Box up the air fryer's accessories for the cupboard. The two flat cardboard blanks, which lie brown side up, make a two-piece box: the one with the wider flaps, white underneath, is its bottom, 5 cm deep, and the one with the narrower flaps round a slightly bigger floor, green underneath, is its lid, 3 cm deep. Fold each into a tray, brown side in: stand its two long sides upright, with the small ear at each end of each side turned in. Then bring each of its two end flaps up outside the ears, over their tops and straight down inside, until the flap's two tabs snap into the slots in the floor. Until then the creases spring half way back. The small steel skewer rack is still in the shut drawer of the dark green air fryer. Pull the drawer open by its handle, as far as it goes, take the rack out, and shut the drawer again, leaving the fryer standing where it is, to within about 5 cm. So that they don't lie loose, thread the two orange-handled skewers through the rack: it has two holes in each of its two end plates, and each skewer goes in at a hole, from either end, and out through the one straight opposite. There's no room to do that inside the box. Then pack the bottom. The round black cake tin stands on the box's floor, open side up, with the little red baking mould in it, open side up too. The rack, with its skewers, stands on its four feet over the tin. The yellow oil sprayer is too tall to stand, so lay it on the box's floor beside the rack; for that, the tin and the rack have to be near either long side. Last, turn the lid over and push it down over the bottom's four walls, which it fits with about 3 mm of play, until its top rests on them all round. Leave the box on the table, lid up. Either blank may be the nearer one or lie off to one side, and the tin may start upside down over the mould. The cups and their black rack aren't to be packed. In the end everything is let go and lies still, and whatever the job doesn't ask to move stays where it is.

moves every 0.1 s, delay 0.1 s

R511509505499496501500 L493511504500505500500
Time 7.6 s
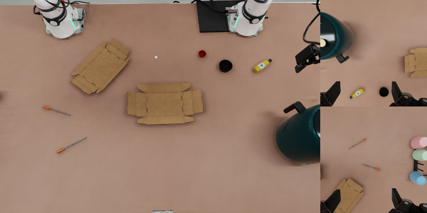C571 R368641322501600499400500498090e364597438 L612645326498600496400498505089e624596445

R522518509497492503500 L487522509500511500500
R532526514496488504500 L481531513499516501500
R526522517496490504500 L483525513499513501500
R524521522496489506500 L482525517498514501460
R522521524495488506500 L481524520498515502460
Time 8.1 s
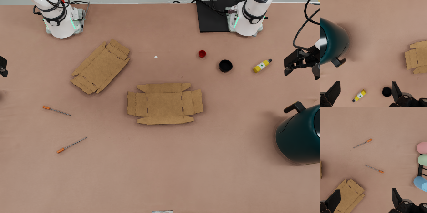C571 R377648323499600497401499489090e365596442 L607653327499600498401499517089e624595447

R525524524494486506500 L479528522497517502460
R519520521495489505500 L483521520498513502460
R519522522494489506460 L482523520498514502477
R521523521494488506460 L481524520498515503481
R525526522493486507460 L478528520498518503500
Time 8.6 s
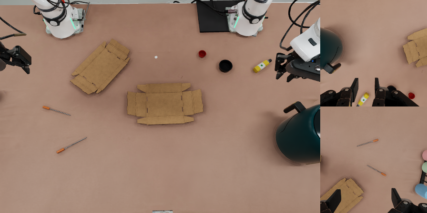C571 R388656328496600492403494476079e366595450 L602664331498600497406499534031e623595451

R518520519495489506467 L482521518498514503500
R519520520495489506484 L482523518498514503500
R520520520494488506490 L481523519498515503500
R525523520493487506500 L478527520498517503500
R518518518494489505500 L482520517498513503500
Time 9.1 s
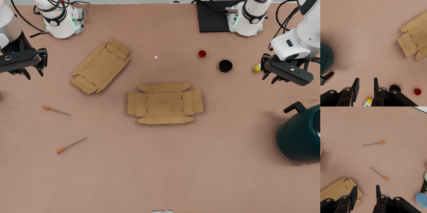C571 R398665333492599486408488463037e367594457 L595674335497600498414499552030e622594455

R519519519494489505500 L481522518498513503500
R519520518494488505500 L481523518498515503500
R524523519493487506500 L479527520498517503500
R517518516494489505500 L483520517498513503500
R519518517494489506500 L482521518498514503500
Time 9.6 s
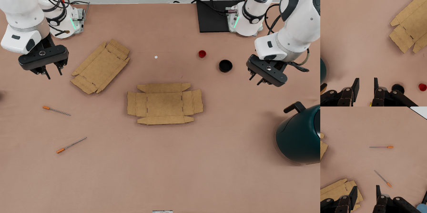C571 R409674339490598480414482452037e368594461 L589685340495600498425498566030e622594456

R520518517494489506500 L481522518498515503500
R525521518493487506500 L478526519498517503500
R518516515494490505500 L483519516498513502500
R519517516494490505500 L482521516498514502500
R520518515493490505500 L481522516498515503500
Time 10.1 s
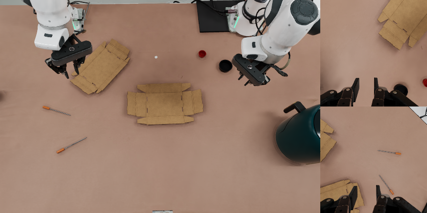C571 R420682344489596475424475440037e369594463 L582696344495600498438498579030e621594456

R525521516492488505500 L478527517498517503500
R518516514494491504500 L482521514498513503500
R520518515494491504500 L481524514499513503500
R522518514494490504500 L479526513499515503500
R527522514493489505500 L476531514499517503500
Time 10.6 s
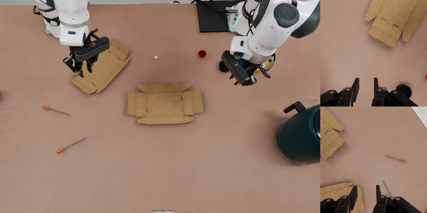C571 R429690349488594468434469432037e370594464 L577705349494600498453499588030e620594456

R521518512494492504500 L480525511499513503500
R524521512494491503500 L479527511500513503500
R526523510494490503500 L478528510500515503500
R531526511494488504500 L475531511499517503500
R525521510496492503500 L479525509500513503500
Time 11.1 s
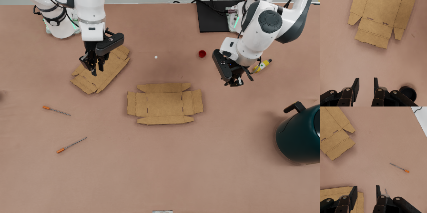C571 R439698354489591460446461426037e372595464 L571715354493600498470499596030e619595453

R527522511496491503500 L477526509500513503500
R529523510495490503500 L476527508500515503500
R533526511494488504500 L472531509499517503500
R526522510496491503500 L477525507499513503500
R527523511496491502500 L474527506500509502500
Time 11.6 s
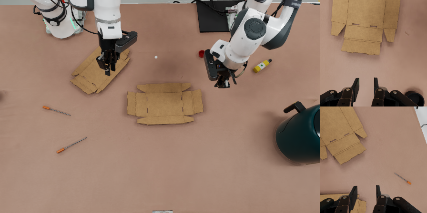C571 R450706359490588454458454421037e375595459 L563726357492600499488500599030e617596447

R529523510496490502500 L472528503500507502500
R534525511495488503500 L467532502500506502500
R528521510496491502500 L473526499499505501500
R531522510497491502500 L481517497499503500500
R535521508496490502500 L490507493
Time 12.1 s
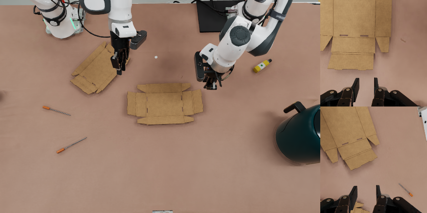C571 R459715365492586449472449419037e379596452 L554736360489599501496499600030e613598440

R541523509495488503500 L495499492
R533519507497491502500 L497496492
R534521508497492502500 L498497494
R535521506496491503500 L499497495
R539524507495489504500 L499498496
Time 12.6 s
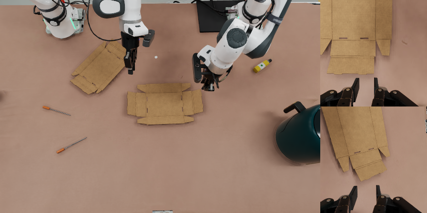C571 R469723369496583444485445418037e383599443 L553737359490599500497499600030e613599438

R532519506496492503500 L499499497
R535521505497492502500
R537522503496492502500
R539523503496492502500
R533520502497494502500
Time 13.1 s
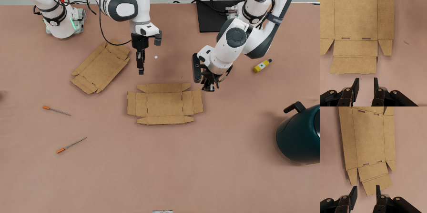C571 R480732373500580441498441420037e390604433 L552737358490600499497500600030e613599438

R530519500498497501500
R527516496
R524514494
R522512495
R519510495
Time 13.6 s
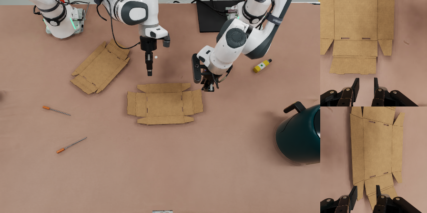C571 R489739375501580440503440420037e396610426 L552737358490600500497500600030e612600437

R517507496
R515505496
R514504496
R513504496497500499500
R513504496
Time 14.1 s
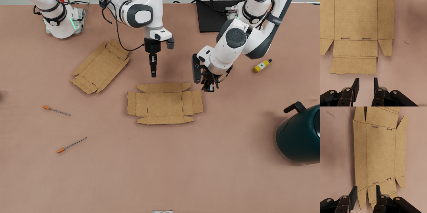C571 R493742375501580440503440420037e400614423 L552737358490600500497500600030e612600437

R510503496
R508501496
R506500495
R505498495
R504498495
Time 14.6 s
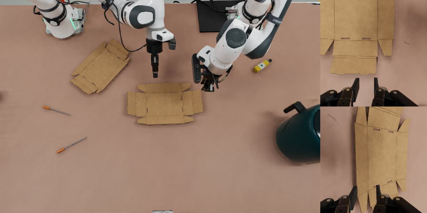C571 R495744375502580440504440420037e402615422 L552737358490600500497500600030e612600437

R504498497
R503499498
hold
hold
hold
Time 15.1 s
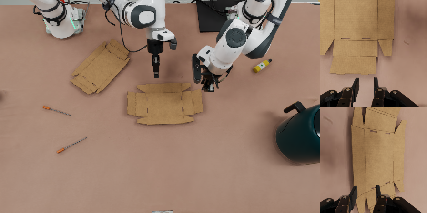C571 R496743374502579438503438421037e402616422 L552737358490600500497500600030e612600437

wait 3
R498513498
R497527496
R496537495
R496540496
R499536497
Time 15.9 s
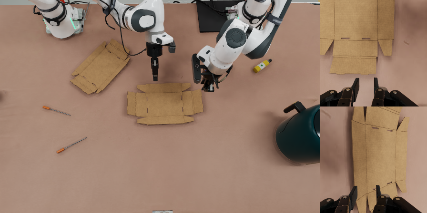C571 R495749373501578437503437422037e404618420 L552737358490600500497500600030e612600437

R502527498
R504519499
R505513500
R505511500
R504508501
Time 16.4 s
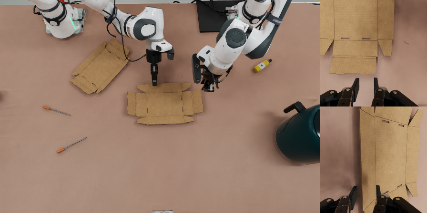C571 R494759371501578438503438422037e407624416 L552737358490600500497500600030e612600437

R503506500
R503504499
R503503496502499498490
R503503495502499498490
R502504494502499499485
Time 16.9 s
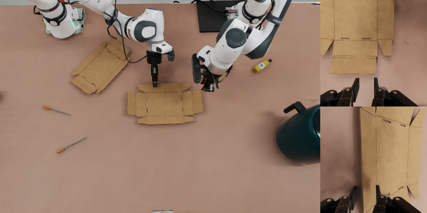C571 R494761370501578438503438422032e408625415 L552737358490600500497500600030e612600437

R502504494502499499494
R502504496502499499494
R502503498
R502502500
R502502501
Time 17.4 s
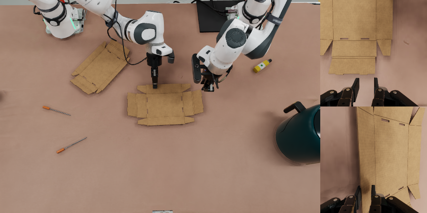C571 R494761368501578438502438422021e408626415 L552737358490600500497500600030e612600437

R502501501
hold
hold
hold
hold
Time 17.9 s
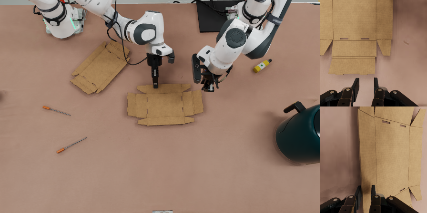C571 R495762369502579439502438421021e408626414 L552737358490600500497500600030e612600437

R499500500500499501479
R499500501500500501479
R499500502500500500481
R499501503500500500491
R498502503500500500491
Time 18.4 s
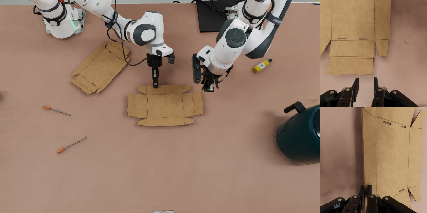C571 R495761368503579438503438421010e408626414 L552737358490600500497500600030e612600437

R498502503500500500491
R498502503
R498502503
R498502503
R498502503
R497496501
R498491499
R498488496508501500491
R497486492514501501491
R497485490520501501491
R498486488522500500492
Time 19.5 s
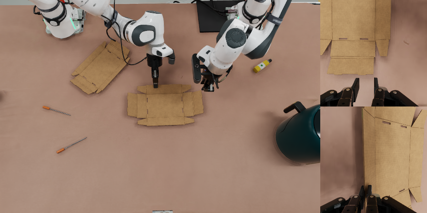C571 R495760368502583444503444417008e406626413 L552737358490600500497500600030e612600437

R499490489517500500493
R500493491518501500494
R501496493520501501500
R503499496516501500500
R506499495510500500500
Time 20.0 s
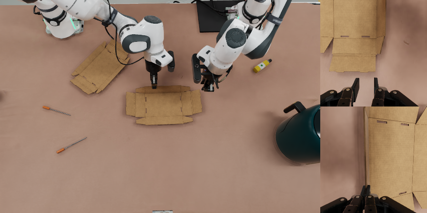C571 R494756365501594465504465407004e399625408 L552737358490600500497500600030e612600437

R506500496505501500500
R506500498503501500497
R506500499503501500497
R506500499503501500497
R505500499
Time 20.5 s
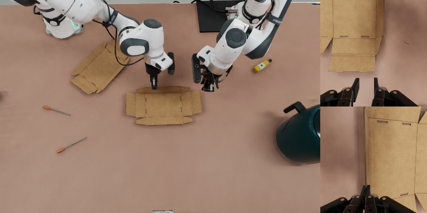C571 R494756364501595469503469405004e397626406 L552737358490600500497500600030e612600437

R504500498
R503501499
hold
hold
hold
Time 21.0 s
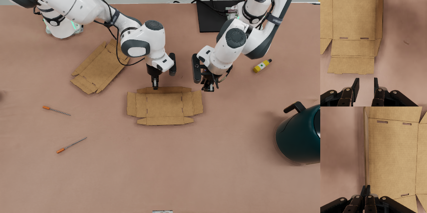C571 R495756364501596471503471404004e397627405 L552737358490600500497500600030e612600437

hold
hold
R499503502505498495522
R499505504511497490522
R499507507516497486540
R496506506518497483532
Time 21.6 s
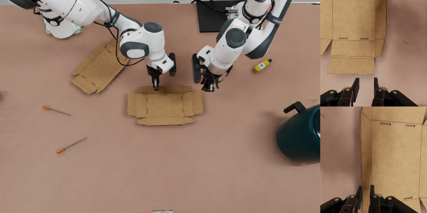C571 R496757365505597477503477403022e396628403 L552737358490600500497500600030e612600437

R494504504516498483524
R495503504513498485514
R496500506508499489500
R498499508507499490500
R500498510508500490500
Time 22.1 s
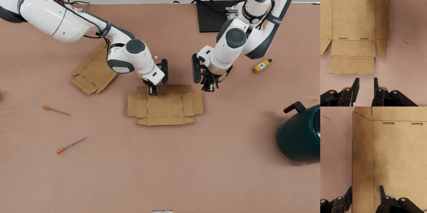C571 R495762364521598495503494400050e386634395 L552737358490600500497500600030e612600437

R499497509507500491500
R497497506504500494500
R496497505502500496500
R496495506501499497500
R496494506
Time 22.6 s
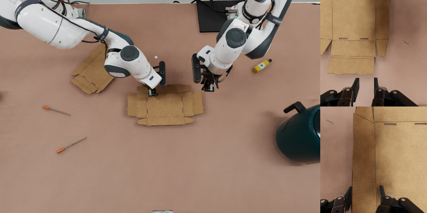C571 R496764365527596501503500400050e383638391 L552737358490600500497500600030e612600437

R496494506
R496494506
R496494506
R496494505
R496495503
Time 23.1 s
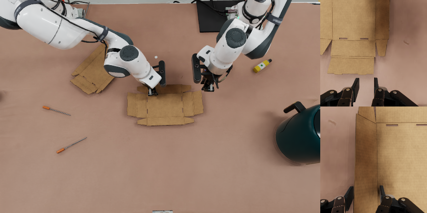C571 R496764366529596501504500400050e382638391 L552737358490600500497500600030e612600437

R496496501
R497497500
R498497499
R499498499
R499498498
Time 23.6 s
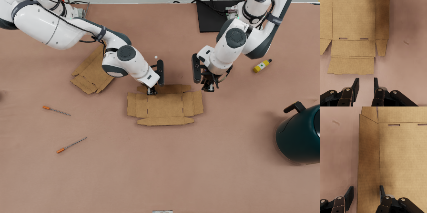C571 R495763366530595503504501400050e380637391 L552737358490600500497500600030e612600437

R498498498
R498499499
R499499499
hold
hold
R499502499
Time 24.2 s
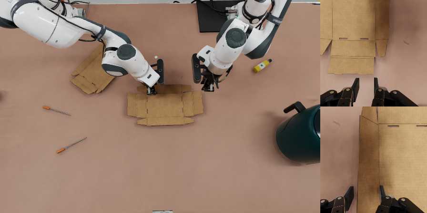C571 R495762366530595502504500400050e380637391 L552737358490600500497500600030e612600437

R499502500
R500502500
hold
hold
hold
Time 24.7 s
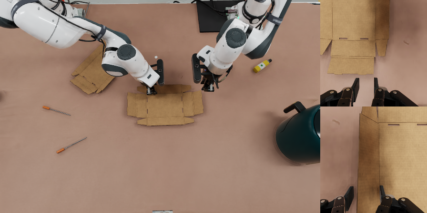C571 R495763366529596502504500400050e381637391 L552737358490600500497500600030e612600437

hold
hold
R500499497500501500475 L490508504
R500498497500501500475 L480515508
R500497496500501500460 L471522512
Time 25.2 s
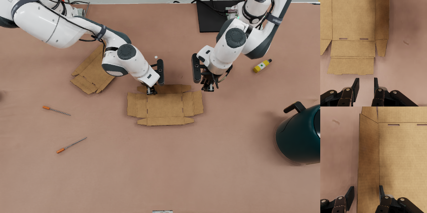C571 R495762366529596501504500400040e381636392 L552737359490600500497500600030e612600437

R500498497500501500469 L468527511
R500504502502500500476 L471526506
R498505504503500501487 L475525502
R499503504504500500500 L478522498
R499500502504500500500 L480519496
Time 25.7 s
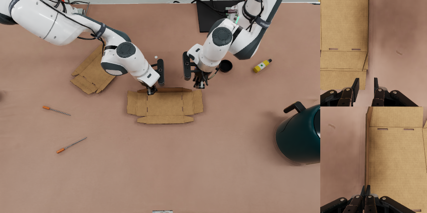C571 R495759363530595498503497400004e381634393 L544743364491600501498499600030e609601434

R499497500503499500500 L481517496
R499495498 L482515496
R499494496 L484514496
R500494496 L487512495
R500495496 L490511494
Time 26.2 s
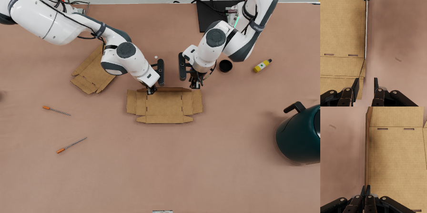C571 R495758363529596500502499400004e380634393 L539746366491600501498499600030e607603432

R501497497 L492509493
R501497497 L493509492
R501500497 L493508492
R501502497 L493508492
R502504497 L494508494
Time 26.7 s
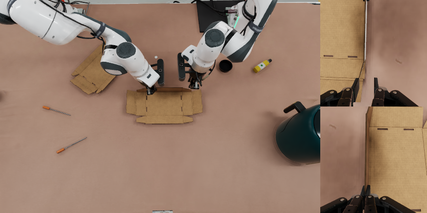C571 R495758363529596500502499400004e380634393 L538746365491600500497500600030e606604431

R502506498 L496507496
R502506498 L498504497
R502506498
R502506498 L500498500
R502506498 L501497501
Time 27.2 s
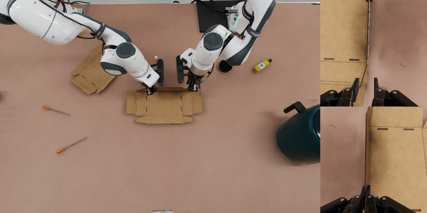C571 R494758363529596500502499400004e380634393 L537749364490600500497500600030e605605428

R503506499 L501497501
R503505499 L502497501
R503503499 L502497501
R503502500 L502497501
R502502501 L502497501
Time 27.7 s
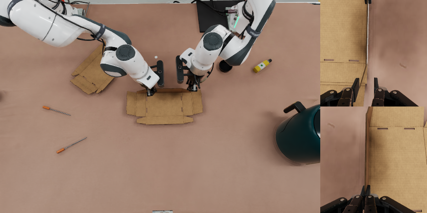C571 R495759362529596501503500400004e380635392 L537749364490599500497500600030e605605428

R501502502 L502497501
R500502502 L502498501
R500502503 L502498502
R500502503 L503499502
R500502503 L503500503
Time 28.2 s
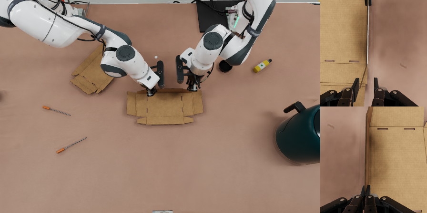C571 R495759362530595501503500400004e380636392 L537748363490599499497500600030e605605428

R500502503 L503501503
R500502503 L503501503
R500502503 L502500502
R500502503 L502500501
R500502503
R500502503
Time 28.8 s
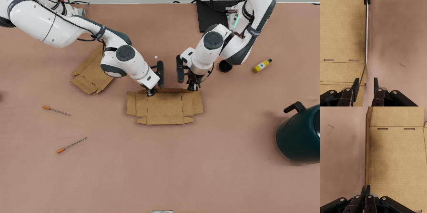C571 R495759362530595501503500400004e379636392 L537748364490600500497500600030e605605428

R500502503
R500502503
R500502503
R500502503 L500508498
R500502502 L500517495500501500500
R500502503 L500525492
R500502503 L498533490501502501500
R500502502 L494529488
R500502502 L491523486
R500502503 L490519484
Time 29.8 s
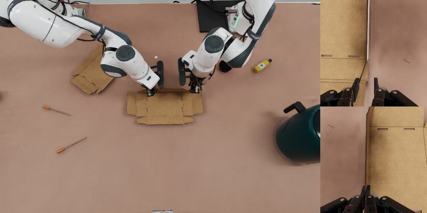C571 R495759362530595501503500400004e379636392 L540752363492600499497500600030e605607426

R500502502 L490519481
R500502502 L490519478
R500502503 L491519477
R500502502 L489517476
R500502502 L487513475
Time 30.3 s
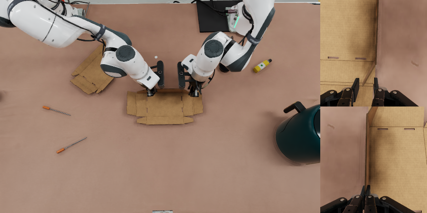C571 R495759362530595501503500400004e379636392 L539754358491600499497501600030e604609423

R500502502 L485510475
R500502502 L485508476
R500502502 L487508480
R500502502 L489509485
R500502502 L499492485501502501500
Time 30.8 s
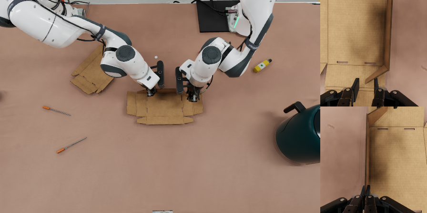C571 R495759362530595501503500400004e379636392 L537754353491600500497500600030e603611420

R500502502 L507474484502502501500
R500502502 L501475473506502501507
R500502502 L491481464510502502507
R500502502 L478492457514502503507
R500502502 L472503465513502505500
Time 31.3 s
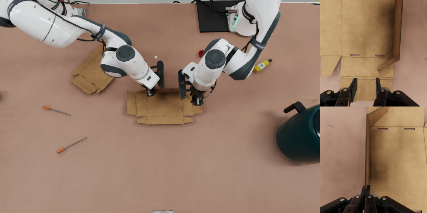C571 R495759362530595501503500400004e379636392 L540746346495600503497497600037e605611419

R500502502 L465513463514501506507
R500502502 L462519461515501507507
R500502502 L460518457517501507506
R500502502 L464516462514500507500
R500502502 L462522463513500508500
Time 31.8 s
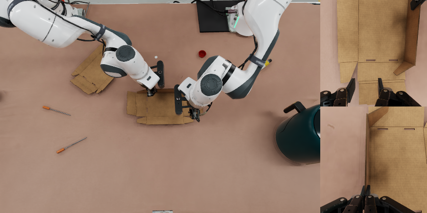C571 R495759362530595501503500400004e379636392 L536745333496599517497483599044e602623408

R500502502 L462528468512500508500
R500502502 L462530471511501508500
R500502502 L463529474510501507500
R500502502 L466526479508501507500
R500502502 L472525486506501507500
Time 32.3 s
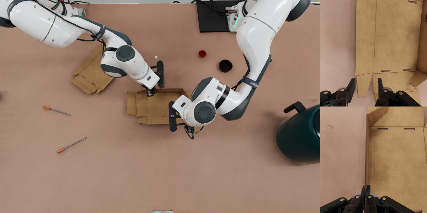C571 R495759362530595501503500400004e379636392 L530751323495596526496473596044e598640397

R500502502 L478524492505501507500
R500502502 L483523496504501507500
R500502502 L486521499503501506500
R500502502 L487519500503501506500
R500502502 L487516499503501506500
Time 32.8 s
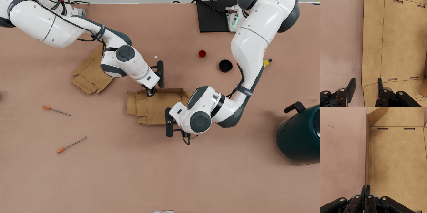C571 R495759362530595501503500400004e379636392 L527756320494596529496471596044e595649394

R500502502 L486515500502501506500
R500502502 L486516502502501506500
R500502502 L486516503502501506500
R500502502 L486515502502501507500
R500502502 L487514501502501507500
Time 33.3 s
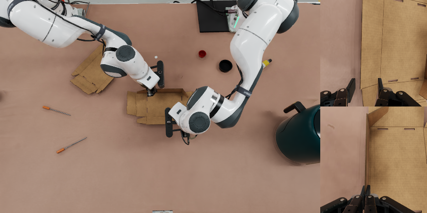C571 R495759362530595501503500400004e379636392 L527758321495595530496470595044e595650394

R500502502 L488513500502501507500
R500502502 L488513500502501507500
R500502502 L487513500502501507500
R500502502 L489512500501500506500
R500502502 L492508499501500504500
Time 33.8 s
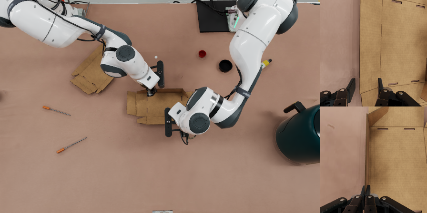C571 R495759362530595501503500400004e379636392 L525760322492595530498469595044e595651394

R500502502 L496503498
R500502502 L498498497
R500502502 L499497498
R500502502 L500498500
R500502502 L500499502
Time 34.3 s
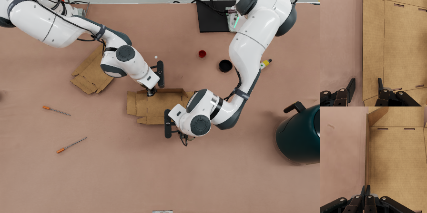C571 R495759362530595501503500400004e379636392 L523762321489595530499469595044e595653393

R500502502 L500499503
R500502502 L501499503
R500502502 L501499503
R500502502
R500502502
R500502502 L501499504
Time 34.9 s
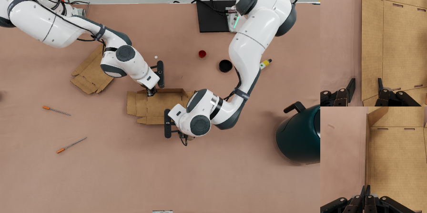C571 R495759362530595501503500400004e379636392 L523761321489594531499469595044e594653393

R500502502 L501499508
R500502502 L501499511
R500502502 L502499514
R500502502 L503499516
R500502502 L504497517
R500502502 L506494518
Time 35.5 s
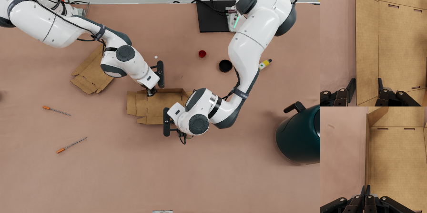C571 R495759362530595501503500400004e379636392 L522762324489594532500468595044e594652394

R500502502 L508491518
R500502502 L510489519
R499502501 L511487521
R499502501 L512487522
R498502500 L512488523
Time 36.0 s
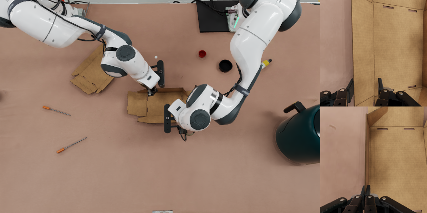C571 R496759363530595502504500400004e379636391 L523760326489594531500469595044e596647395

R498502500 L511491521
R498502499 L510494518
R498502499 L508497514
R498502499 L507499512
R498502499 L506499510
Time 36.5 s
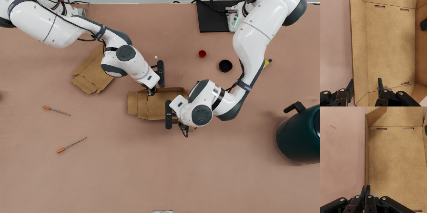C571 R496759363530595502504500400004e379636391 L524757330489594532501468595044e598642396

R498502499 L506499509
R498502499 L506499509
R498502499 L506500509
R498502499 L505503509
R498502499 L503505507
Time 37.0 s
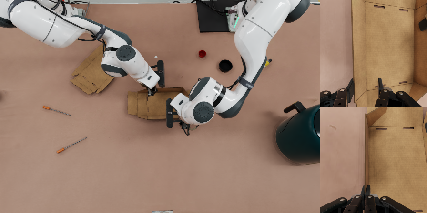C571 R496759363530595502504500400004e379636391 L525756330489595530499470595044e598639397

R498502499 L502505505
R498502499 L500504502
R498502499 L499503499
R498502499 L498501498
R498502499 L498501497
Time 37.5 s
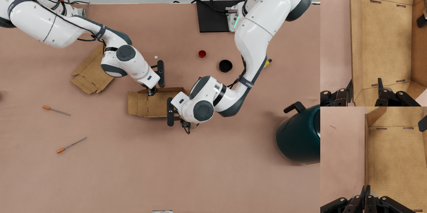C571 R496759363530595502504500400004e379636391 L526757333490594531499469595044e599638398

R498502499 L498501497
R498502499 L498501497
R498502499 L498501497
R498502499 L498501497
R498502499 L498501497
R498502499 L498501497
R498502499 L498501497
R498502499 L508501498500499501500
R498502499 L518501498
R498502499 L527501499500498502500
R498502499 L534501502
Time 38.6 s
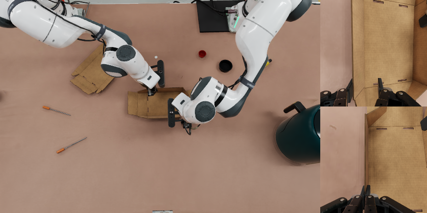C571 R496759363530595502504500400004e379636391 L528757331489595531497469595044e600638397

R498502499 L538500506500499503500
R498502499 L539496509
R498502499 L529493511
R498502499 L519492513
R498502499 L509487517
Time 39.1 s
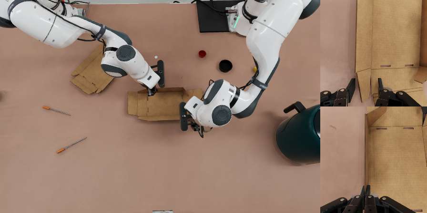C571 R496759363530595502504500400004e379636391 L539759329485594531495468595044e606636397

R498502499 L505484521
R498502499 L502481524
R498502499 L502479525
R498502499 L499480524
R498502499 L495482523
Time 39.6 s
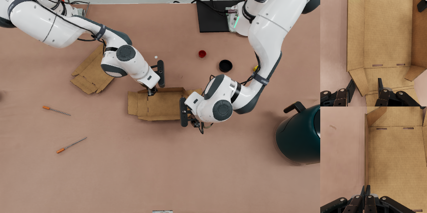C571 R496759363530595502504500400004e379636391 L537755333485594530496469595044e606632399

R498502499 L497487519
R498502499 L500491515
R498502499 L517489516499501500500
R498502499 L532485517498502501500
R498502499 L534484517498502502500
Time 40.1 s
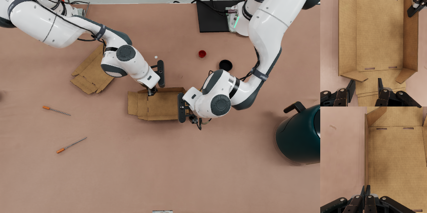C571 R496759363530595502504500400004e379636391 L536752336484594530497469595044e607628401

R498502499 L533484508494506506506
R498502499 L527486499490510511506
R498502499 L522488493487513514510
R498502499 L521490491486515516500
R498502499 L521491490486516516508
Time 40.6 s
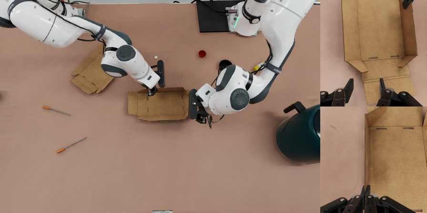C571 R496759363530595502504500400004e379636391 L543748332475594522507479597052e614622404

R498502499 L520491490486516516500
R498502499 L520494494489517515512
R498502499 L520498499492518515508
R498502499 L519505506497520514517
R498502499 L517511510501522514510
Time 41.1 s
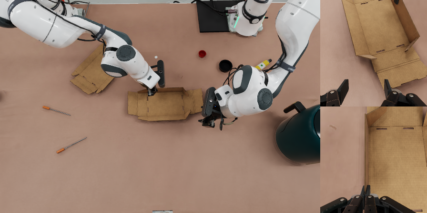C571 R496759363530595502504500400004e379636391 L550746326459590515528497596066e625621404

R498502499 L514518513505523514519
R498502499 L510520511507523515510
R498502499 L501530507507521514514
R498502499 L493538504506519512500
R498502499 L489543504505516510500
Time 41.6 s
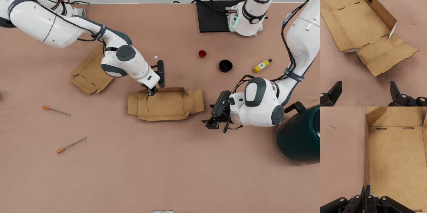C571 R496759363530595502504500400004e379636391 L555753329451581530551499586087e633630398

R498502499 L487535503503512506500
R498502499 L487525503502509502500
R498502499 L482513502500508500500
R498502499 L477504503499507498500
R498502499 L479492504499506497500
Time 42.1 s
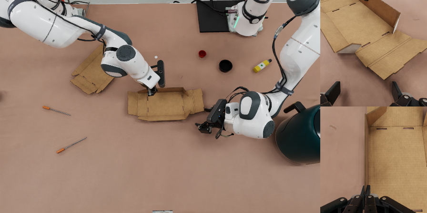C571 R496759363530595502504500400004e379636391 L549763328446575537557501582089e633643390

R498502499 L483485505499506497500
R498502499 L487479505500505496500
R498502499 L490475505500504496500
R498502499 L490474506500504496500
R498502499 L488474507500504495500
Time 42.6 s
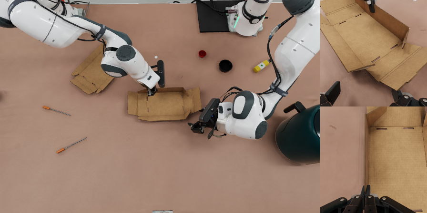C571 R496759363530595502504500400004e379636391 L540757327445574538559502581089e629643390

R498502499 L493489508500504495500
R498502499 L499503508500504495500
R498502499 L504515509500504495500
R498502499 L507522508500503495500
R498502499 L507521507500503496500
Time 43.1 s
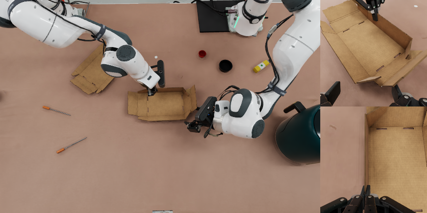C571 R496759363530595502504500400004e379636391 L536753328446575538559502580089e627642391

R498502499 L504521505499503496500
R498502499 L501520503498503496500
R498502499 L500518502498504496500
R498502499 L501515501498504496500
R498502499 L501515501498504496500
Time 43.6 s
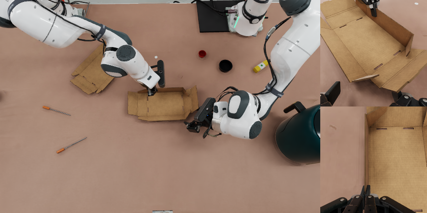C571 R496759363530595502504500400004e379636391 L536758329446574540559500581089e627644390

R498502499 L501515501498504496500
R498502499 L501516501498504496500
R498502499 L500516501498503496500
R498502499 L501514501497503496500
R498502499 L503512501497503496500
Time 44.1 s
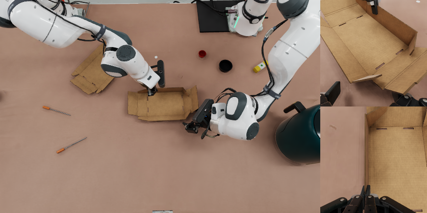C571 R496759363530595502504500400004e379636391 L534761329446574540559500581089e626647389

R498502499 L504509502498504496500
R498502499 L505508502498504496500
R498502499 L505508502498504496500
R498502499 L503506502498503497500
R498502499 L502504502
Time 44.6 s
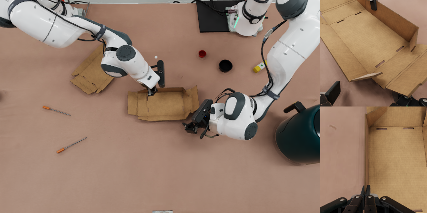C571 R496759363530595502504500400004e379636391 L535763329448576539561500579089e625647388

R498502499 L501502501
R498502499
R498502499
R498502499
R498502499
R498502499
R498502499 L500498506
R498502499 L500496511
R498502499 L500495517
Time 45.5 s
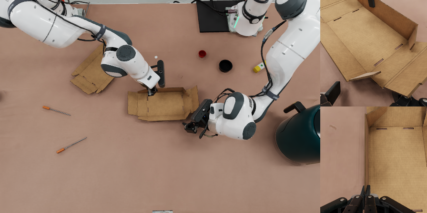C571 R496759363530595502504500400004e379636391 L535764329450577540562500579089e625647389

R498502499 L500493523
R498502499 L502489527
R498502499 L504484528
R498502499 L505483528
R498502499 L506485528
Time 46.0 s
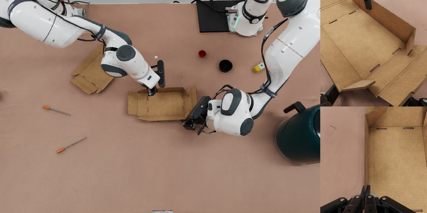C571 R496759363530595502504500400004e379636391 L534764333450577539562500578089e625645389

R498502499 L505487527
R498502499 L505490523
R498502499 L504491520
R498502499 L503492516
R498502499 L503492515
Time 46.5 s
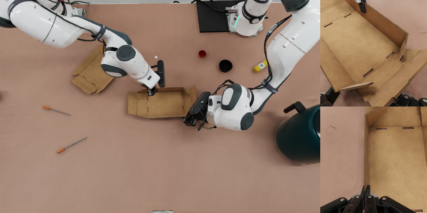C571 R496759363530595502504500400004e379636391 L534762337451578539562501578089e626641391

R498502499 L500489516507496498500
R498502499 L498487517512493494500
R498502499 L495485517515491492500
R498502499 L492484516517490490500
R497502499 L492487513513493493500
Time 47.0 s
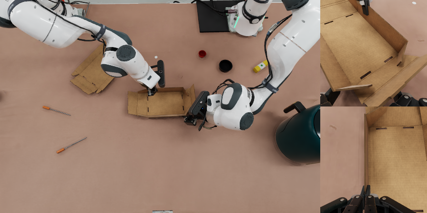C571 R496759363530595502504500400004e379636391 L534761339452577542556490582089e626641391

R497502499 L493491510509497496500
R497502499 L494493509506499500500
R497502499 L496494509505500501500
R497502499 L496494509504500501500
R497502499 L496494509504500501500
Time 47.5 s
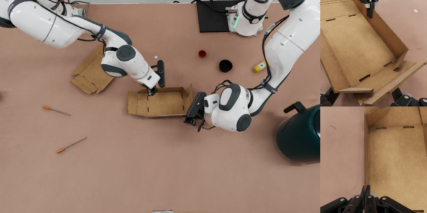C571 R496759363530595502504500400004e379636391 L534759340454577545551482584089e624640391

R497502499 L496495508503501501500
R497502499 L497496506
R497502499 L498497504
R497502499 L499499503
R497502499
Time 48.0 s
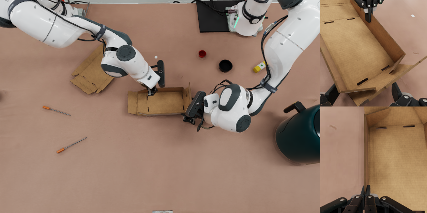C571 R496759363530595502504501400004e379636391 L533758341454575547551479583089e623640392

R497502499
R497502499
R497502499 L499498502505498496500
R497502499 L497495503511495492500
R497502499 L495493502515492488500
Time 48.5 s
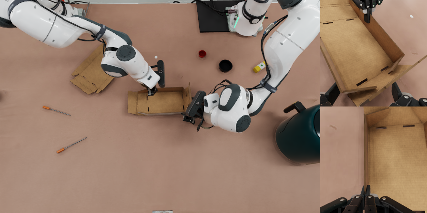C571 R496759363530595502504501400004e379636391 L533757342455575549551477583089e622640392

R497502498 L492493500516491486500
R497501498 L489498498511491488500
R497501498 L486503496507492490500
R497501498 L485507496503493492500
R497501498 L486508496501493492500
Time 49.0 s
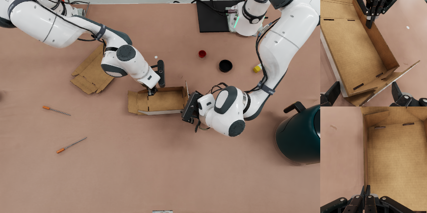C571 R496759363530595502504501400004e379636391 L531753344461574555541460582089e616641392

R497501498 L487509495498493493500
R497501498 L488510494495493493500
R497501498 L488511493492494493500
R497501498 L491511494490494493500
R497501498 L497509495491495493500
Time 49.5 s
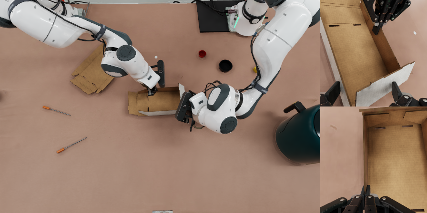C571 R496759363530595502504501400004e379636391 L524754344462576552534459585089e613641393

R497501498 L501509496489495493500
R497501498 L502509497487495493500
R497501498 L504509497488495493500
R497501498 L505510498484495492500
R497501498 L506511497481494490500
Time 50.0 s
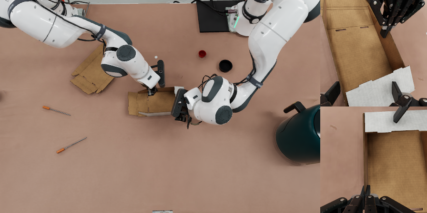C571 R496759363530595502504501400004e379636391 L521755343462583542529467590089e610636396

R497501498 L508510498483495491500
R497501498 L510507498488497492500
R497501498 L512505497493498494500
R497501498 L513505496495499495500
R497501498 L512507496496499496500
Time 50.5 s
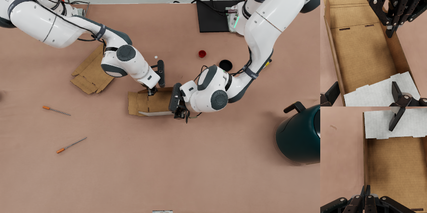C571 R496759363530595502504501400004e379636391 L519756344465589530524477594089e608630400

R497501498 L512507496496499496500
R497501498 L511506497497499496500
R497501498 L509503497498500497500
R497501498 L506501497
R497501498 L503500497
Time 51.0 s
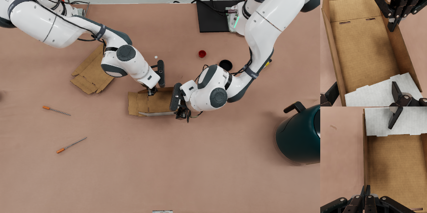C571 R496759363530595502504501400004e379636391 L522758343468591528523479595089e608629400

R497501498 L502500497
R497501498 L501501498
R497501498
R497501498
R497501498
R497501498
R497501498
R497501498
R497501498
R497501498
R497501498
R497501498 L501501499500492499500
R497501498 L504502499501485498500
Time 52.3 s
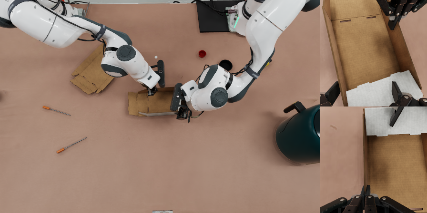C571 R496759363530595502504501400004e379636391 L523757343469591527522479595089e609629400

R497501498 L507502499501478497500
R497501498 L509501500500475496500
R497501498 L511500501501474496500
R497501498 L512498503501473496500
R497501498 L513497505502473496500
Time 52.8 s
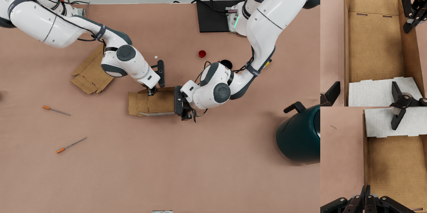C571 R496759363530595502504501400004e379636391 L524759341467592520497478598089e609627402

R497501498 L513497506503472495500
R497501498 L513497508503472495500
R497501498 L512497509504472495500
R497501498 L512496509504473495500
R497501498 L512496510504473495500
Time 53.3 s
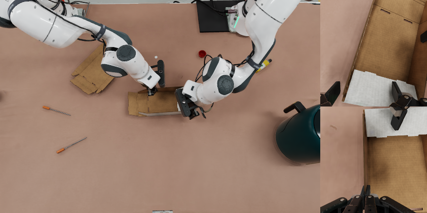C571 R496759363530595502504501400004e379636391 L528759341467594512465476591089e608623405

R497501498 L509494510504478496493
R497501498 L506493511505483497493
R497501498 L504492512506487498487
R497501498 L504491511507489499493
R497501498 L502490513509486500483
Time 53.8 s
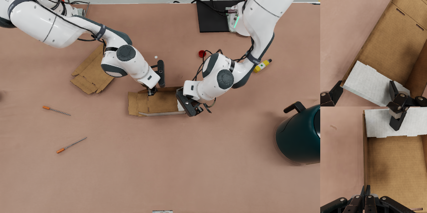C571 R496759363530595502504501400004e379636391 L530759343469595510445474580079e606620408

R497501498 L502489513510483501489
R497501498 L501488515512481503479
R497501498 L501487514512479503489
R497501498 L499486514512478505484
R497501498 L499487512511478505494
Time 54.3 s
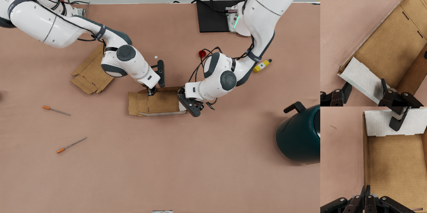C571 R496759363530595502504501400004e379636391 L530759347465593514432465564054e606619409

R497501498 L498487511510477506490
R497501498 L498487510509477507495
R497501498 L497487510509477507491
R497501498 L498487509508476507495
R497501498 L497488508507475506493
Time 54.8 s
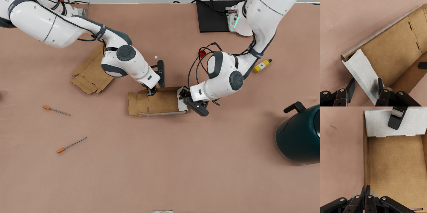C571 R496759363530595502504501400004e379636391 L530758349456588515421454541042e609618409

R497501498 L498488507505475505500
R497501498 L497488507505474505500
R497501498 L497488507504474505500
R497501498 L498488507504474505500
R497501498 L498488506504474505500
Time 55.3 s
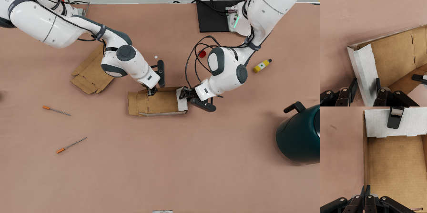C571 R496759363530595502504501400004e379636391 L530758351447585506416447514037e611617410

R497501498 L498490499503481499500
R497501498 L497492493501488493500
R497501498 L496494488501493487500
R497501498 L494496485499495483500
R497501498 L493498486499496480500
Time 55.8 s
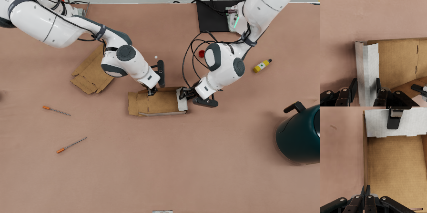C571 R496759363530595502504501400004e379636391 L530758351452588500412452498037e608616412

R497501498 L492500489499497478500
R497501498 L492498492500498484500
R497501498 L493498493500498484491
R497501498 L495499494501498484491
R497501498 L497500493501498486492
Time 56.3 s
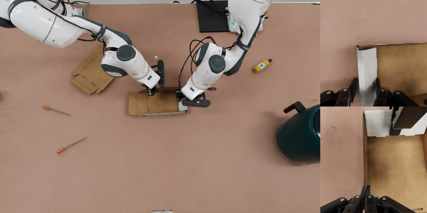C571 R496759363530595502504501400004e379636391 L529761350476597500403476497033e594616419

R497501498 L496500492500498483495
R497501498 L496501492500498480500
R497501498 L494500492500498484500
R497501498 L491498491500498491500
R497501498 L490498491499498496500
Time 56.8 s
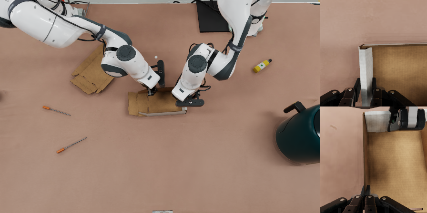C571 R496759363530595502504501400004e379636391 L531762350497600501400497497024e586619423

R497501498 L493496491
R497501498 L496494492499498499488
R497501498 L496493493499498499488
R497501498 L497493494499498499477
R497501499 L498494495500499500487
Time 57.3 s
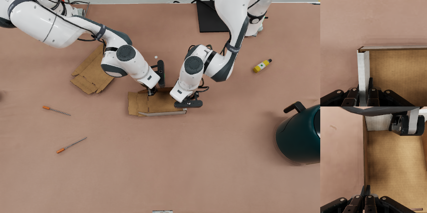C571 R496759363530595502504501400004e379636391 L531763349500600501400500497012e584620423

R497501499 L497494496500499500488
R497501499 L496494496500499500490
R497501499 L496494496500499500490
R497501499 L496494496500499500490
R497501499 L496494496
R497501499 L496494496
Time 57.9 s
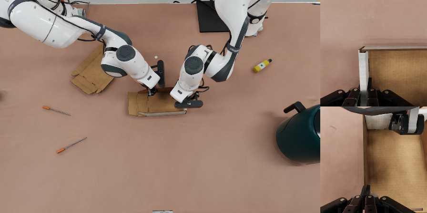C571 R496759363530595502504501400004e379636391 L531763349500600501400500496009e584620423

R497502499 L496495496
R497502500 L496495497
R497502500 L496497498
R497502501 L496498499
R497502501 L496498499
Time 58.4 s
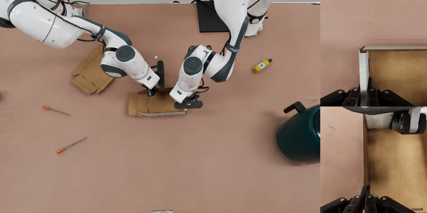C571 R496758362531595501504500400004e379636391 L531762348501600501400501496009e583620423

R497502501 L496498500
R497502501 L496498500
R497502502 L497499500
R497502502 L497499501
R497502502 L497499501
R497502502 L497499501
R497502502 L497499501
R497502502 L497499501
R497502502 L497499501
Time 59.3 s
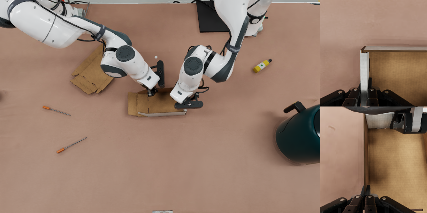C571 R496758362531595501503500400004e379636391 L531762348501600501400501495009e583620423

R497502502 L497499501
R497502502500500502527 L498499501
R497502502500500502527 L498499501
R496492502500499503526 L499500500
R499475501499497503512 L505502502
R500461501498496504500 L510505503
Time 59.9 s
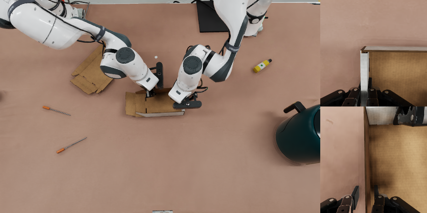C571 R493761362528596502503502400030e379636391 L528760347499600500400499495009e583620423

R499451499498495504500 L511505503
R499452497498496503500 L511504503
R499457497498497502500 L511503503
R499469498 L511503493
R500477500 L510502482501502498490
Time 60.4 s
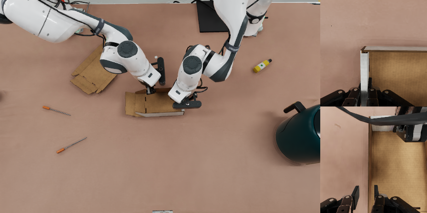C571 R493751362524597502507501400030e378632393 L528760347499600500400498495009e583620423

R500482501 L509502472501503498490
R501484502 L509505465501504498490
R490485493500500502500 L508508462502504498490
R478488486500501505500 L508511458501504498490
R469491481500502508500 L509512466501502498490
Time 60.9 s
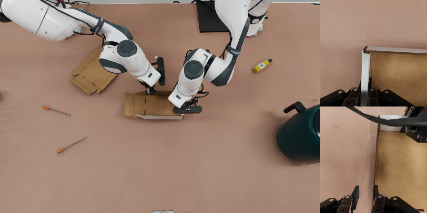C571 R492750360524597502506500400030e377631394 L528758339498600499400498498010e583622421

R468493481500502508500 L511512474501501497490
R473494485500502507500 L512512484502501497490
R479493488500502506500 L511511491502501497490
R484492489499502505500 L510511495502501497490
R488490488499501504500 L510511497502502497490
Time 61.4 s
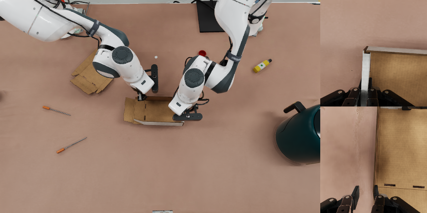C571 R482751353516599502503501400030e374630394 L528759332498600499400498498010e583626417

R491489488499501503500 L509510498501502498490
R492489488499501503500 L507508499501502498490
R493489489 L506507499
R494489489498500502500 L506507499
R496488491 L506507499
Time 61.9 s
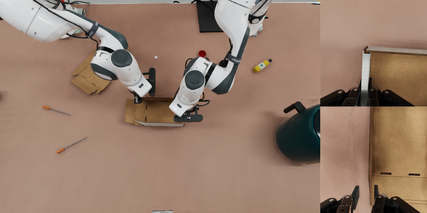C571 R477751350512599502501502400030e374630394 L529760332498600500400498498010e583627416

R498488493 L505508499
R500487494 L504508499
R501487495 L502505500
R501487495 L501502500
R501489496
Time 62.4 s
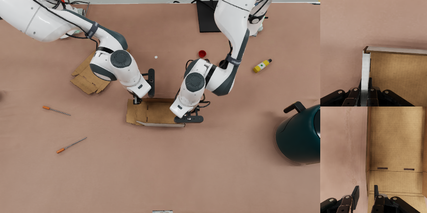C571 R476751349511599501501501400030e374629395 L530762332499600501400499499010e583628415

R501492498
R501496500
R502500502
R502502502
R502503502
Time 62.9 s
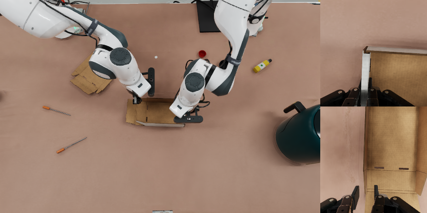C571 R476748348511599500501500400030e374627396 L530762332499600501400499499010e583628415

R501503501
R501503500
R500503500
R501502500
R501502500
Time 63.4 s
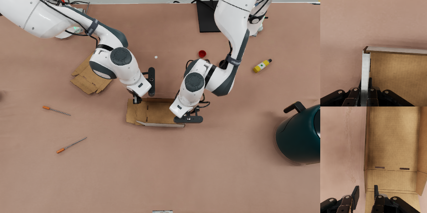C571 R476748348510599500502500400030e375627396 L530762332500600500400500500010e583628415

R502502501
R502502501
R502510501501502500500
R503518501501504500500
R504525501500506500500
R506529500500507499500
R506521496499506499500
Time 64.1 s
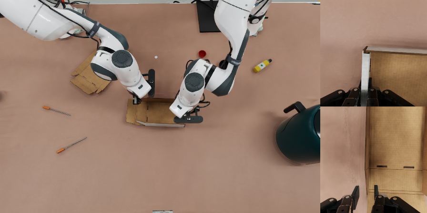C571 R476753350509600501499501400030e376629395 L531762332500600500400500500010e583628415

R505512491498504499500
R505504483498503499500
R504499478497502499500
R504499476497501499500
R504500476
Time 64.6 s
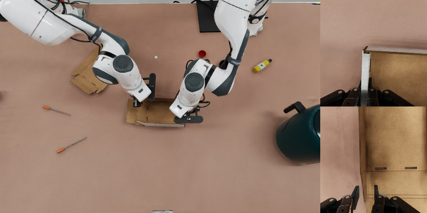C571 R477757348510599501495502400030e378632394 L531762332500600500400500499010e583628415

R506501477
R507501477
R509501477
R509501477
R508501481
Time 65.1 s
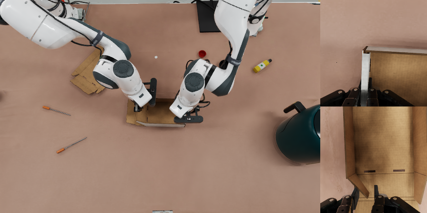C571 R478757342511599501494501400030e379634392 L531762332500600500400500499010e583628415

R505501486
R497484489
R488466490
R487467477
R486472465
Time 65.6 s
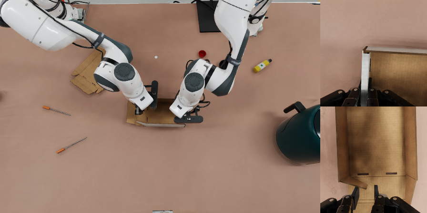C571 R479754338511599500495501400030e379636392 L531762332500600500400500499010e583628415

R489483461
R493492458
R497499455
R500503457
R503513470
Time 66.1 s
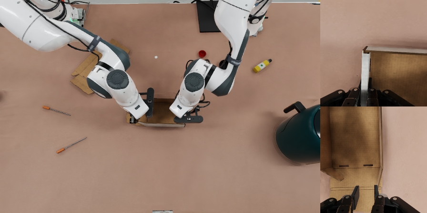C571 R475747324510599499495499400030e379637391 L531762332500600500400500499010e583628415

R505522483
R505528493
R504530497
R504520497
R503511498
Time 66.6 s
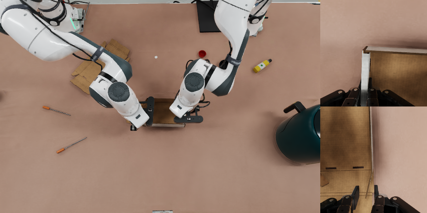C571 R475756320510599501495502400030e381643388 L531762332500600500400500499009e583628415

R503503501
R503499505
R503498509
R502498514
R502498516
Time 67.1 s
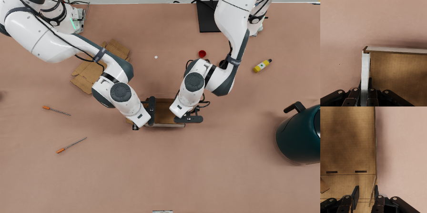C571 R477758322511599502496502400030e382645388 L531762332500600500400500499009e583628415

R503496518
R503495518
R504494519498501501500
R501494514497501501500
R499494509497501501500
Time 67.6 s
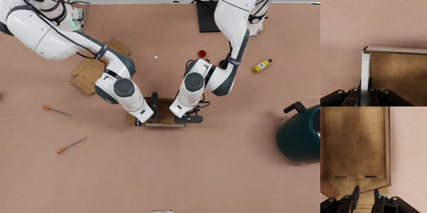C571 R480758327511599502496503400030e382643389 L531762332500600500400500499009e583628415

R486477506497503499500
R473461505497505497500
R462462507499511494500
R453469511501517492500
R449483514502521491493
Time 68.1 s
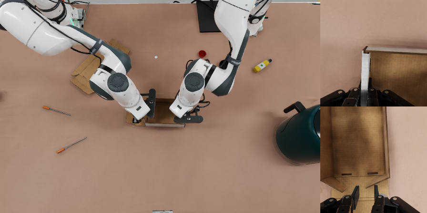C571 R477751328516599501491503400030e377638390 L531762332500600500400500499009e583628415

R451494517503522491493
R454499519504523490490
R457499520505523489500
R458497519505523489493
R458495518505523489500
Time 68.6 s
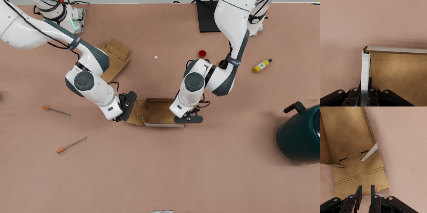C571 R462750329530595500465511407020e362629394 L531762332500600500400500499009e583628415

R467502516505524490500
R477510514506524491500
R488509513505517495500
R495512511505514495500
R500512508504513495500
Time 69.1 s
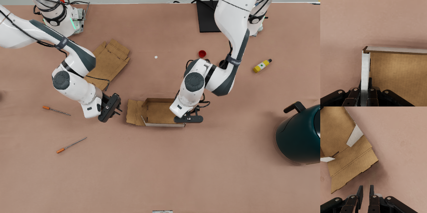C571 R452754332540592498444523420016e353628395 L531762332500600500400500499009e583628415

R501513505504513495500
R501514505504512495500
R502509504503508496500
R505506504502506497500
R507505503501505497500
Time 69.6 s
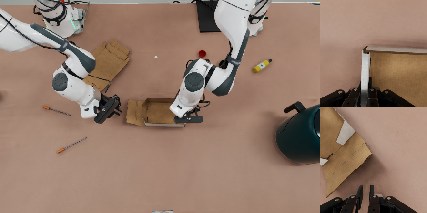C571 R451759333544590498436529429016e352630394 L531762332500600500400500499009e583628415

R508505502501505497500
R509506502501505497500
R509506502501505498500
R508504501500504498500
R506501500500503498500
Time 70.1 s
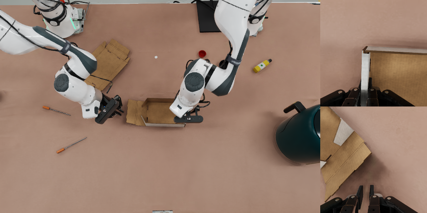C571 R453761333545589497434531432016e353632393 L531762332500600500400500499009e583628415

R505499500
R503498499
R503498499
R503498499
R502498500
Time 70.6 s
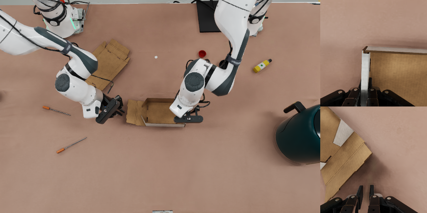C571 R454762333546589497434532432016e353632392 L531762332500600500400500499009e583628415

R502499501
R501499502
R501499502
R501499502
R500499502
R500499502
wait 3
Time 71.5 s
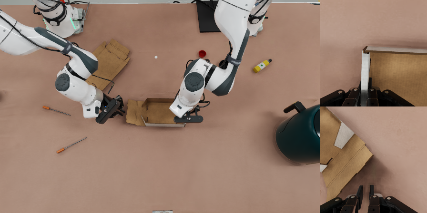C571 R455761333547588496433533433016e353633392 L531762332500600500400500499009e583628415

hold
R507498500502503500500
R515497499503507500500
R518490499506511500500
R518484498507513500500
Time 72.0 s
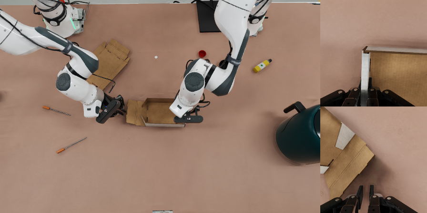C571 R457761334547588496431535437016e354632392 L531762332500600500400500499009e583628415

R515477495508515501500
R511472493508517501500
R510471493509518502500
R511473494510518502500
R511479495510517501519
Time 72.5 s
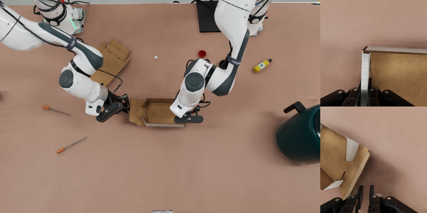C571 R463754334549587496421543457016e357629394 L531762332500600500400500499009e583628415

R511485494510517499519
R513493493510516497534
R515499493510516494520
R519505493510516492529
R525510494510517489515
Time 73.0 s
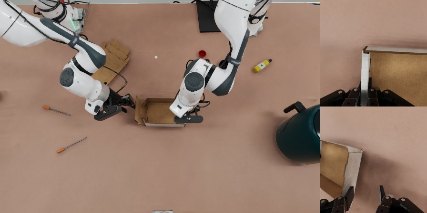C571 R466751334551586497416550481051e359628395 L531762332500600500400500500009e583628415

R529514495511516488517
R532517497511515488506
R529514495508510491500
R526510493505506494500
R524506492502503496500
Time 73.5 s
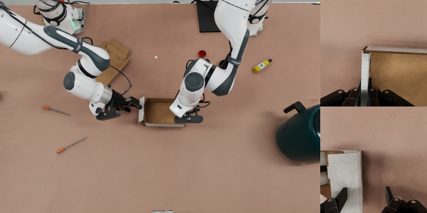C571 R473755335560580496420560502070e359635390 L531762332500600500400500499009e583628415

R522504491501501497500
R517502491
R513502492
R513502492501501500490
R516501493501501500490
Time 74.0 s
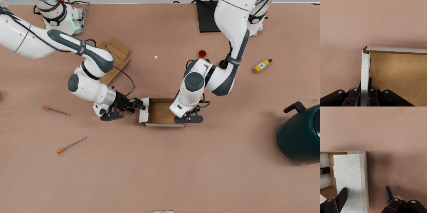C571 R477756335562578496422562504070e361638388 L531762332500600500400500499009e583628415

R519501493501500502483
R520502493501500505492
R519502493501500508484
R517502493501500511491
R514501493501500518488
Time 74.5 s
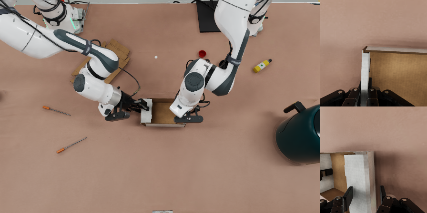C571 R483756334561579496421561505048e367637389 L531762332500600500400500499009e583628415

R511503495502499525500
R507507495502499529490
R504511495501499530494
R502510495500499523494
R501512495500499521495
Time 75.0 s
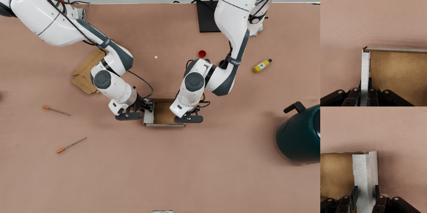C571 R487757334537593499407537506034e387631397 L531762332500600500400500499009e583628415

R499513494500499520495
R498511492500499519500
R498509490500499521495
R498508489500499524495
R500505488500499519500
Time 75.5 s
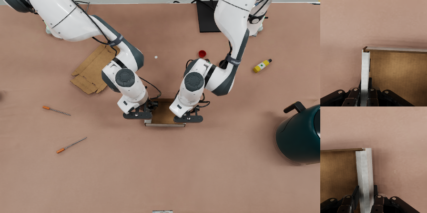C571 R486761336514599501401514507027e398633401 L531762332500600500400500500009e583628415

R503503488499499513500
R503502487498498507500
R500501487498499505500
R498500488498499504488
R496499489498499503488
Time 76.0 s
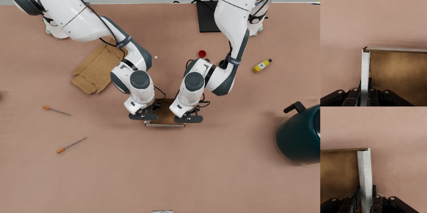C571 R486762335502600502400502506024e404637402 L531762332500600500400500500009e583628415

R496498491498499502477
R498498493498499501487
R498498495498499501489 L499501502
R499498496498499501491 L499502503
R499498496498499501491 L499502503
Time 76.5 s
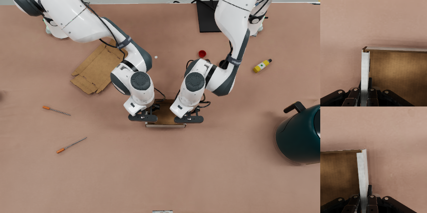C571 R485762334501600501400501506010e405637402 L531762331500600500400500499009e583628415

R499498496498499501491 L499501502
R499498496 L499501502
R499498496 L499501502
R499498496 L499501502
R500498497 L500501502
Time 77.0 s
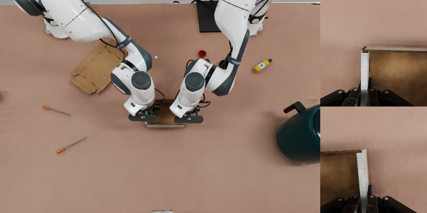C571 R485762334500600501400500505010e405637402 L531762331500600500400500499009e583628415

R500498497 L500501502
R500498497
R500498498
R500498498
R500498498 L500501501
R500498498
R500498498 L500501501
R500498498 L500501502
R500498499 L500502501
R500498499 L500502501
L500502501
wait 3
R500500500500500500523 L500501501500500500522
R500500500500500500523 L500501501500500500522
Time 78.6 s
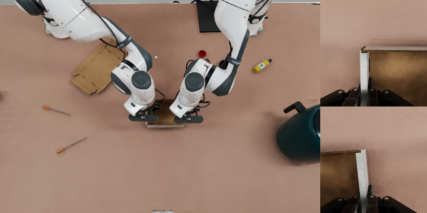C571 R485762333500600500400500505010e405637403 L531762332500600500400500499009e583628415

R500500500500500500523 L500500501500500500522
R500502505501500500511 L499499496499500501511
R502504510 L501497492
R502504511 L502497491
R502504511 L502497491
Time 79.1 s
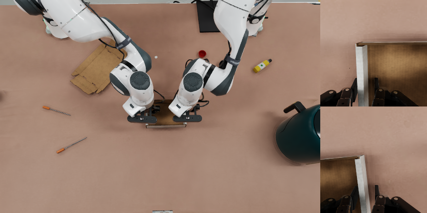C571 R484761330500600498400500506033e405637402 L530763334500600502400500500031e583628415

R501504509 L501497492
R499504507 L500497494
R498503504 L499498497
R498501501 L499499499
R499485500 L499484501
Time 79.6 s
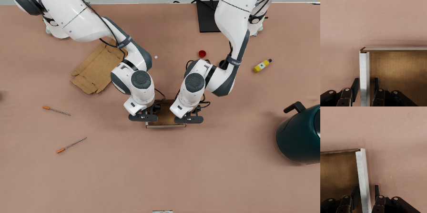C571 R485762333500600499400500505033e405637403 L531763332500600501400500499031e583628415

R500469499 L499470501
R500455499 L500456502
R500444500 L502447504
R485453502 L513447511
R470467504 L523451517
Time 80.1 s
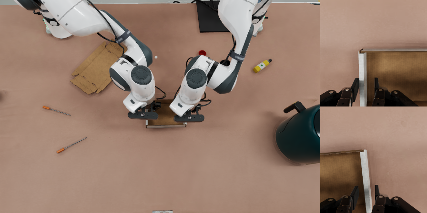C571 R485752332499600498400499505033e403632405 L529752330497600500400497499031e586623417

R456481507 L532457523501501497500
R460491509 L532470524501501496500
R459492510500494497500 L538477528501504496536
R460490510498490496500 L543480530501508496536
R457488511497487495500 L548481533500510495534
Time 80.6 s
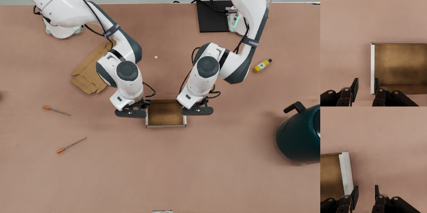C571 R472746332498600498400498505033e396623408 L535738334496600501400496499040e592614424

R464488510498489495500 L542484528500509495520
R462486510497488495500 L544486529499510496506
R460486510496486495500 L546490530499511497500
R456486510495484494500 L551493531499513497500
R464487509496488495500 L544495526499511497500
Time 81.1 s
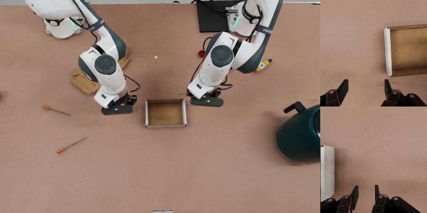C571 R458744334502600495401502490033e387615413 L547734342497600502400497509067e600606430

R462487509495487495500 L545496527499511497500
R461486508495486495500 L546496528498512497500
R457486508494484494500 L550497530498513497500
R464488506495488495500 L542497526498511497500
R461488506494487495500 L544496527498511497500
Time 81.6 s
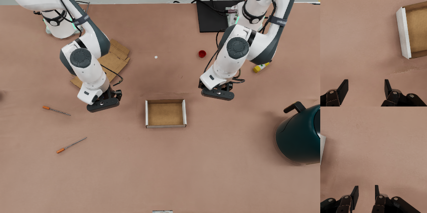C571 R443742336508599491404506473033e379608419 L560733350498600504402498520067e608601437

R461488506494486495500 L545495528498512497500
R457488506493484495500 L549496530498513497500
R463488504494488496500 L541496526498511498500
R461489503493488496500 L542496527498511498500
R461489503492487496500 L544496528498512498500
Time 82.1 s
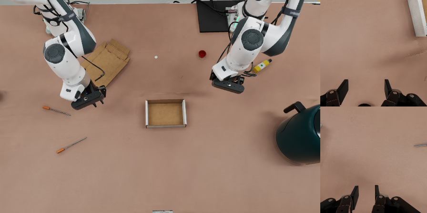C571 R429741337515598488410509458033e373603425 L573733358499600504405498531067e615597444

R456489503492485496500 L548496530498514498500
R463490502493488497500 L540496525498512498500
R460491502492487497500 L541496527498512498500
R460491502492486497500 L542496528498512498500
R456492502491485497500 L546496530498513498500
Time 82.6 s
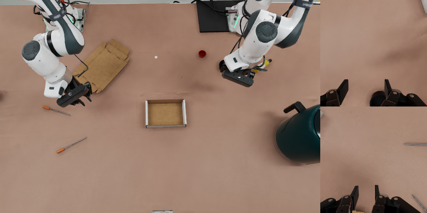C571 R415741339523596486419511443033e369600430 L586733366500600505410498543067e623595451

R463492500492488498500 L539496525498511498500
R461493500492488498500 L540496526498511498500
R461493500492487498500 L541496528497512498500
R457494501492485497500 L545496530498514498500
R465494501493488497500 L538496526498511499500
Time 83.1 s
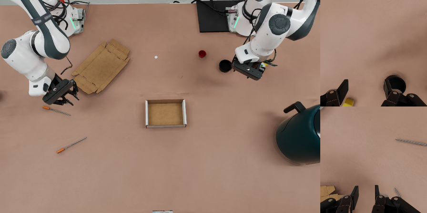C571 R400741340530594484430510430033e366599433 L600733374501600505415498553067e630594460

R463494501493488497500 L539496527498511499500
R462495501493487497500 L541496529498512499500
R457496502493485496500 L545496532498514498500
R465495500494488497500 L537496528498511498500
R463495499493488496500 L537495529499511498500
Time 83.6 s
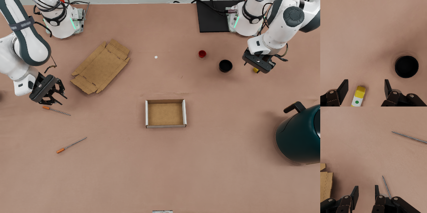C571 R385743342536592484443508418033e362599434 L613733382501600505423498563067e637594471

R463496499493486496500 L539495530499512498500
R460498499492484495500 L544496532499513498500
R467498496493488496500 L536496528499511498500
R465499493493489495500 L537497529499511498500
R464501491493489495500 L538498530499512498500
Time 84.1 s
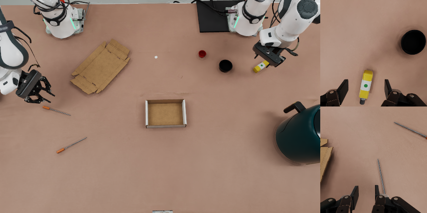C571 R371745346541590485457505410033e358599434 L626733390502600505431498572067e642597483

R461502490493488495500 L541499531499513498500
R465503488493490495500 L535499527498511498500
R467504488495493497500 L528504523498508498500e531525542
R471504488497495498500 L520507519498505498500
R474503489498496499500 L513510516498503499500
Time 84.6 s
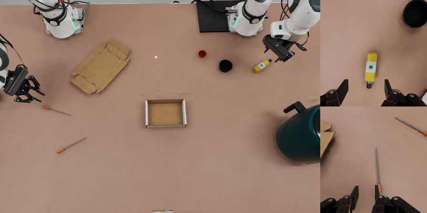C571 R358746347546587485466502406033e353600432 L639734398503600505439498579067e647602495

R477501489498497499500 L506509513
R479501489497497499500 L502507509e544531521
R481500490497497499500 L500504507e532527519
R483500490497497499500 L502503505498501498500
R483500490498498499500 L504503505498501497500e520521516
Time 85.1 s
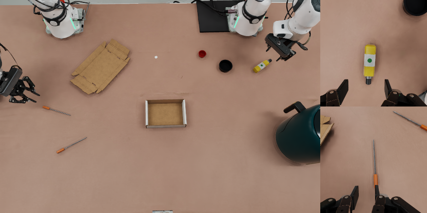C571 R352748347547587485467502406033e350601430 L643738402502600505440497580067e662610500

R484500490498498499500 L504503505498501497500
R484500490498498499500 L505504505498501497500
R486500490498498499500 L503503504498501497500
R488499490498498499500 L501501502498501497500e515519513
R491499490498497499500 L500499501497501497500e513517512
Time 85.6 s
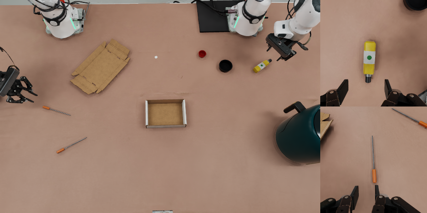C571 R349748347547587485467502406033e348601430 L645739403501600506441496580067e666613502

R492498489497497499500 L499498500497500497500
R493498489497497499500 L499497500497500497500
R492498489497498499500 L499498500497500497500
R493499491 L498498500498501498500
R495500494 L498499500e503506506
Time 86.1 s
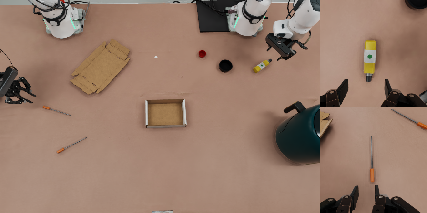C571 R348748346547587485468501405033e347602429 L645739403503600505440498580067e668616504

R498500497 Le500501503
hold
L503501501
R502499501 L503501502
R502499501 L502501502
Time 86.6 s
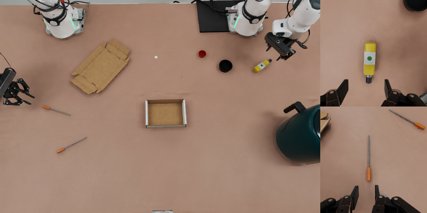C571 R346748344548586484469500405033e346603428 L644739403503600503441499581067e670618505

R502499501 L502501502
R502499501 L502501502
R502499501 L502501502
R502499501 L502501502
R502499501 L501502502
L500502502
L500502501
L500502501
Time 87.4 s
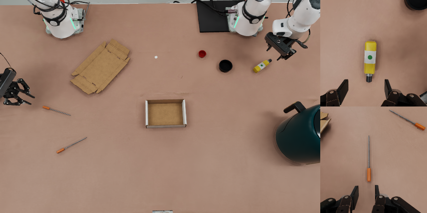C571 R347748344548586484469500405033e346603428 L645739403504600503441500581067e669618506

hold
hold
L500500498
L499499497
L499499497
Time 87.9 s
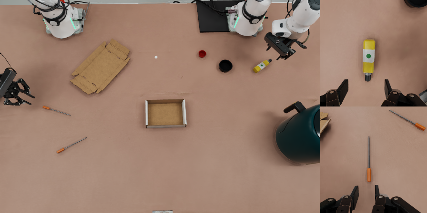C571 R347748344548586484469500405033e346603428 L645739404505600504441499581067e669617505

L499499496
L499499497
L500499498
hold
hold
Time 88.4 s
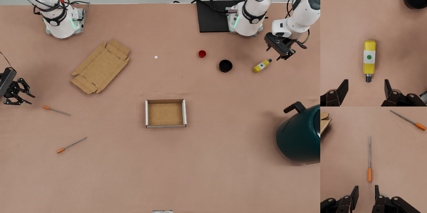C571 R347748345548586484469500405033e347602429 L645739403504600503441500581067e669617505

hold
hold
L496512497500502500500
L491525494500505500500
L489536493500506500500
L490541496501506498500
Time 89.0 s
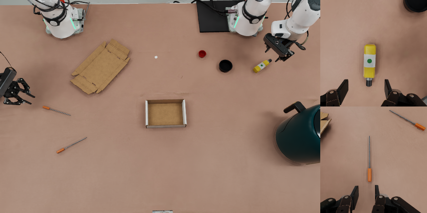C571 R347748345548586484469500405033e347602429 L643742402502600502443500582067e669615501

L495536498502504497500
L502530497502502495500
L506525496501500495500e494483448
L507521496500499496500e496489457
L505518497499499497500
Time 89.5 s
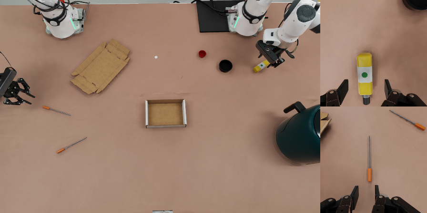C571 R347748345548586484469500405033e347602429 L640754401502600504447498585067e668606480

L503514498
L502513498
L501509499
L501509499e503501483
L501510499e504502484
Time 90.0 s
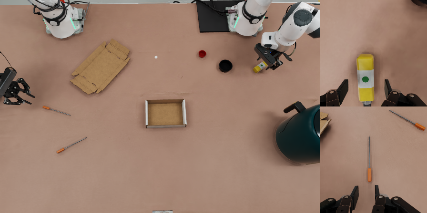C571 R347748345548586484469500405033e347602429 L640758401503600503447498585067e666604470

L501510499
L500507499
L500504499
L500503499
L500502500
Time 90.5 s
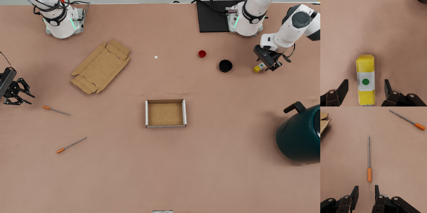C571 R347748345548586484469500405033e347602429 L640760401503600504447499585067e667604466

L500502500
hold
hold
hold
L500500500500500500460
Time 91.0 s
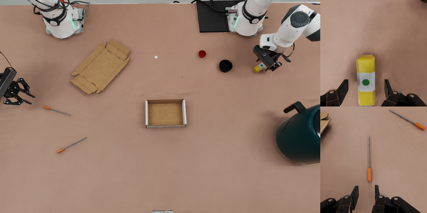C571 R347748345548586484469500405033e347602429 L640761400504600503447500585067e667604466

L500500500500500500460
L500500500500500500460
L500500500500500500460
L500500500500500500469
L500500500500500500470
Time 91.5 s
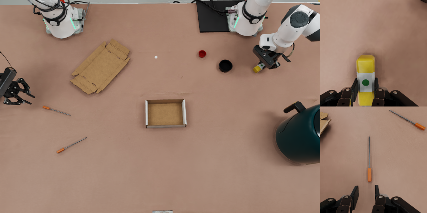C571 R347748345548586484469500405033e347602429 L640761400504600503447500585031e667604466

L500500500500500500470
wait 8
L500490500
L500480500
L492460496
L480445495501499503490
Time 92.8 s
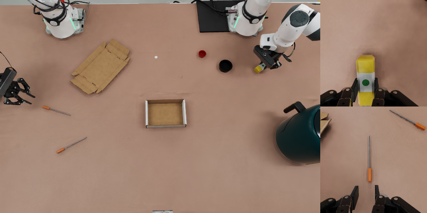C571 R347748345548586484469500405033e347602429 L642758399508600502447502585031e667604468

L464436489500501505490
L454432484498503507490
L450444482498506507490
L451457482498507506490
L454468482499507505490
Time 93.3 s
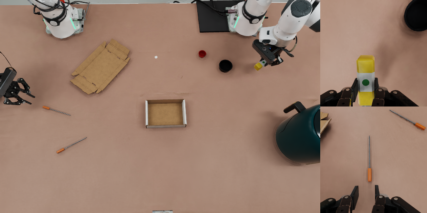C571 R347748345548586484469500405033e347602429 L631740392508600499449505586031e672609482

L454479482501507503490
L455485480501506501490
L455490479501506500490
L469494484501504499490
L470497483501503499490
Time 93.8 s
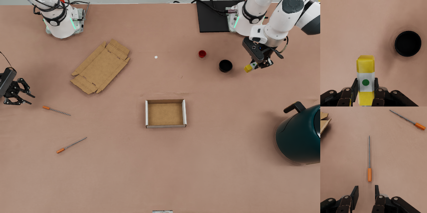C571 R347748345548586484469500405033e347602429 L615733384504600494457507590031e674609473

L468499481501503500490e473483462
L462499477500504501490
L471499482
L470499481501502500490
L468499480501503499490
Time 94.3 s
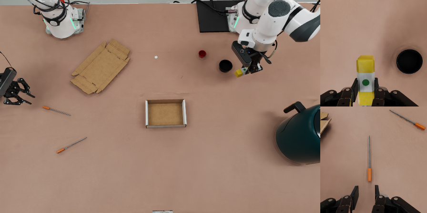C571 R347748345548586484469500405033e347602429 L603733377505600491463510592030e666604460

L462498476500503500490
L471498481
L470499479500503499490
L468499478500503499490
L462499475500504500490
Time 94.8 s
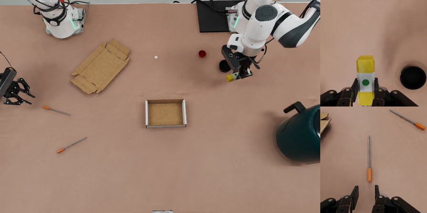C571 R347748345548586484469500405033e347602429 L592733370505599489468512594030e654600450

L472499480500504499490
L471499478500505499490
L469499477500505499490
L464499474499506500490
L473498478499504499490
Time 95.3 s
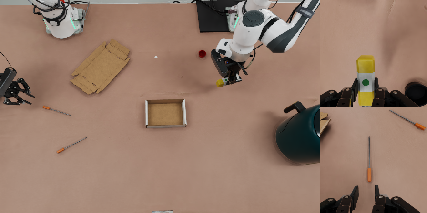C571 R347748345548586484469500405033e347602429 L579734363503599487472513595030e639597444

L475499479499504498490e420495516
L483498483499503498490e427497521
L481497479498504498490e411503531
L486499481497503497490
L478500478497505496490
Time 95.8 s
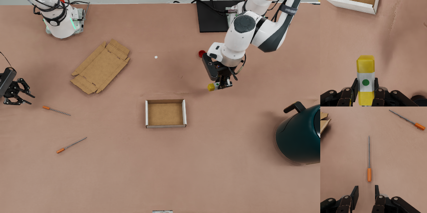C571 R347748345548586484469500405033e347602429 L569733357501599486477514596030e618596446

L483501483497503497490
L477502480498504498490
L473502476499504499490
L466501472499506501490
L475501478500504501490
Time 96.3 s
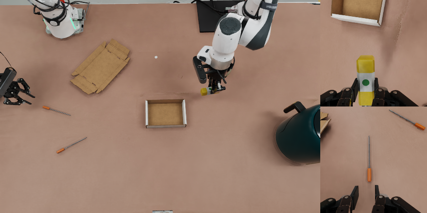C571 R347748344548586484469500405033e347602429 L560733350504598481483520596030e598600451

L473502478500504500490
L470502478501504500490
L462501475501505501490
L471501481502504501490
L470502479502504501490
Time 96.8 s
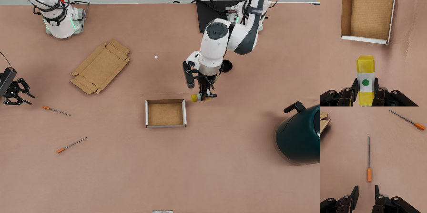C571 R347748344548586484469500405033e347602429 L548733342504597476489524596030e587605449

L468503478502505501490
L462502475501506501490
L471502481502504501490
L469503480502504501490e484518483
L467503479502504502490e484519481
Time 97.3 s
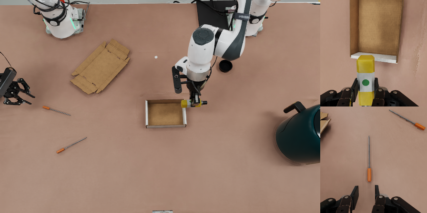C571 R347748344548586484469500405033e347602429 L537733335504596473495527596031e579611446

L464502477502504502490
L471501479503504502490
L475505482503503502490
L479508485504501502490
L481509488504501502490
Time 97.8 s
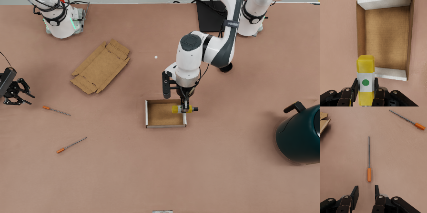C571 R347748344548586484469500405033e347602429 L526734328503596471499529596031e574617442

L483509490504500502490
L485507491504500503490
L487505492504500503490
L488504493505500503490
L489503494505500503490
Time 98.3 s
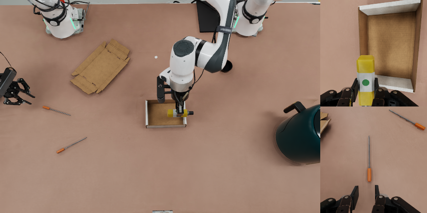C571 R347748344548586484469500405033e347602429 L522738325504595470500530596031e570622439

L489503494505500503490
L490503495504500504490
L492502497504499504490
L494500498504499504490
L496499499504499503490
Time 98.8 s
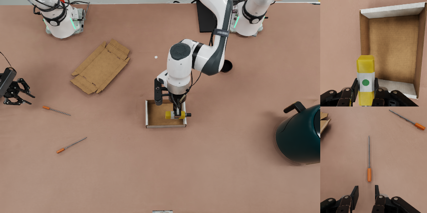C571 R347748344548586484469500405033e347602429 L520739323504596471500529596031e568625437

L496498499504499503490
L497498499505499503490
L497498499504500503490
L498499499503501502490
hold
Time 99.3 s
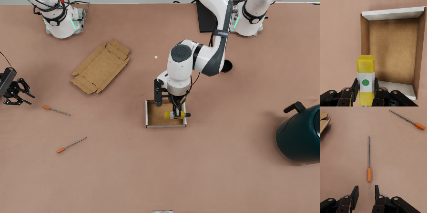C571 R347748344548586484469500405033e347602429 L519739323502596473499527596031e569625437

hold
L499501502
hold
hold
hold
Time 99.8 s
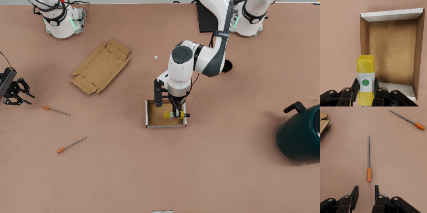C571 R347748344548586484469500405033e347602429 L518739323501597475499525597031e568626436

hold
L491506499
L480512499500499500490
L471519498
L465523496
L471530494499497500490
L479532493499497500490
L489527493499497500490
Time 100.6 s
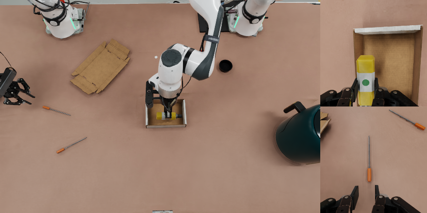C571 R347748344548586484469500405033e347602429 L509746324500597475501525597031e564632434

L495523493499497500490
L497517493498497501490
L497514494498497501490
L497512495498497502490
L497510495498497502490
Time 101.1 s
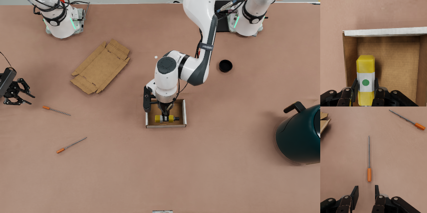C571 R347748344548586484469500405033e347602429 L507755323502597476501524597031e561639432

L497507494498497502490
L497507494498497502490
L497507494497498502490
L497506495497498502490
L497506495497498501490
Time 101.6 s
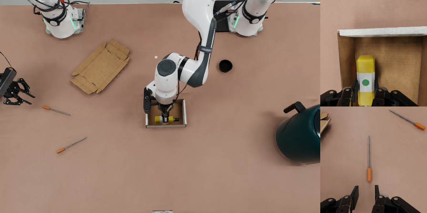C571 R347748344548586484469500405033e347602429 L507758323502597476500524597031e561641431

L498505496498498501490
L498502495498498501490e502501496
L498502495498497501490
L499502496498497501490
L499502496498498501490
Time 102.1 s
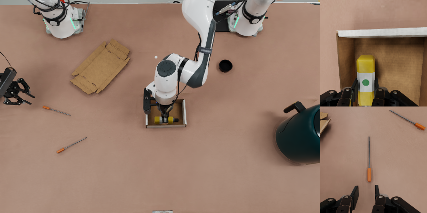C571 R347748345548586484469500405033e347602429 L507759323501597476500524597030e561641431

L500502497498498501490
L500503498
L501502499
L502502499
L503501500
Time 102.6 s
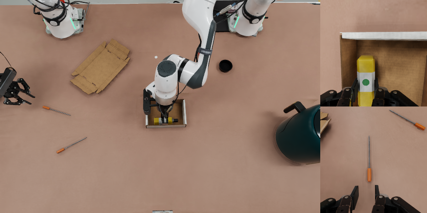C571 R347748345548586484469500405033e347602429 L506759322500597475497525597030e561642430

L503501500
L503501500
L503501501
L503501501
L503501501500500499514
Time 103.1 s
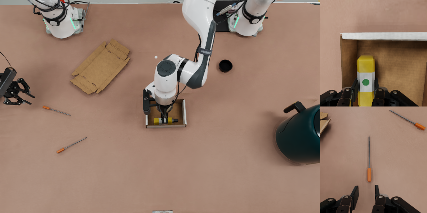C571 R347748345548586484469500405033e347602429 L506759322500597474498526597030e561642430

L503501501500500499508
L503501501500500499508
L503501501
L502498500
L501497500
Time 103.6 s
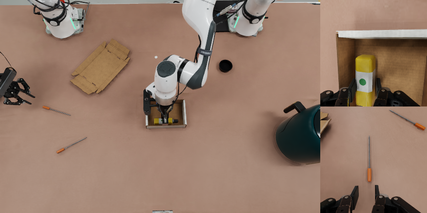C571 R347748345548586484469500405033e347602429 L507761322501597475498525597038e561642430

L500496500
L500496500
L500496500
L500496500
L500496501
L500497501
L500486505
L500476508
L501467511
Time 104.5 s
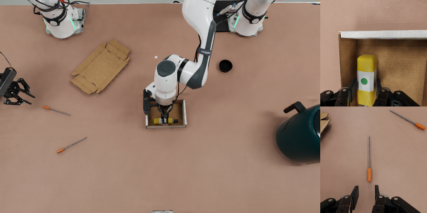C571 R347748345548586484469500405033e347602429 L506759321501596474498526596038e561641430

L503462515
L505461518
L506462519503499499500
L520462528503499499500
L533461536
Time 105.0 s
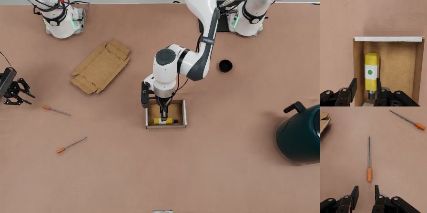C571 R347748345548586484469500405033e347602429 L505745324501596472498528596038e564633435

L542469543504494500540
L545476547506489501540e534451525
L540485543506488501540e531459520
L538491541507486501535
L538495540506484501521
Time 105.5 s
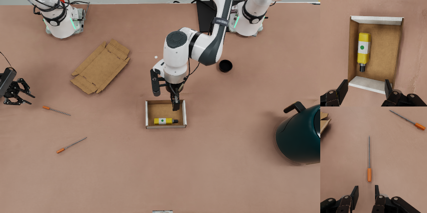C571 R347748345548586484469500405033e347602429 L518734335504597475488525596074e572619444

L535497536506484501509
L535498538506484501500
L535498539507483501500
L533497536506484501500
L533496537506484502500
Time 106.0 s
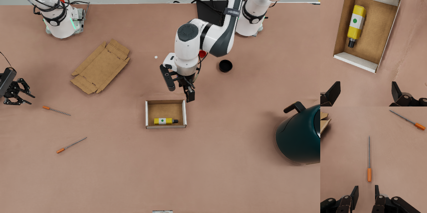C571 R347748345548586484469500405033e347602429 L531734347508598482468520592089e579611449

L534496538506483502500
L531496536507484502500
L532496537507484502500
L532495538507483503500e546476499
L529495535506484503500e547478497
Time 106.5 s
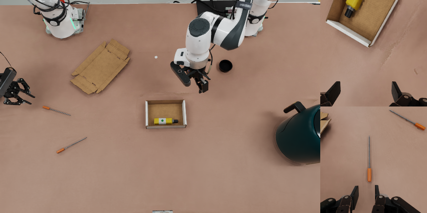C571 R347748345548586484469500405033e347602429 L544735358512599488448516584089e587605453

L529494537507484504500
L530494538507483504500
L527493536507484504500
L527494538507484505500
L527494539508483505500
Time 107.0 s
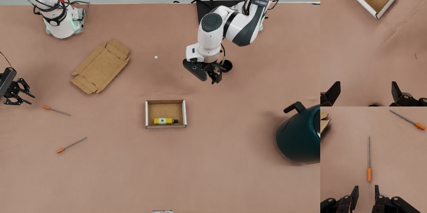C571 R347748345548586484469500405033e347602429 L557735369514599495431514571089e603598452

L523494537508484506500
L523493537508483507500
L525492536508482507500
L524491531507483506500
L526490531506483506500
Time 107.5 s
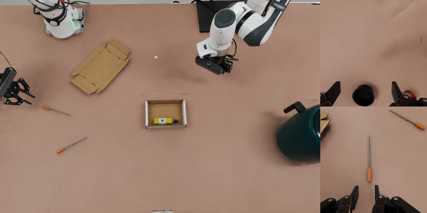C571 R347748345548586484469500405033e347602429 L569736382514599504417509556089e626596446

L528489531505482505500
L526490529505483505500
L528491529505482505500
L528492528505483504500e554509523
L527492526504483504500e548510525
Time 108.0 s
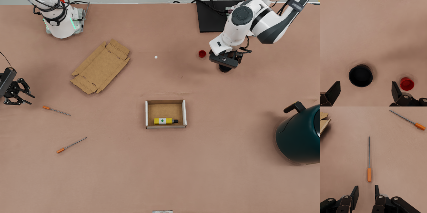C571 R347748345548586484469500405033e347602429 L580737394509599513407504537089e645598447

L519492518502488503500
L515497513501492502500
L511501509500496502500
L510503507500497501500
L508504505
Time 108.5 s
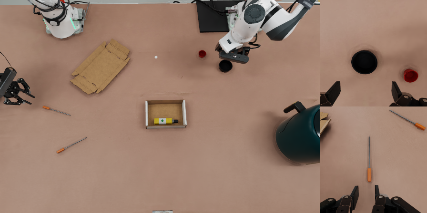C571 R347748345548586484469500405033e347602429 L587738401506598518403501526089e655599453

L506503502499497502500
L505502500498498502500
L505502499498498502500
L505502498498498502500
L505502498499497502500
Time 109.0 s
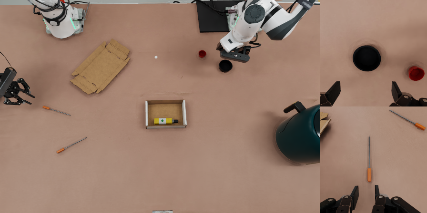C571 R347748345548586484469500405033e347602429 L590741405506598518403501526089e655599453

L504501497499497502500
L503499495499497502500
L502497493498498502500e509503503
L501497492498498502500
L500496493498498502500
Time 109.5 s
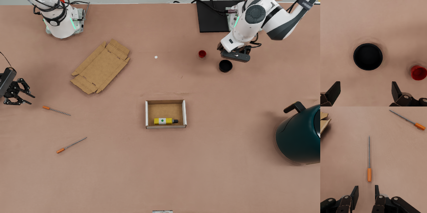C571 R347748345548586484469500405033e347602429 L591743406506598518403501525089e656599454

L499495494499498502500
L499495495
L500496496
L500497497
L501498498
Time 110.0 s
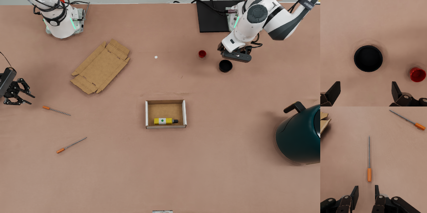C571 R347748345548586484469500405033e347602429 L591742404504598517403500523089e657600454

hold
hold
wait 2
L500513496
L499526491
L498538488
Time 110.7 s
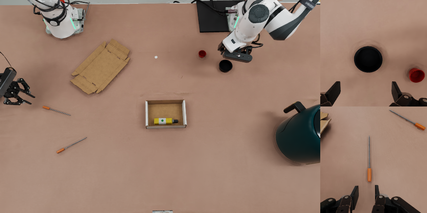C571 R347748345548586484469500405033e347602429 L591742404503598517403499522089e656600454

L499544486
L501539487499502496500
L504534485498502495500
L505527483497501495500
L505523481496501495500
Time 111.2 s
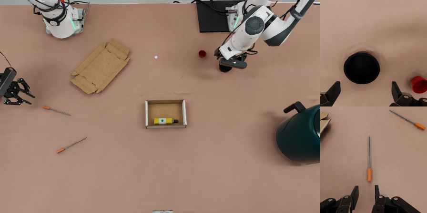C571 R347748345548586484469500405033e347602429 L589754405500598521403495522089e641598444

L506518480495501496500
L506514478494502496500e463501492
L504509477493501497500
L500504478494500499500
L498503480495500500500
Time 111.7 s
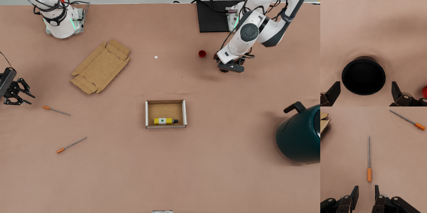C571 R347748345548586484469500405033e347602429 L591762404504598521403499524089e627597439

L495504482496499501500
L492504483496499502500
L490503484497499503500
L489500484497499503500
L489498483496499503500
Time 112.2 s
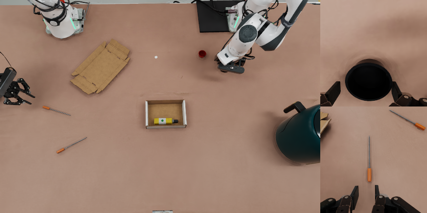C571 R347748345548586484469500405033e347602429 L592764404506598521403501524089e628599436

L490496482496499502500
L491496482496499502500
L491496482496499502500
L493496484496499502500
L496498490
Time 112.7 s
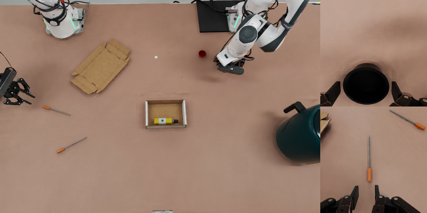C571 R347748345548586484469500405033e347602429 L591764402505598519403500523089e628599435

L499499495
hold
hold
hold
hold
L501500501500501499460
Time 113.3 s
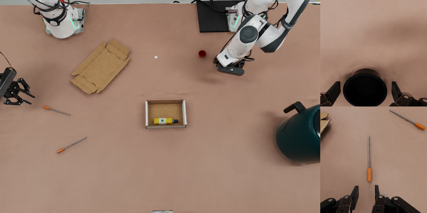C571 R347748345548586484469500405033e347602429 L590763399503598517403499523089e628599435

L501500501500501499460
L501500501500501499460
L501500501500500499460
L501500501500500499460
L501500501500500499460
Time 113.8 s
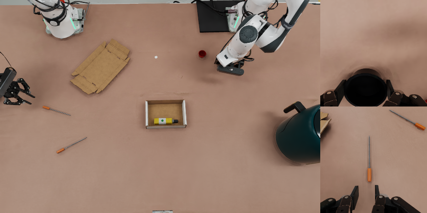C571 R347748345548586484469500405033e347602429 L590763399503598517403499523072e628599435

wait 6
L501490501
L500483498
L503480500
L506464495499501496490
L507450490499502494490
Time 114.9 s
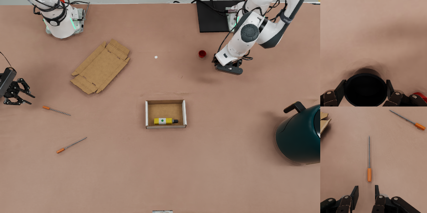C571 R347748345548586484469500405033e347602429 L585759400498598519402494521072e624598442

L496437481496501493490e406507624
L476422468493500495490e420515621
L473434470491501497490
L472451473493500498490
L474470478497499500490
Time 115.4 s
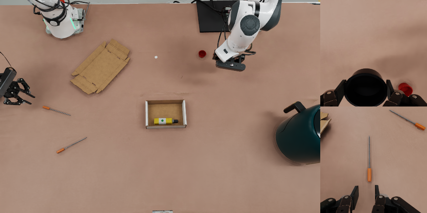C571 R347748345548586484469500405033e347602429 L581741393505598517402501520072e600598470

L469480478500496503490e486505497
L473487484502496504490e490503489
L469492482502495504490
L464497480503495504490
L457500478503495504490
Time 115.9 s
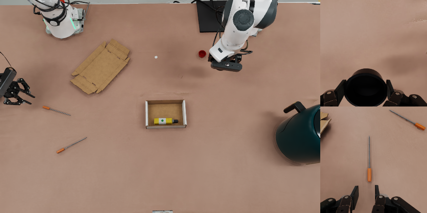C571 R347748345548586484469500405033e347602429 L574734384506599512402503518072e595600473

L463500482503496504490
L462499479503497504490
L462499476502497504490
L458500474502496503490
L467500480502497503490
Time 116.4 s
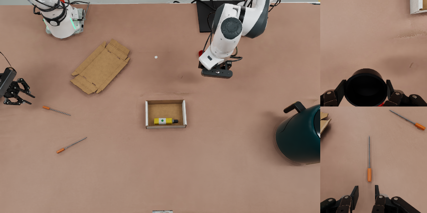C571 R347748345548586484469500405033e347602429 L561734376504599512401502513072e592601463

L467500480502497502490
L467502480502497501490
L462504478502496501490
L470507483502496500490
L470510481502496499490
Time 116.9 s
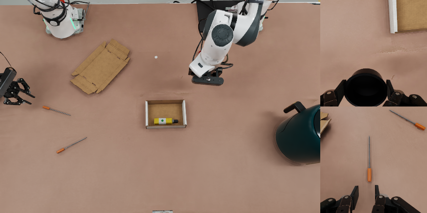C571 R347748345548586484469500405033e347602429 L548732366499599511400498510072e587604456

L468512480502496498490
L462512476502496499490
L469512481502496499490
L468514480502496499490
L466515479502496499490
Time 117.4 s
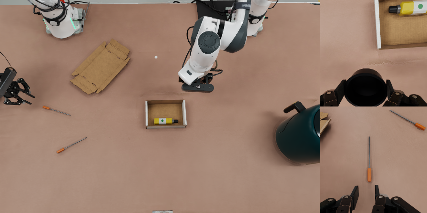C571 R347748345548586484469500405033e347602429 L537732358500600509400499506072e577612453

L460514476502496500490e471533477
L468514482503497500490e477528479
L466515481503496501490
L466516480504496501490
L463516479504496501490
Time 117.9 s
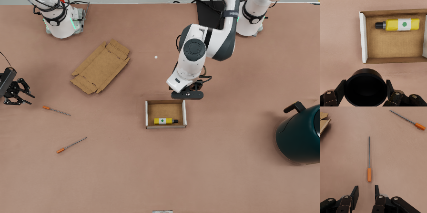C571 R347748345548586484469500405033e347602429 L526732349500600506400500502072e570619447

L467517483504497501490
L471522486504498500490
L476525489504498500490
L478526492504498501490
L481525494505499501490
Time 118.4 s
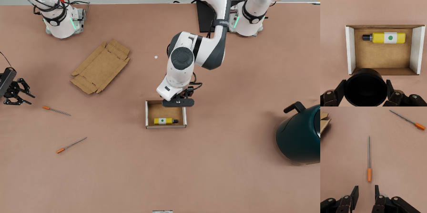C571 R347748345548586484469500405033e347602429 L517734341500600505400500499072e565627441

L484523497505499501490
L486521499505499501490
L487520500505499502490
L487520501505499502490
L488520501506499502490
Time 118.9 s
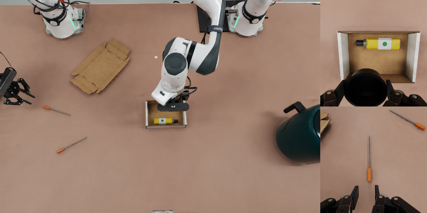C571 R347748345548586484469500405033e347602429 L513736338501600504400501499072e563632438

L489520501506499502490
L491519502506499502490
L493518504505499502490
L494516506505499502490
L494516507505499502490
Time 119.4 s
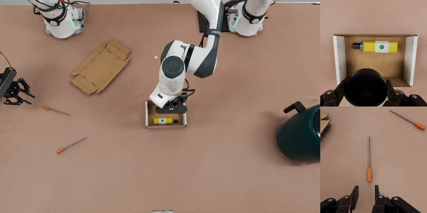C571 R347748345548586484469500405033e347602429 L511738336501600504400501498072e562634436

L494515507505499502490
L495515508505499502490
L496514506505500501490
L498510503503501501490
L499505500
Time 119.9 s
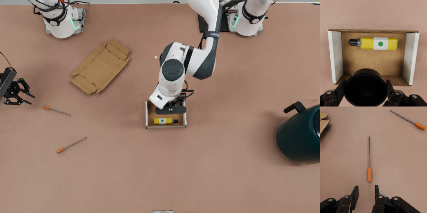C571 R347748345548586484469500405033e347602429 L510741338500600508400500497072e561636435

hold
L500497500
L500496501
L500497501
L501498502
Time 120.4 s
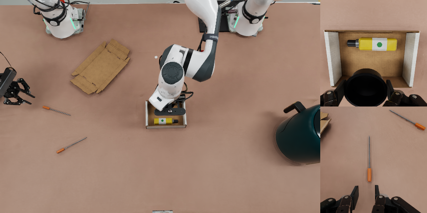C571 R347748345548586484469500405033e347602429 L510742338499600509400499498072e561637434

L501498502
L501498502
L501498502
L501498502
L502498502
L502499502
L502499502
L502500502
L502501502
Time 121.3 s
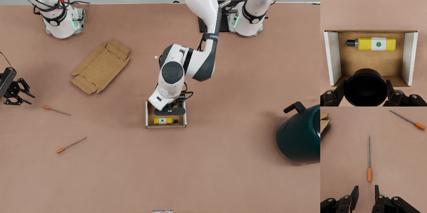C571 R347748345548586484469500405033e347602429 L509741338499600509400499498072e561637434

L502501501
hold
hold
hold
hold
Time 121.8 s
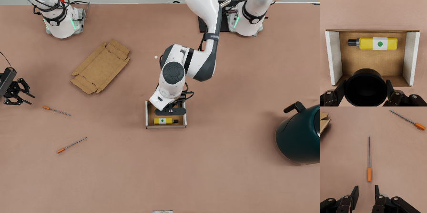C571 R347748345548586484469500405033e347602429 L510742338499600509400499498072e561637434

hold
L499512495
L500524490
L499535488
L499542485
L498539484
L496535485
L494529486
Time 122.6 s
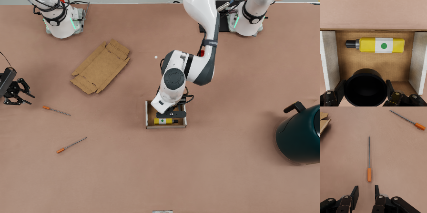C571 R347748345548586484469500405033e347602429 L512751338499599511400499498072e560640433

L492525487
L492522488
L493521488
L493518488
L493520488
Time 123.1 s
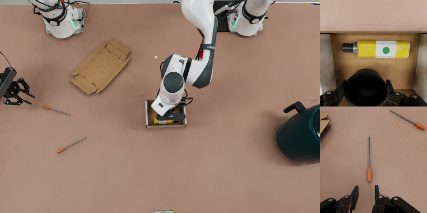C571 R347748345548586484469500405033e347602429 L512756338499599510400500498072e559643432

L493523488
L493523488
L494524488
L494524488
L494523488
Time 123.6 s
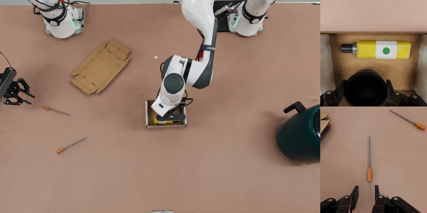C571 R347748345548586484469500405033e347602429 L511757338499599511400499498072e559644431

L494522488
L494521488
L494521488
L495519489
L496512492
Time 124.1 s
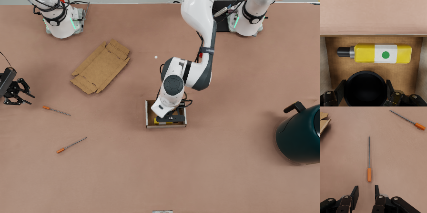C571 R347748345548586484469500405033e347602429 L511761336498599510400499498072e559646430

L497502494
L499499497
hold
hold
L502500502
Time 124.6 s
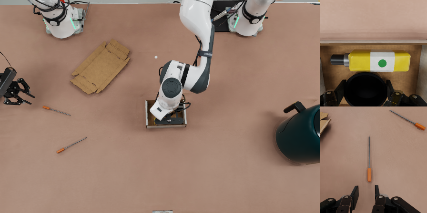C571 R347748345548586484469500405033e347602429 L510763334498600509400499499072e558649429

L502500502
L502499502
L502499502
L502500502
L502500502
L501500502
L502500502501499499514
L502500502501499499511
L502500502501499499511
L501499501500499499506
L499495500
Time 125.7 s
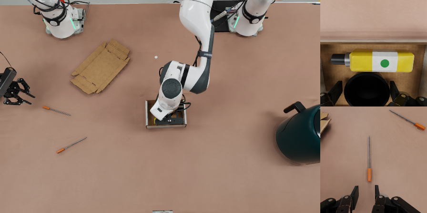C571 R347748345548586484469500405033e347602429 L510764335500600509400500498084e558650429

L497492499
L497492499
L497493500
L499494501
L500496502
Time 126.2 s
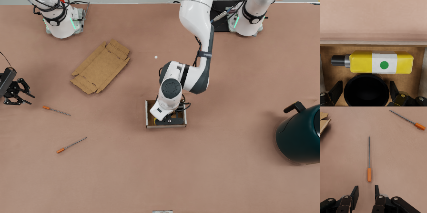C571 R347748345548586484469500405033e347602429 L510764334499600509400500497083e558650429

L500497503
L501487502
L502476500
L503466499
L503461498
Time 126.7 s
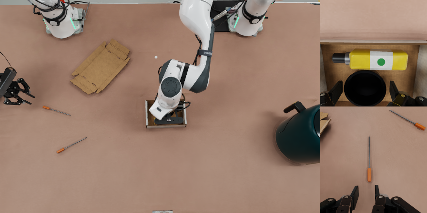C571 R347748345548586484469500405033e347602429 L509760334499600509400499497083e558648429

L504460498
L506461498
L514459512
L522456527
L529463539500504498484e518446534
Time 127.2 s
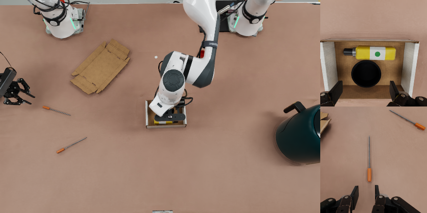C571 R347748345548586484469500405033e347602429 L509744334497600509400498497083e561640432

L533471549501506498484e522443537
L533479551502508499485
L534489549501509500500
L535495547501510500500
L535498546500511500500
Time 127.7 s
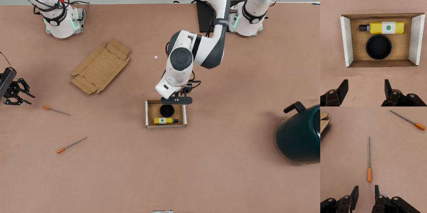C571 R347748345548586484469500405033e347602429 L517733349500599512400499501067e566625443

L534500546500511499500
L532500545499512500500
L531499545499512500500
L531499545499512501500
L531498546500512501500e550462512
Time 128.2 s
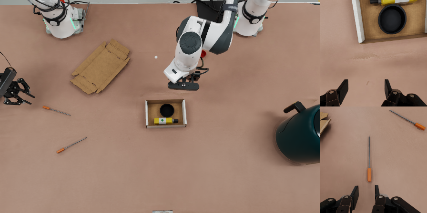C571 R347748345548586484469500405033e347602429 L528733365503599513401501510067e575613453

L530498545500512502500e555462507
L528498546500512502500
L527497546500511503500
L525496546501510503500
L523497547501510504500
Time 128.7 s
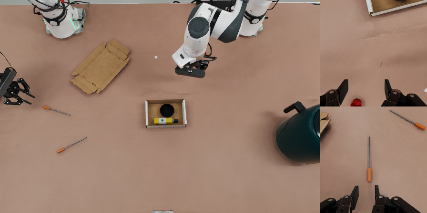C571 R347748345548586484469500405033e347602429 L539733380507599514403504522067e590603456

L521497547501510504500
L518497548502509505500
L515497551503509507500
L512496551504509509500
L510494549503509510500e586502473
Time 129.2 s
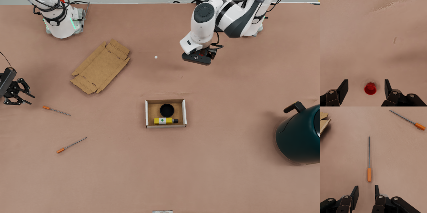C571 R347748345548586484469500405033e347602429 L551734397514598514405509531067e614596450

L510493546502509510500e575504484
L512494541500509508500
L512495535499509507500
L508496527498507506500
L505500520498505506500
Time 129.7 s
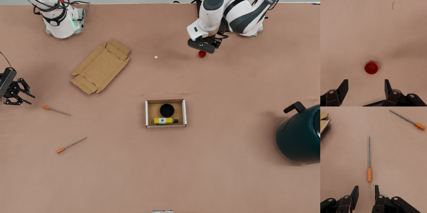C571 R347748345548586484469500405033e347602429 L558735414512598518409503541067e635597444

L503503514497504505500
L501506509497503505500
L500506507496502505500
L498505504496502505500
L497504503496502504500
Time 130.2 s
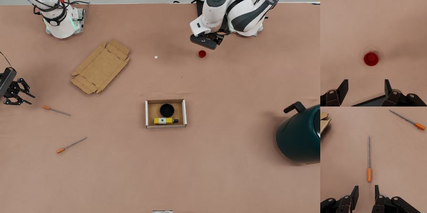C571 R347748345548586484469500405033e347602429 L562738421511597519410502543067e641597444

L497502502496502504500
L497502501496502504500
L496503501496502504500
L496502499496502505500
L495500497496502504500
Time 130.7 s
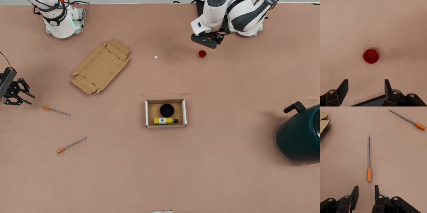C571 R347748345548586484469500405033e347602429 L563740424511597520410502543067e641597444

L494498495496502504500
L493497494496502504500
L493497494496502504500
L493497494496502504500
L495497496497501504500
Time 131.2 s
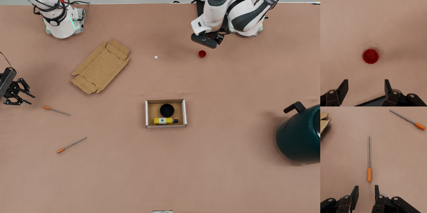C571 R347748345548586484469500405033e347602429 L563741423510598518410501544067e641597444

L497497498498500503500
L498498500
L499498501
L499499502
hold
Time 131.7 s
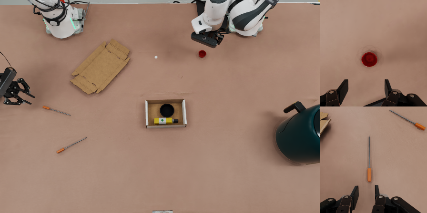C571 R347748345548586484469500405033e347602429 L562740422507598516410500545067e642597445

hold
hold
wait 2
L498513496
L496526492
L496538490
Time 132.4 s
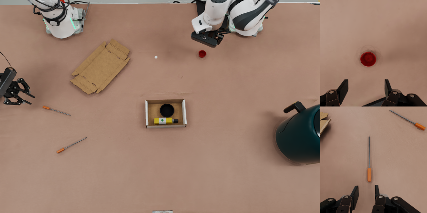C571 R347748345548586484469500405033e347602429 L561740423506599516410498544067e641597445

L497544488500501497500
L499540486498502496500
L500535483496502495500
L500528481495502495500
L499523480495502496500
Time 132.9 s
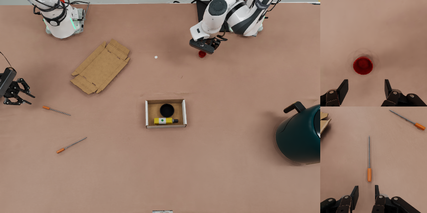C571 R347748345548586484469500405033e347602429 L560753425505598521410495543067e623596446

L498518477494502497500
L498515476493502497500
L497513478494502498500
L496509481495501498500
L497509483496501499500
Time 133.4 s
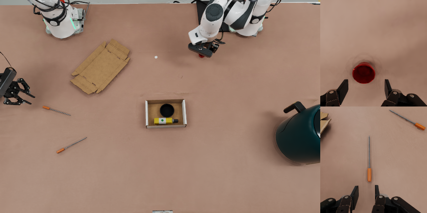C571 R347748345548586484469500405033e347602429 L561759424507598519410498544067e605597456

L496509484497501500500
L496509485
L496507485
L496505485497501500500
L495504486497501500500
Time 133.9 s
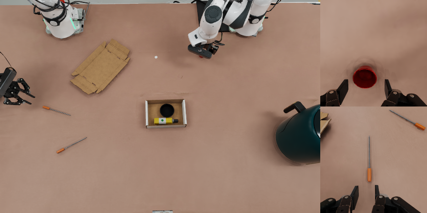C571 R347748345548586484469500405033e347602429 L561761423508598518410499544067e599598459

L495503487
L495503487
L497503488
L498503491
L500502495
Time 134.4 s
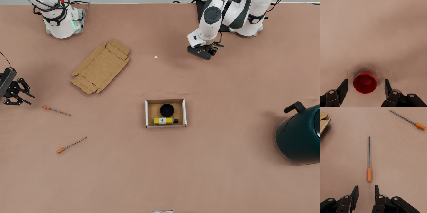C571 R347748345548586484469500405033e347602429 L560761420508598517411499545067e596599461

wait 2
L499498503
L499498503
L499498503
L499498503
L499498503
L499498503
L499498503
L499498503
L499498503501499501460
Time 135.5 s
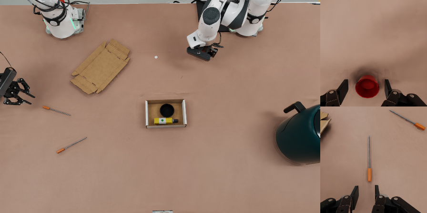C571 R347748345548586484469500405033e347602429 L560762419509598515411501545067e594600462

L499499503501499501460
L500499503501499500460
L501500503501500500460
L502501503500500500460
L503501502500500499460
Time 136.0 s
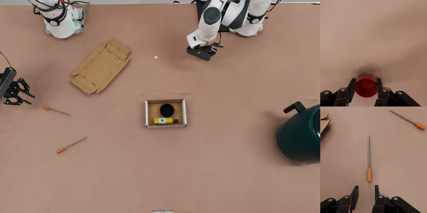C571 R347748345548586484469500405033e347602429 L559761419507598516411500545042e595600462

L502501501500500499460
hold
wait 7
L501490500
L501480500
L494460493
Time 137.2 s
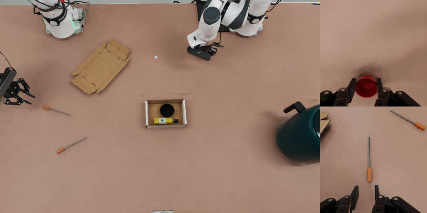C571 R347748345548586484469500405033e347602429 L560761419510598515411502545042e598599460

L485443490502498504490
L475434482504494507490e615494432
L466425469503490509490e601499447
L468436466501490509490
L471452461499491507490
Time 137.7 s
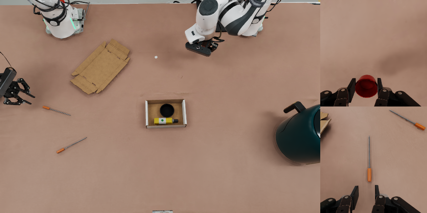C571 R347748345548586484469500405033e347602429 L557745414511598516409504542042e621596446

L475470463498493503490
L475479460496493499490
L479485467496495498490
L476491462495495497490
L474496457496495497490
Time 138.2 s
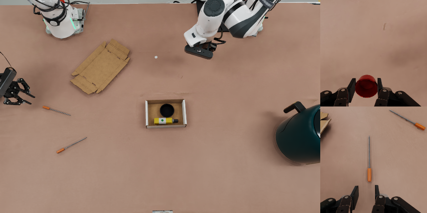C571 R347748345548586484469500405033e347602429 L548734404502598517405497531042e627596444

L472498450495494496490
L478499452493497495490
L478499448490498493490
L475501449491497494490e418522533
L472501448494496496490
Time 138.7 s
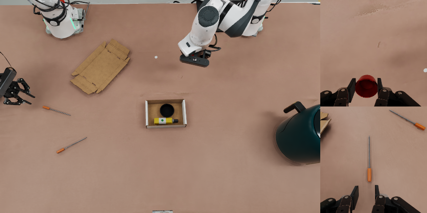C571 R347748345548586484469500405033e347602429 L540733393501599517403497523042e605597454

L479502456496497497490
L479503455497496497490
L476503455497496498490
L470503452498495499490
L475505460498497499490
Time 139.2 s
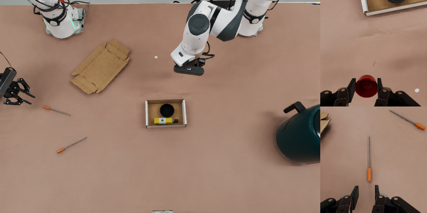C571 R347748345548586484469500405033e347602429 L533732379502599513401500515042e588604457

L475507459498497498490
L473509458498496498490
L469508454498495498490
L474509461498496498490
L474510459498495498490e468533477
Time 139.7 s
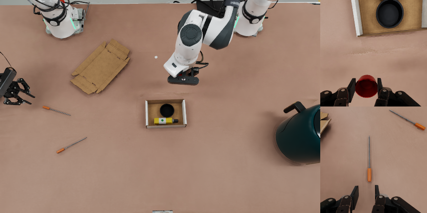C571 R347748345548586484469500405033e347602429 L525731366501599511400500508042e577611453

L472511459499494499490e470535474
L470511458499493499490
L474511462500494499490
L477515466500496499490
L479519472
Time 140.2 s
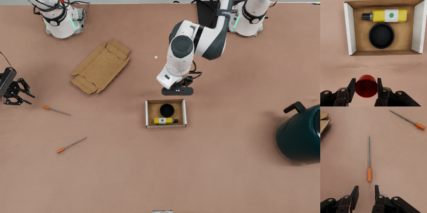C571 R347748345548586484469500405033e347602429 L517732354501600509400501501042e570619446

L481521476
L483520479
L485519482500499499490
L487517484
L488516486
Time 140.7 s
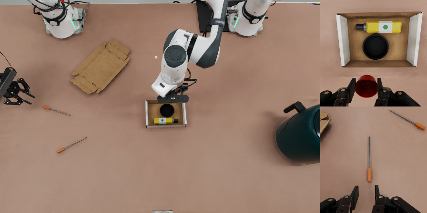C571 R347748345548586484469500405033e347602429 L513735348501600509400501499042e566626442

L489515487
L489515487
L490515487
L492514489
L493513492
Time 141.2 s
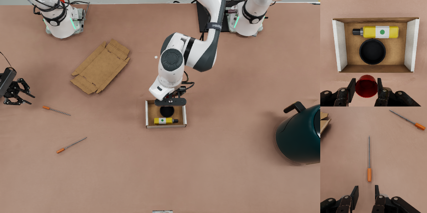C571 R347748345548586484469500405033e347602429 L511736345502600508400502499042e564629439

L494512494
L494511495
L494511496
L495511495
L496511495
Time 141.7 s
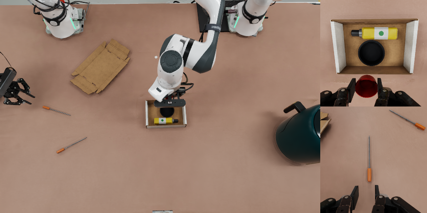C571 R347748345548586484469500405033e347602429 L510737344501600509400502499042e564630438

L497508495
L498504497
hold
L500497501
L500497502
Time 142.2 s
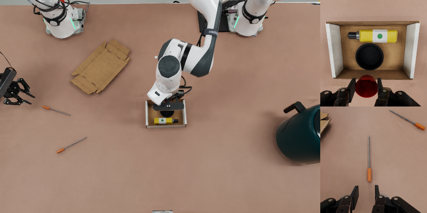C571 R347748345548586484469500405033e347602429 L509740343502600509400502498042e562633437

L501497502
L502498502
L502498502
L502498502
L502498502
L502498502
L502498502
L502499502
L502499502
L502500502
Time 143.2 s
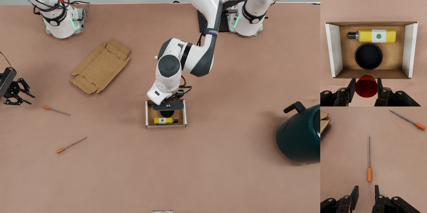C571 R347748345548586484469500405033e347602429 L509739342501600509400502498042e563633437

L502501502
L501501502
hold
hold
hold
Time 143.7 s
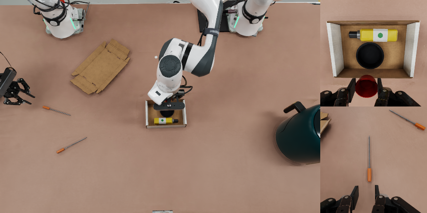C571 R347748345548586484469500405033e347602429 L510740343501600510400502498042e563633437

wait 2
L501500498
L501500498
L500505489499499500490
L499510480
L498517473
L497523467
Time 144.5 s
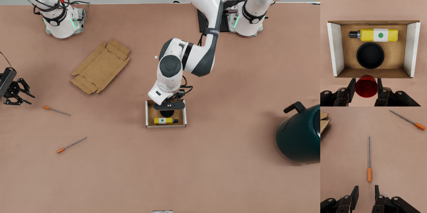C571 R347748345548586484469500405033e347602429 L510740342502600510400502498042e563633436

L494532470
L492537476
L490533483
L490531488
L490526490
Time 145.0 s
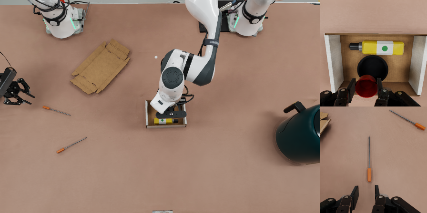C571 R347748345548586484469500405033e347602429 L512748337502600510400502497042e562639431

L491523490
L492521490
L492519490
L492518490
L492518490
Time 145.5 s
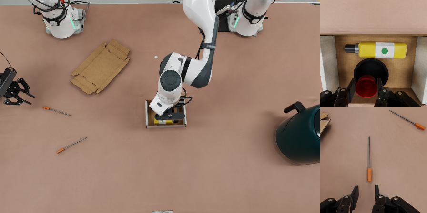C571 R347748345548586484469500405033e347602429 L511753337502600509400502498042e561642431

L493517490
L493516490
L493515490
L492513491
L492511491
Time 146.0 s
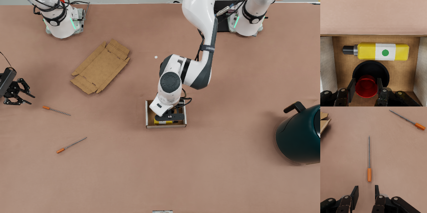C571 R347748345548586484469500405033e347602429 L511755336502600509400502498042e560643430

L492510491
L493510491
L493510491
L494509491
L494506493
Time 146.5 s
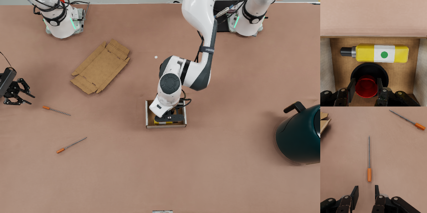C571 R347748345548586484469500405033e347602429 L511757336502600509400502498042e560645429

L495502496
L497499499
hold
L501500502
L501500503
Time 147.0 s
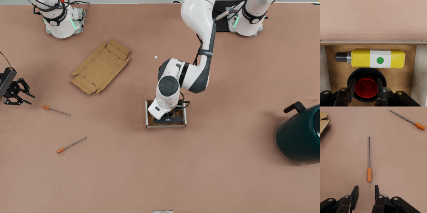C571 R347748345548586484469500405033e347602429 L509758334501600508400501498042e560647428

L501500503
L501500503
L501500503
L501500502
L501500502
L501500502
L500500501501499500514
L499500499501499500509
L500500498501499500509
L500500496500499500506
L501492495
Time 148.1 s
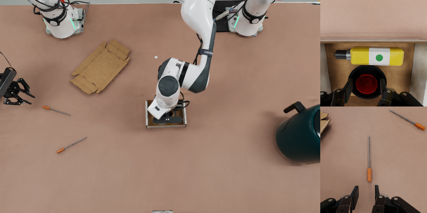C571 R347748345548586484469500405033e347602429 L509758334501600510400501498052e560647427

L500478494
L500467493
L500457493
L501451494
L502449495
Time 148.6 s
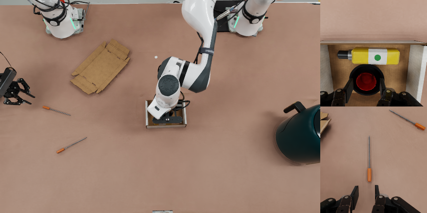C571 R347748345548586484469500405033e347602429 L508752333500600510400500498051e561645427

L514441497
L526433499499499497500
L541429502496498496516
L553429507494496495516e529435531
L559444514493495495515e531434537
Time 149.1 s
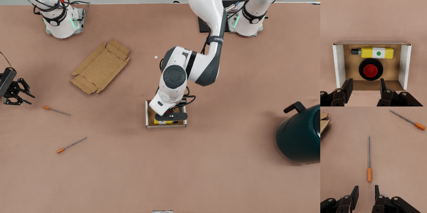C571 R347748345548586484469500405033e347602429 L512732330499600508400500497058e565636430

L559460519493494496500
L558473520492495497500
L544486518494496498500
L544492518493496497500
L547495516492496497500
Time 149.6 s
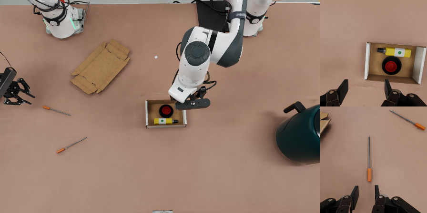C571 R347748345548586484469500405033e347602429 L529718333502600500400502490067e572619440

L553494515491496496500
L542494514493497498500
L542494516494497499500
L544494516493497499500
L550494516492497498500
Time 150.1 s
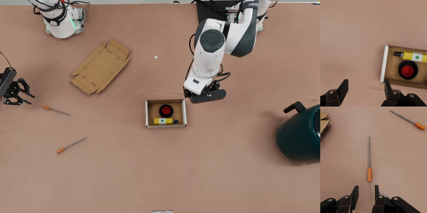C571 R347748345548586484469500405033e347602429 L543718335506600492401504484067e578611448

L538496516494498499500e543470512
L537497518495498500500e548470509
L538498517494498500500
L544497516493498500500
L532499516495499501500
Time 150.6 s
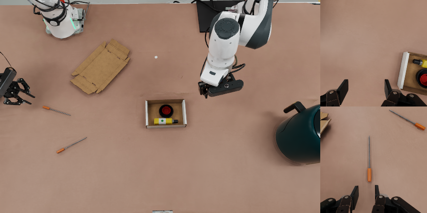C571 R347748345548586484469500405033e347602429 L560715338511598483403507478067e588604454

L531503518496499502500
L533505517495499501500
L540504515493498500500
L530505512495499500500
L533505510494499498500
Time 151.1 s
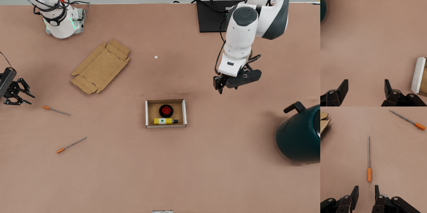C571 R347748345548586484469500405033e347602429 L574714343511597477404504472067e596599461

L537503508493499497500
L545500508491498496500
L536499507492499496500
L538498508491499496500
L540497509491499496500
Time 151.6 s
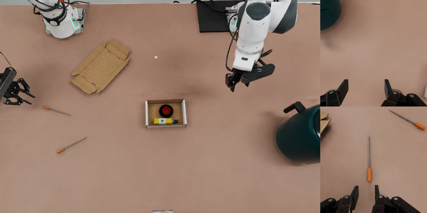C571 R347748345548586484469500405033e347602429 L587715345513595472406503467067e598599468

L546496510490499496500
L537497509492499496500
L539497510492499496500
L540497510492499496500
L545497511491499496500
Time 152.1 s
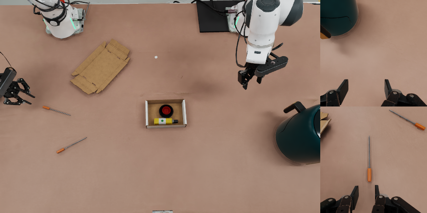C571 R347748345548586484469500405033e347602429 L601715348517592465408502462067e595600476

L536498509493499497500e491508521
L537498510493499496500e490508519
L540497510492499496500
L547496510491498495500
L538497509493499496500
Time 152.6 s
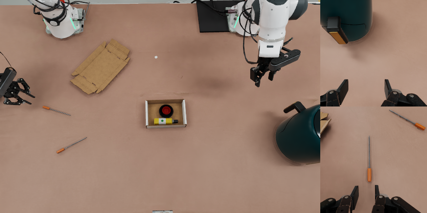C571 R347748345548586484469500405033e347602429 L615714351521588458410501457067e594602480

L538499507493499496500
L539500503493499496500
L542500501493499496500
L537501501494500497500
L530504494497501498500
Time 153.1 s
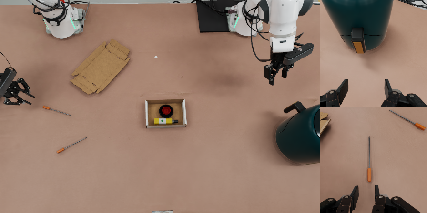C571 R347748345548586484469500405033e347602429 L630713352526583451412499452067e593602481

L521506489e505493472
L516508485e507492466
L511510483501503500500
L506509481500503501500
L503509482500504501500
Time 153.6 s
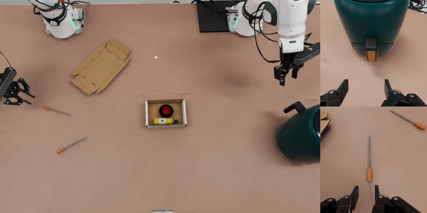C571 R347748345548586484469500405033e347602429 L640713351529582450413501450067e592602476

L501508483500504501500
L501509485501504501500
L501508485501504501500
L501507485501504501500
L499506487500504501500
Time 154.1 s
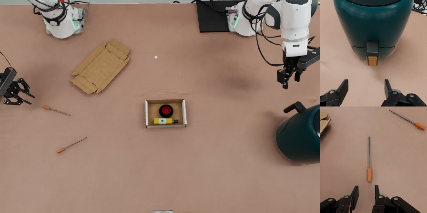C571 R347748345548586484469500405033e347602429 L643714348529582450413500450067e594600470

L497506489500504501500
L496506491500505500500
L495506492501505500500
L495506492501505500500
L495506493501504500500
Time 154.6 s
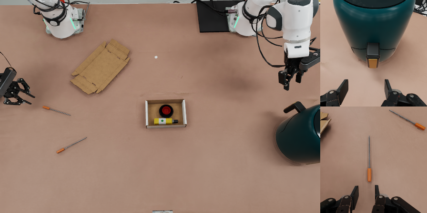C571 R347748345548586484469500405033e347602429 L643714346529582450413500450067e595600468

L496505493501504500500
L497504495
L499503497
hold
hold
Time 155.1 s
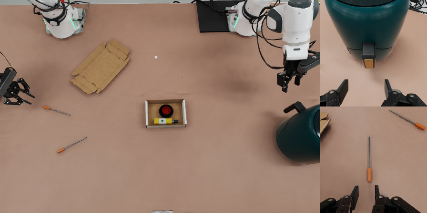C571 R347748345548586484469500405033e347602429 L642715344526582450411500453067e597599465

hold
L501498501
L501498501
L501498501
L501498501
L501498501
L501498501
L501498501
L504508493
L508517485
L511526477
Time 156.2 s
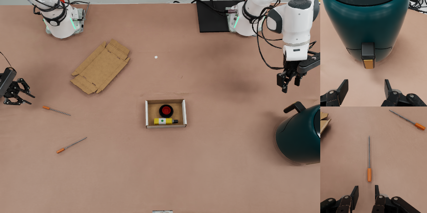C571 R347748345548586484469500405033e347602429 L643716344527582450411501454067e598599463

L511533472499498503500
L509532468499499505500
L506527469499499507500
L504520472499499507500
L499511480498499506500
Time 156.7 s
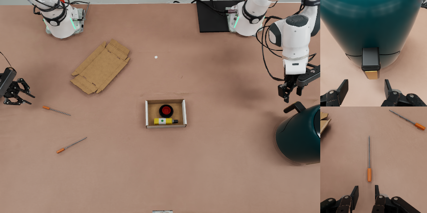C571 R347748345548586484469500405033e347602429 L649727336530581450411505454067e599601444

L497508484498499505500
L496507488499499505500
L496508490499499505500
L498507491499499504500
L499506492499499504500
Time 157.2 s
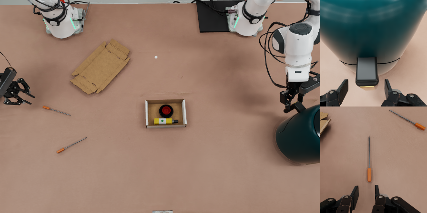C571 R347748345548586484469500405033e347602429 L651730330529581450411503454067e604602436

L499506493499499504500
L499506494500499503500
L499505495500498503500
L498504497500498503500
L496503499500498503500
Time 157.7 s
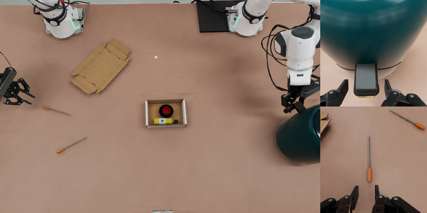C571 R347748345548586484469500405033e347602429 L652731327528582449411502454067e606603433

L496503501
L496503502
L496503502
L496503502
L496503502
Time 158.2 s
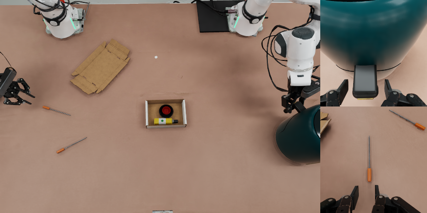C571 R347748345548586484469500405033e347602429 L652731326528582449411501454067e606603432

L498502502
L499502502
L499501502
hold
hold
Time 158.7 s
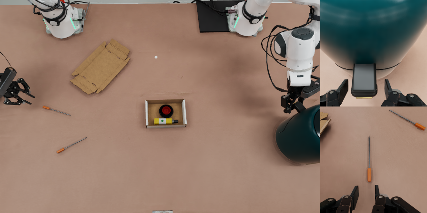C571 R347748345548586484469500405033e347602429 L652732327527582449412500453067e606603432

hold
hold
hold
hold
L499500501500501500460
L500500501500501500460
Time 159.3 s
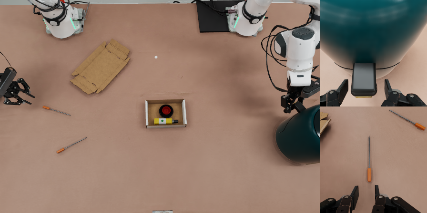C571 R347748345548586484469500405033e347602429 L651732327527582450412500453066e607603432

L500500501500501499460
L501501501500500499460
L500501500500500499462
L500501500500500499462
L500501500500500499462
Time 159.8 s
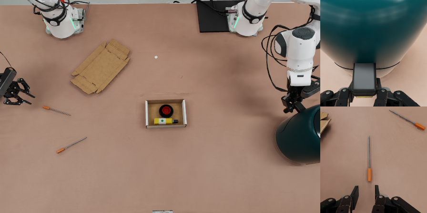C571 R347748345548586484469500405033e347602429 L651732327526582450412500453038e607603432

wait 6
L498500505
L495500509
L489501522
L483500533
L485500529
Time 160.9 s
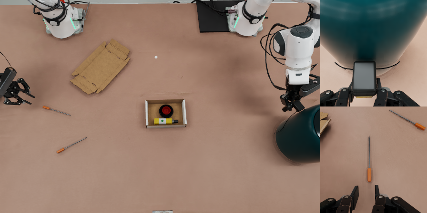C571 R347748345548586484469500405033e347602429 L650732330527582450412500453038e605602435

L483500533
L482500536
L486500528
L484500532
L483500535
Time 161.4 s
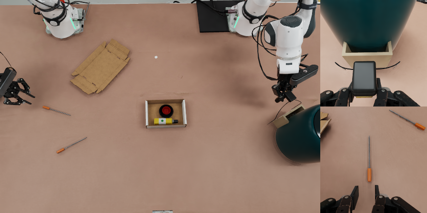C571 R347748345548586484469500405033e347602429 L643732341527582450412500453038e600601444

L486501529
L486501530
L487501528e496497523
L488500527e497498524
L490501523
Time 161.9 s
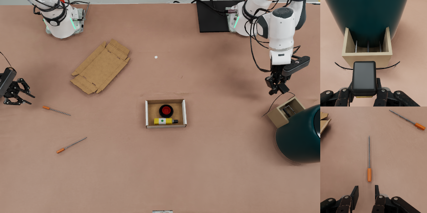C571 R347748345548586484469500405033e347602429 L637732351527582450412500453038e598600452

L493501518
L496500514
L496500512
L497500512
L498500510
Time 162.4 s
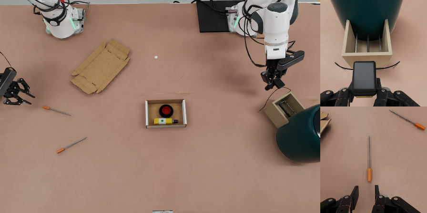C571 R347748345548586484469500405033e347602429 L634732356527582449412500453038e597599458

L499500509
L499500508
L499500508
L499499509
L499499509
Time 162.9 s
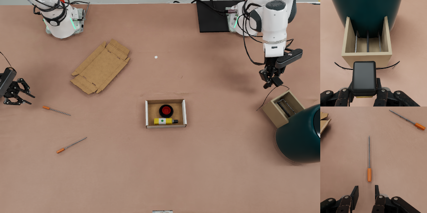C571 R347748345548586484469500405033e347602429 L633732359526582449411500454038e596599460

L499499509
L500499507
L501499505
L501500506
L501500506
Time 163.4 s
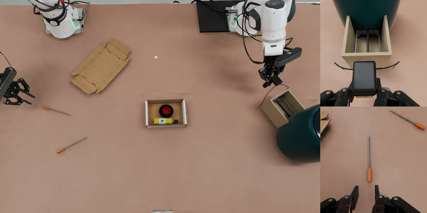C571 R347748345548586484469500405033e347602429 L632732360526582449411500454038e596599461

L501500506
L501501506
L500501506
L500501506
L500501506
L500501506
L500501506
L500501506
L500501506
L500501506500499500524
L500501506500499500524
L500501506500499500524
L501500505500499500517
L503498501
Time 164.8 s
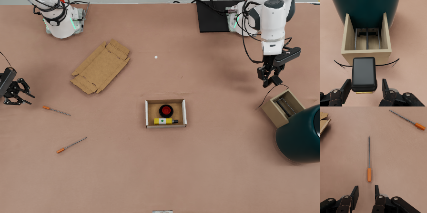C571 R347748345548586484469500405033e347602429 L631733361526582450411500455061e597599462

L505496498
L505496497
L504496497
L502497497
L500498497
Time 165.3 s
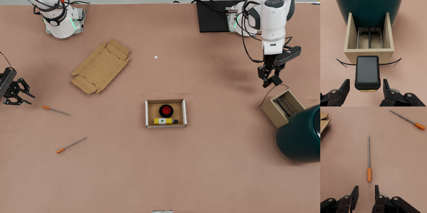C571 R347748345548586484469500405033e347602429 L632733362526582450412500453062e597599462

L499498497
L499499498
L498499498
L498500498
L498487500
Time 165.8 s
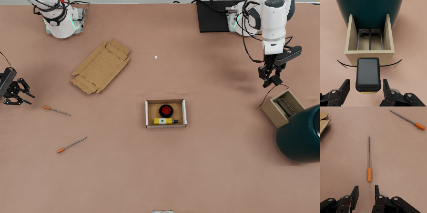C571 R347748345548586484469500405033e347602429 L633732361527582449412500453062e596599464

L498473502
L497460503
L497451503
L506452490504500501460
L516457478510499504460e475516521
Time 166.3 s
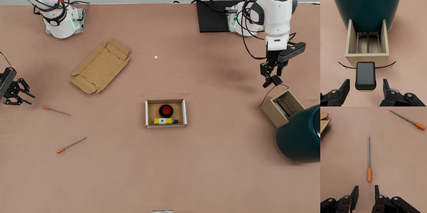C571 R347748345548586484469500405033e347602429 L631723361524584451411499454062e593601477

L525472466515499506460e487502475
L528487461516499507477
L529499461515498507495
L522508472512499506500
L515514476511500506500
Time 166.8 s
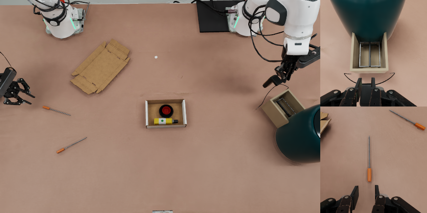C571 R347748345548586484469500405033e347602429 L637712352521591463412500452020e586605478

L511516480510501506500
L510514482509500505500
L511512482508500505500
L511511484507499504500
L510510486507499504500
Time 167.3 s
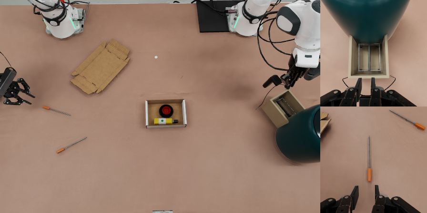C571 R347748345548586484469500405033e347602429 L640714346516595472412500453020e592601465

L510510487506499504500
L509510488506498504500
L509509488505498504500
L508509491504498503500
L507508493503498503500
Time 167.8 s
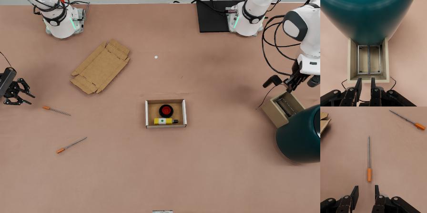C571 R347748345548586484469500405033e347602429 L641715343513596476412500453020e596600459

L506507496503498502500
L506507497503498502500
L506506497503498501500
L507506497502499501500
L506506497
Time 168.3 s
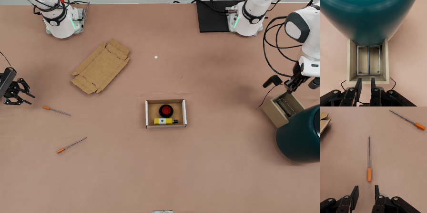C571 R347748345548586484469500405033e347602429 L642716342513597477412500452020e598599457

L503505498
L501504498
hold
hold
hold
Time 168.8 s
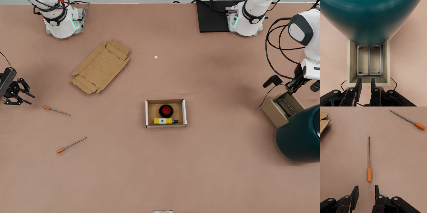C571 R347748345548586484469500405033e347602429 L643717341510597479412499452020e602598454

L501498501
L501498501
L501499502
L501499502
L501499503
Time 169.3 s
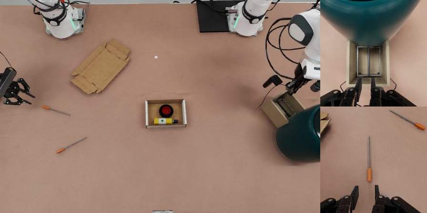C571 R347748345548586484469500405033e347602429 L643717341510597479412499452020e603598454

L501499503
L501499503
L502499503
L503500503
L503500503
R509507496499499497500 L506511494500499499500
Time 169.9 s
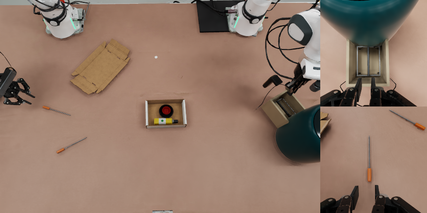C571 R347748345548586484469500405033e347602428 L643717341511597479412499452020e602598454

R519514493498499494500 L509522484
R527522489498499491500 L509535479501498501500
R531529486497499489500 L505541478501499504500
R522526487498500491500 L498533477499500508500
R516530485498500494500 L493528476497500510500
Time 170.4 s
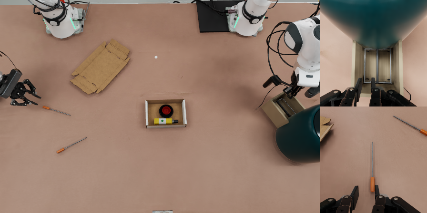C571 R354751345553583484471500404033e345604426 L648728340520596482413509451020e605599446

R510530483498501496500 L491524478496500509500
R508527482498501497500 L491519483497501507500
R506521483499502497500 L491518486497501506500
R505515484499502497500 L494515488498501504500
R503510485499502497500 L497514488498500503500
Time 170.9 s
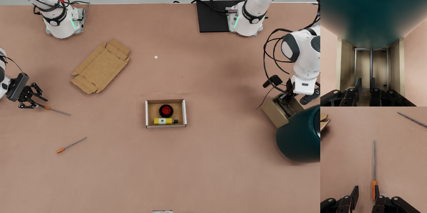C571 R357759344555582484471501404033e342608420 L647739338514597481413502451020e612600435

R503508485498501497500 L499512488
R503507486498501498500 L500510487
R503508487498501498500 L499507486
R503508487499501498500 L499502486
R503510488499501497500 L498500486498501502500
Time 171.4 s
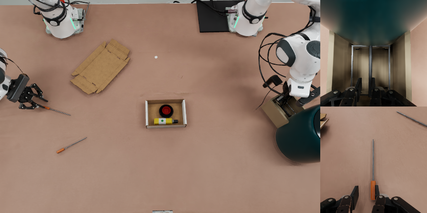C571 R357760344555582484471500404033e341609420 L647745338513597481413502450020e610603430

R503511488499501497500 L498500487498501502500
R503511487499501497500 L499501487497500502500
R502510487499501498500 L499503488497500502500
R502509487499502498500 L500502488498500502500
R502508487 L500500490
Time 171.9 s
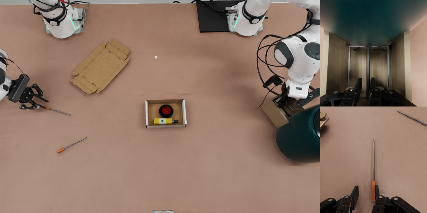C571 R358761344555582484471501404033e340609419 L646747337513597480413502451020e609604429

R502508487499501498500 L501499490
R502507489 L500499491
R502506492 L500499491
R501504496 L500499491
L500499492
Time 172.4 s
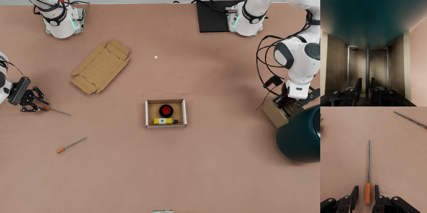C571 R358762341556581483471500404033e339611417 L646747337513597480413501451020e609604428

R498499501 L500499494
R498498502 L499499495
R499498502 L498499497
R500498502 L498499498
R500498502 L497499499
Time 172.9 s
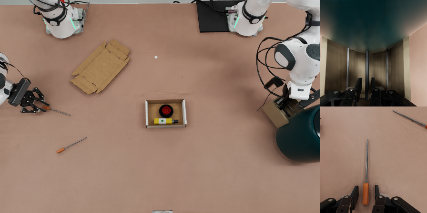C571 R358763340556581483470500404033e339612416 L647747335513597479413501451020e609605427

R500498502 L497499499
R500498502 L497499499
R500498502 L497499499
R500498502 L497499499
R500498502 L497499499
R500498502 L497499499
R501498502 L497499499
R501498503 L497499499
R501498503 L497499499
R501499503 L497499499
R501499503 L497499499
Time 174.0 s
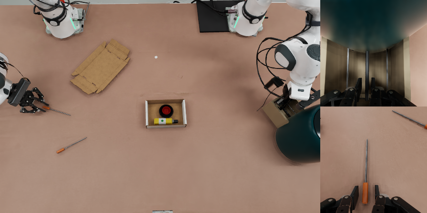C571 R358763340556581483470500404033e339612416 L647747335512597480413501451020e609605427

R501499503 L497499499
R501500502 L498499499
L498499499
L498499499
L498499499
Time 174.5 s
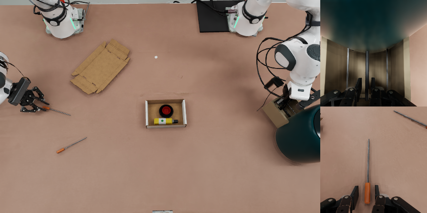C571 R358763341556581483471500404033e339611416 L647747335512597480413501451020e609605427

L498499499
L498499499499500500479
L498499499499500500479
L498499499500500500481
L503500502500500500493
L504500503500500500493
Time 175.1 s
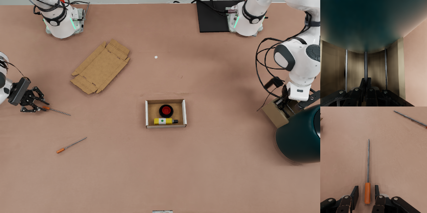C571 R358763341556581483471500404033e339611416 L646747334512597479413500451007e609605427

L504500503500500500493
L504500503
L504500503
L504500503
L504500503
L504500503
L504500503
L503497503
L502494502
L500492503500500500493
L497490505501500500493
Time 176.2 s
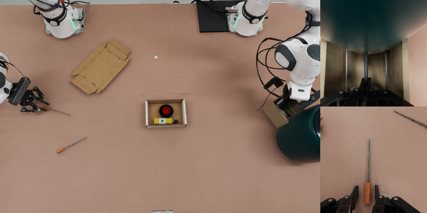C571 R358763341556581483471500404033e339611416 L647747334512597479413500450007e609605428

L494478506
L493466506
L492456505
L490452505
L489456506
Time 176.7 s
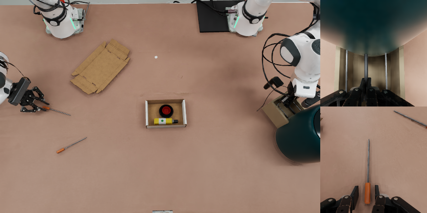C571 R358763341556581483471500404033e339611416 L649737334515597480413503450007e609602434

L489469507500500503493
L489473506
L491481502e510494518
L489471502e486497523
L487462504
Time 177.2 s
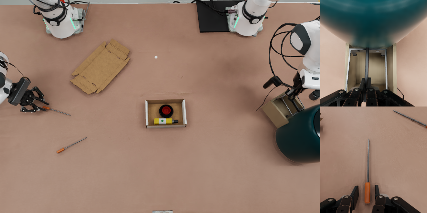C571 R358763341556581483470500404033e339611416 L646726337511597480413500450007e614597446

L486453508
L491456505499500496493
L484456507498500494493
L476459510498500494493
L468461514498500495493
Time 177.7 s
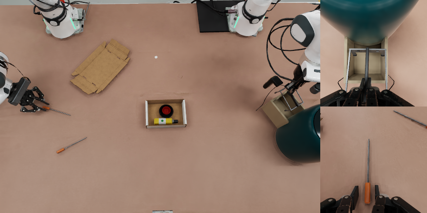C571 R358763341556581483471500404033e339611416 L640717341508598482413498450007e606597454

L476468512498500495493
L474474513497501495493
L470481514497502495493
L468484514497503496493e468515536
L466486514497511496493e475513537
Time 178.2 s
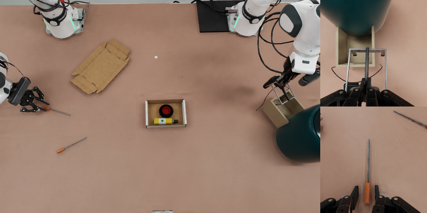C571 R358763341556581483471500404033e339611416 L627711346509598482412499453007e596599465

L468485513496518495493
R500500499500500500468 L468486513496523494493
R500500499500500500468 L467486512495525495493
R500500499500500500470 L467486511495526496493
R500500499500500500487 L467486510494526496493
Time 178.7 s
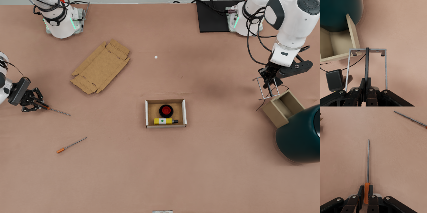C571 R358763341556581483471500404011e339611417 L613711351506598480403501476007e592601474

R500485499500500500491 L471486507494524496493
R500470499500500500491 L474487506494521496493
R499456500500500500491 L477486504494519497493e495509526
R498461502 L485486501494513497493e491510522
R502457506 L486486501494513497493
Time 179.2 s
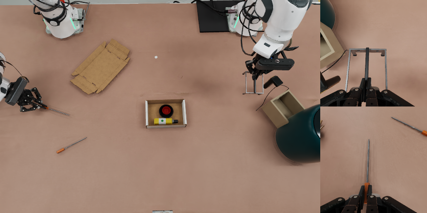C571 R359757339558580483470501405009e341609419 L602711356500597477400501506007e595602481

R507457512502499502491 L484486502494514496493
R511456516503499502491 L479487504495516497493
R522463521506497501491 L476487504495517497493e491511524
R533471525508496501491 L476487504494518497493e490512524
R540479527510495501491 L477487505494518497493
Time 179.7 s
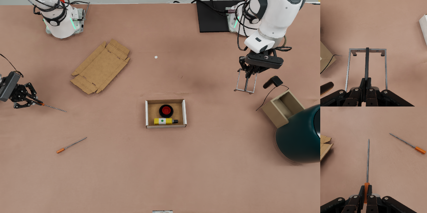C571 R362742339559579485471504404009e348603427 L594711358496597476403502525007e594602485

R545488528511494502491 L477488507495518496493
R546492527512494502491 L476489507495518497493e489514524
R546495526512494501491 L475490507496518497493e487514523
R532497520508496501491 L484489504496512497493
R530497520507496501491 L485490504496512496493
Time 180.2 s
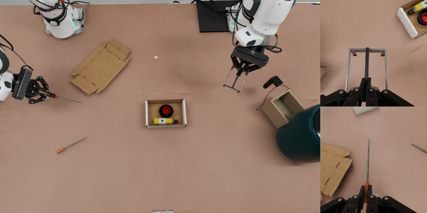C571 R379738347561579501478518404009e353601430 L585711361491596475412504547007e593604489

R532496520508496501491 L483491503496514497493
R539496523510495501491 L478493505496516497493e487514518
R530496518507496501491 L482492504496512498493e484516518
R532496516507495501491 L482494504496512498493
R534496517508495501491 L483493503496514497493
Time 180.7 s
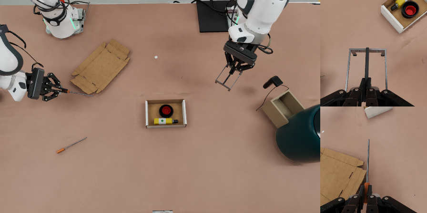C571 R392737353562578512483528406009e356601430 L578712364488596476422505562007e592606491

R539495518510495500491 L481495503496516497493e486513514
R530496512507496501491 L485494501497512498493e484515513
R532497510507495500491 L483495502497512498493
R535497511508495500491 L483495500496513497493
R542498513510495499491 L479496501496516497493
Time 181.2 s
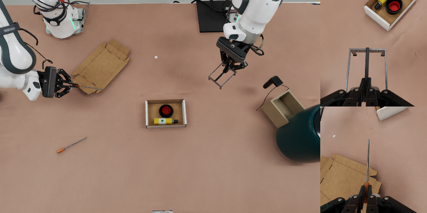C571 R404735359561576523488538408009e359601429 L573715366485596477434507575007e589608493

R533500508507496499491 L482495499496512498493e486512509
R535501508508495499491 L479496499496513499493e487511508
R536500509509495498491 L478498499496514499493
R542499511511494498491 L478499499496516498493
R533501507508496499491 L483496497497512498493
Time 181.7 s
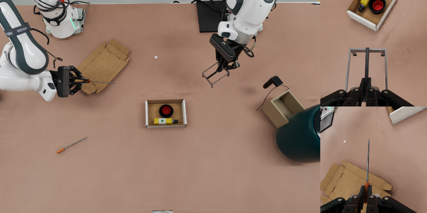C571 R417734365561571535493548413009e360602426 L567718369482596479449509585007e588609493

R535501507508495499491 L481497496497512498493e488508502
R537501509509495499491 L478499497497514499493e489507499
R543499512510494498491 L475502498497517499493
R534501508507495499491 L481499497498512499493
R536501509506496499491 L480499497498512500493
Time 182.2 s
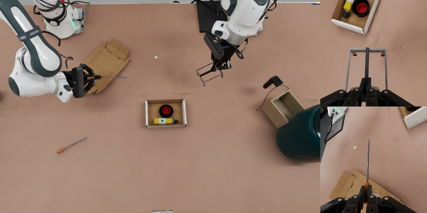C571 R431733369560566546498558419009e361605420 L561721371481596481465512593007e586610493

R538501510506496499491 L477500498498514500493e494501494
R543500512507496499491 L473503499498517500493e494500490
R534500509505497499491 L477502498499513501493
R537500508503498499491 L476503498499512501493
R540500509 L474503499500513501493
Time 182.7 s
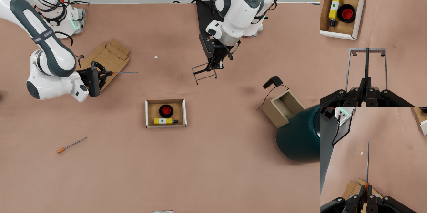C571 R443732374558562553502564423009e364608416 L556724373480596482482514597007e585610492

R547500510 L470505500500516501493
R539501506 L474502497500512502493
R541501505 L468506498499507502493e496497486
R543501503 L463510500499503503493e492500487
R549501502 L456515503
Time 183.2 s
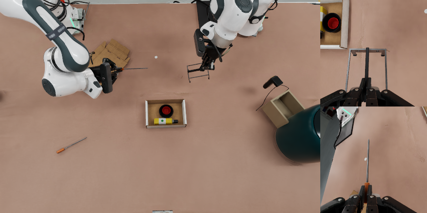C571 R455731379556562555504564423009e367609414 L549728376478597486496513599007e584610489

R542502501 L463511502
R540503500 L474504498
R539503498 L484497493
R538503496501503498491 L490493491498498502493
R537503496501503498491 L492493491498497502493
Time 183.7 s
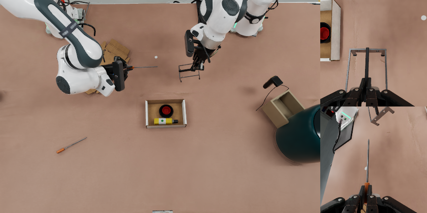C571 R467731380556562554504564423009e371610412 L540734379478597487499513599007e581611488

R534503497 L492493492499498501493
R526503497 L492494493
R523503497 L493495495
R521503497 L495497497
R520503498 L498499499
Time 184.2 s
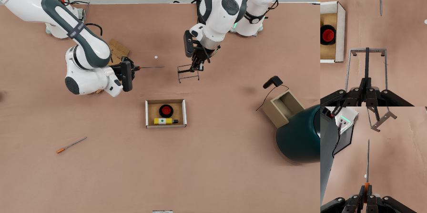C571 R475731380557561554503564424009e373613410 L539732377477596485497515599007e580611487

R521503498
R521503499
R521503499 L502501501
R518503499 L502500501
R515503499 L502500500
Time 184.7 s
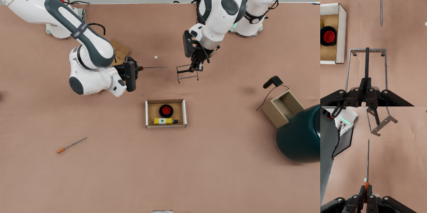C571 R479731380557561554503565424009e374614408 L538732376476596485496514599007e580611487

R512503498
R511503498
R509503499
R506503499
R502502499
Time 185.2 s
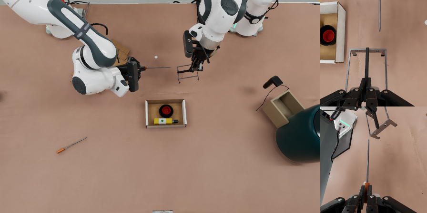C571 R482731380558561554503565424009e375615408 L538732377477596485497514599007e581611487

hold
R498500499
hold
hold
hold
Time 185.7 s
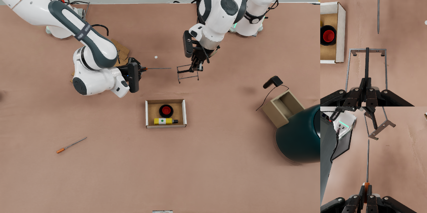C571 R482732380559561553502565424009e375616407 L538732376477596485497514599007e581610486

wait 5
R499499501 L500500501500501508493
L500500502499502515493
L499500504500503522493
L501503508500504525493
L501504510501503519493
L500504511501502512493
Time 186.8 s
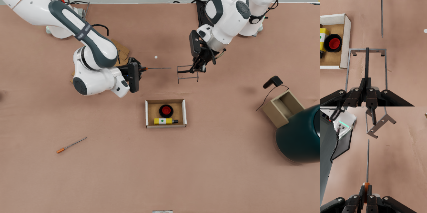C571 R483732380559561553502565424009e376616407 L538731375461591485496515599007e586606481

L497503509501501507493
L495501507499500504493
L496501505498500503493
L497500504497500502493
L499501503
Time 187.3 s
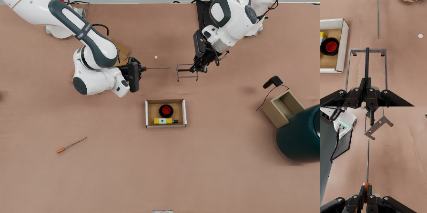C571 R483732380559561553503565424009e376615407 L538732377454588487497513599007e592602475

L501501502
L502500500
L502499498
L502499497
L501499498
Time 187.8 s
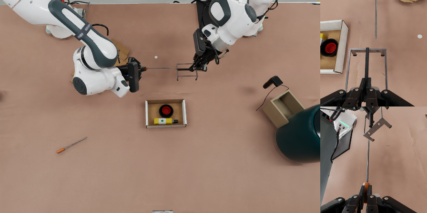C571 R482732380559561553503565424009e376615407 L538732378453587486496514599007e592602476

hold
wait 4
R503500499 L500499499
R507500499 L500498500500500498493
R508500499 L499498500
R511500499 L499498501
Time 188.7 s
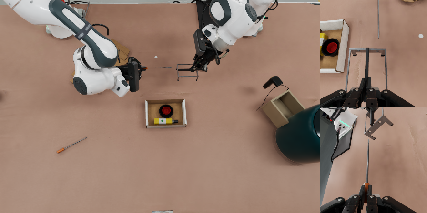C571 R483732380559561554503565424009e376615407 L538732377453587485496515599007e592602476

R513500497 L499498501
R513500495 L499499502
R512500493 L499499502
R510500492 L499499502
R508500491 L499499502
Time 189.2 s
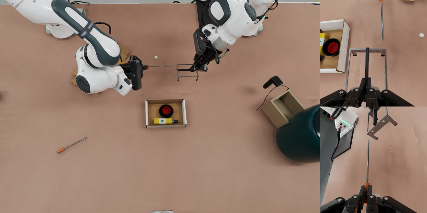C571 R484732382558561554504564424009e377615408 L538731377454587484496516599007e591602477

R508500491
R508500491
R508500492
R507500493
R506502495
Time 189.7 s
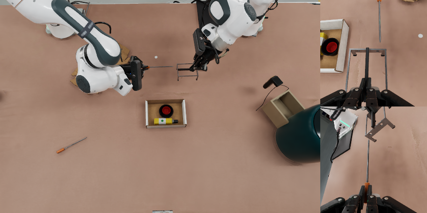C571 R485731381558561553503564423009e377615408 L538731377454588485496514599007e591602477

R504503497
R503504499
R501503500
hold
hold
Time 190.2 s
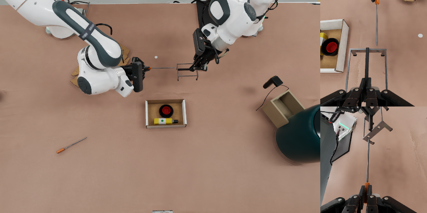C571 R487732380559560553502565424009e377617406 L538731377455588485496514599007e591602477

hold
R498499500
R498499501
R498500501
R498500501
R498500501
R498499501
R498499501
hold
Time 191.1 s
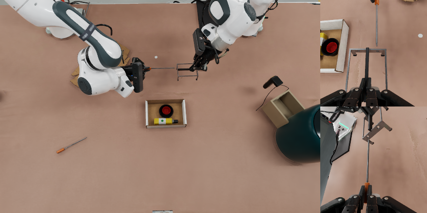C571 R487732380559561554503565424009e377617406 L538731377455588485496514599007e591602477

R501499501
R504498501
R506498501
R508498501
R509499500
R509500499
R507501499
R505501498
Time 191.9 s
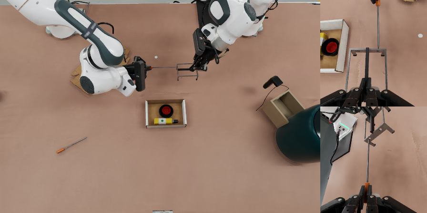C571 R489731380558561554503564424009e378617406 L538731377455588485496514599007e591602477

R504502498
R504502498
R504502498
R504502498
R504502498
R503502499
R502502499
R501502500
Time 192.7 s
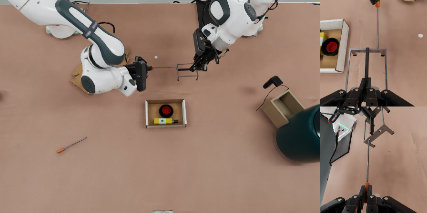C571 R490731380558561553502564423009e379617406 L538731377455588486496514599007e591602477

hold
hold
hold
hold
hold
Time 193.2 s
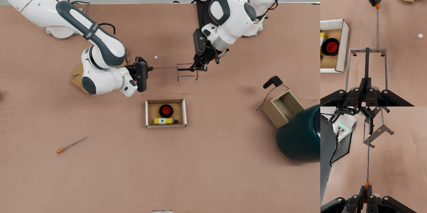C571 R490732380559561553503565424009e379618405 L538731377455588486496514599007e591602477

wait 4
R502499500
R505499500
R509499500
R512500501
R514501501
R515501501
R516501500
R516501500
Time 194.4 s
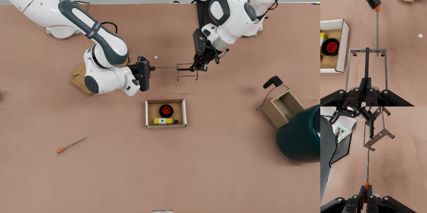C571 R493731380559561553503564423009e380619405 L538731377454588486496514599007e591602477

R516501500
R516501500
R516501500
R515501500
R515501500
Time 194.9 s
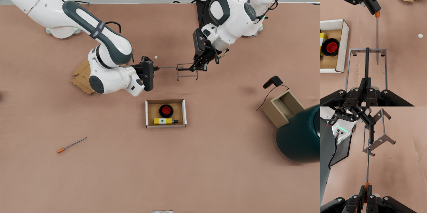C571 R498731380559561553503564423009e382620404 L538731377454588486496514599007e591602477

R515501500
R516501500
R516501500
R516501500
R516501500
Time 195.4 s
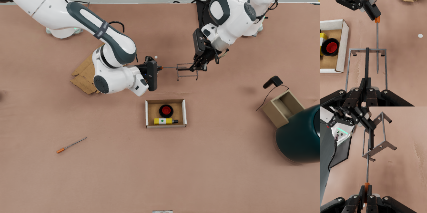C571 R502731381559561553503564423009e384622403 L538731377454588486496514599007e591602477

R513501500
R512501500
R512501500
R511501500
R512501500
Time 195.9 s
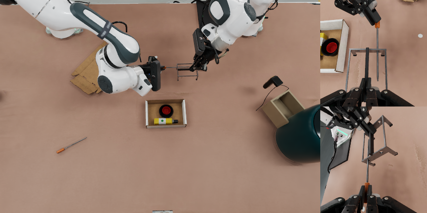C571 R505731381559561553503564423009e386623402 L538731377454588486496514599007e591602477

R513501500
R511501500
R509501500
R507501500
R505501500
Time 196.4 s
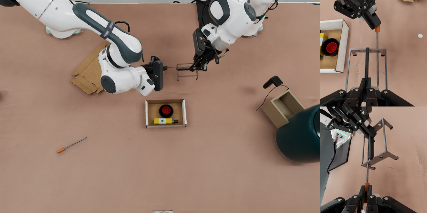C571 R507732381559561553503564423009e387624402 L538731377454588486496514599007e591602477

R504501500
R502501500
hold
hold
hold
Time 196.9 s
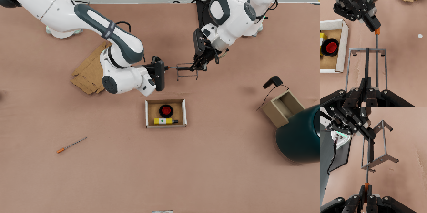C571 R509732381559561553503565424009e388625402 L538731377454588486496514599007e591602477

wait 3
R502500500
R505500501
R507500501
R509501500
R510501500
R510501499
R510501499
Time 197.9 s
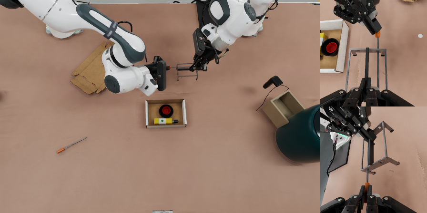C571 R511732381559561553502565424009e389626402 L538731377454588486496514599007e591602477

R510501499
R508501499
R505501499
R503500500
hold
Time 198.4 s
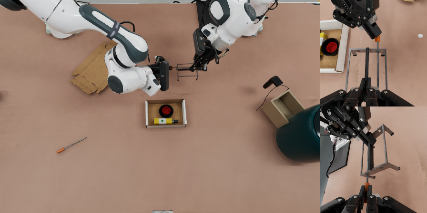C571 R513732381559561553503565424009e390627401 L538731377455588486496514599007e591602477

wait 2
R504500500
R508501500
R511501500
R512501500
R509501500
R505501500
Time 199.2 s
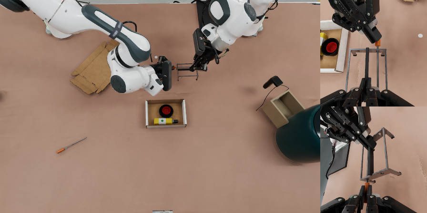C571 R516732381559561553502564424009e392628401 L538731377455588486496514599007e591602477

R502501499500500500518
R500500499500500500518
R499500500500500500518
R499500500500500500506
hold
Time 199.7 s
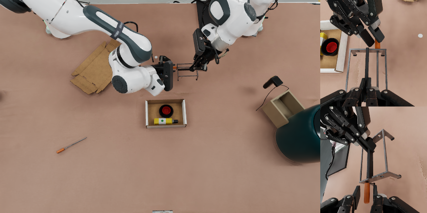C571 R517732381559561553502565424027e392629401 L538731377454588486496514599007e591602477

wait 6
R492495496
R483490492
R476485489
R469481487
R460483484
R454487482
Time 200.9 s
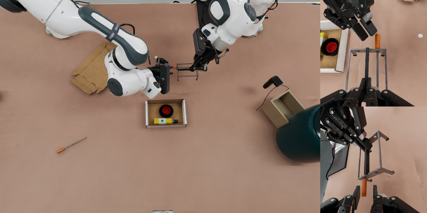C571 R513730376560560553501565424027e390628400 L538731377454588486496514599007e591602477

R450493481
R458496489
R458497489497496500500
R457497489495495500500
R454497486494495500500
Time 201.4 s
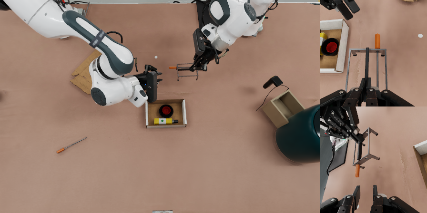C571 R501729367559561553501565424027e383626399 L538731377454588486496514599007e591602477

R461495491495496500500
R459495490493495499505
R457495489492494499505
R453496486490493499505
R460495491492494499500
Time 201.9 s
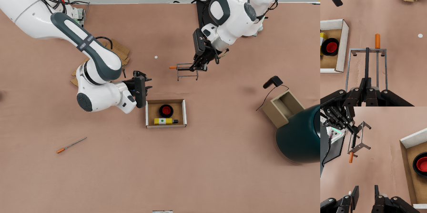C571 R488729358558564550505559419032e379624399 L538731377454588486496514599007e591602477

R459495490492494499500
R457496489491493499500
R453497486490493499500
R461496491492494499500
R460496491492494499500
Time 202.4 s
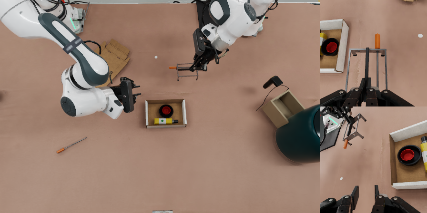C571 R475729349556569546510550414032e375622400 L538731377454588486496514599007e591602477

R459496490492493499500
R455497487491493499500
R462496491493494499500
R461496490492494499500
R460497488491493499500
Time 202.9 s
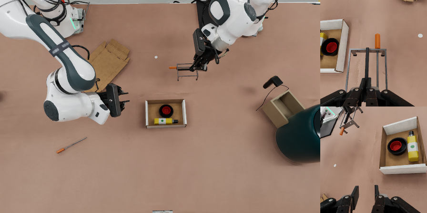C571 R463730341555572542515541410032e370621401 L538731377454588486496514599007e591602477

R456497485490493499500
R464497490492494499500
R463497489492494498500
R462498488492493498500
R458499484491493498500
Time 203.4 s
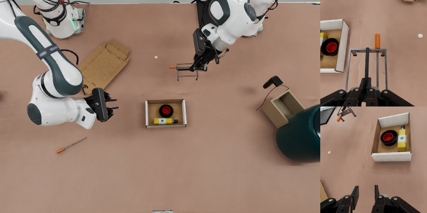C571 R450731333553576537520531407032e367620401 L538731377454588486496514599007e591602477

R465498488493494499500
R465498485492494499500
R465498483491493498500
R462499480490493498500
R469498484492494498500
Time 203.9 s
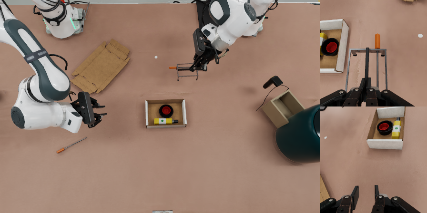C571 R437733326552579532526522406032e363620401 L538731377454588486496514599007e591602477

R467500482492494498500
R466502480491494498500
R463504476490493497500
R471504480492495497500
R470506478492495497500
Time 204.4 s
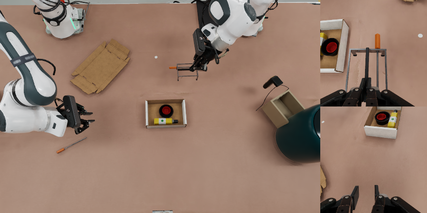C571 R424734318551582527531512406032e359621401 L538731377454588486496514599007e591602477

R469508476491494497500
R465510473490493497500
R472508478492494497500
R471508478492494497500
R470509476491494497500
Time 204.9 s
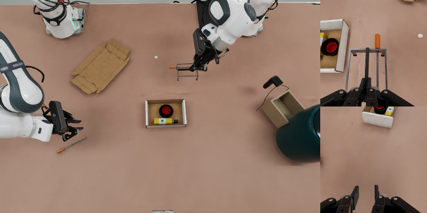C571 R412737310551583521536502407032e355623399 L538731377454588486496514599007e591602477

R466510473490494497500
R472508478492495497500
R471508477492494497500
R469509476491494497500
R465510472490493497500
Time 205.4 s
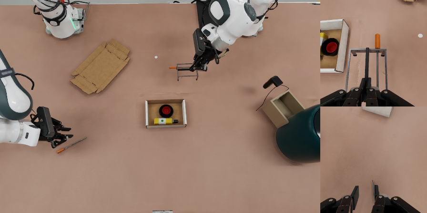C571 R401740302551585516541492409032e351627396 L538731377454588486496514599007e591602477

R472508478492495497500
R471508477493495497500
R469509475493495498500
R467509473493495498500
R473508477495496498500
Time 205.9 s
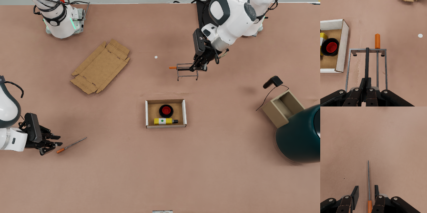C571 R389744293551585510545484412032e346632394 L538731377454588486496514599007e591602477

R475507480497496497500
R479506484499497497500
R481504486499497498500
R484503487499497498500
R487502490499497498500
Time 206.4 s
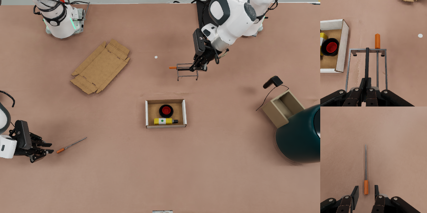C571 R379747286551586508545481413032e343639391 L538731377454588486496514599007e591602477

R489501492500497498500
R490500493500497498500
R491500494500497498500
R492500494499497498500
R492501495499497498500
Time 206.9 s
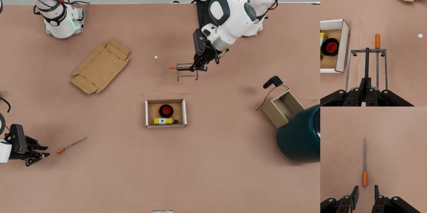C571 R375748283551585508545481413032e342643389 L538731377454588486496514599007e591602477

R494501497499497498500
R496500499500497498500
R498499500500497498500
R499498500500497498500
R499498501500497498500
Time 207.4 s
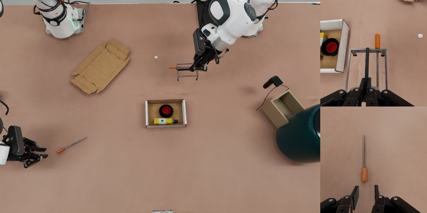C571 R374749282552585508545481413032e342645388 L538731377454588486496514599007e591602477

R500498501499497498500
R500498501
hold
hold
hold
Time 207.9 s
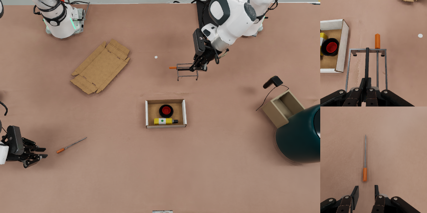C571 R373748282552585509547480414032e342646388 L538731377454588486496514599007e591602477

R502499500
R502499500
hold
hold
hold
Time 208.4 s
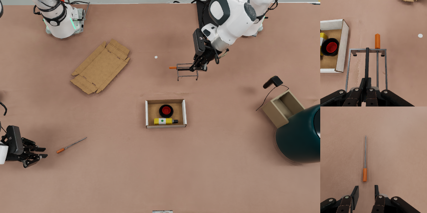C571 R373748282553585509548479414032e341646388 L538731377454588486496514599007e591602477

hold
R509507505502499497493
R518514510503499494493
R525520513504498493494
R526522512504499492500
R522518511503499493500
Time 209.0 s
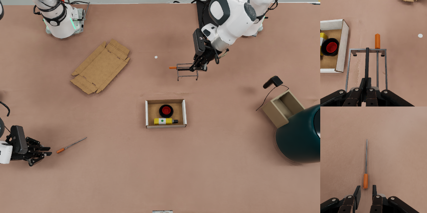C571 R378752285556582512548480415025e341648387 L538731377454588486496514599007e591602477

R515515508502500495500
R510512505501501497500
R507511502
R506510501
R506510500
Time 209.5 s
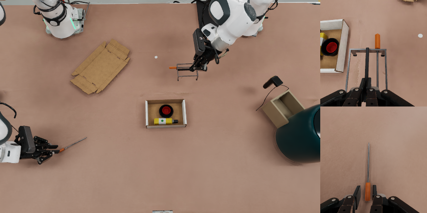C571 R382758288559579516548481415025e341652386 L538731377454588486496514599007e591602477

R506509500
R506509500
R505508500
R504507500
R504507499
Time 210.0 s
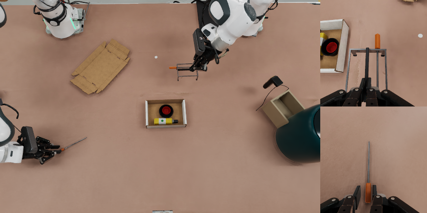C571 R383761288560579515548480414025e341654385 L538731377454588486496514599007e591602477

R503506499
R503504499
R503503499
R503502499
R503502499
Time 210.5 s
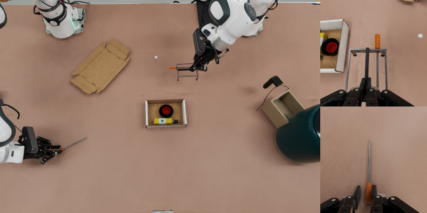C571 R383762288560579515548480414025e341654385 L538731377454588486496514599007e591602477

R503502499
R503502500
R502502501
R501502502
R500501502
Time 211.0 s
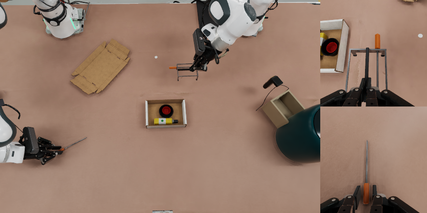C571 R384762287561578514547479414025e341654385 L538731377454588486496514599007e591602477

R499501503
R498501503
R498501503
R498501503
R498501503
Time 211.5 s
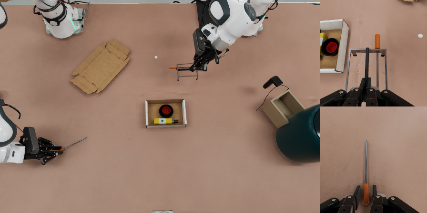C571 R384762287561578514547479414025e341654385 L538731377454588486496514599007e591602477

R498501503
R498501502
R499501501
hold
hold
R499501501500499500475
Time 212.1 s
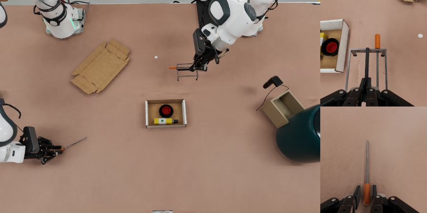C571 R384762288560579514547479414025e341653385 L538731377454588486496514599007e591602477

R499501501500499500475
R499501501500499500477
R500500499500500500491
R500500499500500500491
R500499499500500500491
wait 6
R500477499
R500454499
R503432503501501500490
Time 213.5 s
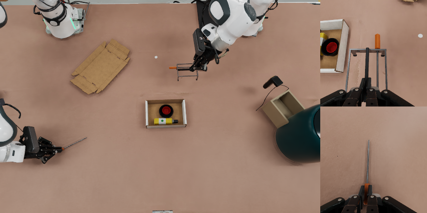C571 R384762288560579514548479415010e342652386 L538731377454588486496514599007e591602477

R506418507503502501490
R515429520508505502490
R523448531512507503490
R530466539515508503490
R535481542516509502490
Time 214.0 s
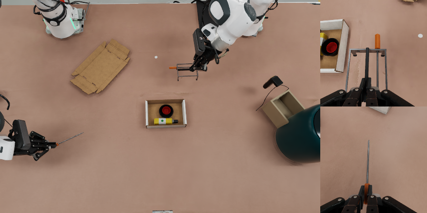C571 R387739291558580517546486412010e343640390 L538731377454588486496514599007e591602477

R537487542516509502490
R538489541516510502490
R529489531511508501490
R528487530511508501490
R529486531512509501490
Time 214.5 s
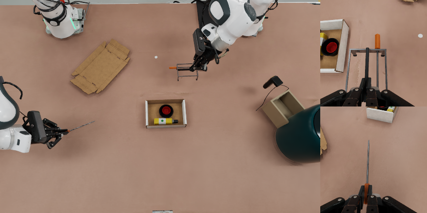C571 R399738304555579527540504408010e347632393 L538731377454588486496514599007e591602477

R534486534514511502490
R528487527511509501490
R530487528511508501490
R531486530512509501490
R534485534513510502490
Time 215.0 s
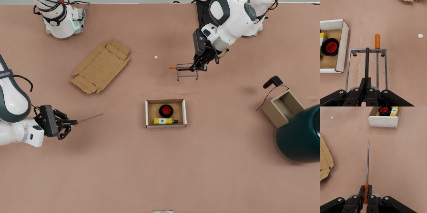C571 R408737315555577534532518407010e351628396 L538731377454588486496514599007e591602477

R527486526510508501490
R529486528511508502490
R531485529512509502490
R535485533514511502490
R528486526510509501490
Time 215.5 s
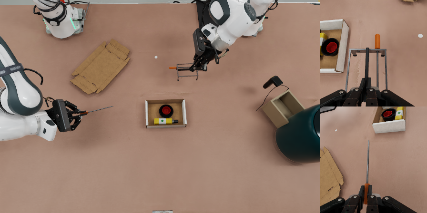C571 R418736326554573541524533409010e354624398 L538731377454588486496514599007e591602477

R529486527511509501490
R530486528511509502490
R534485532513510502490
R528486525510508502490
R529486526511509502490
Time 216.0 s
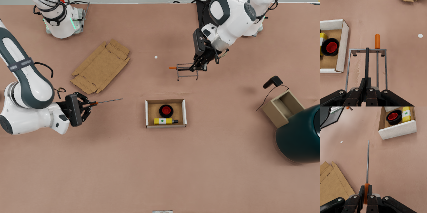C571 R427735337555569547516546413010e357622400 L538731377454588486496514599007e591602477

R531485528512510502490
R535485532513511502490
R528486524510508502490
R529487525509507502490
R531486526508508501490
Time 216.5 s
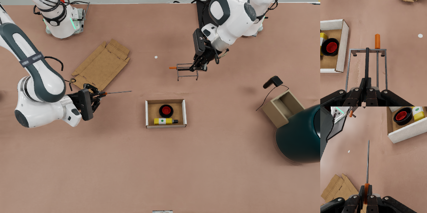C571 R437733348556564552508559419010e360620402 L538731377454588486496514599007e591602477

R536486530508508501490
R528488522506507501490
R529488522503506501490
R532488523501506501490
R537487526500505500490
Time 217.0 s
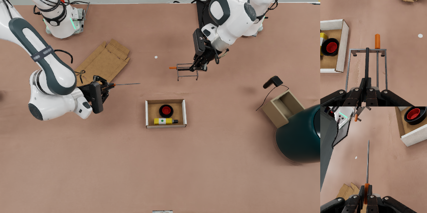C571 R447732359557560556505565424010e363617404 L538731377454588486496514599007e591602477

R529488521499505501490
R533489517499504501490
R537489513499505500490
R545489513499505500490
R546490508500504500490
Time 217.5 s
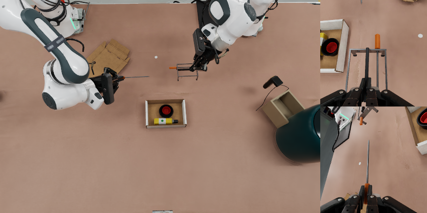C571 R458731367557561555504565424010e367615407 L538731377454588486496514599007e591602477

R544491504500504500490
R540491498500504499490
R537491493501505498490
R533491490501505498490
R527491488502505497490
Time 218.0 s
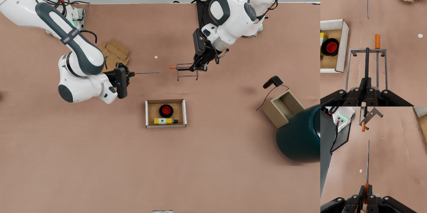C571 R469731372555563555503564423010e372614407 L538731377454588486496514599007e591602477

R526491488502505497491
R526492488502505497490
R526492488502505497490
R527492489502504497490
R527491489502504497490
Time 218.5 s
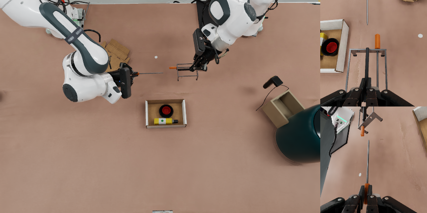C571 R473731372555563554503564423010e373615407 L538731377454588486496514599007e591602477

R527491489502504497490
R524492489502504497491
R521492489502504497491
R518492489502504497490
R516492489502505498491
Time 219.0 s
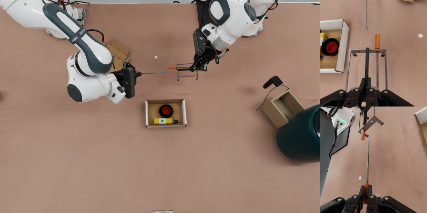C571 R477731372555563554503564423010e374617406 L538731377454588486496514599007e591602477

R515492489502505498490
R515492489502504498491
R514493491501503498491
R510495494501502498491
R506498497
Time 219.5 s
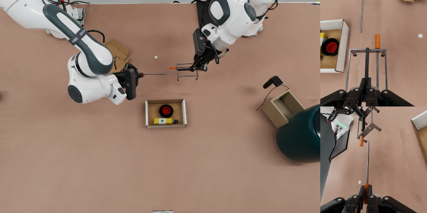C571 R480729370558562553501564424010e375617405 L538731377454588486496514599007e591602477

hold
hold
hold
hold
hold
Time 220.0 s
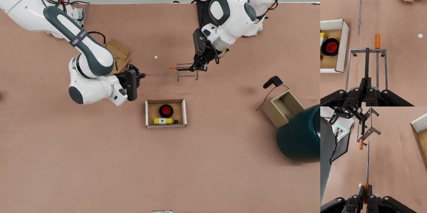C571 R481729369559561553501565424010e375618404 L538731377454588486496514599007e591602477

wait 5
R502499501 L500500499500501501493
R506499501 L500499499500502502493
R509499501
R511500501
R511500500
R512501500
R512502499
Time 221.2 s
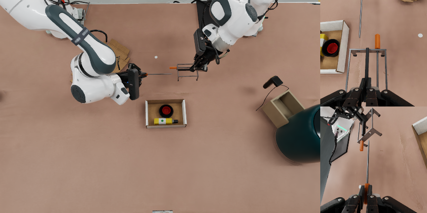C571 R483729370559561553502564424010e376618404 L538731377453587486498515599007e591602477

R511502499
R509503498
R506503498
R504503498
R503503498
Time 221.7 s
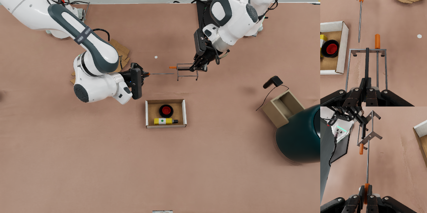C571 R486728370559561553502564423010e377619404 L538731377453587486498514599007e592602476

R503503498
R503503498
R502503499
R501502500
hold
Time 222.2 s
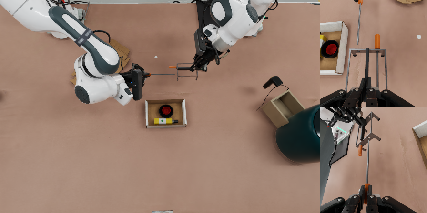C571 R487729370559561553502565424010e377620403 L538731377452587487498514599007e592602476

hold
hold
R498500500
R498500500
R498500500
R498500500
R498500500
R498500500
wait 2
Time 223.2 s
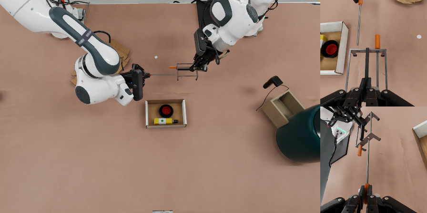C571 R487729370559561553502565424010e377620403 L538731377452587487498514599007e592602476

R501500501
R504500501
R506500501
R508500501
R508501500
R509502499
R506502499
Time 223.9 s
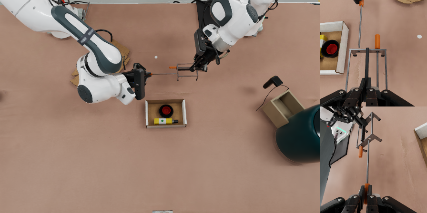C571 R489729370558561553501565424010e378620403 L538731377452587486498514599007e592602476

R504502498
R503503498
R502503498
R502503499
R502503499
R503503499
R502502499
R502501499
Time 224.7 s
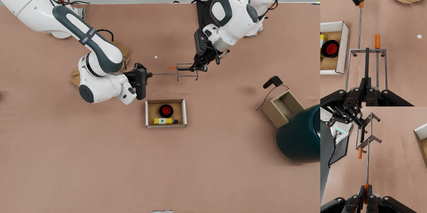C571 R490729370558561553501565424010e379621403 L538731377452587486498514599007e592602476

hold
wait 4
R501499501
R503499501
R504500501
R505500500
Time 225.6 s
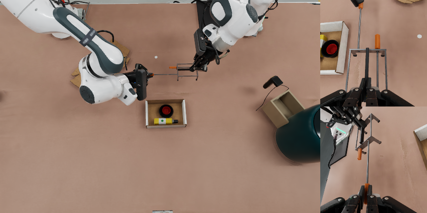C571 R491729370559561553502565424010e379621402 L538731377453587486498514599007e592602476

R504501500
R502501500
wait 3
R504501499
R507501499
R510501500
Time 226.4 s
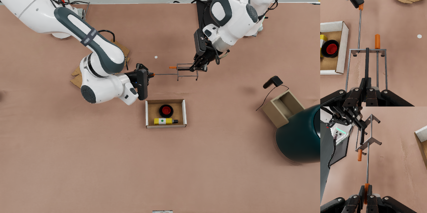C571 R492730370559561553502565424010e380622402 L538731377453587486498514599007e592602476

R512500500
R512500500
R512500500
R512501500
R512501499
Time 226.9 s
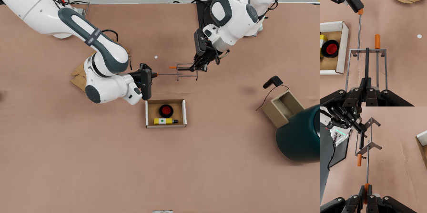C571 R496730370559561553502565424010e381623401 L538731377453587486498514599007e592602476

R511501499
R511501499
R511501499
R511501499
R512501499
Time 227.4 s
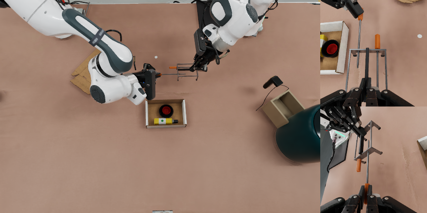C571 R500730370559561553502565424010e383625400 L538731377453587486498515599007e592602476

R512501499
R511501499
R511501499
R511501499
R511501499
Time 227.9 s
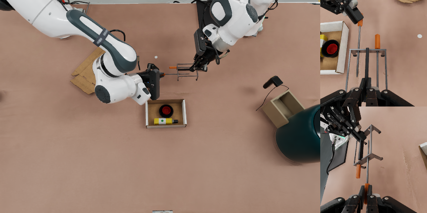C571 R504730370559561553502565424010e385627399 L538731377453587486498515599007e592602476

R511501499
R510501499
R508501499
R507502499
R508502499
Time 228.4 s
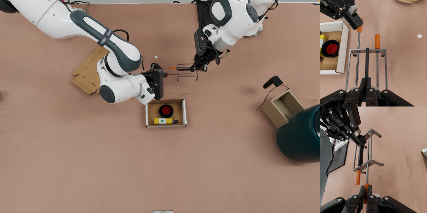C571 R508730371559561553502565424010e387629399 L538731377453587486498514599007e592602476

R506502499
R504501499
R502501499
hold
R499501498
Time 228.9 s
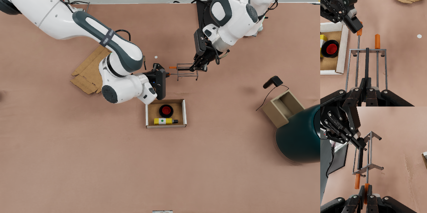C571 R510730371559561553502565424010e388630398 L538731377453587486498514599007e592602476

hold
hold
hold
hold
hold
hold
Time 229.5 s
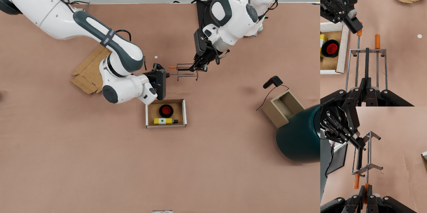C571 R510730370559561553501565424010e389630399 L538731377453587486498514599007e592602476

R501500500
R504500500
R507500500
R509500500
R510500500
R511501500
R511501500
R511501500
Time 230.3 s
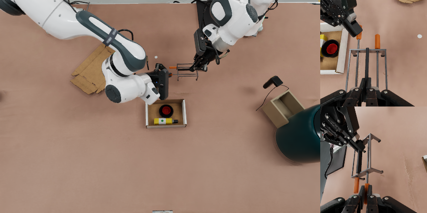C571 R513730371558562553501565424010e390631399 L538731377453587486498514599007e592602476

R509501500
R507500500
R506499499 L498499499
R505499499 L497499499
R505499500 L497498499
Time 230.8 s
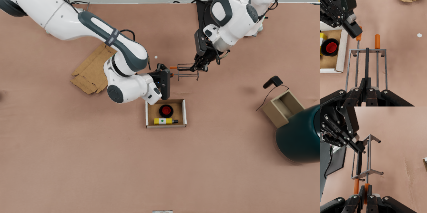C571 R514731371558562553501565424010e391632398 L539731377453587486497514599007e592602476

R505499499 L497499499
R505499500 L497499499
R503499500 L498499499
hold
hold
hold
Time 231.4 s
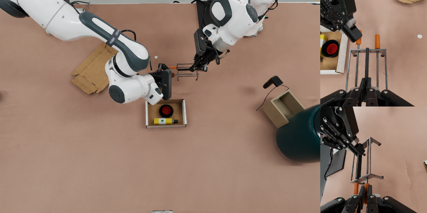C571 R516730371558561553501565424010e392633398 L538731377453587486498514599007e592602476

hold
R502500500
R506500500
R509500500
R512500500
R511500500
R508500500
R504500499499500500517
R502500499499500500517
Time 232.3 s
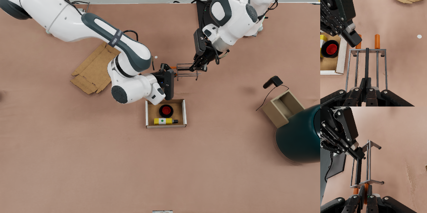C571 R518730371559561553501566424010e393634398 L538731377453587486498514599007e592602476

R501500500499500500517
R501500501499499500506
hold
hold
hold
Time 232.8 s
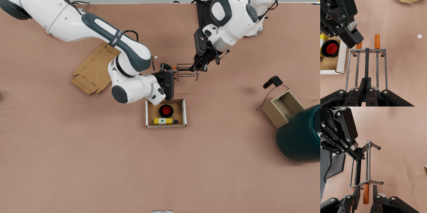C571 R519730370559561553501565424027e394634398 L538731377453587486498514599007e592602476

hold
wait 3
R491495496
R483490492
R475486488
R468482487
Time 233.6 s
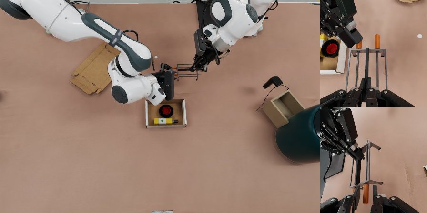C571 R518730369559561553501565424027e393634398 L538731377453587486498514599007e592602476

R466485497501505506500
R467491507501510512500
R467497519501515518500
R466501525500517521500
R464503526499519522500
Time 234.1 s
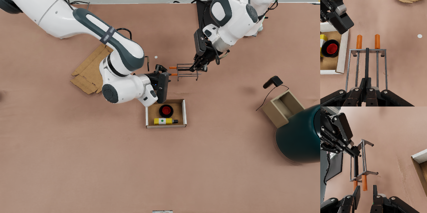C571 R511727366558565549488566426027e390628400 L538731377453587486498514599007e592602476

R462503524498520523500
R461504522498520523500 Le497502503
R460503521499520523500 Le497502503
R459504519499520522500
R459504518498520522500
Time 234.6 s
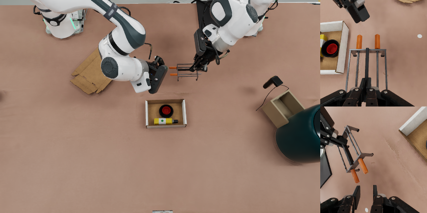C571 R504729374549579537455559433027e390616412 L538731377453587486498514599007e592602476

R459504517498520522500 L497491488501500500493
R460503516498520521500 L494483476502500500493
R467501512498515516500 L494483476
R468500511498515515500 L492486467503498500493
R468501510498515515500 L489494463504497500493
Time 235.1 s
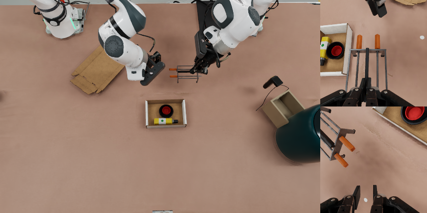C571 R496731379536589527429545445027e391609422 L538727371452587488499514599007e591602473

R470501509499514513500 L488498468504498500493
R470500511499514514500 L485499464504498501493
R469500512499515515500 L484499461505498501493
R470499511499513514500 L486500467505498500493
R469498513499514514500 L487503464505498499493
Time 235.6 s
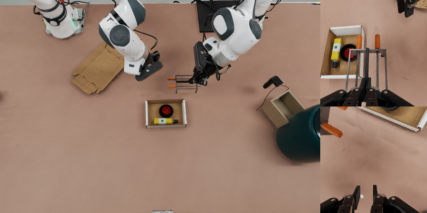C571 R491733382524595521415531458027e392607427 L535726357452587490499511599007e586604462

R467498513500515515500 L488506462505498497493
R468497512500513514500 L490511468504498495493
R468497513500514515500 L488518466504498494493
R467497513500515516500 L485523465505498493493e460536474
R470497512500513514500 L485524471505498494493e464534476
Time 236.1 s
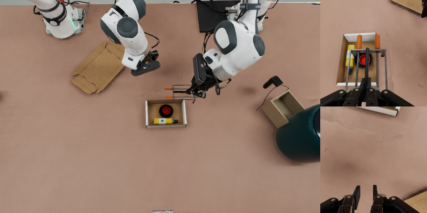C571 R485734385511598519405516473027e392606430 L531723343449586493499508600007e581609452

R470497513500514514500 L478532476506497494493
R469497513500515515500 L472538482506497494493
R471496510499513513500 L473538490505498495493
R471496511500514515500 L479533495504498495493
R470496513500516517500 L487526499504497496493
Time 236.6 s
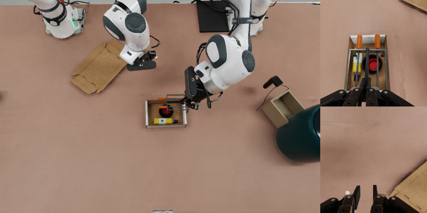C571 R479735390497598518401499489027e393606432 L524728334451587496499505600007e573617444

R468496514500518519500 L493520502503497498493
R469497513500519520500 L495516503503497499493
R470499512500520520500 L496515504503497500493
R471501510500520520500 L496515505503497500493
R471505508501520520500 L495514504503497500493
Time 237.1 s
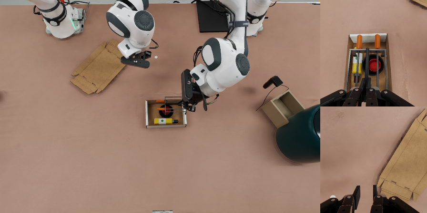C571 R469736395479596520404476512027e395606433 L523731333453588497499503600007e570620443

R472507506501520520500 L496512502502497499493
R473510503501520520500 L497507500
R473511501501520521500 L498502499
R475512497502520521500 L499498499
R476512495502520521500 L500496500
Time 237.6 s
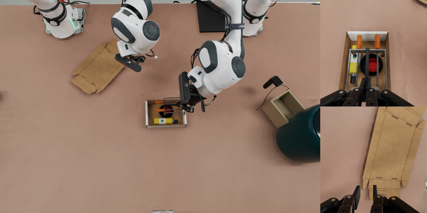C571 R459739398462588527418454534027e399610430 L522735334454589497496501600007e568623443

R480512491501515516500 L501496501
R484511489501510511500 L501497501
R487508490501506507500 L501497502
R488504492501504505500 L501497502
R489501494501503504500 L501498502
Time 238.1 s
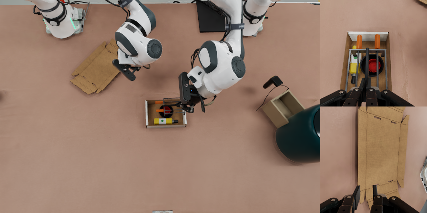C571 R454745395453581535433442546027e405616424 L522734333454589497496501600007e567623443

R489500494501503504500 L500498503
R489501495501503504500 L500498503
R489501494501503504500 L500499503
R490501496501502503500 L500499503
R492499497501502503500 L500499503
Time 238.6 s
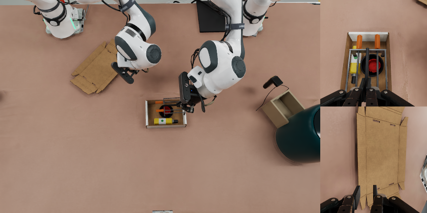C571 R452747393452580536435440547027e406618422 L521734333454589497496501600007e567623443

R493497499 L501499502
R494496499 L501499502
R494495499 L502500502
R493495499 L502501502
R495496499 L502501501
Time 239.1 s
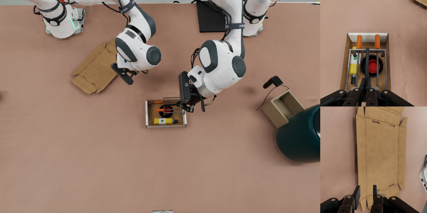C571 R451747392451579536437439548027e406619422 L521734334454589497496501600007e568623443

R496498500
R498499501
hold
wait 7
L497501499492501500493
L494501498484501500493
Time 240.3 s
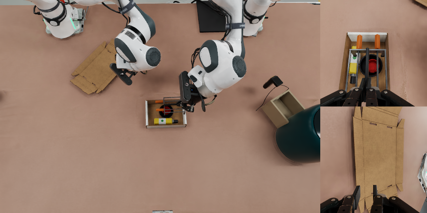C571 R450747392450579537438438548027e406619422 L522734334454589497496502600007e568623444

L490502499478500500493
L488504503476500500493
L488504504476500500493
L490504503476500500493
L491504500476500500493
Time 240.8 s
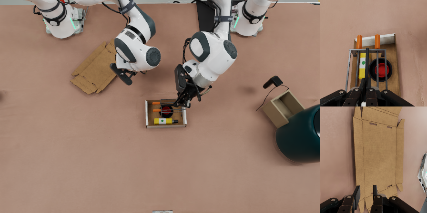C571 R450747392450579537438438548027e406619422 L518734333454585473498529596007e566622452

L492504497476499499493
L492504495475499499493e482521520
L491506493475499498493e472536530
L494517492482499497493
L497528491489499496493
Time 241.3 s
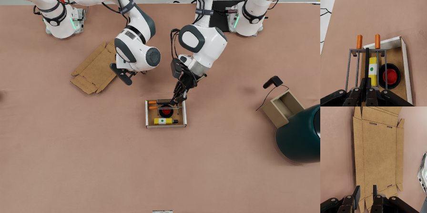C571 R450747392451579537438438548027e406619422 L514734335453572449496556583007e562625460

L499523488493499497493e471545516
L499514485495499498493e478536510
L496509485496500499493
L493508487497500501493
L492510489e483533511
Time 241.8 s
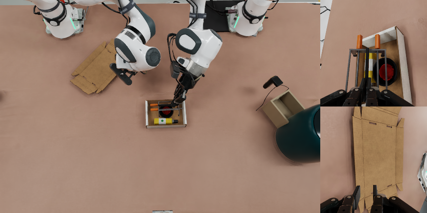C571 R450747392450578537438438548027e406619422 L515741335456571445499561579007e556634466

L492512490e482537513
L494511490
L495509491
L495507494
L494505496
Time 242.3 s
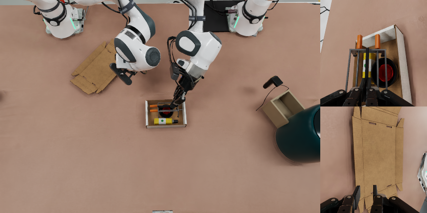C571 R450747392451579537438438548027e406618422 L515744334455570445499561579007e553639468

L494504498
L495504499e491524515
L496504498e491523514
L498504497
L499512496
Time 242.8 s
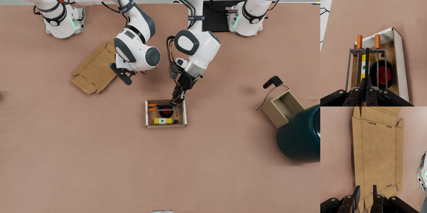C571 R450747392451579537438438548027e406618422 L513744336455570445499562579007e553641470

L500517495
L500517494
L500519494e488534508
L499519494e489534508
L498518494
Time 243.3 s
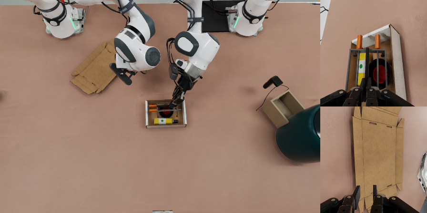C571 R450747392451579537437438548027e406618422 L514747336455570444498562579007e551645471

L498516494
L497512494
L496511493
L495511493e492528505
L495511492e492529505
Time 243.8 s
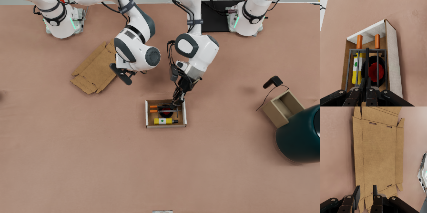C571 R450747392451579537437438548027e406618422 L514751336455570444499562579007e550649473

L495513493
L496512493
L496512493
L496512494
L496512494
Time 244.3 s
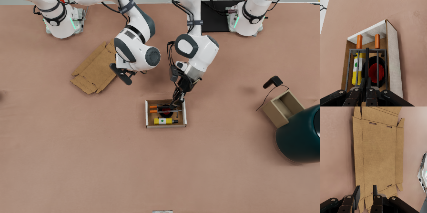C571 R450747392451579537437438548027e406618422 L514751336455570444498562579007e549651473

L496512494
L497512494
L498511494
L500511495
L502511497
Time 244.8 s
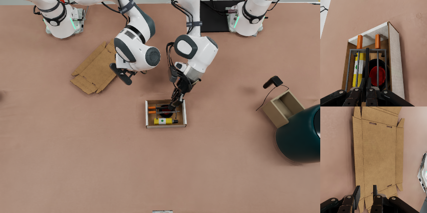C571 R450747392451579537437438548027e406618422 L512751335454568444497562578007e548653474

L504511499
L505511500
L505511501
L505511501
L505511501
L505511501
L505511501
L505503500
L505495500
L505487499
L504479499
L505479499508500498493
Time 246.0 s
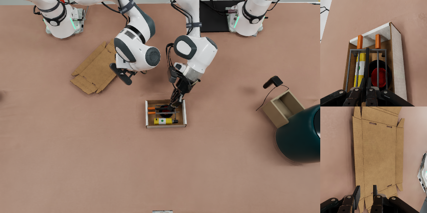C571 R450747392451579537437438548027e406618422 L512751334454568443496563578007e548654474

L506482500516500498493
L506485501522500499493
L505484500525500501493
L504482498526501503493
L503480497527501504493
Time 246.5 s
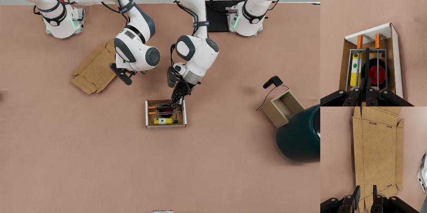C571 R450747392451579537437438548027e406618422 L513750334458580458498546589007e549649468

L502480498527501504493
L501481499526501504493
L501483500526501503493
L501484500525501502493
L500486499518501501493
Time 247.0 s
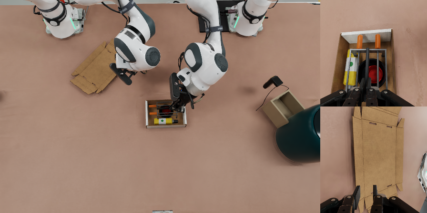C571 R450747392451579537437438548027e406618422 L514748334455588486496514599007e553641453

L500488499510501501493
L500491503504501501493e513482486
L501494507e511482494
L501495509
L503496509
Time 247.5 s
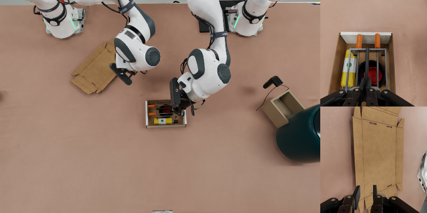C571 R450747392451579537437438548027e406618422 L513748334453588496496502600007e555641447

L505493506
L506489502
L507486499
L507484499
L507484499
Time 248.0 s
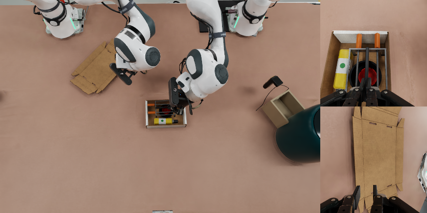C571 R450747392451579537437438548027e406618422 L512750336454589497496501600007e555641447

L507485499
L505484500
L500484501
L497486502501501503493
L495489501501501503493
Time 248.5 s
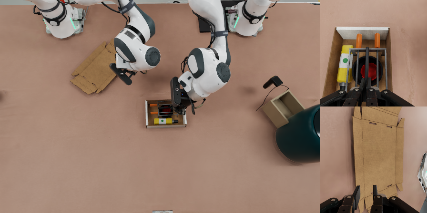C571 R450747392451579537437438548027e406618422 L515748336455589497496502600007e556638447

L496494501
L498499500
L499503500
L500504499
L500503499
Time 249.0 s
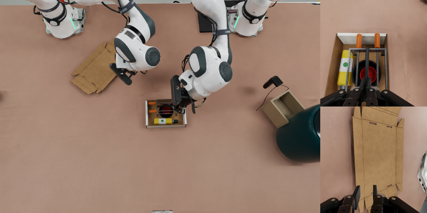C571 R450747392451579537437438548027e406618422 L514746336453588498496501600007e558635446

L501502498
L501502497
L501502497
L501502498
L501502498
L500502498
L500502498
L500501498
L499500498
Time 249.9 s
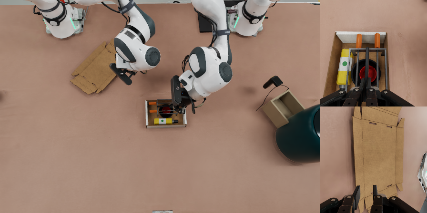C571 R450747392451579537437438548027e406618422 L514747336453588498497501600007e558635446

L498499498
L497498499
L497498499
L497499500
hold
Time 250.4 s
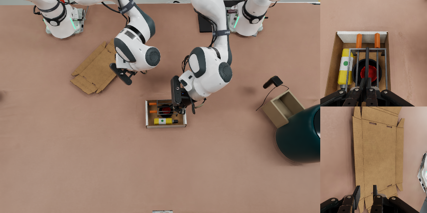C571 R450747392451579537437438548027e406618422 L514746336454589497497501600007e558636446

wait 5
R499511501 L499504500
R498522502 L500509500
R497531503 L499513500
R496534503 L499515500
R496528502 L498513500
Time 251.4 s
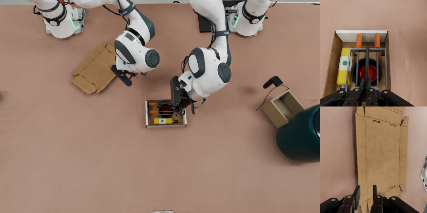C571 R450752393451579537437439548027e407620421 L514748336454589497497501600007e557637446

R497521501 L498514499
R498514500 L497514498
R499511500 L497513497
R499510500 L498512496
R498508499 L498508495
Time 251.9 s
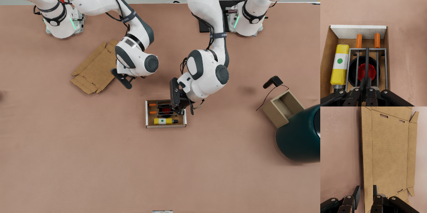C571 R449760394451579538437438548027e409623418 L514753337455589498496500600007e555640446

R497506500 L498506495
R496505501 L498505495
R494504502499499500488 L498504495
R492503504499499500488 L498504495
R491503505499499500489 L498503495
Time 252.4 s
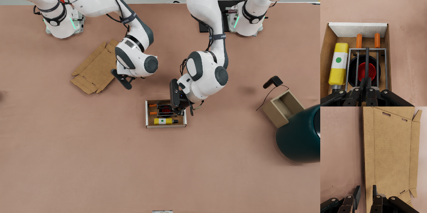C571 R448762394451579538437438548020e409624418 L514755337455589498496500600007e555641445

R492501504 L498502496
R493500502 L498502496
R494500502 L498502496
R494500502 L499502496
R494500502 L499502497
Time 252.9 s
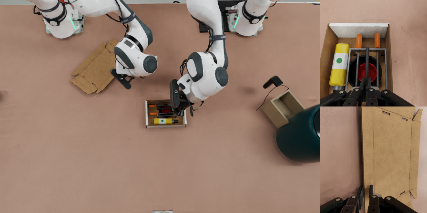C571 R447762395451579538437438548015e409624418 L514755336454589498497501600007e555641445

R495500501
R497500499 L500502501
R498500498 L501501502
R499500497 L501501503
R500500497 L501501503
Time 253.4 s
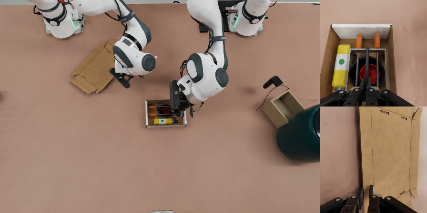C571 R446762396452579538437439548015e409623419 L513755335453588497497501600007e555641443

R500500497 L501501503
R500500497 L502501503
R500500498 L502501503
L502501503
L502501503
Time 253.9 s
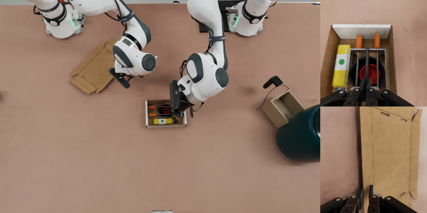C571 R446762395451579537437439547015e409623419 L513755335453588497496501600007e556641443

L502501503
L502501503
R501500499500500501485 L501500501500500499515
R501500499500500501485 L500500499500500499515
R500495501499500499487 L500500499500500499515
R499491502498500498493 L500498497
R497490504494500493493 L508486497
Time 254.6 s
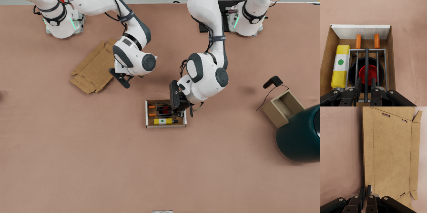C571 R446762395451579537437439547008e408622420 L513755335453588497496501600021e556641443

R495488505490500488493 L515473497
R494488507487500484493 L522460498
R492489508486501482493 L526448501
R491490508487501483493 L524441507
R491491509489501485494 L521439512e526454514
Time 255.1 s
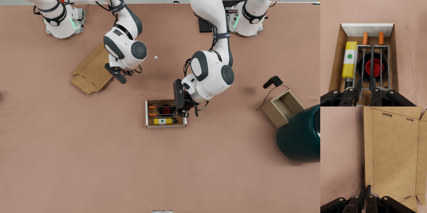C571 R446761395463589526429455554007e402614425 L518748333454589495496503600021e558637444

R491491509491501487494 L520440515e528454514
R492493508494501491494 L513455514503501501500
R494494507497501495494 L516457514504494501500
R496494506499501497494 L520457513504487500500
R499495504 L518465511504487498500
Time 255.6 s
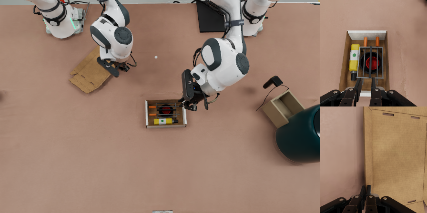C571 R444760396475595517424470557006e395606432 L525732335453588495495503600021e564625449

R500495503 L523464512503483498478
R500495503 L527465513503479498478
R500495503 L536467514504475498479
R501496503 L541469517504474498500
R501497502 L544475518504473499500e525475535
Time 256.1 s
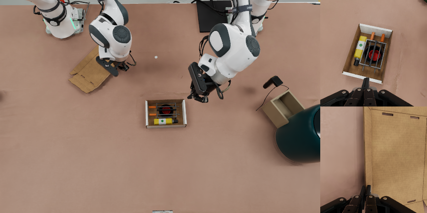C571 R443759397476596517424471558006e394606432 L534723339457589488472500596000e568619458

R501499502 L545480518504473499500e523478533
R501500502 L544484517504472500500
L544487517505473500500
L544487515504472500500
L544487513503472499500
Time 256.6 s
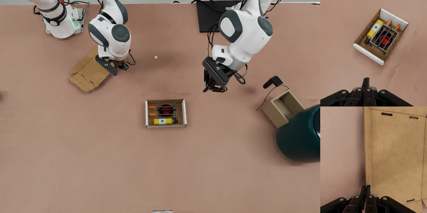C571 R443758397477596517424471558005e393605433 L552721346464591479441496581000e572614470

L544487511503472498500
L544486510502472497500
L545485509501472496500
L546483508500472495500
L547483508500472495500
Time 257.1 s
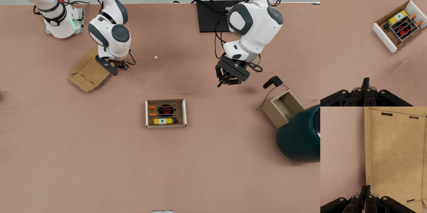C571 R443758397477596517424471558005e393605433 L568723353472593475418491556000e574614478

L546482508500472495500
L546482508500472496500
L545481509500472496500
L544481509500472496500
L543481510501472497500
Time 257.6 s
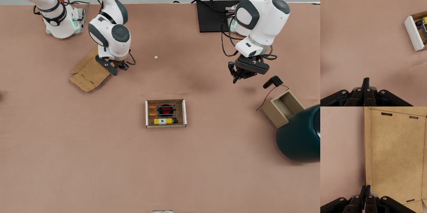C571 R443758397477596517424471558005e393605433 L586723358485595471404493525000e571619486

L542481511501472497500
L542481511501472497500
L542483511501472497500
L542484511501472497500
L542489510501471497500
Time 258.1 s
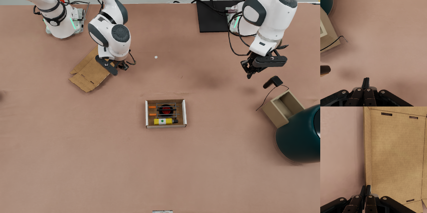C571 R443758397477596517424471558005e393605433 L604724364498596473400495492000e567625490

L542493509501471497500
L539501507501471497500
L535506505501473497500
L524503501500479497500
L517503497499487497500
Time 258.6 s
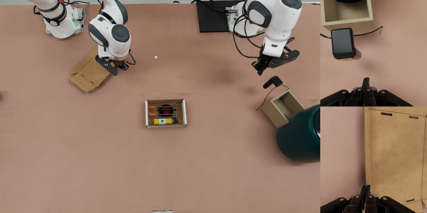C571 R443758397477596517424471558005e393605433 L619729371508597478409499460000e563630489

L511502494497492498500
L508503492496495499500
L505502490495496500500
L503501489495497501500e493509494
L501499488495498501500e494507494
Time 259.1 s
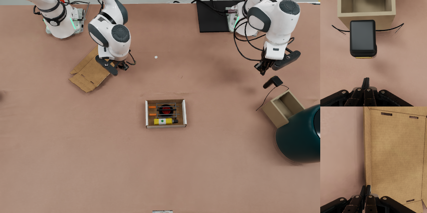C571 R443758397477596517424471558005e393605433 L624735374513597481412503452000e560632485

L501498487495498501500
L501497486495499501500
L501497486495499501500
L500497486496499501500
L498494486496499501500
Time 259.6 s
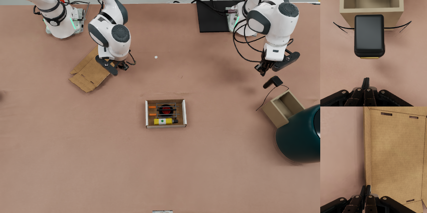C571 R443758397477596517424471558005e393605433 L626738374514597481413503451000e559633483

L496492486496499502500
L494490484495500502500
L494490484495500502500
L494490484495500502500
L494490485495499502500
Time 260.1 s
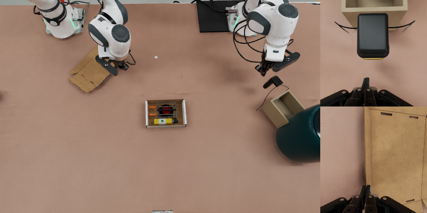C571 R443758397477596517424471558005e393605433 L627739374514597481413503451000e558633482

L494491486496500502500
L494492489497500502500
L495494492
L498496496
L499499499
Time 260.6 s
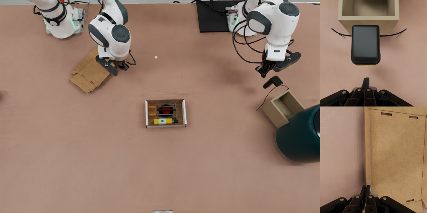C571 R444759397477596517424471558005e393605433 L626737371513597477413500451000e559633482

hold
hold
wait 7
R500501500493499499514 L502501496
R499502500485498498512 L505501492
R499503501479497497528 L507501487
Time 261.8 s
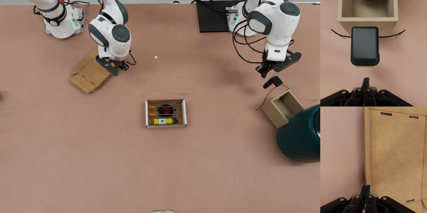C571 R444759396477596515423473558011e393605433 L626736370513597477413500451000e558633481

R495503506476497496516 L508501483
R492500510478497496515 L507501482
R491497509480498496500 L505502481
R492495508483499496500 L509502473497500499500
R493495506484500496500 L513502464493500497500
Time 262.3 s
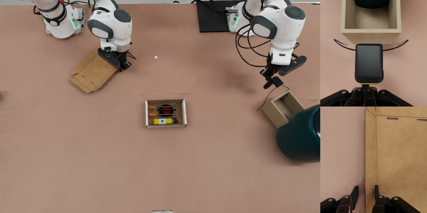C571 R445763396479597488420491560033e395604437 L631736365514596477413501450000e557633473

R494496506489500497500 L518502456489500495500
R494498507494500497500 L521501452487500493500
R495497507498500497500 L521500450487500493500
R495497506 L521499451487500493500
R495497506 L515498463491500494500
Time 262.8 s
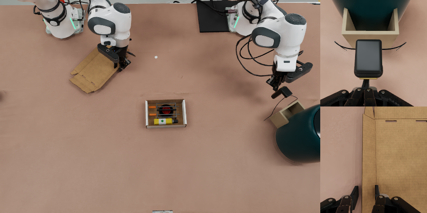C571 R445763396480595477420498560033e395604439 L638737351520591465413499450000e555636461

R495497506 L513498466491500494500
R495497506 L512497469492500494500
R495497506 L511497471491501494500
R495497506 L510496475493501494500
R496496505 L509496479495500494500
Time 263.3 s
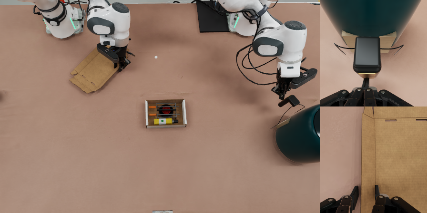C571 R444763396482596477420499560033e395604440 L644737341523587456413498450000e555638451

R497496503 L507496482497500495500
R498496501 L506496484498500496500
R500496500 L506496484498500496500
R500497500 L506496485498500497500
L505496486498500497500
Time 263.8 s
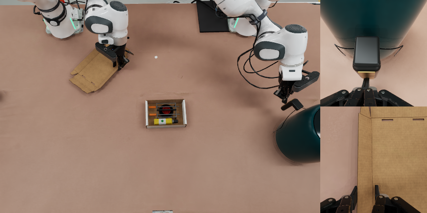C571 R443762397483596477420500560033e393603440 L646737337524585454413498450000e555640446

L505496487498500497500
L505496487499500497500
L505496487499501497500
L505496487499501497500
L504497490499501497500
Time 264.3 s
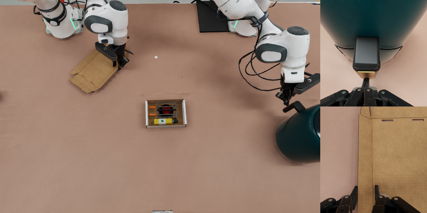C571 R443762397483596477420501560033e393603441 L647737334525585454413498450000e556640444

L502497492499500497500
L500500500500500500500
hold
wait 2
R499500499500500500483 L494496511
R499500499500500500483 L488493522
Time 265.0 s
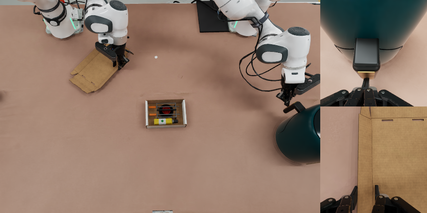C571 R443762397483596476420500560032e393602441 L648737334524585453413498450000e556640444

R499499499500500500469 L482489533
R498500499500500500481 L477486542
R495501502501500500484 L472480544505505501500
R493500504501500500487 L471475543510510502500
R493501504501500500487 L469474541515513503500
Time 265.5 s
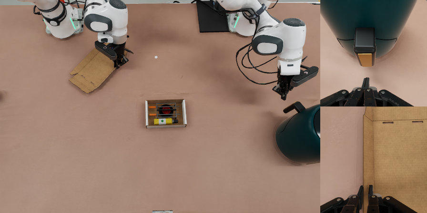C571 R443760397483595476420501560012e391602442 L642732341524585453411499454000e555638455

R494502503501500500489 L468476539517515504500
R495495503501500500490 L467480538518515504530
R497488502501500501491 L465483537518516504530e521472538
R503489506501492500492 L463486536518516503529e519478535
R510491510502484500500 L462488535517516502514
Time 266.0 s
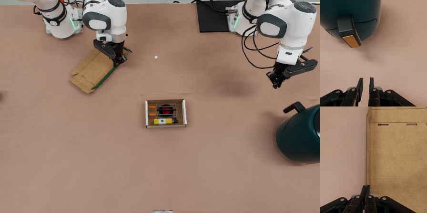C571 R442758398482595475420501560004e390601443 L630722352512593466404503474022e558631471

R513494515502477500500 L461489534517516502500
R516496517501474500500 L460489532517517501500
R517497517501472499497 L460487529517518501500
R518498518501472499497 L461486527517518501500
R518498518501471499497 L462485526517518501500
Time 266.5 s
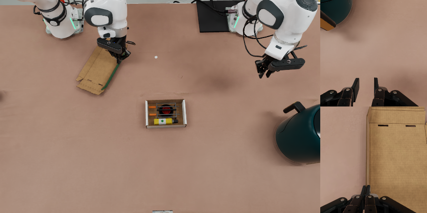C571 R447757403489595471407500536003e389600445 L615718363503599483400502496030e562627480

R519497518501471499497 L462485526518518501500
R519497518501471499497 L473489519513513500500
R520497518501471500497 L485492512509508500500
R521497518501471500497 L495496508505504499500
R522497517501471500497 L500498507504502499500
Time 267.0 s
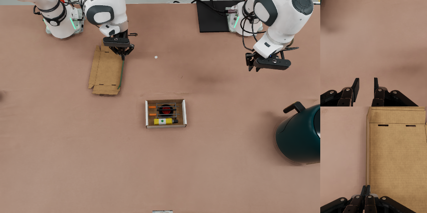C571 R453757408499595470400500502003e389600445 L604714368499600497401499512030e564625482

R522498517501471499497 L500498507504502498500
R523498516501471499497 L501498507503501498500
R523499515501471500497 L499497505503501498500
R524501514501471500497 L499497503
R526502513501471500497 L498498501
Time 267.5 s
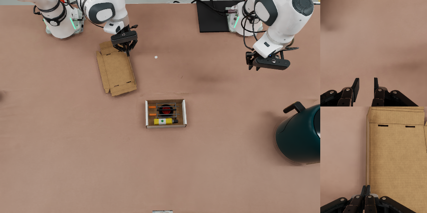C571 R459756414509595471405500468003e389600445 L605714370499600500401500515030e566623482

R529502511501471500497 L499499500
R531504509502471500497
R533505507502471500497
R534506505502471500497
R534507504502472500497
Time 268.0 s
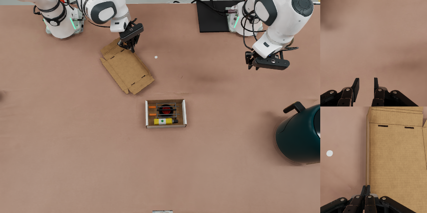C571 R466755419518595476422499437003e390601445 L604714370500600501401499514030e567622482

R534507503502472499497
R535507503502472499497
R535507503502472499497
R535507502503473499497
R536506501503473499497
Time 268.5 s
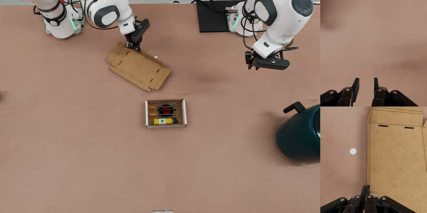C571 R474755421525595483449498414003e393603440 L604714370500600501401499514030e567622482

R536506500503473499497
R536506499503472499497
R536506499503473499497
R534507498503474499497
R533507499503477499497
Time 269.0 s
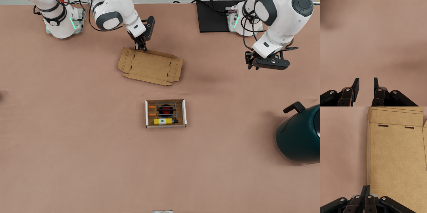C571 R482755421528596492483497402003e394606432 L604714370500600501401499514030e567622482

R529506500504481499497
R524506501504488499497
R518505501504494499497
R514508501503498499497
R512510502503499499497
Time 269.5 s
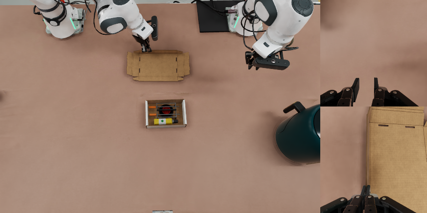C571 R488756420528596499501498400003e393610423 L604714370500600501401499514030e567622482

R511512501
R511513501
R512514501
R512514501
R513512501
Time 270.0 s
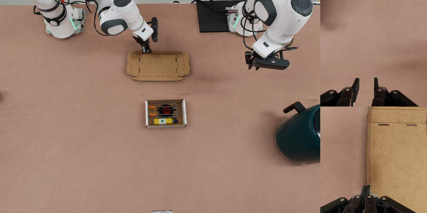C571 R487758420528596499502499400003e394611423 L604714370500600501401500514030e567622482

R513509501
R513507501
R513506502
R512506501
R512506501
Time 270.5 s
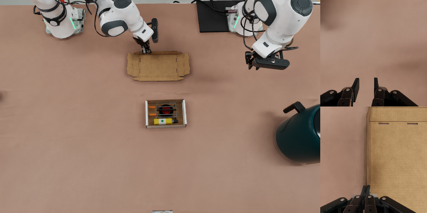C571 R488759420528596500502499400003e395612422 L604714370500600500401500514030e567622482

R511506502
R508506502
R504506502
R501506502
R498506502
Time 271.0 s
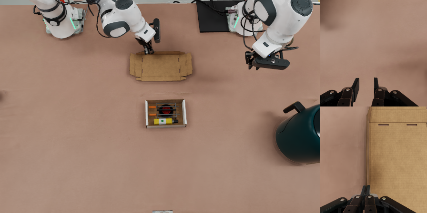C571 R491759420530595500502499400003e397613421 L604714370500600500401500514030e567622482

R497506502
R497506503
R497506503
R497506503
R497506503
R497506503
R497506503
R497506503 L488506501500508501500
R497506503 L477511502500516501500
R497506503 L466515502500524501500
R497506503 L458516501499527502500
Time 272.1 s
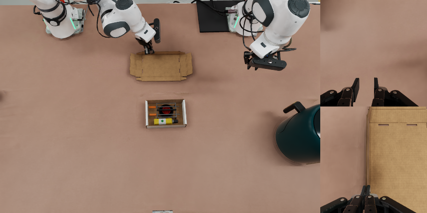C571 R491759420530595500502500400003e397613421 L603715371502600502402502521030e567622483

R497506503 L453516500498529503500
R497506503 L450516499499529505500
R497506503 L450516498499529506500
R497506503 L449516498500529506500
R497506503 L449516498500529507500
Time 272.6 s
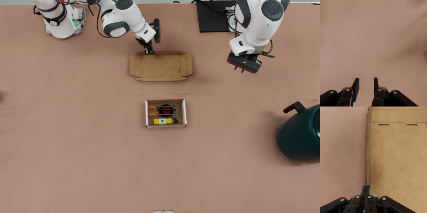C571 R491759420530595500502500400003e397613421 L590722372506600501415505553030e568623487

R497506503 L448516498501529507500
R497506503 L448516499501529507500
R497506503 L447516500501529507500
R497506503 L447515500501529507500
R497506503 L446515501501529507500
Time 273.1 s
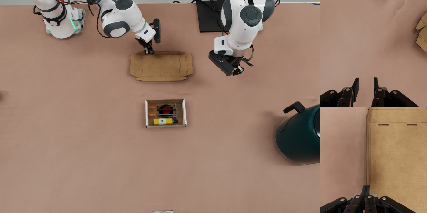C571 R491759420530595500502500400003e397613421 L577728373507600500439504579030e569620486

R497506503 L447515501502529507500
R497506503 L447515501502529507500
R497506503 L450513500502527507500
R497506503 L455511498502524507500
R497506503 L461508498502520507500
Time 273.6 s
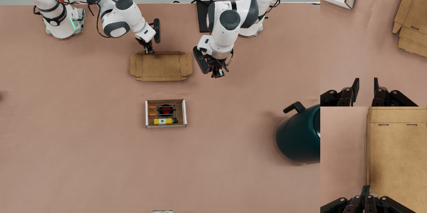C571 R491759420530595500502500400003e397613421 L562735374506600499470503595030e570619484

R497506503 L470504498502514507500
R497506503 L473502498501511507500
R497506503 L475501499501510507500
R497506503 L476502500501510506500
R497506503 L476502500502510506500
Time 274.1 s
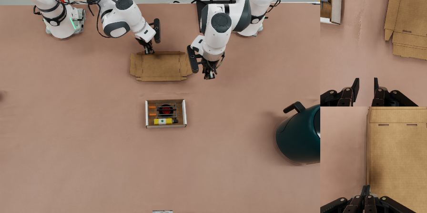C571 R491759420530595500502500400003e397613421 L556738373506600499486502599030e570618481

R497506503 L477502500502509506500e509487485
R497506503 L477501499501509506500
R497506503 L478500499501509506500
R497506503 L480499500502507506500
R497506503 L484498500502505505500
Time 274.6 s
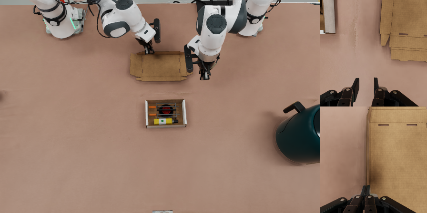C571 R491759420530595500502500400003e397613421 L552740373505600499495501600030e570618480

R496506503 L486497500502504505500
R496506503 L488496500501503505500
R496506503 L489496500501503505500
R496506503 L489496501501503505500
R496506503 L490497501502502504500
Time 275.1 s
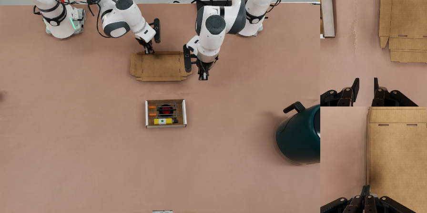C571 R491759420530595500502500400003e397613421 L550740373504600499497501600030e570617478

R496506503 L492498501501501504500
R496506503 L496499500
R496506503
R496506503
R496506503 L503502501
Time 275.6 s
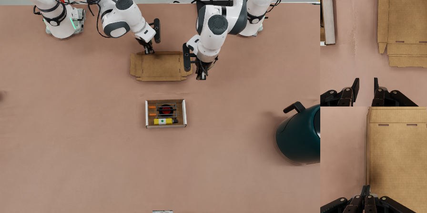C571 R491759420530595500502500400003e397613421 L547739373499600500499500600030e573615476

R496506503 L503502501
R496506503 L503501500
R496506503 L503501500
R496506503 L504501500
R496506503 L504501500
R496506503 L503501500
R496506503 L502500500
R496506503
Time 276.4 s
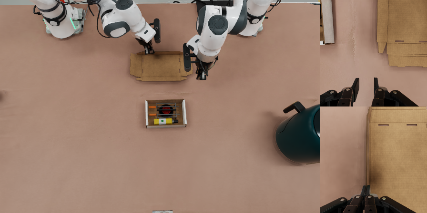C571 R491759420530595500502500400003e397613421 L548739374499600500498499600030e573614476

R496506503 Le506494495
R496506503 Le515486486
R496506503 Le524478477
R496506503 L498499503e533470468
R496506503 L494498505503499503500e541466460
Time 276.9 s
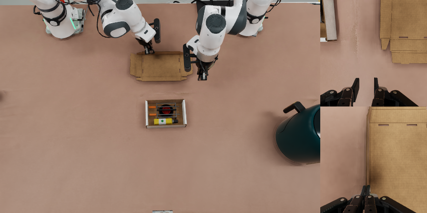C571 R491759420530595500502500400003e397613421 L550739372503600497499503600030e575613475

R496506503 L494498504504499504500e546465455
R496506503 L494497502504499505500e547468453
R496506503 L495497502503500504500e546473456
R496506503 L496498502502500503500e543479461
R496506503 L498501503e538485466
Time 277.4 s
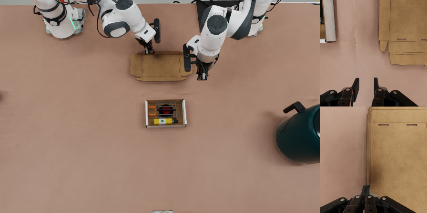C571 R491759420530595500502500400003e397613421 L548738373500600500499500600030e589603462

R496506503 L500503503e533490469
R496506503 L503505502
R496506503 L505505500499500497500
R496506503 L506505499499500497500
R496506503 L505505498498500496500
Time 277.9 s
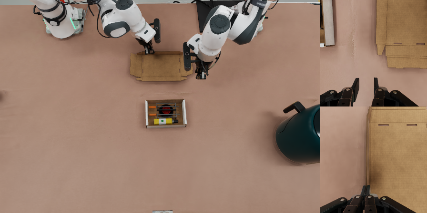C571 R491759420530595500502500400003e397613421 L547738374497600502498498600030e601598452

R496506503 L504504497498500497500
R496506503 L503503496
R496506503 L503502496
R496506503 L503502495
R496506503 L502502496
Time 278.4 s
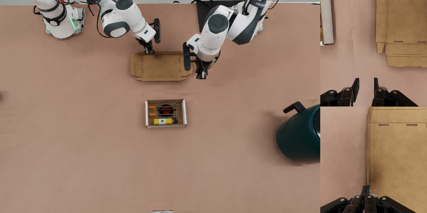C571 R492759420530595500502500400003e397613421 L548739374499600500499500600030e601599452

R496506503 L501501497
R496506503
R496506503
R496506503 L498499499
R496506503 L498498499
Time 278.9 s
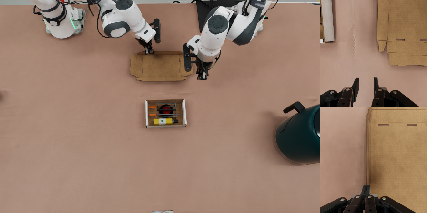C571 R492759420530595500502500400003e397613421 L548739373500600500498500600030e600599452

R496506503 L498498499
R496506503 L498499499
R496506503 L499499500
R496506503
R496506503
R496506503
R496506503 L500501503e499500500
R496506503 L498504508e499500499
R496506503 L496509515502500500500e500500498
R496506503 L493514525e501500497
R496506503 L492519533503499501500e503500496
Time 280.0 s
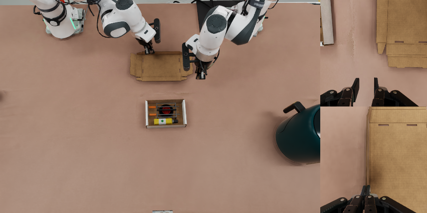C571 R492759420530595500502500400003e397613421 L547740375500600500499500600030e600599452

R496506503 L491521539502499501500e506499496
R496506503 L491520544502499502500e509497496
R496506503 L490517548501499504500e513496497
R496506503 L489512551501499505500e518494499
R496506503 L490507553501500506500e522493501
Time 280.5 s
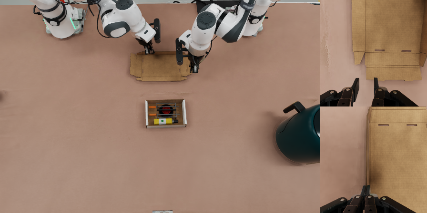C571 R492759420530595500502500400003e397613421 L541748389500600503498497600030e598600451

R496506503 L491501553500500506500e526491503
R496506503 L493495551499500507500e528489506
R496506503 L496492547498500507500e530489509
R496506503 L499490543498500506500e529489511
R496506503 L503489538497500506500e528490512
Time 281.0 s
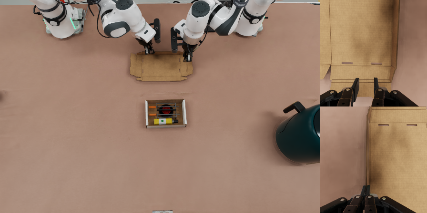C571 R492759420530595500502500400003e397613421 L534753408495600504498496600030e600599451

R496506503 L505489532497500505500e526490512
R496506503 L507490526497500505500e524491512
R496506503 L508490520497500504500e522492511
R496506503 L508490512497500503500e519493509
R496506503 L508491506497500502500e518494507
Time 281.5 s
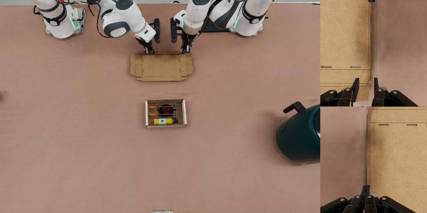C571 R492759420530595500502500400003e397613421 L533752419492600502499498600030e603598454

R496506503 L508491502
R496506503 L508491500
R496506503 L508491500
R496506503 L508491500
R496506503 L507492501
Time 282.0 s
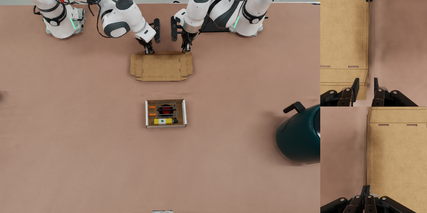C571 R492759420530595500502500400003e397613421 L533752420491600501499499600030e604597454

R496506503 L506493501
R495506503 L503496501
R495506503
R495506503
R495506503 L498503500
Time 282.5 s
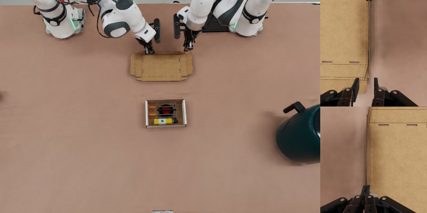C571 R492759420530595500502500400003e397613421 L535749421490599499499500600030e608596456

R495506503 L498503499
R495506503 L498503499
R495506503 L498503499
R495506503 L498503499
R495506503 L498503499
R495506503 L498503499
R495506503 L498503499
R495506503 L498502499
R495506503 L497502499
R495506503 L497510498
R495506503 L498519497
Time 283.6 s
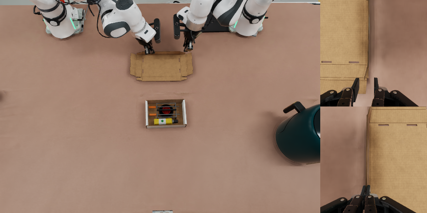C571 R492759420530595500502500400003e397613421 L535750420490599499499500600030e607596455

R495506503 L499528497
R495506503 L500533497
R495506503 L499526498
R495506503 L498516499
R495506503 L498506499
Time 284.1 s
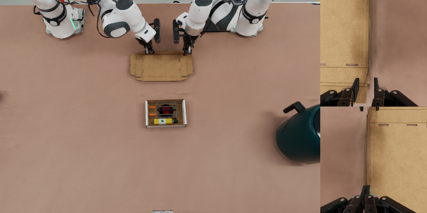C571 R492759420530595500502500400003e397613421 L535759420491600499499501600030e599599451

R495506503 L498499497
R495506503 L499496494
R495506503 L500496490
R495506503 L501497487
R495506503 L501498490
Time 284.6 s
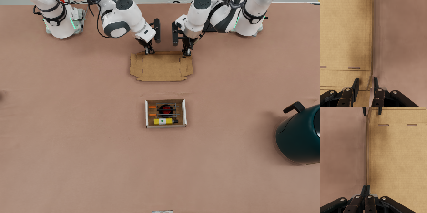C571 R492759420530595500502500400003e397613421 L534760418490600498499501600030e596601450

R495506503 L500499491
R495506503 L499499492
R495506503 L498499492
R495506503 L498498491
R495506503 L497498491
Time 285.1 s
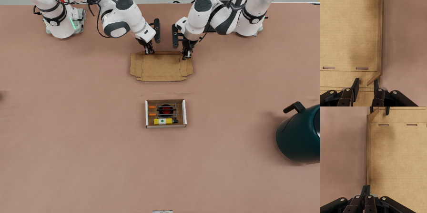C571 R492759420530595500502500400003e397613421 L534760414490599498499502600030e596601448

R495506503 L497498491
R495506503 L498498493
R495506503 L499498496
R495506503 L501498498
R495506503 L502498500
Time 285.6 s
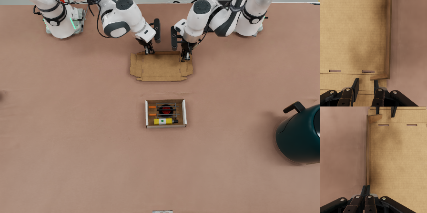C571 R492759420530595500502500400003e397613421 L532760411490599498498502600030e596602447

R495506503 L502498500
R495506503 L502498500
R495506503 L502498500
R495506503 L502498500
R495506503 L501498501
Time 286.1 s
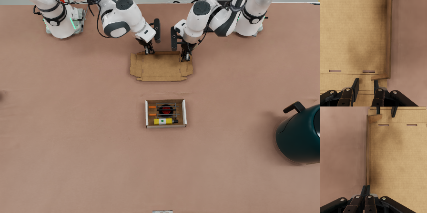C571 R492759420530595500502500400003e397613421 L533760411490600499499501600030e595602447

R495506503 L501498501
R495506503 L501498501
R495506503 L500498501
R495506503 L500498501
R495506503 L500498501
R495506503 L505483495502501501500
R495506503 L510468488505501500500
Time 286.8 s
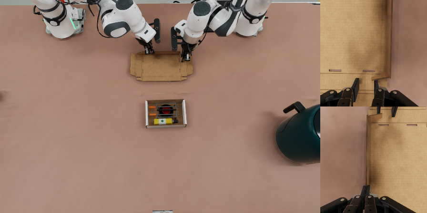C571 R492759420530595500502500400003e397613421 L533760411490600500499500600030e596601447

R495506503 L505469474508500501500
R495506503 L497474462511500501500
R495506503 L490485454513500501500
R495506503 L490497462510500500500
R495506503 L486505461510499499500
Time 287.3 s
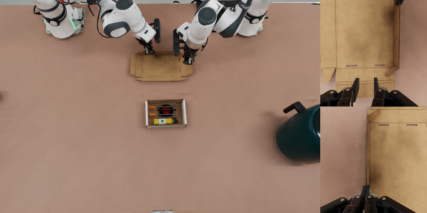C571 R492759420530595500502500400003e397613421 L534750402489599512500488599030e602599446

R495506503 L484511460512499499500
R495506503 L481513455514500499500
R495506503 L484514460511500499500
R495506503 L482521459510500496500
R495506503 L481526465510500494500
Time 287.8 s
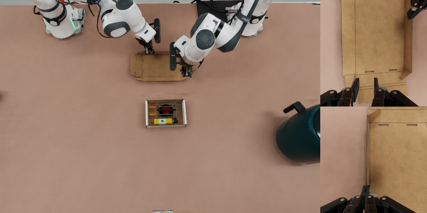C571 R492759420530595500502500400003e397613421 L529748389489596526501474596030e597604437

R495506503 L480529468510501493500
R495506503 L482529468508501493500
R495506503 L488527471506501493500
R495506503 L496528478503501494500
R495506503 L502527484501500495500
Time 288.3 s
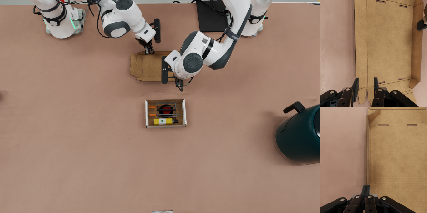C571 R492759420531595500502500400003e397613421 L521752381492592538501462593030e589614427

R495506503 L506526489499500495500
R495506503 L508524492499500496500
R495506503 L508522492498500496500
R495506503 L507519491498500497500
R495506503 L506519492497500497500
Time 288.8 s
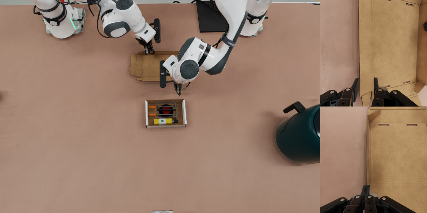C571 R492759420531595500502500400003e397613421 L521757381494592540500460592030e586618424

R495506503 L506520494497500497500
R495506503 L505520494497500497500
R495506503 L505519494497500497500
R495506503 L505517494497500497500
R495506503 L505516493497500497500
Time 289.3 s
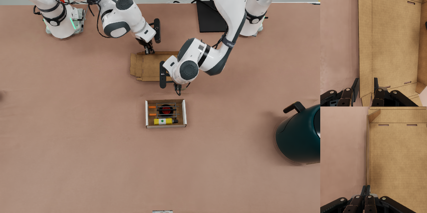C571 R492759420531595500502500400003e397613421 L521758381494591540500460592030e586618423

R495506503 L505515493497500498500
R495506503 L505514493497500497500
R495506503 L504510495
R495506503 L503504497
R495506503 L501501498
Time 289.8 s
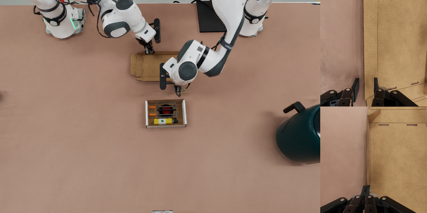C571 R492759420531595500502500400003e397613421 L522762380496593538500462593030e585620422

R495506503 L501501498
R495506503 L501501498
R495506503
R495506503
R495506503
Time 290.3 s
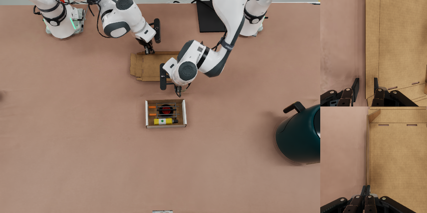C571 R492759420531595500502500400003e397613421 L522762379497593537499463593030e585620422

R495506503
R495506503 L500500504
R495506503 L500500507
R495506503 L500500510
R495506503 L500500513
R495506503 L500499516
R495506503 L501499519
R495506503 L504497519
R495506503 L507496520
R495506503 L500500500
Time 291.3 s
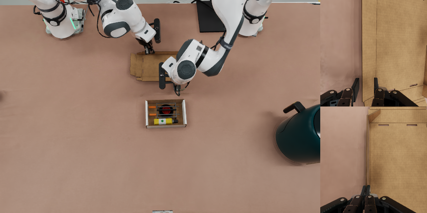C571 R492759420531595500502500400003e397613421 L521762381497593537499463593030e585620422

R495506503
R495506503
R495506503
R495506503 L502499500
R495506503 L504499500
R495506503 L504499500
R495506503 L504499500
R495506503 L504499504
R495506503 L504498507
R495506503 L504498511
R495506503 L504498514
R495506503 L506496517
R495506503 L507495519
R495506503 L509493520
R495506503 L511492520
R495506503 L512491520
R495506503 L513489519
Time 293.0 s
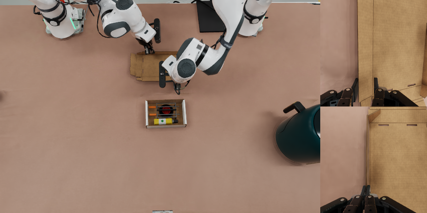C571 R492759420531595500502500400003e397613421 L522762382497593537499463593030e585619423

R495506502 L513489519
R495506502 L511489518
R494506502 L509489517
R494506501 L508489516
R494506501 L507489515
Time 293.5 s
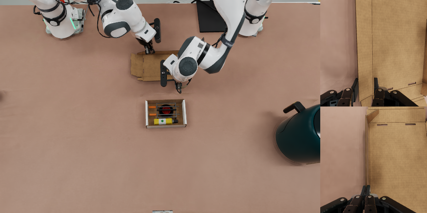C571 R492759420531595501503500400003e397613421 L523762384497593537499463593030e586618424

R494506501 L507489515
R494506501 L506489515
R494506501 L505491513
R494506500 L503495510
R493506500 L501499507
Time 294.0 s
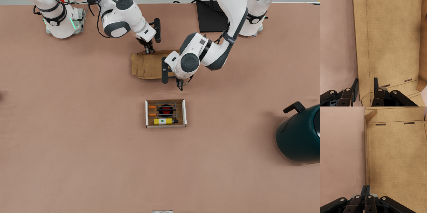C571 R492759421531595501503500400003e397613421 L525759386497593536500464593030e588615426

R493506500 L499502503
R493506500 L498503499
R493506500 L497503497
R493506500 L496502495
R493506500 L496502495
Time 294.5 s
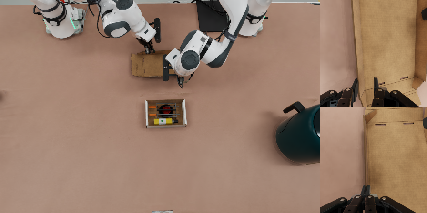C571 R492759421531595501503500400003e397613421 L526759389498593537500463593030e588614427

R493506500 L496502495
R493506500 L496502495
R493506500 L496502496
R493506500 L496502496
R493506500 L497502496
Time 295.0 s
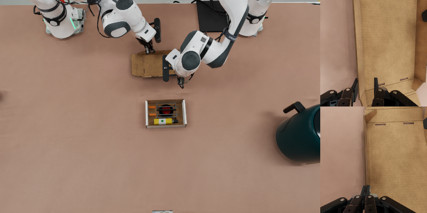C571 R492759421531595501503500400003e397613421 L525759388497593537499463593030e588614427

R493506500 L498502496
R493506500 L499501498
R493506500
R493506500
R493506500
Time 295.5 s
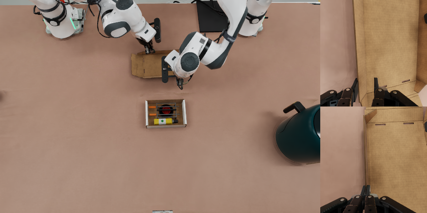C571 R492759421531595501503500400003e397613421 L524759387497593537499463593030e588615426

R493506500
R493506500
R493506500
R493506500
R493506500
R493506500
R493506500 L510499501501499502500
R493506500 L519499502501497504500
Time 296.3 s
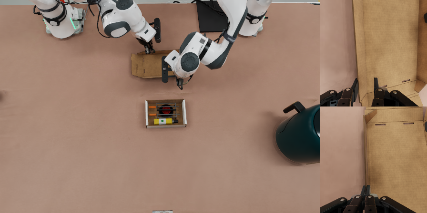C571 R492759421531595501503500400003e397613421 L524759387497593537499463593030e588615426

R493506500 L527499504501496506500
R493506500 L533498505500495506500
R493506500 L535496507499495506500
R493506500 L533493509498495506500
R493506500 L525493509498496505500
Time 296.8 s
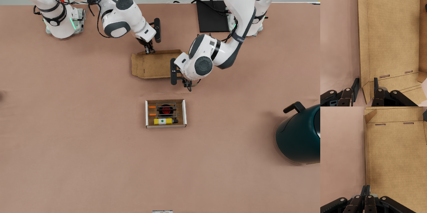C571 R492759421531595501503500400003e397613421 L533761387489591539498460592030e592613425

R493506500 L516493509498497503500
R493506500 L508493508498499502500
R493506500 L503495507
R493506500 L501496506
R493506500 L501492509
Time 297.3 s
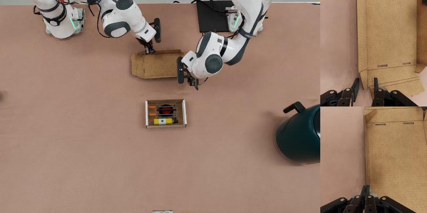C571 R492759421531595501503500400003e397613421 L537760388486591539497461592030e595610427

R493506500 L501488513
R493506500 L497484515
R493506500 L493483515
R493506500 L494486513
R493506500 L496491511
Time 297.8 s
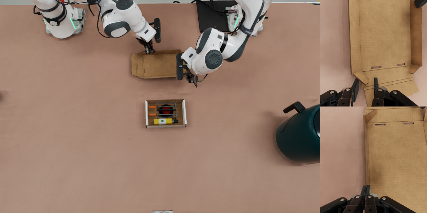C571 R492759421531595501503500400003e397613421 L536757390485591538499462592030e596608429

R493506500 L499494508
R493506500 L500496506500497499500
R493506500 L500497505500497499500
R493506500 L500497505
R493506500 L500497505
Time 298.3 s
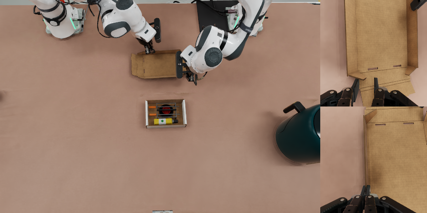C571 R492759421531595501503500400003e397613421 L535756392485591538498462592030e597607430

R493506500 L500497504
R493506500 L500498502
R493506500
R493506500
R493506500 L500501498
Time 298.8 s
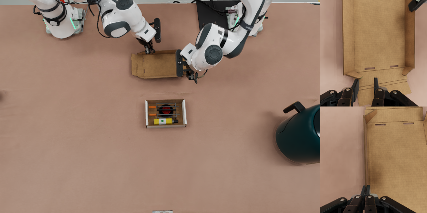C571 R492759421531595501503500400003e397613421 L535755393485592537496462592030e598606432

R493506500 L500502499
R493506500 L500502499
R493506500 L500502499
R493506500
R493506500
R493506500
R493506500 L511496503498502502500
R493506500 L523490507496503503500
R493506500 L524489503492507508510
R493506500 L521486498488510513510
R493506500 L516487493485512516517
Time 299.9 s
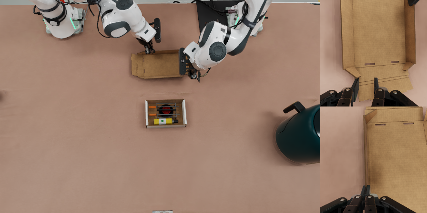C571 R492759421531595501503500400003e397613421 L538755393482593533500466594035e600605434

R493506500 L513488491484513516507
R493506500 L511490490483514516515
R493506500 L510491490483514516508
R493506500 L509493491486515516516
R493506500 L509494493489516516509
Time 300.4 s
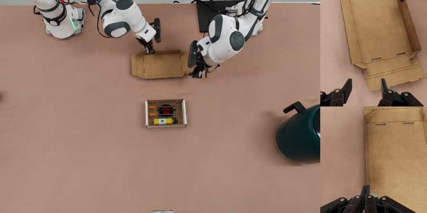C571 R492759421531595501503500400003e397613421 L542753389466592518519488598055e605601439

R493506500 L508498496495519515518
R493506500 L506501499499521515511
R493506500 L504503503504523515520
R493506500 L502507503506523516510
R493506500 L495518500507521515516
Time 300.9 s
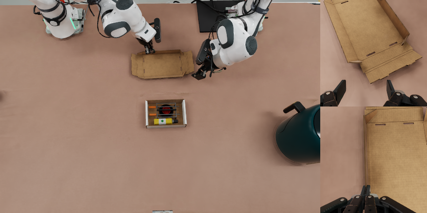C571 R492759421531595501503500400003e397613421 L546753390455586522541499591079e608601436

R493506500 L491526497507519512506
R493506500 L488531496506517510506
R493506500 L488529496505515507500
R493506500 L489525496504511505500
R493506500 L491520496503508503500
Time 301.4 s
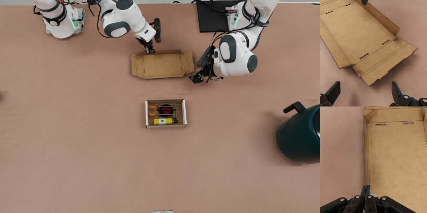C571 R492759421531595501503500400003e397613421 L544760391449579535556500583089e606607425

R493506500 L494512496502506502500
R493506500 L493506497502505502500
R493506500 L491502498501505502500e502508488
R493506500 L490501498501505502500e503507489
R493506500 L489501498501505502500
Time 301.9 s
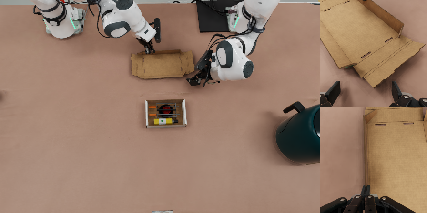C571 R492759421531595501503500400003e397613421 L542764390449577537558500581089e604611421

R493506500 L491503496501504501500
R493506500 L492505496501504500500
R493506500 L494505496501504499500
R493506500 L496505496501504499500
R493506500 L498505496501503499500
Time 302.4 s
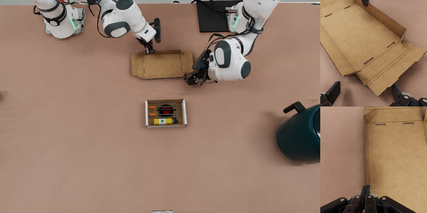C571 R492759421531595501503500400003e397613421 L539763390448576538559501581089e604611420

R493506500 L498504496501503499500
R493506500 L498504496501503499500
R493506500 L498504496501503499500
R493506500 L499504497
R493506500 L499503498
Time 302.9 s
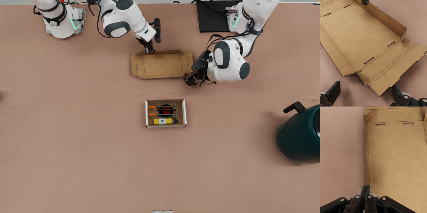C571 R492759421531595501503500400003e397613421 L539764390449577539560500580089e604612419

R493506500
R493506500
R493506500 L501498502
R493506500 L501497502
R493506500 L501497502
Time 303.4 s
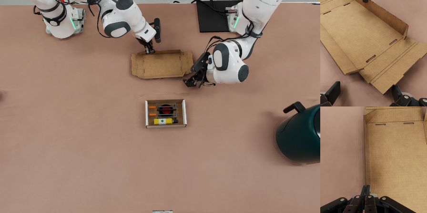C571 R492759421531595501503500400003e397613421 L538765389450577540561499579089e604613417

R493506500 L501497502
R493506500 L501497501
R493506500 L501498501
R493506500 L501498500
R493506500 L501498500
R493506500 L499494500
R493506500 L498490500
R493506500 L496486500
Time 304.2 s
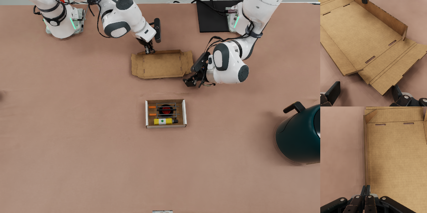C571 R492759421531595501503500400003e397613421 L538765389450576540561499579089e604613418

R493506500 L494484500
R493506500 L493484501
R493506500 L491485501
R493506500 L490486502
R493506500 L490487503
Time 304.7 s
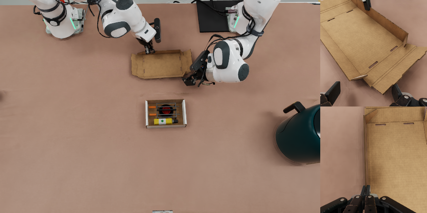C571 R492759421531595501503500400003e397613421 L536760389449576540561499579089e604611420

R493506500 L488488503
R493506500 L487489502
R493506500 L487490502
R493506500 L487491502
R493506500 L487493501
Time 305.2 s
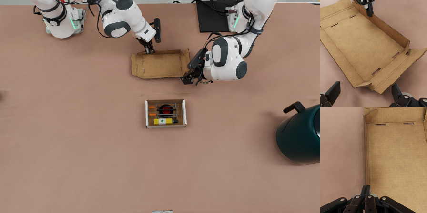C571 R492759421531595501503500400003e397613421 L533757389449576540561499579089e604609422

R493506500 L490495501
R493506500 L493496501
R493506500 L494497501
R493506500 L495497501
R493506500 L495497501
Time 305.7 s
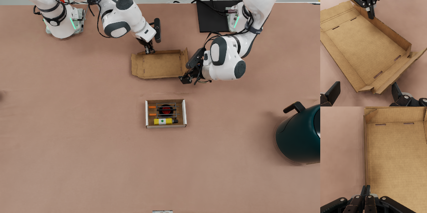C571 R492759421531595501503500400003e397613421 L532756389449576540561499579089e604609422

R493506500 L495497501
R493506500 L496498501
R493506500 L497499501
R493506500
R493506500
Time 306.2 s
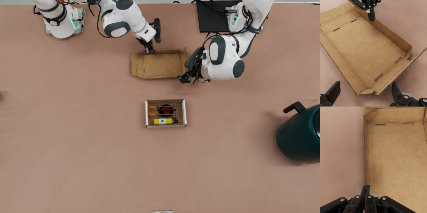C571 R492759421531595501503500400003e397613421 L530755389450576540562499579089e604609423

R493506500 L502501499
R493506500 L502501498
R493506500 L501501499
R493506500
R493506500
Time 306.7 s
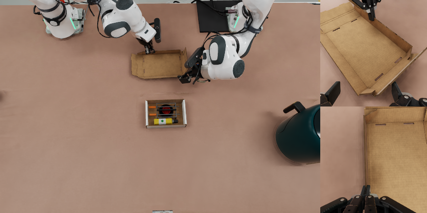C571 R492759421531595501503500400003e397613421 L530755389450577540562499579089e604609423

R493506500 L507504500
R493506500 L514507500
R493506500 L519512501
R493506500 L522515503
R493506500 L518520504
R493506500 L512522503
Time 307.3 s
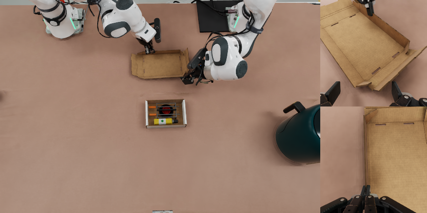C571 R492759421531595501503500400003e397613421 L535757389450577540561498579089e604609423

R493506500 L506523502
R493506500 L501522500
R493506500 L498520498
R493506500 L493515496
R493506500 L488512495498499503500
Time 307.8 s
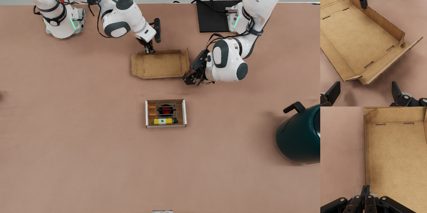C571 R492759421531595501503500400003e397613421 L538762391452577541562497578089e603611420

R493506500 L485509495498499503500
R493506500 L485509495498499503500
R493506500 L487509496e500508489
R493506500 L490509496
R493506500 L492509496
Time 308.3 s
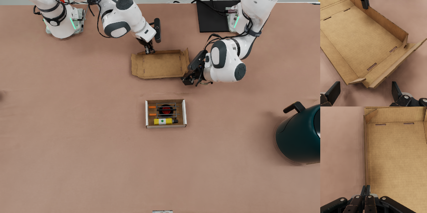C571 R492759421531595501503500400003e397613421 L535762390451577541562498578089e603612419

R493506500 L494508496
R493506500 L495508495
R493506500 L495507496
R493506500 L496505497
R493506500 L497503498
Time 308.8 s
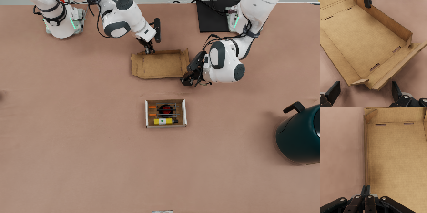C571 R492759421531595501503500400003e397613421 L534764390450577540561499579089e603613418

R493506500
R493506500
R493506500 L500498501
R493506500 L501498501
R493506500 L501498501
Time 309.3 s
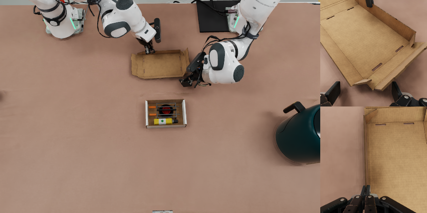C571 R492759421531595501503500400003e397613421 L533765389449576540561500579089e603614416

R493506500 L502498501
R493506500 L502498501
R493506500 L502498501
R493506500 L502498501
R493506500 L502498501
R493506500 L501498506
R493506500 L501497512500499499500
R493506500 L501496517
R493506500 L502496522500498499500
R493506500 L502494523
R493506500 L503493522
R493506500 L503493519
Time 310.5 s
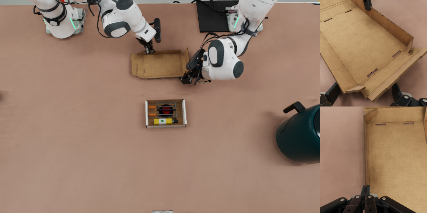C571 R492759421531595501503500400003e397613421 L532764393448576538559500581089e603613418

R493506500 L503494516
R493506500 L503496514
R493506500 L503498512
R493506500 L503499511
R493506500 L500499512501499499500
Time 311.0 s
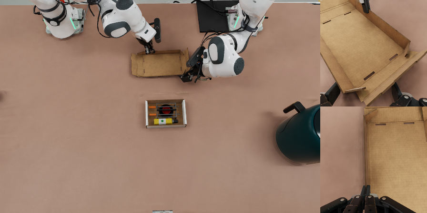C571 R492759421531595501503500400003e397613421 L532763394448576538559500581089e603611420

R493506500 L497498512502497498500
R493506500 L495498512502496498500
R493506500 L493497512503495497500
R493506500 L491497511504494497500
R493506500 L490496510504494497500
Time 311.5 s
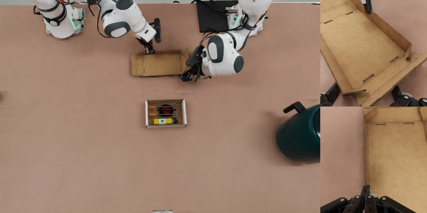C571 R492759421531595501503500400003e397613421 L531763396447576536555499584089e603611421

R493506500 L492496509503495498500
R493506500 L493496508503497498500
R493506500 L494496508502498499500
R493506500 L494496508
R493506500 L495496508
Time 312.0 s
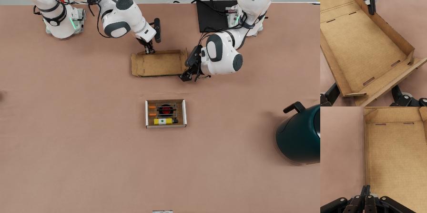C571 R492759421531595501503500400003e397613421 L530763396446577535551497586089e602611421

R493506500 L495496508
R493506500 L495496508
R493506500 L496497507
R493506500 L497498505
R493506500 L498499503
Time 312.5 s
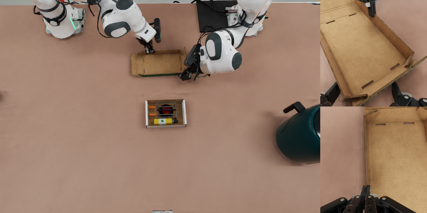C571 R492759421531595501503500400003e397613421 L529762397446577535550496586089e602610422

R493506500 L499500502
R493506500 L499501502
R493506500 L499501502
R493506500 L499501502
R493506500 L499501502
R493506500 L499501502
R493506500 L499501502
R493506500
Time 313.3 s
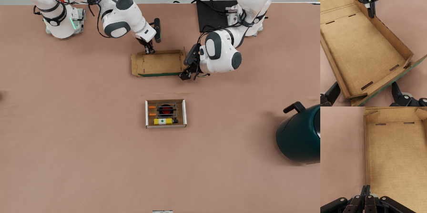C571 R492759421531595501503500400003e397613421 L529762398446577535550496586089e602610423

R493506500
R493506500
R493506500
R493506500 L498500500501497498500
R493506500 L496500501502494497500
R493506500 L495499502503492494500
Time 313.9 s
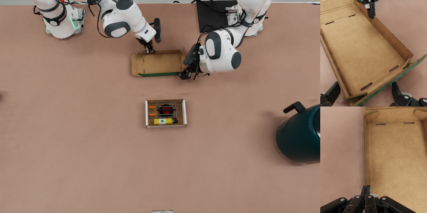C571 R492759421531595501503500400003e397613421 L529762398446577535549495587089e602610423

R493506500 L496498502503491491500
R493506500 L498496501504491487500
R493506500 L500494499505491484500
R493506500 L501494498504493483500
R493506500 L501494496504494483500
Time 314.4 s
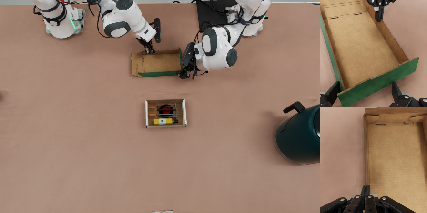C571 R492759421531595501503500400003e397613421 L527761401451579536537482591090e600609425

R493506500 L500496494501495486500
R493506500 L499498493498496488500
R493506500 L497499493495497490500
R493506500 L496500493494498491500
R493506500 L495501493491498493500
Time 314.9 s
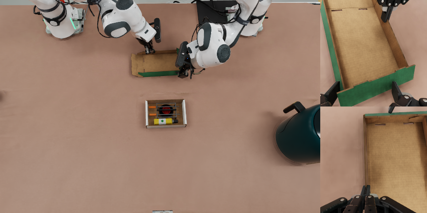C571 R492759421531595501503500400003e397613421 L525760401460585535527474593090e598608429

R493506500 L495502492489498494500
R493506500 L496503492487498494500
R493506500 L495504492485498494500
R493506500 L497504492488498495500
R493506500 L500504491491499497500
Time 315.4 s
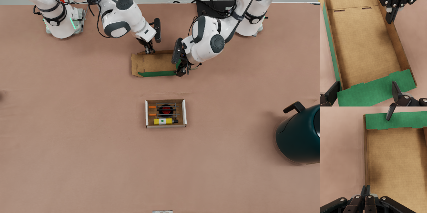C571 R492759421531595501503500400003e397613421 L522760402464590526523481596090e596607432

R493506500 L504505490494499498500
R493506500 L506505489496499498500
R493506500 L506505489496499498500
R493506500 L506505489496499498500
R493506500 L506505489496499498500
R493506500 L506505489496499498500
R493506500 L506505489496499498500
R493506500 L506505489496499498500
R493506500 L506505489496499498500
R493506500 L506505489496499498500
R493506500 L506505489496499498500
R493506500 L506505489496499498500
R493506500 L506505489496499498500
R493506500 L509504489499501500500
R493506500 L511503489503502501500
R493506500 L514502488506503502500
R493506500 L516501488509504504500
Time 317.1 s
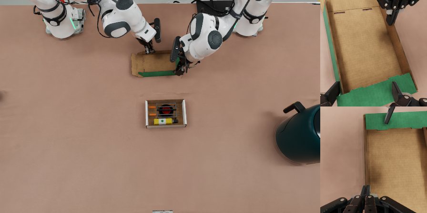C571 R492759421531595501503500400003e397613421 L522759402464590525523482596090e596607433

R493506499 L517501486510505504500
R493506499 L518501485510505504500
R493506499 L514503485506504502500
R493506499 L511506484502504501500
R493505499 L509508485499503499500
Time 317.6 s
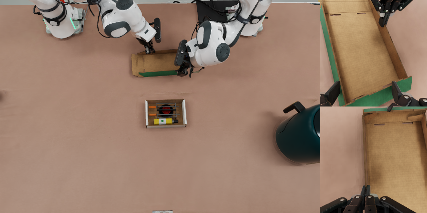C571 R492759421531595501503500400004e397613421 L525757402460583538527471592089e599607430

R493505499 L508509485498503499500
R493506499 L508509485498503499500
R493506499 L508509485498503499500
R493505499 L507508485498502499500
R493505499 L506507487
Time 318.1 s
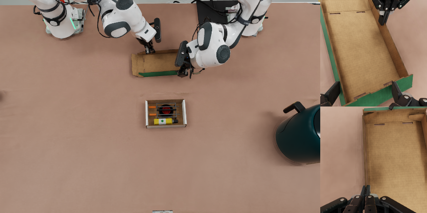C571 R492759421531595501503500400004e397613421 L526758401461583539529471591089e599607429

R493506499 L502504491
R493505499 L500500494
R493505499 L498498497
R493506499 L498496498
R493505499 L498496498
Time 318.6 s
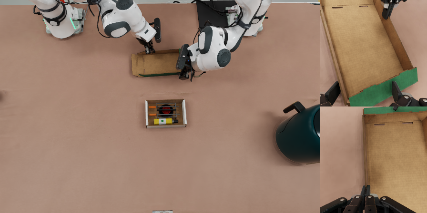C571 R492759421531595501503500400004e397613421 L527760399461584539529471591089e599609427

R493505499 L498496498
R493506499 L498496498
R493505499 L499497498
R493505499 L499497499
R493506499 L500498500
R493505499 L500498500
R493505499
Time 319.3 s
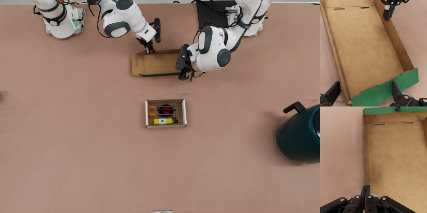C571 R492759421531595501503500400004e397613421 L527759398461584538529472591089e599609427

R493505499 L501499501
R493506499 L501499502
R493505499 L501500503
R493505499 L501500503
R493505499 L501500503
R493505499 L499501503499499498500
R493505499 L497501503497498497500
R493505499 L495502503495497496500
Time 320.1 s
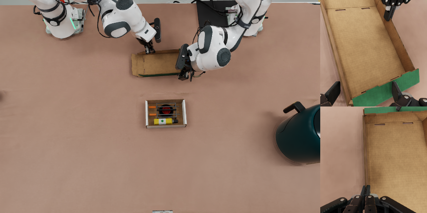C571 R492759421531595501503500400004e397613421 L526759398461584537529473592089e598608427

R493505499 L494502503494497495500
R493505499 L495503503493497495500
R493505499 L495505504492497496500
R493505499 L497506504491497496500
R493505499 L497507504491497496500
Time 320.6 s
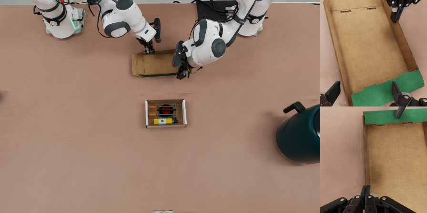C571 R492759421531595501503500400004e397613421 L523759397464589527525481595089e597607431

R493505499 L500507505494497497500
R493505499 L502507506497498498500
R493505499 L504507506
R493505499 L505507505
R493505499 L505507505
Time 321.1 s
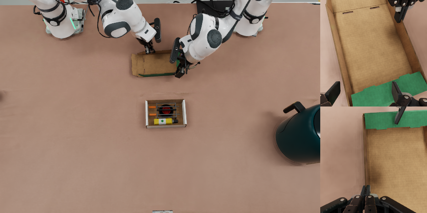C571 R492759421531595501503500400004e397613421 L522759397466592519523489597089e595607433

R493505499 L505507505
R493505499 L505507505
R493505499 L504506505
R493505499 L502505503
R493505499 L499503501
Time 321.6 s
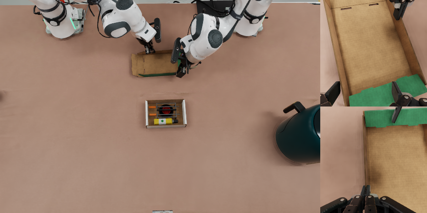C571 R492759421531595501503500400004e397613421 L523760398466592519521488597089e595607433

R493505499 L499503500
R493505499 L499502500
R493505499 L499502500
R493505499 L499502500
R493505499 L499502500
R493505499 L499502500
R493505499 L499502500
R493505499 L499502499
R493505499 L499502499
R493505499 L502503499501493499500
R493505499 L505503499501486497500
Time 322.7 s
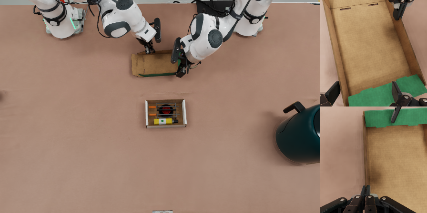C571 R492759421531595501503500400004e397613421 L523760398466592519521487597089e595607433

R493505499 L508503498501479496500
R493505499 L510502499501476495500
R493505499 L512501499501475494500
R493505499 L514500500501475494500
R493505499 L515499501502474494500
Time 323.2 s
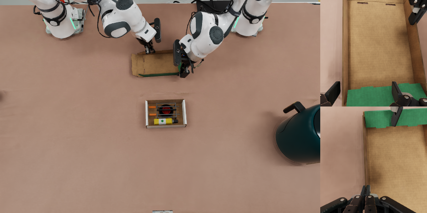C571 R492759421531595501503500400004e397613421 L524761398466593513497485599090e594607434

R493505499 L515498503502474494500
R493505499 L516497504503474494500
R493505499 L516496504503474494500
R493505499 L517495504503474495500
R493505499 L517494504503475495500
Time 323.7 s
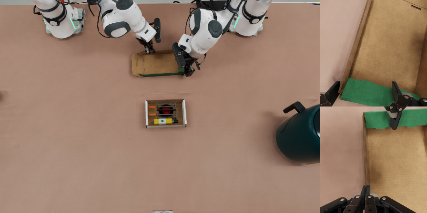C571 R492759421531595501503500400004e397613421 L527763398470595506465483592089e592607436

R493505499 L514490507506479496485
R493505499 L510486510509483497485
R493505499 L507482512511486497469
R492505499 L505482515513488497484
R492505499 L504482514514486498476
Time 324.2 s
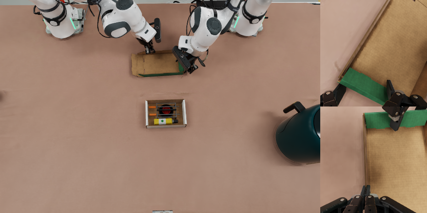C571 R492759421531595501503500400004e397613421 L530763400473596506443479580066e591606439

R492505499 L503484516514485499491
R492505499 L502484514514484500483
R492505499 L501484512514484500491
R492505499 L500484511514482501488
R492505499 L500484509513481503495
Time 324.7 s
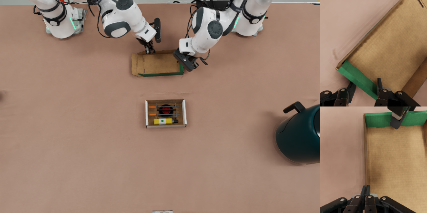C571 R492759421531595501503500400003e397613421 L530762404472595515429469564041e593605440

R492505499 L499484508513480504492
R492505499 L499484507513479504500
R492505499 L498484507513479504492
R492505499 L498484506513479504500
R492505499 L498484505512478505495
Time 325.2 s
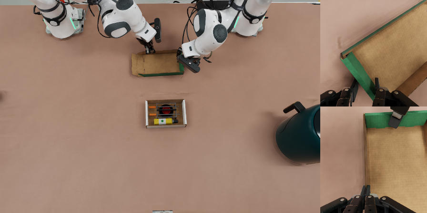C571 R493759421531595501503500400003e397613421 L530762407465592520418460541031e594605440

R492505499 L498484504511478506500
R492505499 L498484504510477506500
R492505499 L498485505509478506500
R492505499 L498485505509478506500
R492505499 L499485506509479506500
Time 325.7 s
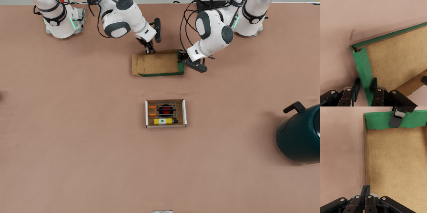C571 R493759421531595501503500400003e397613421 L529761407455587519413453511028e595604439

R492505499 L498486501506485505500
R492505499 L497487497504492504500
R492505499 L496488494503496502500
R492505499 L496489491502498501500
R492505499 L495491491502498493500
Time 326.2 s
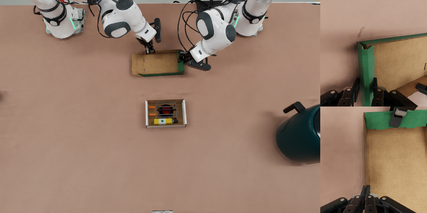C571 R493759421531595501503500400003e397613421 L529761408451586517413451497028e595604439

R492505499 L495492491502498486500
R492505499 L495494491502498480495
R492505499 L495496491500498477495
R492505499 L495498491498498476493
R492505499 L496499491497497476500
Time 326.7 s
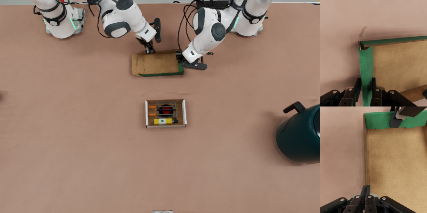C571 R493759421531595501503500400003e397613421 L529761408470593520405470496023e593604441

R492505499 L497500491496497476495
R492505499 L498500492495497477500
R492505499 L498498491496497483500
R492505499 L497497491497498490500
R492505499 L497495491498498495500
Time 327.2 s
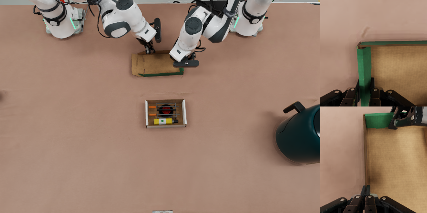C571 R493759421531595501503500400003e397613421 L529763408496599516400496496018e588606444

R492505499 L497495491498498497500
R492505499 L498495491499498497491
R492505499 L499495491499498497491
R492505499 L500495491499498498482
R492505499 L497495493498499500490
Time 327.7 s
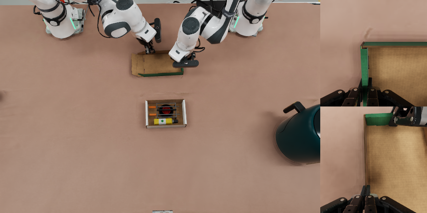C571 R493759421531595501503500400003e397613421 L530763407499599516400500495010e587606445

R492505500 L497495494498499500490
R492505500 L497495494498499500490
R492505500 L497495494
R492505500 L497495494
R492505500 L497495494
R492505500 L497496494
R492505500 L497496495
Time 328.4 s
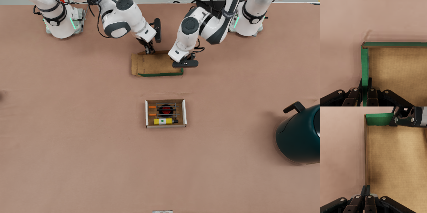C571 R493759421531595501503500400003e397613421 L530763407500599515400500495010e587606445

R492505500 L497496496
R492505500 L498496498
R492505500 L498496498
R492505501 L498497499
R492505501 L498497499
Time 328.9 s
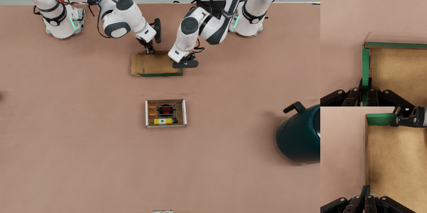C571 R493759421531595501502500400003e398614421 L530763406500599514400501494010e587606445

R492505501 L498497499
R492505501 L498497499
R492505501 L498497500
R492505501 L498497500
R492505501 L498497500
R492505501 L499497500
R492505501 L499497500
R492505501 L499497501
R492505501 L499497501
R492505501 L499498501
R492505501500500502527 L499498501
R492505501500500502527 L499498501
R490490501500495505526 L500498501
R492470499499491506512 L506502505
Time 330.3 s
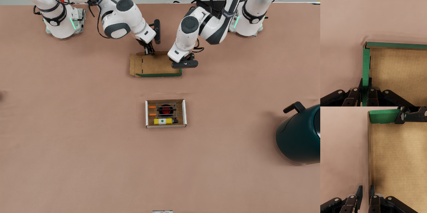C571 R491761421529596502502501400024e397614420 L528761404497599512400498493010e588606445

R494463496498491505500 L510507507502501498490
R482468496498494506500 L511510507502501498490
R469478496497498507500 L510510506502501498490
R460485498496500508500 L507510504
R464488498496500507500 L504508503
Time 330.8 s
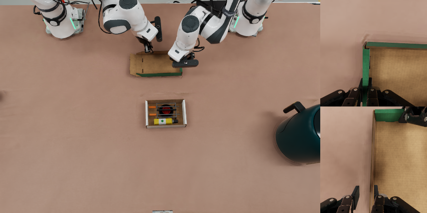C571 R488755421522597506508504400030e390612417 L529761405498599513400499493010e588606445

R464488498495501506500 L503508502
R466488497495501506500 L503507502
R467488496495501506500 L503507502
R469489495495500505500 L503507502
R472489495495500505500 L503507502
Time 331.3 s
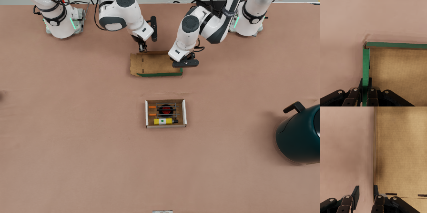C571 R481755423516598506506505400030e387609420 L529761405498599513400499493010e588606445

R474490495495500504500 L502507502
R475490495495500504500 L501506501
R476490495495500504500 L499504500
R476490494495500504500 L498503500
R479490494495499504500 L497501499
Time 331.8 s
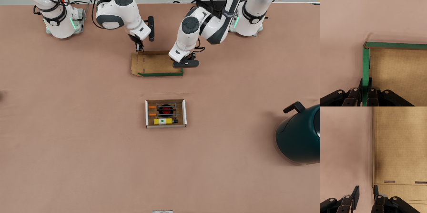C571 R476755423513599505505505400030e385608422 L530762406499599514400500494010e588606445

R482490493495499503500 L497501499
R484491494495499502500 L497501499
R485491494495499502500 L497501499
R485491494495499502500 L497501499
R486491494495499502500 L497501499
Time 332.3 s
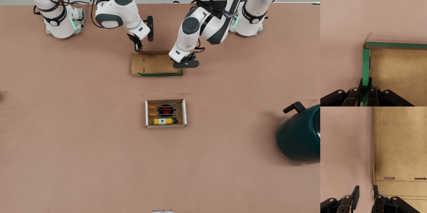C571 R475755423512599505505504400030e385607423 L530763406499599514400500494010e588606445

R488491492495499501500 L498500499
R491492490495500501500
R496492490495500500500
R500494492497500500500
R503496495
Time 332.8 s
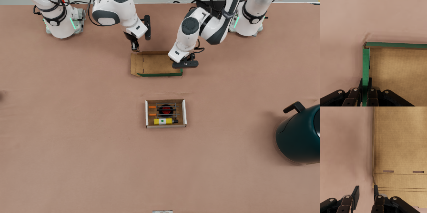C571 R470753422510600502506501400030e383604428 L529763406499599514400500494010e587606445

R504498498
R503500500
R503501501
R503501501
R503501502
R503501502
R503501502
R503501502
R503501501
R503501501
R503501501
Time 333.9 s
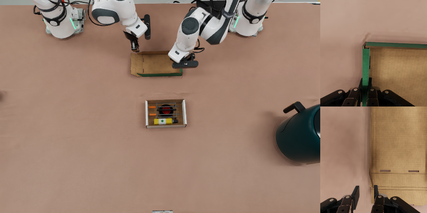C571 R471752421510600500506500400030e383603429 L529763406499599514400500494010e587606445

R503501500
R502500500
hold
hold
hold
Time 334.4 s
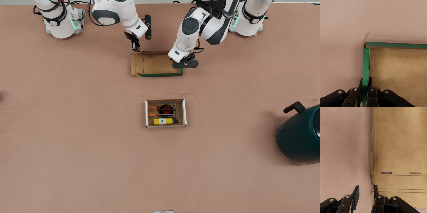C571 R472752421511599502506501400030e383604428 L529763406499599514400500494010e587606445

hold
R499508497499501500500
R498515494
R499522493499503500500
R502526494500504499500
R504520498500504499500
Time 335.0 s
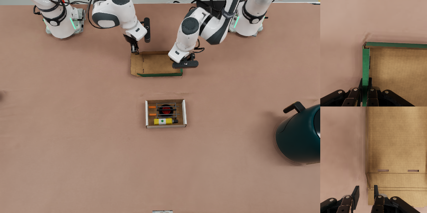C571 R470756419509600501505500400030e385605426 L529763406499599514400500494010e587606445

R506513501
R506506499
R506502496
R505500491
R504500487
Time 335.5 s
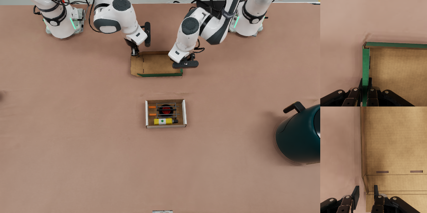C571 R470760418509600502503502400030e387608422 L529763406499599514400500494010e587606445

R504501490
R504501489
R503502490
R503502489
R503502489
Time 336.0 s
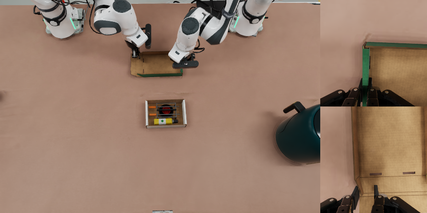C571 R472759415510599501501501400030e387608421 L530763405499599514400500494010e587606445

R504502488
R505501487
R504501489
R503501491
R502501494
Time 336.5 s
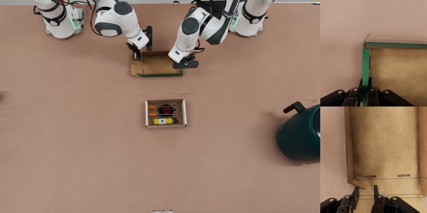C571 R473759412510599501501501400030e387609420 L530763405499599514400500494010e587606445

R501502496
R500502497
R500502497
R500501498
hold
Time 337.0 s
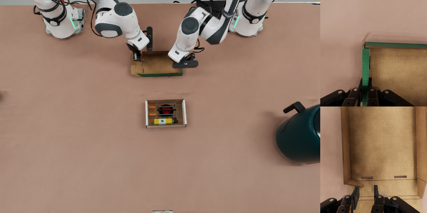C571 R473760411510599501502501400030e387610419 L529763406499599514400500494010e587606445

hold
hold
R495486493
R490473486
R490473471
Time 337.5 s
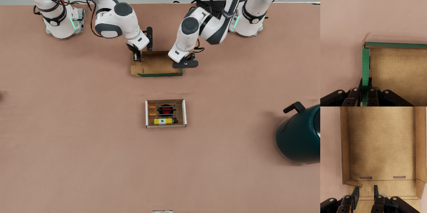C571 R473759410511599501502501400030e386610419 L529763406499599514400500494010e587606445

R490479458
R491487454
R495493456
R499496457
R501499460
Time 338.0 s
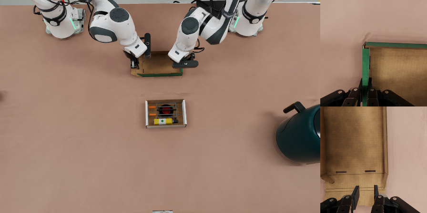C571 R471753394511599498502498400030e381609418 L529763406499599514400500494010e587606445

R502514475503499500500
R503525490504499499500
R503528501503499499500
R505521506
R506510506
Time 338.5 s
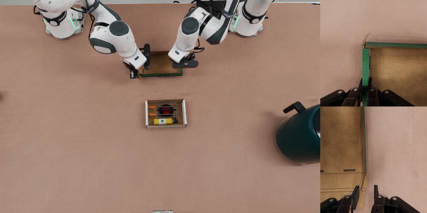C571 R470758385510600500502500400030e381613411 L529763406499599514400500494010e587606445

R506502506
R505497506
R504497510
R503497514
R502497513
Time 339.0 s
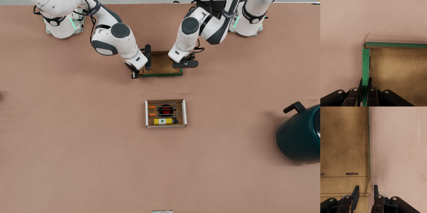C571 R472761387510599501503501400030e383615410 L529763406499599514400500494010e587606445

R501497514
R499497515
R498497515
R498497516
R499496516
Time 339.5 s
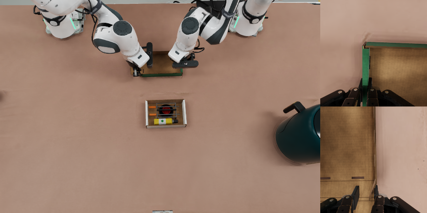C571 R474761389511599501503501400030e384615410 L529763406499599514400500494010e587606445

R500495517
R499495516
R498495514
R497495511
R496495509
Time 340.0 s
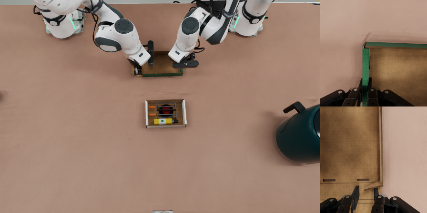C571 R475761392511599502503501400030e385615411 L530763406499599514400500494010e587606445

R495494507
R495494507
R495494506
R495495503
R496496501
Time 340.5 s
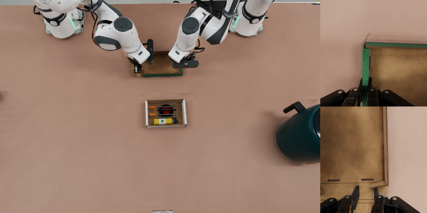C571 R474761394511599501503501400030e385614412 L530762406499599514400499494010e587606445

R498497500
hold
hold
R502502500
R502502500
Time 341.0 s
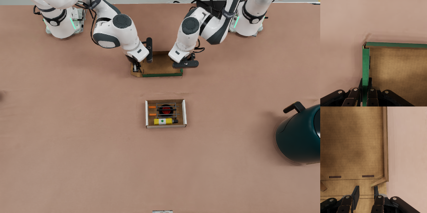C571 R473759394511599499502499400030e385612414 L530762406499599514400499494010e587606445

R502502500
R502502500
R502502500
R502502500
R502502500
R491487501502503498500
R480472502502505496500
R473473504505510493495
R465480504506513493495
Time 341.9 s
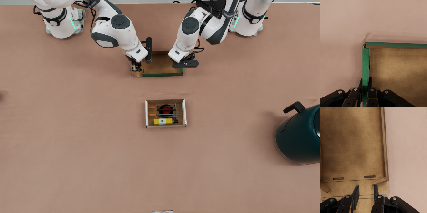C571 R473756395514599503497504400030e382611414 L529762406499599514400499494010e587606445

R461490506508516494491
R463497510510517494500
R468499511511517493491
R471499511511518492495
R474499512512518491492
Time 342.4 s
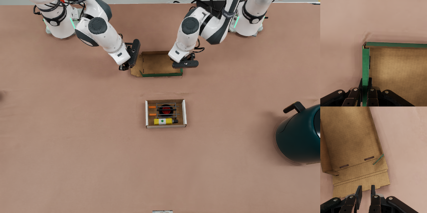C571 R462753397524596512474518405018e369608416 L529762406499599514400499494010e587606445

R477499514513518490500
R485505513513519490495
R492511511512519489500
R500514509511518490500
R504515509509516492500
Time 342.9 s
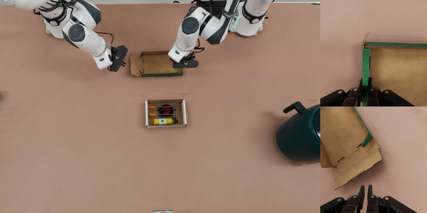C571 R453755399536592517454534418011e358610413 L529762406499599514400499494010e587606445

R506513507508513494500
R507511506506510496500
R507508506504508497500
R509506505503506498500
R511504504502505498500
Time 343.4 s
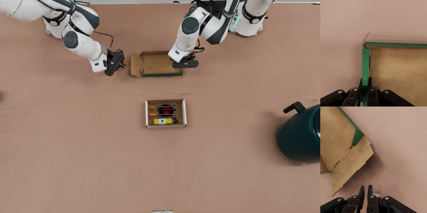C571 R453760400544588519444543429011e355616406 L529762406499599514400499494010e587606445

R512503504502504498500
R511502503502503498500
R509501502
R508500501
R507499500
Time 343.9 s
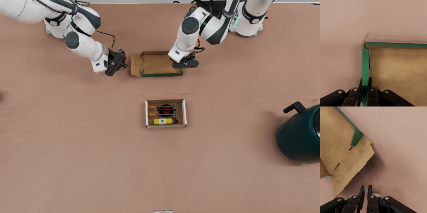C571 R455761401545587519442545432011e356618404 L529762406499599514400500494010e587606445

R507499499
R506499499
R505499499
R503500499
hold
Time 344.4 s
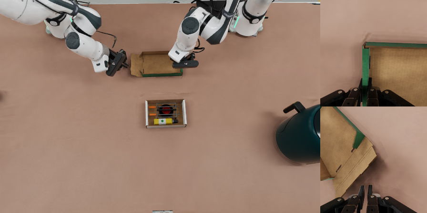C571 R457761401547586519442546433011e356618403 L529762406499599514400500494010e587606445

hold
hold
R505500501501502501500
R511500501502504501500
R514496501504508502500
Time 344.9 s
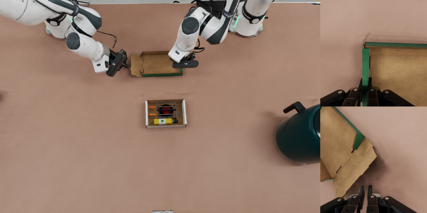C571 R457761401547586519441547434011e357619403 L529762406499599514400500494010e587606445

R515493501506512503500
R512488500508515503500
R510484500509516504500
R508482499510517504504
R506483499510518504500
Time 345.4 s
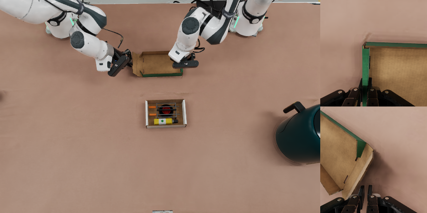C571 R463759402548585520430551450011e360619403 L530763406499599514400500494010e587606445

R504486498511519503519
R503490497512520502515
R504496497513519499526
R508501499513519495512
R513504501513518493515
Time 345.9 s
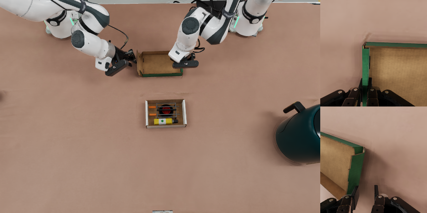C571 R466756401551584520419554477036e359619402 L530763406499599514400500494010e587606445

R517506503514517491500
R516505503511512492500
R515503502507507494500
R513501500504503495500
R510500500502501497500
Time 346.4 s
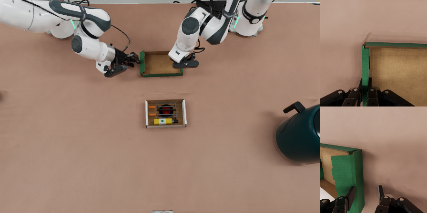C571 R471759402559578520421561497046e356628395 L530763406499599514400500494010e587606445

R506500499
R504500499
R505500499499500500493
R508500499499500501493
R510499499499500503489
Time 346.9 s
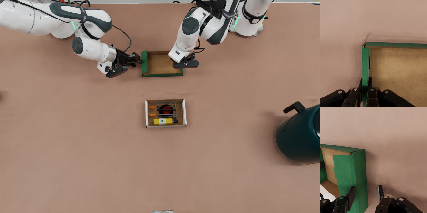C571 R473759402561576521422563499042e356631393 L530763406499599514400500494010e587606445

R510500499500500505495
R510500499500499508490
R509501500500499511494 L498499500
R513502500499499512494 L497499500
R515505500499499512500 L497499500
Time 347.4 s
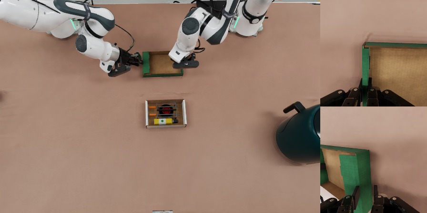C571 R475758402558579521419559500029e360627395 L530763406499599514400500494010e587606445

R515507500499499516500 L497499500
R500500500500500500500 L497499500
R500500500 L497499500
R495496500 L498499500
R495496500 L498499500
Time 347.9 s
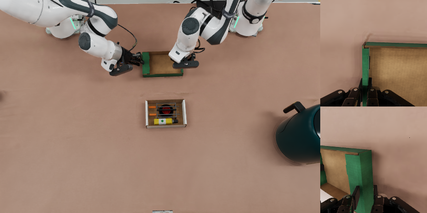C571 R477757402555581520418557500029e365624398 L530763405499599514400500494010e587606445

R496499501500499501500 L498500501
R498501502500498503500
R498501502500498503500
R498501502500498503500
R501502502500498505500
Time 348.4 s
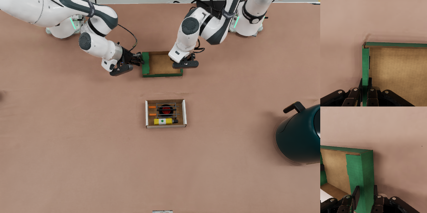C571 R477757402555581520418557499029e366624398 L530763405499599514400500494010e587606445

R503502501500498507500
R502504501500499514500
R500504500499499521500
R498503498497499526495
R497498495496499528495 L502501500
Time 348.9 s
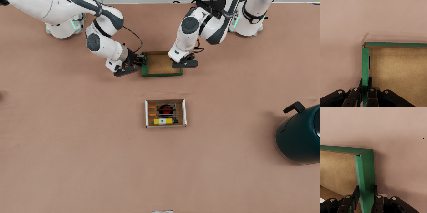C571 R479761403545586524412547500028e374621401 L529763406499599514400499495010e587606445

R500500500500500500500 L503501500
R500500500500500500500 L499499498
hold
R503498501
R503498501
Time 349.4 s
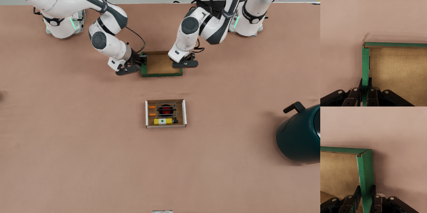C571 R479761404542588523410543500024e380618406 L529763406499599514400499495010e587606445

R503497501
R502497501498499505500
R502497500497499511500
R501496500496498516500
R500493499495497519500
R500500500500500500500
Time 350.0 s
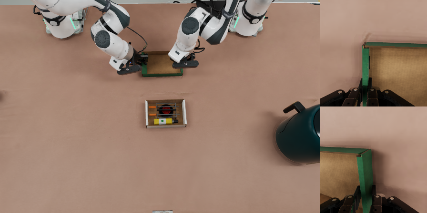C571 R480762404538590523408539500024e383616408 L530763406499599514400500495010e587606445

R500500500
R500504503
R500504504
R499502504499499500500
R498500504498498501500
R498498504497498501500
R497497504496497501500
R497497503496497504500
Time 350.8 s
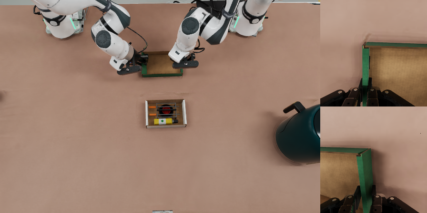C571 R480762404538590522408538500024e384616409 L530763405499599514400500494010e587606445

R496497503496498507500
R496497503496498510500
R496497503497499512500
R496497502497498512500
R496497501497498512500
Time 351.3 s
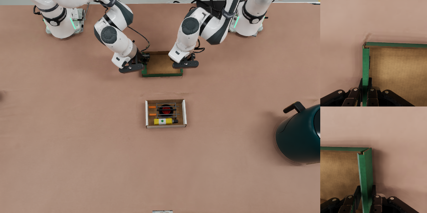C571 R480762404530593519405531499024e390613416 L530763406499599514400500494010e587606445

R496498500498499512500
R496498499498499512500
R496498499498499512500
R496498498498499512500
R495498498497499512500
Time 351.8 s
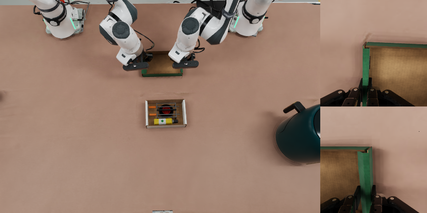C571 R480762405517597517402517498024e396612423 L530763406499599514400500494010e587606445

R495498497497499512500
R495498497497499512500
R495499497498499512500
R495499496498499509500
R495500496498499506500
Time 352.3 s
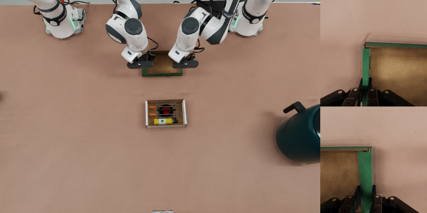C571 R480762405504599515400504498024e400612426 L530763406499599514400500494010e587606445

R495501496499499503500
R495502496
R495502496
R495502496
R495502496
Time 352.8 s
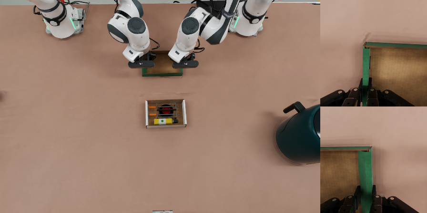C571 R480762405501599514400502497024e401612427 L529763406499599514400500494010e587606445

R496502497
R497502497
R497502498 L502501501
R498502498 L502501501
R498502498 L502501502
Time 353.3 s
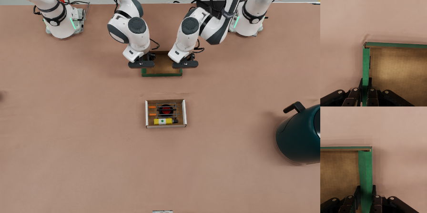C571 R479762405500599514400500497024e401612427 L529762405498599514400499494010e587606445

R498502499 L502501502
L502501502
L502501502
L502501502
L502501502
L502501502
R499499500500500500487 L502501502
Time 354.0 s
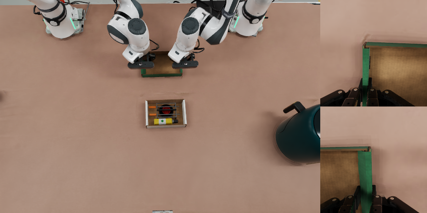C571 R479762404500599514400500497024e401612427 L529762405498599514400499494010e587606445

R498499500500500500487 L502501502
R497499500500500500478 L502501502
R498499501499500499489
R499499501499500500490
R499499501499500500491
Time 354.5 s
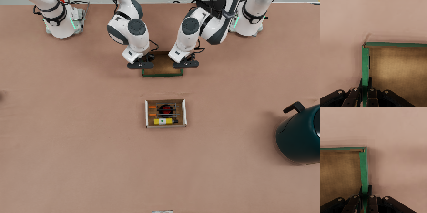C571 R478762404499599514400499497010e401612426 L530763406499599514400500494010e587606445

R499499501
R499499501
R499499501
R499499501
R499499501
R499499502
R499499502
R499499501
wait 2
R500498500
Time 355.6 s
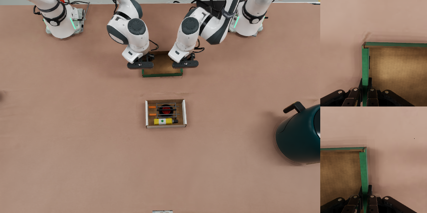C571 R478763404499599514400499497010e401612426 L529763406499599514400500494010e587606445

R500498500
R500498500
hold
hold
hold
hold
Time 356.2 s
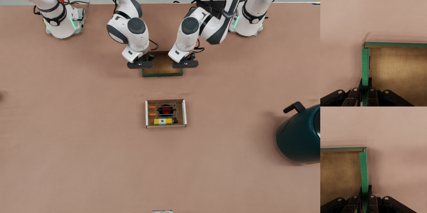C571 R478762404499599513400499497010e401612427 L529763406499599514400500494010e587606445

hold
hold
L501500499500500500522
L501500499500500500522
L501500499500500500522
L501500499500500500511
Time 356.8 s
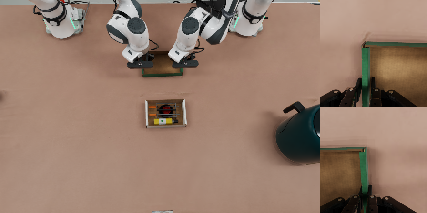C571 R478762404499599513400500497010e401612427 L529763406499599514400500494026e587606445

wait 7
L500489498
L500477497
L500467496
L500458496
R501482497501500497491 L515455498499500507522
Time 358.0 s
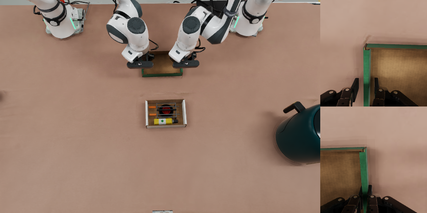C571 R478762404499599513400499497010e400611427 L530759404498599514400499494031e591604446

R502464493501500495491 L529455501497499515522
R503453486501499488491 L542454502496499522521
R501449480501499482491 L548451503496498527507
R497453474500499479491 L543444499496498528500
R495460470499499477491 L533438495495499529500
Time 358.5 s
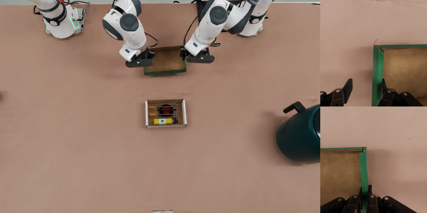C571 R483750400513598515401514497010e395607430 L538743401477597510403478493054e610597452

R487468468500500479490 L526439492496499528500
R483472464500500479490 L524444490497499527500
R478474461500501480490 L522450489497499526500
R474477459500501481490 L520453489498499526500
R472486468499501488488 L516456489498499525500
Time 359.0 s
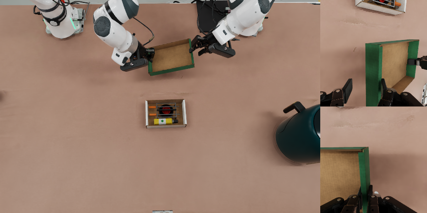C571 R489735391544588516411545496012e386603431 L541718393444583502417444495054e638594462

R479491481500501494488 L509456490498500525500
R494491496500500497491 L499457492498500522500
R505491505501499498491 L489453489498500522500
R506491506500499498491 L483453487498500522500
R504492503 L481456486498500521500
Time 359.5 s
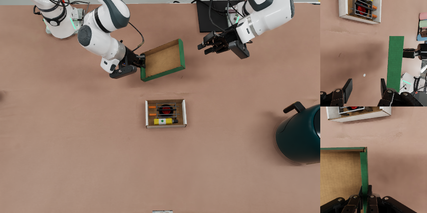C571 R482734384550585515414551497010e382602431 L546706388425566499434425496054e655598466

R502493500 L475468487498500515500
R500495499 L472480489499500510500
R499498499 L471489491499500505500
L473495490
L477500487
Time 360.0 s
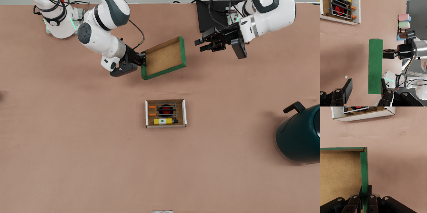C571 R483732384551585515415552496010e382601433 L539697387415553499447415498054e659600463

L481503485
L483504485
L483503485
L484503485
L484502486
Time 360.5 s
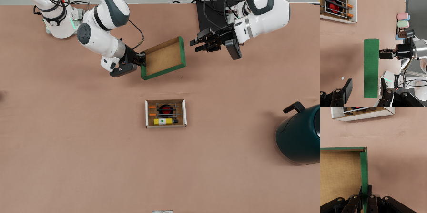C571 R483732384551585515415552496010e381601433 L534698386415552499448415498054e655598459

L487502486
L489501487
L491500488
L492499488
L493499489
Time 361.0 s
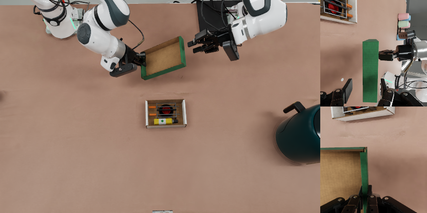C571 R483732384551585515415552496010e381601433 L532699386415553499447415498054e651597458

L494499490
L495501493
L498501496
hold
hold
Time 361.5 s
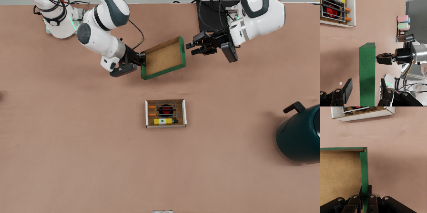C571 R483732384551585515415552496010e381601433 L531699383415553498447415498054e648597456

L501499501
L501498501
L501498502
L501498502
L501498502
L501498502
L501498502
R501499498 L501498502
R501499498 L496502504
R501499498 L491505505
R501499498 L490506506
L489509506
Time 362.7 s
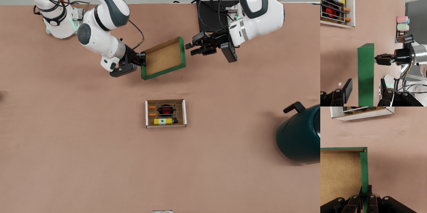C571 R483733384551585515415552497010e381601433 L529698383415552497448415498054e648597456

L490512504
L491514502
L491514500
L492512498
L492511496
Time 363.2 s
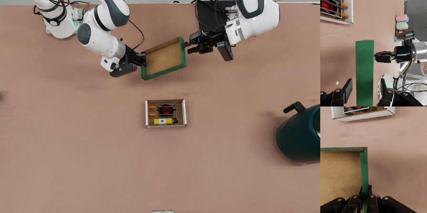C571 R483732384551584515415552496010e381601433 L527700386414551497449414498054e646596455

L492509495
L491509495
L491509495
L492508495
L493507495
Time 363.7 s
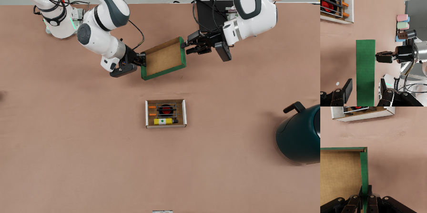C571 R483732384551584515415552497010e381601432 L525702386415552497448415498054e643596454

L495506495
L495505495
L496505496
L496504498
L498502499
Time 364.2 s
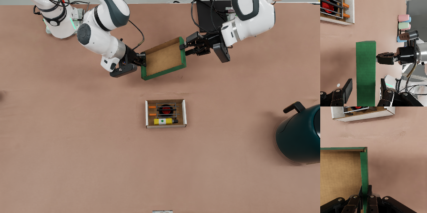C571 R483732384551584515415552497010e381601432 L524703385415553497447415498054e640595454

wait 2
L501498501
L501498501
L501498502
L501498502
L501498502
L501498502
L501498502
L501498502500500501460
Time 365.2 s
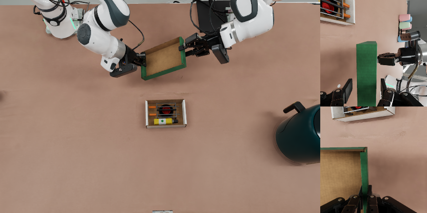C571 R483732384551584515415552497010e381601432 L524704384416554497446416498054e638595453

L501498502500500501460
L501498502500500501460
L501498502500500501466
L501498502500500501466
L501498502500500501466
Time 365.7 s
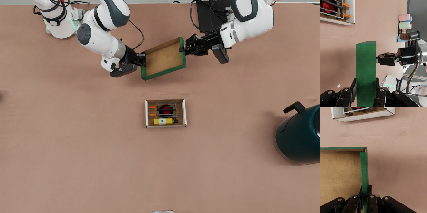C571 R483732384551584515415552497010e382601432 L524704384416554497447416498034e638595453

L501498502
L501498501
L500498501
hold
hold
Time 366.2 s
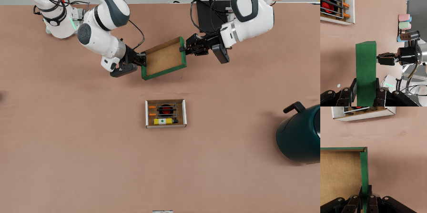C571 R483732384551584515415553496010e382601432 L524703384415553497447415498034e639595453

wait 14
R499501501501500500519
R499501501501500500519
R499501501501500500519
R500500502501500500507 L501502499
R502499504 L502503499
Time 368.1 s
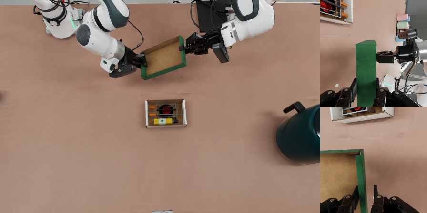C571 R482733383551584515415552497028e381602432 L523702385415552497448415498034e640595453

R503499505 L502503499
R503499504 L502503498
R502499504 L502503498
R502499503 L501503498
R501499501 L501503499
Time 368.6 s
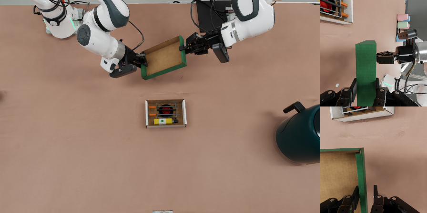C571 R483733384551584516415552497028e381601432 L524702385415552497448415498034e640595453

L501503499
R493489498 L500503499
R487479496 L500503499
R481468493 L500503499
R476459491 L500503499
R471455491495494502500 L500503499
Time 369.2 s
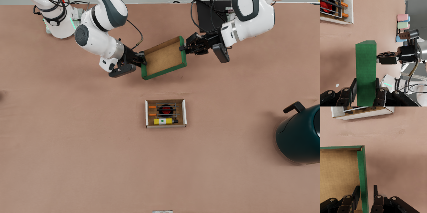C571 R481729384552584518415553497028e380600435 L524702385415552497448415498034e640595454

R467455494492487504500 L500503499
R465457491489481505500 L500503499
R466459486488478505500 L500503499
R472463475488477504500 L500503499
R478467467489476503500 L500503499
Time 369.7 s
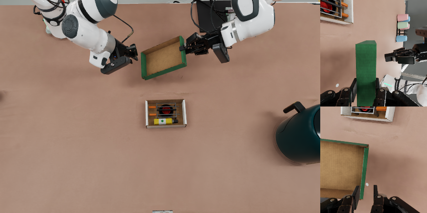C571 R471716381543588520415547477028e377597446 L524702385415552497448415498034e640595453

R486474459490476502472 L500503499
R492480454491475502472 L500502499
R499487451492475502474
R504491450493474502492
R507494449493474501500
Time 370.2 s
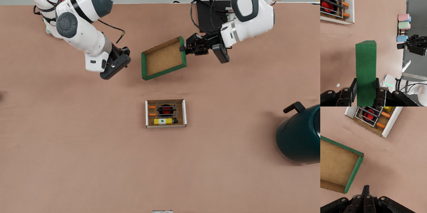C571 R464709368530594519423535447000e376597442 L524703385415553497447415498034e639595453

R507494448494474501500
R507494448493474501500
R507493449493474502500
R509494450493474502500
R511494451493474502500
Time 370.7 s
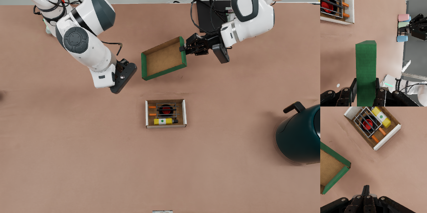C571 R463708351519597517441524423000e377603426 L524703385415553497447415498034e639595453

R516499453493474503500
R520503454493474503500
R527511461493474503500
R533517467493474503500
R535521477494475503500
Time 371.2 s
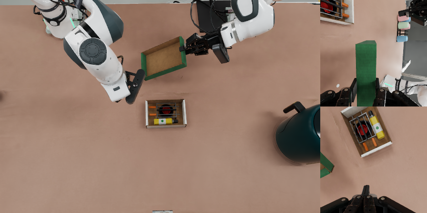C571 R467709336508599510466512407000e381612414 L524703384415553497447415498034e639595453

R534520485494477503500
R530517490495480502500
R521509492497486501500
R517505493497488501500
R514503493497489501500
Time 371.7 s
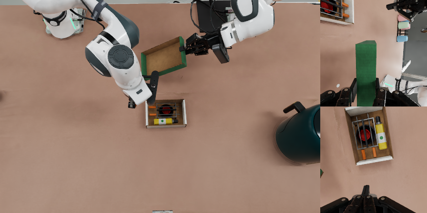C571 R476717333503600505487506401000e388620407 L524703384415553497447415498034e639595453

R513504494497490501500
R514505496497490501500
R513505496497491501500
R514505496497491501500
R514505495497491500500
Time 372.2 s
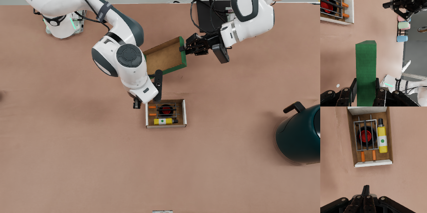C571 R479719333500600502496502400000e390622406 L524703384415553497447415498034e639595453

R513504495498492500500
R511502494498494499500
R509501494499495499500
R508499494499496499500
R507499494499496499500
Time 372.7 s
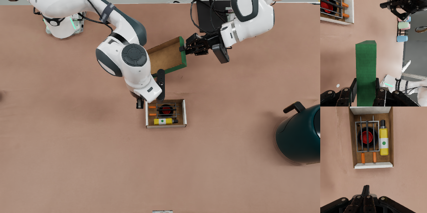C571 R480721333499600501500501400000e392623406 L524703384415553497447415498034e639595453

R507499495499496499500
R507499496499497499500
R505500498
R503500499
hold
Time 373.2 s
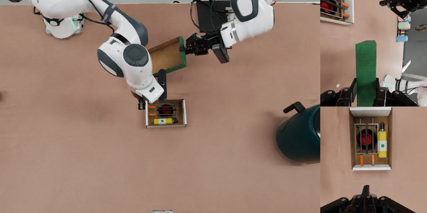C571 R482721331500600500503500400000e393624406 L524703384415553497447415498034e639595453

hold
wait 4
L500500500519488500490
L500500500538476501490
L501501500552467501490
L501501500559463501490
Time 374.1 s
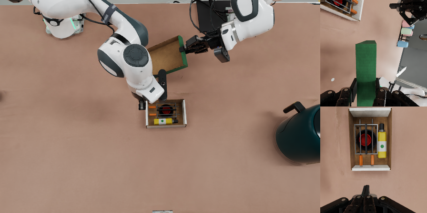C571 R482721331500600500504500400000e393624405 L524703384415553497450418472034e639595454

L501501500561462501490
L501501500562461502490
L501501500563461502490
L501501500563461502490
L500500501564461502490
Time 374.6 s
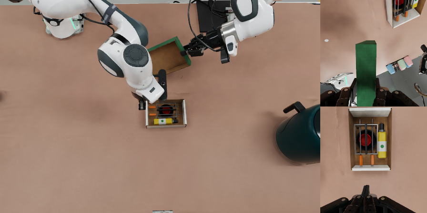C571 R482721331500600500504500400000e393624405 L524703384415553496486469406034e638595454

L500500502564461503490
L500500502564461503490
L500500503565461503490
L500500503564461504490
L500500503565461504490
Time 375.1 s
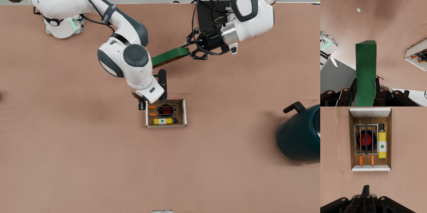C571 R482721331500600500503500400000e393624405 L524703383416554495536548420034e638595454

L500500504565461504490e504501498
L500500504564461504490e505501498
L501508492547474507490
L502516480529486511490
L504524469515494513490
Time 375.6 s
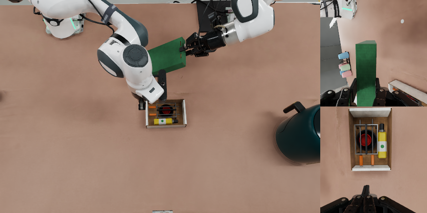C571 R482721331500600500503500400000e393624405 L524704383415553496553585494034e635595454

L503529458508495513490
L500531454504497513490
L498532452501497513490
L499533450500498513490
L500534449500498512490
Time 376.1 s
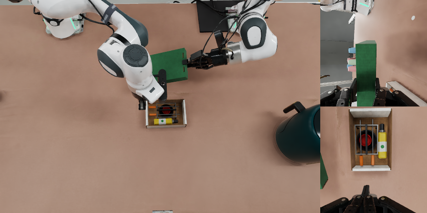C571 R482721331500600500503500400000e393624405 L527713372407537499537593508034e615597445

L502533449500498512490
L502531449500498513490
L501529450499498514490
L501526450499497515490
L502523449498497513490
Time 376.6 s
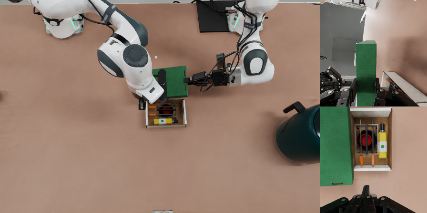C571 R482721331500600500503500400000e393624405 L528725356403524499523596513034e589613429

L502520449498498511490
L502515451497498510490e495544458
L500507460497498508490e500531470
L500502464497498507490
L500498468497498505490
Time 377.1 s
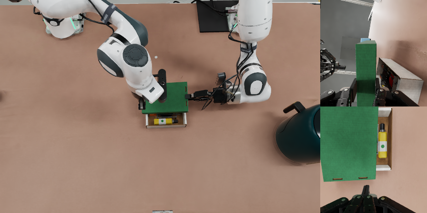C571 R482721331500600500503500400000e393624406 L530737343401515499514598515034e583630413

L500496470497498504490
L500495472497498504490
L500495475497498504490
L501495477497498504490
L502496479497497503490
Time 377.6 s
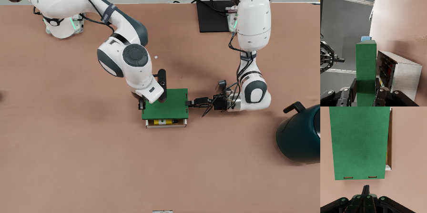C571 R482721331500600500503500400000e393624406 L530739336401513499513598515034e584636408

L502496480498497503490
L502497480498497502490
L502497480498497502490
L502496483498497502490
L502496485498497502490
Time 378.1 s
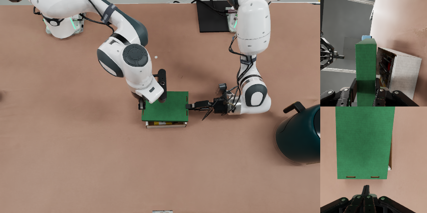C571 R482721331500600500503500400000e393624406 L531740333401513500512598514034e584638406

L501495487498497502490
L501494488498497502490
L501494489498497502490
L501494489498497502490
L501494491498498502490
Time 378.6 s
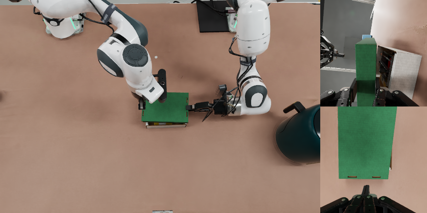C571 R482721331500600500503500400000e393624406 L531740331401512499512598514034e584639405

L501494493
L501494496
L501494499
L501496501
L500498502
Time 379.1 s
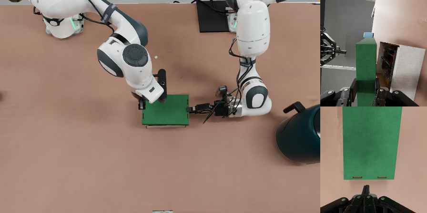C571 R482721331500600500503500400000e393624406 L531739329401511497510599513034e584640405

L500500502
L499500502
L500501502
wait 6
L498504501499498499490
L497508501499496498490
L496512501499494498490
L495515501499492497490
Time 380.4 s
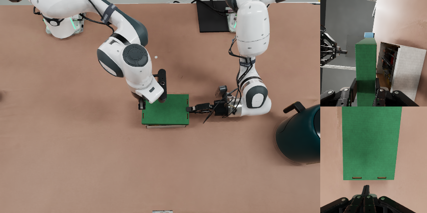C571 R482721331500600500503500400000e393624406 L531740329401510496510599513034e583640405

L496513501498494497490
L498509501498496497490
L501504501498497498490
L504503501499498498490
L506502502499498498490
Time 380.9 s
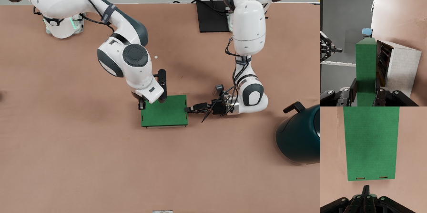C571 R482721331500600500503500400000e393624406 L530743330401512492510599514034e582640407

L506502503
L506501504497498498490
L506500504495499498490
L505500504494499499490
L505499504493499499490
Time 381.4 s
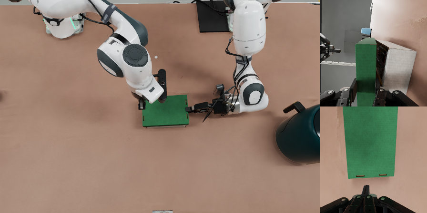C571 R482721331500600500503500400000e393624406 L531744331401512491511599512034e582640407

L504499504493499499490
L504499504493499499490
L504500504493500499490
L503500504493500499490
L504501503494500499490
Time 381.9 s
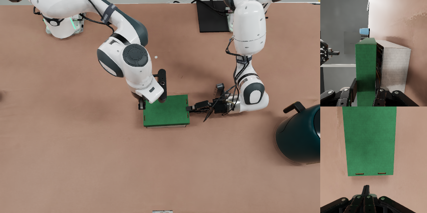C571 R482721331500600500503500400000e393624406 L532745331401513490512599505034e582640407

L504502503496499499490
L504503502
L504505502
L504506502
L505507502e504501496
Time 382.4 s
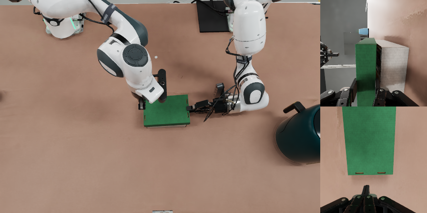C571 R482721331500600500503500400000e393624406 L532745332401513490513599502034e582640407

L505507501e504502496
L505507501
L504506501
L504505500
L503504500
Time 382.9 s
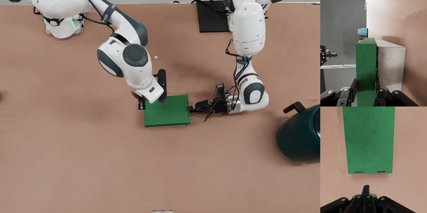C571 R482721331500600500503500400000e393624406 L533747332401513490513599502034e582641406

L503503500
L503503500
L503503500
L503503500
L503502500
L503502500
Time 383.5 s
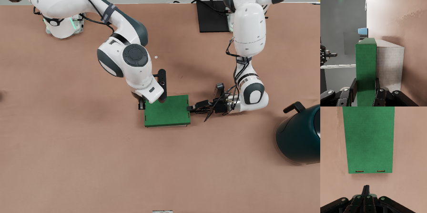C571 R482721331500600500503500400000e393624406 L533747332401513489513599501034e582641406

L502501500
hold
hold
hold
L500500500500501499524
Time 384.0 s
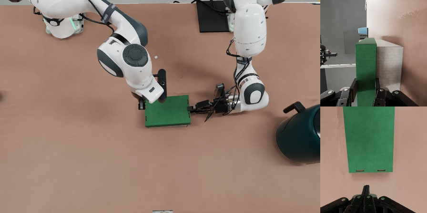C571 R482721331500600500503500400000e393624406 L533748332401513489513599501034e582641405

L500500500500501499524
L500500500500501499524
L500499501500501500516
L499497502
L498497502
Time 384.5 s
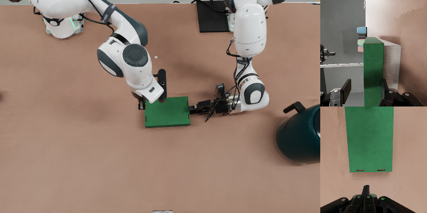C571 R482721331500600500503500400000e393624406 L534748331402514488514599501058e582641405

L498497502
L498497502
L498497502
L498497501
L499497501
L499498500
hold
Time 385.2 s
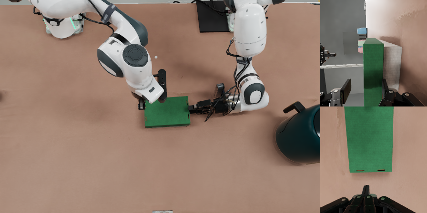C571 R482721331500600500503500400000e393624406 L534748332401513489513599501058e583641405

hold
L507498500
L513496500
R512508500 L519495501
R523516500 L522494502
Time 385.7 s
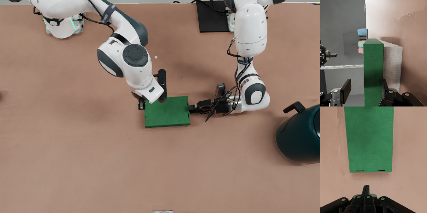C571 R482721331500600500503500400000e393624405 L535747332401513490513599500058e583641405

R530521500 L527484503
R534524498 L531475505
R531523495 L531468506
R529522492 L529460506e521463511
R528520492 L525456507501497501500e523459514
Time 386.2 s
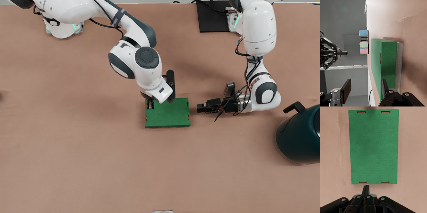C571 R491727334501600501504501400000e399630404 L545741332401514492514599499058e587637405

R526519492 L521455506502497501500
R526519493 L519454506502497501500
R526519494 L517454505502497500500
R525518494 L515457505503497500500
R526523494 L509470505503497499500
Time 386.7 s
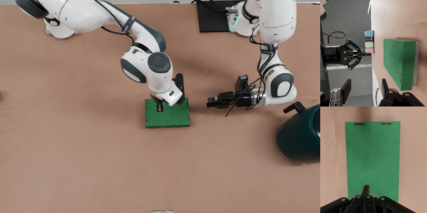C571 R501734334502600501504501400000e406639402 L553725333401512492512599498058e594626409

R527528494 L504485504503497499500e510480514
R520524494 L499497504503497498500
R514526494 L497503503503498498500
R507525493 L497505502503498499500
R503524493 L497504501503498499500
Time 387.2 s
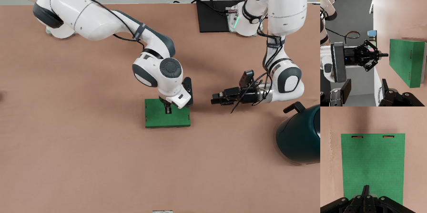C571 R509743334501600501504501400000e413649402 L555718334401512491512599498058e597620413

R502519494 L497502501502498499500
R502515494
R502511495 L499498499
R502510495 L499497499
R502509495 L500498498
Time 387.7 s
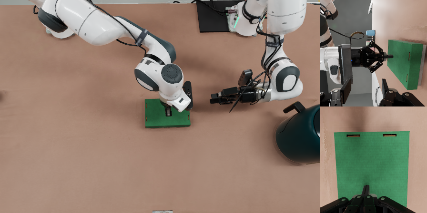C571 R509749334501600502504502400000e414654401 L554719334401513490513599501058e597619413

R502509495
R501508495 L500501498
R501508495 L500501498
R501507495 L500501498
R501507495 L500501498
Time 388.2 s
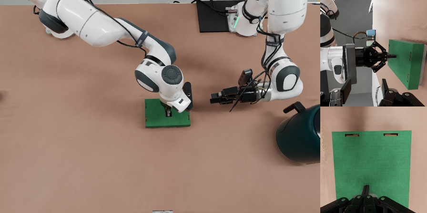C571 R509751334501600502504502400000e415655401 L554719335401513490513599501058e597619414

R501507495 L500501498
R501507495 L500501498
R501508495 L500501498
R501509495 L500501498
R501511495 L500501498
R501511495
R501511495
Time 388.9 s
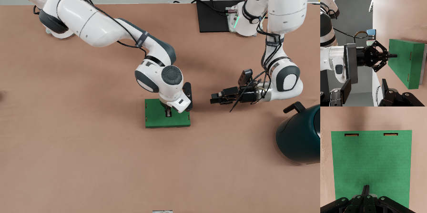C571 R509751334501600502504502400000e415656401 L554718334401513490513599501058e597619414

R501511495 L500502500
R501511495 L500502500
R501510496 L500502500
R501510497 L500502500
R500510498 L500502500
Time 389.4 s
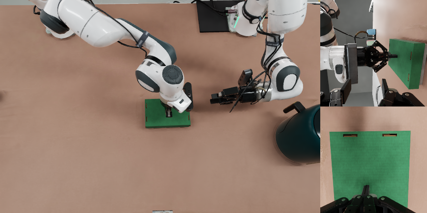C571 R510751333500600500504500400000e415656401 L554718334401513489513599501058e597619414

R499510498
R499510499
R498510499
R498510500
R498510500
R498510500
R498510500
R498510500
R495488500
R493467500
R481448499500500501540
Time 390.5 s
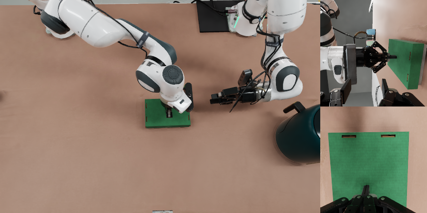C571 R510751333501600500503500400000e415656401 L554719334401513489513599501058e597619414

R470431500500500501540
R454424504501500502540
R458441511503499502540
R450446517504498502540
R446450521505498502529
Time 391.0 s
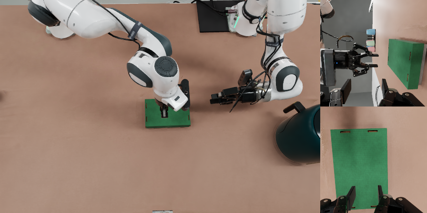C571 R504733327501600496501496400050e409645402 L554719334401513489513599501058e597619414

R440447522505497501515
R451457521504497501500
R464470522503497501500
R478483523503498501500
R488493524504498501500
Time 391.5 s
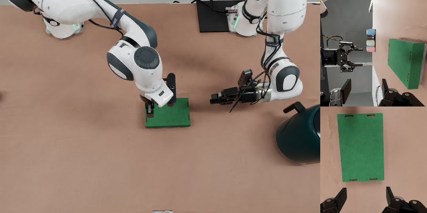C571 R490720326500600497501497400072e399631403 L554719334401513490513599501058e597619414

R492495521504498500500
R493494517503498500500
R492492514
R492494511
R493498509
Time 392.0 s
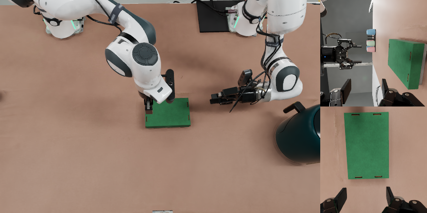C571 R489718330500600499503499400072e398628405 L554719334401513490513599501058e597619414

R496502506
R499505503
R502504500
R503503498
R503501497
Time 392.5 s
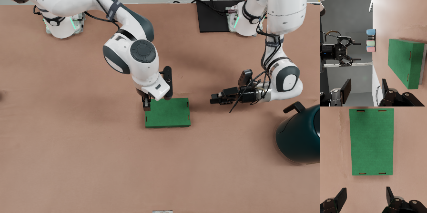C571 R487718333499600500504500400072e396625406 L554719334401513490513599501058e597619414

R503501497
R503501497
R502501497
R502501497
R502501497
R502501497
R502500497
R502499498
R502499498
hold
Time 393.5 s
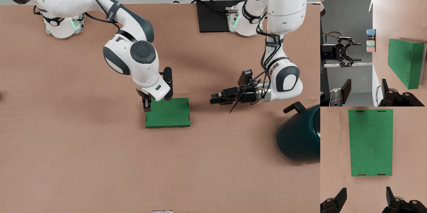C571 R487718332500600500504500400072e396626406 L554719334401513490513599501058e597619414

hold
hold
hold
R500500502
hold
hold
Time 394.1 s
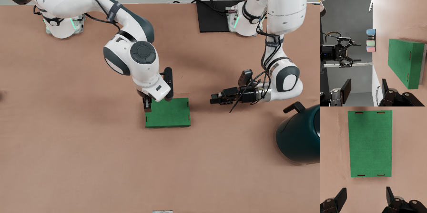C571 R488718332500600500504500400072e397626406 L554719334401513490513599501058e597619414

hold
hold
hold
hold
hold
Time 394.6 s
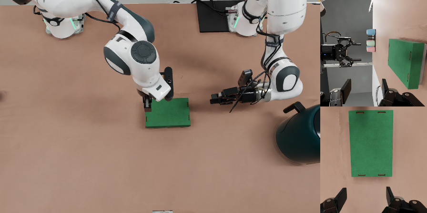C571 R488718332500600500504500400072e397626406 L554719334401513490513599501058e597619414

hold
hold
hold
hold
hold
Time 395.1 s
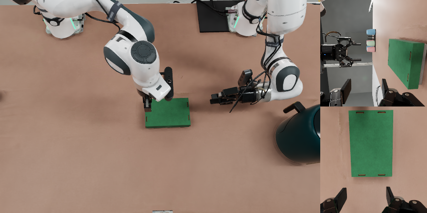C571 R488718332500600500504500400072e397626406 L554719334401513490513599501058e597619414

hold
hold
hold
hold
hold
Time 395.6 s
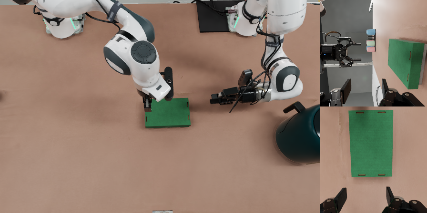C571 R488718332500600500504500400072e397626406 L554719334401513490513599501058e597619414

done
